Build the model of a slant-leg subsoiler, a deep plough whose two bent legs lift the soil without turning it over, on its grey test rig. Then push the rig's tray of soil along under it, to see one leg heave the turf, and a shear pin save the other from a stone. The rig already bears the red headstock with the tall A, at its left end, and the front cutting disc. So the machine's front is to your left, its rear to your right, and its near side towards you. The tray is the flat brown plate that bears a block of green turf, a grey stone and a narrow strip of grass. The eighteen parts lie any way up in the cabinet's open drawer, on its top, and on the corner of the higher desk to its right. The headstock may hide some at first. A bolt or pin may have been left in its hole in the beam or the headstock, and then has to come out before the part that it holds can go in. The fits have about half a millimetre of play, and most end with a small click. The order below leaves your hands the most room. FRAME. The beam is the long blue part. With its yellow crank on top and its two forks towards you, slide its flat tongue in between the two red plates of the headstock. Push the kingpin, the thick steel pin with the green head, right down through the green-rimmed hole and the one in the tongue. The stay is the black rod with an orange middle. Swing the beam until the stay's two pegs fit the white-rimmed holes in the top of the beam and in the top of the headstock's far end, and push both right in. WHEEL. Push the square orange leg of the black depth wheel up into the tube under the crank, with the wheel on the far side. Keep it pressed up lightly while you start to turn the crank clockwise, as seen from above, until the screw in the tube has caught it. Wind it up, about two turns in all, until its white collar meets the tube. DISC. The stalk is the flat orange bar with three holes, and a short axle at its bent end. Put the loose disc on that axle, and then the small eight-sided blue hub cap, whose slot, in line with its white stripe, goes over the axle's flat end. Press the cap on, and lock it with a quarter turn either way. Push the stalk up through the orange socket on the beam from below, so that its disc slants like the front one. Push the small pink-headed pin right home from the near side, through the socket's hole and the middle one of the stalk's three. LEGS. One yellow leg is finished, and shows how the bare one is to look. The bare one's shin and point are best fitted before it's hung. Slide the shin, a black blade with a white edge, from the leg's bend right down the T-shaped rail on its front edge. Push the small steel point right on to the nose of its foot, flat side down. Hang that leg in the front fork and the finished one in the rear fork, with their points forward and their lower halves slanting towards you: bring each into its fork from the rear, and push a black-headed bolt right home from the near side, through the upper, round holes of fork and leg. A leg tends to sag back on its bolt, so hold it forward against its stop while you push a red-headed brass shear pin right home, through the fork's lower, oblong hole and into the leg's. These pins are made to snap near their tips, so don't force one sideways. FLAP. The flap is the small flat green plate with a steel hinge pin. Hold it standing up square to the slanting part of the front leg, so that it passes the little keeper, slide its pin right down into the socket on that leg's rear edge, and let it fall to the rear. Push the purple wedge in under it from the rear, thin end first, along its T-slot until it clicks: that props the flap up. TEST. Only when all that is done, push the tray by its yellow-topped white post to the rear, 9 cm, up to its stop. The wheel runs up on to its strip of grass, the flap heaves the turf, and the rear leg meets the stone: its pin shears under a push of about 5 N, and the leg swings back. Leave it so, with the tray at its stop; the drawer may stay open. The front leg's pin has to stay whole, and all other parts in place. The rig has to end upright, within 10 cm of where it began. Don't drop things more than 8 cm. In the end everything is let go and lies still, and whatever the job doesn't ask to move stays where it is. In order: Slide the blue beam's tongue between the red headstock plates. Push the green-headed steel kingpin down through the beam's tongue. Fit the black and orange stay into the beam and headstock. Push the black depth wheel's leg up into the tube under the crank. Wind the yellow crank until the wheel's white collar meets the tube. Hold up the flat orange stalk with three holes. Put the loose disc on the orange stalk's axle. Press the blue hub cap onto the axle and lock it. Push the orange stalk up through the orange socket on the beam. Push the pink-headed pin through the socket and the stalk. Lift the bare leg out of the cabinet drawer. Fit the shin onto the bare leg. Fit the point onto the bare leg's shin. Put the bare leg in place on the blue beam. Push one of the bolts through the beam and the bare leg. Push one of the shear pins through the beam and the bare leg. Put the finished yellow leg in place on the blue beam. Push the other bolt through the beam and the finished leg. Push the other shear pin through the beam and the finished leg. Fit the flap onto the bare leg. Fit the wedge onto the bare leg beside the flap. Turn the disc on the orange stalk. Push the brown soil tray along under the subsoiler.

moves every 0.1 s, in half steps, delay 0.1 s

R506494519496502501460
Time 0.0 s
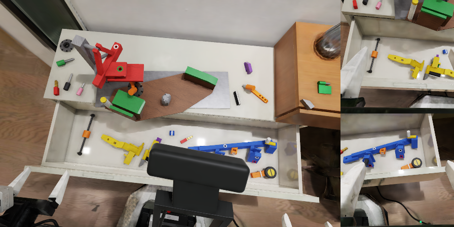C576 R589634212514562577598501482099 L424627243512553584599490492099

R509488537490502502460
R515490560486502503475
R520496576484504501494
R512512577482500503500
R514520575484504503500
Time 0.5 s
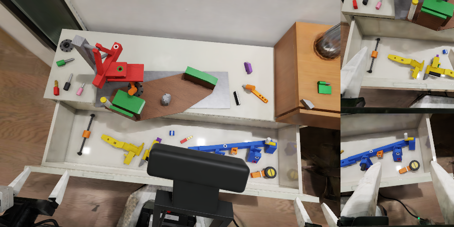C576 R592633227515570570598499480060 L424627243512553584599490492099

R519542582482506499500
R513558595480502502500
R511584592478502502500
R511598585480504500500
R505614570480504502500
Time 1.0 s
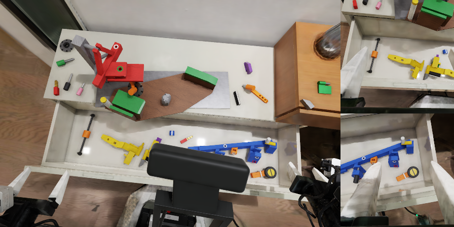C576 R597645246519579559597495475060 L424627243512553584599490492099

R501622559480502502500
R497628541480502500500
R494632532482502499500
R488634514484500499500
R488636502486500499500
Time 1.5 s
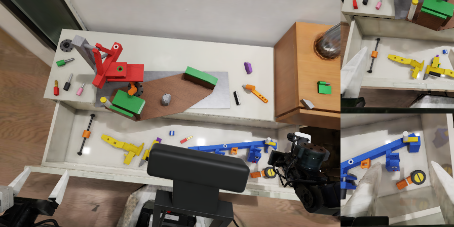C576 R598675259522586545596489473060 L424627243512553584599490492099

R485636486484500499500
R484634477484502499500
R484618468488500500500
R483604464490500500500
R486576470492500499500
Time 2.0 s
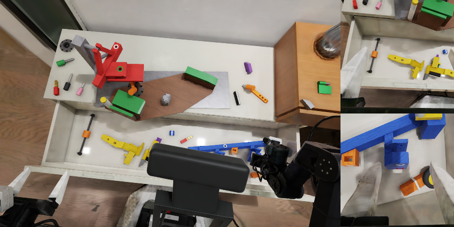C576 R596709253525591533595484473060 L424627243512553584599490492099

R488554478494500501500
R492524491
R494506499
R494496503
R495496505
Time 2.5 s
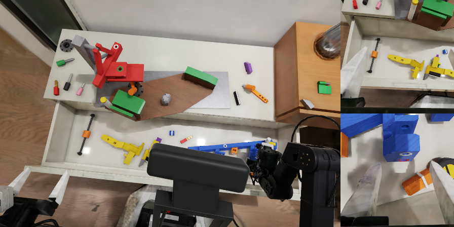C576 R595717249525592530595483473060 L424627243512553584599490492099

R495496505
R494496503
R494496503
R494496503
R494496503
R494496503
R494496503
R494496503
R494496503
R495496505
R497498505
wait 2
R499508504
R501516508
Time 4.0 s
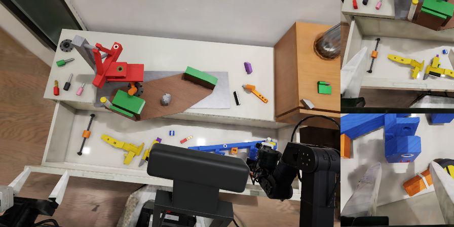C576 R595716251525592531595483473060 L424627243512553584599490492099

R504526513502500500500
R508536511
R508536511
R510532508
R507524507
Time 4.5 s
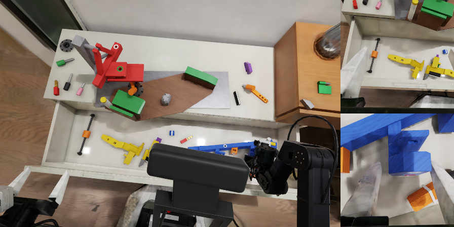C576 R596723254525591533595484473060 L424627243512553584599490492099

R507518503
R504510501
R502504498
hold
hold
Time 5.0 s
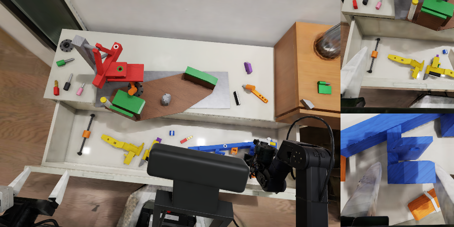C576 R597725255525591533595484473060 L424627243512553584599490492099

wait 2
R500502498500498500460
R500502498500498500460
R502502498500500500460
R498502500500500500460
R498502500500500500460
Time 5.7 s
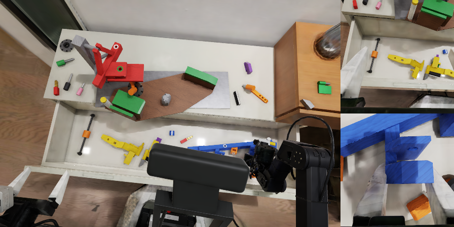C576 R597725255525591532595483473042 L424627243512553584599490492099

R500502498500500500460
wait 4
R500480498 L512480520499506504460
R499458496 L526460540497514507460
R491444494 L536442575498518511460
R482436499 L542436598496522513473
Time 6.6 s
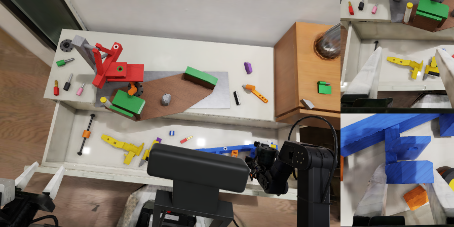C576 R597721251526592529595482474042 L429620250519554582598494482052

R462436501506500501490 L531452602496518513486
R447438501 L523466595496516511500
R436432520 L523480602496520509500
R435428532506502501490 L519482614497522509500
R435422536510502500490 L491496630498516513500
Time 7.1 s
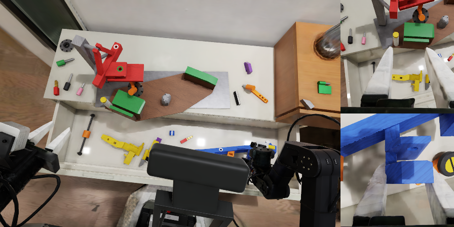C576 R587709250527592529594481473042 L436611272528558577594501465039

R437422536510500500490 L492506634498520511500
R444420528508500501490 L474522635498518511500
R448418526510500500490 L471528631499520506500
R447410524512500500490 L454542626499514506500
R447404520514500501490 L451548621499516506500
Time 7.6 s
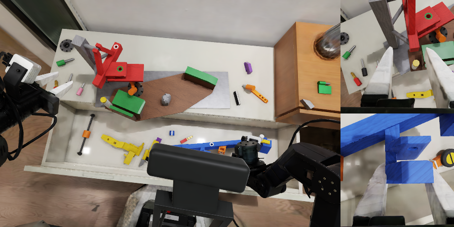C576 R573690254530590532594478472042 L432615307538560570584509447039

R445392524519500503490 L443560612499516506500
R446382526521500502490 L438566609501514504500
R446374538523502506490 L432578596501514504500
R447372546528502507490 L428584586503514504500
R453378553528502507490 L422592573500512502500
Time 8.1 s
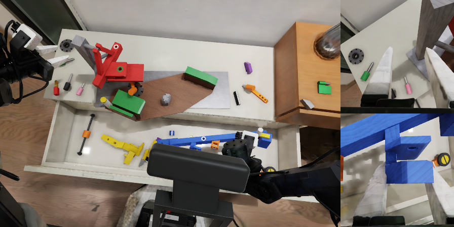C576 R562667258531585542594480471042 L420629329545561565576513436039

R457388553526504509490 L420596563500514502500
R458404571526506509490 L416600550503514504500
R457414587528508511490 L414606540503512504500
R458416593528508511490 L413610524502512502500
R460414591526508509490 L413610514502512502500
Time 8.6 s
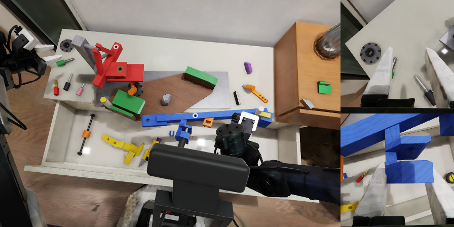C576 R552646273530577557593489466042 L401652343552561560566516427039

R466432592522508508490 L419602502502510502500
R472454591518508509490 L430590494504510499500
R480480583511506506490 L448566491504508499500
R487494575507506505490 L460550491
R494500568507506505490 L481524495
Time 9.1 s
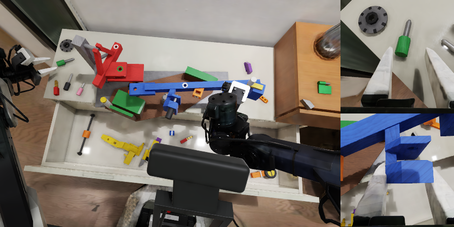C576 R544638293529571564593496463042 L385674342557559557560517422039

R494498566507504505490 L494504499
R497494560507504503490
R496492554507504505490
R500486533505504505490
R503482516505504503490
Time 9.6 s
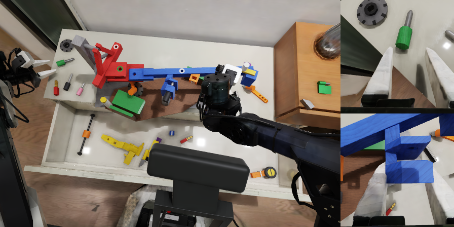C576 R542642305529571564593496462042 L383676342557559557560518422039

R506480509505504503490
R505482507505504503490
R505482507505504503490
R505482507507504503490
R505482507507504503490
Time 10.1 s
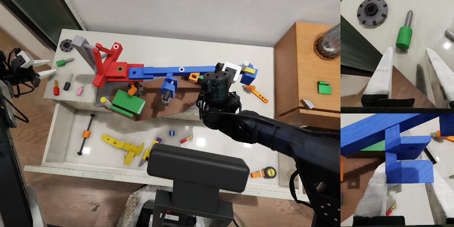C576 R542642306529571564593496462042 L383676342557559557560518422039

R505482507505502503490
R505480507505502503490
R505480507505504503490
R505480507505504503490
R505480507505502503490
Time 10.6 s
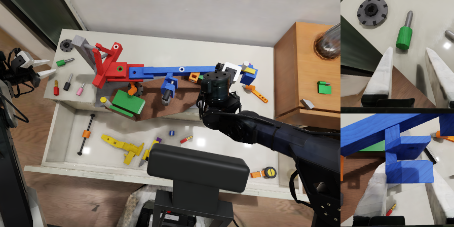C576 R542642306529571564592496462042 L383676342557559557560518422039

R503482506505502503490
R503482506505504503490
R505482507505504503490
R505482507505502503490
R503482506505502503490
R503482506507504503490
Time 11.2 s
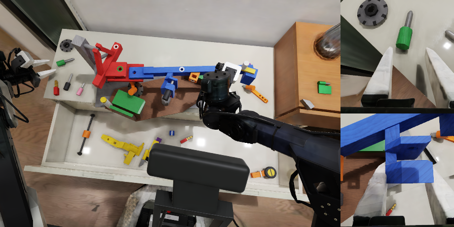C576 R542642306529571564592496462042 L383676342557559557560518422039

R505482507507504503490
R505480507505502503490
R505480507505502503490
R505480505505502503490
R505480505505502503490
R505480507505502503490
R505480507505504503490
R505480507505504503490 L503508508
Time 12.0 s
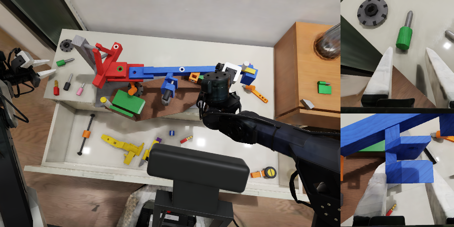C576 R542642306529571564592496462042 L383676342557559557560518422039

R503482508505502503490 L506514513500498500500
R503482506505502503490 L512524520500494500500
R503482506505502503490 L516536521498492498500
R503482508505504503490 L520534521
R503482508505504503490 L520528519
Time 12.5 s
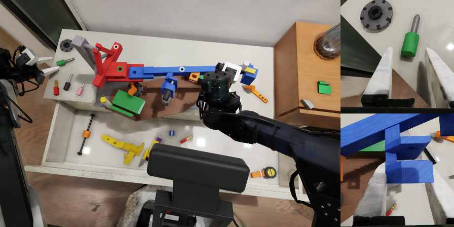C576 R542642306529571564592496462042 L386679347555559560561520424039

R503482506505502503490 L515522514
R503482506505502503490 L512518508
R505482505505502503490 L505514503
R505482505505502503490 L502510500
R505482505505504503490 L500510498
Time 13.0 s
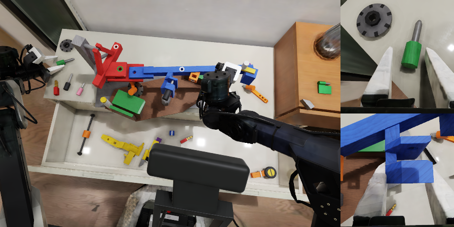C576 R542642306529571564592496462042 L388680349555558559561520423039

R505482505505504503490 L500508498
R503482506505502503490 L500508498
R503482506505502503490 L500508498
R503482506505502503490 L500510498
R505482505505502503490 L500510498
R503482506505502503490 L500508498
R503482506505502503490 L502506500
R503482508505502503490 L502506500
R503482508505504503490 L502504500
R503482508505504503490
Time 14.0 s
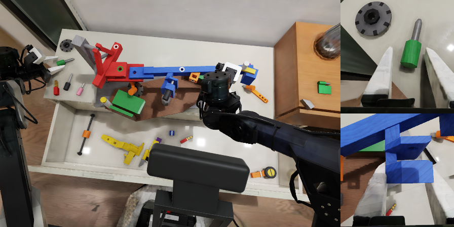C576 R542642306529571564592496462042 L388681349555559559562519424039

R503482506505502503490
R503484506505502503490
R503484506505502503490
R503484506505502503490
R503484506505502503490
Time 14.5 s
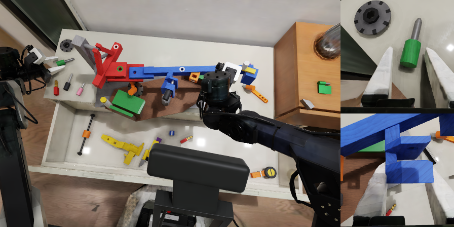C576 R542642306529571564592496462042 L388682349555559559562519424039

R503484506505502503490
R503482506505504503490
R503482506505504503490
R503482508505502503490
R503484506505502503490
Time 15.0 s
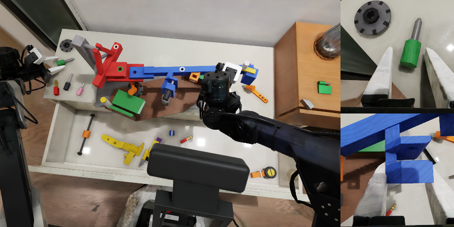C576 R542642306530571564592496462042 L388682349555559559562519424039

R503484506505502503490
R503482506505502503490
R503482506505502503490
R503482508505502503490
R503482508505502503490 L500500500500500500461
R503482506505504503490 L500500500500500500461
R503482506505504503490 L500500500500500500476
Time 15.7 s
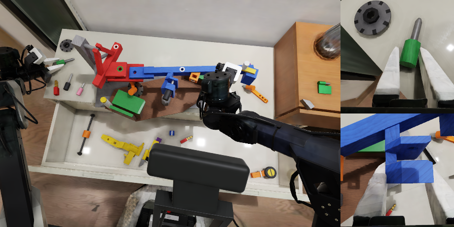C576 R542642306530571564592496462042 L388682349555559559562519424024

R501484506505502503490 L500500500500500500476
R501484506505502503490 L500500500500500500476
R501484506505502503490
R501484506505502503490
R503484506505502503490
R501484506505502503490
R503486506
R501486506
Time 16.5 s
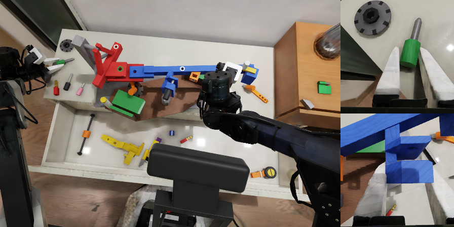C576 R542641306529570565592497462042 L388682349555559559562519424024

R501486504
R501488504
R501488504
R501488504
R501488504
R503488504
R501488504
R501490504
R501490504
R501490504
R500492502
R500492502
R500492502
R500492502
R500490502
R500492502
R500492502
R500492502
R500490502
R501490504 L500474500
R500492502 L502448502
R500494502 L531426535513502518490
R500494502 L557412567525506536490
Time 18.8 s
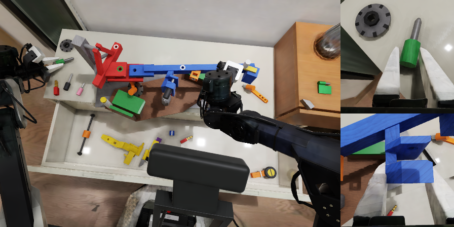C576 R542640306529570565592497461042 L389678350553560560562520425024

R500494502 L589408575528508542490
R500494502 L599408576530510543490
R500494502 L595400564530508543490
R500496502 L592396557528508544490
R500496502 L591388542527506546490
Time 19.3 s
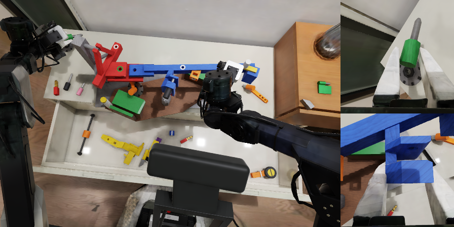C576 R543640306529570565592498461042 L406659366531562572543558431024

L590380535525506546490
L585372519522506545490
L577366510522504545490
L570366495518504545490
L569364486516504546490
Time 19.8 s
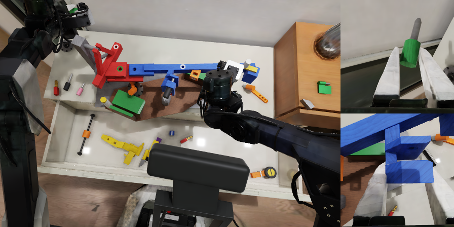C576 R543640307529570566592498461042 L424633371506557582509581443024

L581392465507512550490
L601422449495522550490
L606460432482532548490
L602478425476536547490
L589488417474540545490
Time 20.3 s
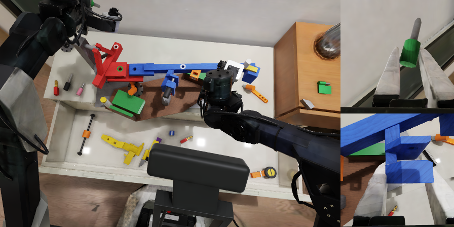C576 R543640307529570566592498461042 L444616360492560580461572442024

L582494416473544543490
L566492415475544543490
L560496414473546541490
L543508411471546540490
L531516411468546536490
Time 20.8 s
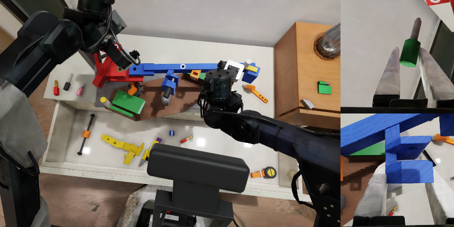C576 R543640307529570566592498461042 L461617338492576565417531454024

L511526417467540532490
L500534423469534530490
L496532454481520520490
L498530480491508508490
L499514494
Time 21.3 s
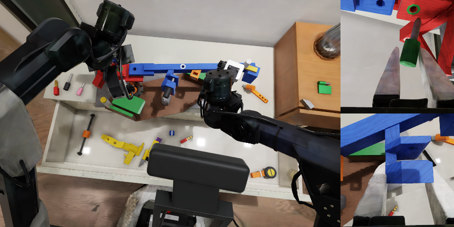C576 R543640307529570566592498461042 L463625322488587548403500476024

L497502496
L496494501
L496494503
L498496502
L500496500
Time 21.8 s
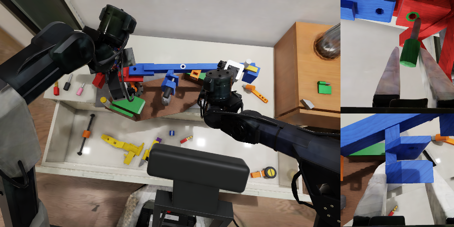C576 R543640307529570566592498461042 L463626321488587547403499477023

hold
L498496502
L498496502
L498496500
hold
L498496500
L498496502
L498496502
L498496502
hold
R497512505503502504490
R494522509505506507490
R497524505503504504490
R500520498
R502510498
R502504500
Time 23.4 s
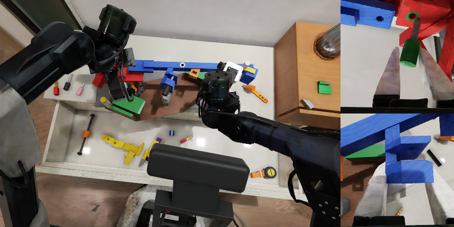C576 R542642308529569567591502458042 L463626321488587547403499477023

R502504500
R502504500
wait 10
R497510496498498498490
R494522491495496497490
R495520493
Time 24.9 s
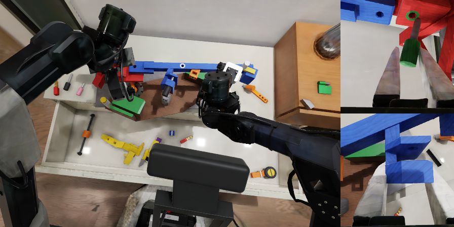C576 R542644307529569566592500460042 L463626321488587548403499477023

R497510496
hold
hold
R494502499
R487502498
R489502498
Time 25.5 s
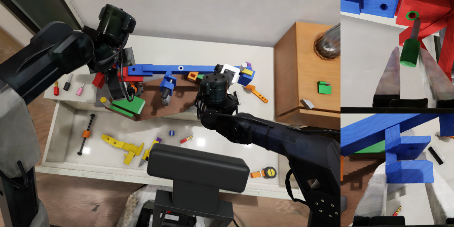C576 R540645307528569566592501460042 L463626321488587548403499477023

R491502496
R493502495
R491502496
R489504498
R489504498
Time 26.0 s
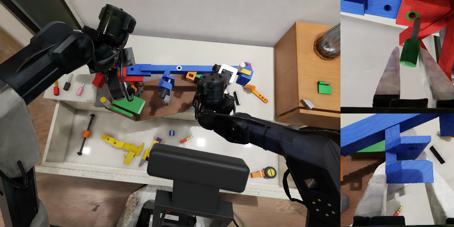C576 R539645307528569566592500460042 L463626321488587548403499477023

R489502498
R491502496
R491502496
R487502496
R483504497
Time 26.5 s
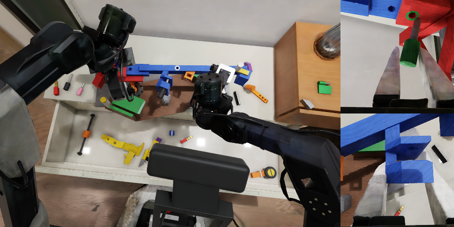C576 R538644307529569566592500460042 L463626321488587548403499477023

R485504497
R485504497
R483502497
R485502497
R485504497
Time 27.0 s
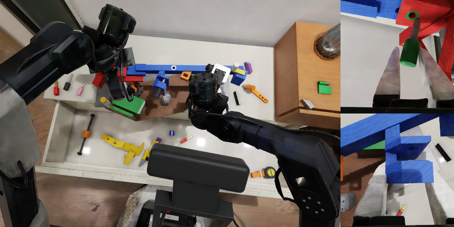C576 R535645307528569566592501460042 L463626321488587548403499477023

R485502497
R487502496
R485502497
R483502497
R485504497
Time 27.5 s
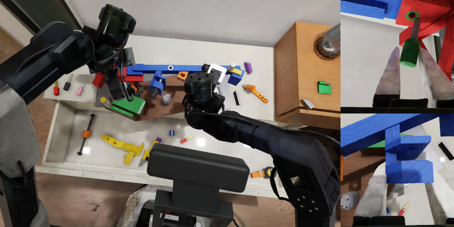C576 R532644307529569566592500460042 L463626321488587548403499477023

R491504496
R497502496
R497502496
R497502496
R497502496
R497502496
R497502496
R497504496
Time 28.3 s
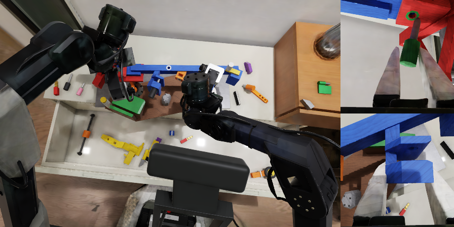C576 R531644307529569566592500460042 L463626321488587548403499477023

R498504498
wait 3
R504502497
R508500497500498498490
R512498498
R514498499
R508498501
R498498502
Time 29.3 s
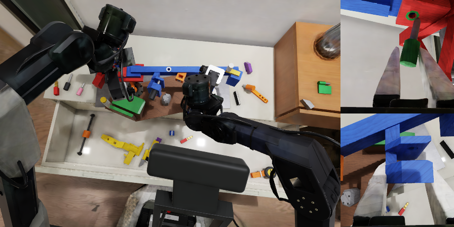C576 R531645306528570566592500461042 L463626321488587548403499477023

R494500501
R494500501
R498502500
hold
hold
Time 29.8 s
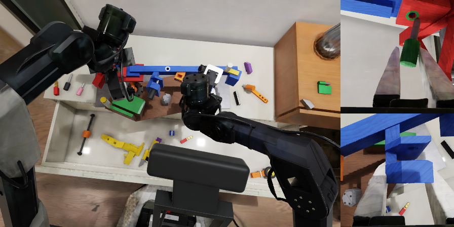C576 R530644307528569566592500461042 L463626321488587548403499477023

hold
L500500498504498491490
L497498496509498482490
L490498492511498482490
L490500490511496482490
L492504489509496482490
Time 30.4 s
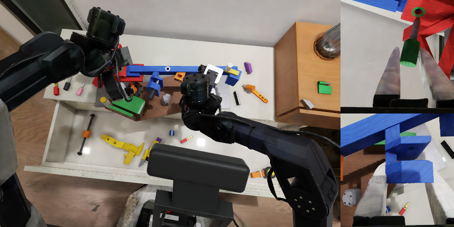C576 R530644307528569566592500461042 L463625321498584554404513476023

L492504491509496482490
L493502495506498489490
L495502495
L499504496
L500504498
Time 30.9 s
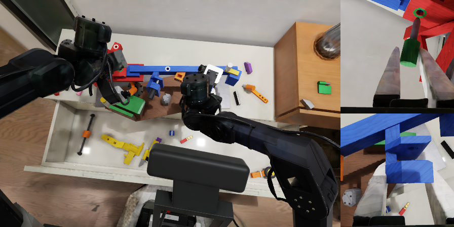C576 R530644307528569566592500461042 L462625320505581559406524475023

hold
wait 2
L502506498498500500505
L501510496496502503500
L501512496
L502512498
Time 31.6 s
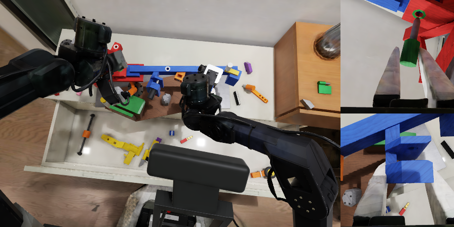C576 R530644307528569566592500461042 L462625320505581558406523475023

L502512498
L502514498
L502516498
L500514500
L500514500
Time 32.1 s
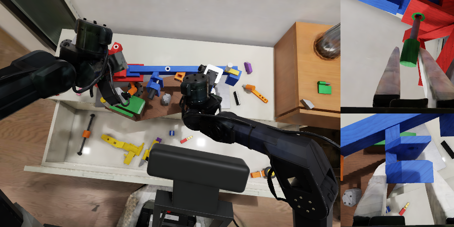C576 R530644307528569566592500461042 L462627320505581558406523476023

L500514500
L502518498
L500520500
L502522500498512500500
L502520500498524500500
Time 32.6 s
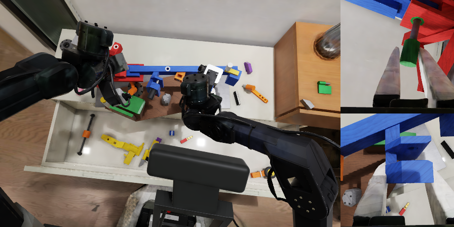C576 R530644307528569566592500461042 L462629320506581558405523477023

L501520496498504500500
L501518496500480500500
L503518495500474500500
L503522495498474500500
L501522496496496503500
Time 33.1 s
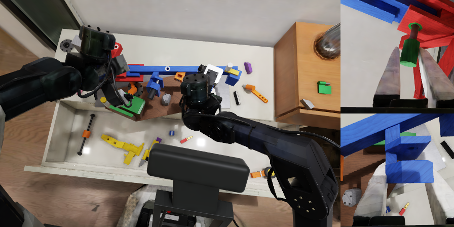C576 R531644307528569566592500461042 L461631320501580560409525468023

L502528498494522503500
L503528495494530501500
L501524496496528501500
L503520493496504501500
L503524491496480501500
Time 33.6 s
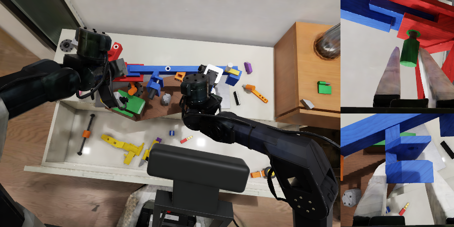C576 R531644307528569566592500461042 L461634320509581558404523482023

L504530491494474503500
L504534491494474503500
L504538491492498503500
L504542489491524504500
L504546489490530502500
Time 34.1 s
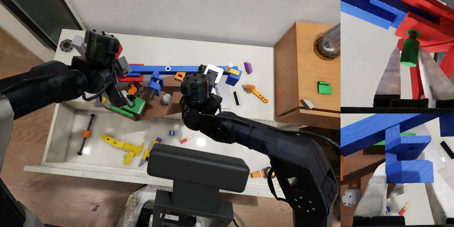C576 R531644307528569566592500461042 L461634321503580560406523474023

L500500500500500500500
L500500500500500500500
L500506498498506502500
L500506498
L502506498
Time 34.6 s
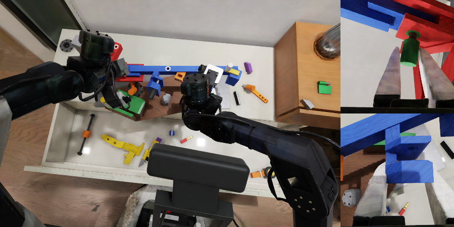C576 R531644307528569566592500461042 L461634321506580560405523479023

L502506498
L502508500497498505500
L500510500494494509500
L502516500494506509500
L508520497495522505500
L505522493496504501500
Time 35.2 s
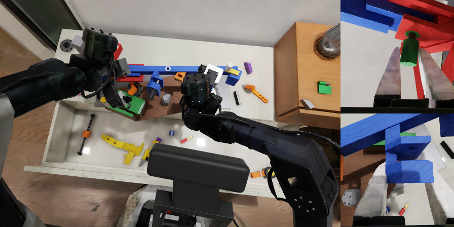C576 R531644307528569566592500461042 L461635321505581558403517484022

L504524491496482499500
L504524491496486501500
L502528489494484501500
L500532488492476503500
L500536490491498504500
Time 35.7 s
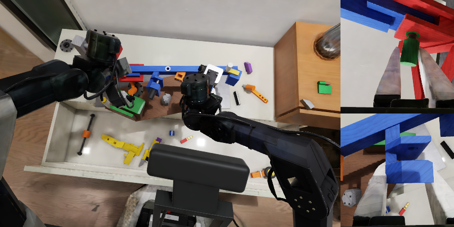C576 R531644307528569566592500461042 L461635321497580560408520468022

L501540492489522504500
L500542490491530504500
L502542489491528504500
L503542485491504504500
L503540483492482501500
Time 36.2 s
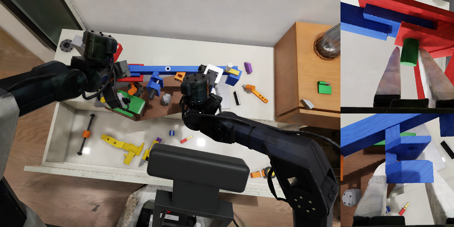C576 R531644307528569566592500461042 L461637321505581558403518483022

L503540483490486502500
L503544481489486504500
L501548482489478504500
L501552484489498504500
L501556486487522504500
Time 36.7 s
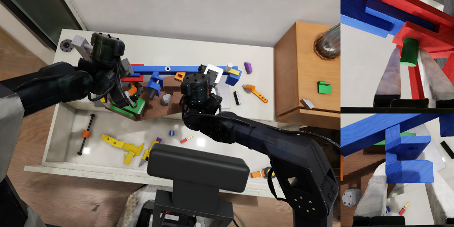C576 R531644307528569566592500461042 L461637321497580560407520468022

L500500500500500500500
L500500500500500500500
L504506497498508502500
L500506498
L500506498
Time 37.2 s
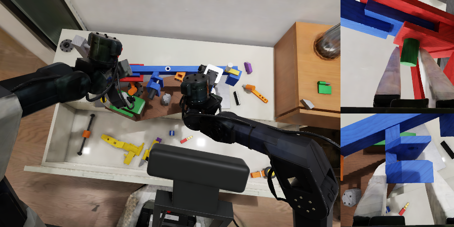C576 R531644307528569566592500461042 L462637321500580560405519474023

L502506498
R500502500500500500514 L500506498498500500514
R500502498500500500507 L500504500
R500502500500500500505
L500504498500500500492
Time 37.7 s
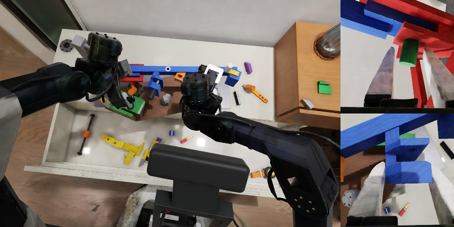C576 R531644307529569566592500460049 L461637321500580559405519474035

L502504498500500500491
L502506498498500500495
L500506498
L500504498
L502504498
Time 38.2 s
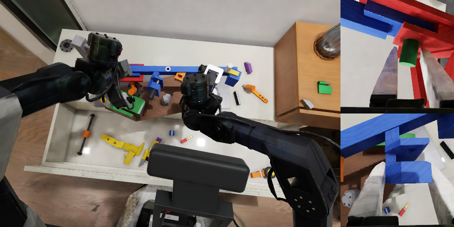C576 R531644307529569566592500460049 L461637321500580559405519474027

L502504500
L502504500
hold
L500504498
L500504498
L502504498
L502504500
L500504498
L500504498
L500504500
hold
L502504498
L502504498
L500504500
L500504498
L502504498
L500504498
hold
R493482483 L503482491500500500522
R486464468 L501460486500500500522
R493444450498498502500 L496472454490500492512
R506432442 L491496428481498483500
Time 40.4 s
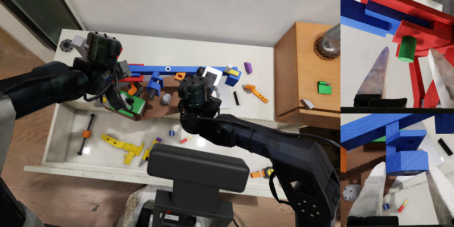C576 R529641303529569566592499461049 L461634318500582558405519474048

R559454457494494501500 L474546411471494485500
R603482471490488502500 L460578414469490487500
R632496468492492499500 L438590426470482493500
R632494456494492499500 L423590435473474499500
R619498438494490499500 L416580438478470500500
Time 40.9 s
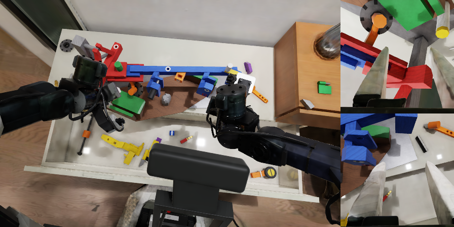C576 R547633293521574564595499470049 L453647300507592539412524460049

R615498426494492501500 L414576430476470500500
R602500412494490501500 L409572456483468507500
R597500405496490499500 L404572485490466514500
R583506396498490500500 L411588502490466514500
R573508389498490500500 L418602507490466512500
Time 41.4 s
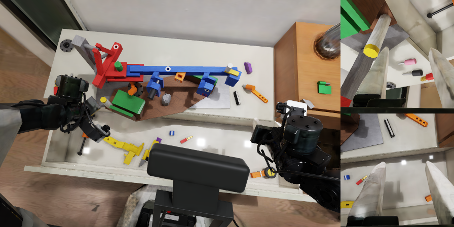C576 R573633271511577563598500482049 L430666292493596527428514432049

R556512392500492498500 L425612501489466508500
R543512403500494498500 L428614493489466506500
R527512426500494500500 L436616481488466502500
R521510445500496500500 L441616476488466500500
R511504472 L447616467487468498500
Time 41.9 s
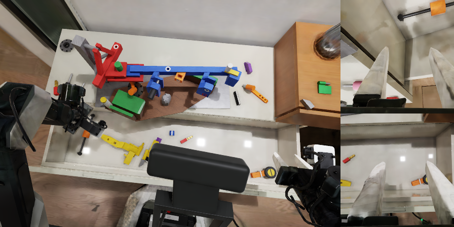C576 R582635251507577563599500490049 L415691291484597517449506414049

R506502489 L450616460489468496500
L457602455489472496500
L465590453489476498500
L477566464493482497500
L482550471495488497500
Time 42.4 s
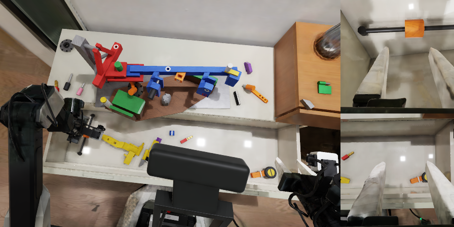C576 R583636249506577563599500490049 L405714282484599505472500404049

L489526484498492498500
L495510495
hold
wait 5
L498510500
L496520503
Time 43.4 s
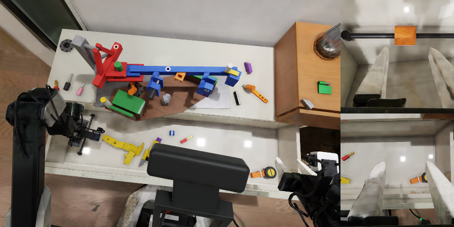C576 R583636249506577563599500490049 L404719280485599503476499403049

L494530503
L493538505
L492538503
L494534501
L496524499
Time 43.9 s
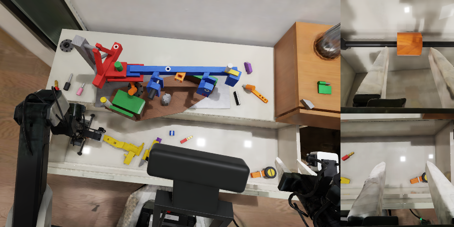C576 R583636249506577563599500490049 L402728281485599503476499403049

L498518500
L498508500
hold
hold
hold
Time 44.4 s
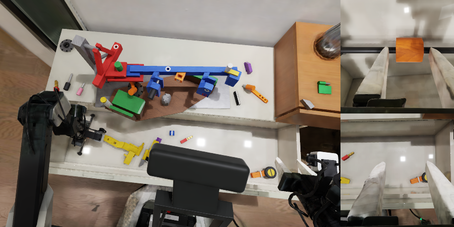C576 R583636249506577563599500490049 L402730281485599503477499403049

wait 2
L500500500502500502460
L500500500502500502460
L502500498500500500465
L501500496498500500469
L501500496498500500469
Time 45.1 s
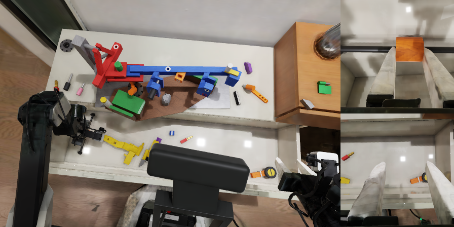C576 R583636249506577563599500490049 L402730282485599504476501403032

L501500496498500500469
L501500496
L499500496
L499500496
L501500496
L501500496
L501500496
L501500496
L501500496
L499500496
L499500496
L499500496
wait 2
L500480498
L502458498
L502448487502498500490
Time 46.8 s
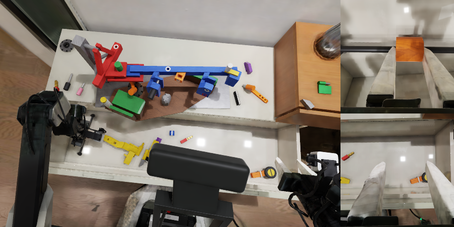C576 R583636249506577563599500490049 L402728280485599502477498403032

L501450482506496501490
L510440486508486499490
L519424505512476498490
L524416520516476497490
L523420514516478497490
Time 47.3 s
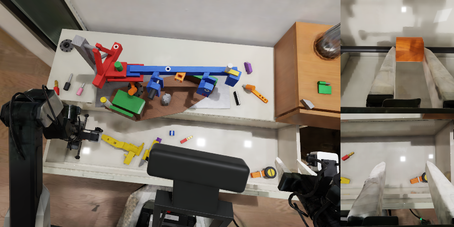C576 R583636249506577563599500490049 L404713277485599505490503401032

L523424504513478496490
L524424500511476496490
L522420500513474496490
L522418496515474495490
L511420516520472498490
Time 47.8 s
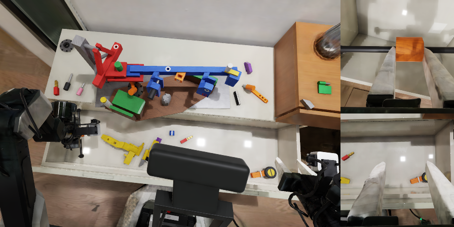C576 R583636249506577563599500490049 L410693277487598512517514403032

L501424536524470500490
L489434563531472503490
L479440577531476504490
L472434592534476506490
L468424601538472505490
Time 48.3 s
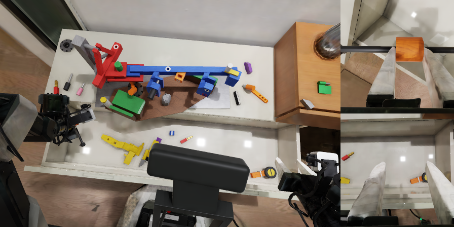C576 R583636249506577563599500490049 L408679288481595527538532413032

L466414606542472505490
L464408606542474507490
L466402604542476507490
L468398601543476504490
L471392597543478502490
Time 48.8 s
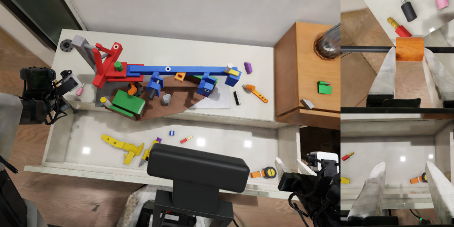C576 R583636249506577563599500490049 L399657314467579551557560443032

L472386592543480502490
L480380589545480500490
L485378586544482498490
L501376583544486496490
L511374581546488494490
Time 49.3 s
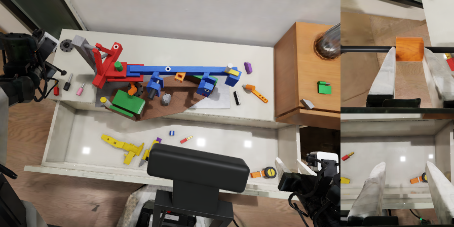C576 R583636249506577563599500490049 L394634332458562566565572474032

L542384576544496486490
L566394573541502480490
L599422561532510474490
L617446552525514469490
L632480531512518467490
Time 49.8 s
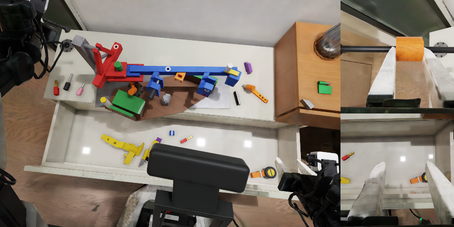C576 R583636249506577563599500490049 L411610349468545583579561497032

L636496520506522466490
L635516504498522468490
L633522492492522469490
L630530478488522468490
L626532469486520468490
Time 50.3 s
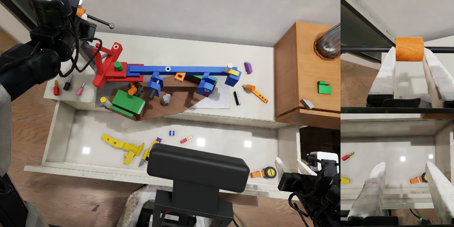C576 R583636249506577563599500490049 L440614350493552585590539483032

L618536458481518471490
L613540451479520473490
L599536450480518477490
L588530447482514479490
L574526450483512483490
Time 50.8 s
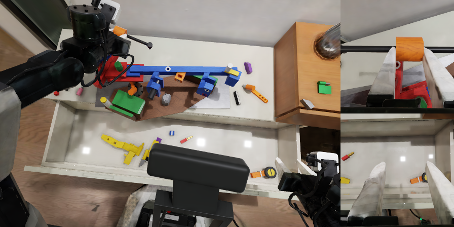C576 R583636249506577563599500490049 L466623339518565574593513465032

L568526449481512485490
L545530465488508490490
L527536481495504493490
L513526492
L506510497
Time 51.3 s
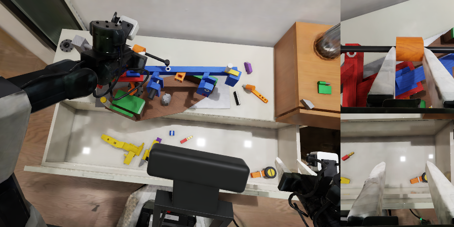C576 R583636249506577563599500490049 L478630330529571565591501459032

L502496502
L503492504
L503494504
L503494504
L503492504
L503494504
L503494504
L503492504
L503494504
L503494504
L503494504
L503492504
L503494504
L503494504
L502494502
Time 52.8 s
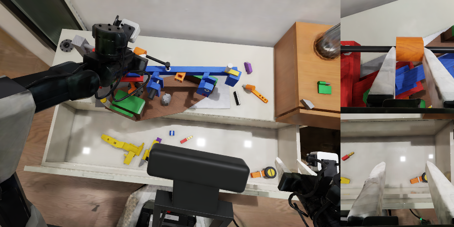C576 R583636249506577563599500490049 L478632329529571564591501459032

L502496502
L502496502
L502496502
L502496502
L502496502
L502496502
L502494502
L502494502
L503496504
L503496506504500499490
L503496504
L503496504
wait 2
L500502502
L500504500500500502490
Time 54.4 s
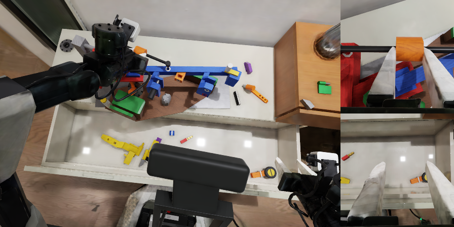C576 R583636249506577563599500490049 L478631330529570566591500459032

L500508500
L500508500
L500508500
L500506500
L500504502
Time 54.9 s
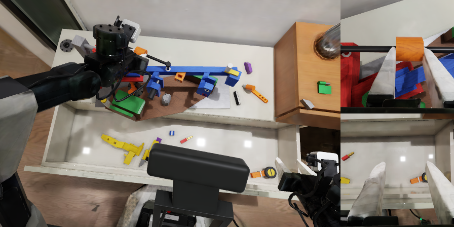C576 R583636249506577563599500490049 L478632330529570565591501459032

L501504504
L498504502
L496504501
L498500500
L502500498
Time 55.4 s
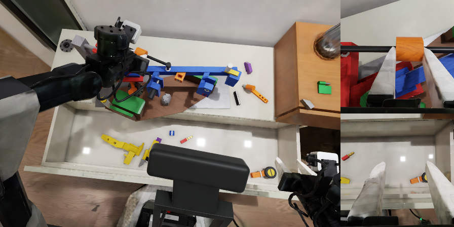C576 R583636249506577563599500490049 L479633330529570565591501459032

L502500500
L502502502
L500502502
L498502502
L498508502
L500514500
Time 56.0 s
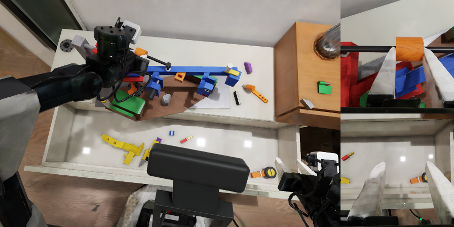C576 R583636249506577563599500490049 L479633330529570565591501459032

L500518498
L500522498
L500526498
L502530498
L502534498
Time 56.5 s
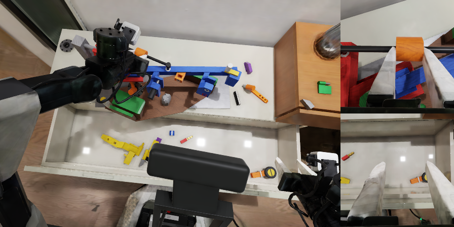C576 R583636249506577563599500490049 L478633330530569566591501459032

L501540496495502505490
L501544496493502505490
L500500500500500500490
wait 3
L498508500498500502490
L496512499497498505490
L495514497496502503490
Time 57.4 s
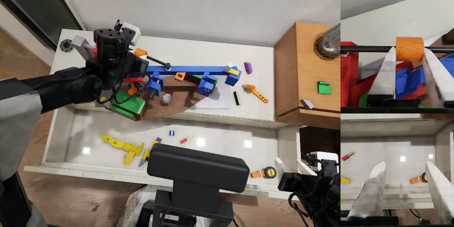C576 R583636249506577563599500490049 L478634330529569566591501459032

L495510495
L495508495498506502490
L493508493498508502490
L495508497498502502490
L498508502498494502490
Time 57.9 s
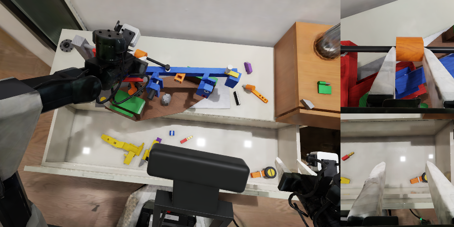C576 R583636249506577563599500490049 L478635330531569565590501457032

L501510506498490502490
L501510506498488502490
L498510502498496502490
L495512497498502500490
L497512496
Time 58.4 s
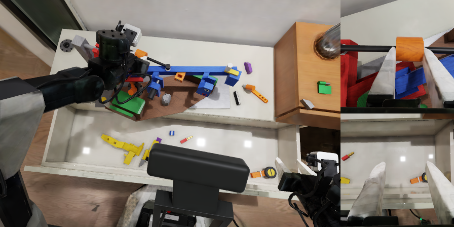C576 R583636249506577563599500490049 L478636330528570566591502460032

L496510501
L498512500
L498514500
L498516498
L498516498
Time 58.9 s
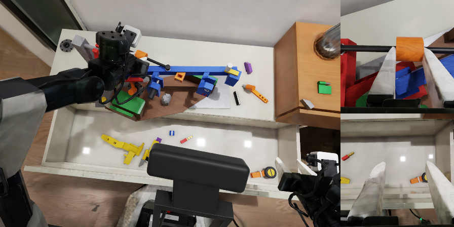C576 R583636249506577563599500490049 L478637330528570566591501459032

L498518498
L497524496496500503490
L497528494495500505490
L497534494495500505490
L497538492495502505490
L496544491493502505490
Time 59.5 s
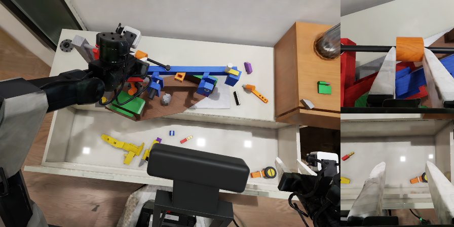C576 R583636249506577563599500490049 L478637330529569567591501459032

L496550491491500506490
L500500500500500500490
hold
L500506500
L500506500
L498500500500500500514
L496494503502498500508
L496494503502498500505
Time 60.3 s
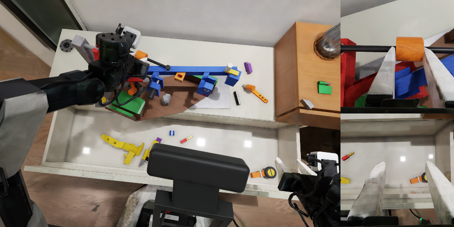C576 R583636249506577563599500490049 L478637330529569567591501459040

L498496500
hold
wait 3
R502522510489510506490 L491482483
R502546522479520510490 L483464464
R507580529466534514495 L458434447500498500500
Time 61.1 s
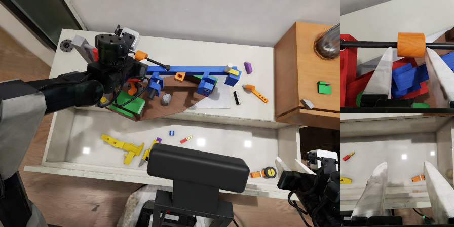C576 R583638250507580560599503485042 L477637328528569567592502460039

R512602530458542518500 L436418436498496500500
R518616523456546516500 L412422431496492501500
R525618516458548514500 L400434431496490503500
R529620503457550512500 L389472429494488503500
R533620494459552511500 L386498429494486503500
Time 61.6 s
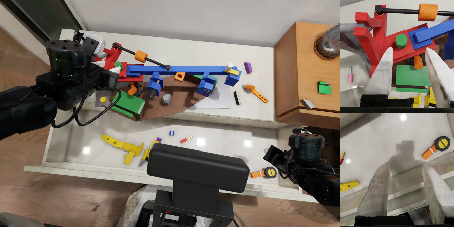C576 R587667255510597522581505441040 L456620310524571566594501465039

R535618481461554509500 L384522423493482505500
R540618474462554505500 L388532421492480503500
R540616462462554503500 L395536413494480501500
R538614454464554502500 L398538411494478503500
R537608445465554500500 L415538410496478501500
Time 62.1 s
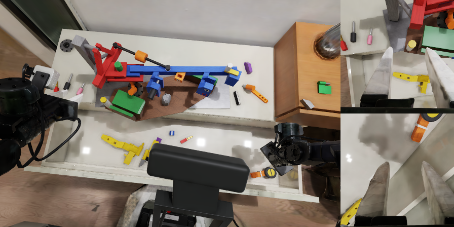C576 R596695248506599486543484411040 L430628290514576564598501478039

R536604441467552498500 L430534415496480501500
R526598453477534498500 L451526434498484500500
R514594467487518498500 L465516452500488500500
R505572481494508501500 L483508475
R502554489 L492502491
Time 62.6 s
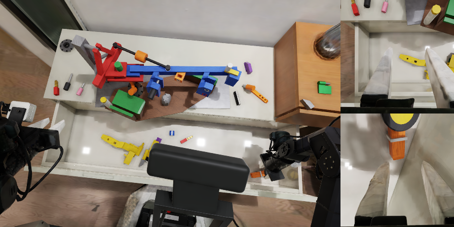C576 R601716237501595468519468407040 L420634276507576564599499489039

R502528498
R503510504
R501500504
hold
hold
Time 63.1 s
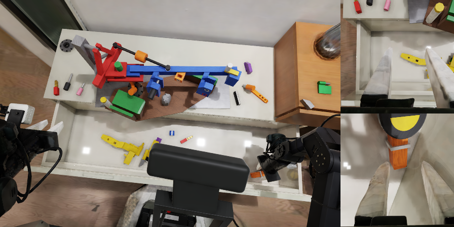C576 R601721236500594467518467407040 L419634276507576564599500490039

R498510502
R496518501502500502500
R493532497
R492540489501500504500
R494538489
R498534490
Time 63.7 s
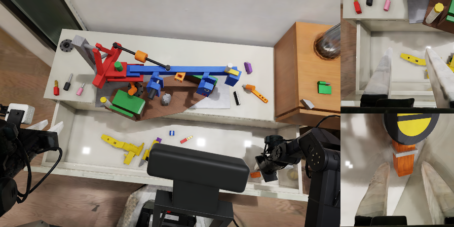C576 R600727235499595468518469407040 L419634276507576564599500490039

R499526494
R499518494
R500510498
R500504500
hold
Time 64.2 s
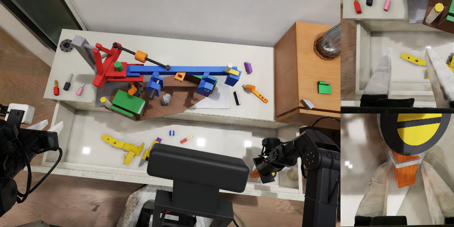C576 R600732234499595468518469407040 L419634276507576564599500490039

hold
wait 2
R498502500500500500460
R500502500500500500460
R500500500500500500474
R500500500500500500474
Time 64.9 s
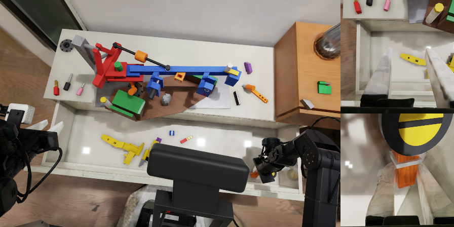C576 R600732234498595468518469407026 L419634276507576564599500490039

R500500500500500500474
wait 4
R501476504 L518502511493496485500
R499452508 L539502523486492470500
R502412522 L564502537477492453500
R501384530 L580504540469488443500
R478404547511476506490 L590502538461488444500
R453436555521454513490 L596500533460490446500
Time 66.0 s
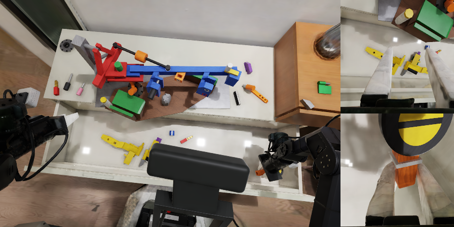C576 R600715239499595470522471407026 L433634282529580552593463505039

R428466550523444516490 L600494527456488449500
R423480545525440516490 L601492518451488452500
R423482545527440513490 L606486511447490455500
R423480545528440511490 L607486505446490459500
R420474543528440511490 L607482495443492464500
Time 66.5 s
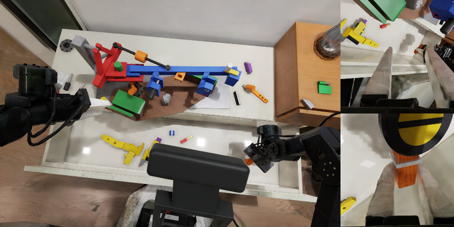C576 R583708251496599490569495427026 L458631286560577524566436540039

R416470544528442511490 L607478487439494468500
R414464544532442508490 L596476482445494475500
R414460544534442508490 L586476480450496481500
R414454540534442506490 L564480480461500487500
R414450540536442506490 L546488486472502491500
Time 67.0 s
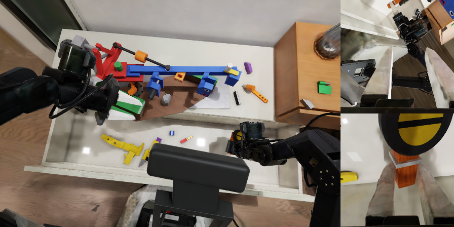C576 R563700262488598513596515476026 L481625282576565494547451573039

R411444538538444505490 L523496492485500495500
R411440536537446503490 L508502499
R409434535539446503490
R409428537541448503490
R410420533543450502490
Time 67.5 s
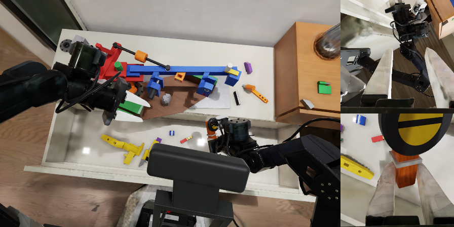C576 R539685272471589536592514538026 L485624281578562489546456577039

R410416531547450502490
R412408528549452499490
R411404524549454499490
R412396520551458501490
R416392517553460501490
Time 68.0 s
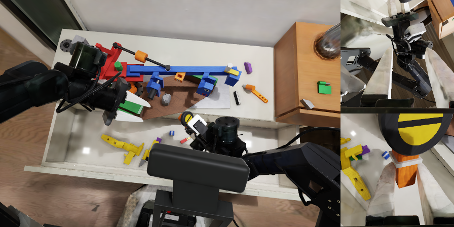C576 R517664279453570554565487574026 L485624281578562488546457577039

R428398509549466499490
R438404507545472500490
R454424504535480500490
R466440502525488502490
R484468501513494502490
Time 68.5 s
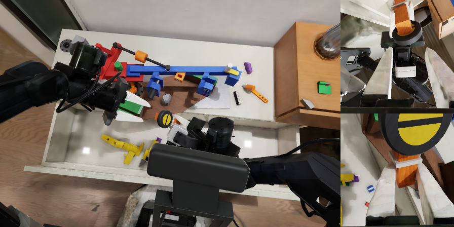C576 R504646280441553561546460579026 L485624281578562488546457577039

R494484501
R501492504
R501494504
R501494504
R500496502
R502496502
R502496502
R500494502
R500494502
R500494502
R502496502
R502496502
R500494502
R500494502
R502496502
R502496502
R500494502
R500494502
R500494502
R500494502
R502496502
R502496502
R500494502
R500494502
R502496502 L504504497494494499500
R502496502 L508510497490488500500
R501494504 L513518494484482499500
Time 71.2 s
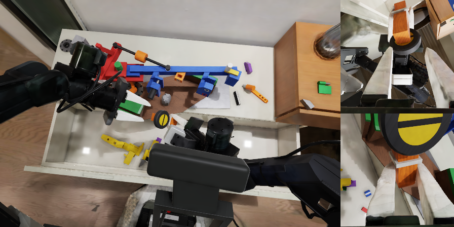C576 R502643280440550562545458578026 L486625281579561489542460581039

R501494504 L515522491479478498500
R500496502 L516526489479478498500
R500496502 L518526489479478498500
R500496502 L521524490488488500500
R500496502 L525524491
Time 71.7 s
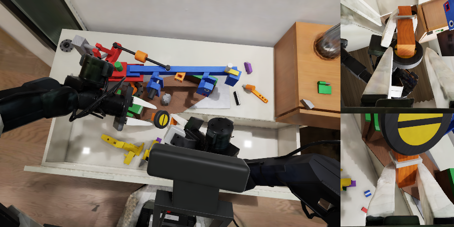C576 R502643280440550562545458578026 L490630280582558494526474593039

R500496502 L524518496
R500496500 L517516495
R500496500 L508510497
L502506498
hold
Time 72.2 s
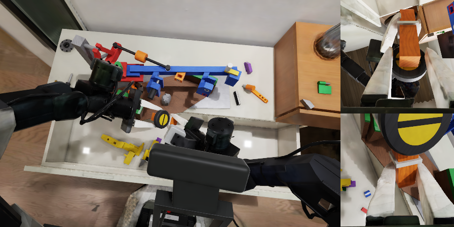C576 R502643280440550562546458578026 L494632279582557493526474593039

hold
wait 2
L500502500500498500460
L500500500500498500460
L500500498500500500476
L500500500500500500479
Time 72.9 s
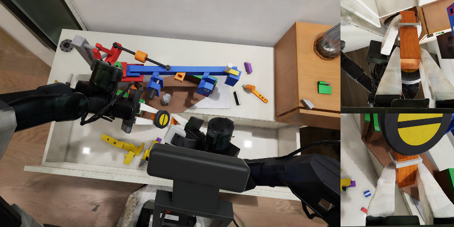C576 R502643280440550562546458578026 L494633279582558494525474593022

L500500500500500500479
L500498500500500500479
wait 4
R500498502500500500514
R500496502
hold
R502502500500500500491
R502506500500500500490
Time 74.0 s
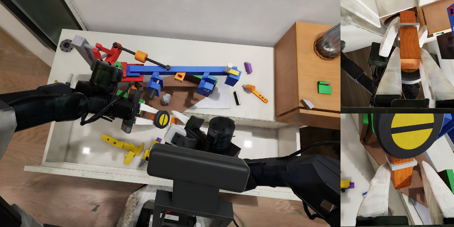C576 R502641280440549563546457578036 L494633279581558494525474593022

R500506500498500498494
R500504502
R502504502
R502504502
R502504500
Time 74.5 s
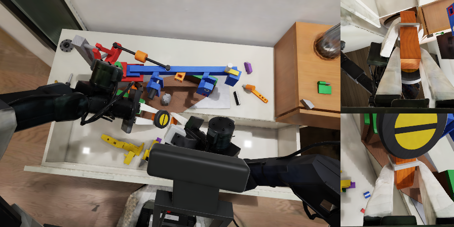C576 R502642280439549562545458578029 L494633279581558494525474593022

R502504500
R502504502
R502504502
R502504502
R502504502
R502504502
R502504500
R502504502
R502504502
R502504502
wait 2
R518492485
R531480468
R536474463
R532478462
R518492474
R506498489
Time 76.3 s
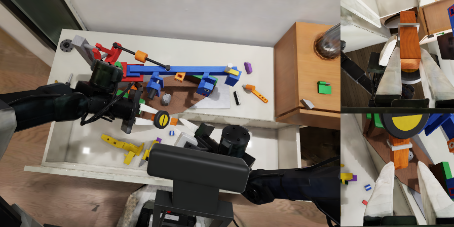C576 R509637273440550563546457578029 L494633279581558494525475593022

hold
hold
R499502496
R499504496
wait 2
R495498497494496503522
R491496497489490508522
R491492497486488511512
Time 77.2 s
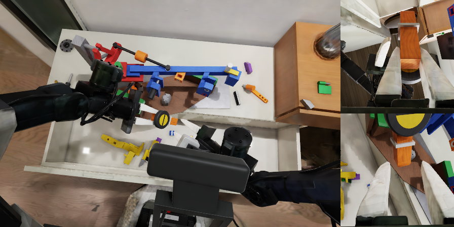C576 R507637272436550558543462582049 L494633279581558494525475593022

R496486503486490511500
R498482498482488511500
R499478496478486514500
R506464491469482520500
R512454486462478523500
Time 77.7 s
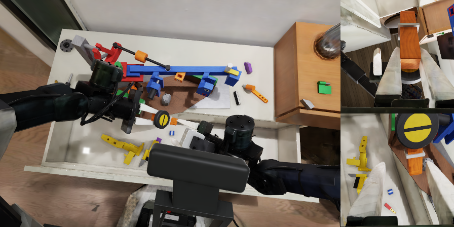C576 R506633269424551540536482591050 L494633279581558494525475593022

R523434480456480524500 L508492490506512497490
R530422472450480525500 L516484479513526494490
R535416471452482525500 L528470466518540487490
R538418473455486522500 L533464459521548482490
R531436480468490516500 L533458457522550478490
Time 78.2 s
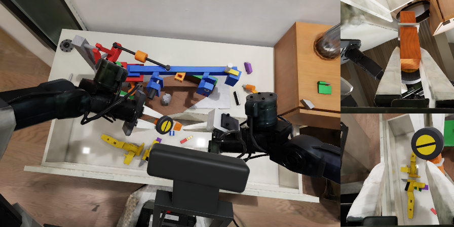C576 R511616261408540503516529594050 L497629274582554483542462582022

R524452486477494510500 L532456453524550475490
R513476494489498504500 L528452454524550473490
R506494499 L524450453524548473490
L519456460520540474490
L516458463516534475490
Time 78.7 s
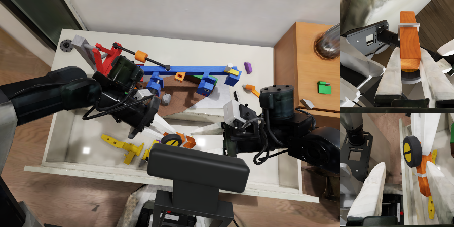C576 R515608258406534495510542590050 L504617262579542456560433543022

L509470472511526482490
L507476481508518486490
L504488489503510493490
L503494495
hold
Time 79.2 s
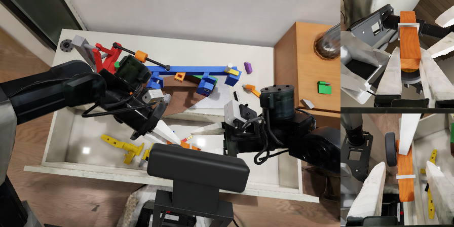C576 R515608258406534495510542590050 L505613258577538448558425531022

hold
L499498496
L499498496
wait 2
R491502497500498502500
R483506495
R470512493500496502500
R462518491500496502500
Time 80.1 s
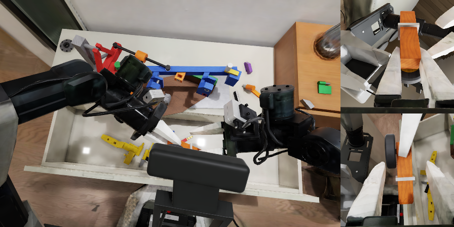C576 R513608258406533494509542590050 L505612258576537448558425531022

R462518493
R466514492
R475510494
R481508495
R487506498
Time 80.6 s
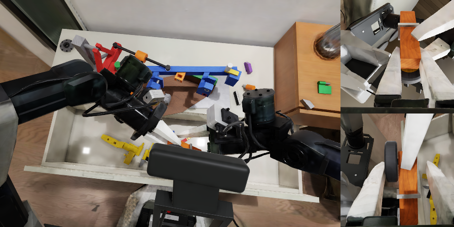C576 R506611257406532494508542590050 L505612258576537447558425531022

R494504499
R496502499
hold
hold
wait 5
R500500500500500500460
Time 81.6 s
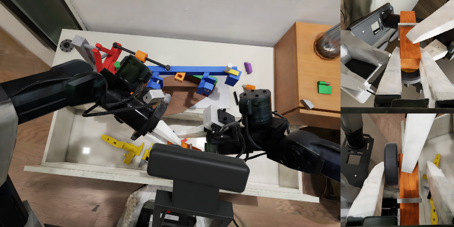C576 R506611257406532493508542590050 L505612258576537447558425531022

R500502500500500500460
R501502504502500500463
R500502502502500500464
R500502502500500500464
hold
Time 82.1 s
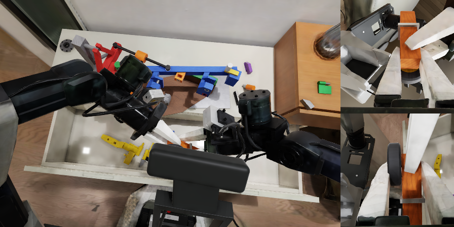C576 R505611256405532493507542590037 L505613258576538448558425530022

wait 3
L500498498500500500514
L499498496500500500508
L500500498500500500505
R502496500 L499504504
R502496500 L499502504
L499504504
L499504504
L499502504
L499502504
L499504504
L499504504
L499502504
L499504504
L499504504
L499504504
L497504505
L497504505
L499504504
L499504504
L497504505
L497504505
L499504504
L499504504
L497504505
L497504505
L499504504
L499504504
L486498515
L474494523505498503500
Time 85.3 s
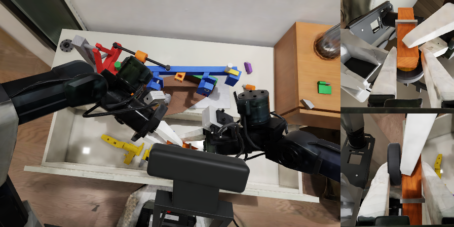C576 R505612256405532492507543590037 L505612257576536446558424531030

L463490533505496503500
L460488538505496503500
L466490537505496503500
L475494529505496503500
L487504519503496504500
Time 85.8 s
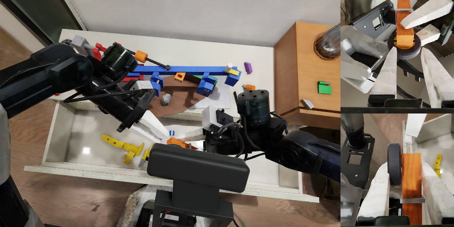C576 R505612256406532492507542590037 L498608262576537447558424530030

L494508511
L497508509
L497508507
L497508507
L497508507
L497508507
L499508506
L497508507
L499506504
L499506504
L499506504
L499504504
L499506504
L499504504
L499504504
L498504502
L498504502
L498504502
L498504502
L498504502
L500502502
L500502502
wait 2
R504514509485508497490 L498502502500500502506
R508526521470514493490 L498502502500500502506
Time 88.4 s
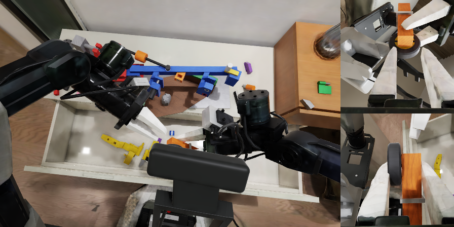C576 R505612257406532493509546588037 L497608264577538448558424530032

R514540532454522492490
R517552536443528490490
R521554539443532490490
R523554538444532492490
R527554538444532492490 L508512509512502498500
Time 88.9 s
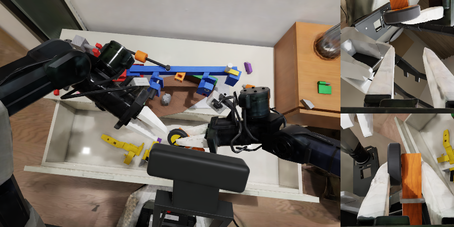C576 R510623266407538500532579552037 L497608264576538448558424530035

R529556535442532492490 L517520517524504496500
R531554535444534496490 L534532530539506491500
R531554537445536498490 L546540538552508486500
R535554534445536498490 L555542545560508485500
R536556530445536498490 L560540548562508485500
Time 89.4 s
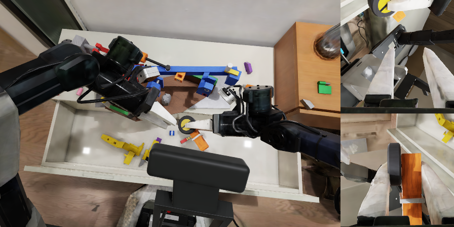C576 R517635274410543507543590499037 L503615272578549461554416500035

R540554529445536500490 L564532551562506485500
R542554529445538500490 L567528553563504487500
R544554531447540501490 L567518555565502488500
R546552528449540501490 L567512557565500488500
R549554526448540503490 L567506557565496488500
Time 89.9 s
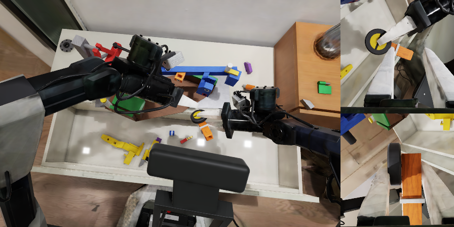C576 R528649282414548516529573438037 L521622290583555495543429444035

R549554524448540503490 L567504555563492489500
R551554521450542505490 L564502551563490491500
R553552521450542505490 L560502550562486493500
R556550518450544507490 L552508541557484492500
R558550518450544507490 L543512533553482492500
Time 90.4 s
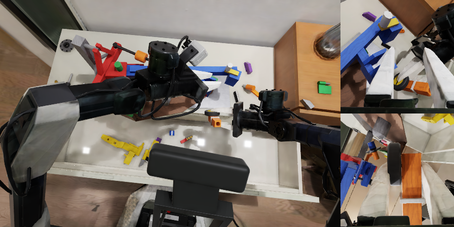C576 R541662287419553524494534406037 L535621306585539535548468419035

R561550521453544509490 L529524523546480496500
R561550523453546511490 L521528516542478496500
R547536557469534508490 L510530508536480498500
R530520586484518503490 L504528499530484499500
R514504597496508501490 L497522496520488500500
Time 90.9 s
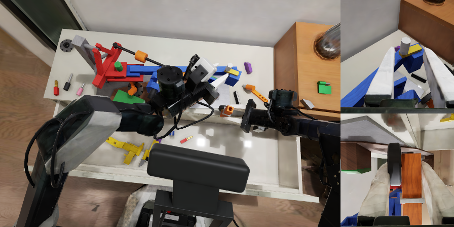C576 R554672295424558530463501407037 L539625312577520560562495422035

R504498591 L497516494514490499500
R499498573 L499508496508494499500
R499498563 L503506493
R500500543 L501500496
R499500529 L501498496
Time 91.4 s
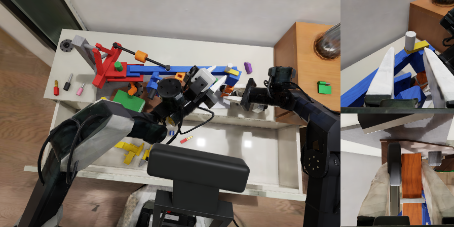C576 R555672314425558532461501408037 L538628312573514567567502426035

R499500514 L501498496
R499498506 L501498496
L501498496
hold
hold
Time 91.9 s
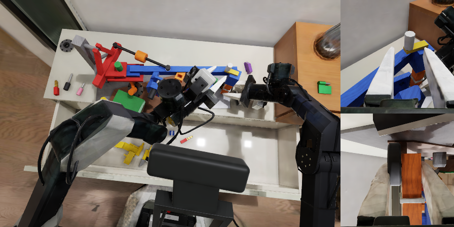C576 R555672316425558532461501408037 L538628312573514567567502426035

hold
hold
hold
R492490501
R486484503500498502490
R488486500
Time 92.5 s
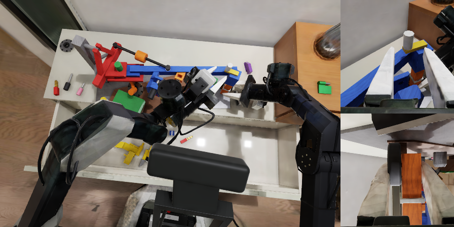C576 R555672316425558532461500408037 L538628311573514567567502426035

R494492501
hold
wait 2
R498496500500500500508
R498494498
R498492500
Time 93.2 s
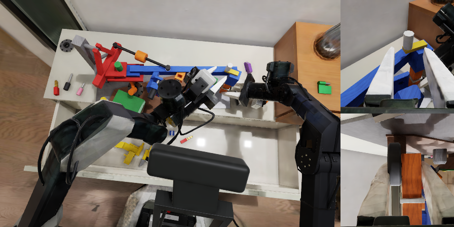C576 R554670316425558532461500408037 L538628311573514567567502426035

R500492500
R500494500
R500492500
R500492500
R500492500
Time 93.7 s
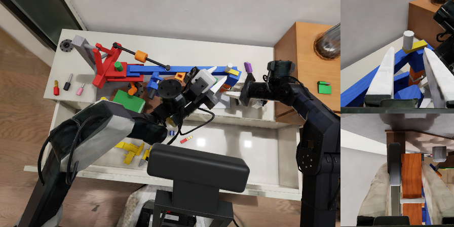C576 R553669316425558532462500408037 L538628311573514567567502426035

R500492500
R500492500
R500490500
R500486502
R500480502
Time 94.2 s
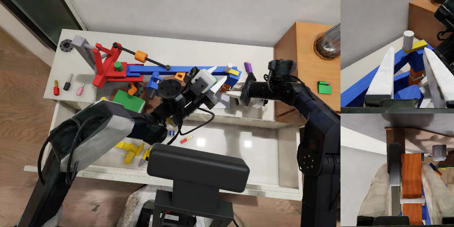C576 R554667316425558531461500408037 L538628311573514567567502426035

R498478502
R498480502
R498482500
R498486502
R499486504
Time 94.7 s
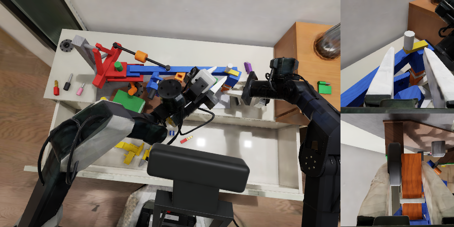C576 R554665315425559531461499408037 L538628311573514567567502426035

R499490504
R499490504
R499490504
R499492504
R498492502
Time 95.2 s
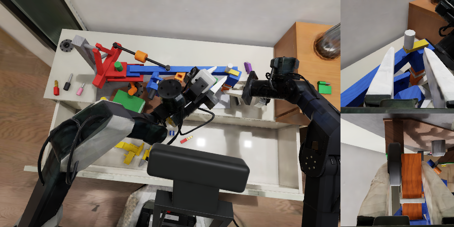C576 R554664316425559531461499408037 L538628311573514567567502426035

R498492502
R499492504
R499490504
R499490504
R499490504
R499490504
R499490504
R499492504
R499490504
R499492504
R499492504
R499492504
R499492504
R498492502
R498492502
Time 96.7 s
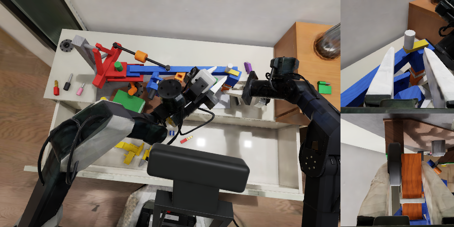C576 R554664315425559531461499408037 L538628311573514567567502426035

R499490504
R499490504
R499490504
R499492504
R499492504
R499490504 L510502510
R499490504 L522502518
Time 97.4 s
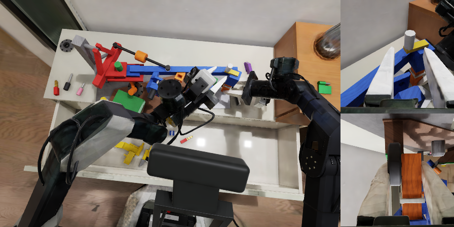C576 R554664315425559531461499408037 L538628312573514567567502426035

R499492504 L529504523498502500500
R499492504 L531506523
R499492504 L529504525
R499492504 L531502523
R499492504 L519502513
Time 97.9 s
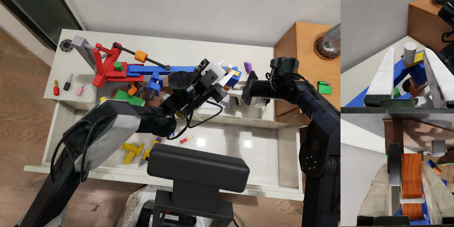C576 R554664315425559531461499408037 L545628317573515566567502425035

R498492502 L507502505
R498494502
R498494502
R498494502
R498494500
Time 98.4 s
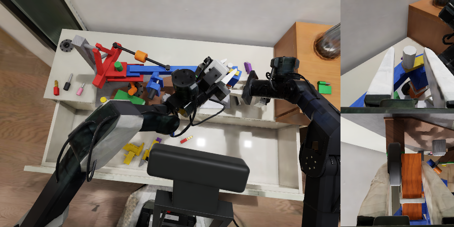C576 R554664316425558531461499408037 L546629318573515566567502426035

R498496500
R498496500
R500496500
R498496500
R498494502
R498494502
R498496500
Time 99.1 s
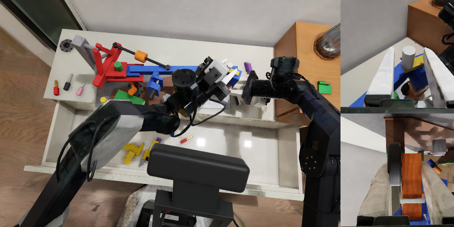C576 R554664316425558531461500408037 L547629318574515566566501425035

hold
hold
R498496500
R498496500
R498496500
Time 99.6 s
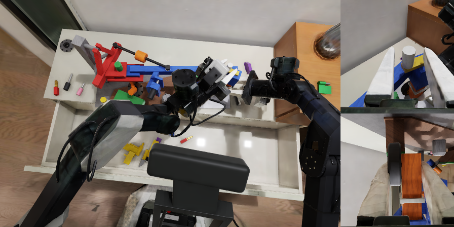C576 R554664316425558531461499408037 L547629318574515566566501425035

R498496500
R498496500
R498496500
R498496500
R498496500
R500496500
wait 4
L500500500500500500465
L500500500500500500465
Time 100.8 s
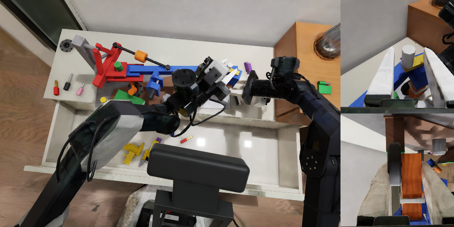C576 R554663316425558531461500408037 L547629318574515566566501425020

L500500500500500500480
L500500500500500500484
L502500500500500500485
L500500500500500500484
hold
hold
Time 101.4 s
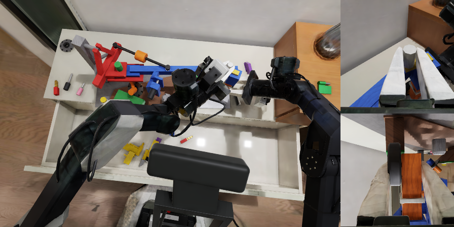C576 R554663316425558531461499408037 L546629318574515566567501426016

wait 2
R500498502 L510500512
L519500525
L529502523
R500500500 L533502516
L538502505
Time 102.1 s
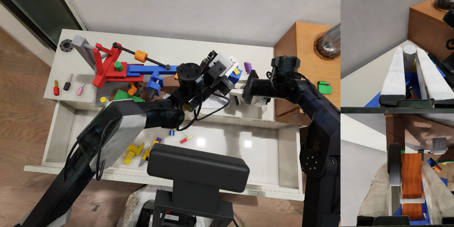C576 R554663316425558531461500408037 L550628322574515566567501425016

R500500500 L540502497
R500498500 L538502485
L535502477
R500498500 L527502469
L522502464
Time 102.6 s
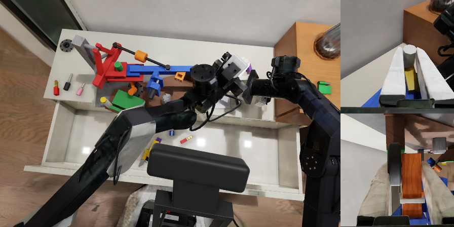C576 R554663316424558531462499408037 L559628319574515566567501426016

L509500460
R500496502 L500500457
R500494502 L489502461
R500494502 L480502467
R500496502 L471502475
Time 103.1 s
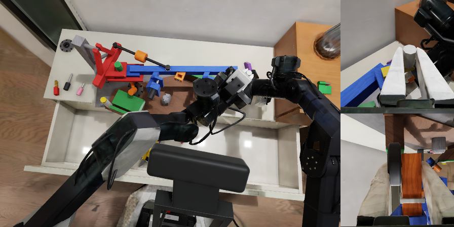C576 R554662316425558531461499408037 L559629311574514566566501425016

R500496500 L466502482
R500496500 L462502493
R500496500 L460500501
R500496502 L464500513
L465500523
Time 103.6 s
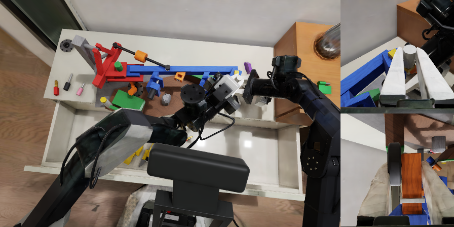C576 R554662316425558531462499408037 L552629308574514565566501425016

R500496500 L469500532
L473502540
R497498496 L482502548
R497496496 L491498552
R495494495 L496496535
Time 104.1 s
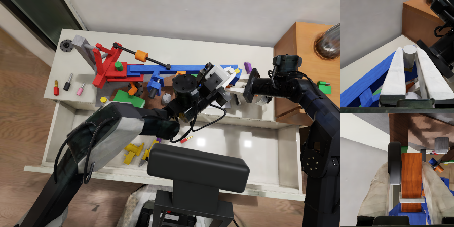C576 R554661317425558532461500408037 L547629315574516565566500425016

R497496496 L501498508
hold
hold
hold
hold
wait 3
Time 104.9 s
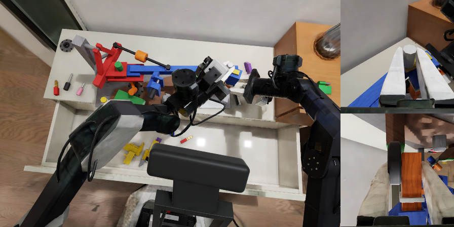C576 R554661316425558531461500408037 L547629318574515566567501425016

hold
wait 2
L508500513
L517500527
L527500526
L530500519
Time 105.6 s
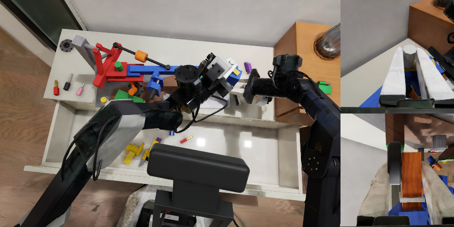C576 R554661316425558531461500408037 L550629322574516566566501425016

L534500508
R500500500 L535500502
L533500492
L530500484
L524500477
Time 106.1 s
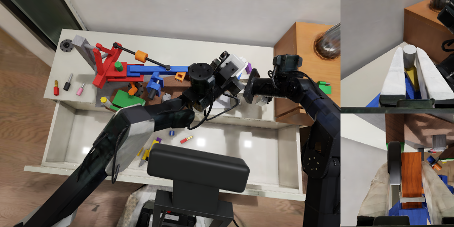C576 R554660316425558531461500408037 L558629321574516566566502425016

R500500500 L521500470
L512502463
L505500460
L495504460
L484502466
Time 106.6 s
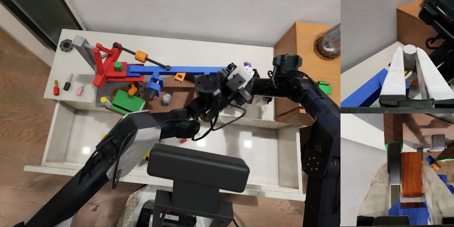C576 R554660315425558531462499408037 L560630314574515566566502425016

L475504474
R500500502 L470504479
L463502488
L460502495
L461502507
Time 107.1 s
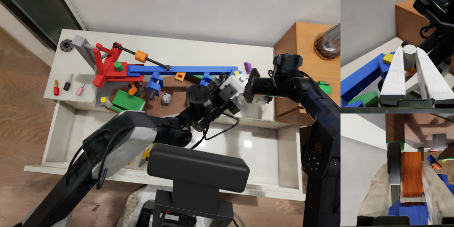C576 R554660316425558531461500408037 L555630308574515566566502425016

L462504517
L466504526
R500500498 L468504534
L477502529
L482502522
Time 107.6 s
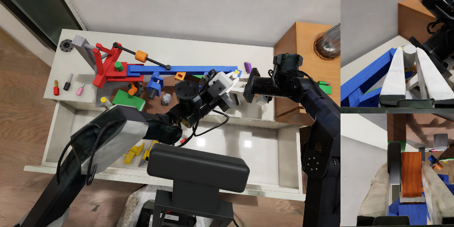C576 R554660317425558532461501408037 L548630311575515565565501424016

R499500496 L490502512
R499500496 L493500507
R499500496 L493500507
L493500507
L493500507
L493500505
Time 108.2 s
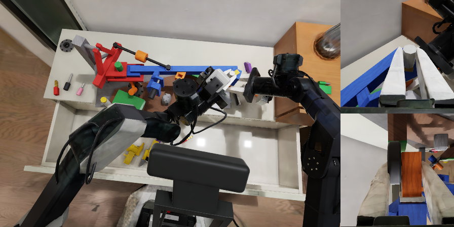C576 R554660317425558532461500408037 L548630312575515565566501425016

L494500503
hold
hold
hold
hold
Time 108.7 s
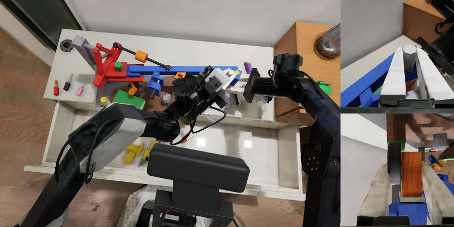C576 R554660316425558532461500408037 L547630313574515565566501425016

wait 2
L499500506
L498500513
L499502516
L500500512
L500498512
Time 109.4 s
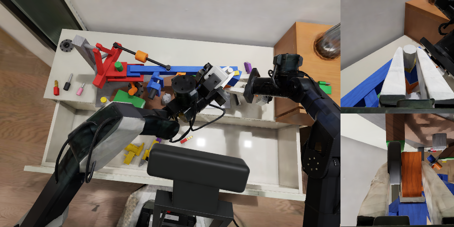C576 R554660316425558531461500408037 L546630315574515566566501425016

L503498514
L502498512
L504498511
L504498513
L504500511
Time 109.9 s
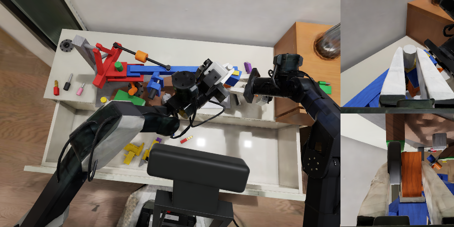C576 R554660316425558531461500408037 L547630318574515566566501425016

L506498511
L508498513
L508498511
L508498511
L510498510
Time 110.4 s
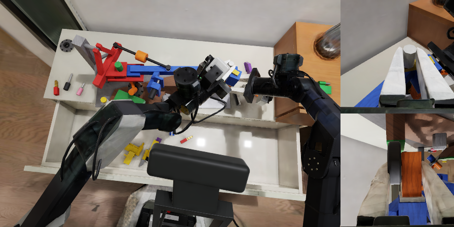C576 R554660316425558532461500408037 L548630320574516566566501425016

L510498508
L500500500
L500500500
hold
hold
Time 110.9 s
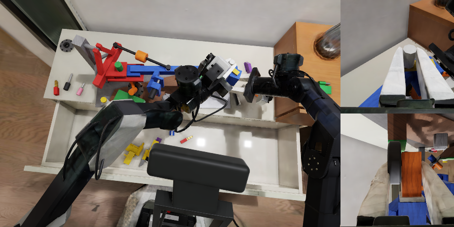C576 R554660317425558532461501408037 L548630321574515566567501425016

hold
R498500498498500502514 L502500500500500500521
R498498500500500500507 L504498497500500500521
L504498497500502500515
R507500507 L506498497
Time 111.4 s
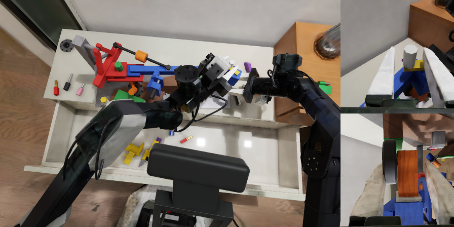C576 R553659316424557531462499407046 L548630321574515566567501425034

R507500505 L504496497
R507502505 L504496497
R507502505 L504496497
R507502507 L504498497
R507502507 L504496497
R507502505 L504496497
R507502505 L503496495
R507504505 L503496495
R507504503 L504496497
R507504505 L504496497
R507502505 L504496497
R507502505 L504496497
R507504505 L504496497
R507502505 L504496497
R507502505 L503496495
R507502505 L504496497
R507502505 L504496497
R507502505 L504496497
R507502507 L504496497
R507502505 L504498497
R507502505 L504498497
R507504505 L503498495
R507502505 L503498495
R526490499 L496496489
R546478494 L487492482
R555460488508504478500 L471490473
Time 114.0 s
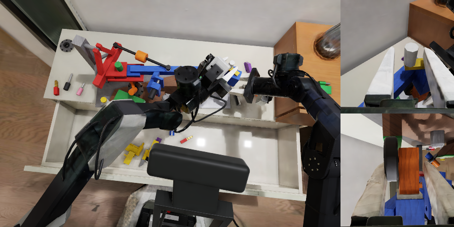C576 R554657315423557530463499407044 L548631320574516566566501425035

R560454485512506455500 L455480467
R535462492509502470500 L469486477
R512482500505500493500 L490490490
R506510501 L501496496
R508516501 L503498495
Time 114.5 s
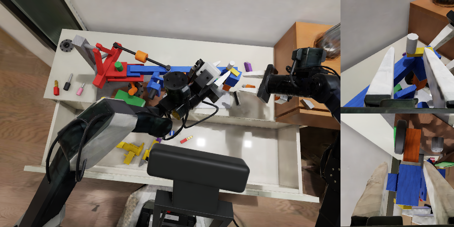C576 R562649313435567535463512408044 L541629316574516566567501425035

R509508504 L503498495
R509504506 L501498496
R509504504 L501498496
R509504504 L503498495
R509504504 L504498497
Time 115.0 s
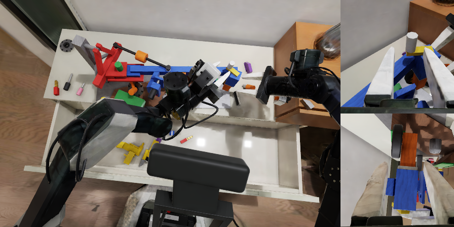C576 R562650312435568534463510408044 L541629316574516566566501425035

R509504506 L502496498
R509504506 L502496498
R509504504 L504496497
R509504504 L504496497
R509504504 L502496498
R509504506 L502496498
R509504506 L504496497
R509504506 L504496497
R509504506 L501496496
R509504504 L502496498
R509504504 L502496498
R509504504 L504496497
R507504507 L504496497
R509504506 L504496497
R509502506 L501496496
R509504506 L501498496
R518496501509504470493 L457492508495498505500
R528490497516504442493 L410488518492494510500
R530482497519502436500 L376476533492490512500
R535488500519502436500 L374474535492490512500
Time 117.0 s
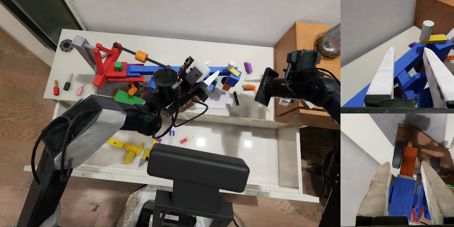C576 R565651311455581539467525409038 L531629318571522567568502427035

R546530506515504436500 L374482523490490512500
R549566511511504439500 L372482513488490512500
R545588510507504448500 L372482501488490512500
R538596507504504457500 L373480495490488512500
R530578507503504471500 L373488484488486512500
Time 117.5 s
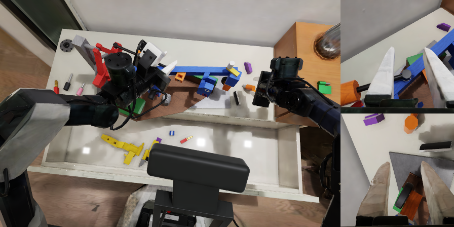C576 R576660314501587550485549414038 L499626322562536570574503433035

R521558504501504484500 L374492476486486511500
R515528503501504492500 L376494468484484511500
R513508504 L377496461486482511500
R511498506 L382500452486482511500
R511498506 L381506446484482511500
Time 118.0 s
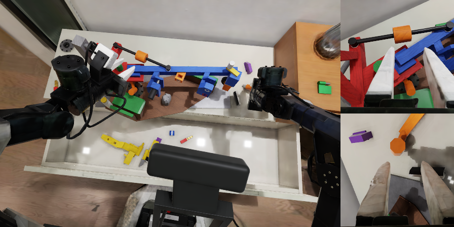C576 R578670314510587549490549414038 L466626315546553572583503444035

R511500504 L387508439483480509500
R511500504 L389508435483476509500
R513500504 L395510426481474508500
R513500504 L398512421483472507500
R511500504 L405514416483470505500
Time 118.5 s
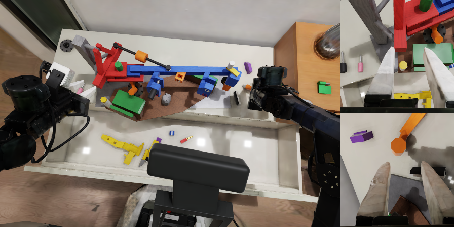C576 R578670314510587549490550414038 L439629298527567569592502462035

R511500504 L410516409482468503500
R511500504 L425514414484470503500
R511500504 L437514420486470503500
R511500504 L458512438492478501500
R507498503 L471510452494482501500
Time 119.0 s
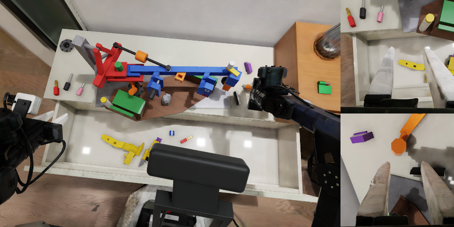C576 R578670314510587549490550414038 L422633280510576565599500484035

R504498501 L487506476496492499500
L496500491
hold
hold
L504498499
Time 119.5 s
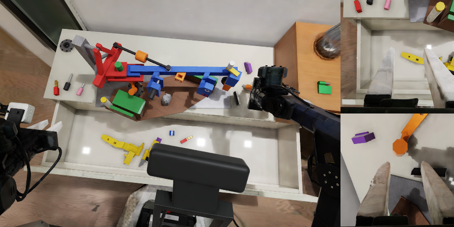C576 R578670314511586549490550414038 L419634276507577563599500490035

L504498499
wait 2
R506486497499508492500
R507472493497514484500
R502492502499512486500
R499514514501508492500
R500522510
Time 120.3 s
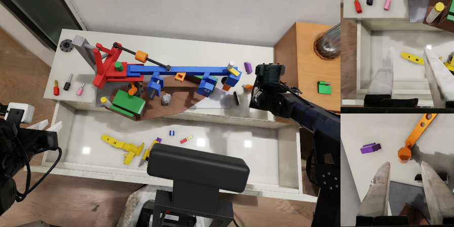C576 R581667314524584548487552415038 L419633276507577563599500490035

R496518501
R498504498
R498496500
R498496500
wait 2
R499506504
R500514510
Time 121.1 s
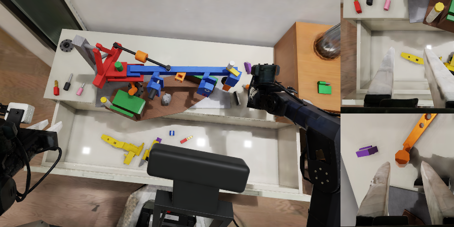C576 R581670315525585547487551415038 L419633276507577563599500489035

R501526516500498502500
R503540516
R509540515
R506532513
R506522509
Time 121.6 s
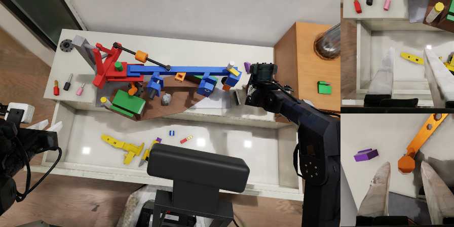C576 R582676319524585548486552415038 L419633276507577563599500489035

R503518508
R503512504
R500506500
R500504498
hold
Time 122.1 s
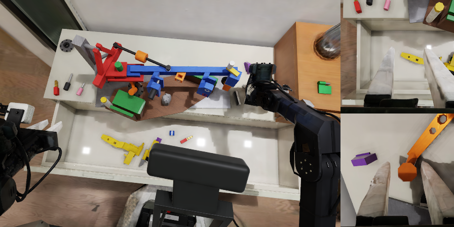C576 R582678320524585548486552415038 L419633276507577563599500489035

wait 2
R500502500498498500462
R500502500498498500462
R500502500500498500477
R502502500500500500480
R500502498500500500480
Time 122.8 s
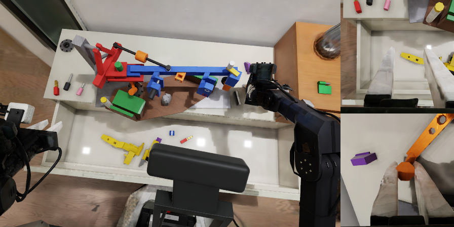C576 R582678320524585547487551415020 L419633276507577563599500489035

R500502500500500500480
hold
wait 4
R499476492 L516508509492496487493
R496450487 L531514517484492477493
R465444462497486496490 L552520527471488465500
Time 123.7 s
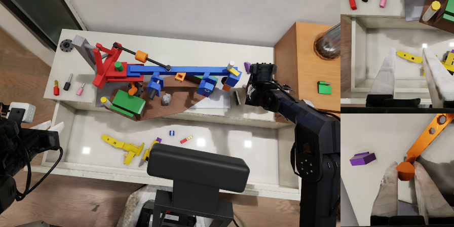C576 R583677318524586545488549414020 L423635276512580559599491492029

R437450442497472492490 L569524530462486456500
R417478413492460491490 L580524528458486457500
R420500397490456492490 L585524521454486460500
R420508415488444488490 L594522511449488465500
R417506444489434484490 L598520504445488467500
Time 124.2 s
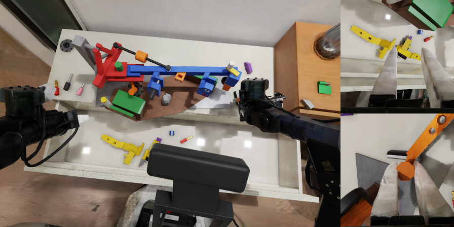C576 R568672302516587547519544412020 L440640280534588533590459516029

R416496464495434485490 L605516495444488474500
R417492466495434485490 L607512485443490478500
R420492462497434484490 L598512480450494485500
R420492462499434486490 L584516479460496491500
R424492461501434486490 L556526486477500496500
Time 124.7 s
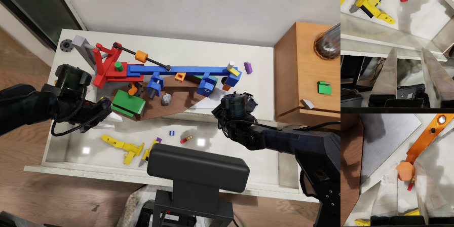C576 R548672292502588547573530439020 L464643277550586496577457546029

R424490461503434485490 L533536494494502499500
R425488467505434485490 L514526499
R422488475507432484490 L503512495
R423488481509434484490 L500506498
R421490480510434486490 L500504500
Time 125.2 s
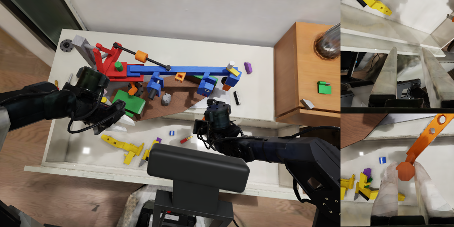C576 R528671283486588546599515502020 L470647275552585490577458548029

R421486480512434488490
R423484479514436485490 L498504502
R423484477518436487490 L498504502
R422482475518434489490 L498504502
R424482473520436486490
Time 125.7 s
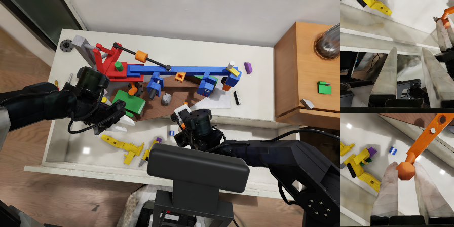C576 R512669278473586544584499555020 L470647275552585490577458548029

R426478473522436488490 L498504502
R425476467523436490490
R427476467525438489490
R431476468525444491490
R437478469523448492490
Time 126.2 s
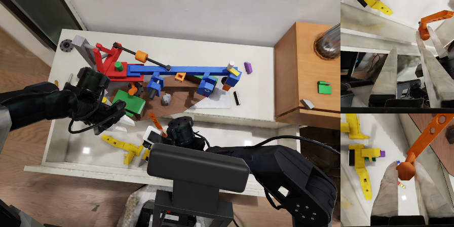C576 R494665271459582541538475589020 L470647275552585490577459548029

R453482476517462495490
R464484482512472498490
R482488491508486501490
R492492499
R496494501
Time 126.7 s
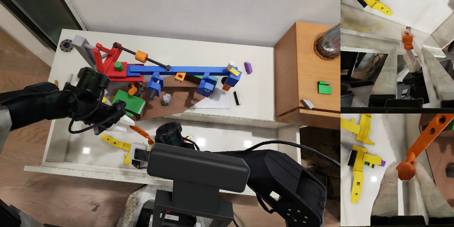C576 R486662266452579538513464592020 L470647275552585490577459548029

R498494500
R498494500
R498494500
R498496500
R498494500
R498494500
R498494500
R496494501
R498496500
R498496500
R498494500
R498494500
R498494500
R498494500
R498494500
R496494501
R496496501
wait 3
L506510497
L511520496498502500500
L517536491498504498500
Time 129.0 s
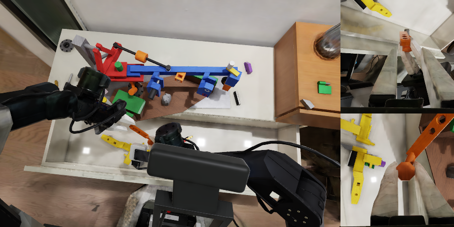C576 R485662266451579538513463592020 L471649276552585491577459548029

L521546492498504498500
L520544488
L521538490
L515526491
L511518492
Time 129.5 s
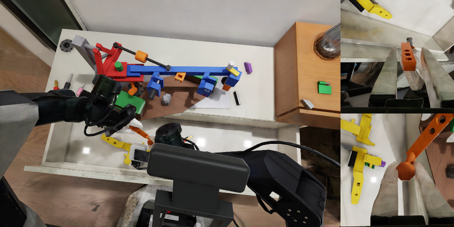C576 R485662266451579538513463592020 L475657275552585489577458547029

L505510495
L503504495
L501502496
hold
hold
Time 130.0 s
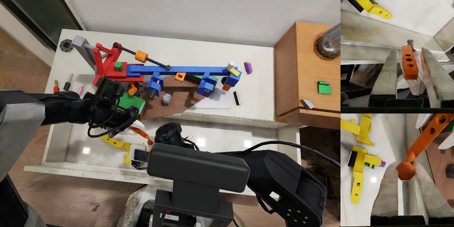C576 R485662266451579538513463592020 L477659274552585489578458547029

hold
L500500498498500500471
L500500498500500500471
L502500500500500498486
L502500500500502498486
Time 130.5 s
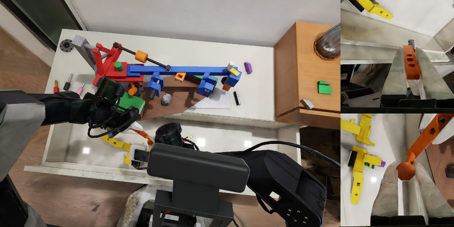C576 R485662266452579538513463592020 L476659274552585489578459548014

L500500500500502500486
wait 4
R500498500500500500514
R500498500498500500508
R500498500500500500505
L500496502
L500496502
hold
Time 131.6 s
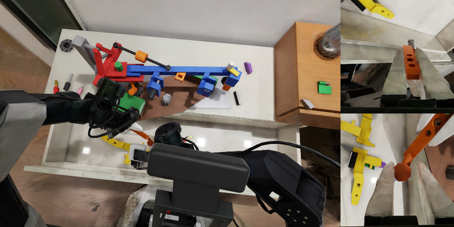C576 R485662266451578538513463592028 L476660274551585488578459547014

R509490494
R516478489
R522466486
R525462483
R523468484
R520478486
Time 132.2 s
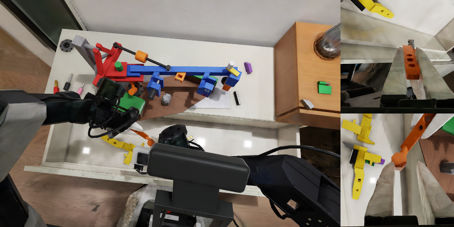C576 R489653263450577539514462592027 L476660274552585488578459547014

R512492490
R507500493
R503504495
R503506495
R502506498
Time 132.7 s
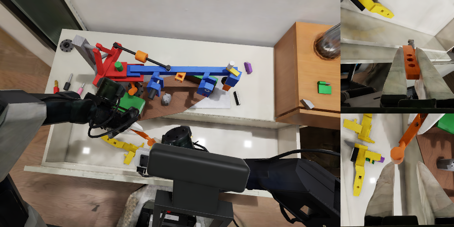C576 R490652262450577539513462592027 L476660274552585488578459547014

R502506498
R502504498
R504504497
R504504497
R502504498
R502504498
R502504498
R504504497
R504504497
R502506498
R502506498
R502504498
R502504498
R502504498
R502504500
hold
R502504498
R502504498
R502504498
R502504498
R510512498488506502500
R516522499479512506500
R527534501469518508500
R536542506461524509500
R544546506453532511500
R550550505447538512500
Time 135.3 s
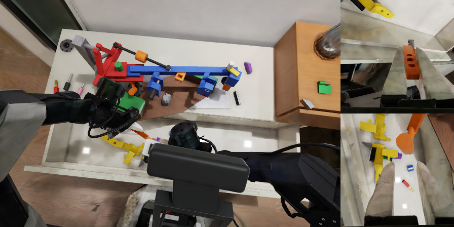C576 R495658261448581526530489595027 L476660274552585488578459547014

R554548504445538510500 L513514496511510502490
R556544504443540508500 L525526491521522504490
R554534508444540506500 L545538480529538505490
R555530510444540506500 L554548472536546508490
R553524513444542506500 L563544464540548507490
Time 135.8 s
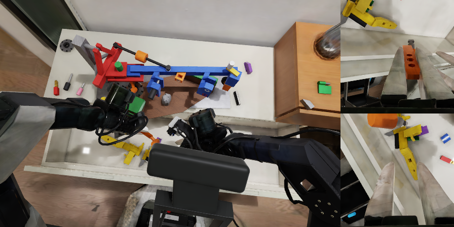C576 R507667262443582500561542567027 L483665273546589498588455517014

R555522514446544506500 L564536460540546509490
R556516516446544506500 L567526467542546509490
R558514518446542504500 L569520475542546509490
R559508522446542504500 L570512485542544509490
R557504522446544504500 L574506491545544510490
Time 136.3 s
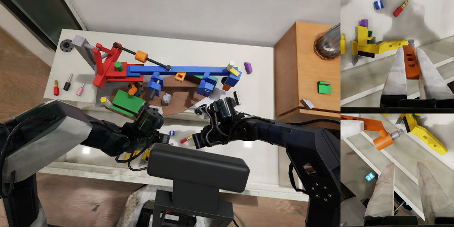C576 R519670264436575485573566518027 L497670269540590515589465469014

R560498526446546504500 L577500498547542512490
R560494528446544506500 L582494503547538512490
R565490533446544506500 L585488507546536516490
R565488535446546506500 L587486507546536518490
R563486533452542505500 L589480506546536520490
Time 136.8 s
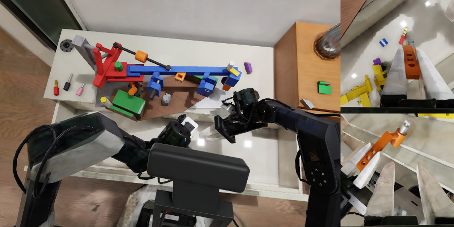C576 R534667271422559479561562450027 L517668271536583541569505428014

R558486528458538506500 L587480507547532524490
R545490522468528504500 L578478502541526523490
R533494516478520502500 L568480496534522520490
R518498509488510502500 L550484495525516516490
R508500501 L537490493516510511490
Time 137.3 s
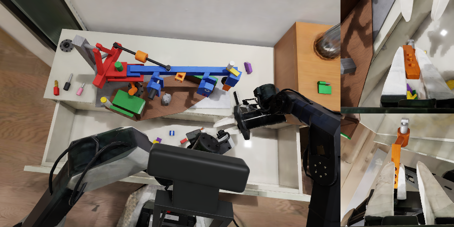C576 R543663276416552483545548425027 L533663273532573560545544423014

R504502499 L519496494507504507490
L509498496
hold
hold
R502504500
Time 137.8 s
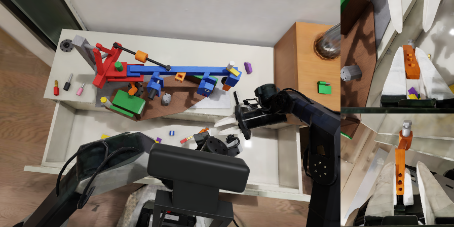C576 R543664276416551483545548424027 L536662272531572562543548423014

hold
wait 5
R491502497
R481504495500502502500
R470506489499502504500
R459506485
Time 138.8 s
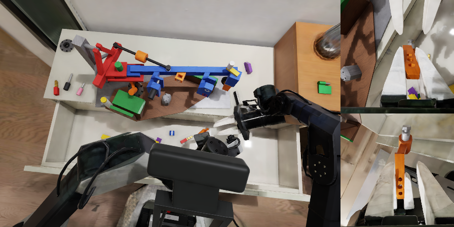C576 R542665276416551484543547423027 L536662272531572562543548423014

R461508487
R466510490
R476510492
R481508493
R489504496
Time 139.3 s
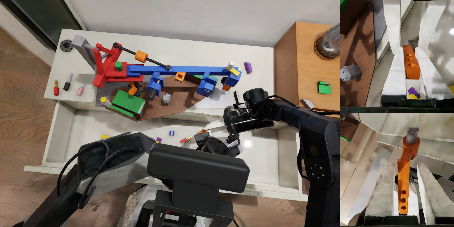C576 R534667274415550484542548423027 L536662272531572562543548423014

R493500497
hold
hold
hold
hold
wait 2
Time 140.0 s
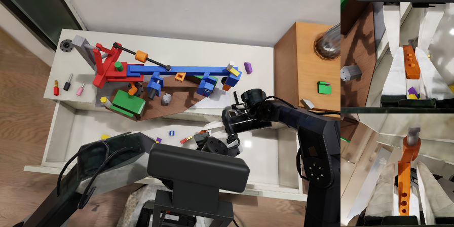C576 R533668274415550484542548423027 L536662272531572562543548423014

hold
R500500500500500502472
R500500500500500502472
R502500500500500500486
R502500500500500500487
R502500500500500500487
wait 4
L500502500500500500514
L502502500500500500507
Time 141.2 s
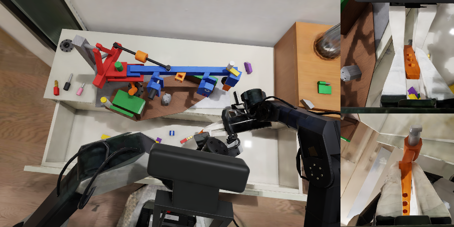C576 R533668274415549484542548423014 L536662272531572562543548423015

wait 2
L499502496
L499502496
hold
L493488485
L487474474
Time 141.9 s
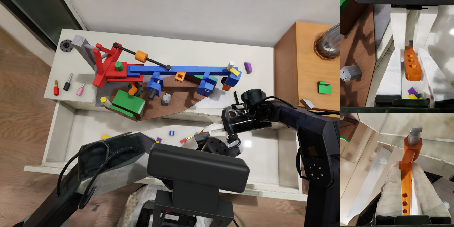C576 R533668274415549484542548423014 L536662272530572563543548424021

L486466470
L489464475
L493480485
L497492494
hold
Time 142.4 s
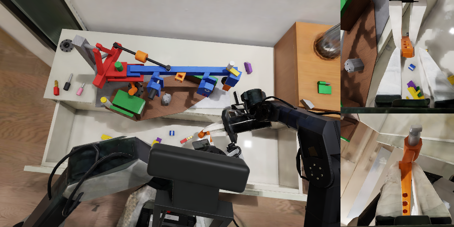C576 R533668274415549484542548423014 L534656266531572562542548423021

hold
hold
hold
hold
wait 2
L481512508493490493540
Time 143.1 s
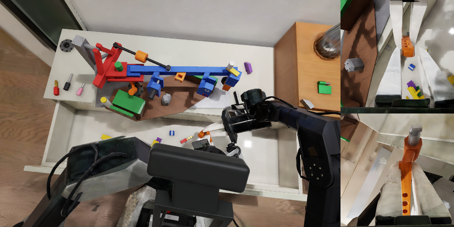C576 R533668274415549484542548423014 L534656266531572562542548423021

L464522515488480488540
L438526529482464481540
L426524538479452471522
L441488553488448466510
L462454562499448464500
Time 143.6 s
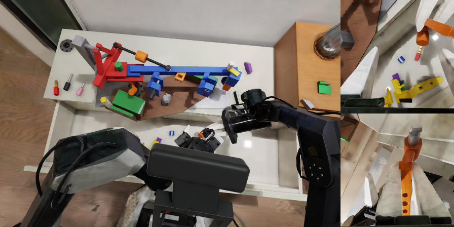C576 R533668274415549484542548423014 L522660272526575561572527436076

R491488496513492504490 L479424565506448456500
R482476491527484505490 L482414566508448456500
R473460485542476509490 L479410565510450453500
R468446481553470513490 L477408563509450452500
R467444475553470515490 L469410563510452453500
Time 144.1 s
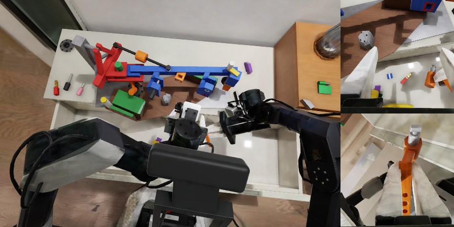C576 R530663271415549484549566443014 L516642287522563575597494477077

R469446473553470515490 L465414563510454455500
R470446471555470512490 L451438586515468473500
R470446471555470512490 L440460606519482492500
R474444468555472514490 L427468613521486502500
R476448468555472514490 L422464610521486504500
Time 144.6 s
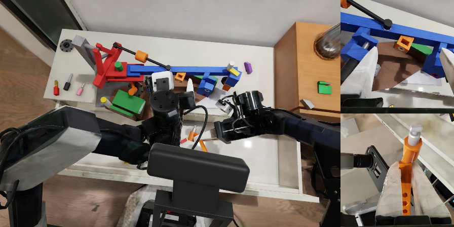C576 R522649264413547484547588503014 L502627309512547587596473502077

R479448465555472514490 L415456605523486504500
R479448465555474514490 L410452600525486506500
R481448463555474514490 L407446592526486508500
R483448462556474516490 L404444589526486509500
R485450462556476516490 L401440581526486511500
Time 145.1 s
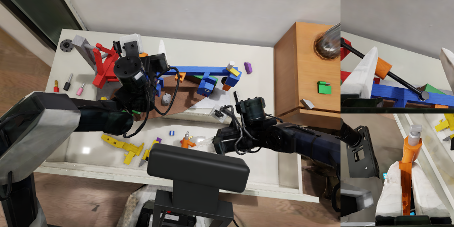C576 R517637256411543486528577558014 L481616333500529596597477507077

R489452459556476516490 L398438577527486513500
R491456461551478513490 L395438572527486515500
R492462467545482512490 L391440569526486518500
R495470474534488510490 L388448565522484520500
R496480480524492508490 L383454562520482521500
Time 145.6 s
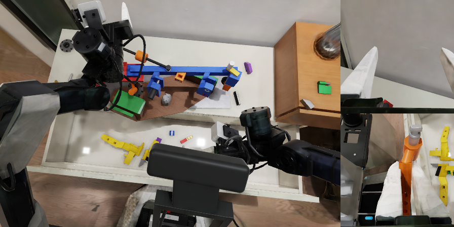C576 R515628248409539488508546588014 L456602350487507599598489514077

R498488490511496504490 L381474560516480521500
R499494496 L379496561510478521500
L380522558503478518500
L378530555500478512500
L376538547498478511500
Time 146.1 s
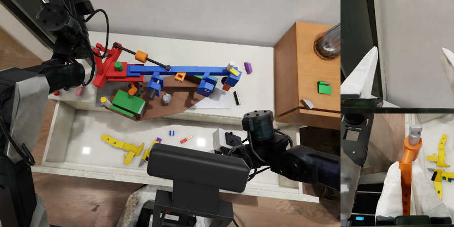C576 R515627247408538488506542590014 L429599363471496595596500529077

L373538541496478509500
L376550533495478505500
L379558526494478503500
L418594517485484495500
L455624508480492489500
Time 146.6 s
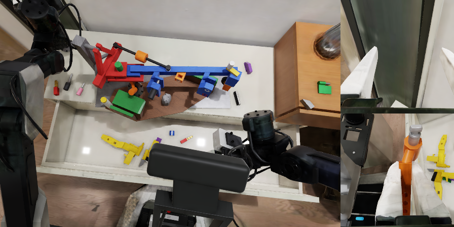C576 R515626247408538488506542591014 L398613371453501588588504547077

L484638501477496486500
L491642496475498484500
L500642488473498485500
L501640484475498484500
L504640477475498484500
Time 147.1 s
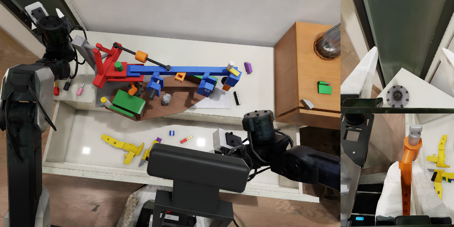C576 R515626247408538488506542591014 L396642370451521585587502550077

L503644469473496487500
L504632465475496486500
L504620465477496488500
L503592471482498491500
L504570477486500492500
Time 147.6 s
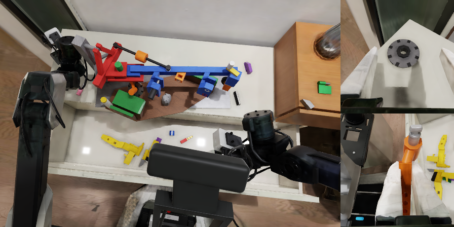C576 R515626247408538488506542591014 L396673362452543576585501553077

L504538487491500496500
L503518493
L504508497
L502506500
L502504500
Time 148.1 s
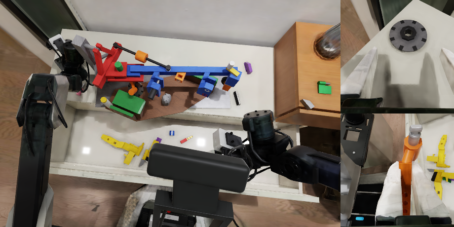C576 R515626247408538488506542591014 L396677361453547574585501553077

L502504500
L502504500
L502504500
L502506500
L502504500
L502504500
L502504500
L502504500
L502504500
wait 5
L494504509
L489508518
L481512528498500498500
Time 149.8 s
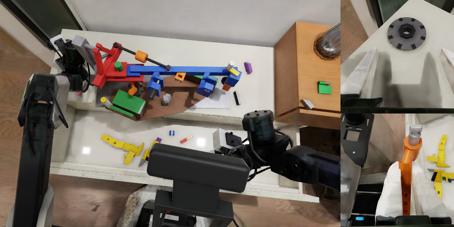C576 R515626247408538488506542591014 L397679361453548574585501553077

L475514533497500496500
L474512533
L477512529
L484510521
L486506515
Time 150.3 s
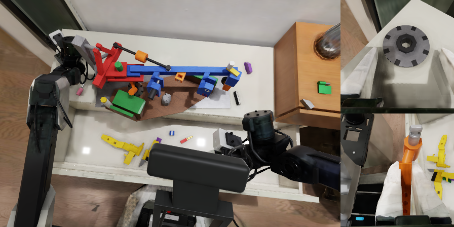C576 R515626247408538488506542591014 L393683369455550574585501552077

L491500508
L494496503
L496496501
L496496501
L496496501
L496496501
L496496501
hold
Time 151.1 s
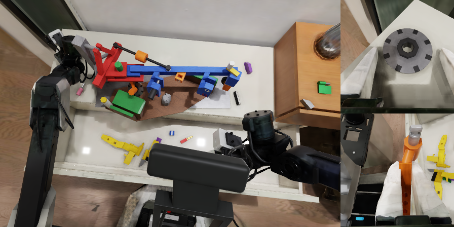C576 R515626247408538488506542591014 L392684369454550574585501552077

hold
hold
L500498502500498500460
L500500502500500500460
L500500502502500500460
L500502498500500500460
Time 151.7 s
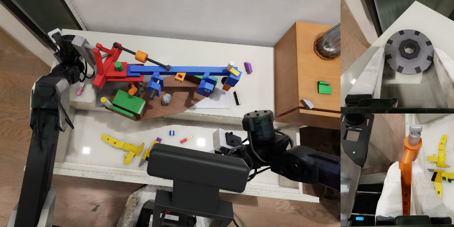C576 R515626247408538488506542591014 L392683370454550574585500553059

L500500500500500500460
L500502500500500500460
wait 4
R502496502502498498490 L500472500
R505490503501498496490 L500446500
R501490504 L508400513507502505490
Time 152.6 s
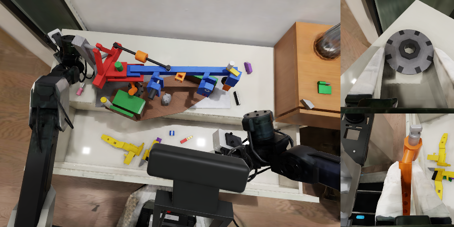C576 R515626247409539487506542590014 L391682369454551573585501553059

R499492504 L515364526514506510490
L523352528517508513490
L524352522517506513490
L527358515517506513490
L528358511517508513490
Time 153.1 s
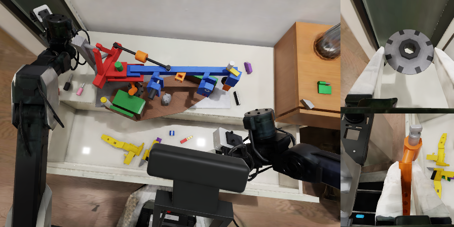C576 R515625247409540488506542591014 L395652374454539580587503549059

L533358504516508511490
L536356498516508511490
L566390494507514507490
L592424493500522502490
L622462490492532499490
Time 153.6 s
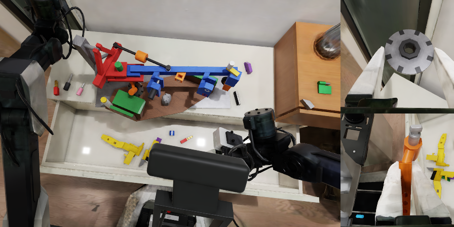C576 R515625247409540488506542591014 L406622374459527587591507540059

L634480486487536496490
L638492479485538495490
L637494473485538495490
L636496465485540495490
L635496459485540495490
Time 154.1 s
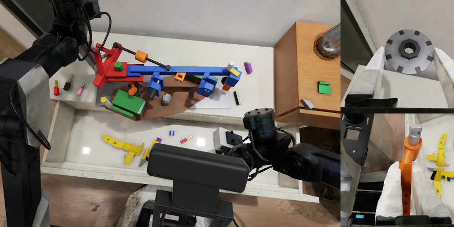C576 R515625247409540488506542591014 L438619370489538592599507509059

L631494450485540495490
L630492442484542493490
L624490433484542493490
L619490428487542494490
L613490418487544494490
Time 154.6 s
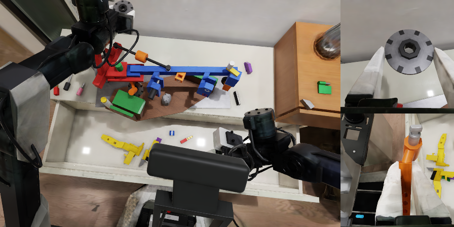C576 R515625247409540488506541591014 L470620357523551583596501472059

L608490411485544495490
L600488403485544495490
L595484397486544492490
L586486389485546495490
L579484384485546495490
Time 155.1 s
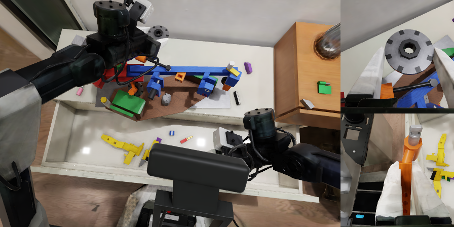C576 R515625247409540488506541591014 L495618334555558560578491438059

L567482378484546493490
L558482374486546492490
L547480369486544492490
L541478367484546493490
L530476364484546493490
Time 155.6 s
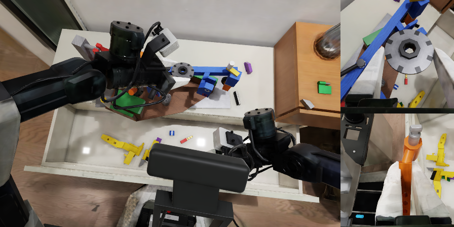C576 R515625247409540488506541591014 L511616303575561525547478414059

L522474364486546492490
L508474362486546492490
L499474362484544491490
L491476374486540490490
L486480387488538492490
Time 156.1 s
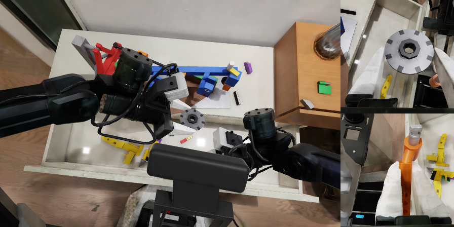C576 R515625247409540488506541591014 L514610267582555482505463407059

L486504425493522497490
L490524457498508498490
L494520479
L496506491
L498496498
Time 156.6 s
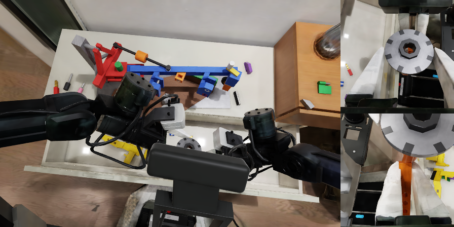C576 R515625247409540488506541591014 L512613256580553472496459409059

L498494500
L498494500
L500496500
L500496500
L498496498
L498496498
L500496500
L500496498
L500496498
L500496500
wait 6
L490500500498502500490
L484504499
L486506501
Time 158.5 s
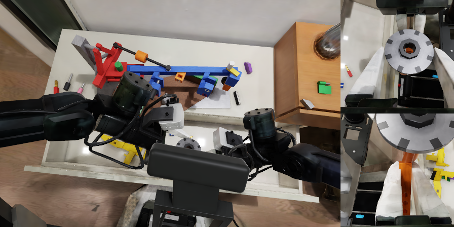C576 R515625247409540488506541591014 L511612256580552471494459409059

L494504499
hold
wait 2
L498506500
L498510500
L498510498
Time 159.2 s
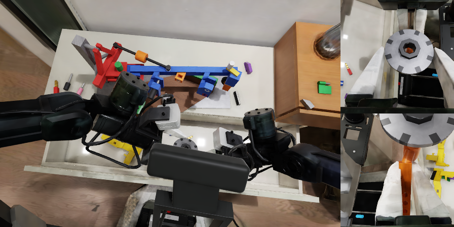C576 R515625247409540488506541591014 L510613256580552471494459409059

L500508498
L500506498
L500506498
L499508496
L499508496
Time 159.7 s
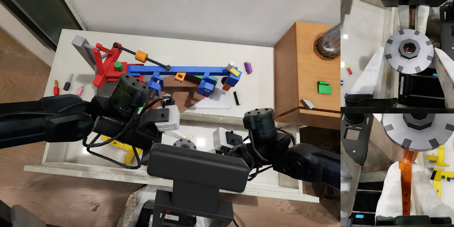C576 R515625247409540488506541591014 L510615255580553471494459409059

L499506496
L500506498
L497508496
L497512494
L499512494
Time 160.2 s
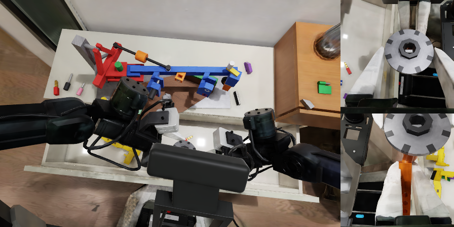C576 R515625247409540488506542591014 L509617254580553471494459409059

L499510496500506498490
L499512494499510496490
L499512496498508498490
L499516494497500505490
L499518492499492508490
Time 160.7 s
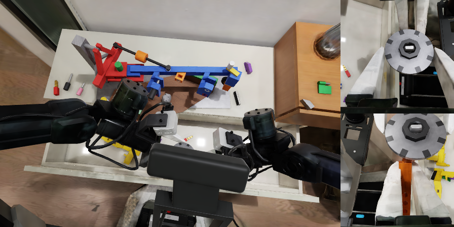C576 R515625247409540487506542591014 L509619253580551468490459409059

L499514492501492506490
L497512492501492506490
L497514492499490506490
L497514492499492506490
L496516491499502504490
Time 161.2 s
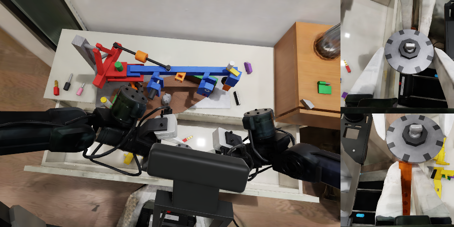C576 R515625247409541487506542591014 L509621253581553474498459409059

L494520491496510503490
L496522489496510503490
L496522491495504505490
L496518491495502507490
R500496502 L496518491497502507490
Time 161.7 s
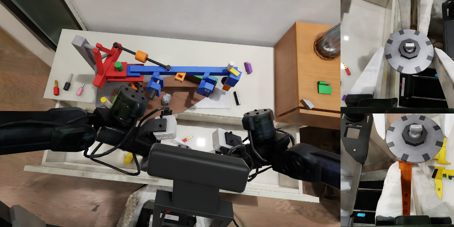C576 R515626247410541487506543590014 L509621252581551472494460409059

L496518491497502507490
L496518491497502507490
L496518491497502507490
L496518491497502507490
L496518491497502507490
L494518491497502507490
L494518491497502507490
L500500500500500500490
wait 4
L500498500500500500514
L501492504502500498513
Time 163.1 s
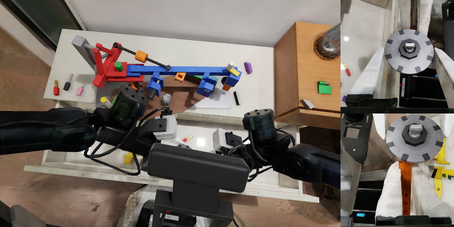C576 R515626247410541487506542590014 L509621252581551472494460409060

L501492504502498498510
R501516494495498495490 L505486507503498495500
R501518492495498495490 L505486507
R501512494 L504486509501498494500
R501510494 L503486508501498494500
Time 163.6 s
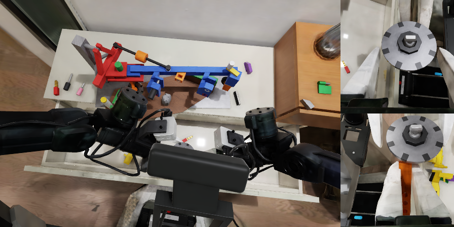C576 R515624248409539488506540591014 L509622252580553471494459409070

R501510496 L506486509503498495500
R501510496 L506486509503498495500
R501510494 L506486509503498493500
R501510494 L503486508501498496500
R501510494 L506486509503498495500
R501508496 L505486507503498493500
R501508496 L506486509503498493500
R501510494 L506486509503498493500
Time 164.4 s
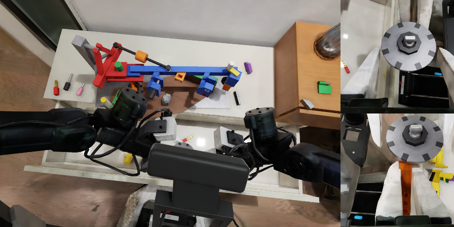C576 R515624248409539488506540591014 L509622252580553471494459409070

R501510496 L504486509
R501510494 L503486508
R501510494 L505486507
R501510494 L505486507
R501508496 L506484509
R501508496 L506484509
R501508496 L506486509
R501508496 L504486509
R501508496 L506484509
R500506498 L506484509
R502506498 L506484509
R501506496 L506484509
R501508496 L487472517
R500508498 L470460524503498493500
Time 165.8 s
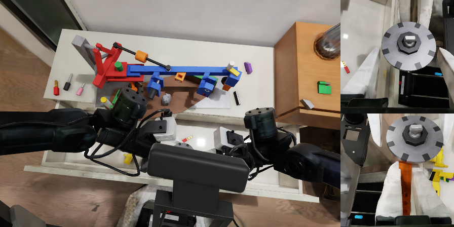C576 R515624248409539488506541591014 L508622251579553470493459409070

R500506498 L448490526512504508500
R501506496 L435528522522510520500
R501506496 L460524515513504514500
R501508496 L492500512
R500506498 L504488511503498495500
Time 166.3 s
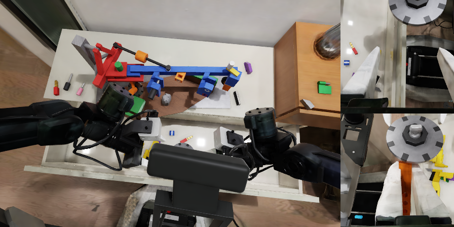C576 R515624248409539488506541591014 L497626254572563470492465407070

R500506498 L506488509503498495500
R501506496 L506488509503498495500
R501508496 L506488509503498495500
R501508496 L506488509503498495500
R500506498 L506488509503498495500
R499506496 L506488509503498495500
R501506496 L506488509503498495500
R501508496 L506488509503498495500
R502506498 L503490508
R502506498 L503492506
R500506498 L501494504
R499506496 L503494504
R501508496 L503494504
R501508496 L500494502
R502506498 L500496502
R502506498 L500496502
R502508498 L500496502
R499508496 L500496502
R499506496 L500496502
R501506496 L500496502
R501506496
R502506498
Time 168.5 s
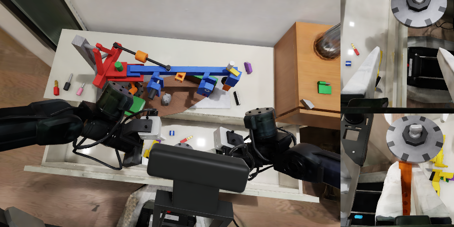C576 R515624248409539488506540591014 L497625254572563471492466406070

R502506498
R501510496 L477548488509512517471
R501514494495500495490 L455598474516524534471
R501512494495498497490 L436620461514532544484
R501508496 L429618456510538545500
R501506496 L453608486519542535500
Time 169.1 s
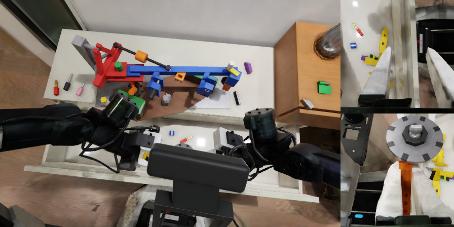C576 R515625247409540487505541591014 L487644250549582470479478405042

R500506498 L475606511527548528500
R500506498 L499608531530552521500
R502506500 L514604542531552515500
R502506500 L521606547529552515500
R500506498 L522608545529554515500
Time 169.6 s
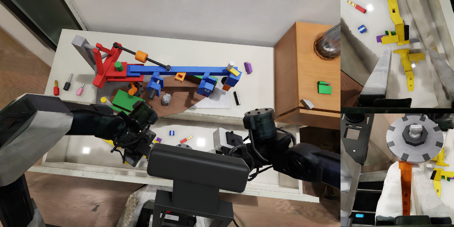C576 R515625247409540487505541591014 L485669258521596480438497421042

R500506498 L531610547529552513500
R502506498 L535610547529552513500
R486514525507512493490 L541612545528550511500
R471520552518522487490 L544612543526550511500
R453508580526538489490 L546614538526550511500
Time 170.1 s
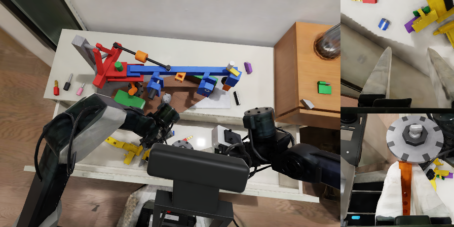C576 R513627253411545498515534593014 L494695272506600502408506460042

R445498599530550495490 L549614536528548511500
R449474599527556503490 L543604523525542512500
R456460593522560510490 L537594514520536511500
R470452572517554515490 L528572507516526509500
R482450556511546518490 L519554503512518508500
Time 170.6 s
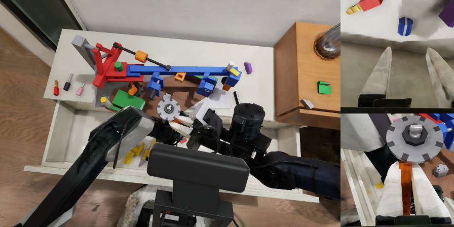C576 R503619279423538552560516578014 L503718280501597522400502496042

R490462536507534517490 L510528498507510503500
R494474521504524513490 L506512497
R497492509501512506490 L499506496
R496504499 L499504496
R498508498 L499502496
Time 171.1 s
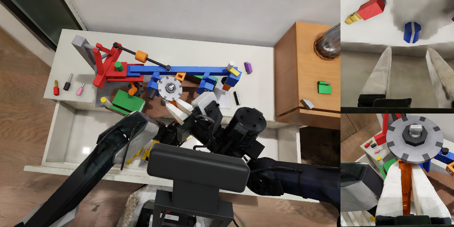C576 R502612284431528567572519566014 L505721280501597525400501500042

R498508498 L497502494
R500508498 L497504494
R500506498 L499504496
R500506500 L499504494
R500506500 L499502496
R500506498 L497502494
R500506498 L497502494
R500506498 L499504494
R500506500 L499504494
R500504500 L497504496
R500506500 L497502496
R500506498 L499502494
R500506498 L499504494
R500506498 L497504494
R500506500 L497502494
R500506500 L499502496
R500506500 L499504494
R500506500 L499504494
R500508498 L497504494
R500508498 L499502494
R500506498 L499502496
R500506500 L499504496
R498512498501496484490 L499506494500486498500
R495520497506490468490 L497506494501468494500
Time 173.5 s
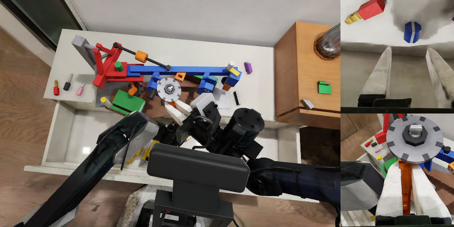C576 R502613284432531566572515567014 L505721280501597525400502495042

R495520493512480455490 L499508494504452491500
R497520492517476446490 L499510492504442487500
R501516492516472444490 L500512488503442485500
R504514489517468446490 L496514487503442485500
R510510486517466448490 L496514487503442485500
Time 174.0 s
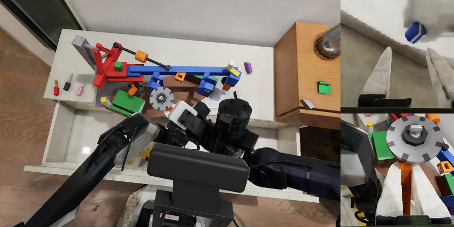C576 R501618282436551557554478581014 L506721281500595530415516450042

R515508481515466448490 L496514487503442485500
R521504480515462450490 L496512487503442483500
R523500480516460452490 L496510487505442481500
R529496479516458452490 L495510485505442481500
R530494476514456455490 L497512484503442481500
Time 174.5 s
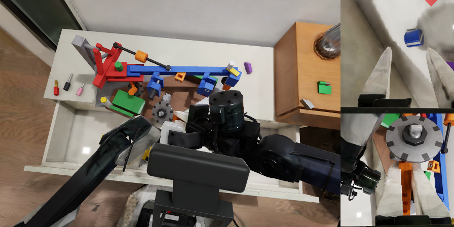C576 R506620276446571546506449586014 L505723281500594534460531414042

R531494478511460461490 L497512484502444479500
R531494480510464466490 L496510487504444479500
R526494485508472474490 L493510485504444479500
R518494489505480483490 L495510485504444479500
R509498494503490491490 L495510485502444477500
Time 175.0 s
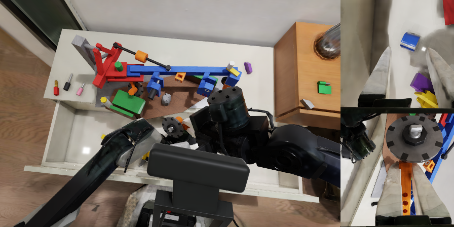C576 R513619271455582537463446575014 L505724280500592538519538409042

R504500497 L497510484504444475500
L495508485504444475500
L495510483504446475500
L495508485504446475500
L495508485504444475500
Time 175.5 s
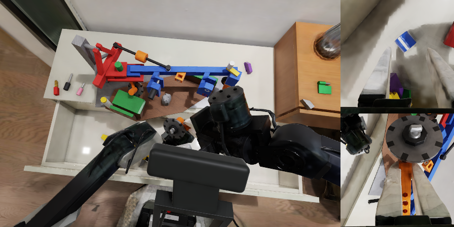C576 R514619271456582536460446574014 L505724279502590543571529436042

L495508485503446473500
L497506484503446473500
L493506485504452475500
L496506487504458477500
L494506487501468484500
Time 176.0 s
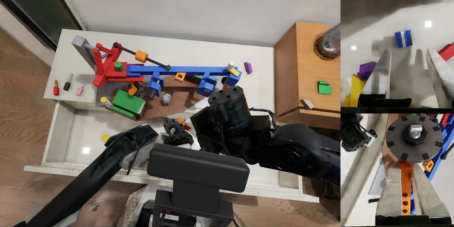C576 R514619271456582536460446574014 L505724278503587549599505485042

L496506487500478490500
L498506490499490496500
L498506490
L496506491
L499506492
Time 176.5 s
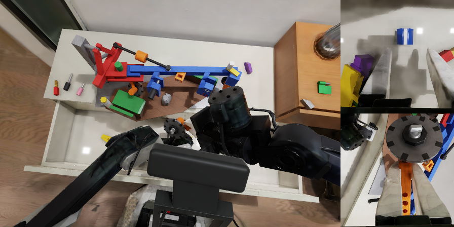C576 R514619271456582536460446574014 L504725277503587549600500495042

L499506492
L499506492
L496506491
L496506491
L499504492
L499504494
L499504494
L499504494
L497504494
L499504494
L499502496
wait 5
L499508504
L496516511
L495528519502500500500
L493534528
L494534523
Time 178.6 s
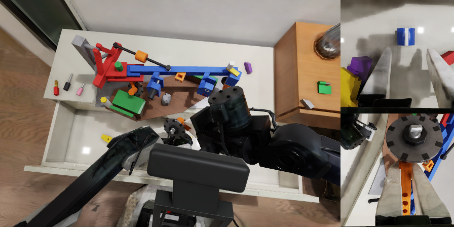C576 R514619271456582536460446574014 L504729279503587549600500494042

L498530521
L501524516
L500518512
L499510508
L499504506
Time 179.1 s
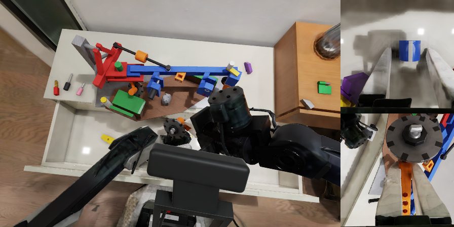C576 R514619271456582536460446574014 L504734282503587549600500495042

hold
hold
hold
hold
hold
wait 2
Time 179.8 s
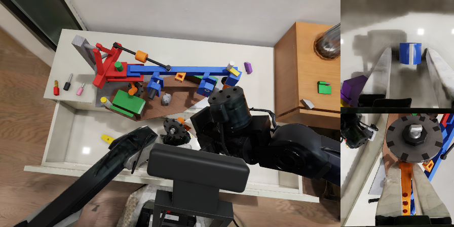C576 R514619271456582536460446574014 L504734282503587550600500495042

L500500500500500502460
L500500500500500502460
L502500498500500500473
L502500498500500500477
L500500498500500500477
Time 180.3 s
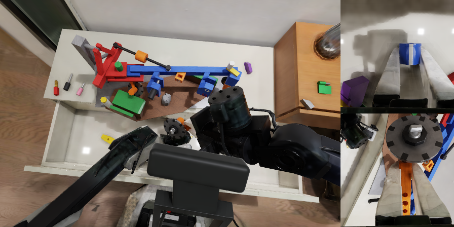C576 R514619271456582536460446574014 L504734282503587549600500494024

L500498498500500500477
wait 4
L502476500
L502452498
L528424473492500489490
L553410446482500479490
L546408418472502483490
L524410410468502490490
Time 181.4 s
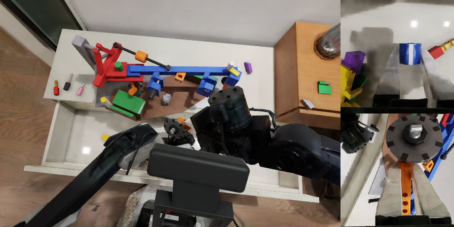C576 R514619271456582536460446574014 L508721274508591541600493496024

L469420420469502506490
L429428434473500519490
L398440455477498531490
L387446470482500534490
L383444483484500535490
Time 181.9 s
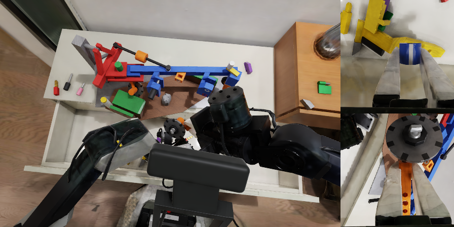C576 R514619271456582536460446574014 L492703255493599515600507496024

L381442491486500535490
L390430500483502531490
L397420502481502528490
L431400514475500511490
L461386519469498496490
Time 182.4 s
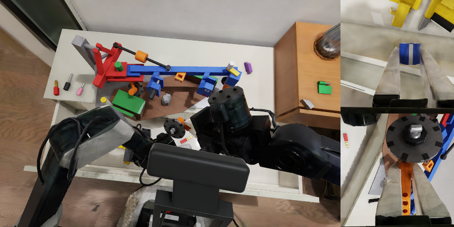C576 R514619271456582536460446574014 L467688253469595500595531490024

L501376530473496476490
L528374531475494464490
R500494502 L552380531482494455490
R501488504502500502490 L569388532489494451490
R499490504 L572388526495496450490
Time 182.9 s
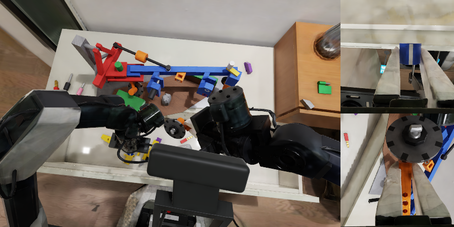C576 R514618271456583536459446574014 L473657258498596473599499487024

R500494502 L571386522497496450490
R500494502 L570382514497496450490
R503494504 L567380510499496451490
R502496502 L563380501500494455490
L562380495500492457490
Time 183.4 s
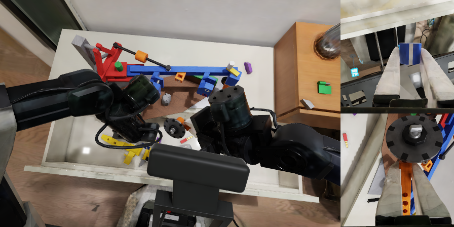C576 R514618271456582536459446573014 L488632260534589470592462491024

R500496502 L555388490499492462490
R501496504 L545398490498492464490
L536446508498496478490
L529488525500498490490
L518508519
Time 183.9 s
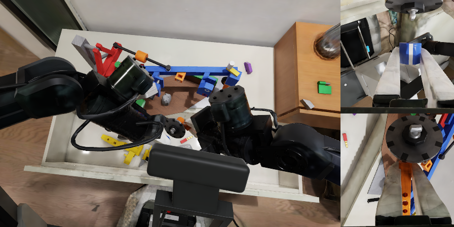C576 R514618271456582536459446573014 L500611259558576472579438496024

L505508505
hold
hold
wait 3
L502500510499502496490
L501502516497502494490
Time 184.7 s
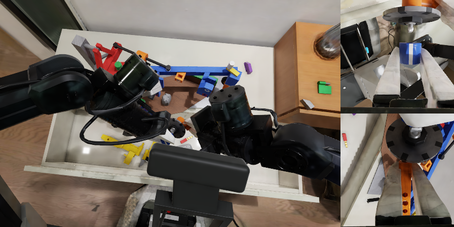C576 R514617271456582537459446573014 L501612261559576471578438496024

L501506514
L501508504
L502506500
L504504499
L502504500
L502504500
L502504500
L502504500
L502504500
L502504500
hold
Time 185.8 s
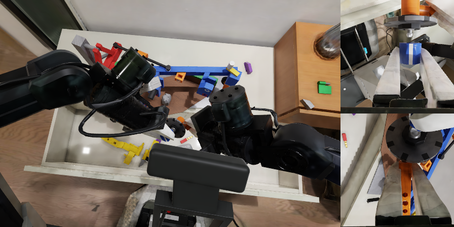C576 R514617271456582537459445573014 L501613263560574470577436497024

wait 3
L502502500
L504504501
L505506503
L505504505
L503504506
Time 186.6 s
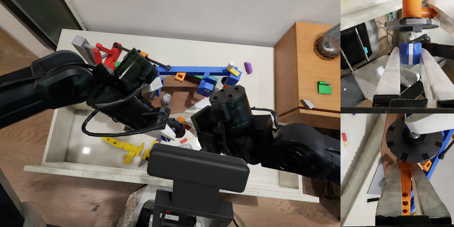C576 R514617271456582537459445573014 L502614263560574470577437497024

L503502506
L503504506
L503504506
L503504506
L503504508
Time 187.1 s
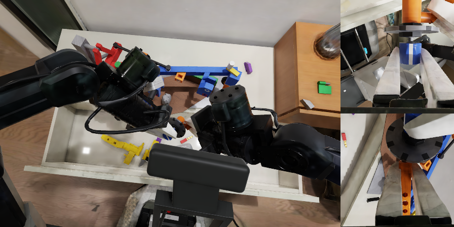C576 R514617271456582537460445573014 L502614264560574469577436497024

L506506511
L506510513
L506508511502498502490
L506508513
L507510515
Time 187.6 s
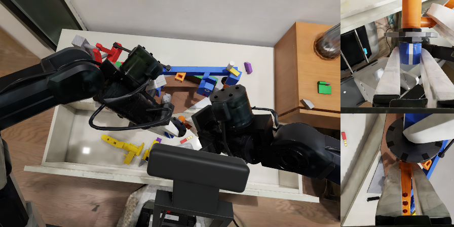C576 R514617272457582537460445573014 L504615265560574469577437497024

R497500496 L507510515
R495498495 L504510513
R495498495 L504508511
R495498495 L504508511506496501490
R495498495 L504508511506496501490
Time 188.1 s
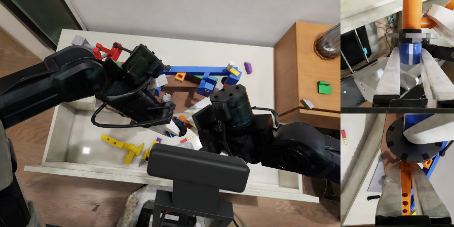C576 R515618272458582538460446574014 L504616266560574468577436497024

R493496495 L500500500500500500490
R493494495 L500500500
R493496497
R496496499 L503502504
R496496499 L503502504
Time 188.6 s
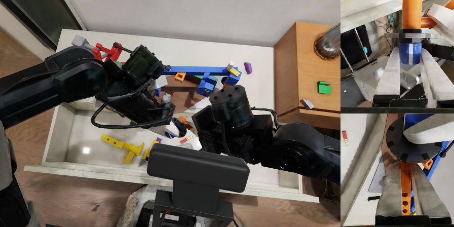C576 R515618272457582537459446574014 L504616265559574467577437497024

R496496499 L501500504504496501490
R496496499 L501500504509494503490
R497498496506506511490 L503500504501488492490
R497500494514514520490 L503498504491482481490
R499504492516518523490 L501500506488480478490
R498508488514518524490 L501502504486482480490
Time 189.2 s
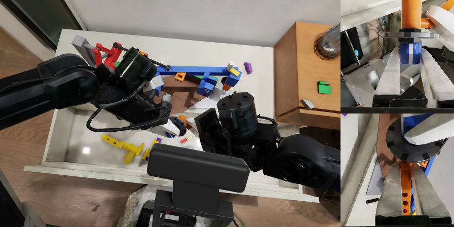C576 R514618272453574547471436571014 L504615265569566471571430507024

R498510488514516522490 L501504504486482480490
R498508488514516522490 L501502504488480480490
R498508488514518524490 L499502504488480480490
R496510489514516524490 L499502504488480478490
R496512489514516522490 L499504504486480480490
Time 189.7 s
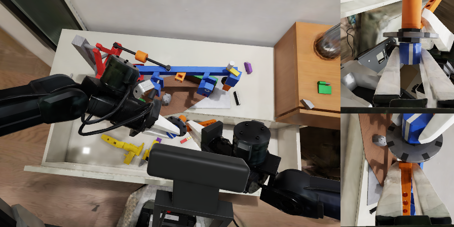C576 R515619270449556565496423564014 L505614265585546474552420528024

R496512489514516522490 L497506505487482482490
R494512489514516522490 L497506505487482482490
R494514489514516522490 L494508503487480482490
R494514487514516522490 L494508503489480482490
R494514487514516520490 L494508503489480482490
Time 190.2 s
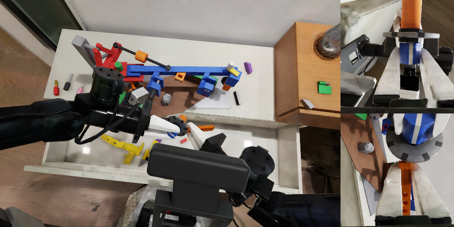C576 R514620270451535580522416550014 L505613265595525483531417546024

R494512491506508511490 L494508499492486491490
R495508493 L491506496498494500490
R497500496 L496500501
L497498505
L499500504
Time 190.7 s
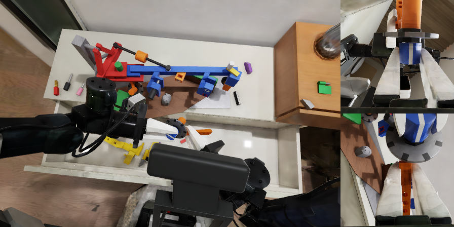C576 R513622268452531582527416547014 L505614265597521486525417551024

hold
hold
hold
hold
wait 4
L500500502502500500521
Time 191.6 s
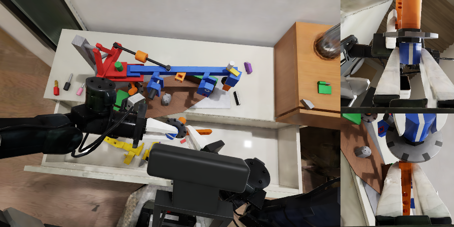C576 R513622268453531582528416547014 L505614265597521487525417551024

L502500500502500500521
L502498498500502498516
R507506505 L501496492
R507504505 L501496492
R505502503 L501496492
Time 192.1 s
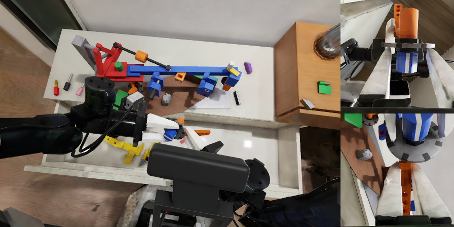C576 R512621268451530582527416547014 L504614266597522489524417550043

R505504503 L501496492
R505504503 L500496490
R504504501 L500498490
R504502501 L501496492
R505502503 L501496492
R505502503 L503496491
R505504503 L502496489
R505502503 L500498490
R505502503 L500498490
R505502503 L503496491
R505504503 L503496491
R504504501 L500496490
R504502501 L500498490
R505502503 L503496491
R505502503 L503496491
R505502503 L500498490
R505502503 L500498490
R505502503 L502496489
R505502503 L503496491
R505502503 L501496492
R505502503 L501496492
R505502503 L487490486
R505502503 L472484481498506498500
L457476477497506496500
L449470475497506496500
L455476478
L466480482
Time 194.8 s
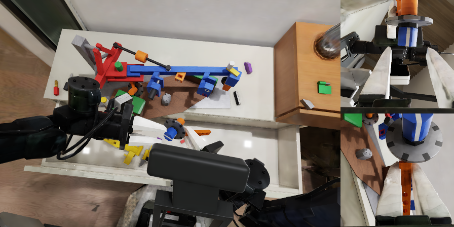C576 R512621268451530582527416547014 L496611263597522487525417550043

L483490487
L494494489497504496500
L500496490497504496500
L500498490497504496500
L500496490497504496500
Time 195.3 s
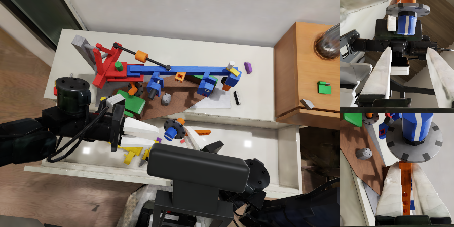C576 R512621268451530582527416547014 L493609263597521488525417550043

L500496490496504499500
L500496490498504498500
L500496490497504496500
L501494492497504496500
L501496492
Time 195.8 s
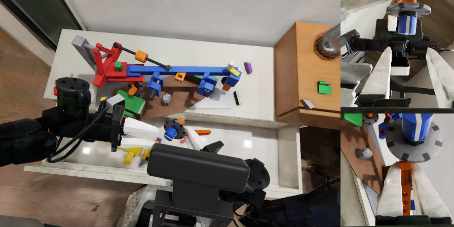C576 R513621268451530582527416547014 L493609262597521488525417551043

L501496492
L501496492
L501496492
L500496490
L501498494
L499498496
L499498496
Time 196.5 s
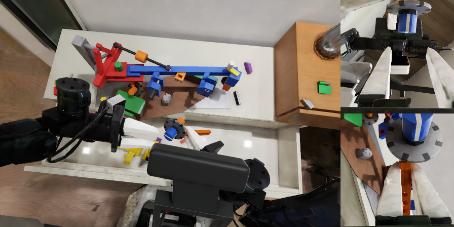C576 R513621268451530582527416547014 L493609262597521487525417551043

L499498496
L501498496
L501498496
L499498496
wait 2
L501498496
L501498496
R496502503490506514490
R491506506479512528490
R486510511471518540490
R484508513466520547490
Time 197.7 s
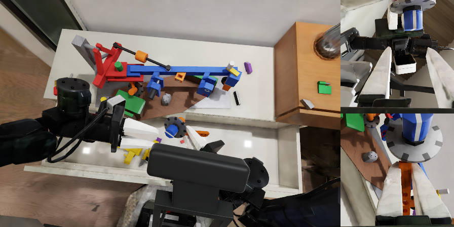C576 R512622269452532582547431555014 L493609262597521486525418551043

R482510511464522549490
R484510513464524549490
R482508513464524549490
R482508513466524549490
R482508513467524551490
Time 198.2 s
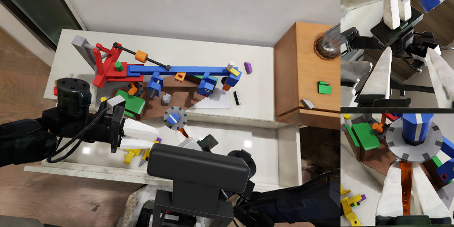C576 R508625272454538580581482555014 L493609262597520486525418551043

R482508513467524551490
R484508513466526549490
R484508513466526549490
R484508513466526549490
R484506513466528549490
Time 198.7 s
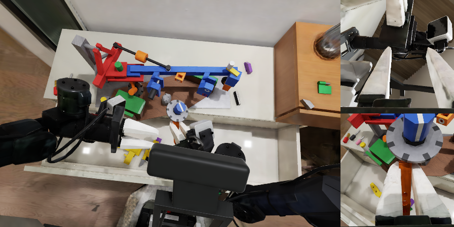C576 R505626274454541579588534533014 L493609262597520486525418551043

R484506513468528548490
R484506513469528550490
R484506513469528550490
R484506513470528548490
R486506515470530548490
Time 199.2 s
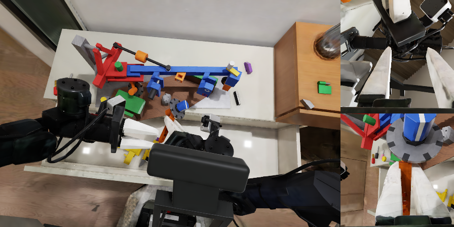C576 R501628277455544578565576494014 L493609262597520486525418551043

R486506515468530548490
R486506513470530550490
R486504513472532550490
R488506512470532548490
R488506514470530548490
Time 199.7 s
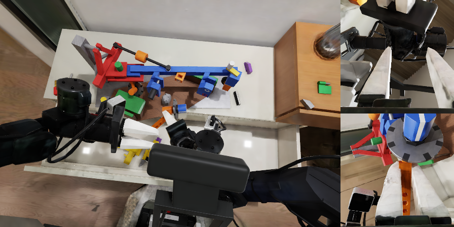C576 R499629281457546578516589457014 L493609262597520486525418551043

R488506512475528543490 L492514522502490510500
R490504512479528540490 L483528542502478522500
R491504508483520531490 L469542563504464532500
R493504505487514521490 L461542574506458533500
R496502503494508509490 L474524547504474520500
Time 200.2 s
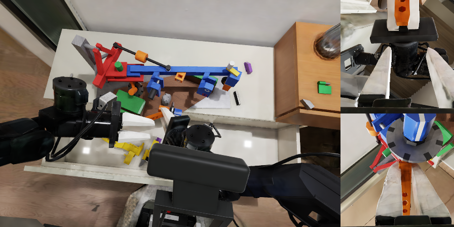C576 R497631283459547578473576440014 L489616270593536503529422555043

L491506516501492506500
L499498506
L499498506
L499498506
L499498504
L499498506
L499500504
L499500504
L499500504
L499500504
L499500504
L499500504
L499500504
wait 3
R498500502 L489508520501490508485
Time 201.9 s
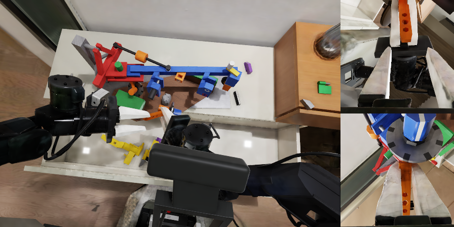C576 R497631284460547578470574440014 L487618274591541510529423556043

L476518537505480515485
L482512524504486511492
L495502507
hold
hold
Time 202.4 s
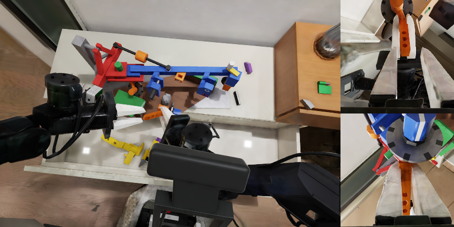C576 R496631284460547578470574440014 L484620278586548519530424557029

hold
L508506501498500498500
L515512503
L527524503496502501500
L535532502492504501500
L535528504494504499500
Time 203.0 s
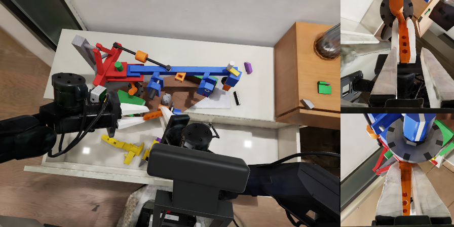C576 R496631284460547578470574440014 L487622279586548518529425559029

L531522504
L525516504
L520512500
L512506500
L506504499
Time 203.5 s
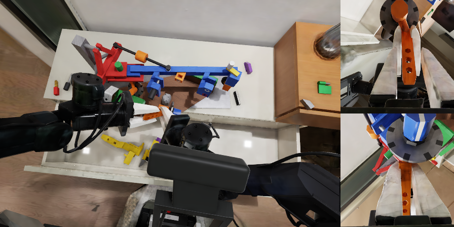C576 R496631284460547578470574440014 L493626280586548517530425560029

hold
hold
hold
hold
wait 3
L500500500500500500471
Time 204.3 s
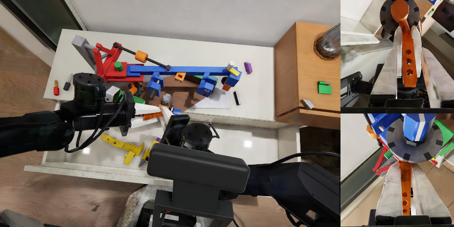C576 R496631284460547578470574440014 L493627280586548516530426560029

L500500500500500500471
L500500500500500500486
L500500500502500500486
L500500500502500500486
hold
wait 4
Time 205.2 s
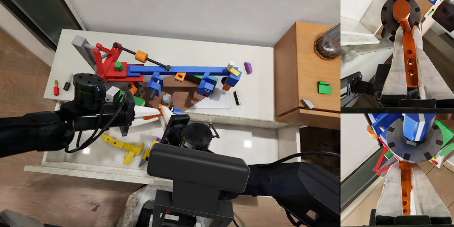C576 R496631284460547579470574440014 L493627280586548516530426560014

hold
R500500500500500500514
R500500500500500500508
hold
hold
hold
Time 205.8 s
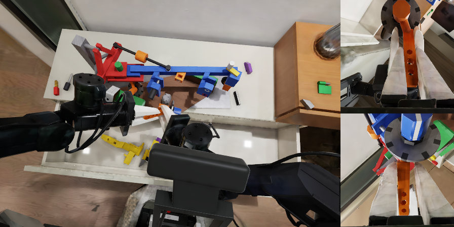C576 R496631284460547579470574440022 L493627281586547517529425559014

hold
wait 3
R506494489
R512486477
R518478466
R519474460
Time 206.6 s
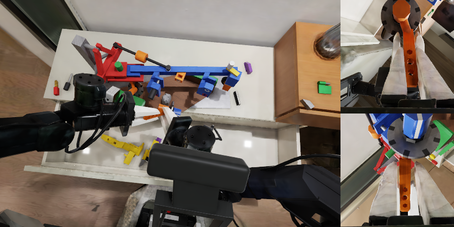C576 R498629282460547579470574440022 L493627280586548517530425559014

R516480465
R511484474
R507492484
R503496493
hold
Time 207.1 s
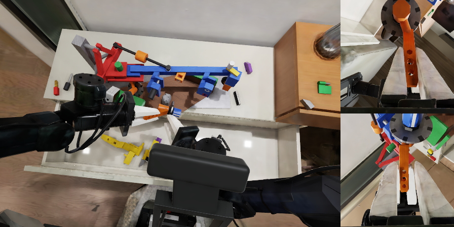C576 R501625276460547579470574440022 L493627280586548517530425559014

hold
hold
R500500498500500500512 L501520496512508510490
R500500498500500500512 L500540490524516520490
R500500500500500500507 L502560479532526529490
L501574473539534534490
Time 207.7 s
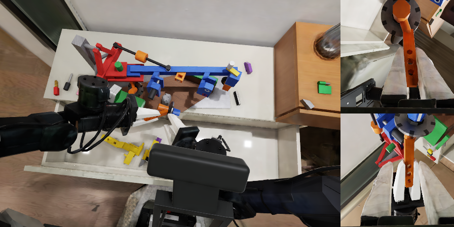C576 R501625275460547579470574440032 L493631280583554517542421545014

L498576468537538534490
L498574466535540534490
L496568466535544534490
L494564465535546534490
L489562463530546533490
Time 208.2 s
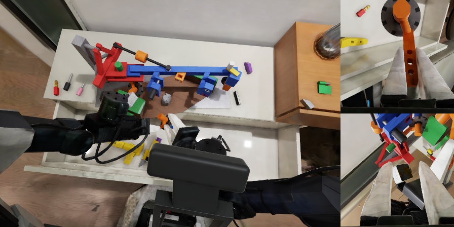C576 R501625275460547579470574440033 L491651272565575513576436489014

L489560463528548531490
L487556464528550531490
L487554462526552532490
L485548462524552530490
L483546462524554530490
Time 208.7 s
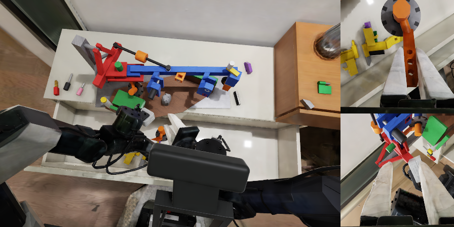C576 R501625275460547579470574440033 L487665264545589509573469439014

L486536468523556526490
L493528471522556520490
L500518476523558516490
L504512479525560514490
L507508481525558512490
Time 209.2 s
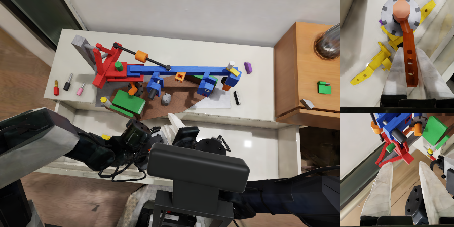C576 R501625275460547579470574440033 L485671258533594510532499405014

L507506481525558512490
L507506482520554511490
L507504484518550509490
R497510509497498507500 L504504489516536507490
R497522517494496513500 L504502491511526504490
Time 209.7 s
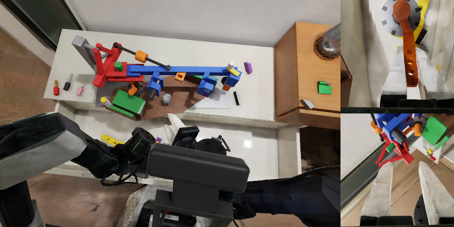C576 R501625275459547578469574440033 L487672255530595514488518402014

R503552528488492523500 L503502493505514503490
R505576530483488528500
R515602518472488525500
R521614502466484526500
R524614475462484515500
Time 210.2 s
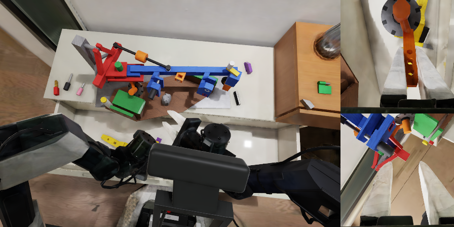C576 R501641280436544563459551424033 L487672254529595514480521404014

R524612451462486503500
R513594425467484496500
R508586409469484487500
R508570407473484485500
R507558415477484486500
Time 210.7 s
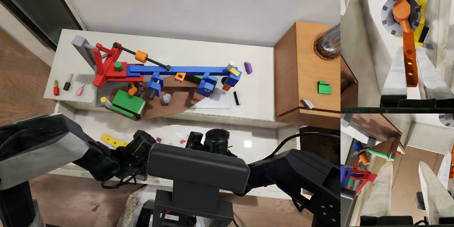C576 R505664264433562541471529409033 L487672254529595514479521404014

R506540434482488491500
R505532448486490492500
R503516471493494495500
R499508486
R499502494
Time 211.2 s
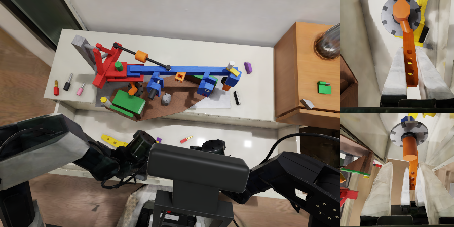C576 R506669254434568531478522405033 L487672254529595514479521404014

R499502494
R499502496
R497502496
hold
R499502496
R499502496
R499502496
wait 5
R492510499
R486516501
R478526500
R472530505
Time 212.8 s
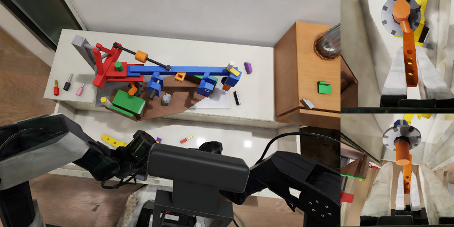C576 R504672252434569529480521404033 L487672254529595514479521404014

R473528507
R475524509
R480516512
R486512511
R493504507
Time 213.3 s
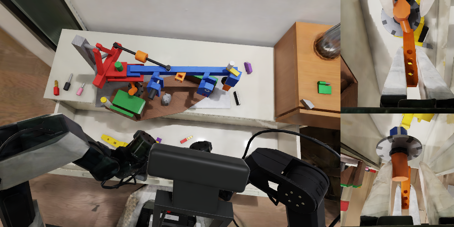C576 R498679254434569529480521404033 L487673253529595514479520404014

R497500505
R499498504
hold
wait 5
R500500500500498500466
R500500500500498500466
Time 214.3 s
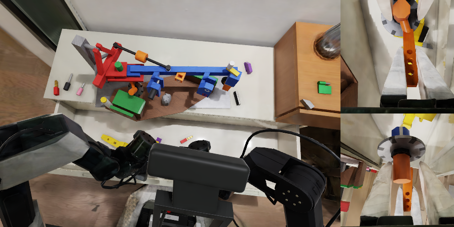C576 R498679254434569530479521405026 L487673253529595514479520404014

R500500498500500500481
R500500498500500500481
R500500498500498500481
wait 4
L500500500500500500514
L498500500500500500507
hold
hold
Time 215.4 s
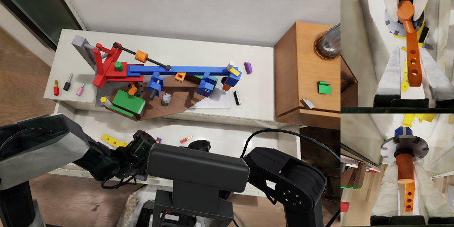C576 R498679254434569529480521404020 L487672253529595514479521404022

hold
hold
L493482495
L488462492
L489454494
L491458494
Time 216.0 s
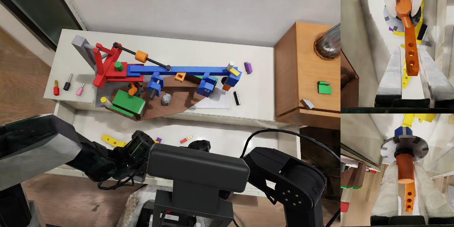C576 R498679254434569529480521404020 L485667253529595514479520404021

L493476497
L498490498
hold
hold
L523492492500498500512
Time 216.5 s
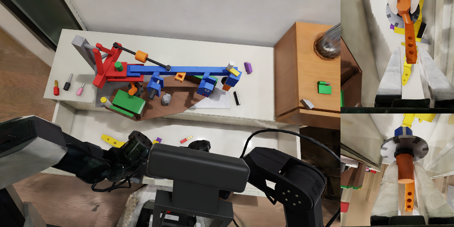C576 R498679254434569529480521404020 L485665252529595514479520404021

L546484484500498500512
L535486538496486487506
L507492594492474477500
L458496630499464482500
L432494628504466487500
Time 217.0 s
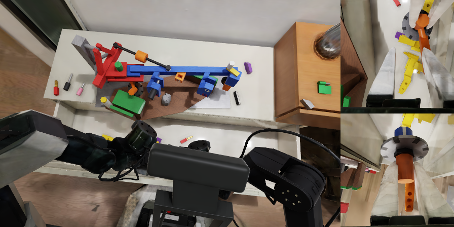C576 R498679254434569529480521404020 L489662261536592513492517402032

R510498531504518499490 L411492616509470492500
R521494561508536497490 L402488609511472496500
R535484591514554497490 L387492584513476504500
R544476606516566499490 L373496562512480510500
R551470603517568503490 L364498535511480514500
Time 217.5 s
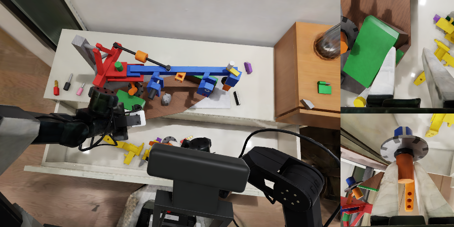C576 R504677269451568554450528418020 L464660287535589530516525405032

R554466594518566507490 L358498522509480519500
R554466576518560507490 L363504517505474515500
R552466564516554509490 L367512520502464512500
R540472554516546509490 L374530533494450501500
R534476553516542509490 L378546545490440492500
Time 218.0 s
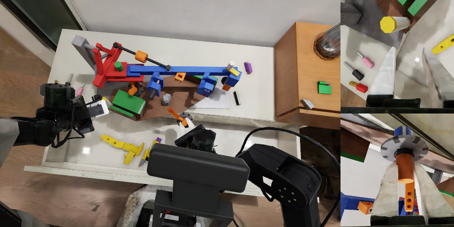C576 R516670286480558579417533454020 L435661293519590539535531412032

R526476552519542513490 L393550558490438479500
R524478553521544513490 L410544565492440469500
R519482549521544513490 L424536563496448468500
R514486546521542514490 L433534555496454468500
R503492540521534513490 L452526539497466474500
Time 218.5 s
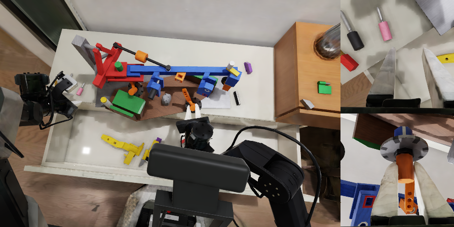C576 R523665298508544589404529494020 L414671307520589542580510440032

R494498536519530513490 L465518529499478482500
R491502528517528513490 L482508515501490492500
R490502524519528513490 L491504508
R487506517517524515490
R484510513517522517490
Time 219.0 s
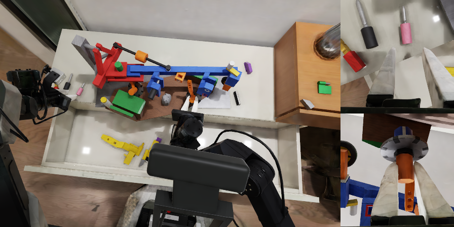C576 R522666305528533590404518522020 L408674312524586544587501452032

R479514508515520518490
R477514506516518520490
R473512507513512516490
R471508509510508510490
R472506511505504507490
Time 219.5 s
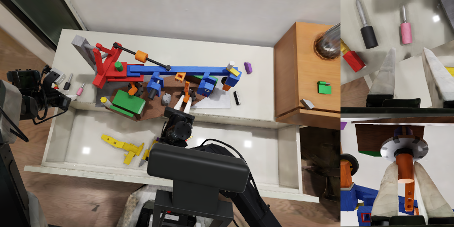C576 R516670307537526589407503537020 L408674312524586544588501452032

R470504512
R474504511
R477502510
R487502506
R494502501
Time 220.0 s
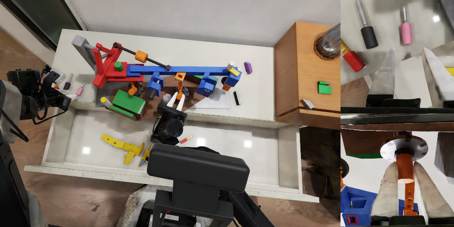C576 R511671310537525589408499538020 L408674312524586544588501452032

hold
hold
hold
L503508504500494500500
L505516507500486500500
L510528510498482500500
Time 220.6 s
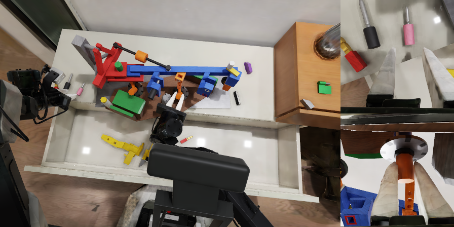C576 R511671310537525589408499538020 L408675313521586546590501457032

L515536514498482500500
L512538512498490500500
L510532512
L506522511
L506516509
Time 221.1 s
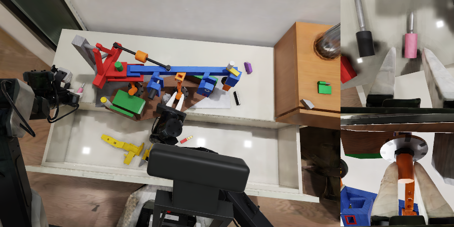C576 R511671310537525589408499538020 L410683316517587547594501465032

L503508506
hold
hold
hold
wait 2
L500500500500500500468
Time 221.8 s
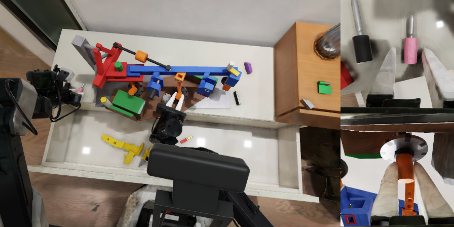C576 R511671310537525589408499538020 L410684317517587547593501464032

L500500500500500500468
L500500500500500500483
L500500500500500500486
L500500500500500500486
L500500500500500500486
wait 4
L500472502502500502490
L499446504
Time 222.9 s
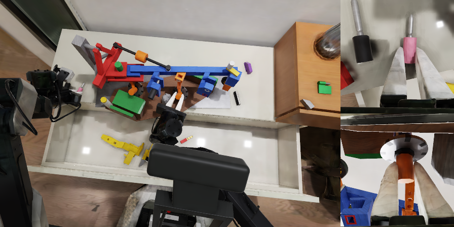C576 R511671310537525589408499538020 L410683317517587547594501465014

L498414543518506511490
L494398580534508520490
L497392598541508525490
L501392597543508525490
L506386590543508523490
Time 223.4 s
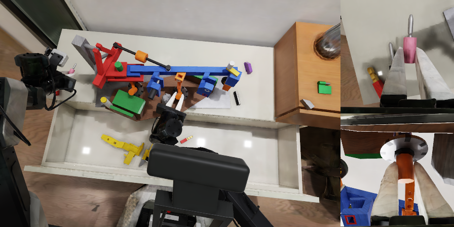C576 R511671310537525589408499538019 L409661334506575566590525464014

L507382582542506521490
L509374574542504521490
L510372567542502521490
L513368559542500519490
L514364552540500517490
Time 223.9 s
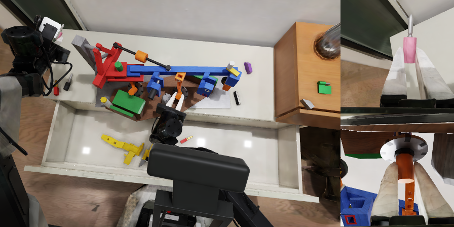C576 R511671310537525589408499538019 L410632352495547588582552477014

L524370540537502514490
L532374533536502508490
L578422516516508487490
L621464505497516470490
L641492491487520464490
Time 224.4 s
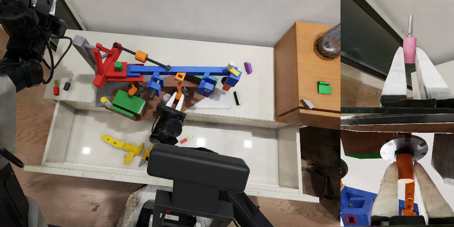C576 R511671310537525589408499538019 L424610358500530595584552483014

L639498483485518462490
L637506473481516463490
L636510465479514465490
L632514456478512467490
L629518448476512468490
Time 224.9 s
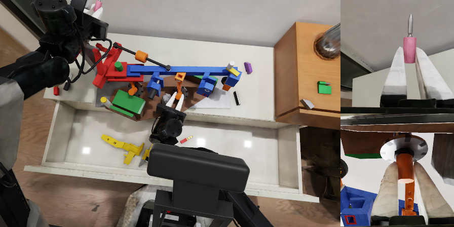C576 R511671310537525589408499538020 L457614352522542588593519467014

L623524439472510470490
L618528434471508475490
L612534425470510479490
L607538418468510481490
L599544409467508488490
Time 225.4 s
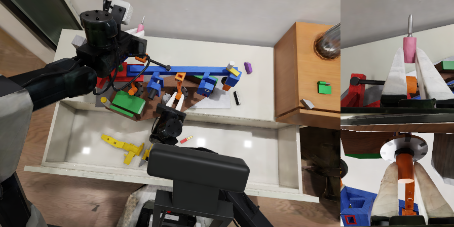C576 R511671310537525589408499538020 L483619337537554576592491462014

L596546401466508492490
L590544392466510494490
L586540389469510496490
L555558386466510504490
L528578385464510513490
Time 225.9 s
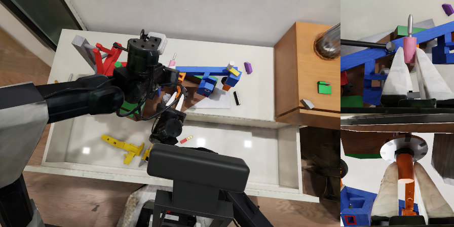C576 R511671310537525589408499538020 L504629313545570556589473462014

L494580414469508518490
L477570441477508516490
L480540489487504508490
L492520522495502505490
L498506525
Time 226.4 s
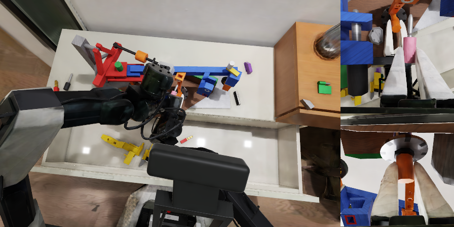C576 R511671310537525589408499538020 L503644300539584539590475463014

L500502510
hold
hold
hold
hold
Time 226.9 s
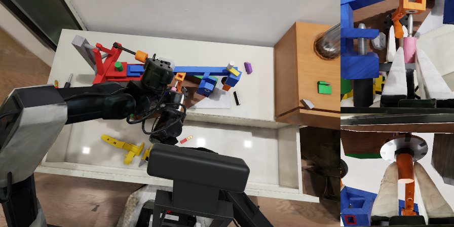C576 R511671310537525589408499538020 L503644302539584539590476463014

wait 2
R500494500
R498488500
R496482501500502502490
R494478501
R494480501
R498480502
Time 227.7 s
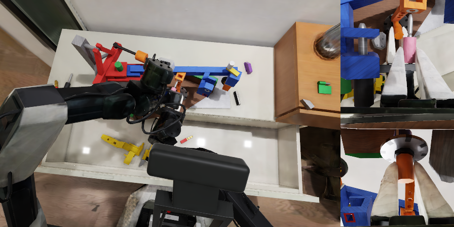C576 R510671309537527589408501538020 L503644302539584539590476463014

R501478504
R503476506
R501478506
R501478504
R501478504
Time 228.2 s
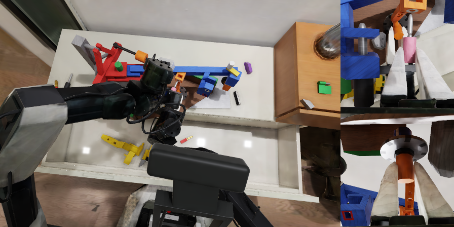C576 R510669309537527589408501538020 L503644302539584539590476463014

R501476504
R503474504
R503470504
R501472504
R501472506505502503490
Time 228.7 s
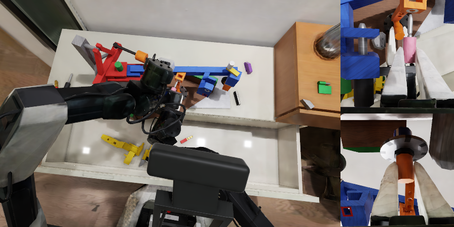C576 R510668309537527589408502538020 L503644302539584539590476463014

R501470504505502503490
R501472504505502503490
R499466506507500505490
R499460506507500505490
R499462506507500507490
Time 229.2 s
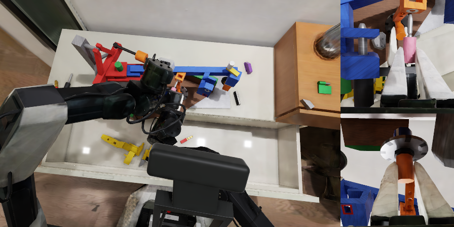C576 R510667308538528588408504539020 L503644302539584539590476463014

R497456507507502507490
R497450507509502506490
R496452509510500508490
R494460509508500509490
R495474505505500505490
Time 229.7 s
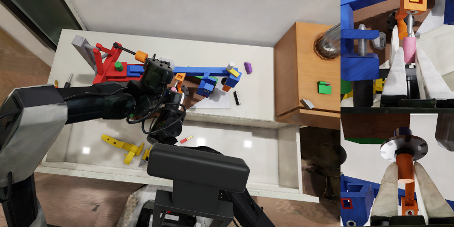C576 R510663309539527588408502540020 L503644302539584539590476463014

R497482505
R497482505505498503490
R497482505
R497482505
R497482505505500503490
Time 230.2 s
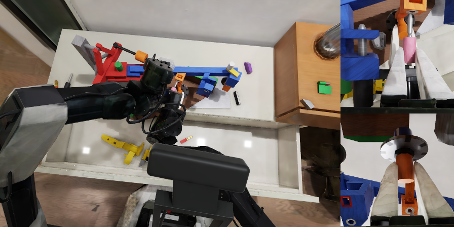C576 R510663309539527588408502540020 L503644302539584539590476463014

R497482505505500503490
R497484505
R497484505
R497484505
R496482503
R496482503
R497484505
R497484505
R496482503
R499482504
R496484503
R497482505
R497482505
R496484503
R497482505
R497484505
R496482503
R496482503
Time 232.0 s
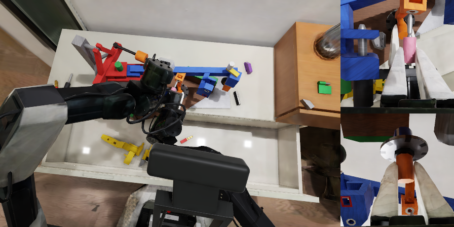C576 R510663309539527588408502540020 L503644302539584539590476463014

R499478504505498503490
R499474506507500503490
R497474507507500503490
R494478503507500503490
R496480501505500503490
R498482498505500505490
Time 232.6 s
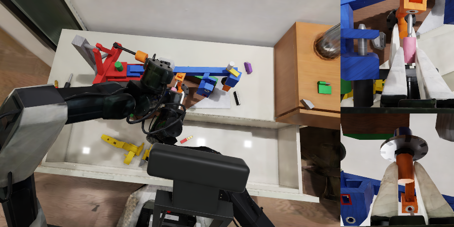C576 R510662309539526588408502540020 L503644302539584539590476463014

R498482500
R500480502
R499480504503500504490
R497480505
R496482503
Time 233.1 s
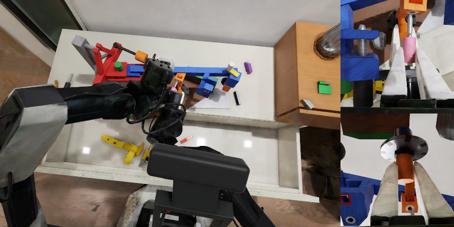C576 R511662309539526588408502540020 L503644302539584539590476463014

R498480502
R498482502
R496482503
R496480503
R498482502
R496482503
R498480502
R498482502
R496480503503500506490
R497480505503500506490
R499482504
R498482502
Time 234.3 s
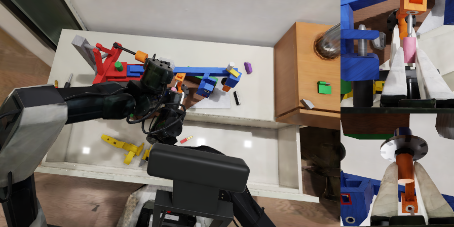C576 R510662308539527588408502540020 L503644302539584539590476463014

R499482504
R499480504505500503490
R499482504
R498482502505500503490
R498482502
R499482504505500505490
R497482505505500505490
R499482504
R498482502
R499482504
R499480504
R499482504
R499482504
R499480504
R497482507507502503490
R497484509509502504490
R497484505509500504490
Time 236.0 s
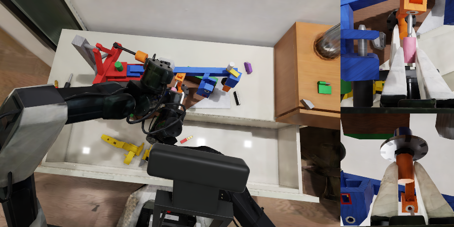C576 R510662309539527588408502540020 L503644302539584539590476463014

R494484503507498503490
R496486501
R498484498
R500484500
R501484504503500504490
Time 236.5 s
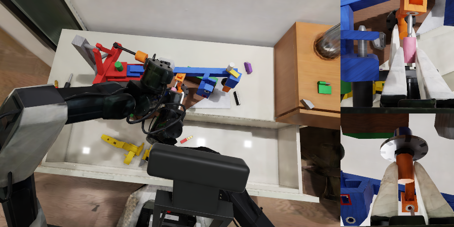C576 R510661309539525589408501540020 L503644302539584539590476463014

R499484504
R499484504
R498484502501502504490
R498484500
R498482502
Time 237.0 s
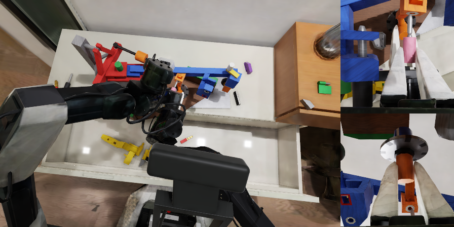C576 R510662308539526588408502540020 L503644302539584539590476463014

R499482504
R499482504
R499482504
R498484502
R498484502
R499484504
R499484504
R498484502
R498484502
R499484504
R499484504
R498484502
R498484502
R499484504
R499484504
R498484502
R498484502
R499484504
R499484504
R499484504
R498484502
R498484502
R498484502
R499484504
R499482506505500503490
R499482508507502503490
R497484505507502503490
R494484503507500503490
R496484501
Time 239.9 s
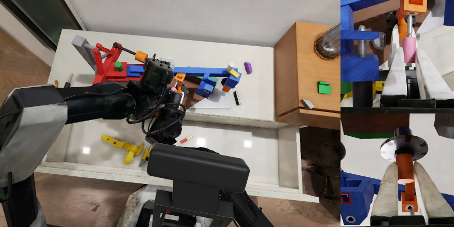C576 R510661309540526588409501541020 L503644302539584539590476463014

R498486498
R500484500
R500484502503500504490
R499484504
R499484504
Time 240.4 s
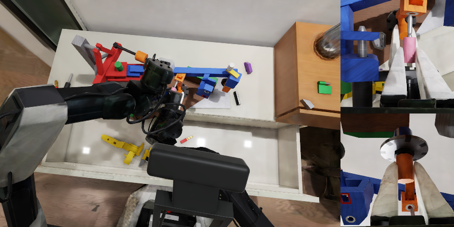C576 R510661308539525588409501540020 L503644302539584539590476463014

R498484502501500504490
R498484500
R500482502
R498484502
R498486502
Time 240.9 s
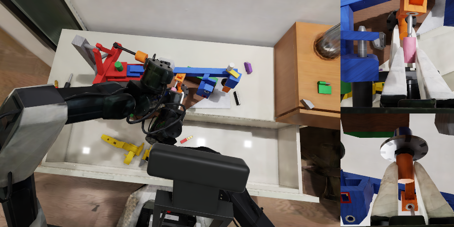C576 R510661308539526588409501540020 L503644302539584539590476463014

R498486502
R498486502
R498486502
R498486502
R498488502
R498490502
R500494502
hold
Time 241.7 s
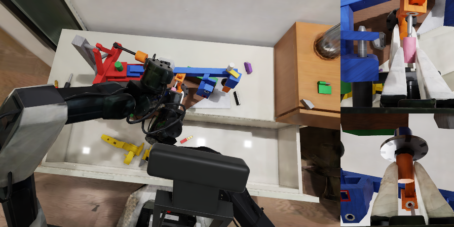C576 R510660308539526588409500540020 L503644302539584539590476463014

hold
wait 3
L497500496
L497502494
L497500494500504498490
L501500496502506498490
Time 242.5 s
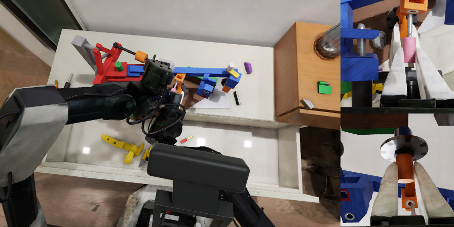C576 R510659309539526588409500540020 L503645301539584538589476462014

hold
L498496500
L498496500
L498496500
L498496500
L498496500
L498494502
L498494502
L498494502
L498496500
L500496500
L500496500
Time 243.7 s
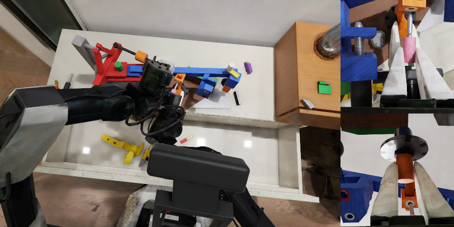C576 R510659309539526588409500540020 L503645301540583538589475461014

hold
hold
L500496500
L498494500502500498490
L498494500
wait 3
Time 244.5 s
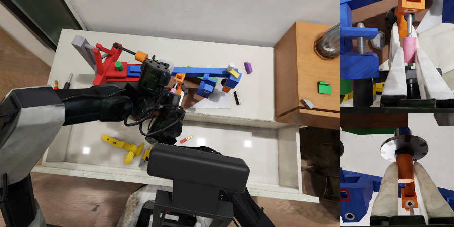C576 R510659309539526588409500540020 L503644301541583538588475460014

hold
L502500502500502500507
L503502506
L503502508
L501502508
L503504506
L503506506
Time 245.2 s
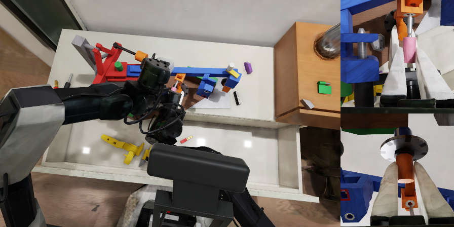C576 R510659309539526588409500540020 L504643302542582539588475460014

L503504506
L503504508
L504502509
L504502509
L504500513
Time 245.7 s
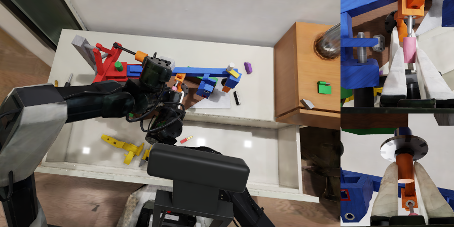C576 R510659309539526588409500540020 L504644303541583538588475460014

L507498515
L507498515502498502500
L509496517505498505500
L509498517502498502500
L507498517501498494500
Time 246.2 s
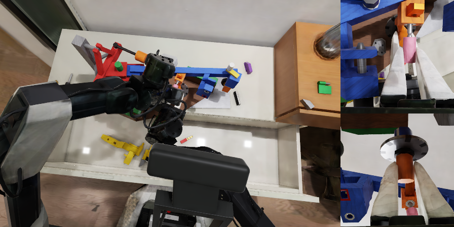C576 R510659309539526588409500540020 L505644304539584538588477459014

L506498519500498490500
L506496519500498490500
L506494521501498496500
L500500500500500500500
L500500500
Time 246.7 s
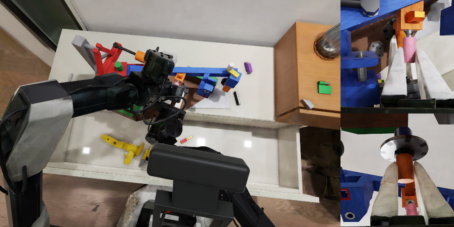C576 R510659309539525589409499540020 L506644306543583536587473460014

hold
hold
hold
L501498506
L502494510502500502500
L502490512503498504500
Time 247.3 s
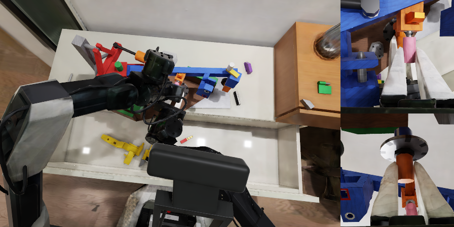C576 R510659309539525589409499540020 L506644306542583536587473459014

L507490515505498505500
L509490517507496505500
L509492519506496497500
L506494519503496491500
L504492522500498490500
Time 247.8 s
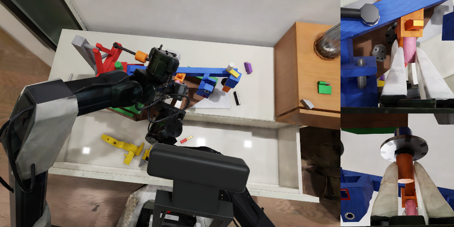C576 R510659309539526589408500540020 L507644308539584537588477460014

L503492526502498487500
L505486530505496493500
L500500500500500500500
hold
L501498504
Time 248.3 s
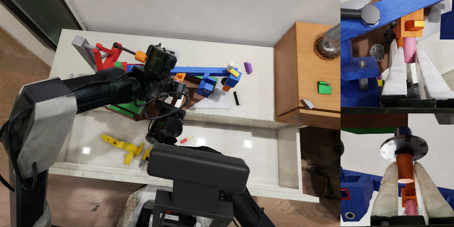C576 R510659309539525589408500540020 L507644308542584535587473459014

hold
hold
R500500500500500500514 L503496504500500500514
R500502500500500500508 L503494504502500498508
R500502500500500500505 L499496504
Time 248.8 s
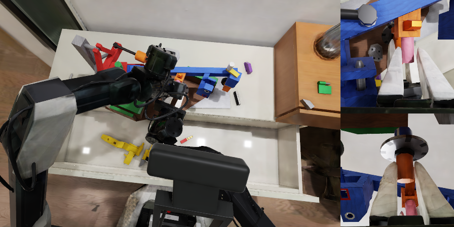C576 R510659309539525589408500540025 L507644307543584534587472459021

L495498507
L496498509
L496498509
L496498509
L496498509
L495498507
L495498507
L495498507
L495498507
L496498509
L496498509
L495498507
L495500507
L495498507
L495498507
L495500507
L495500507
L495500507
L495498507
L495498507
L495500507
L495500507
L495500507
L495500507
R490492477496500501500 L495500505
R480486455494498503500 L495500507
R465484452485482484500 L497498507
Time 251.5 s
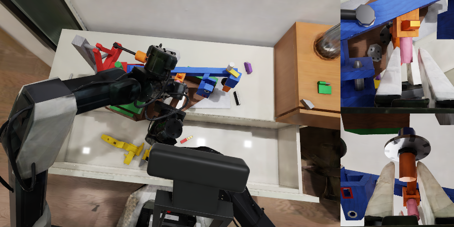C576 R509659305539527588409499541027 L507644307543584534587472458022

R462484460476468466500 L497498507
R476492480474462456500 L497498507
R485498497475458452500 L497500505
R494504501477456449500 L497500505
R500506500478456447500 L497498507
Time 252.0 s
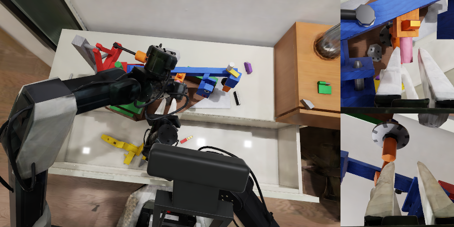C576 R502656300522535591407536509027 L507644307543584534587472458022

R508504499481458449500 L497498507
R512502498481458449500 L497500505
R520494500482458448500 L497500505
R527486505486458448500 L497500505
R531486503488458447500 L497498507
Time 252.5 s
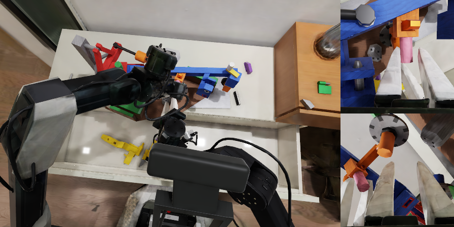C576 R503657300504544590439572468027 L507644307543584534587472458022

R532488496489456449500 L497498507
R533490490489456449500 L497500505
R536490485489456449500 L497500505
R539492481491454451500 L497500505
R543492478491454451500 L497498507
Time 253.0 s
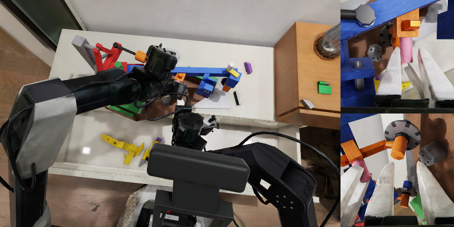C576 R511654297489554583502584446027 L507644307543584534587472458022

R556490474491454451500 L490476502
R566484470493454450500 L481454497500496502500
R583480465495454450500 L502430479499496504500
R590478459493454450500 L533422459496496503500
R560486475495476470500 L538454463
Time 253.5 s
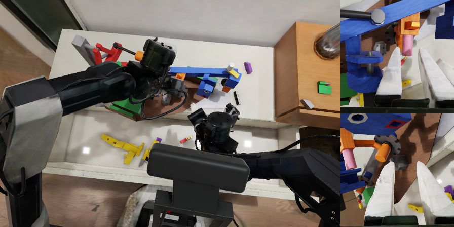C576 R525651290482565574555569453027 L506635306539585536589475462022

R525492491499496492500 L521488480
R502504498 L504508491
R500506498 L503506491
L503504491
L503504491
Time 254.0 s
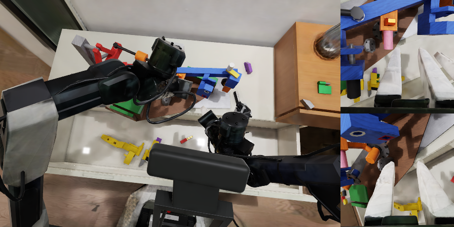C576 R531649289484567573563564456027 L509631303541584535588473461022

L503504491
L503504491
L503504491
L501506492
L501506492
L501504496
L501502496
L503502493
L503504493
L501504494
L501504494
L503504495
L501502496
L501504494
L501502496
L501500496
L501502496
L501502496
L501502496
R547486477498482480500 L503548461490500510523
R591474455497466460500 L505592426481498518523
R623460447499470460500 L497618405478498524512
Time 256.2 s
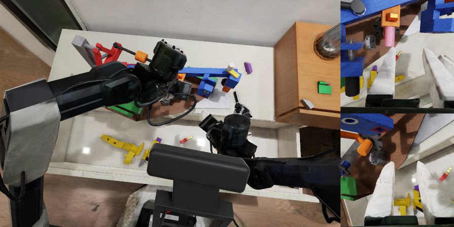C576 R535649284483570569575555463027 L509635300537587533590475465038

R620458442499474464500 L487618407480496526500
R615468430497480462500 L475608417482494526500
R611468427498482464500 L469606420485496527500
R605470420498484468500 L460606424487496529500
R603472416498488468500 L456606425487496531500
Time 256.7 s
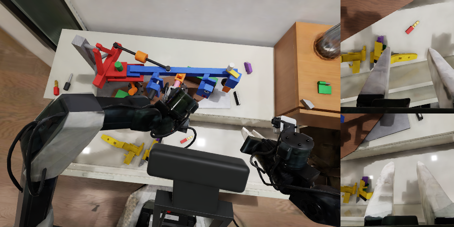C576 R565640267494576565596522484027 L503665279513597520596493474044

R591478416499492470500 L445604431488494533500
R577480423499496474500 L440604436488494533500
R554486439499498482500 L431604443490496532500
R538490454500500488500 L426604448490496534500
R518496478499500494500 L420602452490494534500
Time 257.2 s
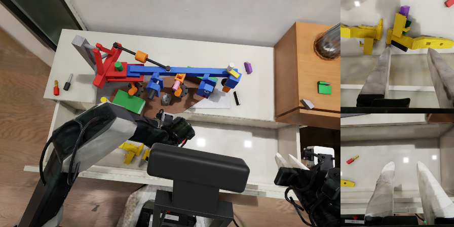C576 R581636251505576564599502490027 L490687266488598513597514479044

R506500491 L416600454490494534500
L411594457490494534500
L409592458488496535500
L414580461489496530500
L420570464491496526500
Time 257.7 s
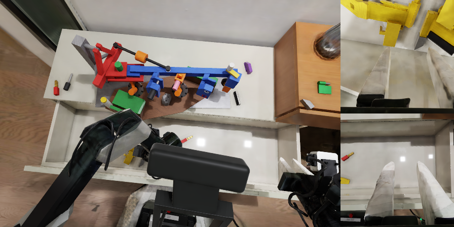C576 R583636249507577563599500490027 L469710257460592504590540482044

L440550474493496519500
L456534480494496513500
L477518488497498507500
L493506495
hold
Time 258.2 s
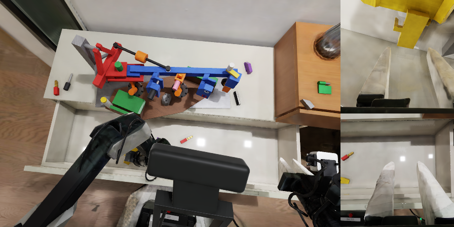C576 R583636249507577563599500490027 L458720252449586498585550482044

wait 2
L496508499
L492518499
L485530497
L479536496498500502500
L479534496
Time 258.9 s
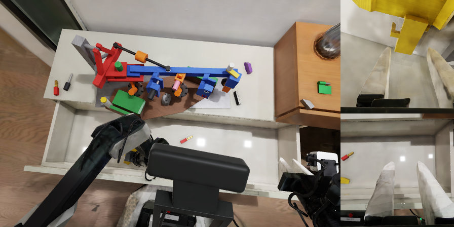C576 R583636249507577563599500490027 L456725252449586499585550483044

L481530497
L486522501
L490518500
L494510499
L498504498
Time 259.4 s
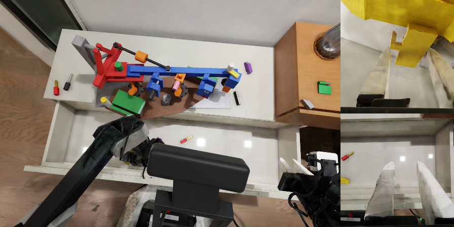C576 R583636249507577563599500490027 L453729252448586499584551483044

hold
hold
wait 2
L500500500498500500460
L500500498498500500460
L500500500500500500469
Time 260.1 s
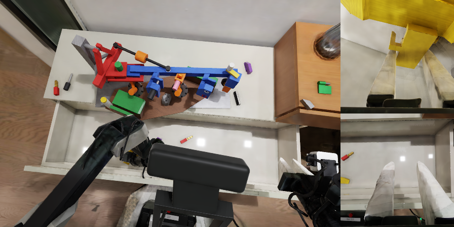C576 R583636249507577563599500490027 L453730252448586498584551483031

L500500500500500500469
L500500498500500500469
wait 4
R493504528502496500500 L502478500
R486508555502494500500 L502454500
R478524589502490500500 L509412504498502500490
R471532609504488501500 L522384510
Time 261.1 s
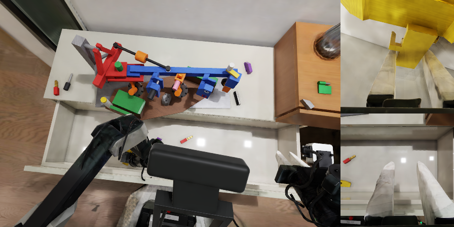C576 R580637258503576565600501494027 L452723251448585497584551482031

R472548613504488499500 L524370510498504498490
R473558611504486499500 L519368507
R476570604504486499500 L508368501498504500490
R480578601504488499500 L502368498498504500490
R482588591504488499500 L483372509494508501490
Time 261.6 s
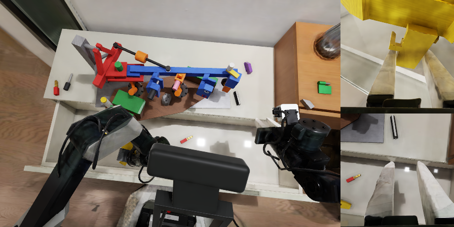C576 R573651285495573568600501507027 L456692251448585496584550479031

R485594584506488499500 L469378520492510499490
R490592567504488499500 L451386533488512500490
R492588554504490499500 L438394542484514501490
R495566540504494497500 L424406552484516501490
R497548527504496497500 L419416557484518501490
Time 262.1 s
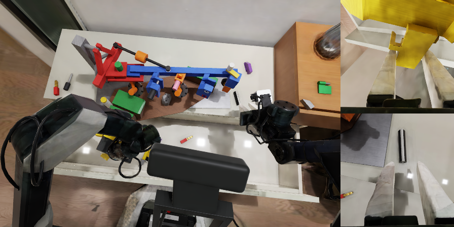C576 R570673301488571569599500516027 L444666258446584492578547459031

R498526513 L411424561484518501490
R501506506 L409430561484518501490
R501498504 L414436554488516502490
L423440545490514502490
L442452529492510503490
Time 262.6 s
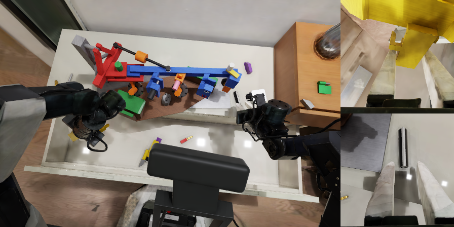C576 R570676302488571570599500517027 L425652271443582489568539438031

L457462520496506503490
L479480508
L491488504
L498492500
L498494500
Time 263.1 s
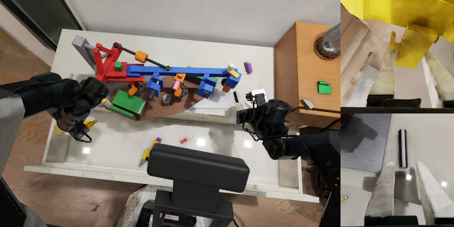C576 R570676302488571570599500517027 L418646274442581489565537434031

L498494500
L498494500
L498494500
L498494500
L498494500
L500496500
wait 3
R503498485500500502500
R505494471
R506498475
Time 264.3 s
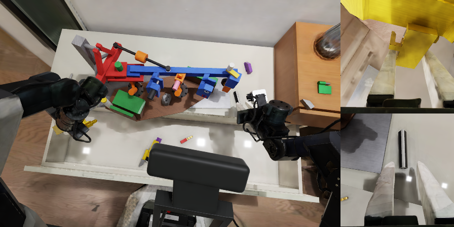C576 R571675301488570571598500517027 L418646274442581489565537434031

R502500489
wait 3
R497506505
R496514513
R496524521
R494532525
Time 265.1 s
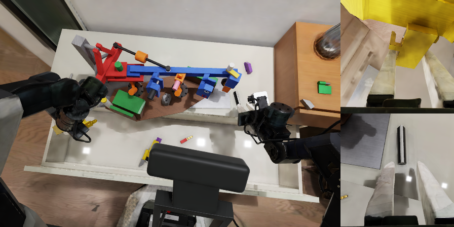C576 R571676302488569571599500517027 L418646274442581489565537434031

R494532523
R494528521
R495520517
R496518511
R499510504
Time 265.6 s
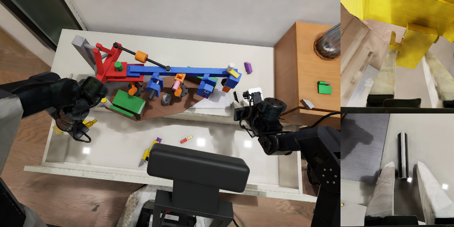C576 R570682307488569571599500517027 L418646274442581489565537434031

R498506500
hold
hold
hold
hold
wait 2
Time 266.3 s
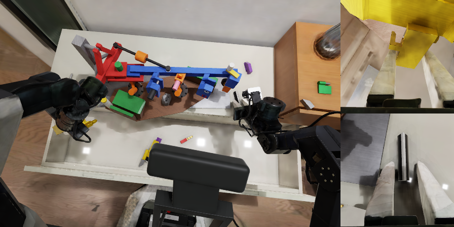C576 R570682307488570571598500517027 L418646274442581489565537434031

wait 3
R500500500500500498472
R500500500500500498472
R500500500500500500486
R502500500500500500487
R502500500500498500487
R500500500500498500487
hold
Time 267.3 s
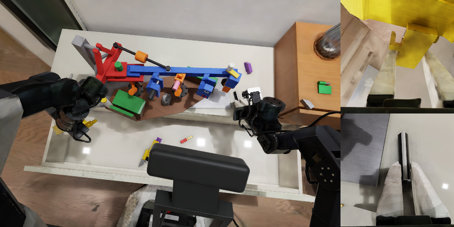C576 R570682307487570570598500517013 L418646274442581489565537434031

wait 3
R500474500 L505518485487510496490
R500448500500500498490 L513536471474518492490
R499418492491496483490 L521556447459528487490
R495398485484490470490 L524568433448536483490
R483394475484480466490 L547584445456536471490
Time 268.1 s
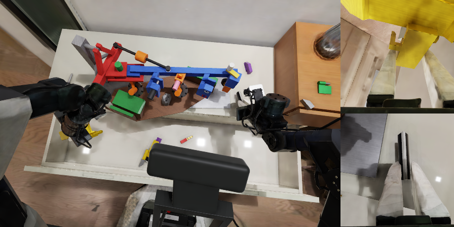C576 R571674304493576564598493520013 L421652268447582482556518419031

R484404468485474464490 L569594467469534461490
R469440461490458467490 L587594484480532455490
R452468462493442473490 L592588489486530454490
R447486457493438475490 L598580492489530453490
R449490452493438475490 L602576490491532453490
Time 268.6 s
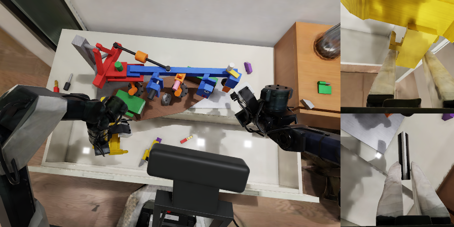C576 R563659295495584554573466559013 L444675263477594476524482405031

R451486452496438476490 L608570489497532452490
R453482456498438478490 L612564490499532449490
R457484453500438480490 L617552493505532448490
R457484453501436482490 L618546499509530450490
R459484453501436482490 L622532502513528449490
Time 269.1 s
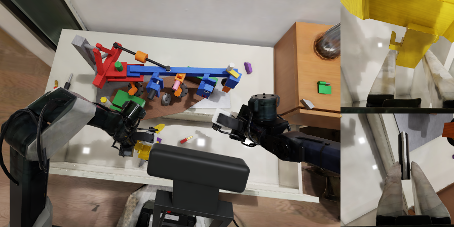C576 R552656285486587547525458587013 L470688263512597480490481402031

R459484453503436481490 L623522508515526447490
R460484450505436483490 L627510505519526446490
R464484450505434485490 L627502505523526445490
R466484449508434486490 L626490498524528443490
R466482449508436488490 L621482494525528445490
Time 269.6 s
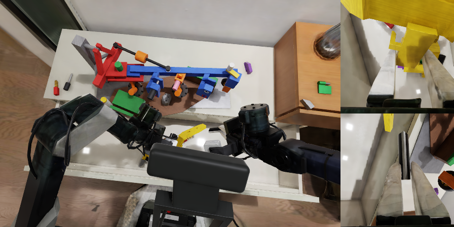C576 R543653273475589538464455582013 L501690266553584488464510407031

R468484447508436488490 L613474486527528446490
R470484448510434490490 L608466480528528444490
R472484446511434492490 L589466476528524450490
R474484446511434492490 L575466476525520457490
R518486462501462482490 L555472476519516468490
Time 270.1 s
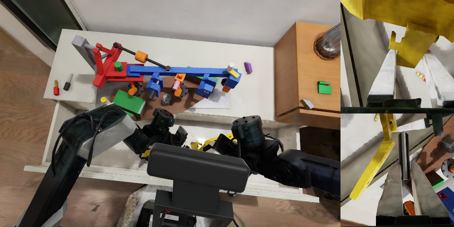C576 R535650260465590527420456541013 L527682263583555490458550425031

R559486479491492471490 L539478481514512477490
R541500489494502481490 L520488488508508486490
R508516488501504492490 L509496494503502493490
R497518486 L504500497
R498510490 L503502495
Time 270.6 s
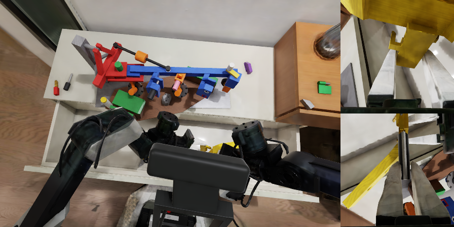C576 R542650254476595521411470534013 L533679261589544489461562433031

L503502493
L501502494
L501502494
L501502494
L503500493
L503500493
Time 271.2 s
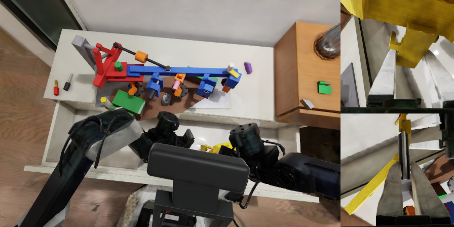C576 R541651253477595520411471534013 L533679261589544489461563433031

L501502494
L501502494
L501502496
L501502494
L501502494
L501502494
L501502496
L501502496
L501502494
L501502494
L501502494
L501502494
L501502494
L501502494
L501502494
L501500496
L501500496
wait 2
R500510510493496505490
R502520520488492510490
R506518519493496505490
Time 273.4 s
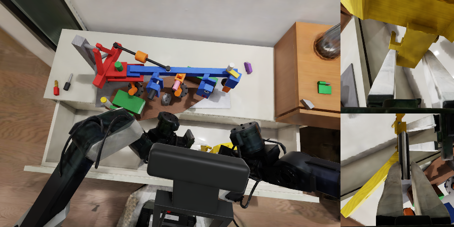C576 R540651254472595518411468532013 L534679261589543489461563433031

R505510507
hold
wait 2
R500504500498498500506
R500506498
R499508496
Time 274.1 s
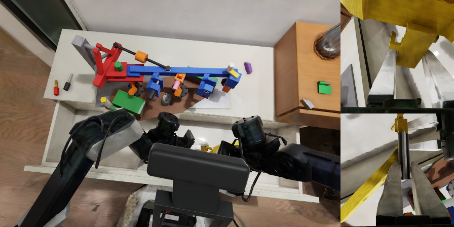C576 R541653255471595515411468532013 L534679261589543488461563433031

R499508494
R499508496
R497508496
R497508496
R495508495
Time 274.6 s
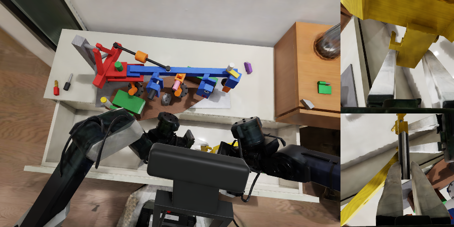C576 R541654255471595514411468532013 L534679261589543488461563433031

R497508496
R497510496
R495514493
R494516491
R494516491
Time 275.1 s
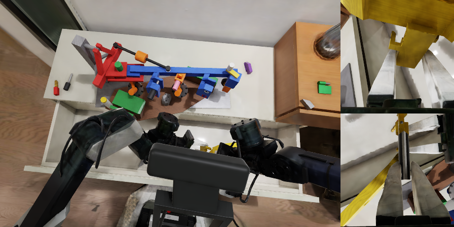C576 R540655254471594515411467532013 L533680260589544488460562432031

R492516491 L504494501
R490518488 L505492503
R492520487 L504492501
R492520487 L507490503
R489520486 L507486505
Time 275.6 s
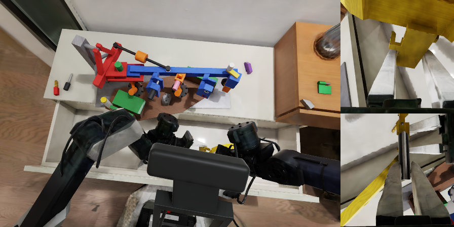C576 R540658254471594516411468532013 L532681260588546488459560432031

R489520484 L509484504
R487520484 L509482506503502495490
R487522482 L511480506503502493490
R489520484 L512478508503500493490
R489518486 L512478510505498493490
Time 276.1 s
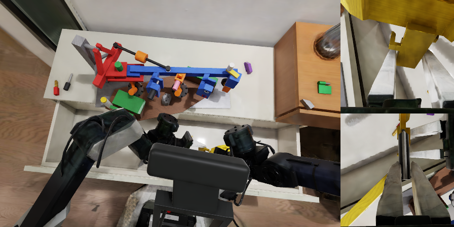C576 R538661251471595515411468532013 L532681259588545487459560432031

R490516488 L507486507
R490516488 L509484504
R489520484 L509482506
R487520482 L511480506503500493490
R487520482 L512478508503500493490
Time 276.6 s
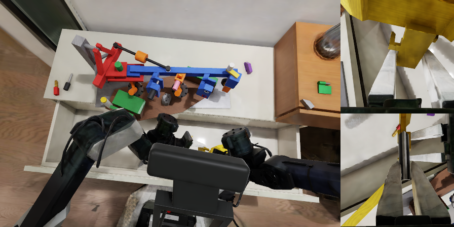C576 R537662251472594517411468533013 L531682259588547487458560432031

R500500500500500500500 L514476508503500493490
R500500500 L516474509503500491490
L516474509503500491490
R497506496 L512478508503500493490
R497506496 L512478508503500493490
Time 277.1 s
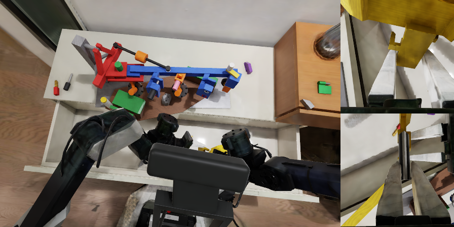C576 R537662251472594518411468533013 L532682259588546487458560432031

R498500500 L512478508503500493490
R501496504496498501500 L512478508503500493490
R501492504 L512478508503500493490
R501490506 L509482506503500493490
R501492504496496501500 L507488505
R498496502 L505492503
R498504500496500501500 L502496502
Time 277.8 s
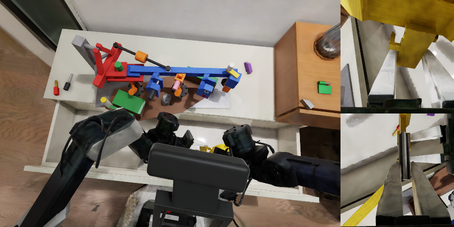C576 R538659252472595515411469532013 L533680260589544487460562432031

R495512497496504499500
R497516492496500501500
R497518486498496502500
R496514489 L504496497
R496512487498496502500 L504496497
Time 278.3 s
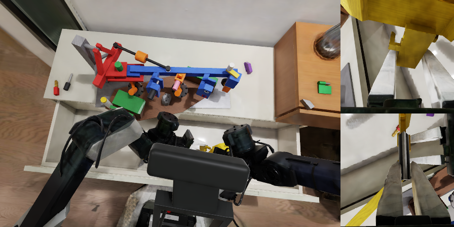C576 R538660252471595515411468532013 L533680261589544488460562432031

R493510483498494502500 L502496498
R489512486496496501500 L502496498
R488516488493500497500 L502496500
R490520488493502495500
R492522487491502496500 L502496500
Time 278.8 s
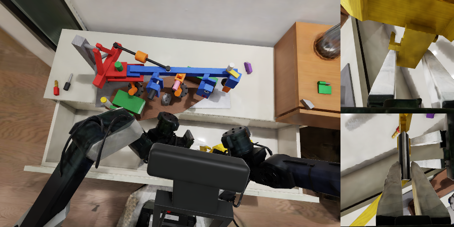C576 R537661251472595515411469533013 L533680260589544488460562433031

R493522483494498499500 L504494499
R494522479496494501500 L504492499
R496520480496494501500 L506490501
R494518479496492503500 L507488503
R489518475496492503500 L507488503
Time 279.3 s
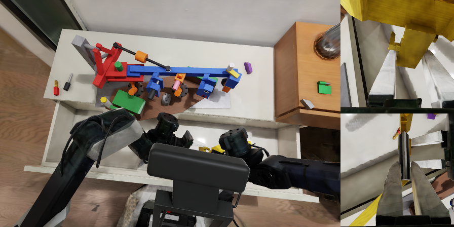C576 R537663250472595516411468532013 L532681260588545487459561432031

R486520478494496499500 L507486505
R482522479491498497500 L507484507
R482526479489500498500 L507484507
R484528479489500498500 L509482506
R485528474492494499500 L512478508501498494490
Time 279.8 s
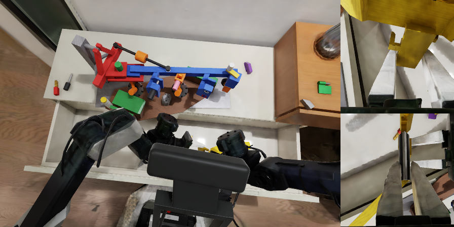C576 R536664250473595516411469534013 L531683259587547486458560432031

R486528470494490503500 L514476508503498493490
R486526466497490505500 L516472509503498493490
R483524464495488505500 L516470509503498491490
R482526467490492502500 L518468511502498489490
R478528469488496500500 L521466513504498489490
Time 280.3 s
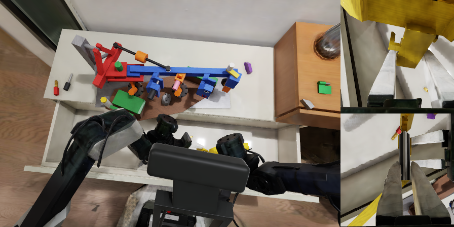C576 R535666249472594519411467532013 L530684258586549486456558432031

R480526469488494500500 L521466514504498489490
R500500500500500500500 L521462514504498487490
R500500500 L521460514504498487490
R499504496 L517466513504500491490
R497508494 L504488501
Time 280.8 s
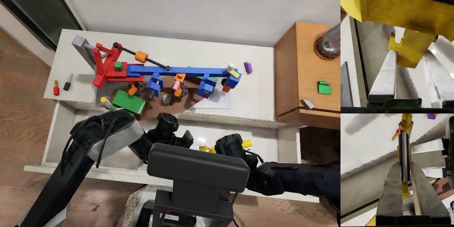C576 R535666249473594519412468534013 L532681260588545488460561432031

R497510494 L506490499
R497510494 L506490499
R499510494 L506490499
R497506496498498498514 L506490499
R498504498498500500509 L506490499
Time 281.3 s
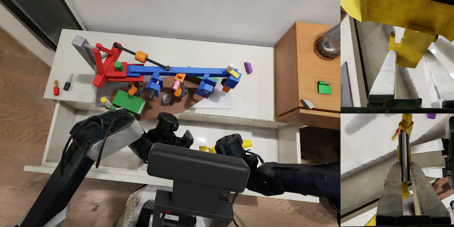C576 R535666249473594519411468534015 L533679260589544487460562432030

L495508505
L482532503497496509490
L484528499497498509490
L489518498
L493514495
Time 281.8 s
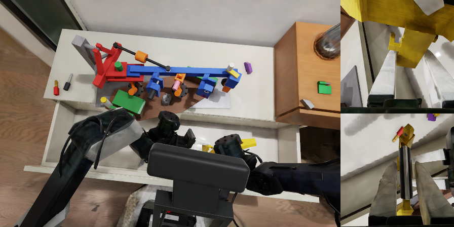C576 R534667248473594518411468533022 L534677261590542488462564433030

L493512497
L493512497
L493512497
L493512497
L493512495
L495510497
L496508499
L496508499
L498508498
L498506498
L497506496
L498506498
L498506498
L498506498
L498506498
L498506498
L498506498
L498506498
L498506498
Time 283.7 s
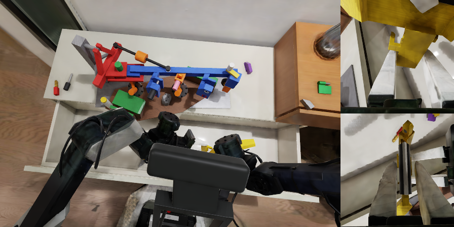C576 R534667248472594518411468533022 L534678261589543488461563433030

L498504498
hold
hold
hold
R505478495502500500511
R513454492502500500511
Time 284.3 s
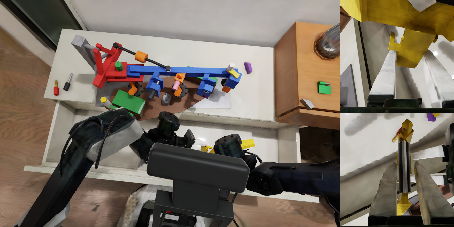C576 R534666248473594518411468534024 L534679261589544488460562433030

R530432517495518505506
R542426543489536508500
R554436574488552510500
R560450585486560511500
R568458585484564511500
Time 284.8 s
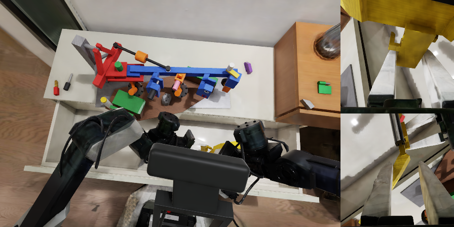C576 R545651258471594517431467564032 L534679261589544488460562433030

R571462579484564513500
R578466571486564513500
R581470565486562511500
R586476558486562511500
R587480553486564513500
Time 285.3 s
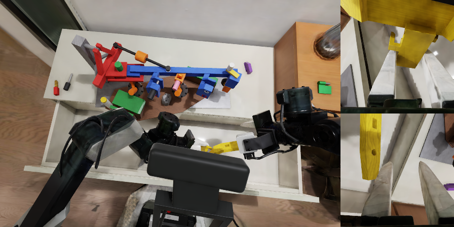C576 R561643272469593519476473593032 L534679261589544488460562433030

R592484548488564514500 L507488503483494497490
R596486546490564514500 L513480506469486496490
R603490540490564514500 L521466506456482494490
R606492536490564514500 L530454507446478492490
R615494530493564516500 L532444508443480488490
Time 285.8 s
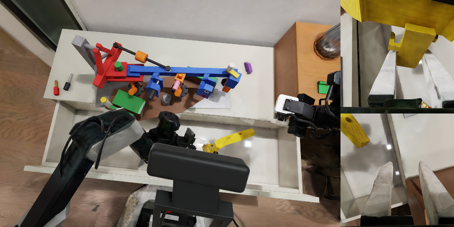C576 R583639283468591528536485592032 L536676261591539487470541414030

R618492525495564515500 L530440511445480486490
R615492516496558513500 L528442511443482488490
R603490510498550513500 L528442509443486488490
R580492504499538508500 L528440509443488488490
R559494501501526506500 L526438509443488488490
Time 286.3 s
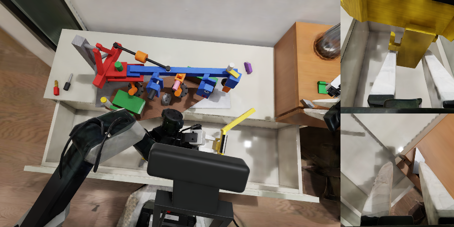C576 R608636288471587539578497563032 L542665262596525485488487402030

R531496501501512504500 L523436506443490488490
R513498502 L523436506443492486490
L521436506441494486490
L519438505441496488490
L519436503441500488490
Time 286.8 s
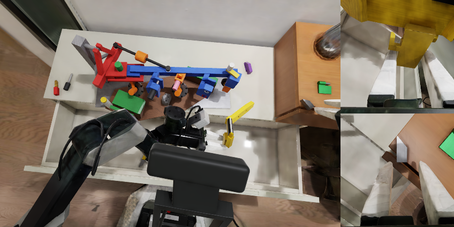C576 R614635288473586542582498557032 L547653263598509484494435425030

L517432503443502488490
L515432505443502488490
L513432504441504488490
L513438502449506489490
L511442502455506490490
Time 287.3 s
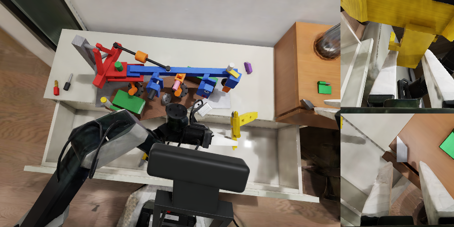C576 R614635288473586542582499557032 L550639263598491482488403478030

L507452503466504492490
L504460501479504494490
L502472502491502494490
L503480504
L501484504
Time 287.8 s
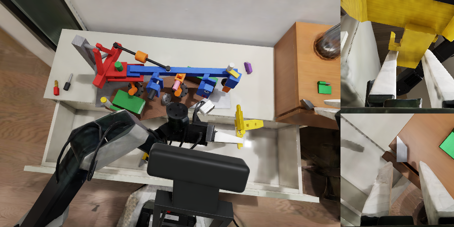C576 R614635288473586542583499556032 L551634263597485482484401497030

L500488502
L502488502
L502488502
L502488502
L500488502
L502488502
L500490502
L500492500
L500492500
L500492500
L500492500
L500492500
L500492500
L500494502
L500496502
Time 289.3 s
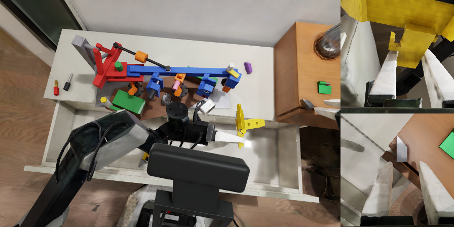C576 R614635288473586542583499556032 L551633263597484482483401497030

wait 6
R498496502492512499500 L502518498508504509490
R495490507486524501500 L504540497515506518490
R486486513482536501500 L497558496521512525490
R482488511476546500500 L491570494526516530490
R478492512477550498500 L480566489525520528490
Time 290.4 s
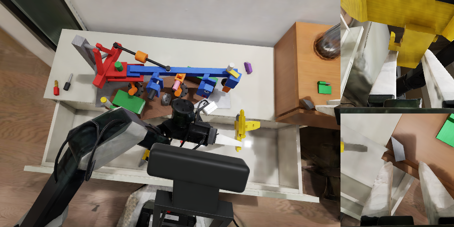C576 R614634289482591536594505535032 L551641261596499474495401484030

R478492512481550497500 L473562487525522526490
R479496510487544498500 L462552482523526524490
R483498509491538496500 L455546478522530522490
R487500506493528497500 L447534477520532519490
R487498506498518498500 L440526474515534516490
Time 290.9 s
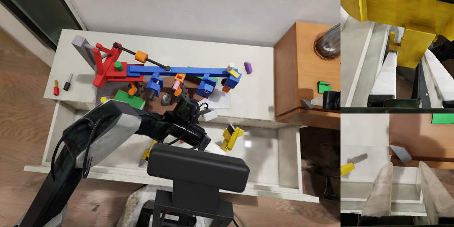C576 R610633291499596526599504490032 L541656254583529452507409459030

R492498503500510498500 L432514472512536512490
R494498501 L427504468510538510490
L430492472507536507490
L437488475505532503490
L450488481500524502490
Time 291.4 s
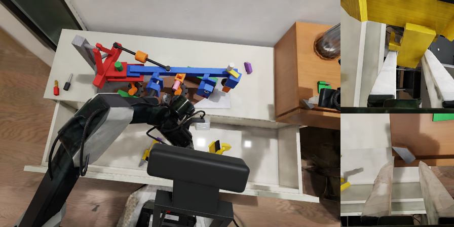C576 R609633291501597526599503486032 L526656247564538433497414449030

L461490485498516502490
L479496494498508502490
L489500498
L496502499
L495504497
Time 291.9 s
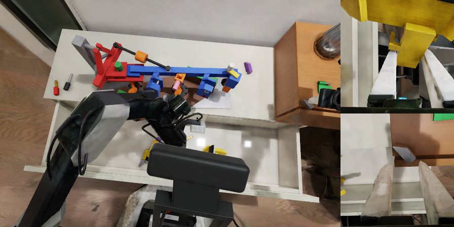C576 R609633291501597526599503486032 L520654245557538427492414449030

L495504495
L495504495
L493504495
L493504495
L493506495
L495504495
L495504495
L493504495
L493504495
L495504495
L495504495
L495504495
L493504495
L493504495
L495504497
L495504497
L495504497
L495504497
L495504497
L495504497
L495506497
R502504500503486504500 L491492506494492511490
R506508497505474505500 L488478514488482523490
R515512491509460504500 L482456526483468530490
R516512489513450506500 L479446532479460532490
R522510486517452505500 L473440531477458533490
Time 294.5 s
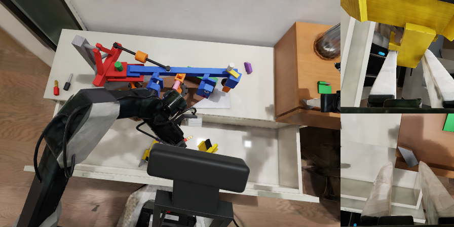C576 R609635291490595530599507511032 L518649249562541433516410460030

R521508484521452502500 L473442531475456531490
R520504484520460500500 L470444526475456529490
R518500487518466501500 L468444524472456527490
R514498489516476499500 L467444520470454524490
R513500492512484498500 L467446520471454521490
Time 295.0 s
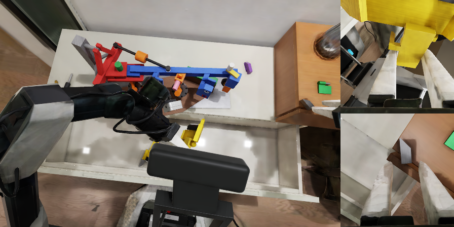C576 R612635288473588540587504550032 L512634256574545450551414499030

R507500493506492499500 L468454514475460517490
R506500497 L472458511478464512490
L477472508483474509490
L483480505487482506490
L491492504492490503490
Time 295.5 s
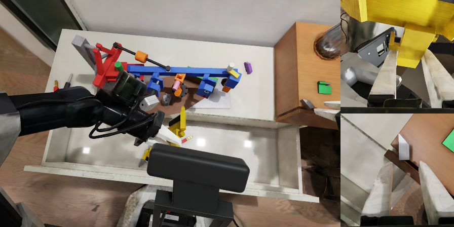C576 R613636287472586542584501554032 L506623259582545465556425536030

L496500501
hold
hold
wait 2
R497508505
R496518509
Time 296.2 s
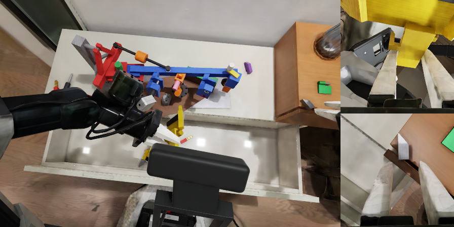C576 R614636287472586542584501554032 L505623259582545466556426537030

R492530514
R487538519
R487540517
R488536512
R492526510
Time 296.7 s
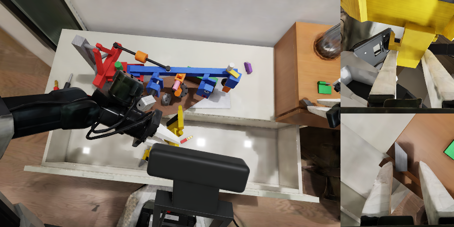C576 R612641291473586543584500554032 L505623259582545466556426537030

R491520508
R494512503
R496508501
R498506500
R498504500
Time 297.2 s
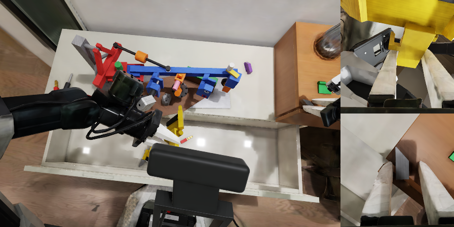C576 R611644292472586543584500554032 L505623259582545466556426537030

R498504500
R498504500
R498504500
R498504500
R498504500
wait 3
R500500500500500500467
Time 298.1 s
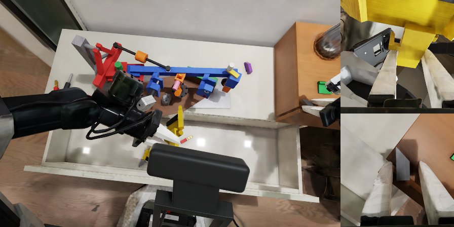C576 R611645292472586542584501554032 L505623259582545466556426537030

R500500500500500500467
R500500500500500500482
R500500500500498500485
R500500500500500500485
R500500500500500500485
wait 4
R498476500 L496500503
R498454500 L495498507502498500490
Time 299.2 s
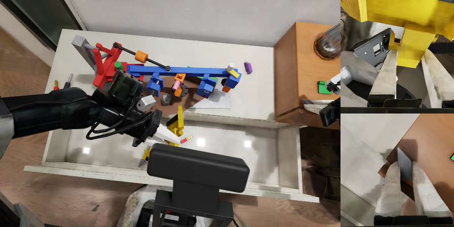C576 R611645292472587541584502554015 L505624260582545466556426537030

R460446524502508512490 L496498503
R421446547502518524490 L498496500
R390460553499518531490 L500496500
R385468549498518533490 L500496500
R380468542499518537490 L500496500
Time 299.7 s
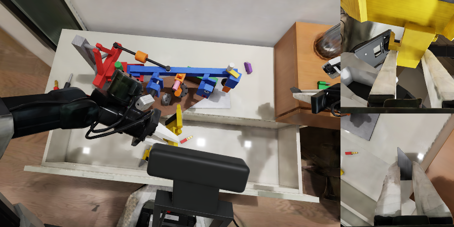C576 R595636299463582543589519540015 L504624260582546467556426537030

R379468538497518537490 L500496500
R377464530495518540490 L500496500
R377462526493518540490 L500496500
R379458516491516540490 L500496500
R378454512489514543490
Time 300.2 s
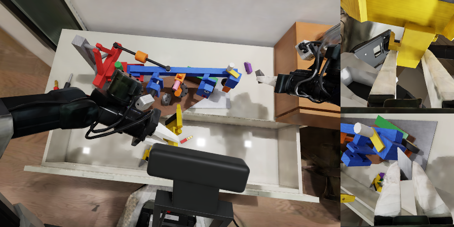C576 R562627308444567548581556518015 L504624260583546467556426537030

R377474504487512543490
R376496498487512543490
R375512484482510544490
R373520474480508544490
R376514464478506545490
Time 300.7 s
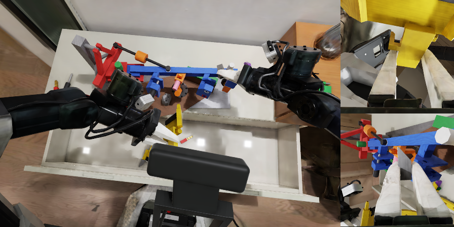C576 R532625308427548548554584498015 L504623260583546467556426537030

R380506453475504543490
R399500447478502536490
R415492446483502531490
R453488452491502520490
R481490453497498507490
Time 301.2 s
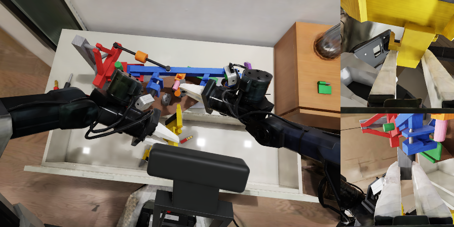C576 R508625296416532543526594480015 L504623260583546467556426537030

R499490474
R503488493
R500492502
R500494502
R502494502
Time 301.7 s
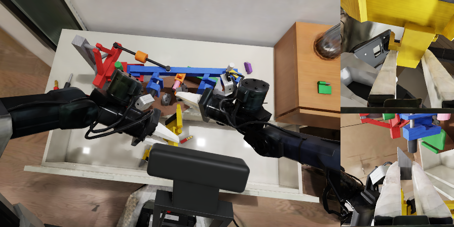C576 R508625293416533543526594480015 L504623260583546467556426537030

R502496502
R502496502
R502496502
R502496502
R502496502
R500494502
R500494502
R500496502
hold
hold
R499494492498500502490
R495488483497500505490
R497488486
R499494494
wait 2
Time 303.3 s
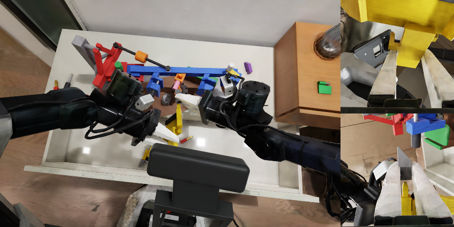C576 R508623291415531542524595478015 L504623260583546467556426537030

hold
R500498498498498502490
R501498494
R501500494
R501498494
R501496496
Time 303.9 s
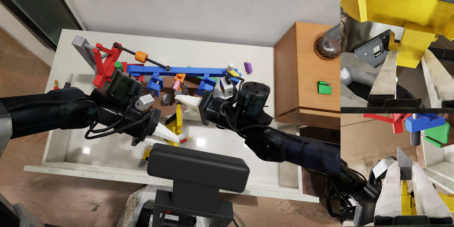C576 R508624290415531542524595478015 L504623260583546467556426537030

R501496494
R501496494
R501496492
R501496494
R501496494
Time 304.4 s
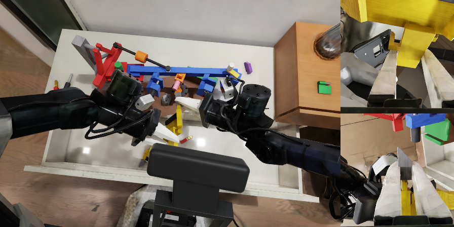C576 R508623288414531541524595478015 L504623260583545467556426537030

R501494492
R501494486
R500496490
R500496490
R499494486
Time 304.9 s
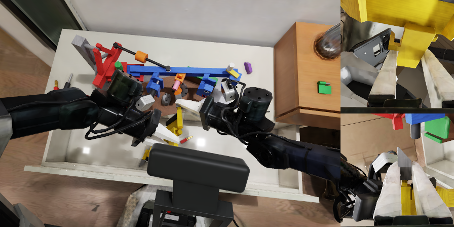C576 R508623286415531542524595478015 L505623260583545466556426537030

R499494486
R497494484 L499502504
R494492481 L499502506
R495492483 L499502506
R497494486500496502490
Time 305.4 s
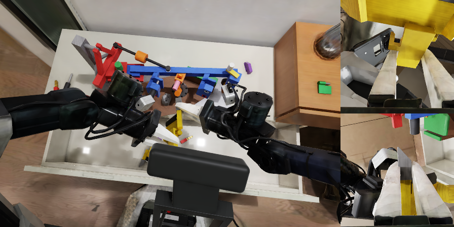C576 R508622284415532543524594478015 L504623259583545466556426537030

R496492480
R495492483
R500500500500500500490 L499502506
R500500500 L499502508
L499502506
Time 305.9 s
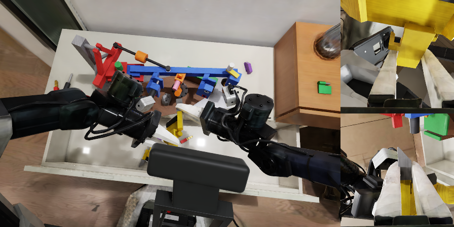C576 R508622283416532544524595478015 L504623259582544465556426537030

L501502506
L501502506
R500498500500500500514 L499502506
R502498502500500500509 L499502506
R502498502500500500506
L505492495
R500504502 L505492495
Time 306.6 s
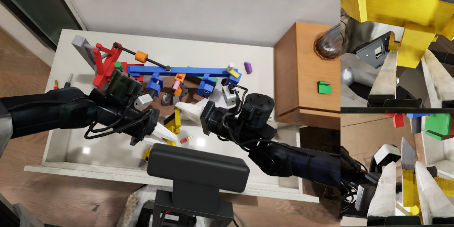C576 R508622283416531544524595478024 L504624261582547468557427537030

R500504500 L505492495
R500504500 L505494495
R500504502 L505494495
R500504502 L505494495
L503494495
L503494495
L504496497
L504496497
L503496495
L501496496
L502498498
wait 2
L502498498
L502498498
hold
L482498477
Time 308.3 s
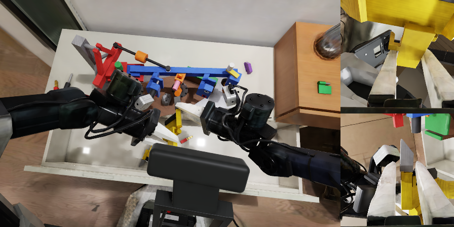C576 R508622283416531544524595478024 L504624260583546467556426537030

L460498458
L457500465479492510490
L470502489461480519490
L491508516452474525490
L506508531450472525490
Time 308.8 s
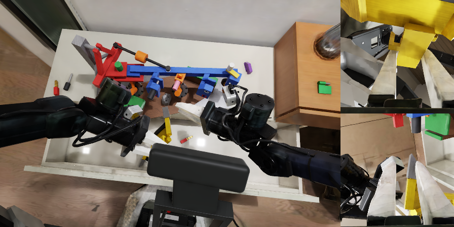C576 R508622283416531544524595478024 L497624256581547465558445560030

R519492491 L513510540452472525490
R537486481 L511514537450472525490
R539494444508490490500 L509514537450472525490
R529506413515480481500 L509512537452472527490
R513510437506484489500 L504510524473484517490
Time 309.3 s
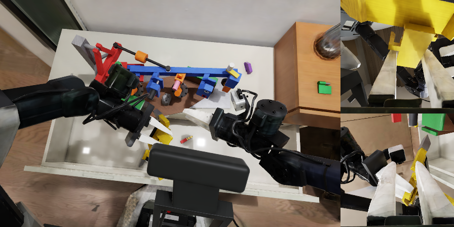C576 R514621277415533541529594484024 L500626264580549465546487588030

R504504475500494498500 L499506508493496505490
L498504500
L498502498
L497502496
L497504496
L497502496
L497502496
L497504496
L497502496
L497502496
L497502496
L497502496
L497502496
L498502498
hold
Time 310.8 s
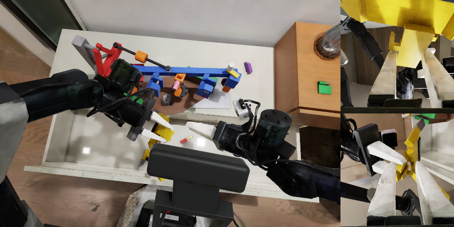C576 R515621271414535538533594486024 L501627266579550465543496590030

hold
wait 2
R488516455512484488500 L500508512480488512490
R477532409522466478500 L503512526457476522490
R474538381520458476500 L506514535452470527490
R481536382522458478500 L506516535452470527490
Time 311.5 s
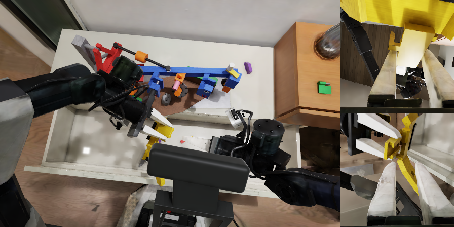C576 R512626260413540529543590503024 L501628269578551464531519593030

R489530394521460482500 L503514528460474524490
R497528403518464485500 L503512526465476521490
R501520427514474489500 L501508518472482515490
R500512445509480492500 L500508512479488510490
R501506471505490495500 L501504506489494504490
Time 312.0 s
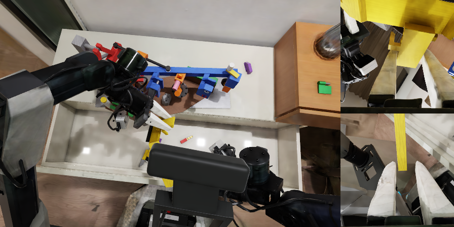C576 R510632237413549510549580533024 L501631275575554463505552585030

R500500490
hold
hold
hold
hold
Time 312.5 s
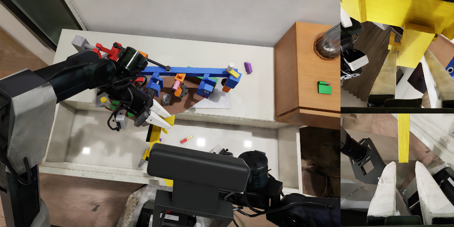C576 R510633235414550509550579536024 L501632275575554463502555584030

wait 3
R492506501
R484512503
R472520503
R464524504
R464522504
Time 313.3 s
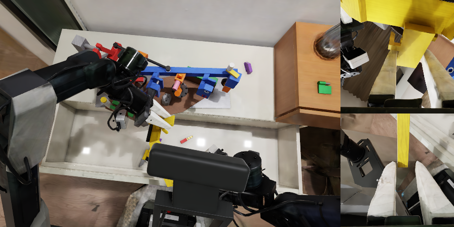C576 R507635235414550509550579536024 L501632275575554462502555584030

R468518504
R476512502
R482510501
R490506502
R494504501
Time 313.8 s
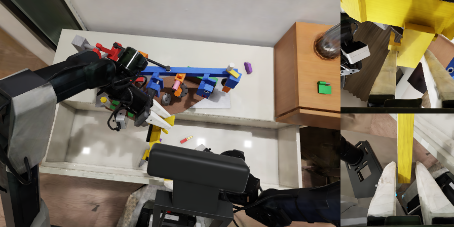C576 R501638236414550508550579537024 L501632275575554462502555584030

hold
hold
hold
hold
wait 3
R500500500500502500475
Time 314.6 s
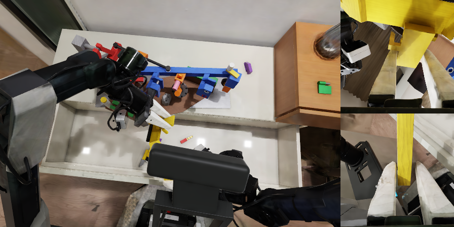C576 R500639236414550508550579536024 L501632275575554462502555584030

R500500500500502500475
R502500500500500500487
R502500502502500500486
R502500502502500500486
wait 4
L500500500500500500514
hold
hold
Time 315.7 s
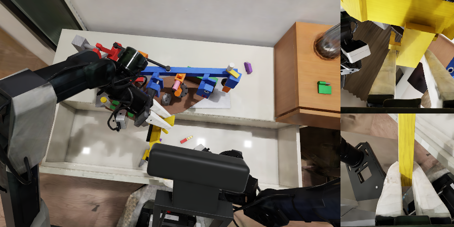C576 R501639236414551509551579535014 L501631275576554462502555583036

R496494503 L498502500502500502492
R497490505 L498502500500500502491
R497492505 L500500500500500500495
R497492505
R497492505
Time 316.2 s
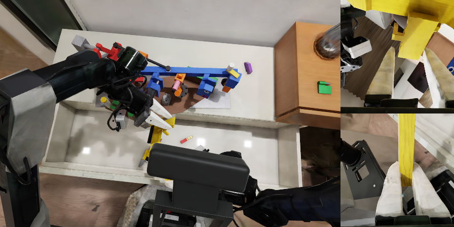C576 R501640235415552508551578535014 L501631275576553462502555583034

R497492505
R497492505
R497492505
R497492505
R499492504
R499492504
R498494502
R498494502
R498494502
R498494502
R498494502
R498494502
R498494502
R498494502
R498494502
R498496502
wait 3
L487494506
L476486513
L467478518
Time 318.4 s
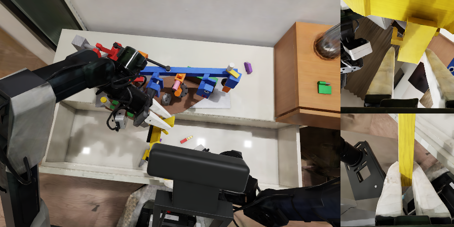C576 R500639236414551509550579536014 L499630276575553462503556583034

L463474521
L469478520
L477484516
L488492510
L497500505
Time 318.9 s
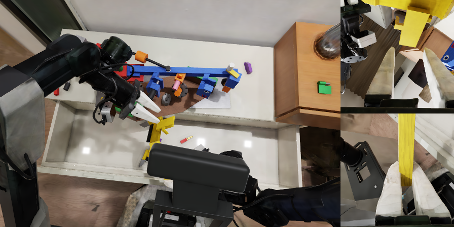C576 R500639236414551509550579536014 L493625279576554462503555584034

hold
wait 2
R521494504508506486490 L500504502510506500500
R540488509518512474490 L500508502518510499500
R569472510532516464490 L500508502522512498500
R591466508537518457490 L502508502524512496500
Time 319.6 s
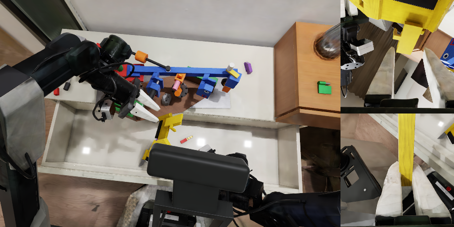C576 R509638239426564523567563540014 L493626280574557464508546588034

R611462504536520453490 L502506500524512498500
R618462501536518453490 L502504500526512497500
R621472506532518453490 L502504500528514497500
R620484513528518454490 L500506500528514497500
R622500525522520451490 L500506502530516497500
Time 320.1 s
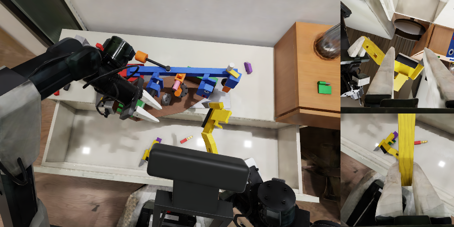C576 R536631242462575554591519538014 L494629280572562468519527595034

R624512534517520450490 L500504502532516496500
R632514531514522445490 L503504504536518498500
R636508524512524445490 L501504504538520497500
R626500510507522450490 L503504506542524498500
R616496501504522453490 L501506506547524500500
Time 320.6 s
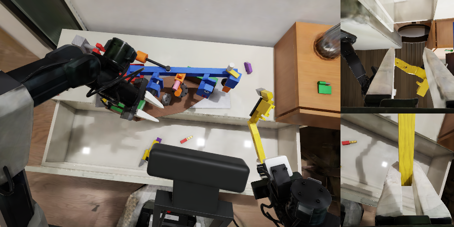C576 R570631250511572568592467520014 L494631282568570479538491592034

R584496495499516464490 L501502508553528499500
R562496493499514474490 L499500508555530500500
R533500494499506486490 L500498510557532502500
R513502496 L500498512560532503500
R504502497 L499496506535518502500
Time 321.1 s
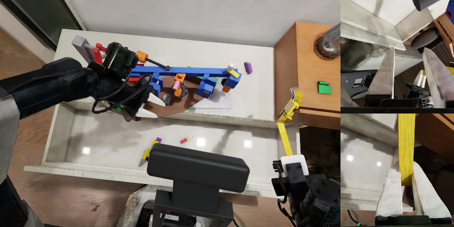C576 R583630249530568567585449513014 L494633286564577496559454566034

L500494498508504501500
hold
hold
hold
hold
hold
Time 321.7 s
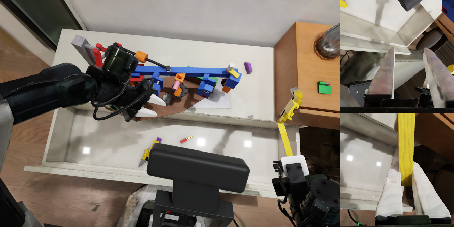C576 R583631249530568567585449513014 L494632286563577500563449559034

hold
R502502500 L497496507527514503495
R504502499 L494494513552528507495
L494490513561530509500
L492492514559528512500
L490490510558528516500
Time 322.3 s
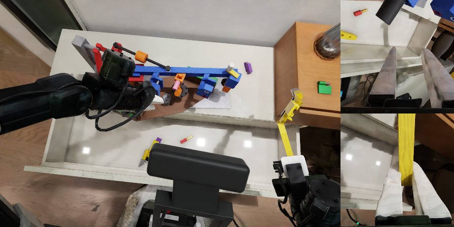C576 R584631249531568567585449513014 L493631289560578517574438525030

L486490511558528520500
L483494507559526522500
L477502506557524524500
L473512499549520524500
L473516497543516525500
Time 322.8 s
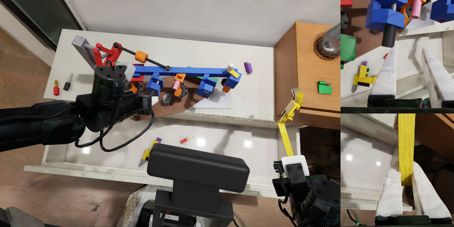C576 R584631249531568567585449513014 L488630293550572548586459471030

L477514494532510521500
L481512493521506514500
L489506496511504506500
L497502496
hold
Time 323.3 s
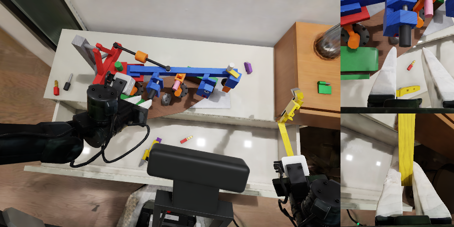C576 R584631249531568567585449513014 L484632292545568558588475460030

hold
hold
L503508506
L506514513
L510526521
L515534526
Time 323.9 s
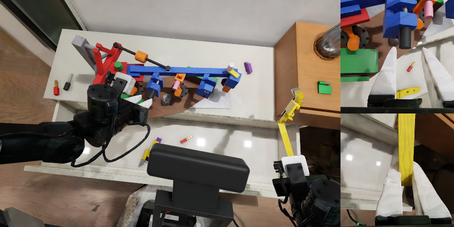C576 R584631249531568567585449513014 L485634294546567558588474460030

L515532526
L516528521
L513522518
L511516514
L506510509
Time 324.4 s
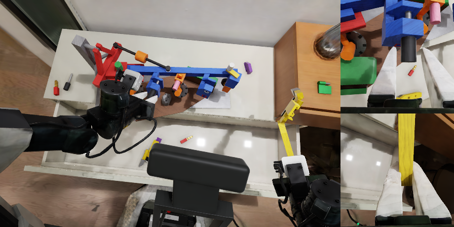C576 R584631249531568567585449513014 L488639298546568558588475460030

L503504506
L501502504
L501502504
L501502504
hold
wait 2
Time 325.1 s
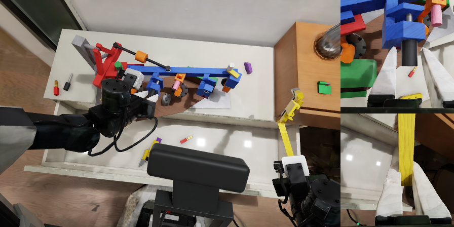C576 R584631249531568567585449513014 L488639299546568558588475460030

hold
hold
hold
L500500500498500502469
L500502498498500502469
L502500500500500500482
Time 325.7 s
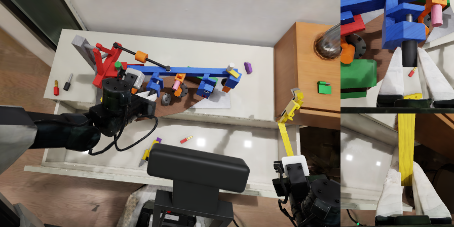C576 R584631249531568567585449513014 L488640299546568557588475460018

L500500500500500500482
L500500498500500500482
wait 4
L499504496501500508490
L497508492503500518490
L498508488497500507490
L501508482490502492490
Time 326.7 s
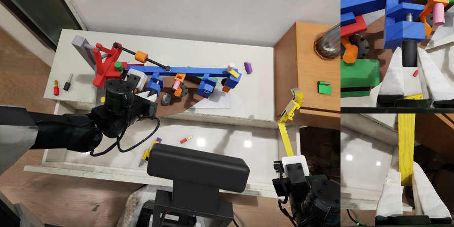C576 R584631249531568567585449513014 L488640299542569559590480460018

L499508482489502484490
L494512479489502484490
L490512479494504499490
L489510482501502514490
L490508479504502520490
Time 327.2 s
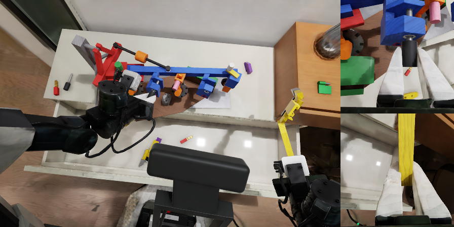C576 R584631249531568567585449513014 L487640298547567557587472461018

L490506479504502520490
L494508477497502507490
L496510476490500492490
L496512476487502486490
L494512479489502486490
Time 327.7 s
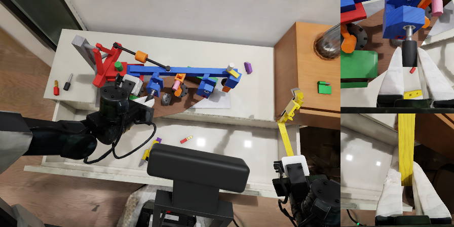C576 R584631249531568567585449513014 L486640295545568558589475461018

L490510479496502499490
L488510480501502514490
L490506479503502516490
L490502479503502514490
L492504479499500504490
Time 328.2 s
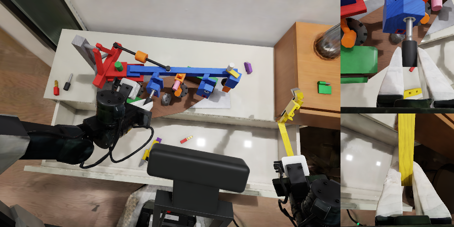C576 R584631249531568567585449513014 L485640292544568558589477460018

L492504481495500495490
L492502481495500495490
L493502483
L493502485
L494500487
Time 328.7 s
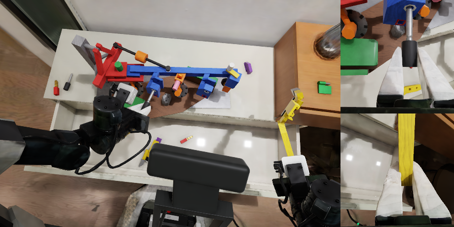C576 R584631249531568567585449513014 L484640289545569557588476460018

L496500491
L497498496
L498498498
L498498498
L498496498
L498496498
hold
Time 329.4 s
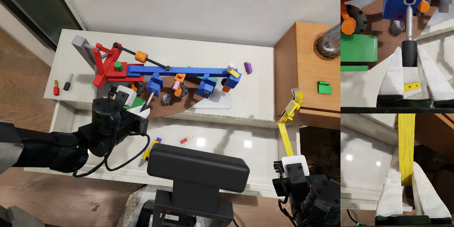C576 R584631249531568567585449513014 L483640288545569557588475460018

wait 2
R483502507503506518490 L500498498498500500490
R468504514508512533490 L499498496494502501490
R451506523511518547490 L500496498494502501490
R440508527511520559490 L501490506496502501490
R434504528507520562490 L501492506
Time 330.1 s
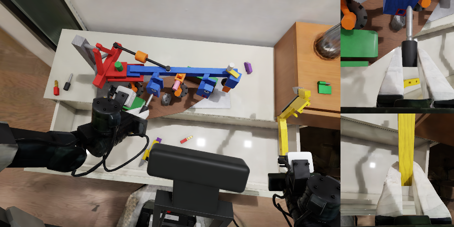C576 R575632252516571569598480498014 L483640286544572553588475460018

R436502526505522562490 L501494506
R436502526501522563490 L501498504
R433502524499520561490
R435500524497520560490 L503498504
R433498524495520562490
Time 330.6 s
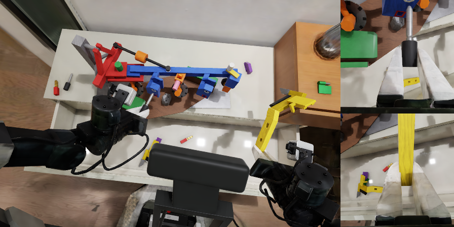C576 R560633258492572569592532478014 L483639287545572553588475460018

R433496524491520561490
R435496524487520561490
R435494524484518560490
R438496526482518558490
R440494525480516558490
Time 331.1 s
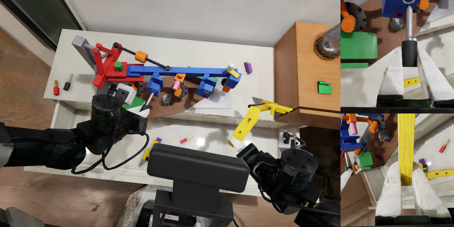C576 R542631264462565565548574454014 L483639287545572554588475460018

R439494523478516559490
R443494524474516556490
R443494524472514556490
R446494526469512554490
R448494526467512555490
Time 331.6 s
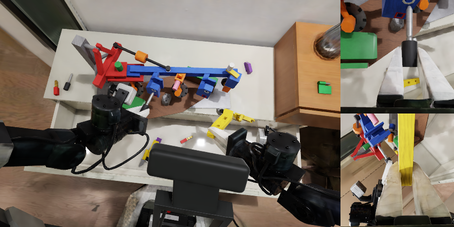C576 R528629269440555558502574433014 L483639287545572554588475460018

R450494525463510553490
R452496525463508552490
R454498529460508550490
R456498528458506550490
R459500534456502549490
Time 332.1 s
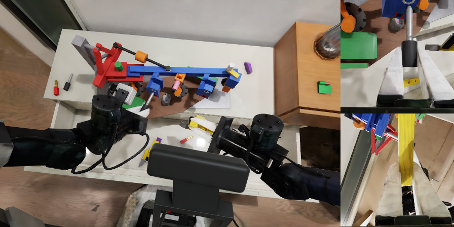C576 R516627275422540548465536414014 L483639287545572553588475460018

R462502539454502547490
R460516572467500530490
R453528600484498515490
R456528606495502507490
R461526588
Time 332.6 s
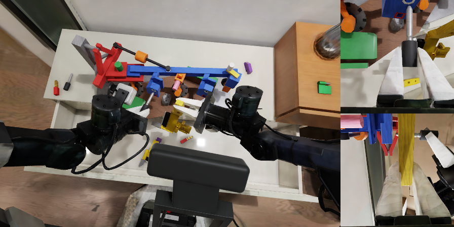C576 R506631292413529541458501409014 L483639287545572553588475460018

R473516562
R479508542
R487502521
R493498505
R497498496
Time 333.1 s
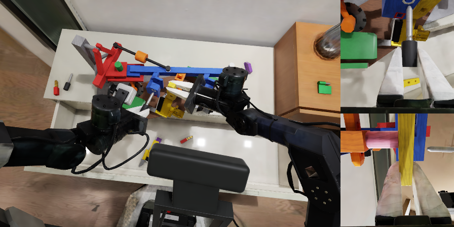C576 R502635304414528541457501410014 L483639287545572553588475460018

R497498496
R497498496
R497498496
R497498496
R497498496
R497498496
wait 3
R486486503501496504490
R472474505503494508490
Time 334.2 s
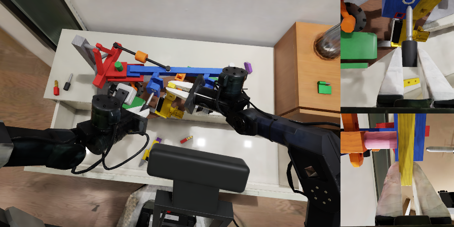C576 R501634304413528540458499409014 L483639287545572553588475460018

R476480504505496505490
R490492502
hold
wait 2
R496502503
R495504505
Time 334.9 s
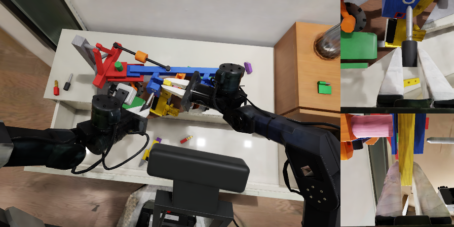C576 R498631305411525539460500409014 L483639287545572553588475460018

R494502503
R494500503
R492498503
R492498503
R492498503
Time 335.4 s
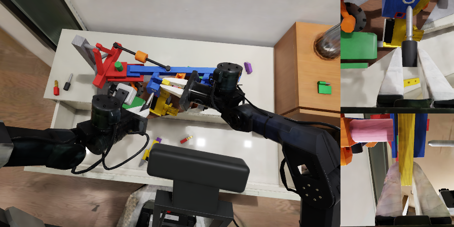C576 R497632306411525539460500408014 L483639287545572553588475460018

R494498503
R492498503
R492498503
R489496504
R485496505
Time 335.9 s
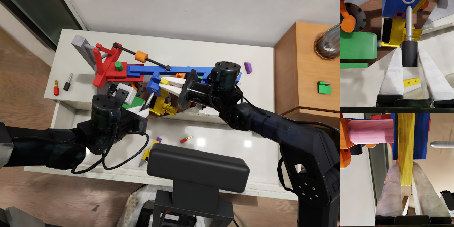C576 R496632307412526539459500409014 L483639287545572553588475460018

R483496505
R483498505
R483498505
R483498505
R483498505
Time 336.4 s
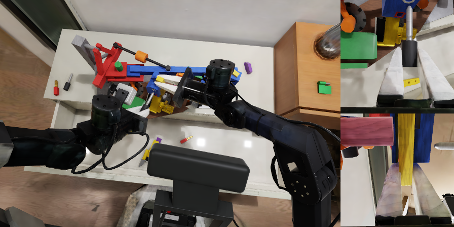C576 R492632308412525539460500409014 L483639287545572553588475460018

R483498505
R488498502
R494498499
R496498499
R496498499
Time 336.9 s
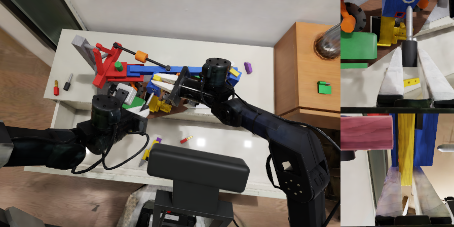C576 R491632309412525539460500409014 L483639287545572553588475460018

R496498499
R496498499
R496498499
R496498499
R496498499
hold
R498498498
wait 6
R504496497
R509496494
R517496493
R521496494
R516496499
R507496505
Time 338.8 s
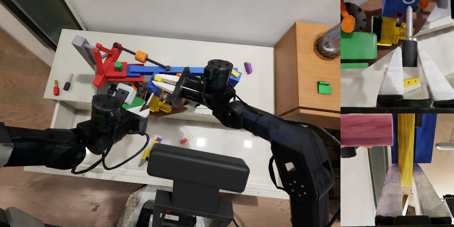C576 R492631308412524540459501409014 L483639287545572553588475460018

R499500504
R495500505
R493500505
R493502505
R496502503
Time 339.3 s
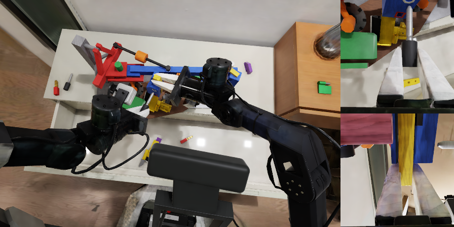C576 R491631309411525539460500408014 L483639287545572553588475460018

hold
hold
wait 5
L503500504504496499505
L506502509508494497500
L505504507506496497500
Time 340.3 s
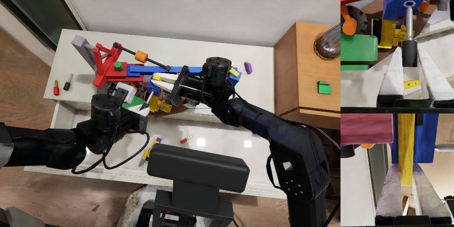C576 R491631309411525539460500408014 L484638289545569557588474461019

L502510500
L501504504
L501504504
L501504504
L503502506
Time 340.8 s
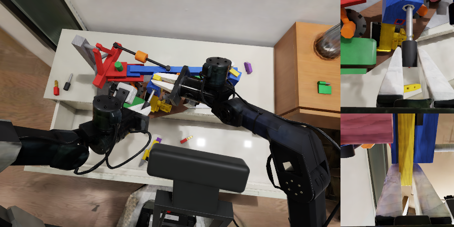C576 R491631309411525539460500408014 L484639289545569557588474461019

L501502508
L501502508
L501502508
L504500509
L504500511
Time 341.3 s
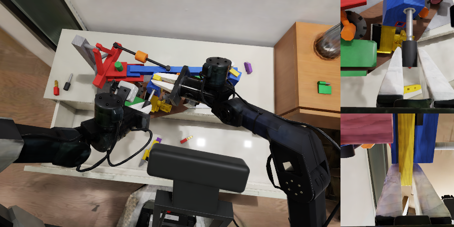C576 R491631309411525539460500408014 L485639291545569557589474462019

L504500513504500509500
L506498513509500519500
L508500513503498504500
L510502512493498485500
L504502513492500477500
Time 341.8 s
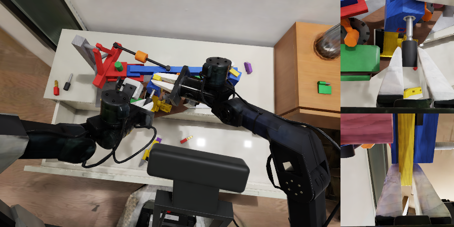C576 R491631309411525539460500408014 L486639293541570558590479461019

L503502514492500479500
L503500514500500498500
L503500514507500515500
L505500515510498521500
L511500516510498521500
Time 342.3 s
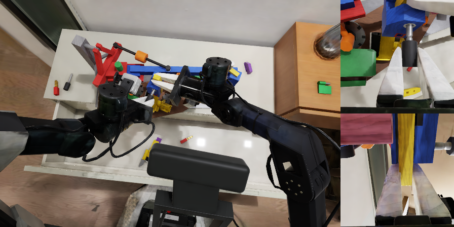C576 R491631309412525539460500409014 L486639295544570556589475461019

L511498518504498501500
L509498519497498482500
L505498517494498477500
L503496518494498477500
L503494518501498496500
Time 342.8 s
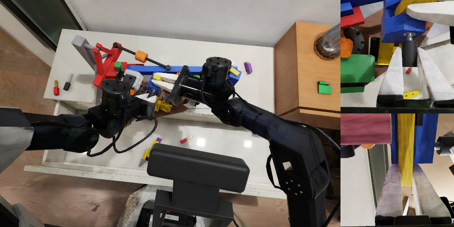C576 R491631309412525539459500409014 L488640298547569555588470462019

L503492518511498514500
L505490517514498520500
L509488519513498518500
L510490521506498499500
L510490523499498482500
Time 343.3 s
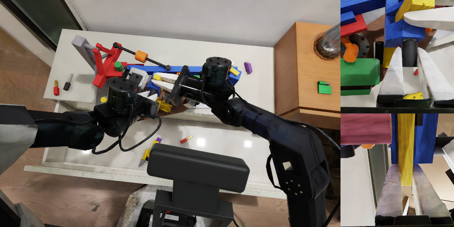C576 R491631309412525539459500409014 L488640299540571558590481461019

L507488525501498484500
L500500500500500500500
L500500500500500500500
hold
hold
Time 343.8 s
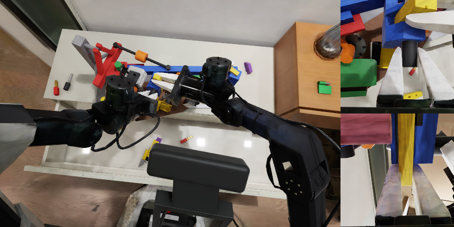C576 R491631309412525539459500409014 L489640300543571556589476461019

hold
L500500502500500500514
L500500500500500500506
hold
hold
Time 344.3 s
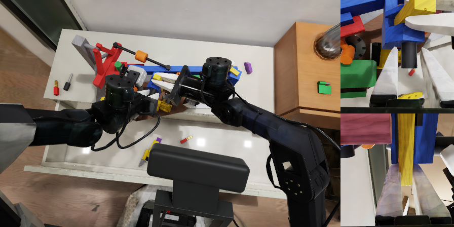C576 R491631309412525539459500409014 L489639300544570556589476461025

hold
hold
L487484484500500500507
L476466470500500500507
L437480467499492504500
L404508473499484508500
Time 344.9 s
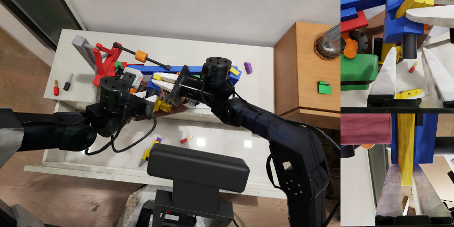C576 R491631309412525539459500409014 L485636297543570556589476462031

L381546485497480515500
L379564495497476515500
L376570502497474515500
L375570504495474515500
L371568507495472515500
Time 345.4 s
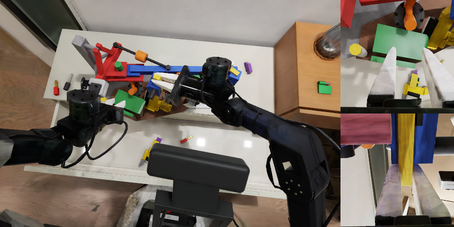C576 R491631309412525539459500409014 L455649296524575562597485481031

L370562509497472515500
L371558515496474513500
L372556523496474511500
L374556535496476511500
L376556545496478511500
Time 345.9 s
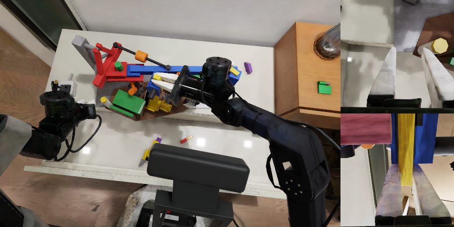C576 R491631309412525539459500409014 L425662301504578563600494501031

L374550547499478508500
L371546540501480508500
L378538524501482506500
L387532516499484506500
L414522509501488504500
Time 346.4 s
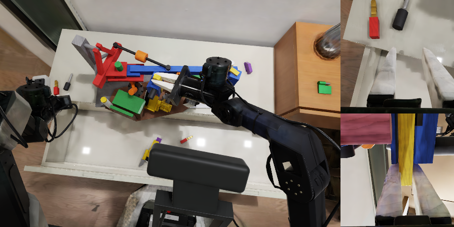C576 R491631309412525539459500409014 L397672310490577563599499516031

L436516506501492504500
L468510502
L488504502
hold
hold
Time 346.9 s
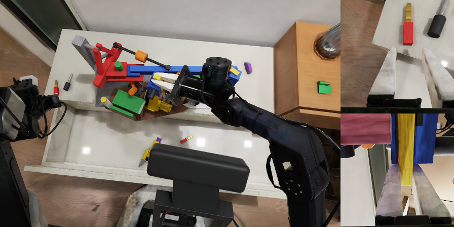C576 R491631309412525539459500409014 L389675310487577562598501520031

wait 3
L499506506
L499514514502502498500
L496526521
L494532525502504498500
L496532525
L498528521
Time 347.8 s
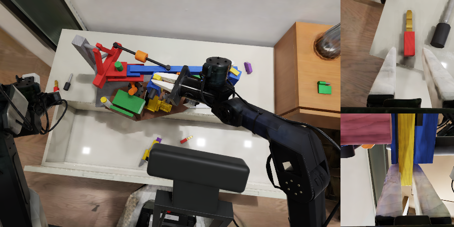C576 R491631309412525539459500409014 L387679315489576564598499518031

L501520514
L500516510
L499510504
L500506500
hold
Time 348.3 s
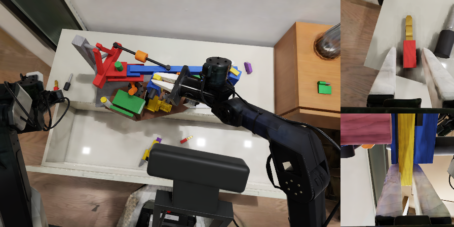C576 R491631309412525539459500409014 L387683318490576564599499517031

hold
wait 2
L500500498498498500468
L500500500498498500468
L500498502500500500483
L500498502500500500487
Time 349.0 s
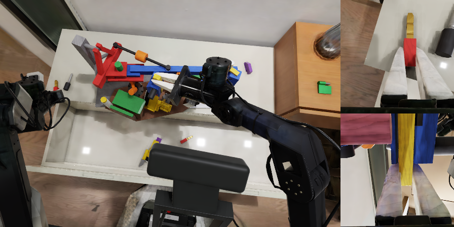C576 R491631309412525539459500409014 L387683318489577563598499518013

L502498500500500500487
L502498500502500500487
hold
hold
hold
hold
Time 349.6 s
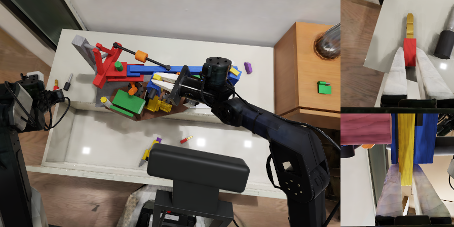C576 R491631309412525539459500409014 L387683318489576564598499518013

hold
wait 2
L500476502
L502452502
L544438498500506500490
L584438495500512502490
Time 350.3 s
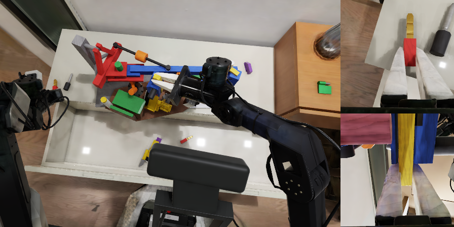C576 R491631309412525539459500409014 L389679318489577563598499518013

L616448481498516502490
L623454474500516500490
L619454460500516500490
L613452453500516500490
L608448444500518500490
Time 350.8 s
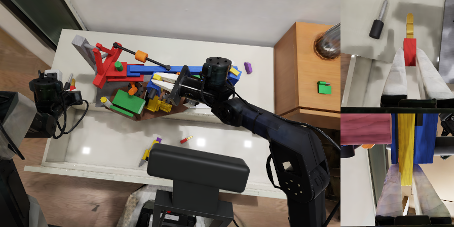C576 R491631309412525539459500409014 L414667311494577564600501508013

L602444437500520500490
L590442425502518500490
L583440418502518498490
L589452433502524498490
L597464452504528499490
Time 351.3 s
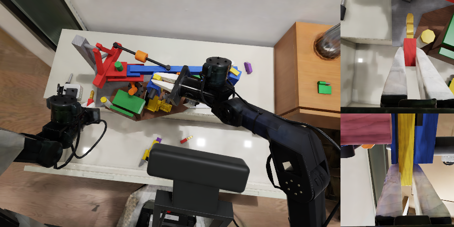C576 R491631309412525539459500409014 L437654295503576565600502493013

L614484477506528497490
L627496495505528495490
L634502498505528495490
L635500492506528497490
L621496486506524497490
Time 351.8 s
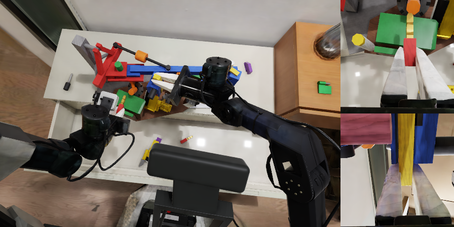C576 R491631309412525539459500409014 L465650290518573566596502472013

L609494482505520495490
L575496501503512495490
L548498518502506498490
L520498519
L508500509
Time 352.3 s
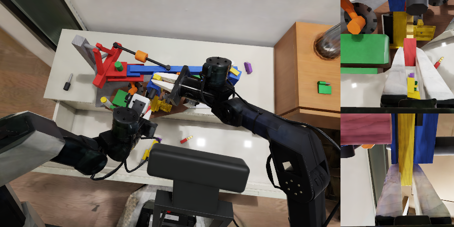C576 R491631309412525539459500409014 L484649290527570566592501461013

hold
hold
hold
hold
hold
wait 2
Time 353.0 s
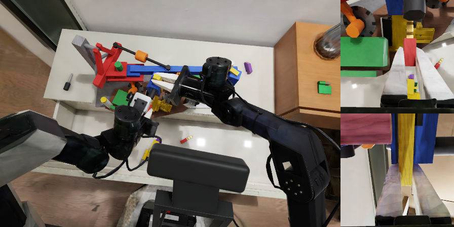C576 R491631309412525539459500409014 L484649290527570566592501461013

R498500500501500504490 L500500502498500500490
R498500500501500506490 L503502504496498501490
R500500500503498506490 L503500506
R500500498503498506490
hold
hold
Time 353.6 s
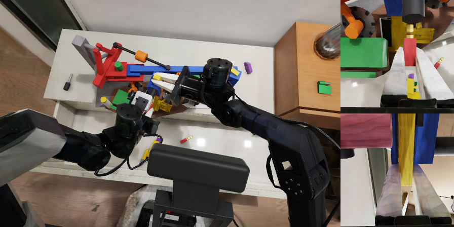C576 R491631309411522539460500408014 L485650291527571565592501461013

hold
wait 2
L500500502
L501500506
L501500506
L503500506
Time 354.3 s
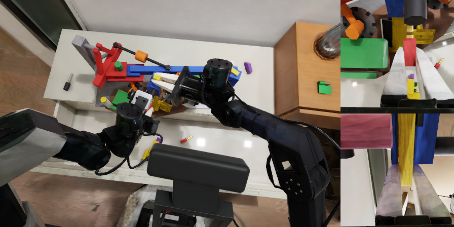C576 R491631309411521539460500408014 L485650291526571565592501462013

L503500506
L503500506
L503500506
L505500505
L505500505
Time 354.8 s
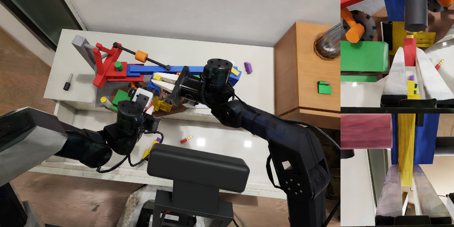C576 R491631309411521539460500408014 L485650293526571565592501462013

L506500509
L506500513
L504500511
L506500513
L507500515
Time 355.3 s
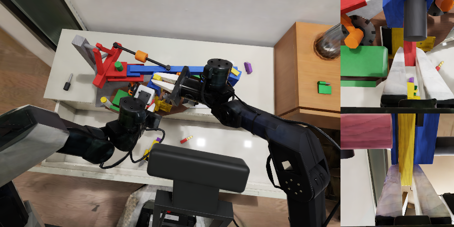C576 R491631309411521539460500408014 L486650295526572565592501462013

L506500513
L504500513
L506500513
L506500513
L506498513
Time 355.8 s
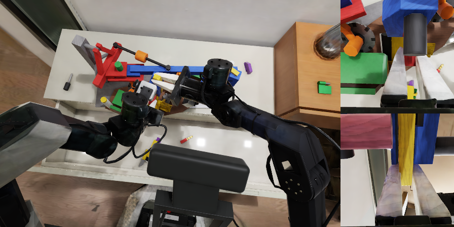C576 R491631309411521539460500408014 L488650298526572565592501462013

L505498515
L505498515
L507496515504500497490
L500500500500500500490
hold
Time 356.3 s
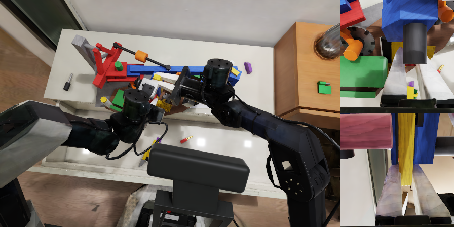C576 R491631309410521539460500408014 L488650299526572564592501461014

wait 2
R500500500500500500514 L500500500500500500514
R498500500500500500507 L500500498500500500508
hold
R507508505
R507508505
R507508505
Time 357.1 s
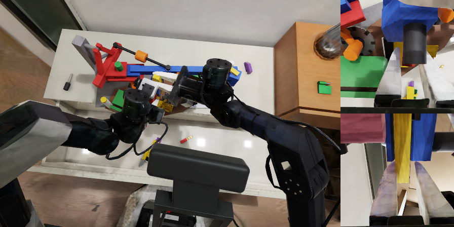C576 R490630309410519538461501408021 L488650299526572564592501462022

R507510503
R507508505
R507508505
R507510505
R509510504
R509510504
R509510503
R507510503
R507510505
R507510505
R507510505
R509510504
R509510504
R507510505
R507510503
R509510504
R509510504
R507510505
R507510505
R507510505
R509510504
R509510504
R509510504
R530508497497504496500 L493480483500502500526
R551506489497504494500 L488460466500502500526
R580486469507506482500 L495476448496524513514
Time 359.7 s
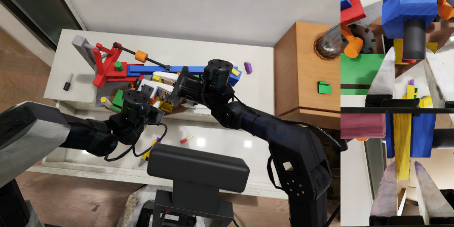C576 R492628307410518539461501408021 L487647296526573564592502461046

R597468452517508472500 L505504438492548526500
R599470452529508460500 L513542439491562530500
R595482462542508450500 L517562448491564528500
R591500465541504446500 L513584451489562528500
R591514463536502443500 L509600448489564528500
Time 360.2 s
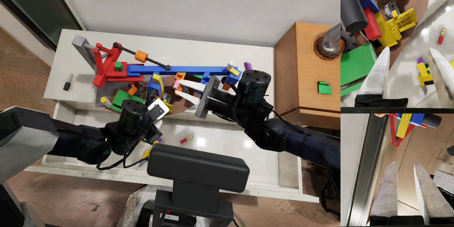C576 R512620296419532548467543416021 L491656283536583543557517420047

R596518466534502441500 L503604440488566523500
R597516464534500441500 L499602437487566519500
R599520462531496437500 L492602432488566514500
R598524458529496436500 L489600429488566510500
R598524456525494437500 L479602420487566504500
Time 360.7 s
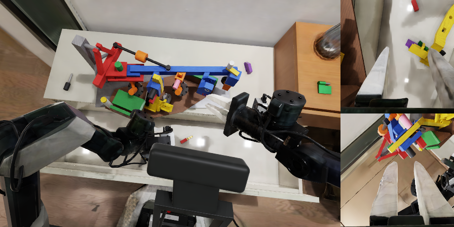C576 R530622287436549558499576435021 L492677268541590515502516401047

R597526452523492435500 L477600417486566499500
R597526450521490435500 L493612430488546500500
R596528444516488434500 L517622450492526499500
R595528442514488432500 L537616467496514499500
R593528440512486433500 L543606480
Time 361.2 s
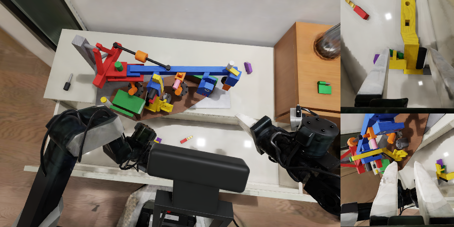C576 R553627274462565566555573459021 L492706252542590489460508409047

R592528437508484433500 L541578491
R592528435504484432500 L531558492
R589526433502484431500 L516530497
R587526429498482431500 L508510501
R577524431495484440500 L502504498
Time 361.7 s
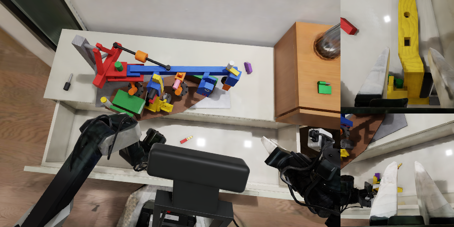C576 R570631261487574566591536478021 L498718250543589489460508409047

R570522437492486447500
R554518450492490457500
R544514462494496469500
R528510477495500483500
R520506488496504491500
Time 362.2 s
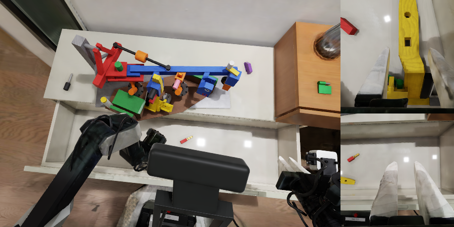C576 R581635250504577564599503490021 L498718250543590489460509409047

R515504493497504492500
R515504495497504492500
R513504494497504492500
R513504494497504494500
R513504496497502494500
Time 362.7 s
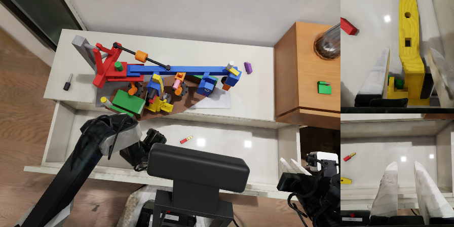C576 R582635249506577564599501489021 L499718250543590489460509409047

R513504496497504494500
R513504496497504494500
R513504496497504494500
R513504496499504494500
R513504496499504494500
R515504495497504494500
R515504493497504492500
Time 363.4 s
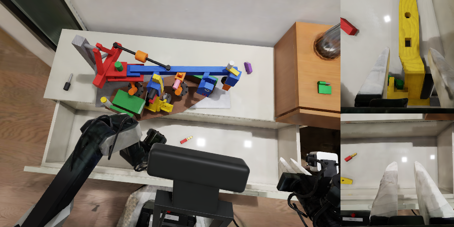C576 R582635249505577564599502490021 L499718250543590489460508409047

R515504495497504492500
R513504496497504494500
R513504494497504494500
R511504494497504494500
R513504494497504494500
R513504496497504494500
R513504496497504494500
R513504496497504494500
R513504496497504494500
R513504494497504494500
R511504494497504494500
R513504496497504494500 L504508499
R513504496497504494500 L506518499
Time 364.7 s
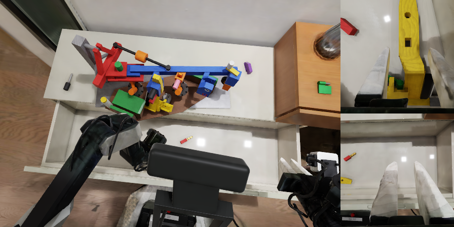C576 R582635249506577564599501490021 L499719250543590489460508409047

R513504496497504494500 L511530494
R513504496497504494500 L515538493
R513504496497504494500 L515536493
R513504494497504494500 L515530491
R513504494497504494500 L511522494
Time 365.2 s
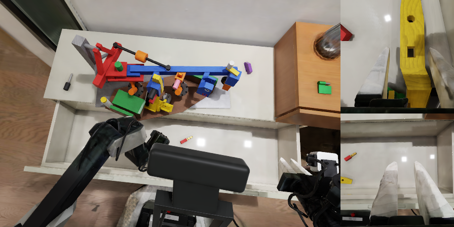C576 R582635249505577564599501490021 L501726250543590490460509409047

R513504496497504494500 L509516494
R513504496497504492500 L507508493
R513504496497504494500 L505502493
R513504496497504494500 L503500493
R513506496497504494500 L503500493
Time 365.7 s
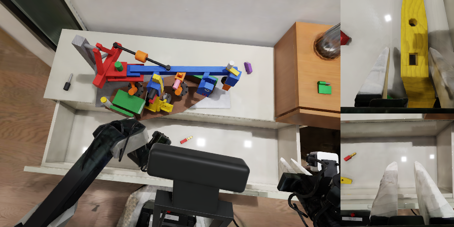C576 R582635249505577564600501490021 L503729250543590491460509409047

R513506494497504494500 L503500493
R513504494497504494500 L503500493
R513504496497504494500 L503500493
R513504496499504494500 L501500494
R513504496497504494500 L501500494
R513504496497504492500 L501500494
R513504496497504492500 L501500494
R513504496497504494500 L501500494
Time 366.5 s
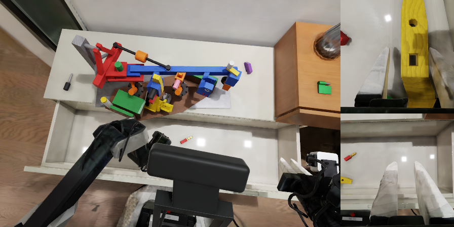C576 R582635249506577564599501490021 L503729250543590491460509409047

R513504496497504494500 L501500494
R513504494497504494500 L501500494
R513504494497504494500 L501498496
R513506496497504494500 L501498496
R513506496497504494500 L501500496
R513504496497504494500 L501500496
R513504494497504494500 L501498494
R513504496497504494500 L501498496
R513504496497504494500 L501500496
R513504496497504494500 L501500494
R513504496497504494500 L501500496
R513504496497504494500 L501500496
R513506496497504494500 L501500494
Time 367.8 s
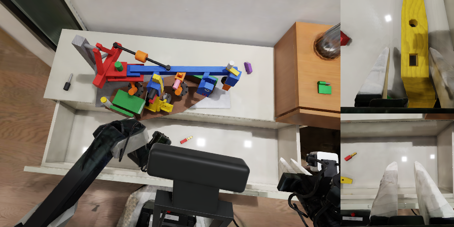C576 R582635249505577563599501490021 L503729250543590491460509409047

R509504496499504494500 L501500496
R506502497 L501500496
L501500496
L501498494
R504502497 L501498496
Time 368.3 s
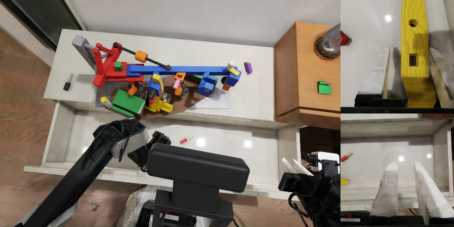C576 R583635249508577563599499488021 L503729250543590491460509409047

R504502497 L501500496
L501500496498500500460
L501500496498500500460
L501500494498500500468
L501498496498500500470
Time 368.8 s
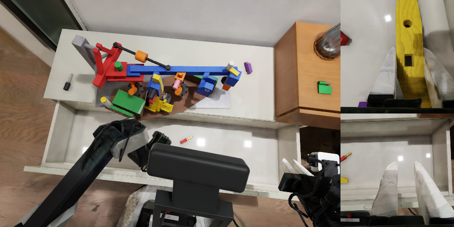C576 R584635248509577563599498488021 L503729250543590491460509409031

L501498496498500500470
L501500496500500500470
L501500496
L501498496
L499498494
L499500494
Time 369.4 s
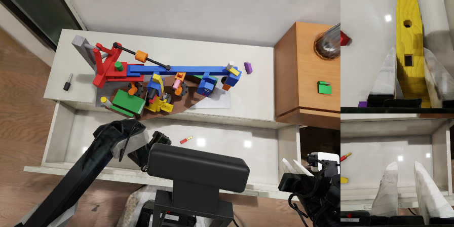C576 R584635248509577563599498488021 L503729250543590491461510408031

L499500494
L499500494
L499500494
L499500494
R473504519494488509507 L495476497
R448508536487478517507 L491452497
R417512556480470524500 L475414496
R394514564475462531500 L465386500
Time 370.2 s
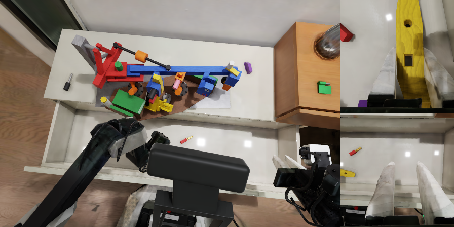C576 R574637254493582556600508501027 L501722251543590492461510408030

R379514561470458536500 L454374506
R377514553470460536500 L448374514
R373512541469460540500 L460370536504502491490
R370510532465460541500 L468364538503504485490
R372506521463462541500 L476364527502508479490
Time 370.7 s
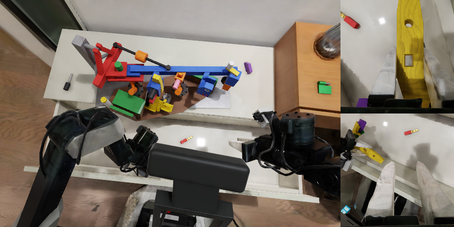C576 R543640264448583520584547527027 L490693248544588482455504411030

R370504513461464544500 L482362515501510471490
R376500502459466544500 L482364515498512468490
R379496494457468544500 L479364520500514465490
R396494488461474542500 L481376552503510463490
R412492485464478537500 L486384582507506458490
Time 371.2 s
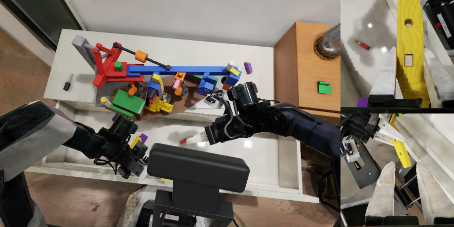C576 R515639263421557478553582523027 L485665245560572467444508417030

R439494487474484525500 L485402594510500464490
R456494492483488517500 L482414589511496470490
R477494496492494510500 L486434570512494477490
R492496501 L490448555513494483490
R498496502 L494466534510496490490
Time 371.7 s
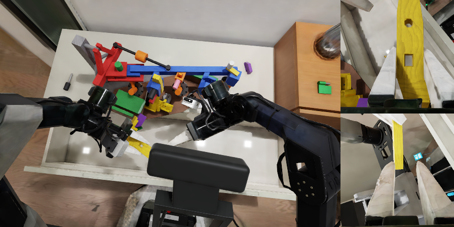C576 R503639260416538461536592512027 L482646259577554465447523419030

L496480525509496496490
L497486519510498498490
L497486517510498498490
L499488516510498498490
L499488516510498498490
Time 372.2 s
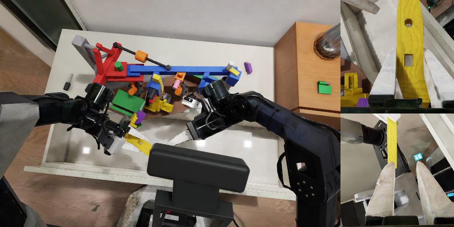C576 R503638261416538461536593512027 L482644261578552465447525419030

L499488516510498498490
L497488517510498498490
L497488517510498498490
L499488516510496498490
L499488518510496498490
L499486516510498498490
L497488515508498499490
L497488515508498499490
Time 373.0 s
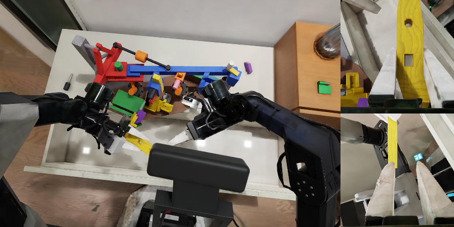C576 R503638261416537461536593512027 L482644261578552466448525419030

L499488516510498498490
L499488516510498498490
L499488516510498498490
L497488517510498498490
L499488516510498498490
L499488516508498499490
L499488516508498499490
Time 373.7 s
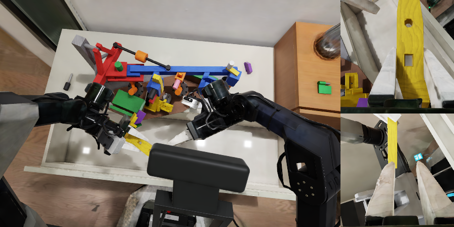C576 R503638261416537461536593512027 L482644261578552466447525419030

L497490517510496498490
L499490516510496498490
L499488516510498498490
L497488515508498499490
L497490515508498499490
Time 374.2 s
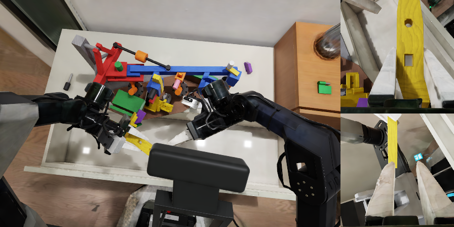C576 R503638261416537461536593512027 L482644261578552466448525419030

L499488516510498498490
L499488514508498499490
R492498489496500501500 L499488516508498499490
R482498481 L499488516510498498490
R472496470491500497500 L499490516510498498490
R467494465491500497500 L497490517510498498490
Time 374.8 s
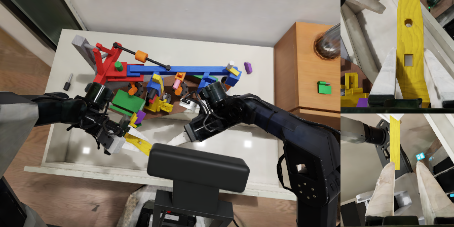C576 R500638258416536460535593510027 L482644261578552466447525419030

R466500470 L497490517510498498490
R467508475 L499490516508498499490
R475512484 L499490516508498499490
R481510487 L499490516508498499490
R491508496 L499490514510496498490
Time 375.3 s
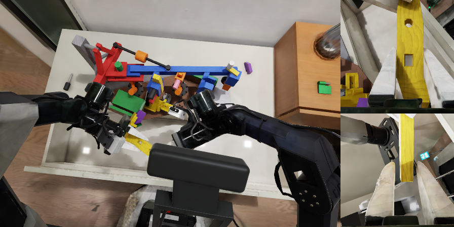C576 R493638253416535459535593508027 L482644261578552465447525419030

R497506496 L499490514510496498490
R500504500 L497490515508498499490
L497488515508498499490
L499490514508498499490
L499490516510498498490
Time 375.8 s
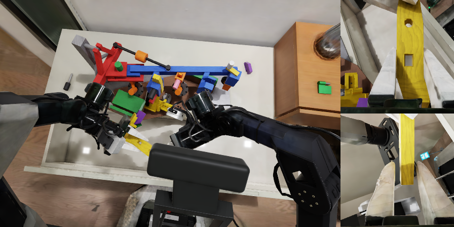C576 R492638252416535459535593508027 L482644261578552466447525419030

L499490516510498498490
L499490516510498498490
L499490516510498498490
L499490516510498498490
L497490517510498498490
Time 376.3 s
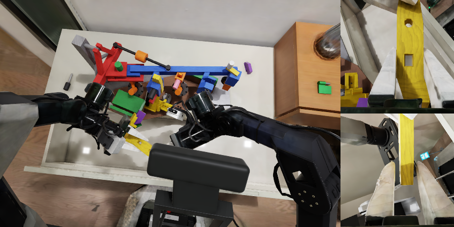C576 R492638252416535459536593508027 L482644261578552466448526419030

L499490514508498499490
L500492510
L499494508
L499494506
L499494506
L499494506
L499496506
L499496506
L499496506
L499496506
L499496506
L501496504
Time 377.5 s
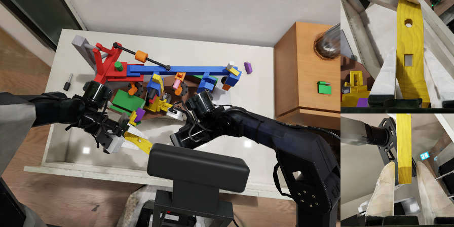C576 R492638252416536459536593508027 L482643262579553468448528419030

L501496504
hold
hold
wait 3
R500500500498500500472
R500500500498500500472
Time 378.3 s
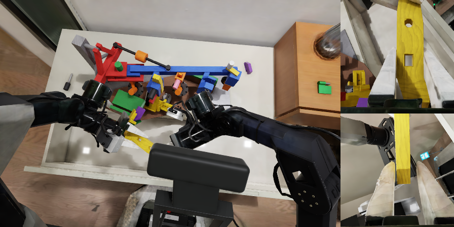C576 R492638252416535459535593507020 L482643263579553469448529419030

R500502500500500498486
R500502498500498498486
R500502498500500498486
R502504498
hold
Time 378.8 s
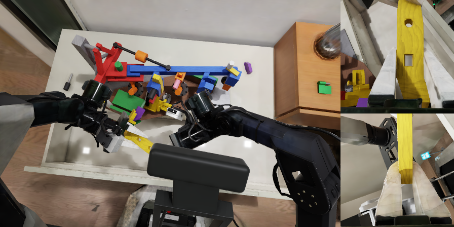C576 R492638252416535459535593507014 L482643263579553469448529419030

hold
hold
L499494506504498499514
L496490513508498499507
L498490511506498499505
R496490501501498506490 L497500505
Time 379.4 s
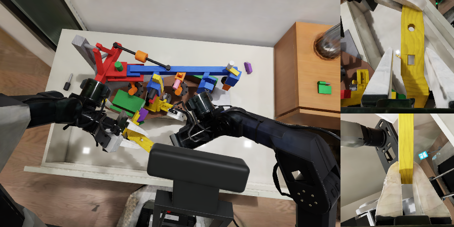C576 R493641252417538459539592505014 L482641264580553471449532420038

R495482505503498508490 L498506500
R495484507505500505490 L498508500
R497490505 L498508498
R496490503 L498508498
R497490505 L497508496
R497490505 L497508496
R497490505 L497508496
R497490505 L498508498
R497492505 L498508498
R497492505 L498508498
R498492502 L498506498
R498492502 L498506498
R498492502 L500506498
R498492502 L499506496
R498492502 L499508496
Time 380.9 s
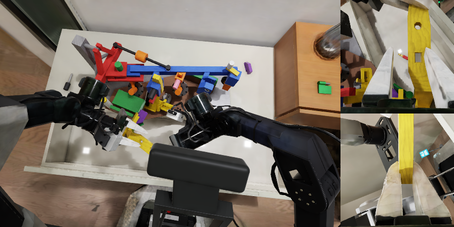C576 R493640251417537458538592505014 L482640265580553472450533420037

R498492502 L498508498
R498494502 L498506498
R498494502 L499506496
R498494502 L499508496
R498494502 L497508496
R498494502 L498506498
R498494502 L500506498
R500496502 L499508496
L497508496
L497506496
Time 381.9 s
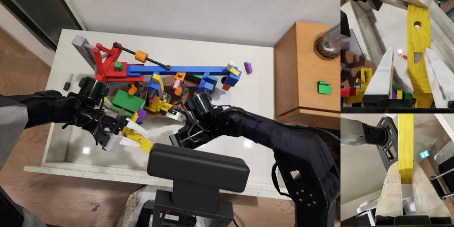C576 R492639252417536458537593506014 L482640265580553472450533420037

L500506498
L500508498
L487502498
L478498500496502503500
L469492506494502503500
L463490509492500503500
L467494508493500505500
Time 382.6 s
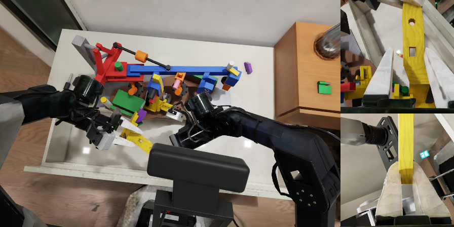C576 R492639252417536458537593506014 L476637265579553469448531420037

L472498505495500505500
L486502503
L494506501
L498508498
L498508498
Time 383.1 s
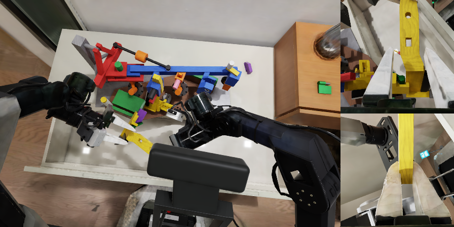C576 R492639252417536458537593506014 L473636266578553469448529420037

L498508498
L498508498
L500508498
L500506498
L500506498
L498506498
L498506498
L500506498
L500506498
L500506498
L500506498
L500506498
L498506498
L498506500
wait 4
R513502492484504493490 L490512512495490507500
R525504481469508485490 L480522526492480514500
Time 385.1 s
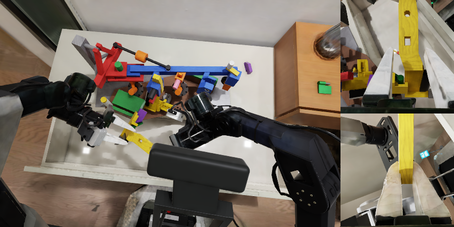C576 R493639251417536458538593505014 L473637267578554469449528419037

R542506476453514474490 L460540550488464525500
R553506476444520470490 L442552563483454531500
R556504506448532471490 L429552570486446533500
R555504535456540471490 L425548570485444531500
R557502559463548474490 L421540567489442526500
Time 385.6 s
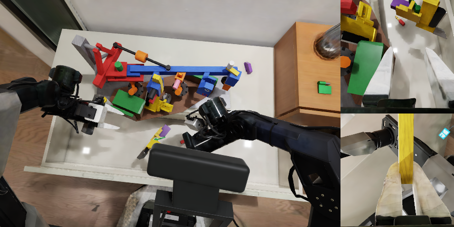C576 R504640251416537462553572454014 L459648283571570492484505401037

R562502570463552476490 L417536568488440525500
R566500571464554480490 L410536563490438522500
R567500569464556480490 L408536563491438520500
R573496564465556484490 L401540559495436515500
R576494561463558488490 L399544557496436513500
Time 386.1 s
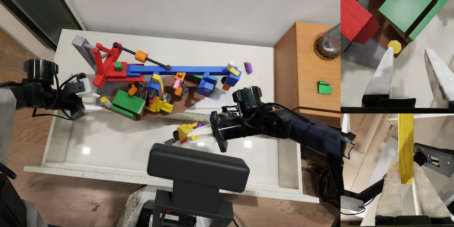C576 R519640268411544488533544416014 L440656299555581518535497406037

R580490559464558492490 L393550548498434511500
R581488554464558494490 L392552546501434506500
R583486552465560498490 L391554536503436504500
R586484547467560500490 L390554532504436501500
R563484568472552501490 L402548522508442499500
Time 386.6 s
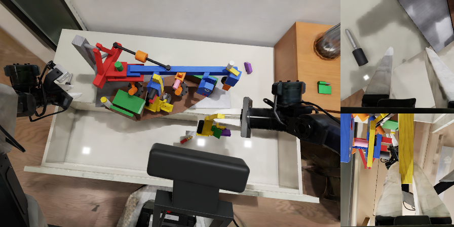C576 R540635283416549523479510403014 L411668314529583548585500448037

R538486589478544502490 L415544511509450496500
R503494593490522502490 L438532503508464497500
R480504583496506501490 L455522498506476497500
R475508562 L477510498502488500500
R479506542 L491504496
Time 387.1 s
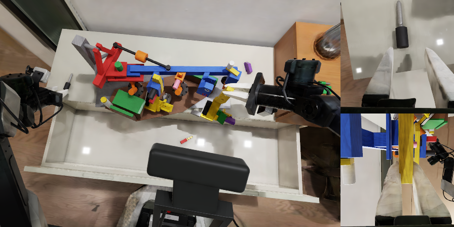C576 R543633302421550534461502408014 L397674316516579559596500473037

R491504520 L500500498
R497504507
R498506500
R498506500
R500506498
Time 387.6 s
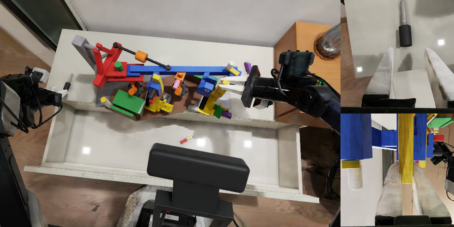C576 R541633306421550534462502408014 L397675316515579560597501474037

R500506498
R500506498
R500506498
R500506498
R500506498
R500506498
R500506498
R500504498
R498504498
hold
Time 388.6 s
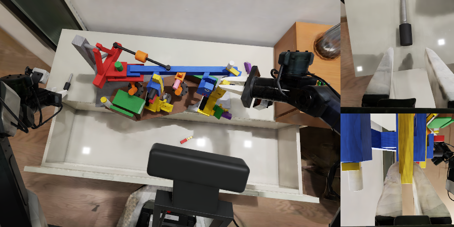C576 R541633306421551534461501408014 L396675316515579559597501475037

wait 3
L501508506500496500500
L500516512502492500500
L506526521502492500500
L507534527502490502500
L507532529
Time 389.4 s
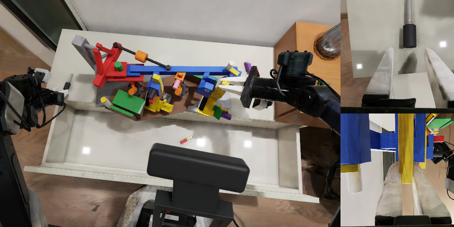C576 R541634306421551534461500408014 L396679319509579560598502483037

L509528525
L504520520
L505514517
L502508512
L501504506
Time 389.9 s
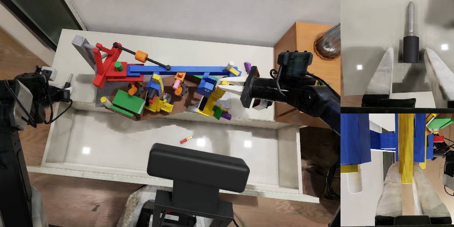C576 R541634306421551534461500408014 L397684322509579561598502483037

hold
L501500504
L501500504
hold
hold
hold
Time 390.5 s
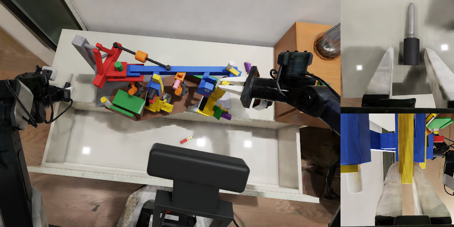C576 R541634306421551534461500408014 L397684323509579561598502483037

hold
L500500500500500500462
L500500500500500500462
L502500500500500500478
L500498500500500500483
L500500500500500500483
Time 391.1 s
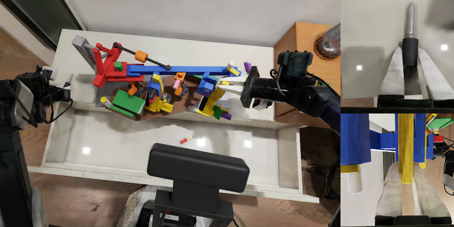C576 R541634306421551534461500408014 L397684323509579561598502483017

L500500500500500500483
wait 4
L500474502
L501450504
L511416537516506509490
L515394570531512517490
L526390585538514520490
L531392584540514519490
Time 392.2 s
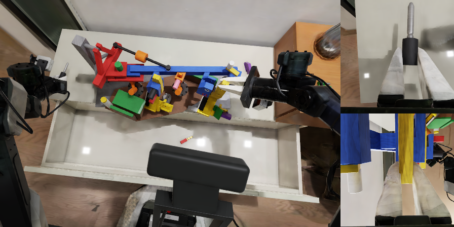C576 R541634306421551534461500408014 L399667333506570571597513479017

L538390576540514517490
L538386572539512515490
L542380565539510513490
L543378559539508513490
L545374549539508513490
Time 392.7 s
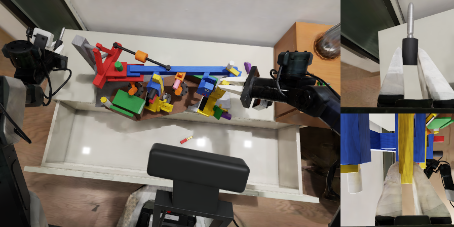C576 R541634306421551534461500408014 L407644348505547588592531478017

L544372543539506511490
L545370535540506509490
L548368528540506509490
L562392515530508499490
L578412506520514488490
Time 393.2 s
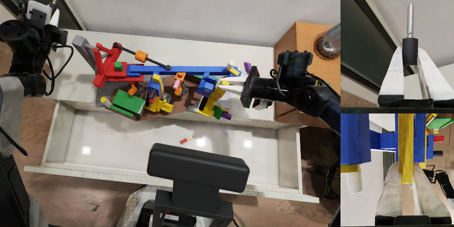C576 R541634306421551534461500408014 L420612358508516598589544486017

L604454493504522475490
L623484482492528465490
L631504470485530460490
L627508463480530459490
L626508455478530459490
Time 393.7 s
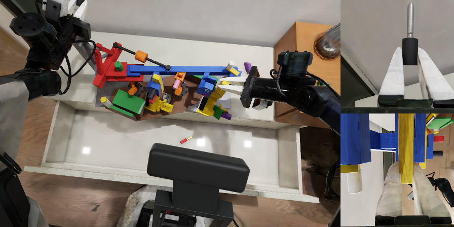C576 R541634306421551534461500408014 L448608353533515593593514465017

L623508449476528460490
L619504440474528460490
L618502434472530460490
L611506429469528463490
L606514424465526464490
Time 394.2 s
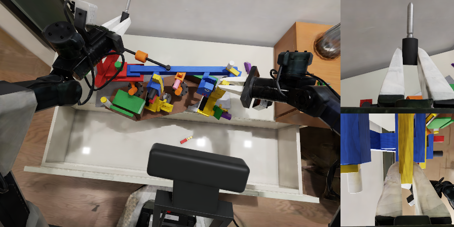C576 R541634306421551534461500408014 L475610341558519579581475447017

L600524415459524465490
L593532410455522467490
L588534405454520470490
L586532401454520472490
L579530396453518474490
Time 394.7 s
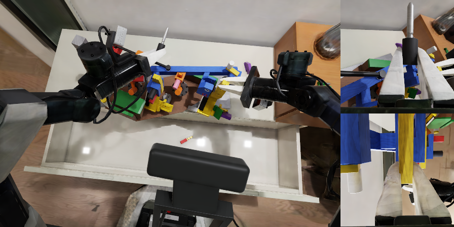C576 R541634306421551534461500408014 L498617320577524559557433453017

L574532391451518476490
L567542390454516484490
L564552393460512491490
L559558390462510495490
L556554384462512495490
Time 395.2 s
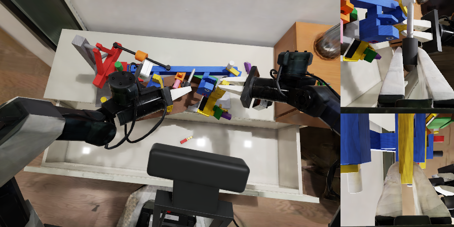C576 R541634306421551534461500408014 L517627293588530538538409482017

L542562427491502508490
L527574471520492521490
L520558500517492515490
L517536515508498509490
L509510519505498503490
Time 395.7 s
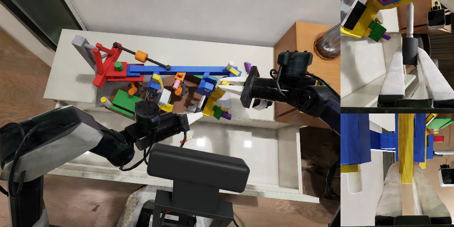C576 R541634306421551534461500408014 L524641284584537540546413481017

L502498512
L497498505
L496500503
L496500503
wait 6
R490492500
R480486500501500504490
R484486499
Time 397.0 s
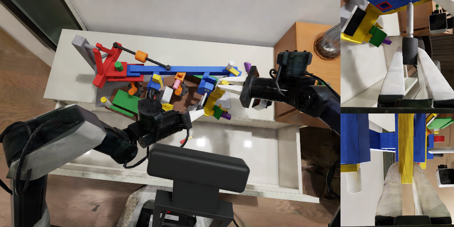C576 R540633306421551534460500408014 L525640286584536541547414480017

R494492499
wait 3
R502496500
R502494502
R502496502
hold
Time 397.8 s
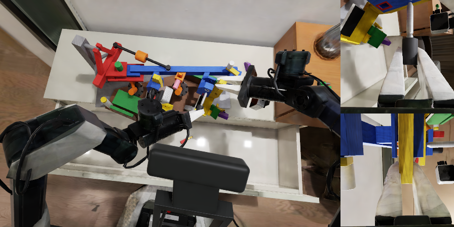C576 R538632306420549534461500408014 L525641286584536541547414480017

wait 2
R498500500
R496500503
R494500503
R492500501
R492504501
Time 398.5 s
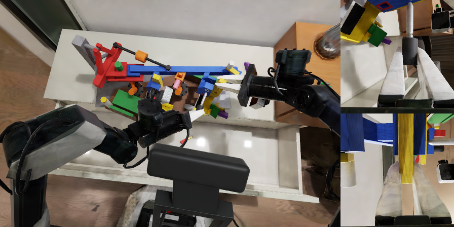C576 R538631306420549535461500408014 L525641286584536541547414480017

R492504501
R492504501
R492502501
R492502501
R492504501
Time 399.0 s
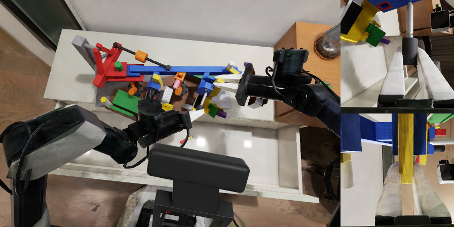C576 R536631307420549534461500408014 L525641286584536541547414480017

R489504504
R485504505
R488502502
R488502502
R487502504
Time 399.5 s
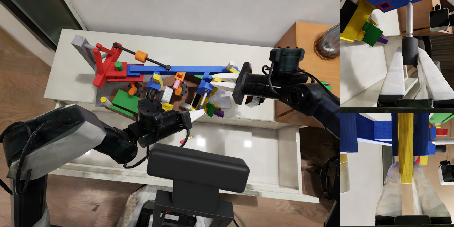C576 R534631308420549534460500408014 L525641286584536541547414480017

R489502504
R489504504
R487504504
R483504505
R483502505
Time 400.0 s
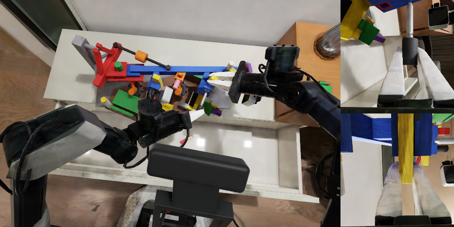C576 R532631309420549534461500408014 L525641286584536541547414480017

R488502502
R494502501
R496502501
R496502501
R496502501
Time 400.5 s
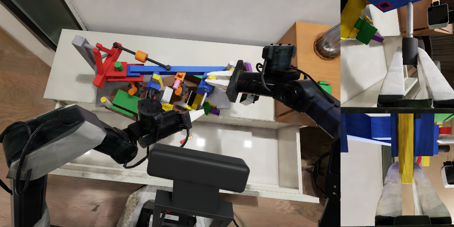C576 R531631309420550534461500408014 L525641286584536541547414480017

R496502501
R496502501
R496502501
R496502501
R496502501
hold
hold
hold
hold
R498500498
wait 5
R503502495
R509502494
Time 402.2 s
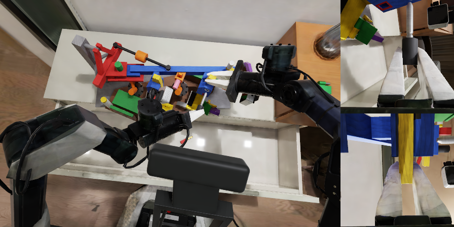C576 R531631309420550534460500408014 L525641286584536541547414480017

R515502491
R521502490
R519498492
R510500498
R500498502
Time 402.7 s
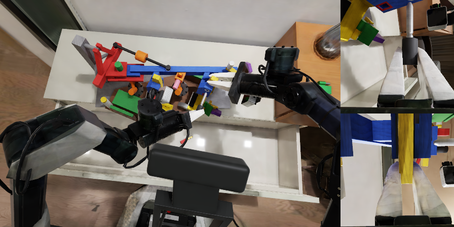C576 R532632308420549534461500408014 L525641286584536541547414480017

R496498503
R492498503
R494498503
R494498503
R496498501
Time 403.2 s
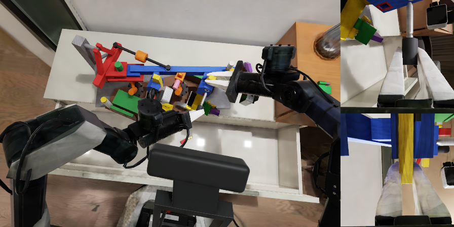C576 R531632309420550534461500408014 L525641286584536541547414480017

hold
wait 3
L499496504498502500490
L497494507496504501490
L497490509
L497490507
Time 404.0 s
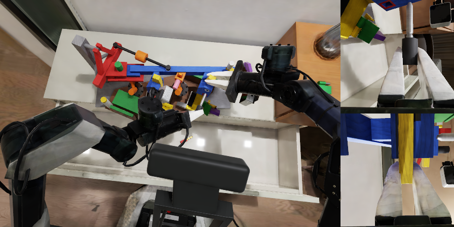C576 R531632309420550534461500408014 L524641287584538540548414481018

L500494502
hold
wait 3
L500496502
hold
hold
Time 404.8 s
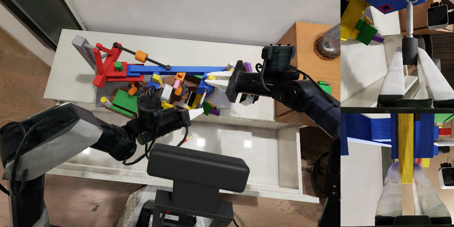C576 R531632309420550534461500408014 L524640287584538540547414481018

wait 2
L502498502502500500505
L505496503
L505498505
L505500505
L505502503
L503502504
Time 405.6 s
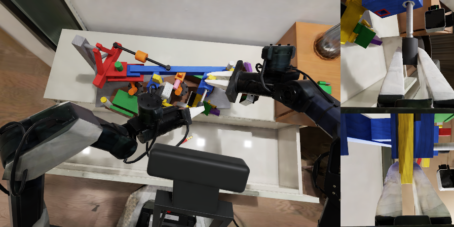C576 R531632309420550534460500408014 L525639288584537540547414481018

L503502506
L503502508
L504502509
L504500509
L502500512
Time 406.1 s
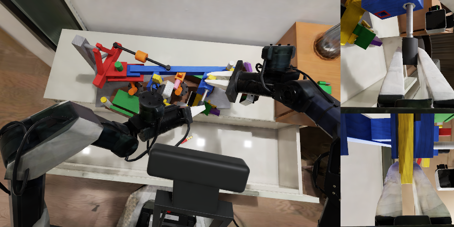C576 R531632309420550534460500408014 L526639289584537539547414481018

L503498514
L505498515503500506500
L506500513506500511500
L508500513502500502500
L506502513498498490500
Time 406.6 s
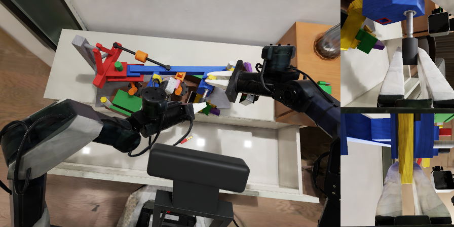C576 R531632309421550534460500408014 L527640292583540539550416480018

L505500515497498486500
L503500516497498486500
L505500515500500498500
L505496517505498507500
L507496517508498513500
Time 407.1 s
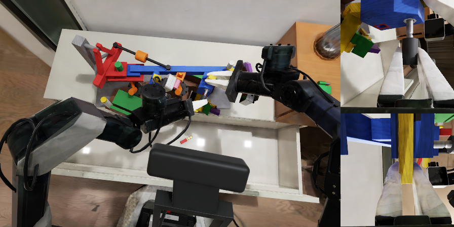C576 R531632309421550535460500408014 L528640294585536537545412482018

L509496519508498513500
R498498498 L500500500500500500500
R497498496 L500500500500500500500
R497500496
R497500496
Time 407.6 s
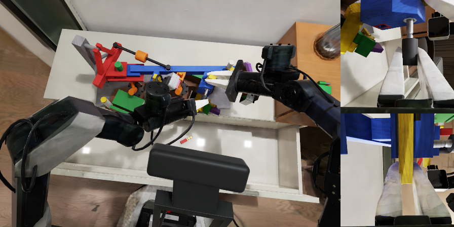C576 R531632310421550535460500408014 L528640294584540537549415480017

R497498496
R497500496
R493498497 L501500506502498498500
R492498499 L500496510503498493500
R494494499 L500496510503498493500
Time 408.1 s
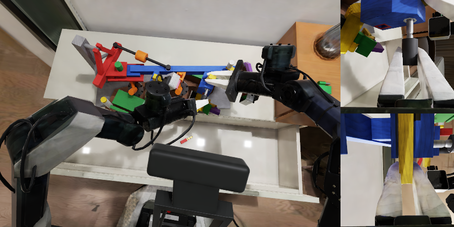C576 R531632310421550535460500408014 L528640294584540537550415480017

R495490497 L500496510
R497492496 L499496508
R501494494 L499496508
R501496494 L499496508
R503498493 L499496508
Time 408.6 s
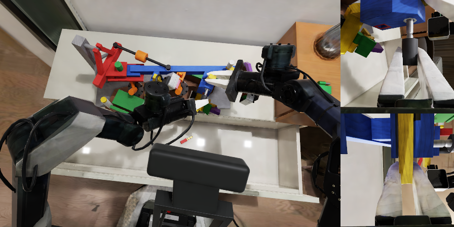C576 R531632310421550535460501408014 L528640294584539536548415480017

R501500494 L499496508
R499504496 L499496508
R497504496 L501496508
R493504497 L499496508
R494500499 L499496508
R492494499 L499496508
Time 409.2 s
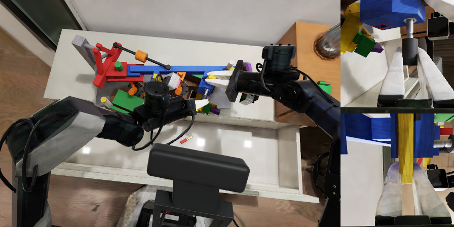C576 R531632310421550535460501408014 L528640294584539536548415480017

R495494497 L502494512505498503500
R499496496 L505492517508498509500
R497498496 L506492521504496501500
R500500500500500500490 L500500500500500500500
L500500500
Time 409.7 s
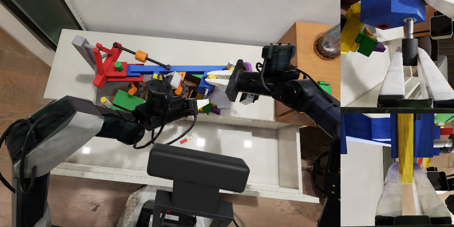C576 R531632310421550535460501408014 L529640294583543536552417479017

hold
hold
R496500501 L499498504499500494500
R492498501 L499498508496502489500
R494494501 L497498509499500492500
R498490500 L497500509
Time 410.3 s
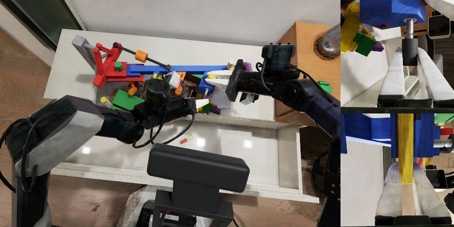C576 R531632310421550535460500408014 L529640294585540534548415480017

R502492498 L499498506
R504492497 L499498506
R505496495 L499498506
R507500495 L499498506
R506502497 L499498506
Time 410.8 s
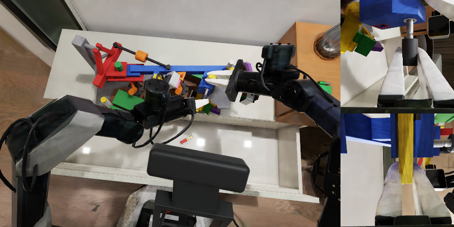C576 R531632310421550535460501408014 L529640294585540534548415480017

R504506497 L499498506
R500506500 L499498506
R496504501 L499498506
R494500501 L499498506
R494494503 L499498506
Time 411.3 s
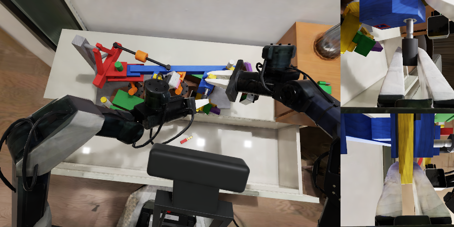C576 R531632310421550535460501408014 L529640294585540534548415480017

R498496500 L502496510503498508500
R502496498 L504494513509498517500
L505496517505498503500
L504496524497496484500
R500500500 L500500500500500500500
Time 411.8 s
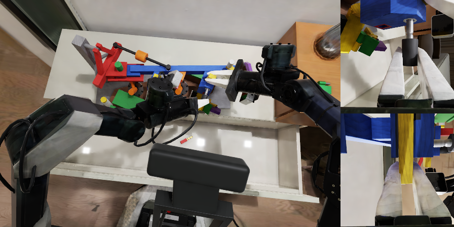C576 R531632310421550535460501409014 L529640294584543533552417479017

R500500500 L500500500500500500500
hold
hold
hold
hold
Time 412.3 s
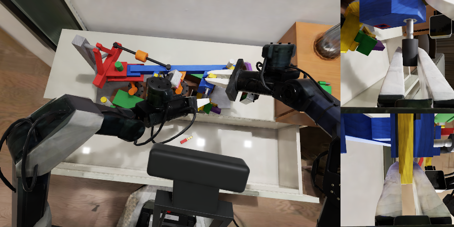C576 R531632310421550535460501409014 L529640295584542533550416480017

R496500501 L500500500497504496500
R490500502 L500502500497506494500
R494494501
R498488500
R502490498
R505492495
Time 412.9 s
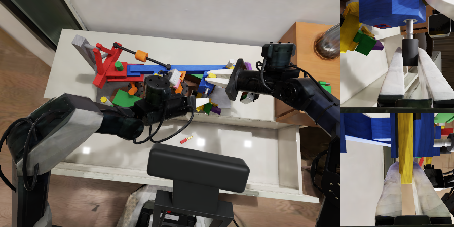C576 R531632310421551535460500409014 L529640295586541531548414480017

R507496495
R509500494
R506504497
R504508497
R500508500
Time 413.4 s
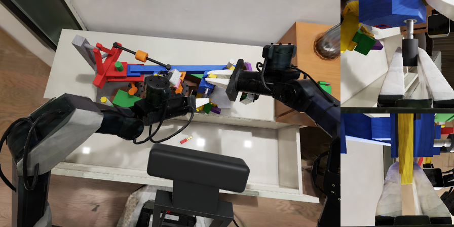C576 R531632310421549535460501408014 L529640295586541531548414480017

R494506501
R494502501
R492494503
R498494500 L505500503503500508500
R502496498 L507498507507500517500
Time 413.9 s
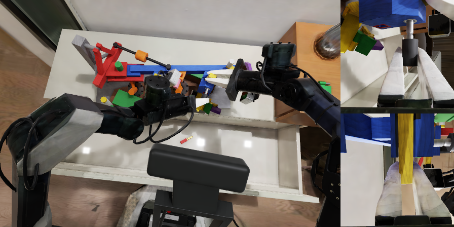C576 R531632310421550535460500408014 L529640295585542531549415479017

L508498511503500504500
L507500517497498484500
R500500500 L500500500500500500500
L500500500500500500500
hold
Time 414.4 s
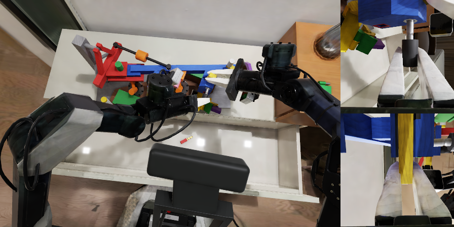C576 R531632311421550536459501409014 L530640295585543529550416480018

hold
hold
hold
R496500501 L498500502498502498500
R492500501 L496500503497506496500
R494494501
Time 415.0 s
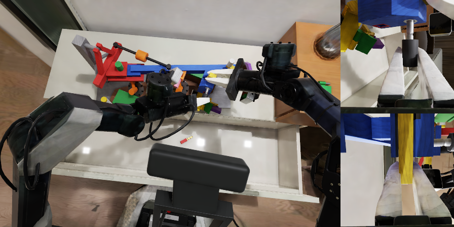C576 R531632311421550535460500409014 L529640295587542527547414480017

R498490498
R502490498
R505492495
R507496495
R509500494
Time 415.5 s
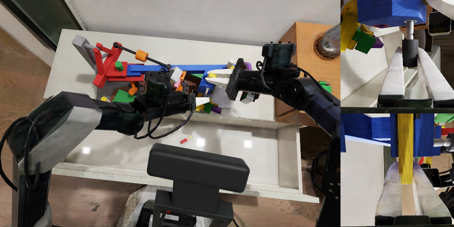C576 R531632311421550535460501409014 L529640295587541526547414480017

R506504497
R504508497
R500508500
R494508501
R494502503
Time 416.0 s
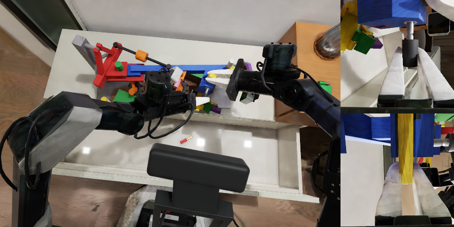C576 R531632311421549535460501408014 L529640295587541526547414480017

R492496503
R498496500 L503500504504500511500
R502496498 L505498507508500521500
L506496511503498504500
L505498515497496482500
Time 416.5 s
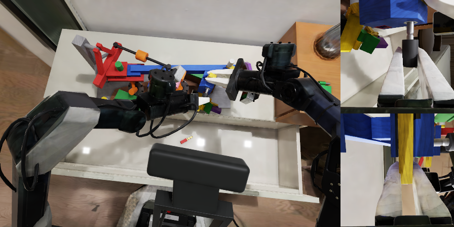C576 R531632311421550535460501409014 L530640296584548526553418478017

L501498518496496476500
L497496519496496478500
L495498519497496484500
L496494521504496501500
L496490523511494514500
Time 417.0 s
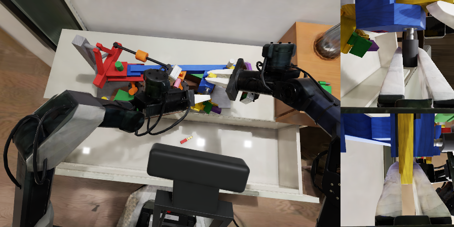C576 R531632311421550535460501409014 L530640297590537523541410482017

L498488523511492514500
L502488524511494514500
L509492525511494518500
L508490523510494512500
L506492521503496493500
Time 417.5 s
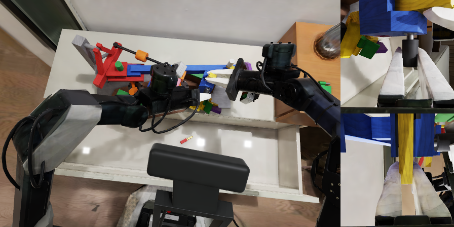C576 R531632311421550535460501409014 L531640298583549526555419478018

L507496525498494480500
L507496525501494482500
R500500500 L500500500500500500500
L500500500500500500500
hold
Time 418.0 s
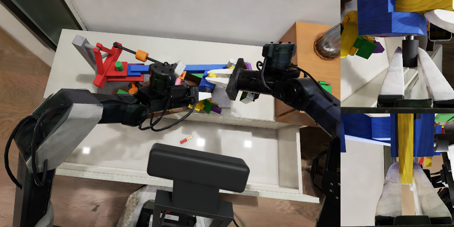C576 R531632311421550535460501409014 L531640299587544523549415480018

hold
hold
hold
L502498502499500496500
L504496501
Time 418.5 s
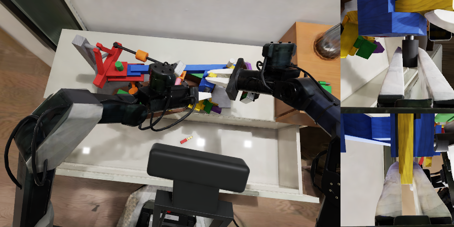C576 R531632311421550535460501409014 L531640299587543523548414481018

L505496505503500506500
L508496509509500515500
L508496513505498503500
L500500500500500500500
hold
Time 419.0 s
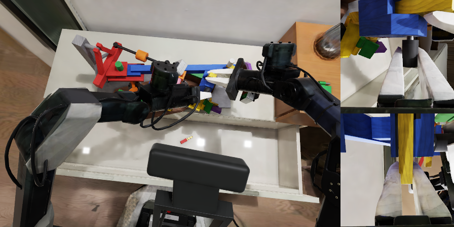C576 R531632311421550535460501409014 L531640299585547523552417480018

hold
hold
L502494502497500494500
L503488504496502489500
L503488504496502491500
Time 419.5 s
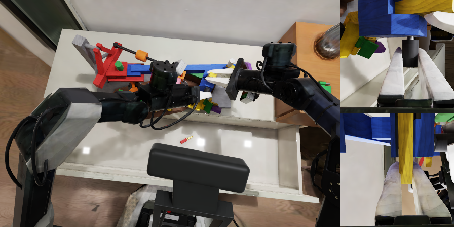C576 R531632311421550535460501409014 L531640299586546522550415481018

L507490507505502505500
L510492508509500517500
L510490512504498501500
L509488517498498480500
L506488519497498474500
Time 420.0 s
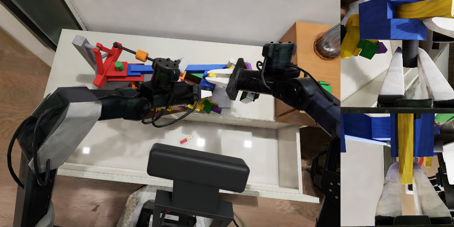C576 R531632311421550535460501409014 L531640300586546520550415482018

L503486526500496476500
L500500500500500500500
L500500500500500500500
hold
hold
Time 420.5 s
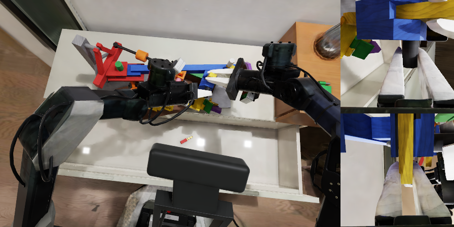C576 R531632311421550535460501409014 L532640300590540517543411484018

hold
hold
L502500498500500500514
L503502491498502500507
L504502487
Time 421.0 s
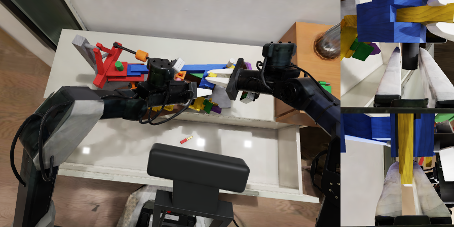C576 R531632311421550535460501409014 L531640301590540519543411484024

L505502485
L506502487
L506502487
L504502487
L504502487
L506502487
L506502487
L506500487
L506500487
L506502487
L506500487
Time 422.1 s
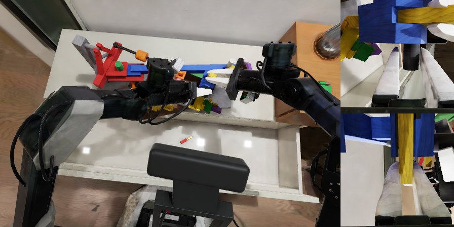C576 R531632311421550535460501409014 L531640301589540519543411484025

L506502487
L506500487
L506500487
L506502487
L506500487
L506500487
L506500487
L506500487
L506500487
L503500491
L503500493
L501500496
L501500496
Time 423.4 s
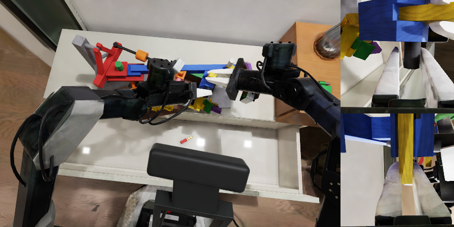C576 R531632311421550535460501409014 L531641300589541518544411484025

L482490491500502498507
L461480489500500498507
L456458459502500500500
L463438430
L480500424520508509500
L498564431537516514500
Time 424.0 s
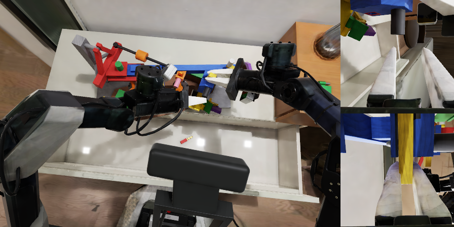C576 R531632311421550535460500408014 L524632291590539520543413476031

L505622436536520522500
L502638443535522522500
L495632462538520520500
L490630469538520520500
L482632471536520520500
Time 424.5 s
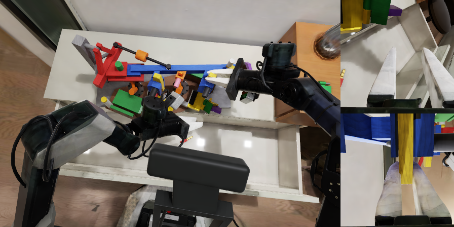C576 R531632311421550535460500408014 L525658281587545520547434442031

L477632472536520520500
L468630471534520520500
L464628470532520521500
L458626469532520519500
L453624468532520519500
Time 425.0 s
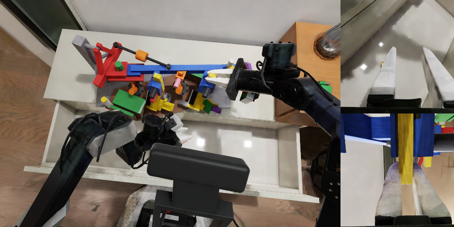C576 R531632311421550535460500408014 L518691275582552522542471414031

L452624468528516517500
L454620470523514514500
L472610479514510508500
L486600490505504503500
L498574498
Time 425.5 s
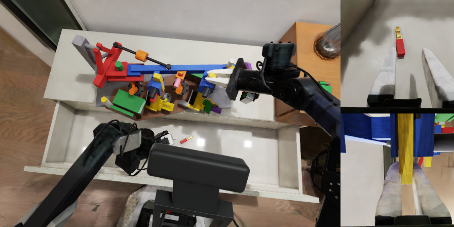C576 R531632311421550535460500408014 L510717269579556523534490406031

L500554500
L500526500
L500510500
hold
hold
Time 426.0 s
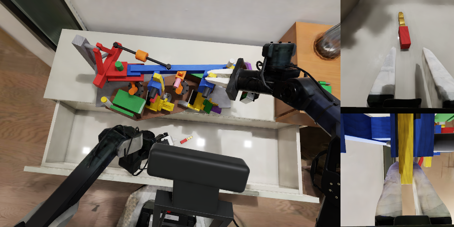C576 R531632311421550535460500408014 L510726270579556524534491406031

hold
hold
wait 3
L507506503
L511514506
L520520509
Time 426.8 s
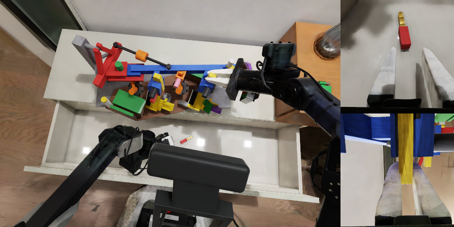C576 R531632311421550535460500408014 L511727270579556523534491406031

L526526511
L528522511
L528518507
L521512504
L517510503
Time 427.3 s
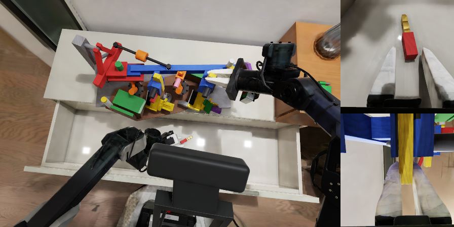C576 R531632311421550535460500408014 L516732272580556523533491406031

L510504500
L506500499
hold
hold
hold
hold
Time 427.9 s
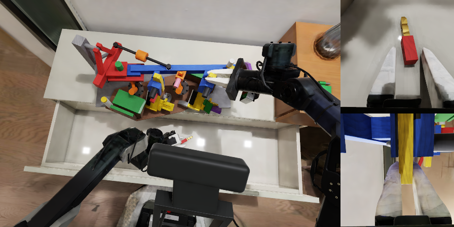C576 R531632311421550535460500408014 L517733272580556523533492406031

hold
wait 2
L500500500498500500468
L500500500498500500468
L500498502500500500483
L500500502500500500487
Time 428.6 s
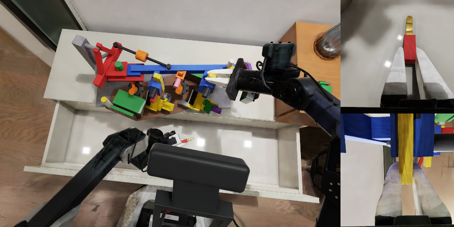C576 R531632311421550535460500408014 L517733272579556523534491406013

L500500502500500500487
L500498502500500500487
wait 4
L500476500
L500452500
L524412510504494501490
L544386520511488502490
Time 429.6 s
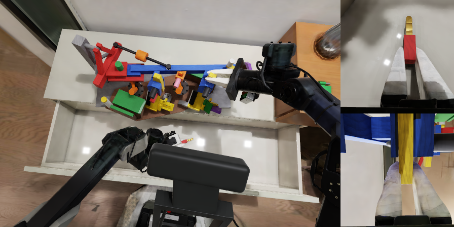C576 R531632311421550535460500408014 L517727272577559525536491407013

L559368514512486500490
L555368510510482500490
L545368504510482500490
L537366501510480498490
L524362498510480498490
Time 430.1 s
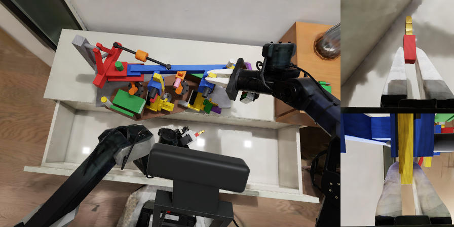C576 R531632311421550535460500408014 L528700275570559541551500414013

L517362493508480497490
L504362491507478495490
L496362489507476495490
L489380526507458493490
L489392563506444491490
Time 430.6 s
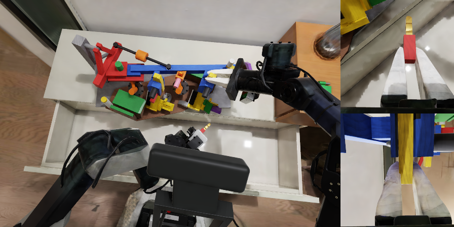C576 R531632311421550535460500408014 L528669274557556560570505429013

L486410570506444489490
L484414560506448487490
L496444545503468491490
L509468541503488493490
L507486527
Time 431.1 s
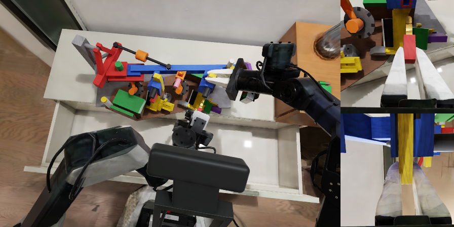C576 R531632311421550535460500408014 L525651288532551580592502461013

L501492514
L501498504
L501496504
L501496504
L501498504
L501496504
L501498504
L500498502
L498498502
hold
hold
L501496504
L501496504
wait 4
R500500500502502502490 L501496504
R502500500503500504490 L501496506502500498490
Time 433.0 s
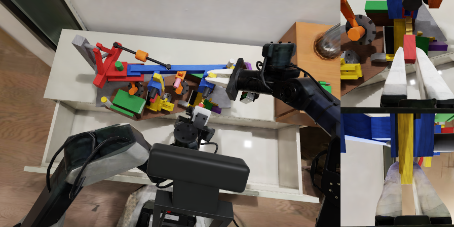C576 R531632311421550535460501408014 L525650290532550580593501463014

R502498502503500506490 L501496506
R502500502501500506490
hold
hold
hold
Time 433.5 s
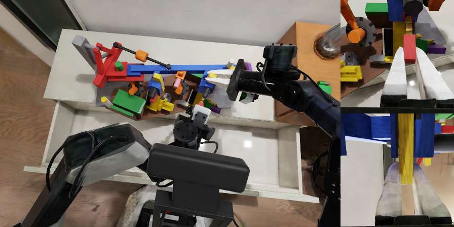C576 R531632311419547536460501408014 L525650291532550581593501463014

hold
hold
L500500502
L501500504
L501500506
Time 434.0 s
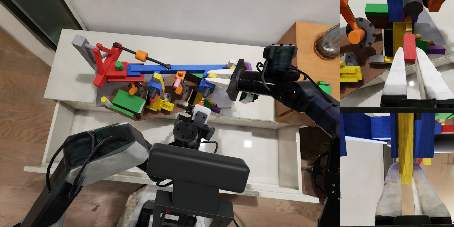C576 R531632311419547536460501408014 L526650291532549581593501463014

L503502506
L503502506
L503502504
L503502506
L503502506
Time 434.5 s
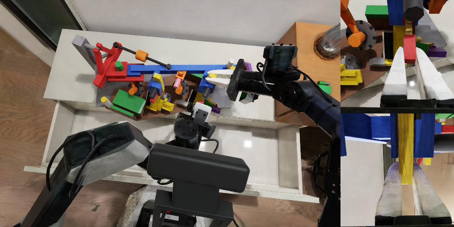C576 R531632311419547536460501408014 L526650293532550581593501463014

L503500506
L504500509
L506500513
L506500513
L506498513
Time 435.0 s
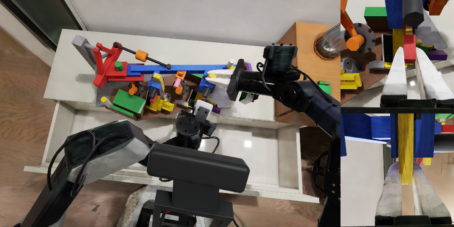C576 R531632311419547536460500408014 L527650294532550581593501462014

L507498515
L504498513
L504498513
L506498513
L506498513
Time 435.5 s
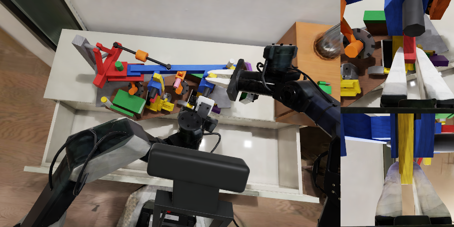C576 R531632311419547536460500408014 L528650298532550580593501462014

L504496513
L505494515
L504494513501500496490
L503494516
L504492520503498495490
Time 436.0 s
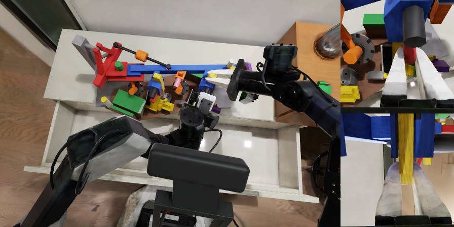C576 R531632311419547536460501408014 L529650300532550580593501462014

L500500500500500500490
L500500500
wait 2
R504498501502502500514 L502502498500500500514
R509496503502502500507 L501504496498502502508
R507496503 L501504496
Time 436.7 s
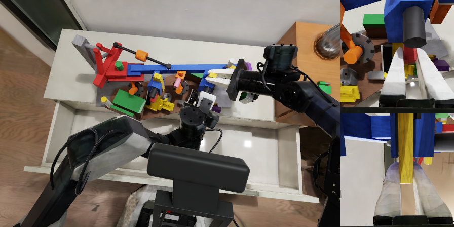C576 R531631311419546537459501409019 L529650300532550580593501462019

R504508501 L501504496
R504512499
R504512499
R504514497
R502512500
R502514498
R502514498
R504514499
R504514499
R504512497
R502512498
R502514498
R504514499
R504514499
R502514498
R502514498
R504514499
R504514499
R504514497
R504512497
R502514498
R502514500
R504514499
R504514499
R524506486497500496536 L493488483
R546496473495498495536 L484474466502498498500
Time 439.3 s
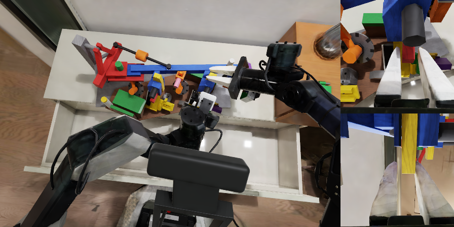C576 R532629311419544537459502409028 L529650299532551580592502462022

R583498475515494481523 L458444459502498500500
R605502483537492467505 L436422459
R608516489545492457500 L409416480501498504500
R598522490547490455500 L394428497501498506500
R594526491546488451500 L382452513499498508500
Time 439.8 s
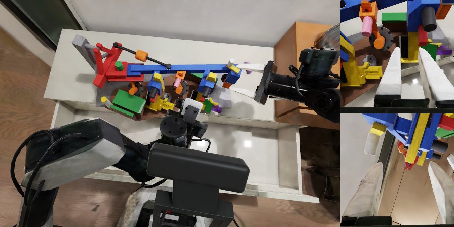C576 R551627307426551544471536411057 L515636291531551580593504462022

R594530489544488449500 L376470523500498510500
R592528489541488448500 L372482525500498510500
R591528488539486444500 L370490522497498509500
R591528486536484443500 L370502526496496509500
R591528486534486443500 L372512533496494509500
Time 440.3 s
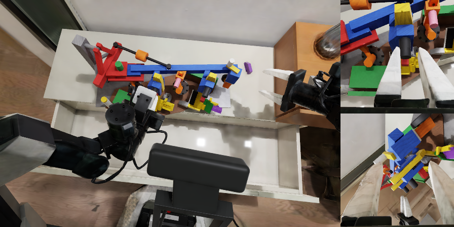C576 R575631305446559560515577438057 L483631297526555579592511462022

R591530486530486442500 L371516528494492509500
R590530482527484438500 L367514518492490510500
R592526479523484437500 L367508504489488506500
R591522477521484437500 L364506492487486506500
R592522479519484436500 L367500473487484504500
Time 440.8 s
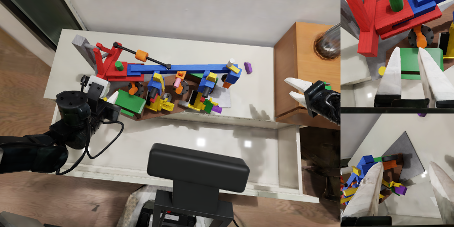C576 R594634303467564569561571464057 L456635300520563575593512465022

R594526479516484434500 L373496460486482503500
R594526479513484435500 L382494442484478501500
R595526477510484433500 L388492431483476497500
R587522476507486438500 L411488427487476494500
R581524473502490445500 L424488428489474496500
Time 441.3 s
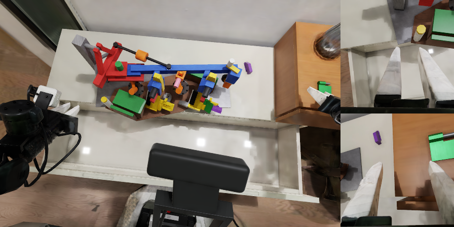C576 R615636299492563577596527488057 L428635287513574567597504477022

R563520476499492460500 L453492441493480495500
R547516479497496470500 L464494458496482499500
R528514487497498484500 L486498476498492498500
R515512491497500494500 L492498491
R509514492
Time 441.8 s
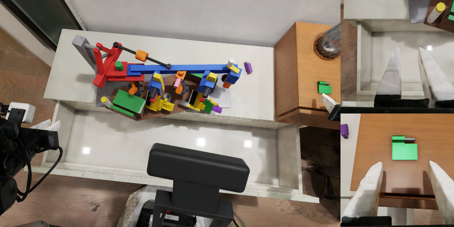C576 R626637296504562579600500494057 L419634276507577564599500489022

R507514493
R507512493
R507512493
R507512493
R507512493
R507512493
R507512493
R505510495
R504506497
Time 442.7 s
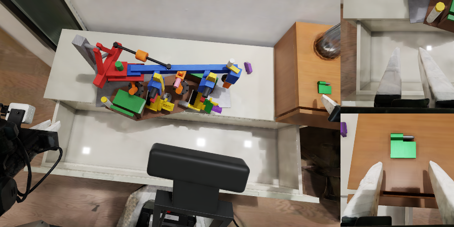C576 R626638296505562578600499495057 L419634276507577564599500489022

R502504500
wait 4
R501504508
R503508518500502500500
R503516530
R501520538502502502500
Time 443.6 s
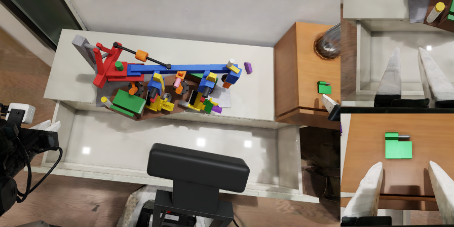C576 R628640297507563577600498493057 L419634276507577564599500489022

R500520535
R499520529
R498514523
R499510518
R498504511
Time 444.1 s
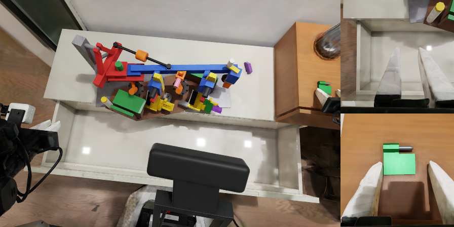C576 R629645304507563578600498492057 L419634276507577564599500489022

R499500504
R498498502
hold
hold
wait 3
R498500500500500500460
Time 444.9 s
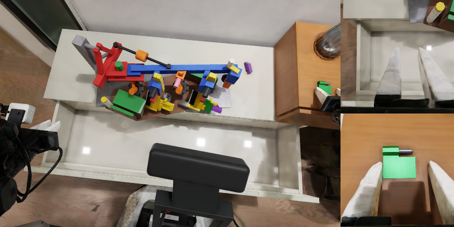C576 R629645305507562578600499492057 L419634276507577564599500489022

R498500500500500500460
R498498500500500500460
R500500500500500500461
R500498500500500500461
R500498500500500500461
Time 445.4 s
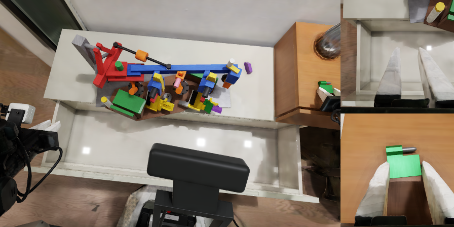C576 R628645305507562578600499492040 L419634276507577564599500489022

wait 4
R498476500
R498452502
R455452518501506516490
R409466537503512530490
R377488539502512536490
R372496531501512538490
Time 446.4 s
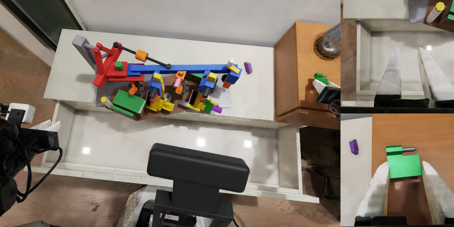C576 R614639310502563578597517483040 L419634276507577564599500489022

R370494524499512539490
R367486520499512539490
R366478512499512539490
R369476506499512539490
R369472497497512537490
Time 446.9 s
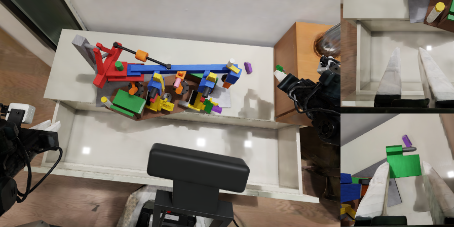C576 R586637314492564577584546470040 L419634276507577564599500489022

R370468491497512537490
R371460485497510539490
R376456478497512539490
R379456471495512540490
R378456465493512540490
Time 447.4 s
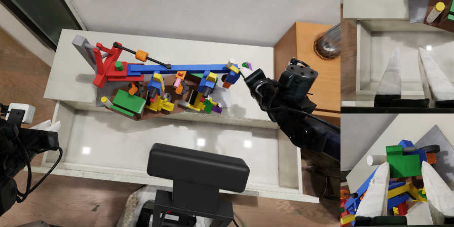C576 R552629310480562576554571456040 L419634276507577564599500489022

R383454458493512540490
R384454454493512540490
R382482452489514543490
R378508455488512545490
R383546458487510539490
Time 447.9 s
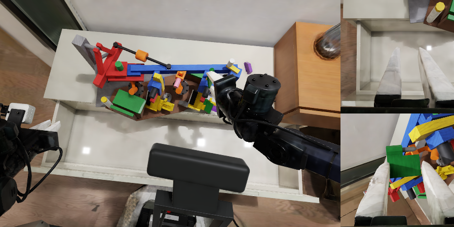C576 R526620301469558576519581445040 L419634276507577564599500489022

R389570459486510535490
R408592464487510531490
R423606465489508526490
R443618466490508522490
R455624465489508520490
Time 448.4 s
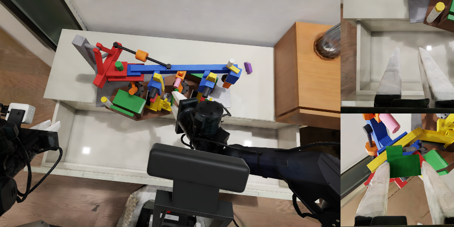C576 R503638293460554574488577437040 L419634276507577564599500489022

R464606492490504514490
R469586520494502509490
R479546540499504506490
R486516545
R493502530
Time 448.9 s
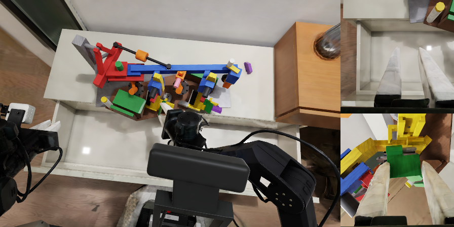C576 R494659293456554571479571433040 L419634276507577564599500489022

R500498512
hold
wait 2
R503502506493500505490
R504502511486502513490
R509502517493502507490
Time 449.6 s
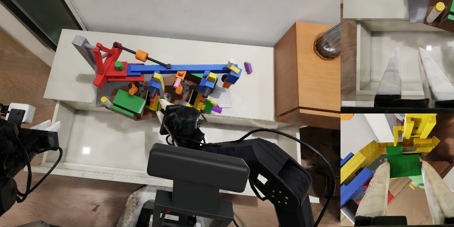C576 R493659296453555569475567430040 L419634276507577564599500489022

R509504517
R506504509
R503502504
hold
hold
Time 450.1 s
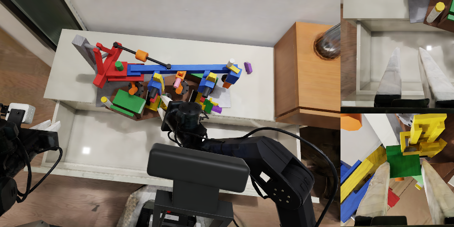C576 R494659299454554570473566430040 L419634276507577564599500489022

R498506498501502496490
R493510497501504494490
R495510495501502494490
R497508494
R497506496
R497506494
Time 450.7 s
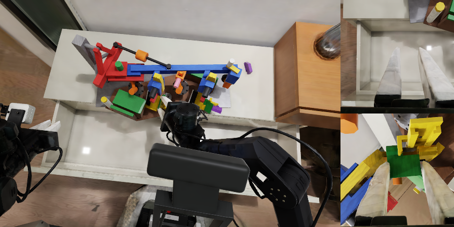C576 R494660299456555571474568431040 L419634276507577564599500489022

R497508492
R496508491
R496510491
R494510489
R493514485
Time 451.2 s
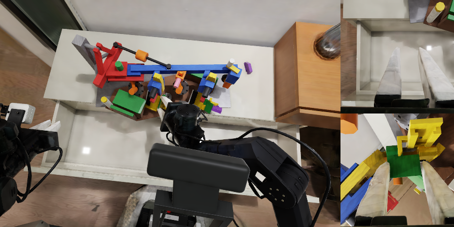C576 R494661299457554572473568432040 L419634276507577564599500489022

R493518483
R493520483
R492524479
R491528475495496497490
R491530473493496497490
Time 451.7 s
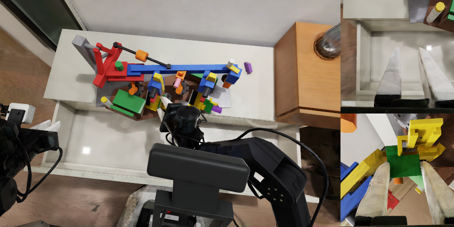C576 R494660298457552574471569434039 L419634276507577564599500489022

R489534472493496495490
R500500500500500500490
hold
R500504498
R499504496
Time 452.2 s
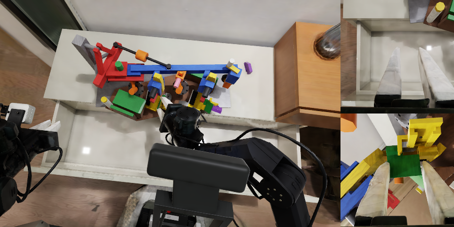C576 R494660298457552574470570435039 L419634276507577564599500489022

R499504496
R498496500496500499490
R496490503489498498490
R498492502491498497490
R498494500
R498496500
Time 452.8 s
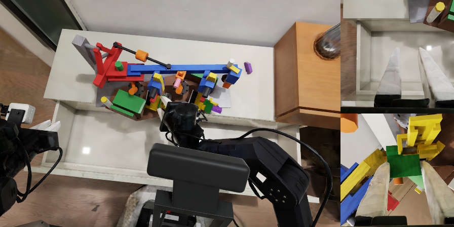C576 R494660298457556571472567431039 L419634276507577564599500489022

hold
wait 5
R498500498502500498490
R496498499503500495490
R493498497
R495502497
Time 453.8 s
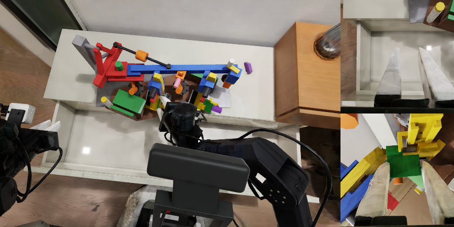C576 R493659298459556572473567431039 L419634276507577564599500489022

R499506496
R499506496
R499506494
R499508494
R497508494
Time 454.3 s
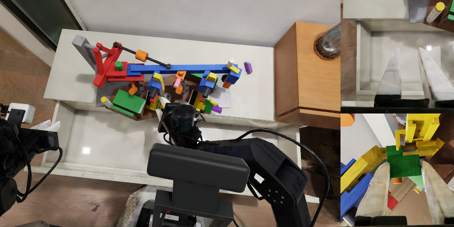C576 R493660298459556572472568432039 L419634276507577564599500489022

R497506494
R496510491
R496512487
R496514487
R494514487
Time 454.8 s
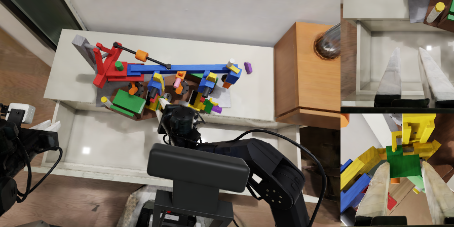C576 R492661297459555573472568433039 L419634276507577564599500489022

R493518485
R493518483
R495516485
R495516485497496496490
R493516485497496496490
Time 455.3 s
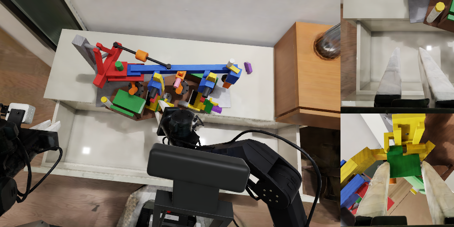C576 R492662296459554573471569433039 L419634276507577564599500489022

R492520481497496496490
R492524477495496495490
R492526477495494495490
R500500500500500500490
R500500500
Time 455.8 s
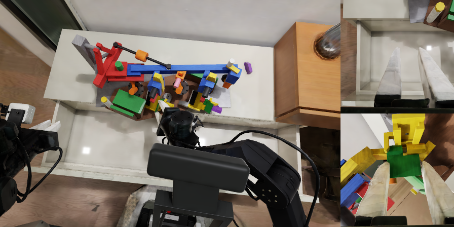C576 R492662296460554574471569434039 L419634276507577564599500489022

hold
R497504496
R497504494496496499490
R495506493491492497490
R495510493491496497490
R497516494493500497490
R500516490498498498490
R501516486498494500490
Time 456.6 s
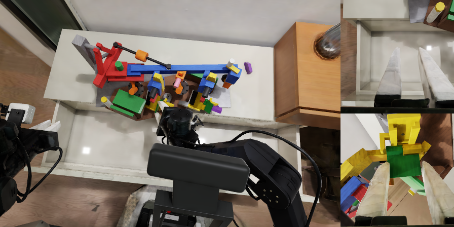C576 R491663295459557571472567431039 L419634276507577564599500489022

R504514487
R501514484498494500490
R498516478498492500490
R500500500500500500490
R500500500500500500490
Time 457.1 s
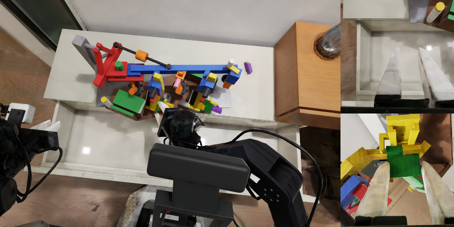C576 R491663295456555571472567431039 L419634276507577564599500489022

hold
R499504496
R499504496
R502502500503490508490
R504502501507484515490
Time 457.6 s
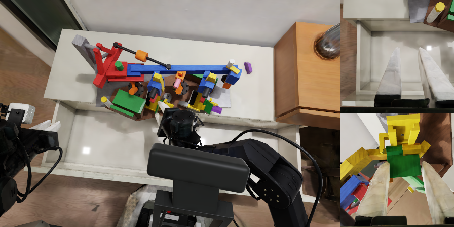C576 R491663295455554571472567431039 L419634276507577564599500489022

R510504498508480519490
R511506496508480519490
R513508496507480517490
R511506496507480515490
R512506498507480517490
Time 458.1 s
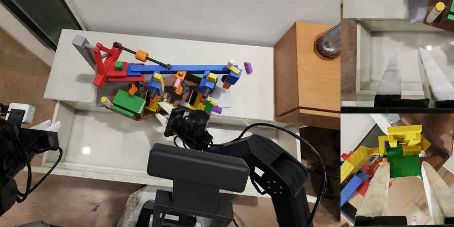C576 R493664294433539563473567430039 L419634276507577564599500489022

R512506500508480519490
R508504501506490509490
R506504501
hold
hold
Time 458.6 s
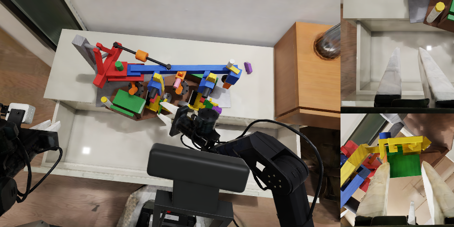C576 R494664294425531558474567431039 L419634276507577564599500489022

hold
hold
hold
R502502500500500500514
R502502502500500500511
R502500502500500500508
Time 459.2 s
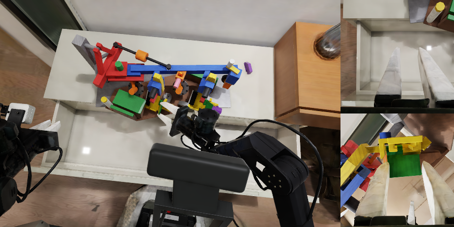C576 R494664294425531558474567431045 L419634276507577564599500489022

hold
hold
hold
R516492489
R532484476
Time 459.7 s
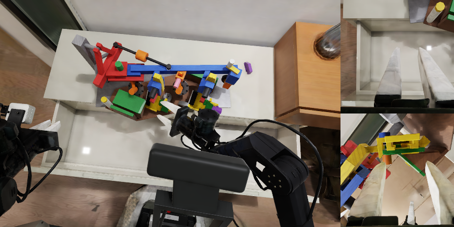C576 R494664293425531558474567431049 L419634276507577564599500489022

R537480457507500495500
R534478443512500488500
R517490458506500491500
R501494482
R498496498
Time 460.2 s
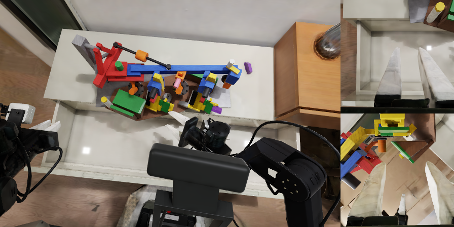C576 R501661284427533560478572434049 L419634276507577564599500489022

hold
hold
hold
R536496508518500478480
R572496513535498457480
R592494516538500450490
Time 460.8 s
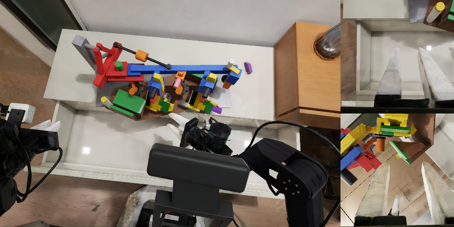C576 R506661284430535562492582444031 L419634276507577564599500489022

R596494515537500448500
R592496506533498447500
R592496504531498446500
R591492500530496444500
R591492498528496444500
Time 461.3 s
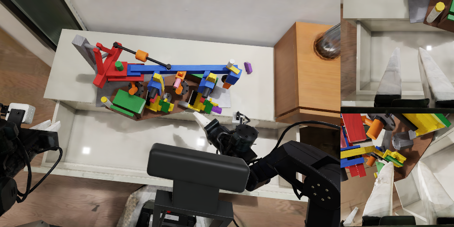C576 R527660286446543572533590471030 L419634276507577564599500489022

R589494500524496443500
R588496502522496441500
R586506523522494441500
R583516542520494442500
R585526566518494442500
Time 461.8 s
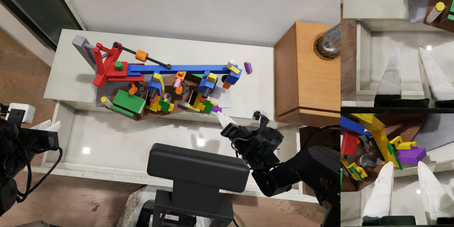C576 R548659289466549580577563494030 L419634276507577564599500489022

R583534578514494443500
R585538588511496447500
R582538593509496452500
R579538598507496460500
R575540598504498469500
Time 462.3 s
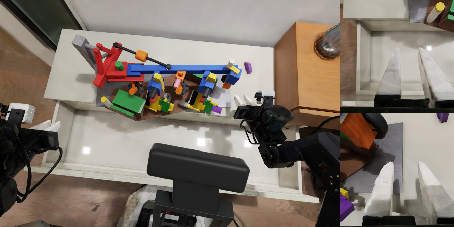C576 R568668309486552584598519505030 L419634276507577564599500489022

R567536589504500477500
R559532579503498483500
R543524559504498489500
R536516542503500491500
R518508521
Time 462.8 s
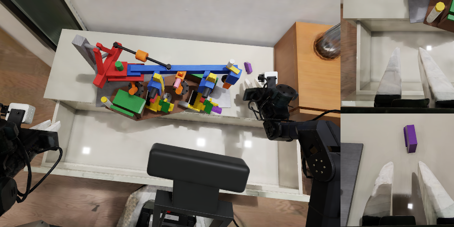C576 R581675327493551586600501508030 L419634276507577564599500489022

R510502508
R503500504
hold
hold
hold
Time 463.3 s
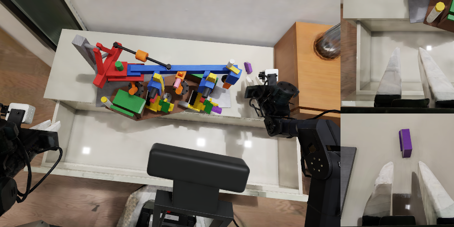C576 R583676329493551586600500508030 L419634276507577564599500489022

hold
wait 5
R502502510
R506504519500496500500
R508510531500494502500
R509512539500494502500
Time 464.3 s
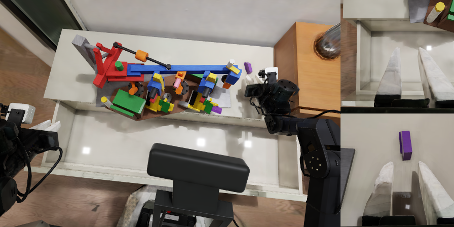C576 R583677331491552585600500510030 L419634276507577564599500489022

R504514536
R499514531
R496510523
R495510517
R498504511
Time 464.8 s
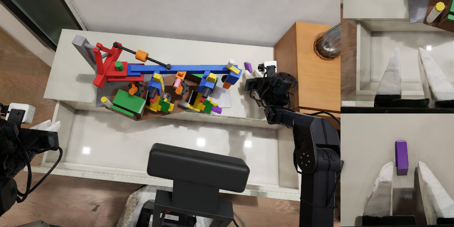C576 R584680338489552585599501512030 L419634276507577564599500489022

R499500504
hold
hold
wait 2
R498498500500500500469
R498498500500500500469
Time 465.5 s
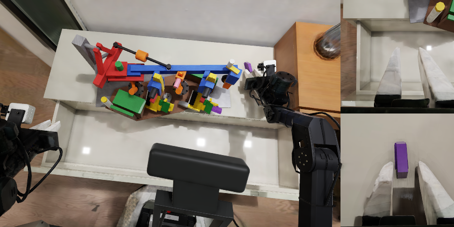C576 R584681339489552585599501512023 L419634276507577564599500489022

R500500500500500500484
R500500500500500500489
R500498500500500500489
R500498500500500500489
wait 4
R498474502
R496450503502498500490
R483406519515496505490
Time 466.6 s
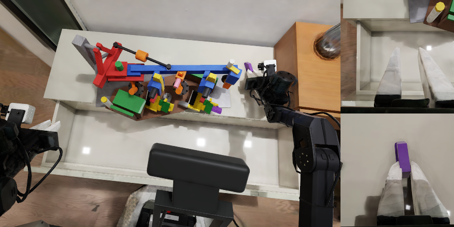C576 R584678339489553584599501512011 L419634276507577564599500489022

R466378535526494511490
R451368541533492514490
R448370540533490514490
R449370532533488516490
R452368527535490516490
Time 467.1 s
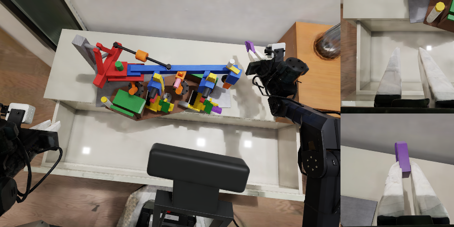C576 R575652346479533592598507519011 L419634276507577564599500489022

R444370514533488514490
R432376504531484515490
R417388489527480513490
R409402478524478510490
R393430460515474505490
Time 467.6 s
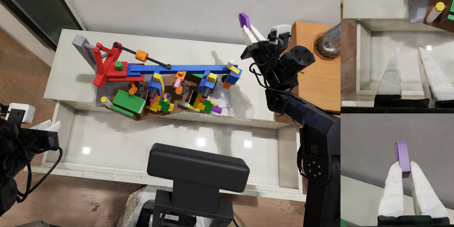C576 R556621347463503593592511537011 L419634276507577564599500489022

R385456448509474503490
R381482436504472499490
R384496430502472498490
R390506422499474496490
R393508416497472494490
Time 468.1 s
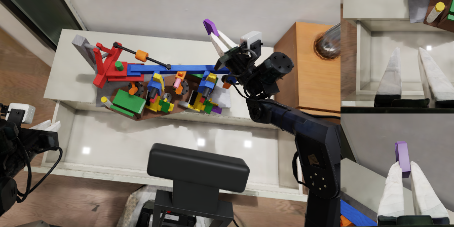C576 R528618332442501582582507557011 L419634276507577564599500489022

R400508408497472492490
R406506405499472492490
R412516398499472492490
R420528397496472491490
R432542392495474485490
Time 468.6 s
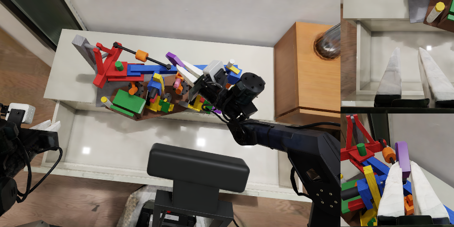C576 R507621311426507567568502574011 L419634276507577564599500489022

R441548389497474482490
R456556390500474478490
R467562396506476475490
R507584438522488464490
R540604476537498455490
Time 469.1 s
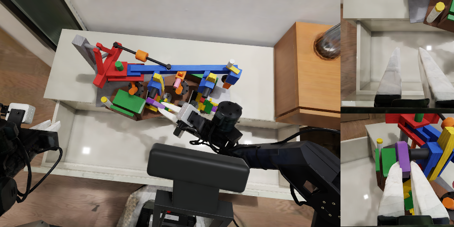C576 R496635286417522551549485586011 L419634276507577564599500489022

R568616504540504450490
R577620508539504448490
R577598510536504453490
R574586505529502458490
R538556507517502472490
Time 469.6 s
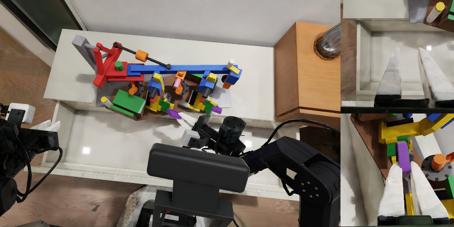C576 R511660286429535562531437571011 L419634276507577564599500489022

R504532513510502486490
R490508510506500497490
R492498503
R498496502
R498496502
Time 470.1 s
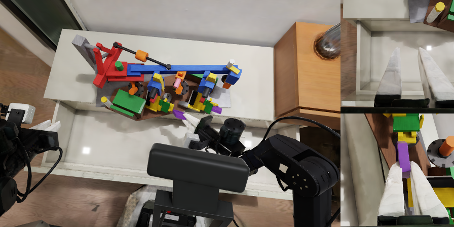C576 R515667288434538565525430567011 L419634276507577564599500489022

R498496502
R498496502
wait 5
R503496506500506500490
R504492511502512498490
R501494508502508500490
R498496500
hold
hold
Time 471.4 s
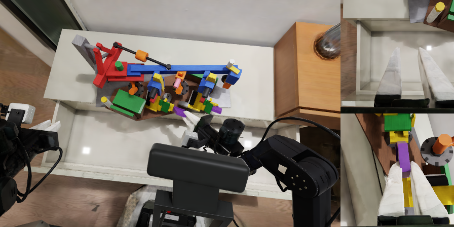C576 R515665290438537569529429564011 L419634276507577564599500489022

hold
R500502498
R501504496498498498490
hold
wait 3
R498500498500500500507
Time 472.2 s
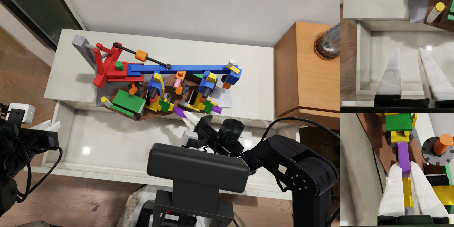C576 R515666289438538569528429565011 L419634276507577564599500489021

R496500499
R494500499
R492502499
R492502503
R495504505
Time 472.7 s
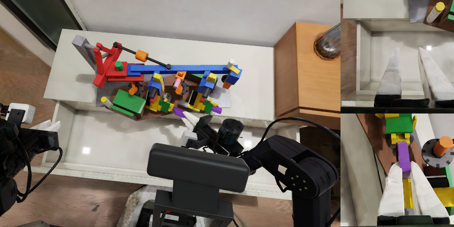C576 R514665289437538568528429565011 L419634276507577564599500489021

R495506505
R492506503
R492504501
R494504499
R494502501
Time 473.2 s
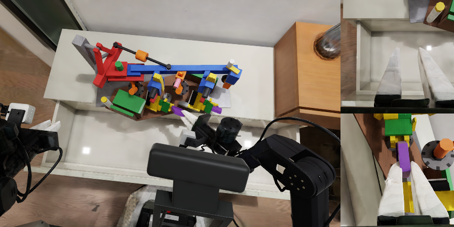C576 R513665290437537568528429565011 L419634276507577564599500489021

R495500505
R493500505
R490502502502500502500
R486504503
R485504505501500504500
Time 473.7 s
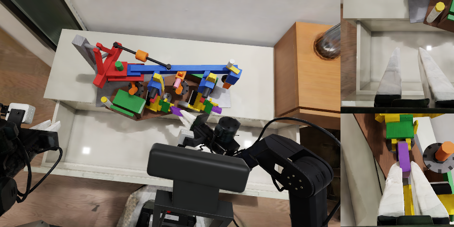C576 R511666291437537568528429565011 L419634276507577564599500489021

R485504507
R491504504
R489504504502500502500
R487502504503500504500
R485504505
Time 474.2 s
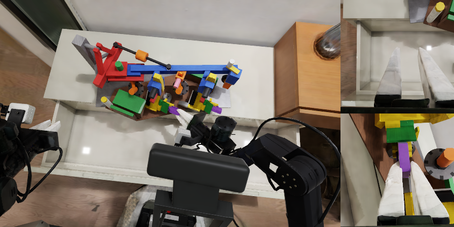C576 R508666292436535568530429564011 L419634276507577564599500489021

R485504507
R485502507
R489502506
R489502506
R487502506
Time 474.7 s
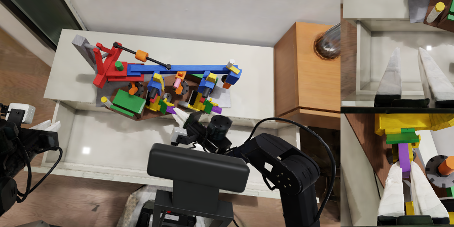C576 R505666293436534568530429564011 L419634276507577564599500489021

R489502504
R490498502
R490496500500500502500
R488492500
R487492498501498504500
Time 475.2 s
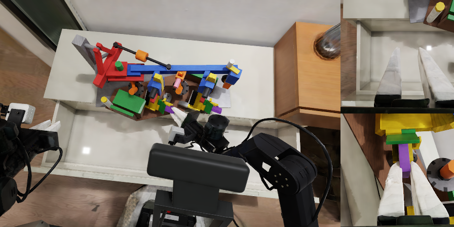C576 R504667293436535569530429564011 L419634276507577564599500489021

R486490499
R500500500500500500500
hold
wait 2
R500500500500500500514
R500498502500500500507
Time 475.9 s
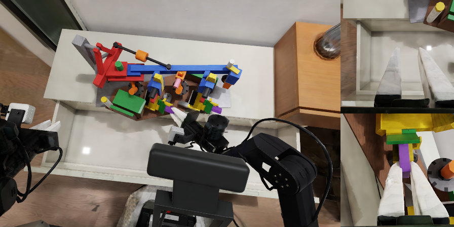C576 R504667293436535569530429564016 L419634276507577564599500489021

hold
hold
hold
hold
R517492483 L512508520498516498512
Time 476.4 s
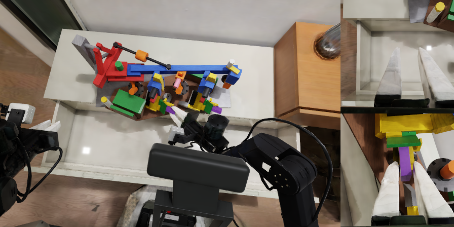C576 R504667294436535569530429564019 L419634276507577564599500489021

R534484465 L523516538498532498512
R571464465487514504500 L531532559499548494507
R599450474471528509500 L539542570499562492500
R620438488464540513500 L535554569501562492500
R623436494458546514500 L534558565506562489500
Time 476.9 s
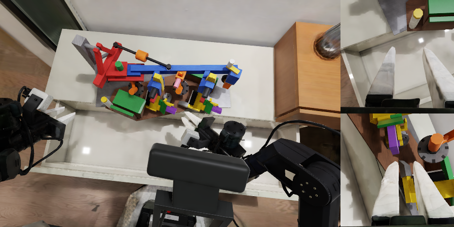C576 R518659287443541571543441569019 L427640287534576556587497451033

R623444482458550516500 L532566553510562486500
R623442472462552517500 L529570548513560483500
R620450454466552514500 L523568535515550483500
R616452446468554514500 L517562525515542483500
R610458433472554515500 L511548514512532488500
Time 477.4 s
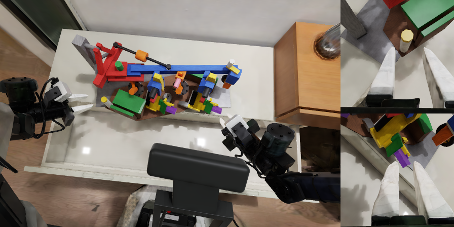C576 R548646280469560573580475555019 L435654298568563538550498413033

R606462426474554515500 L506536509508522490500
R600468415478554514500 L505520505505512495500
R598472411482556511500 L503508504
R586480411486550511500
R572484418487546508500
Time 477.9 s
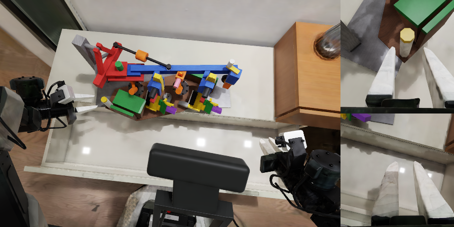C576 R573638261494573568599496513019 L436660299576558531538500407033

R553490435491536506500
R536492453496524503500
R520498474498512502500
R506502489
hold
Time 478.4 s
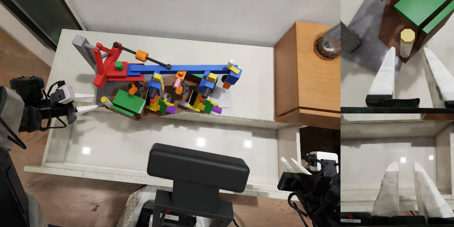C576 R583636249506576564599500490019 L436660300576557531537501407033

hold
hold
R493500519502514510513
R485500539504526520513
R465502565506536531507
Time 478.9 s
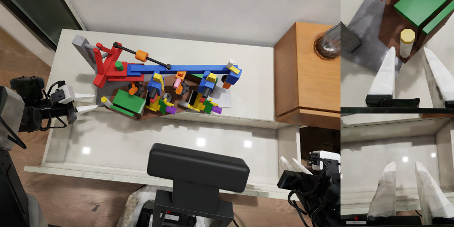C576 R582636252508577564597508479030 L436660300576557531537501407033

R453502580509546541500
R442506584512546543500
R437510580512544543500
R428514574510544543500
R425514568510546543500
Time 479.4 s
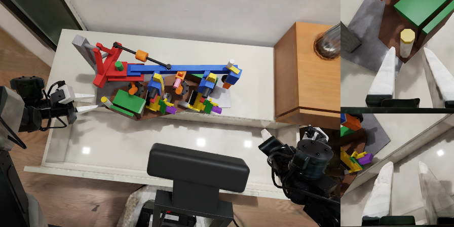C576 R571637269508574567573542445031 L436660300576557531537501407033

R416516562512544545500
R412518555512544545500
R407522545512544545500
R404522540514542546500
R397522529514542546500
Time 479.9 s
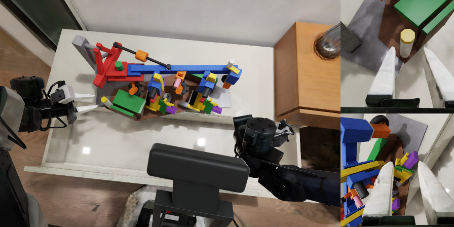C576 R551641283509569572520569431031 L436660300576557531537501407033

R398524521513542547500
R393524515513540547500
R393526515513542547500
R392528534515542548500
R396530551515540548500
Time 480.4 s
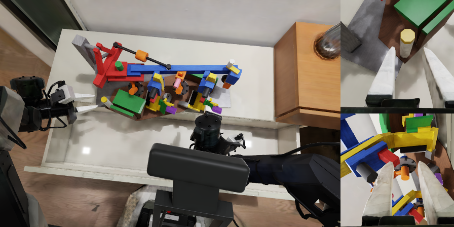C576 R527647288511564576461573444031 L436660300576557531537501407033

R417534558511534541500
R435536557510528531500
R468532548505516515500
R493530540
R507518525
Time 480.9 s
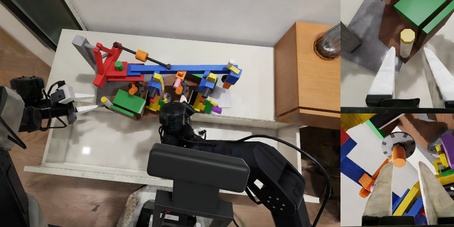C576 R510656300511561578431561462031 L436660300576557531537501407033

R504504513
hold
hold
hold
hold
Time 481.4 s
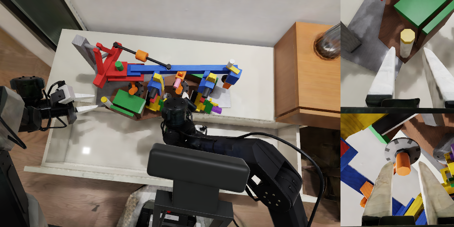C576 R512657303513561578430562463031 L436660300576557531537501407033

R499502504502496500500
R498504511502494500500
R500504510
R500508510502496500500
R498506513502494500500
R500506510
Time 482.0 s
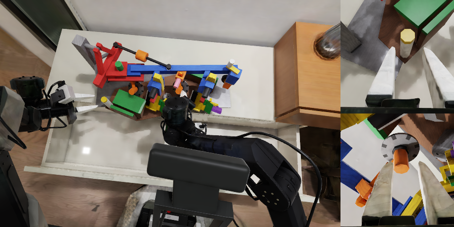C576 R510657305508560580432562460031 L436660300576557531537501407033

R502506510
R502508512
R502510512
R502512512
R502512512
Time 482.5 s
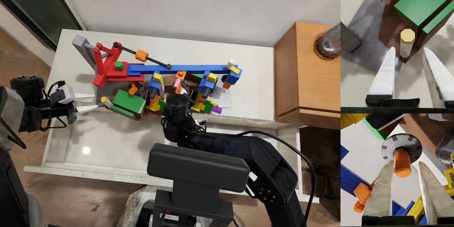C576 R510658307508559580432562461031 L436660300576557531537501407033

R504508509
R504510509
R502510512
R504510509
R504510509
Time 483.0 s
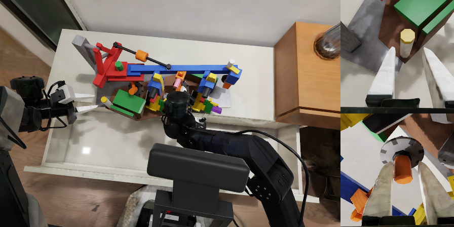C576 R511660310508559580432562461031 L436660300576557531537501407033

R502510512
R502510510
R503506504
hold
hold
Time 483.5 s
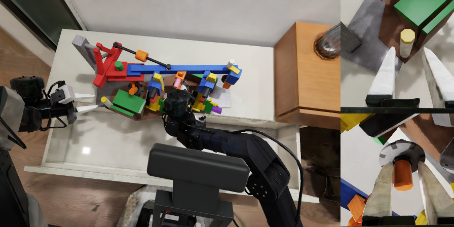C576 R511662312508559580432562461031 L436660300576557531537501407033

hold
R505504505499496494500
R507506507496494491500
R506508509497498494500
R502508510
R503508506
R504508501
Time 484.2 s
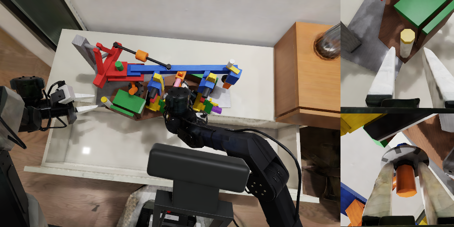C576 R512663313508560579435564458031 L436660300576557531537501407033

R506506499
R506506501500500498500
R504506501
R504506501
R504506499
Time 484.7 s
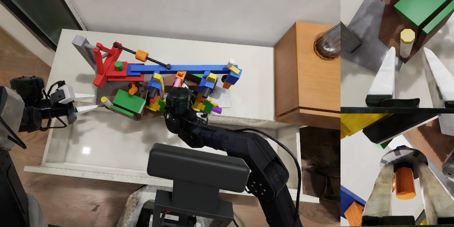C576 R512663313508560579436564458031 L436660300576557531537501407033

R504506499
R504506499
R504506501
R504506501
R504506501
R504506499
R504506499
R504506499
R504506501
R504506501
R504506501
R504506499
R504506499
R504506499
R504506499
R504506501
R504506501
R504506499
R504506499
R504506501
R504506501
R504506499
R504506501501506504500
R505506503504512509500
R504508501506514511500
R504508501506516513500
R506506501504516513500
R506506501504514513500
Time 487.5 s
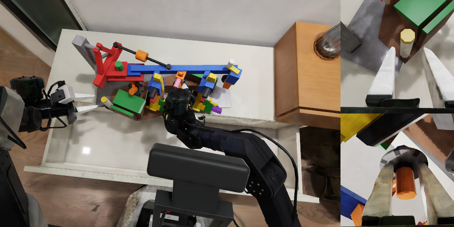C576 R512663314510558581426559467031 L436660300576557531537501407033

R506508501504516513500
R506506501504516513500
R508508499504516511500
R508508499504516511500
R506508501504516511500
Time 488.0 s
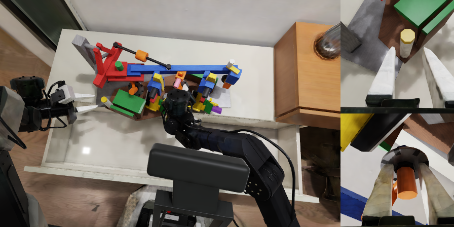C576 R512663314512556582416549479031 L436660300576557531537501407033

R506508501504516511500
R506508499501510506500
R506508499
R506508501
R506506501
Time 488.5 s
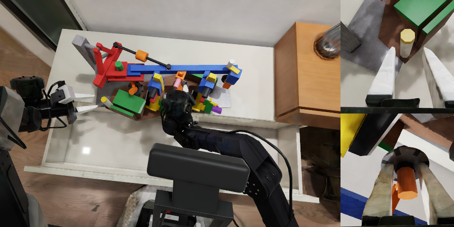C576 R512663314514555582411544486031 L436660300576557531537501407033

R506506501
R506508501
R506508501
R506506501
R506506501
R506506499
R506508499
R506506501
R506506501
R506506501
R506506501
R506506501
R506508501
R506506501
R506506499
R506506499
R506506501
R506504501
R506506501
R506506501
R506506501
R499500496502500500500
R494492491506500499500
R494492491500492490500
R493494493495484483500
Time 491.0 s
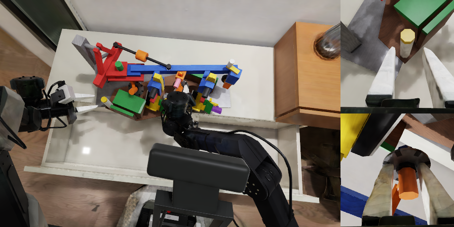C576 R512663313515554583412546487031 L436660300576557531537501407033

R493494497495482483500
R496494499495484485500
R496494499494484487500
R494492499494484487500
R496494503496488491500
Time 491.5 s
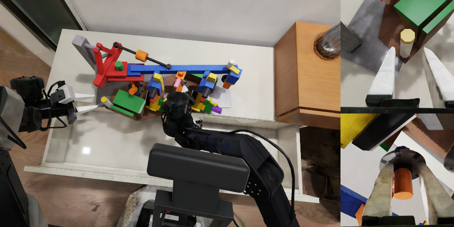C576 R512663312512557582424558471031 L436660300576557531537501407033

R497498507499490494500
R501502506499494496500
R503502506
R503502506
R505500505500502498500
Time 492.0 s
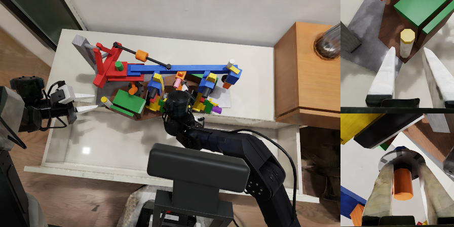C576 R512664313510557582427560467031 L436660300576557531537501407033

R505502505503508506500
R505502505504514513500
R505502503507516515500
R505502503507516515500
R505502503507518517500
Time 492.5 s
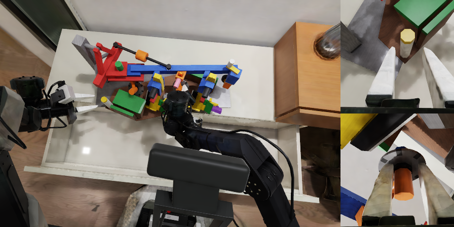C576 R512664313512556582420554475031 L436660300576557531537501407033

R505502503507518517500
R505502503504510509500
R505502503
R505502503
R505500503
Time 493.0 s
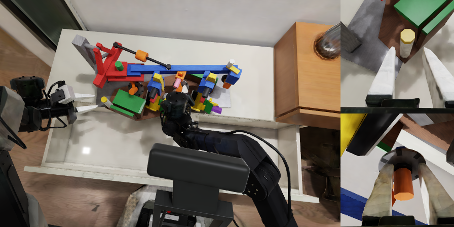C576 R511664313514554583413547484031 L436660300576557531537501407033

R507500503
R505500503
R505502503
R505502503
R502500500
R500498498
R501496494
R500492490
R499492492
R495494495
R496492499
R496492499
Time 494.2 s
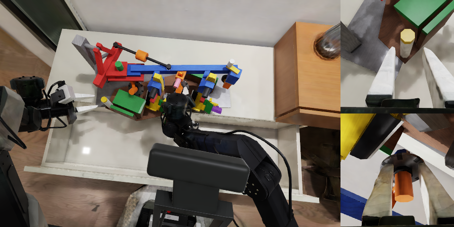C576 R512664312515554582414548484031 L436660300576557531537501407033

R496492499
R496492499
R496492499
R498494500
R498496498
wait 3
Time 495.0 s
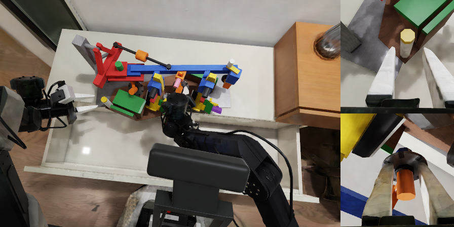C576 R512664312515554583413548485031 L436660300576557531537501407033

hold
R493484485499490494500
R488468470498480488500
R489444437497480486500
R492430412497484486500
R519418415493476473500
R548414430489466459500
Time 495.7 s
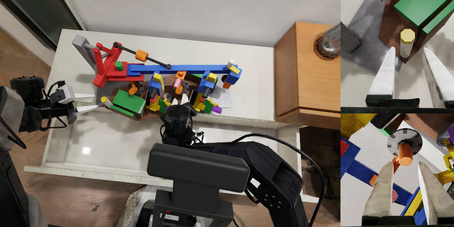C576 R511650296509555583426560468031 L436660300576557531537501407033

R577424455490466455500
R588442468489464451500
R591470477487462450500
R595486487484460448500
R599492486486460448500
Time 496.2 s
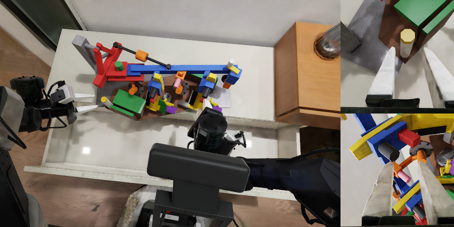C576 R529637289507559580467577446031 L436660300576557531537501407033

R599488484487460450500
R595492475487460450500
R592494469487460450500
R589498462487460450500
R587496456487460452500
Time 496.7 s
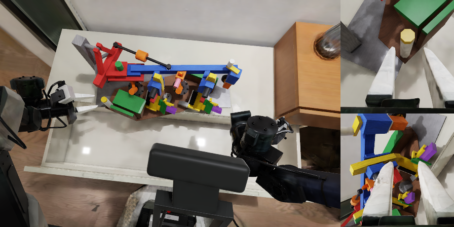C576 R553635283506566575533570436031 L436660300576557531537501407033

R584498448487458452500
R579500443487458452500
R574502436486458454500
R569502431486456454500
R564504425486456454500
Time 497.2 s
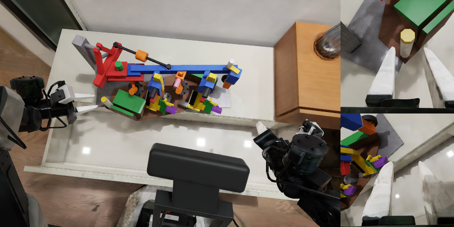C576 R571634269506572570581537455031 L436660300576557531537501407033

R559506420486456456500
R549508424489460461500
R540508432490464465500
R527508446491474473500
R519506460495482483500
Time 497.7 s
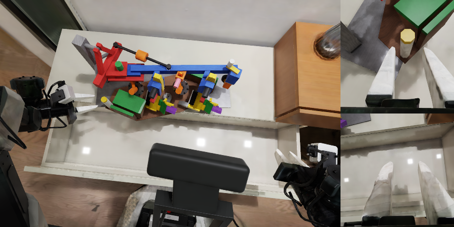C576 R581635253506576565598506483031 L436660300576557531537501407033

R508504478496490491500
R506504491
hold
hold
hold
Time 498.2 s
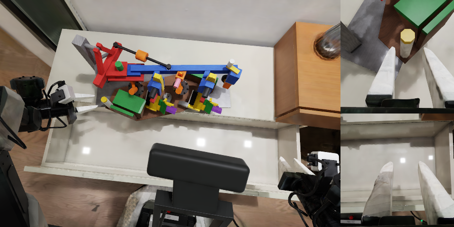C576 R583635249507576564599500489031 L436660300576557531537501407033

L509508504
L520518509498498500500
L526524511
L526524509
L526524509
L526524511
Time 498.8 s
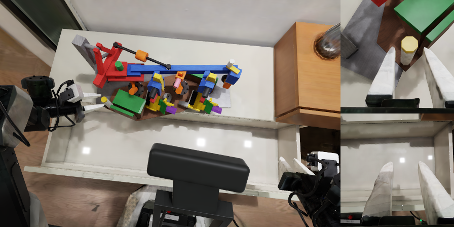C576 R583636249507576564599500489031 L442664302576558531538501407033

L516514507
L507506503
hold
hold
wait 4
L500500500500498500466
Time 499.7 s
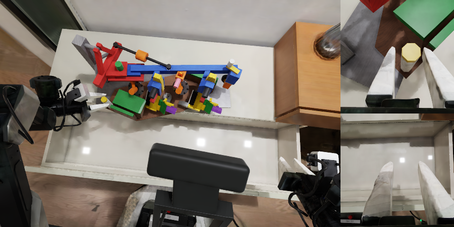C576 R583636249507576564599500489031 L444666303576557531538500407033

L500500500500498500466
L498500500500500502481
L498500500500500502480
L498500500500500502480
hold
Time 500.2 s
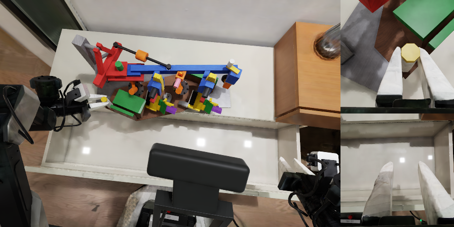C576 R583636249507576564599500489031 L444666303576557531538500407020

hold
hold
hold
L504500499
L509500496
L511502496
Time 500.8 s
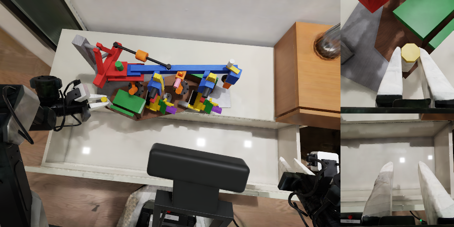C576 R583636249507576564599500489031 L444666303576558531538500407020

L515500495
L515500495
L515500495
L515500495
L515500495
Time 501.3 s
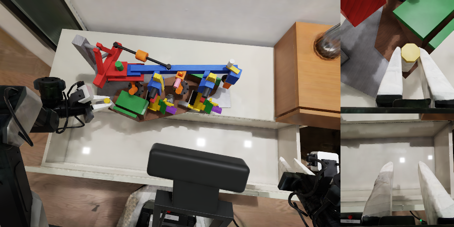C576 R583636249507576564599500489031 L447666301576558531538500407020

L513500496
L515500495
L517500495
L515500495
L513500496
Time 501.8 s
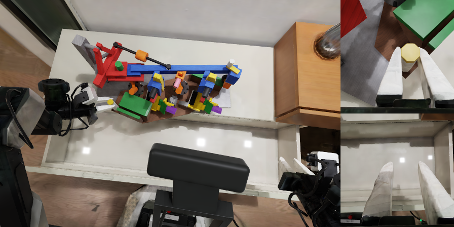C576 R583636249507576564599500489031 L450666300576558531538500407020

L515498495
L513498496
L515500495
L515500495
L517500495
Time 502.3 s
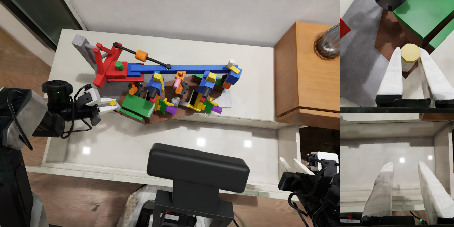C576 R583636249507576564599500489031 L453666299575558531538500408020

L519498494
L521498494
L519498494
L519500492
L519500492
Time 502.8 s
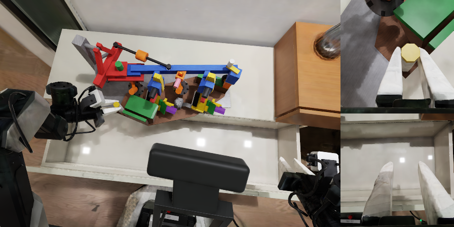C576 R583636249507576564599500489031 L456666298575558531538500408020

L517500493
L517500493
L519500492
L517500495
L517500493
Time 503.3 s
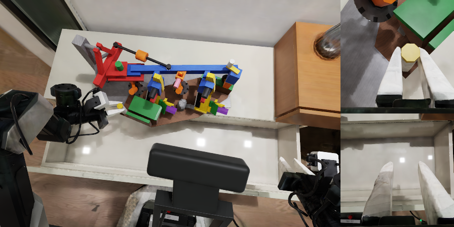C576 R583636249507576564599500489031 L459666297575558531538500408020

L517500493
L515500493
L515500493
L519500492
L517498495
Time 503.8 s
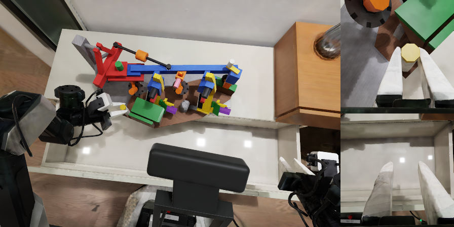C576 R583636249507576564599500489031 L462666295575558531538500408020

L517500495
L517500493
L517500493
L517500493
L517500493
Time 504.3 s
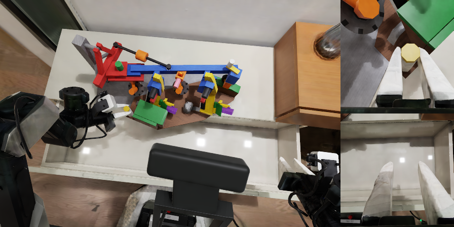C576 R583636249507576564599500489031 L465666294575558531538500408020

L517500493
L517500493
L517500493
L517500493
L517500493
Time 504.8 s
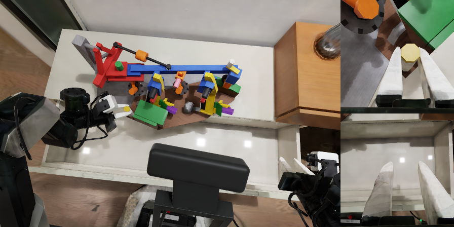C576 R583636249507576564599500489031 L465666294574559533540501408020

L517500493
L517500493
L517500493
L517500493
L511500496500502498516
L506500499500500500516
L502500500500500500513
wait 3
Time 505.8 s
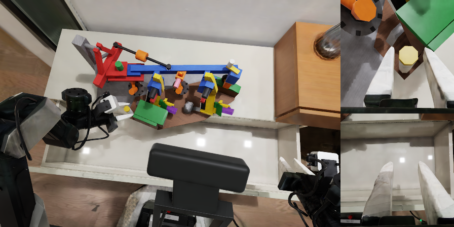C576 R583636249507576564599500489031 L466666294574559533540501408035

hold
L484484493
L467472486
L436450483495486505500
L414436485490472510500
L409426490486454511500
L409428490484442513500
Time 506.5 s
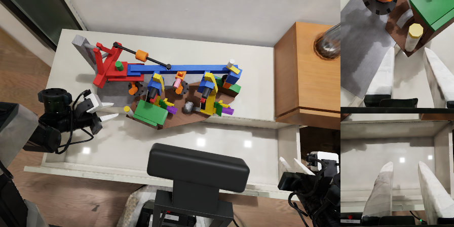C576 R583636249507576564599500489031 L452657292566564539552498415035

L413432479486440515500
L417432470488440512500
L421436459492438510500
L424440453496438509500
L438450448497446507500
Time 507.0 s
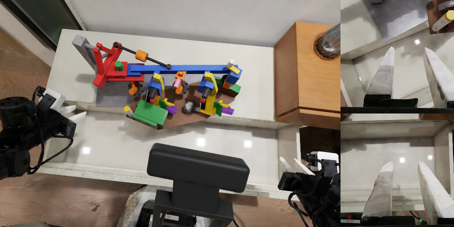C576 R583636249507576564599500489031 L430641286532575558590496456035

L448460448499452506500
L462472458501464504500
L474480468501474504500
L487492482500486502500
L498498490
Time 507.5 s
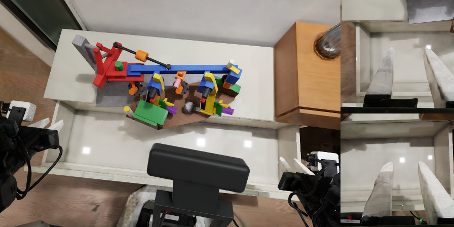C576 R583636249507576564599500489031 L419633277507577564599500489035

L501502494
hold
hold
hold
hold
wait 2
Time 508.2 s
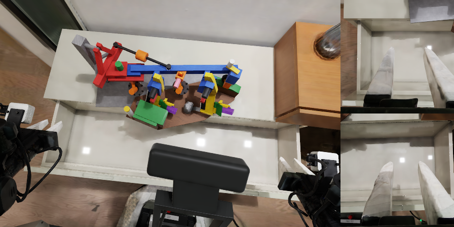C576 R583636249507576564599500489031 L419634276506577564599500490035

hold
hold
hold
hold
hold
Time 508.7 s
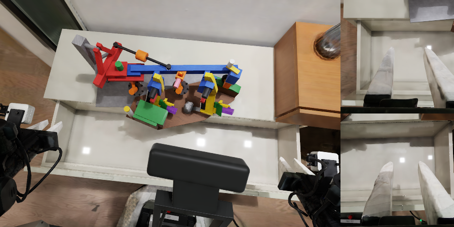C576 R583636249507576564599500489031 L419634276507577564599500490035

hold
hold
hold
hold
hold
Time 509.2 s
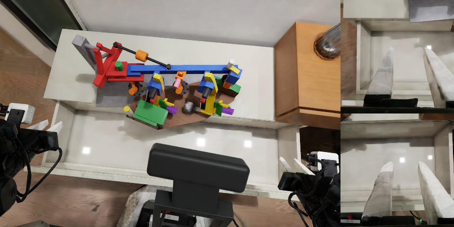C576 R583636249507576564599500489031 L419634276507577564599500490035

done
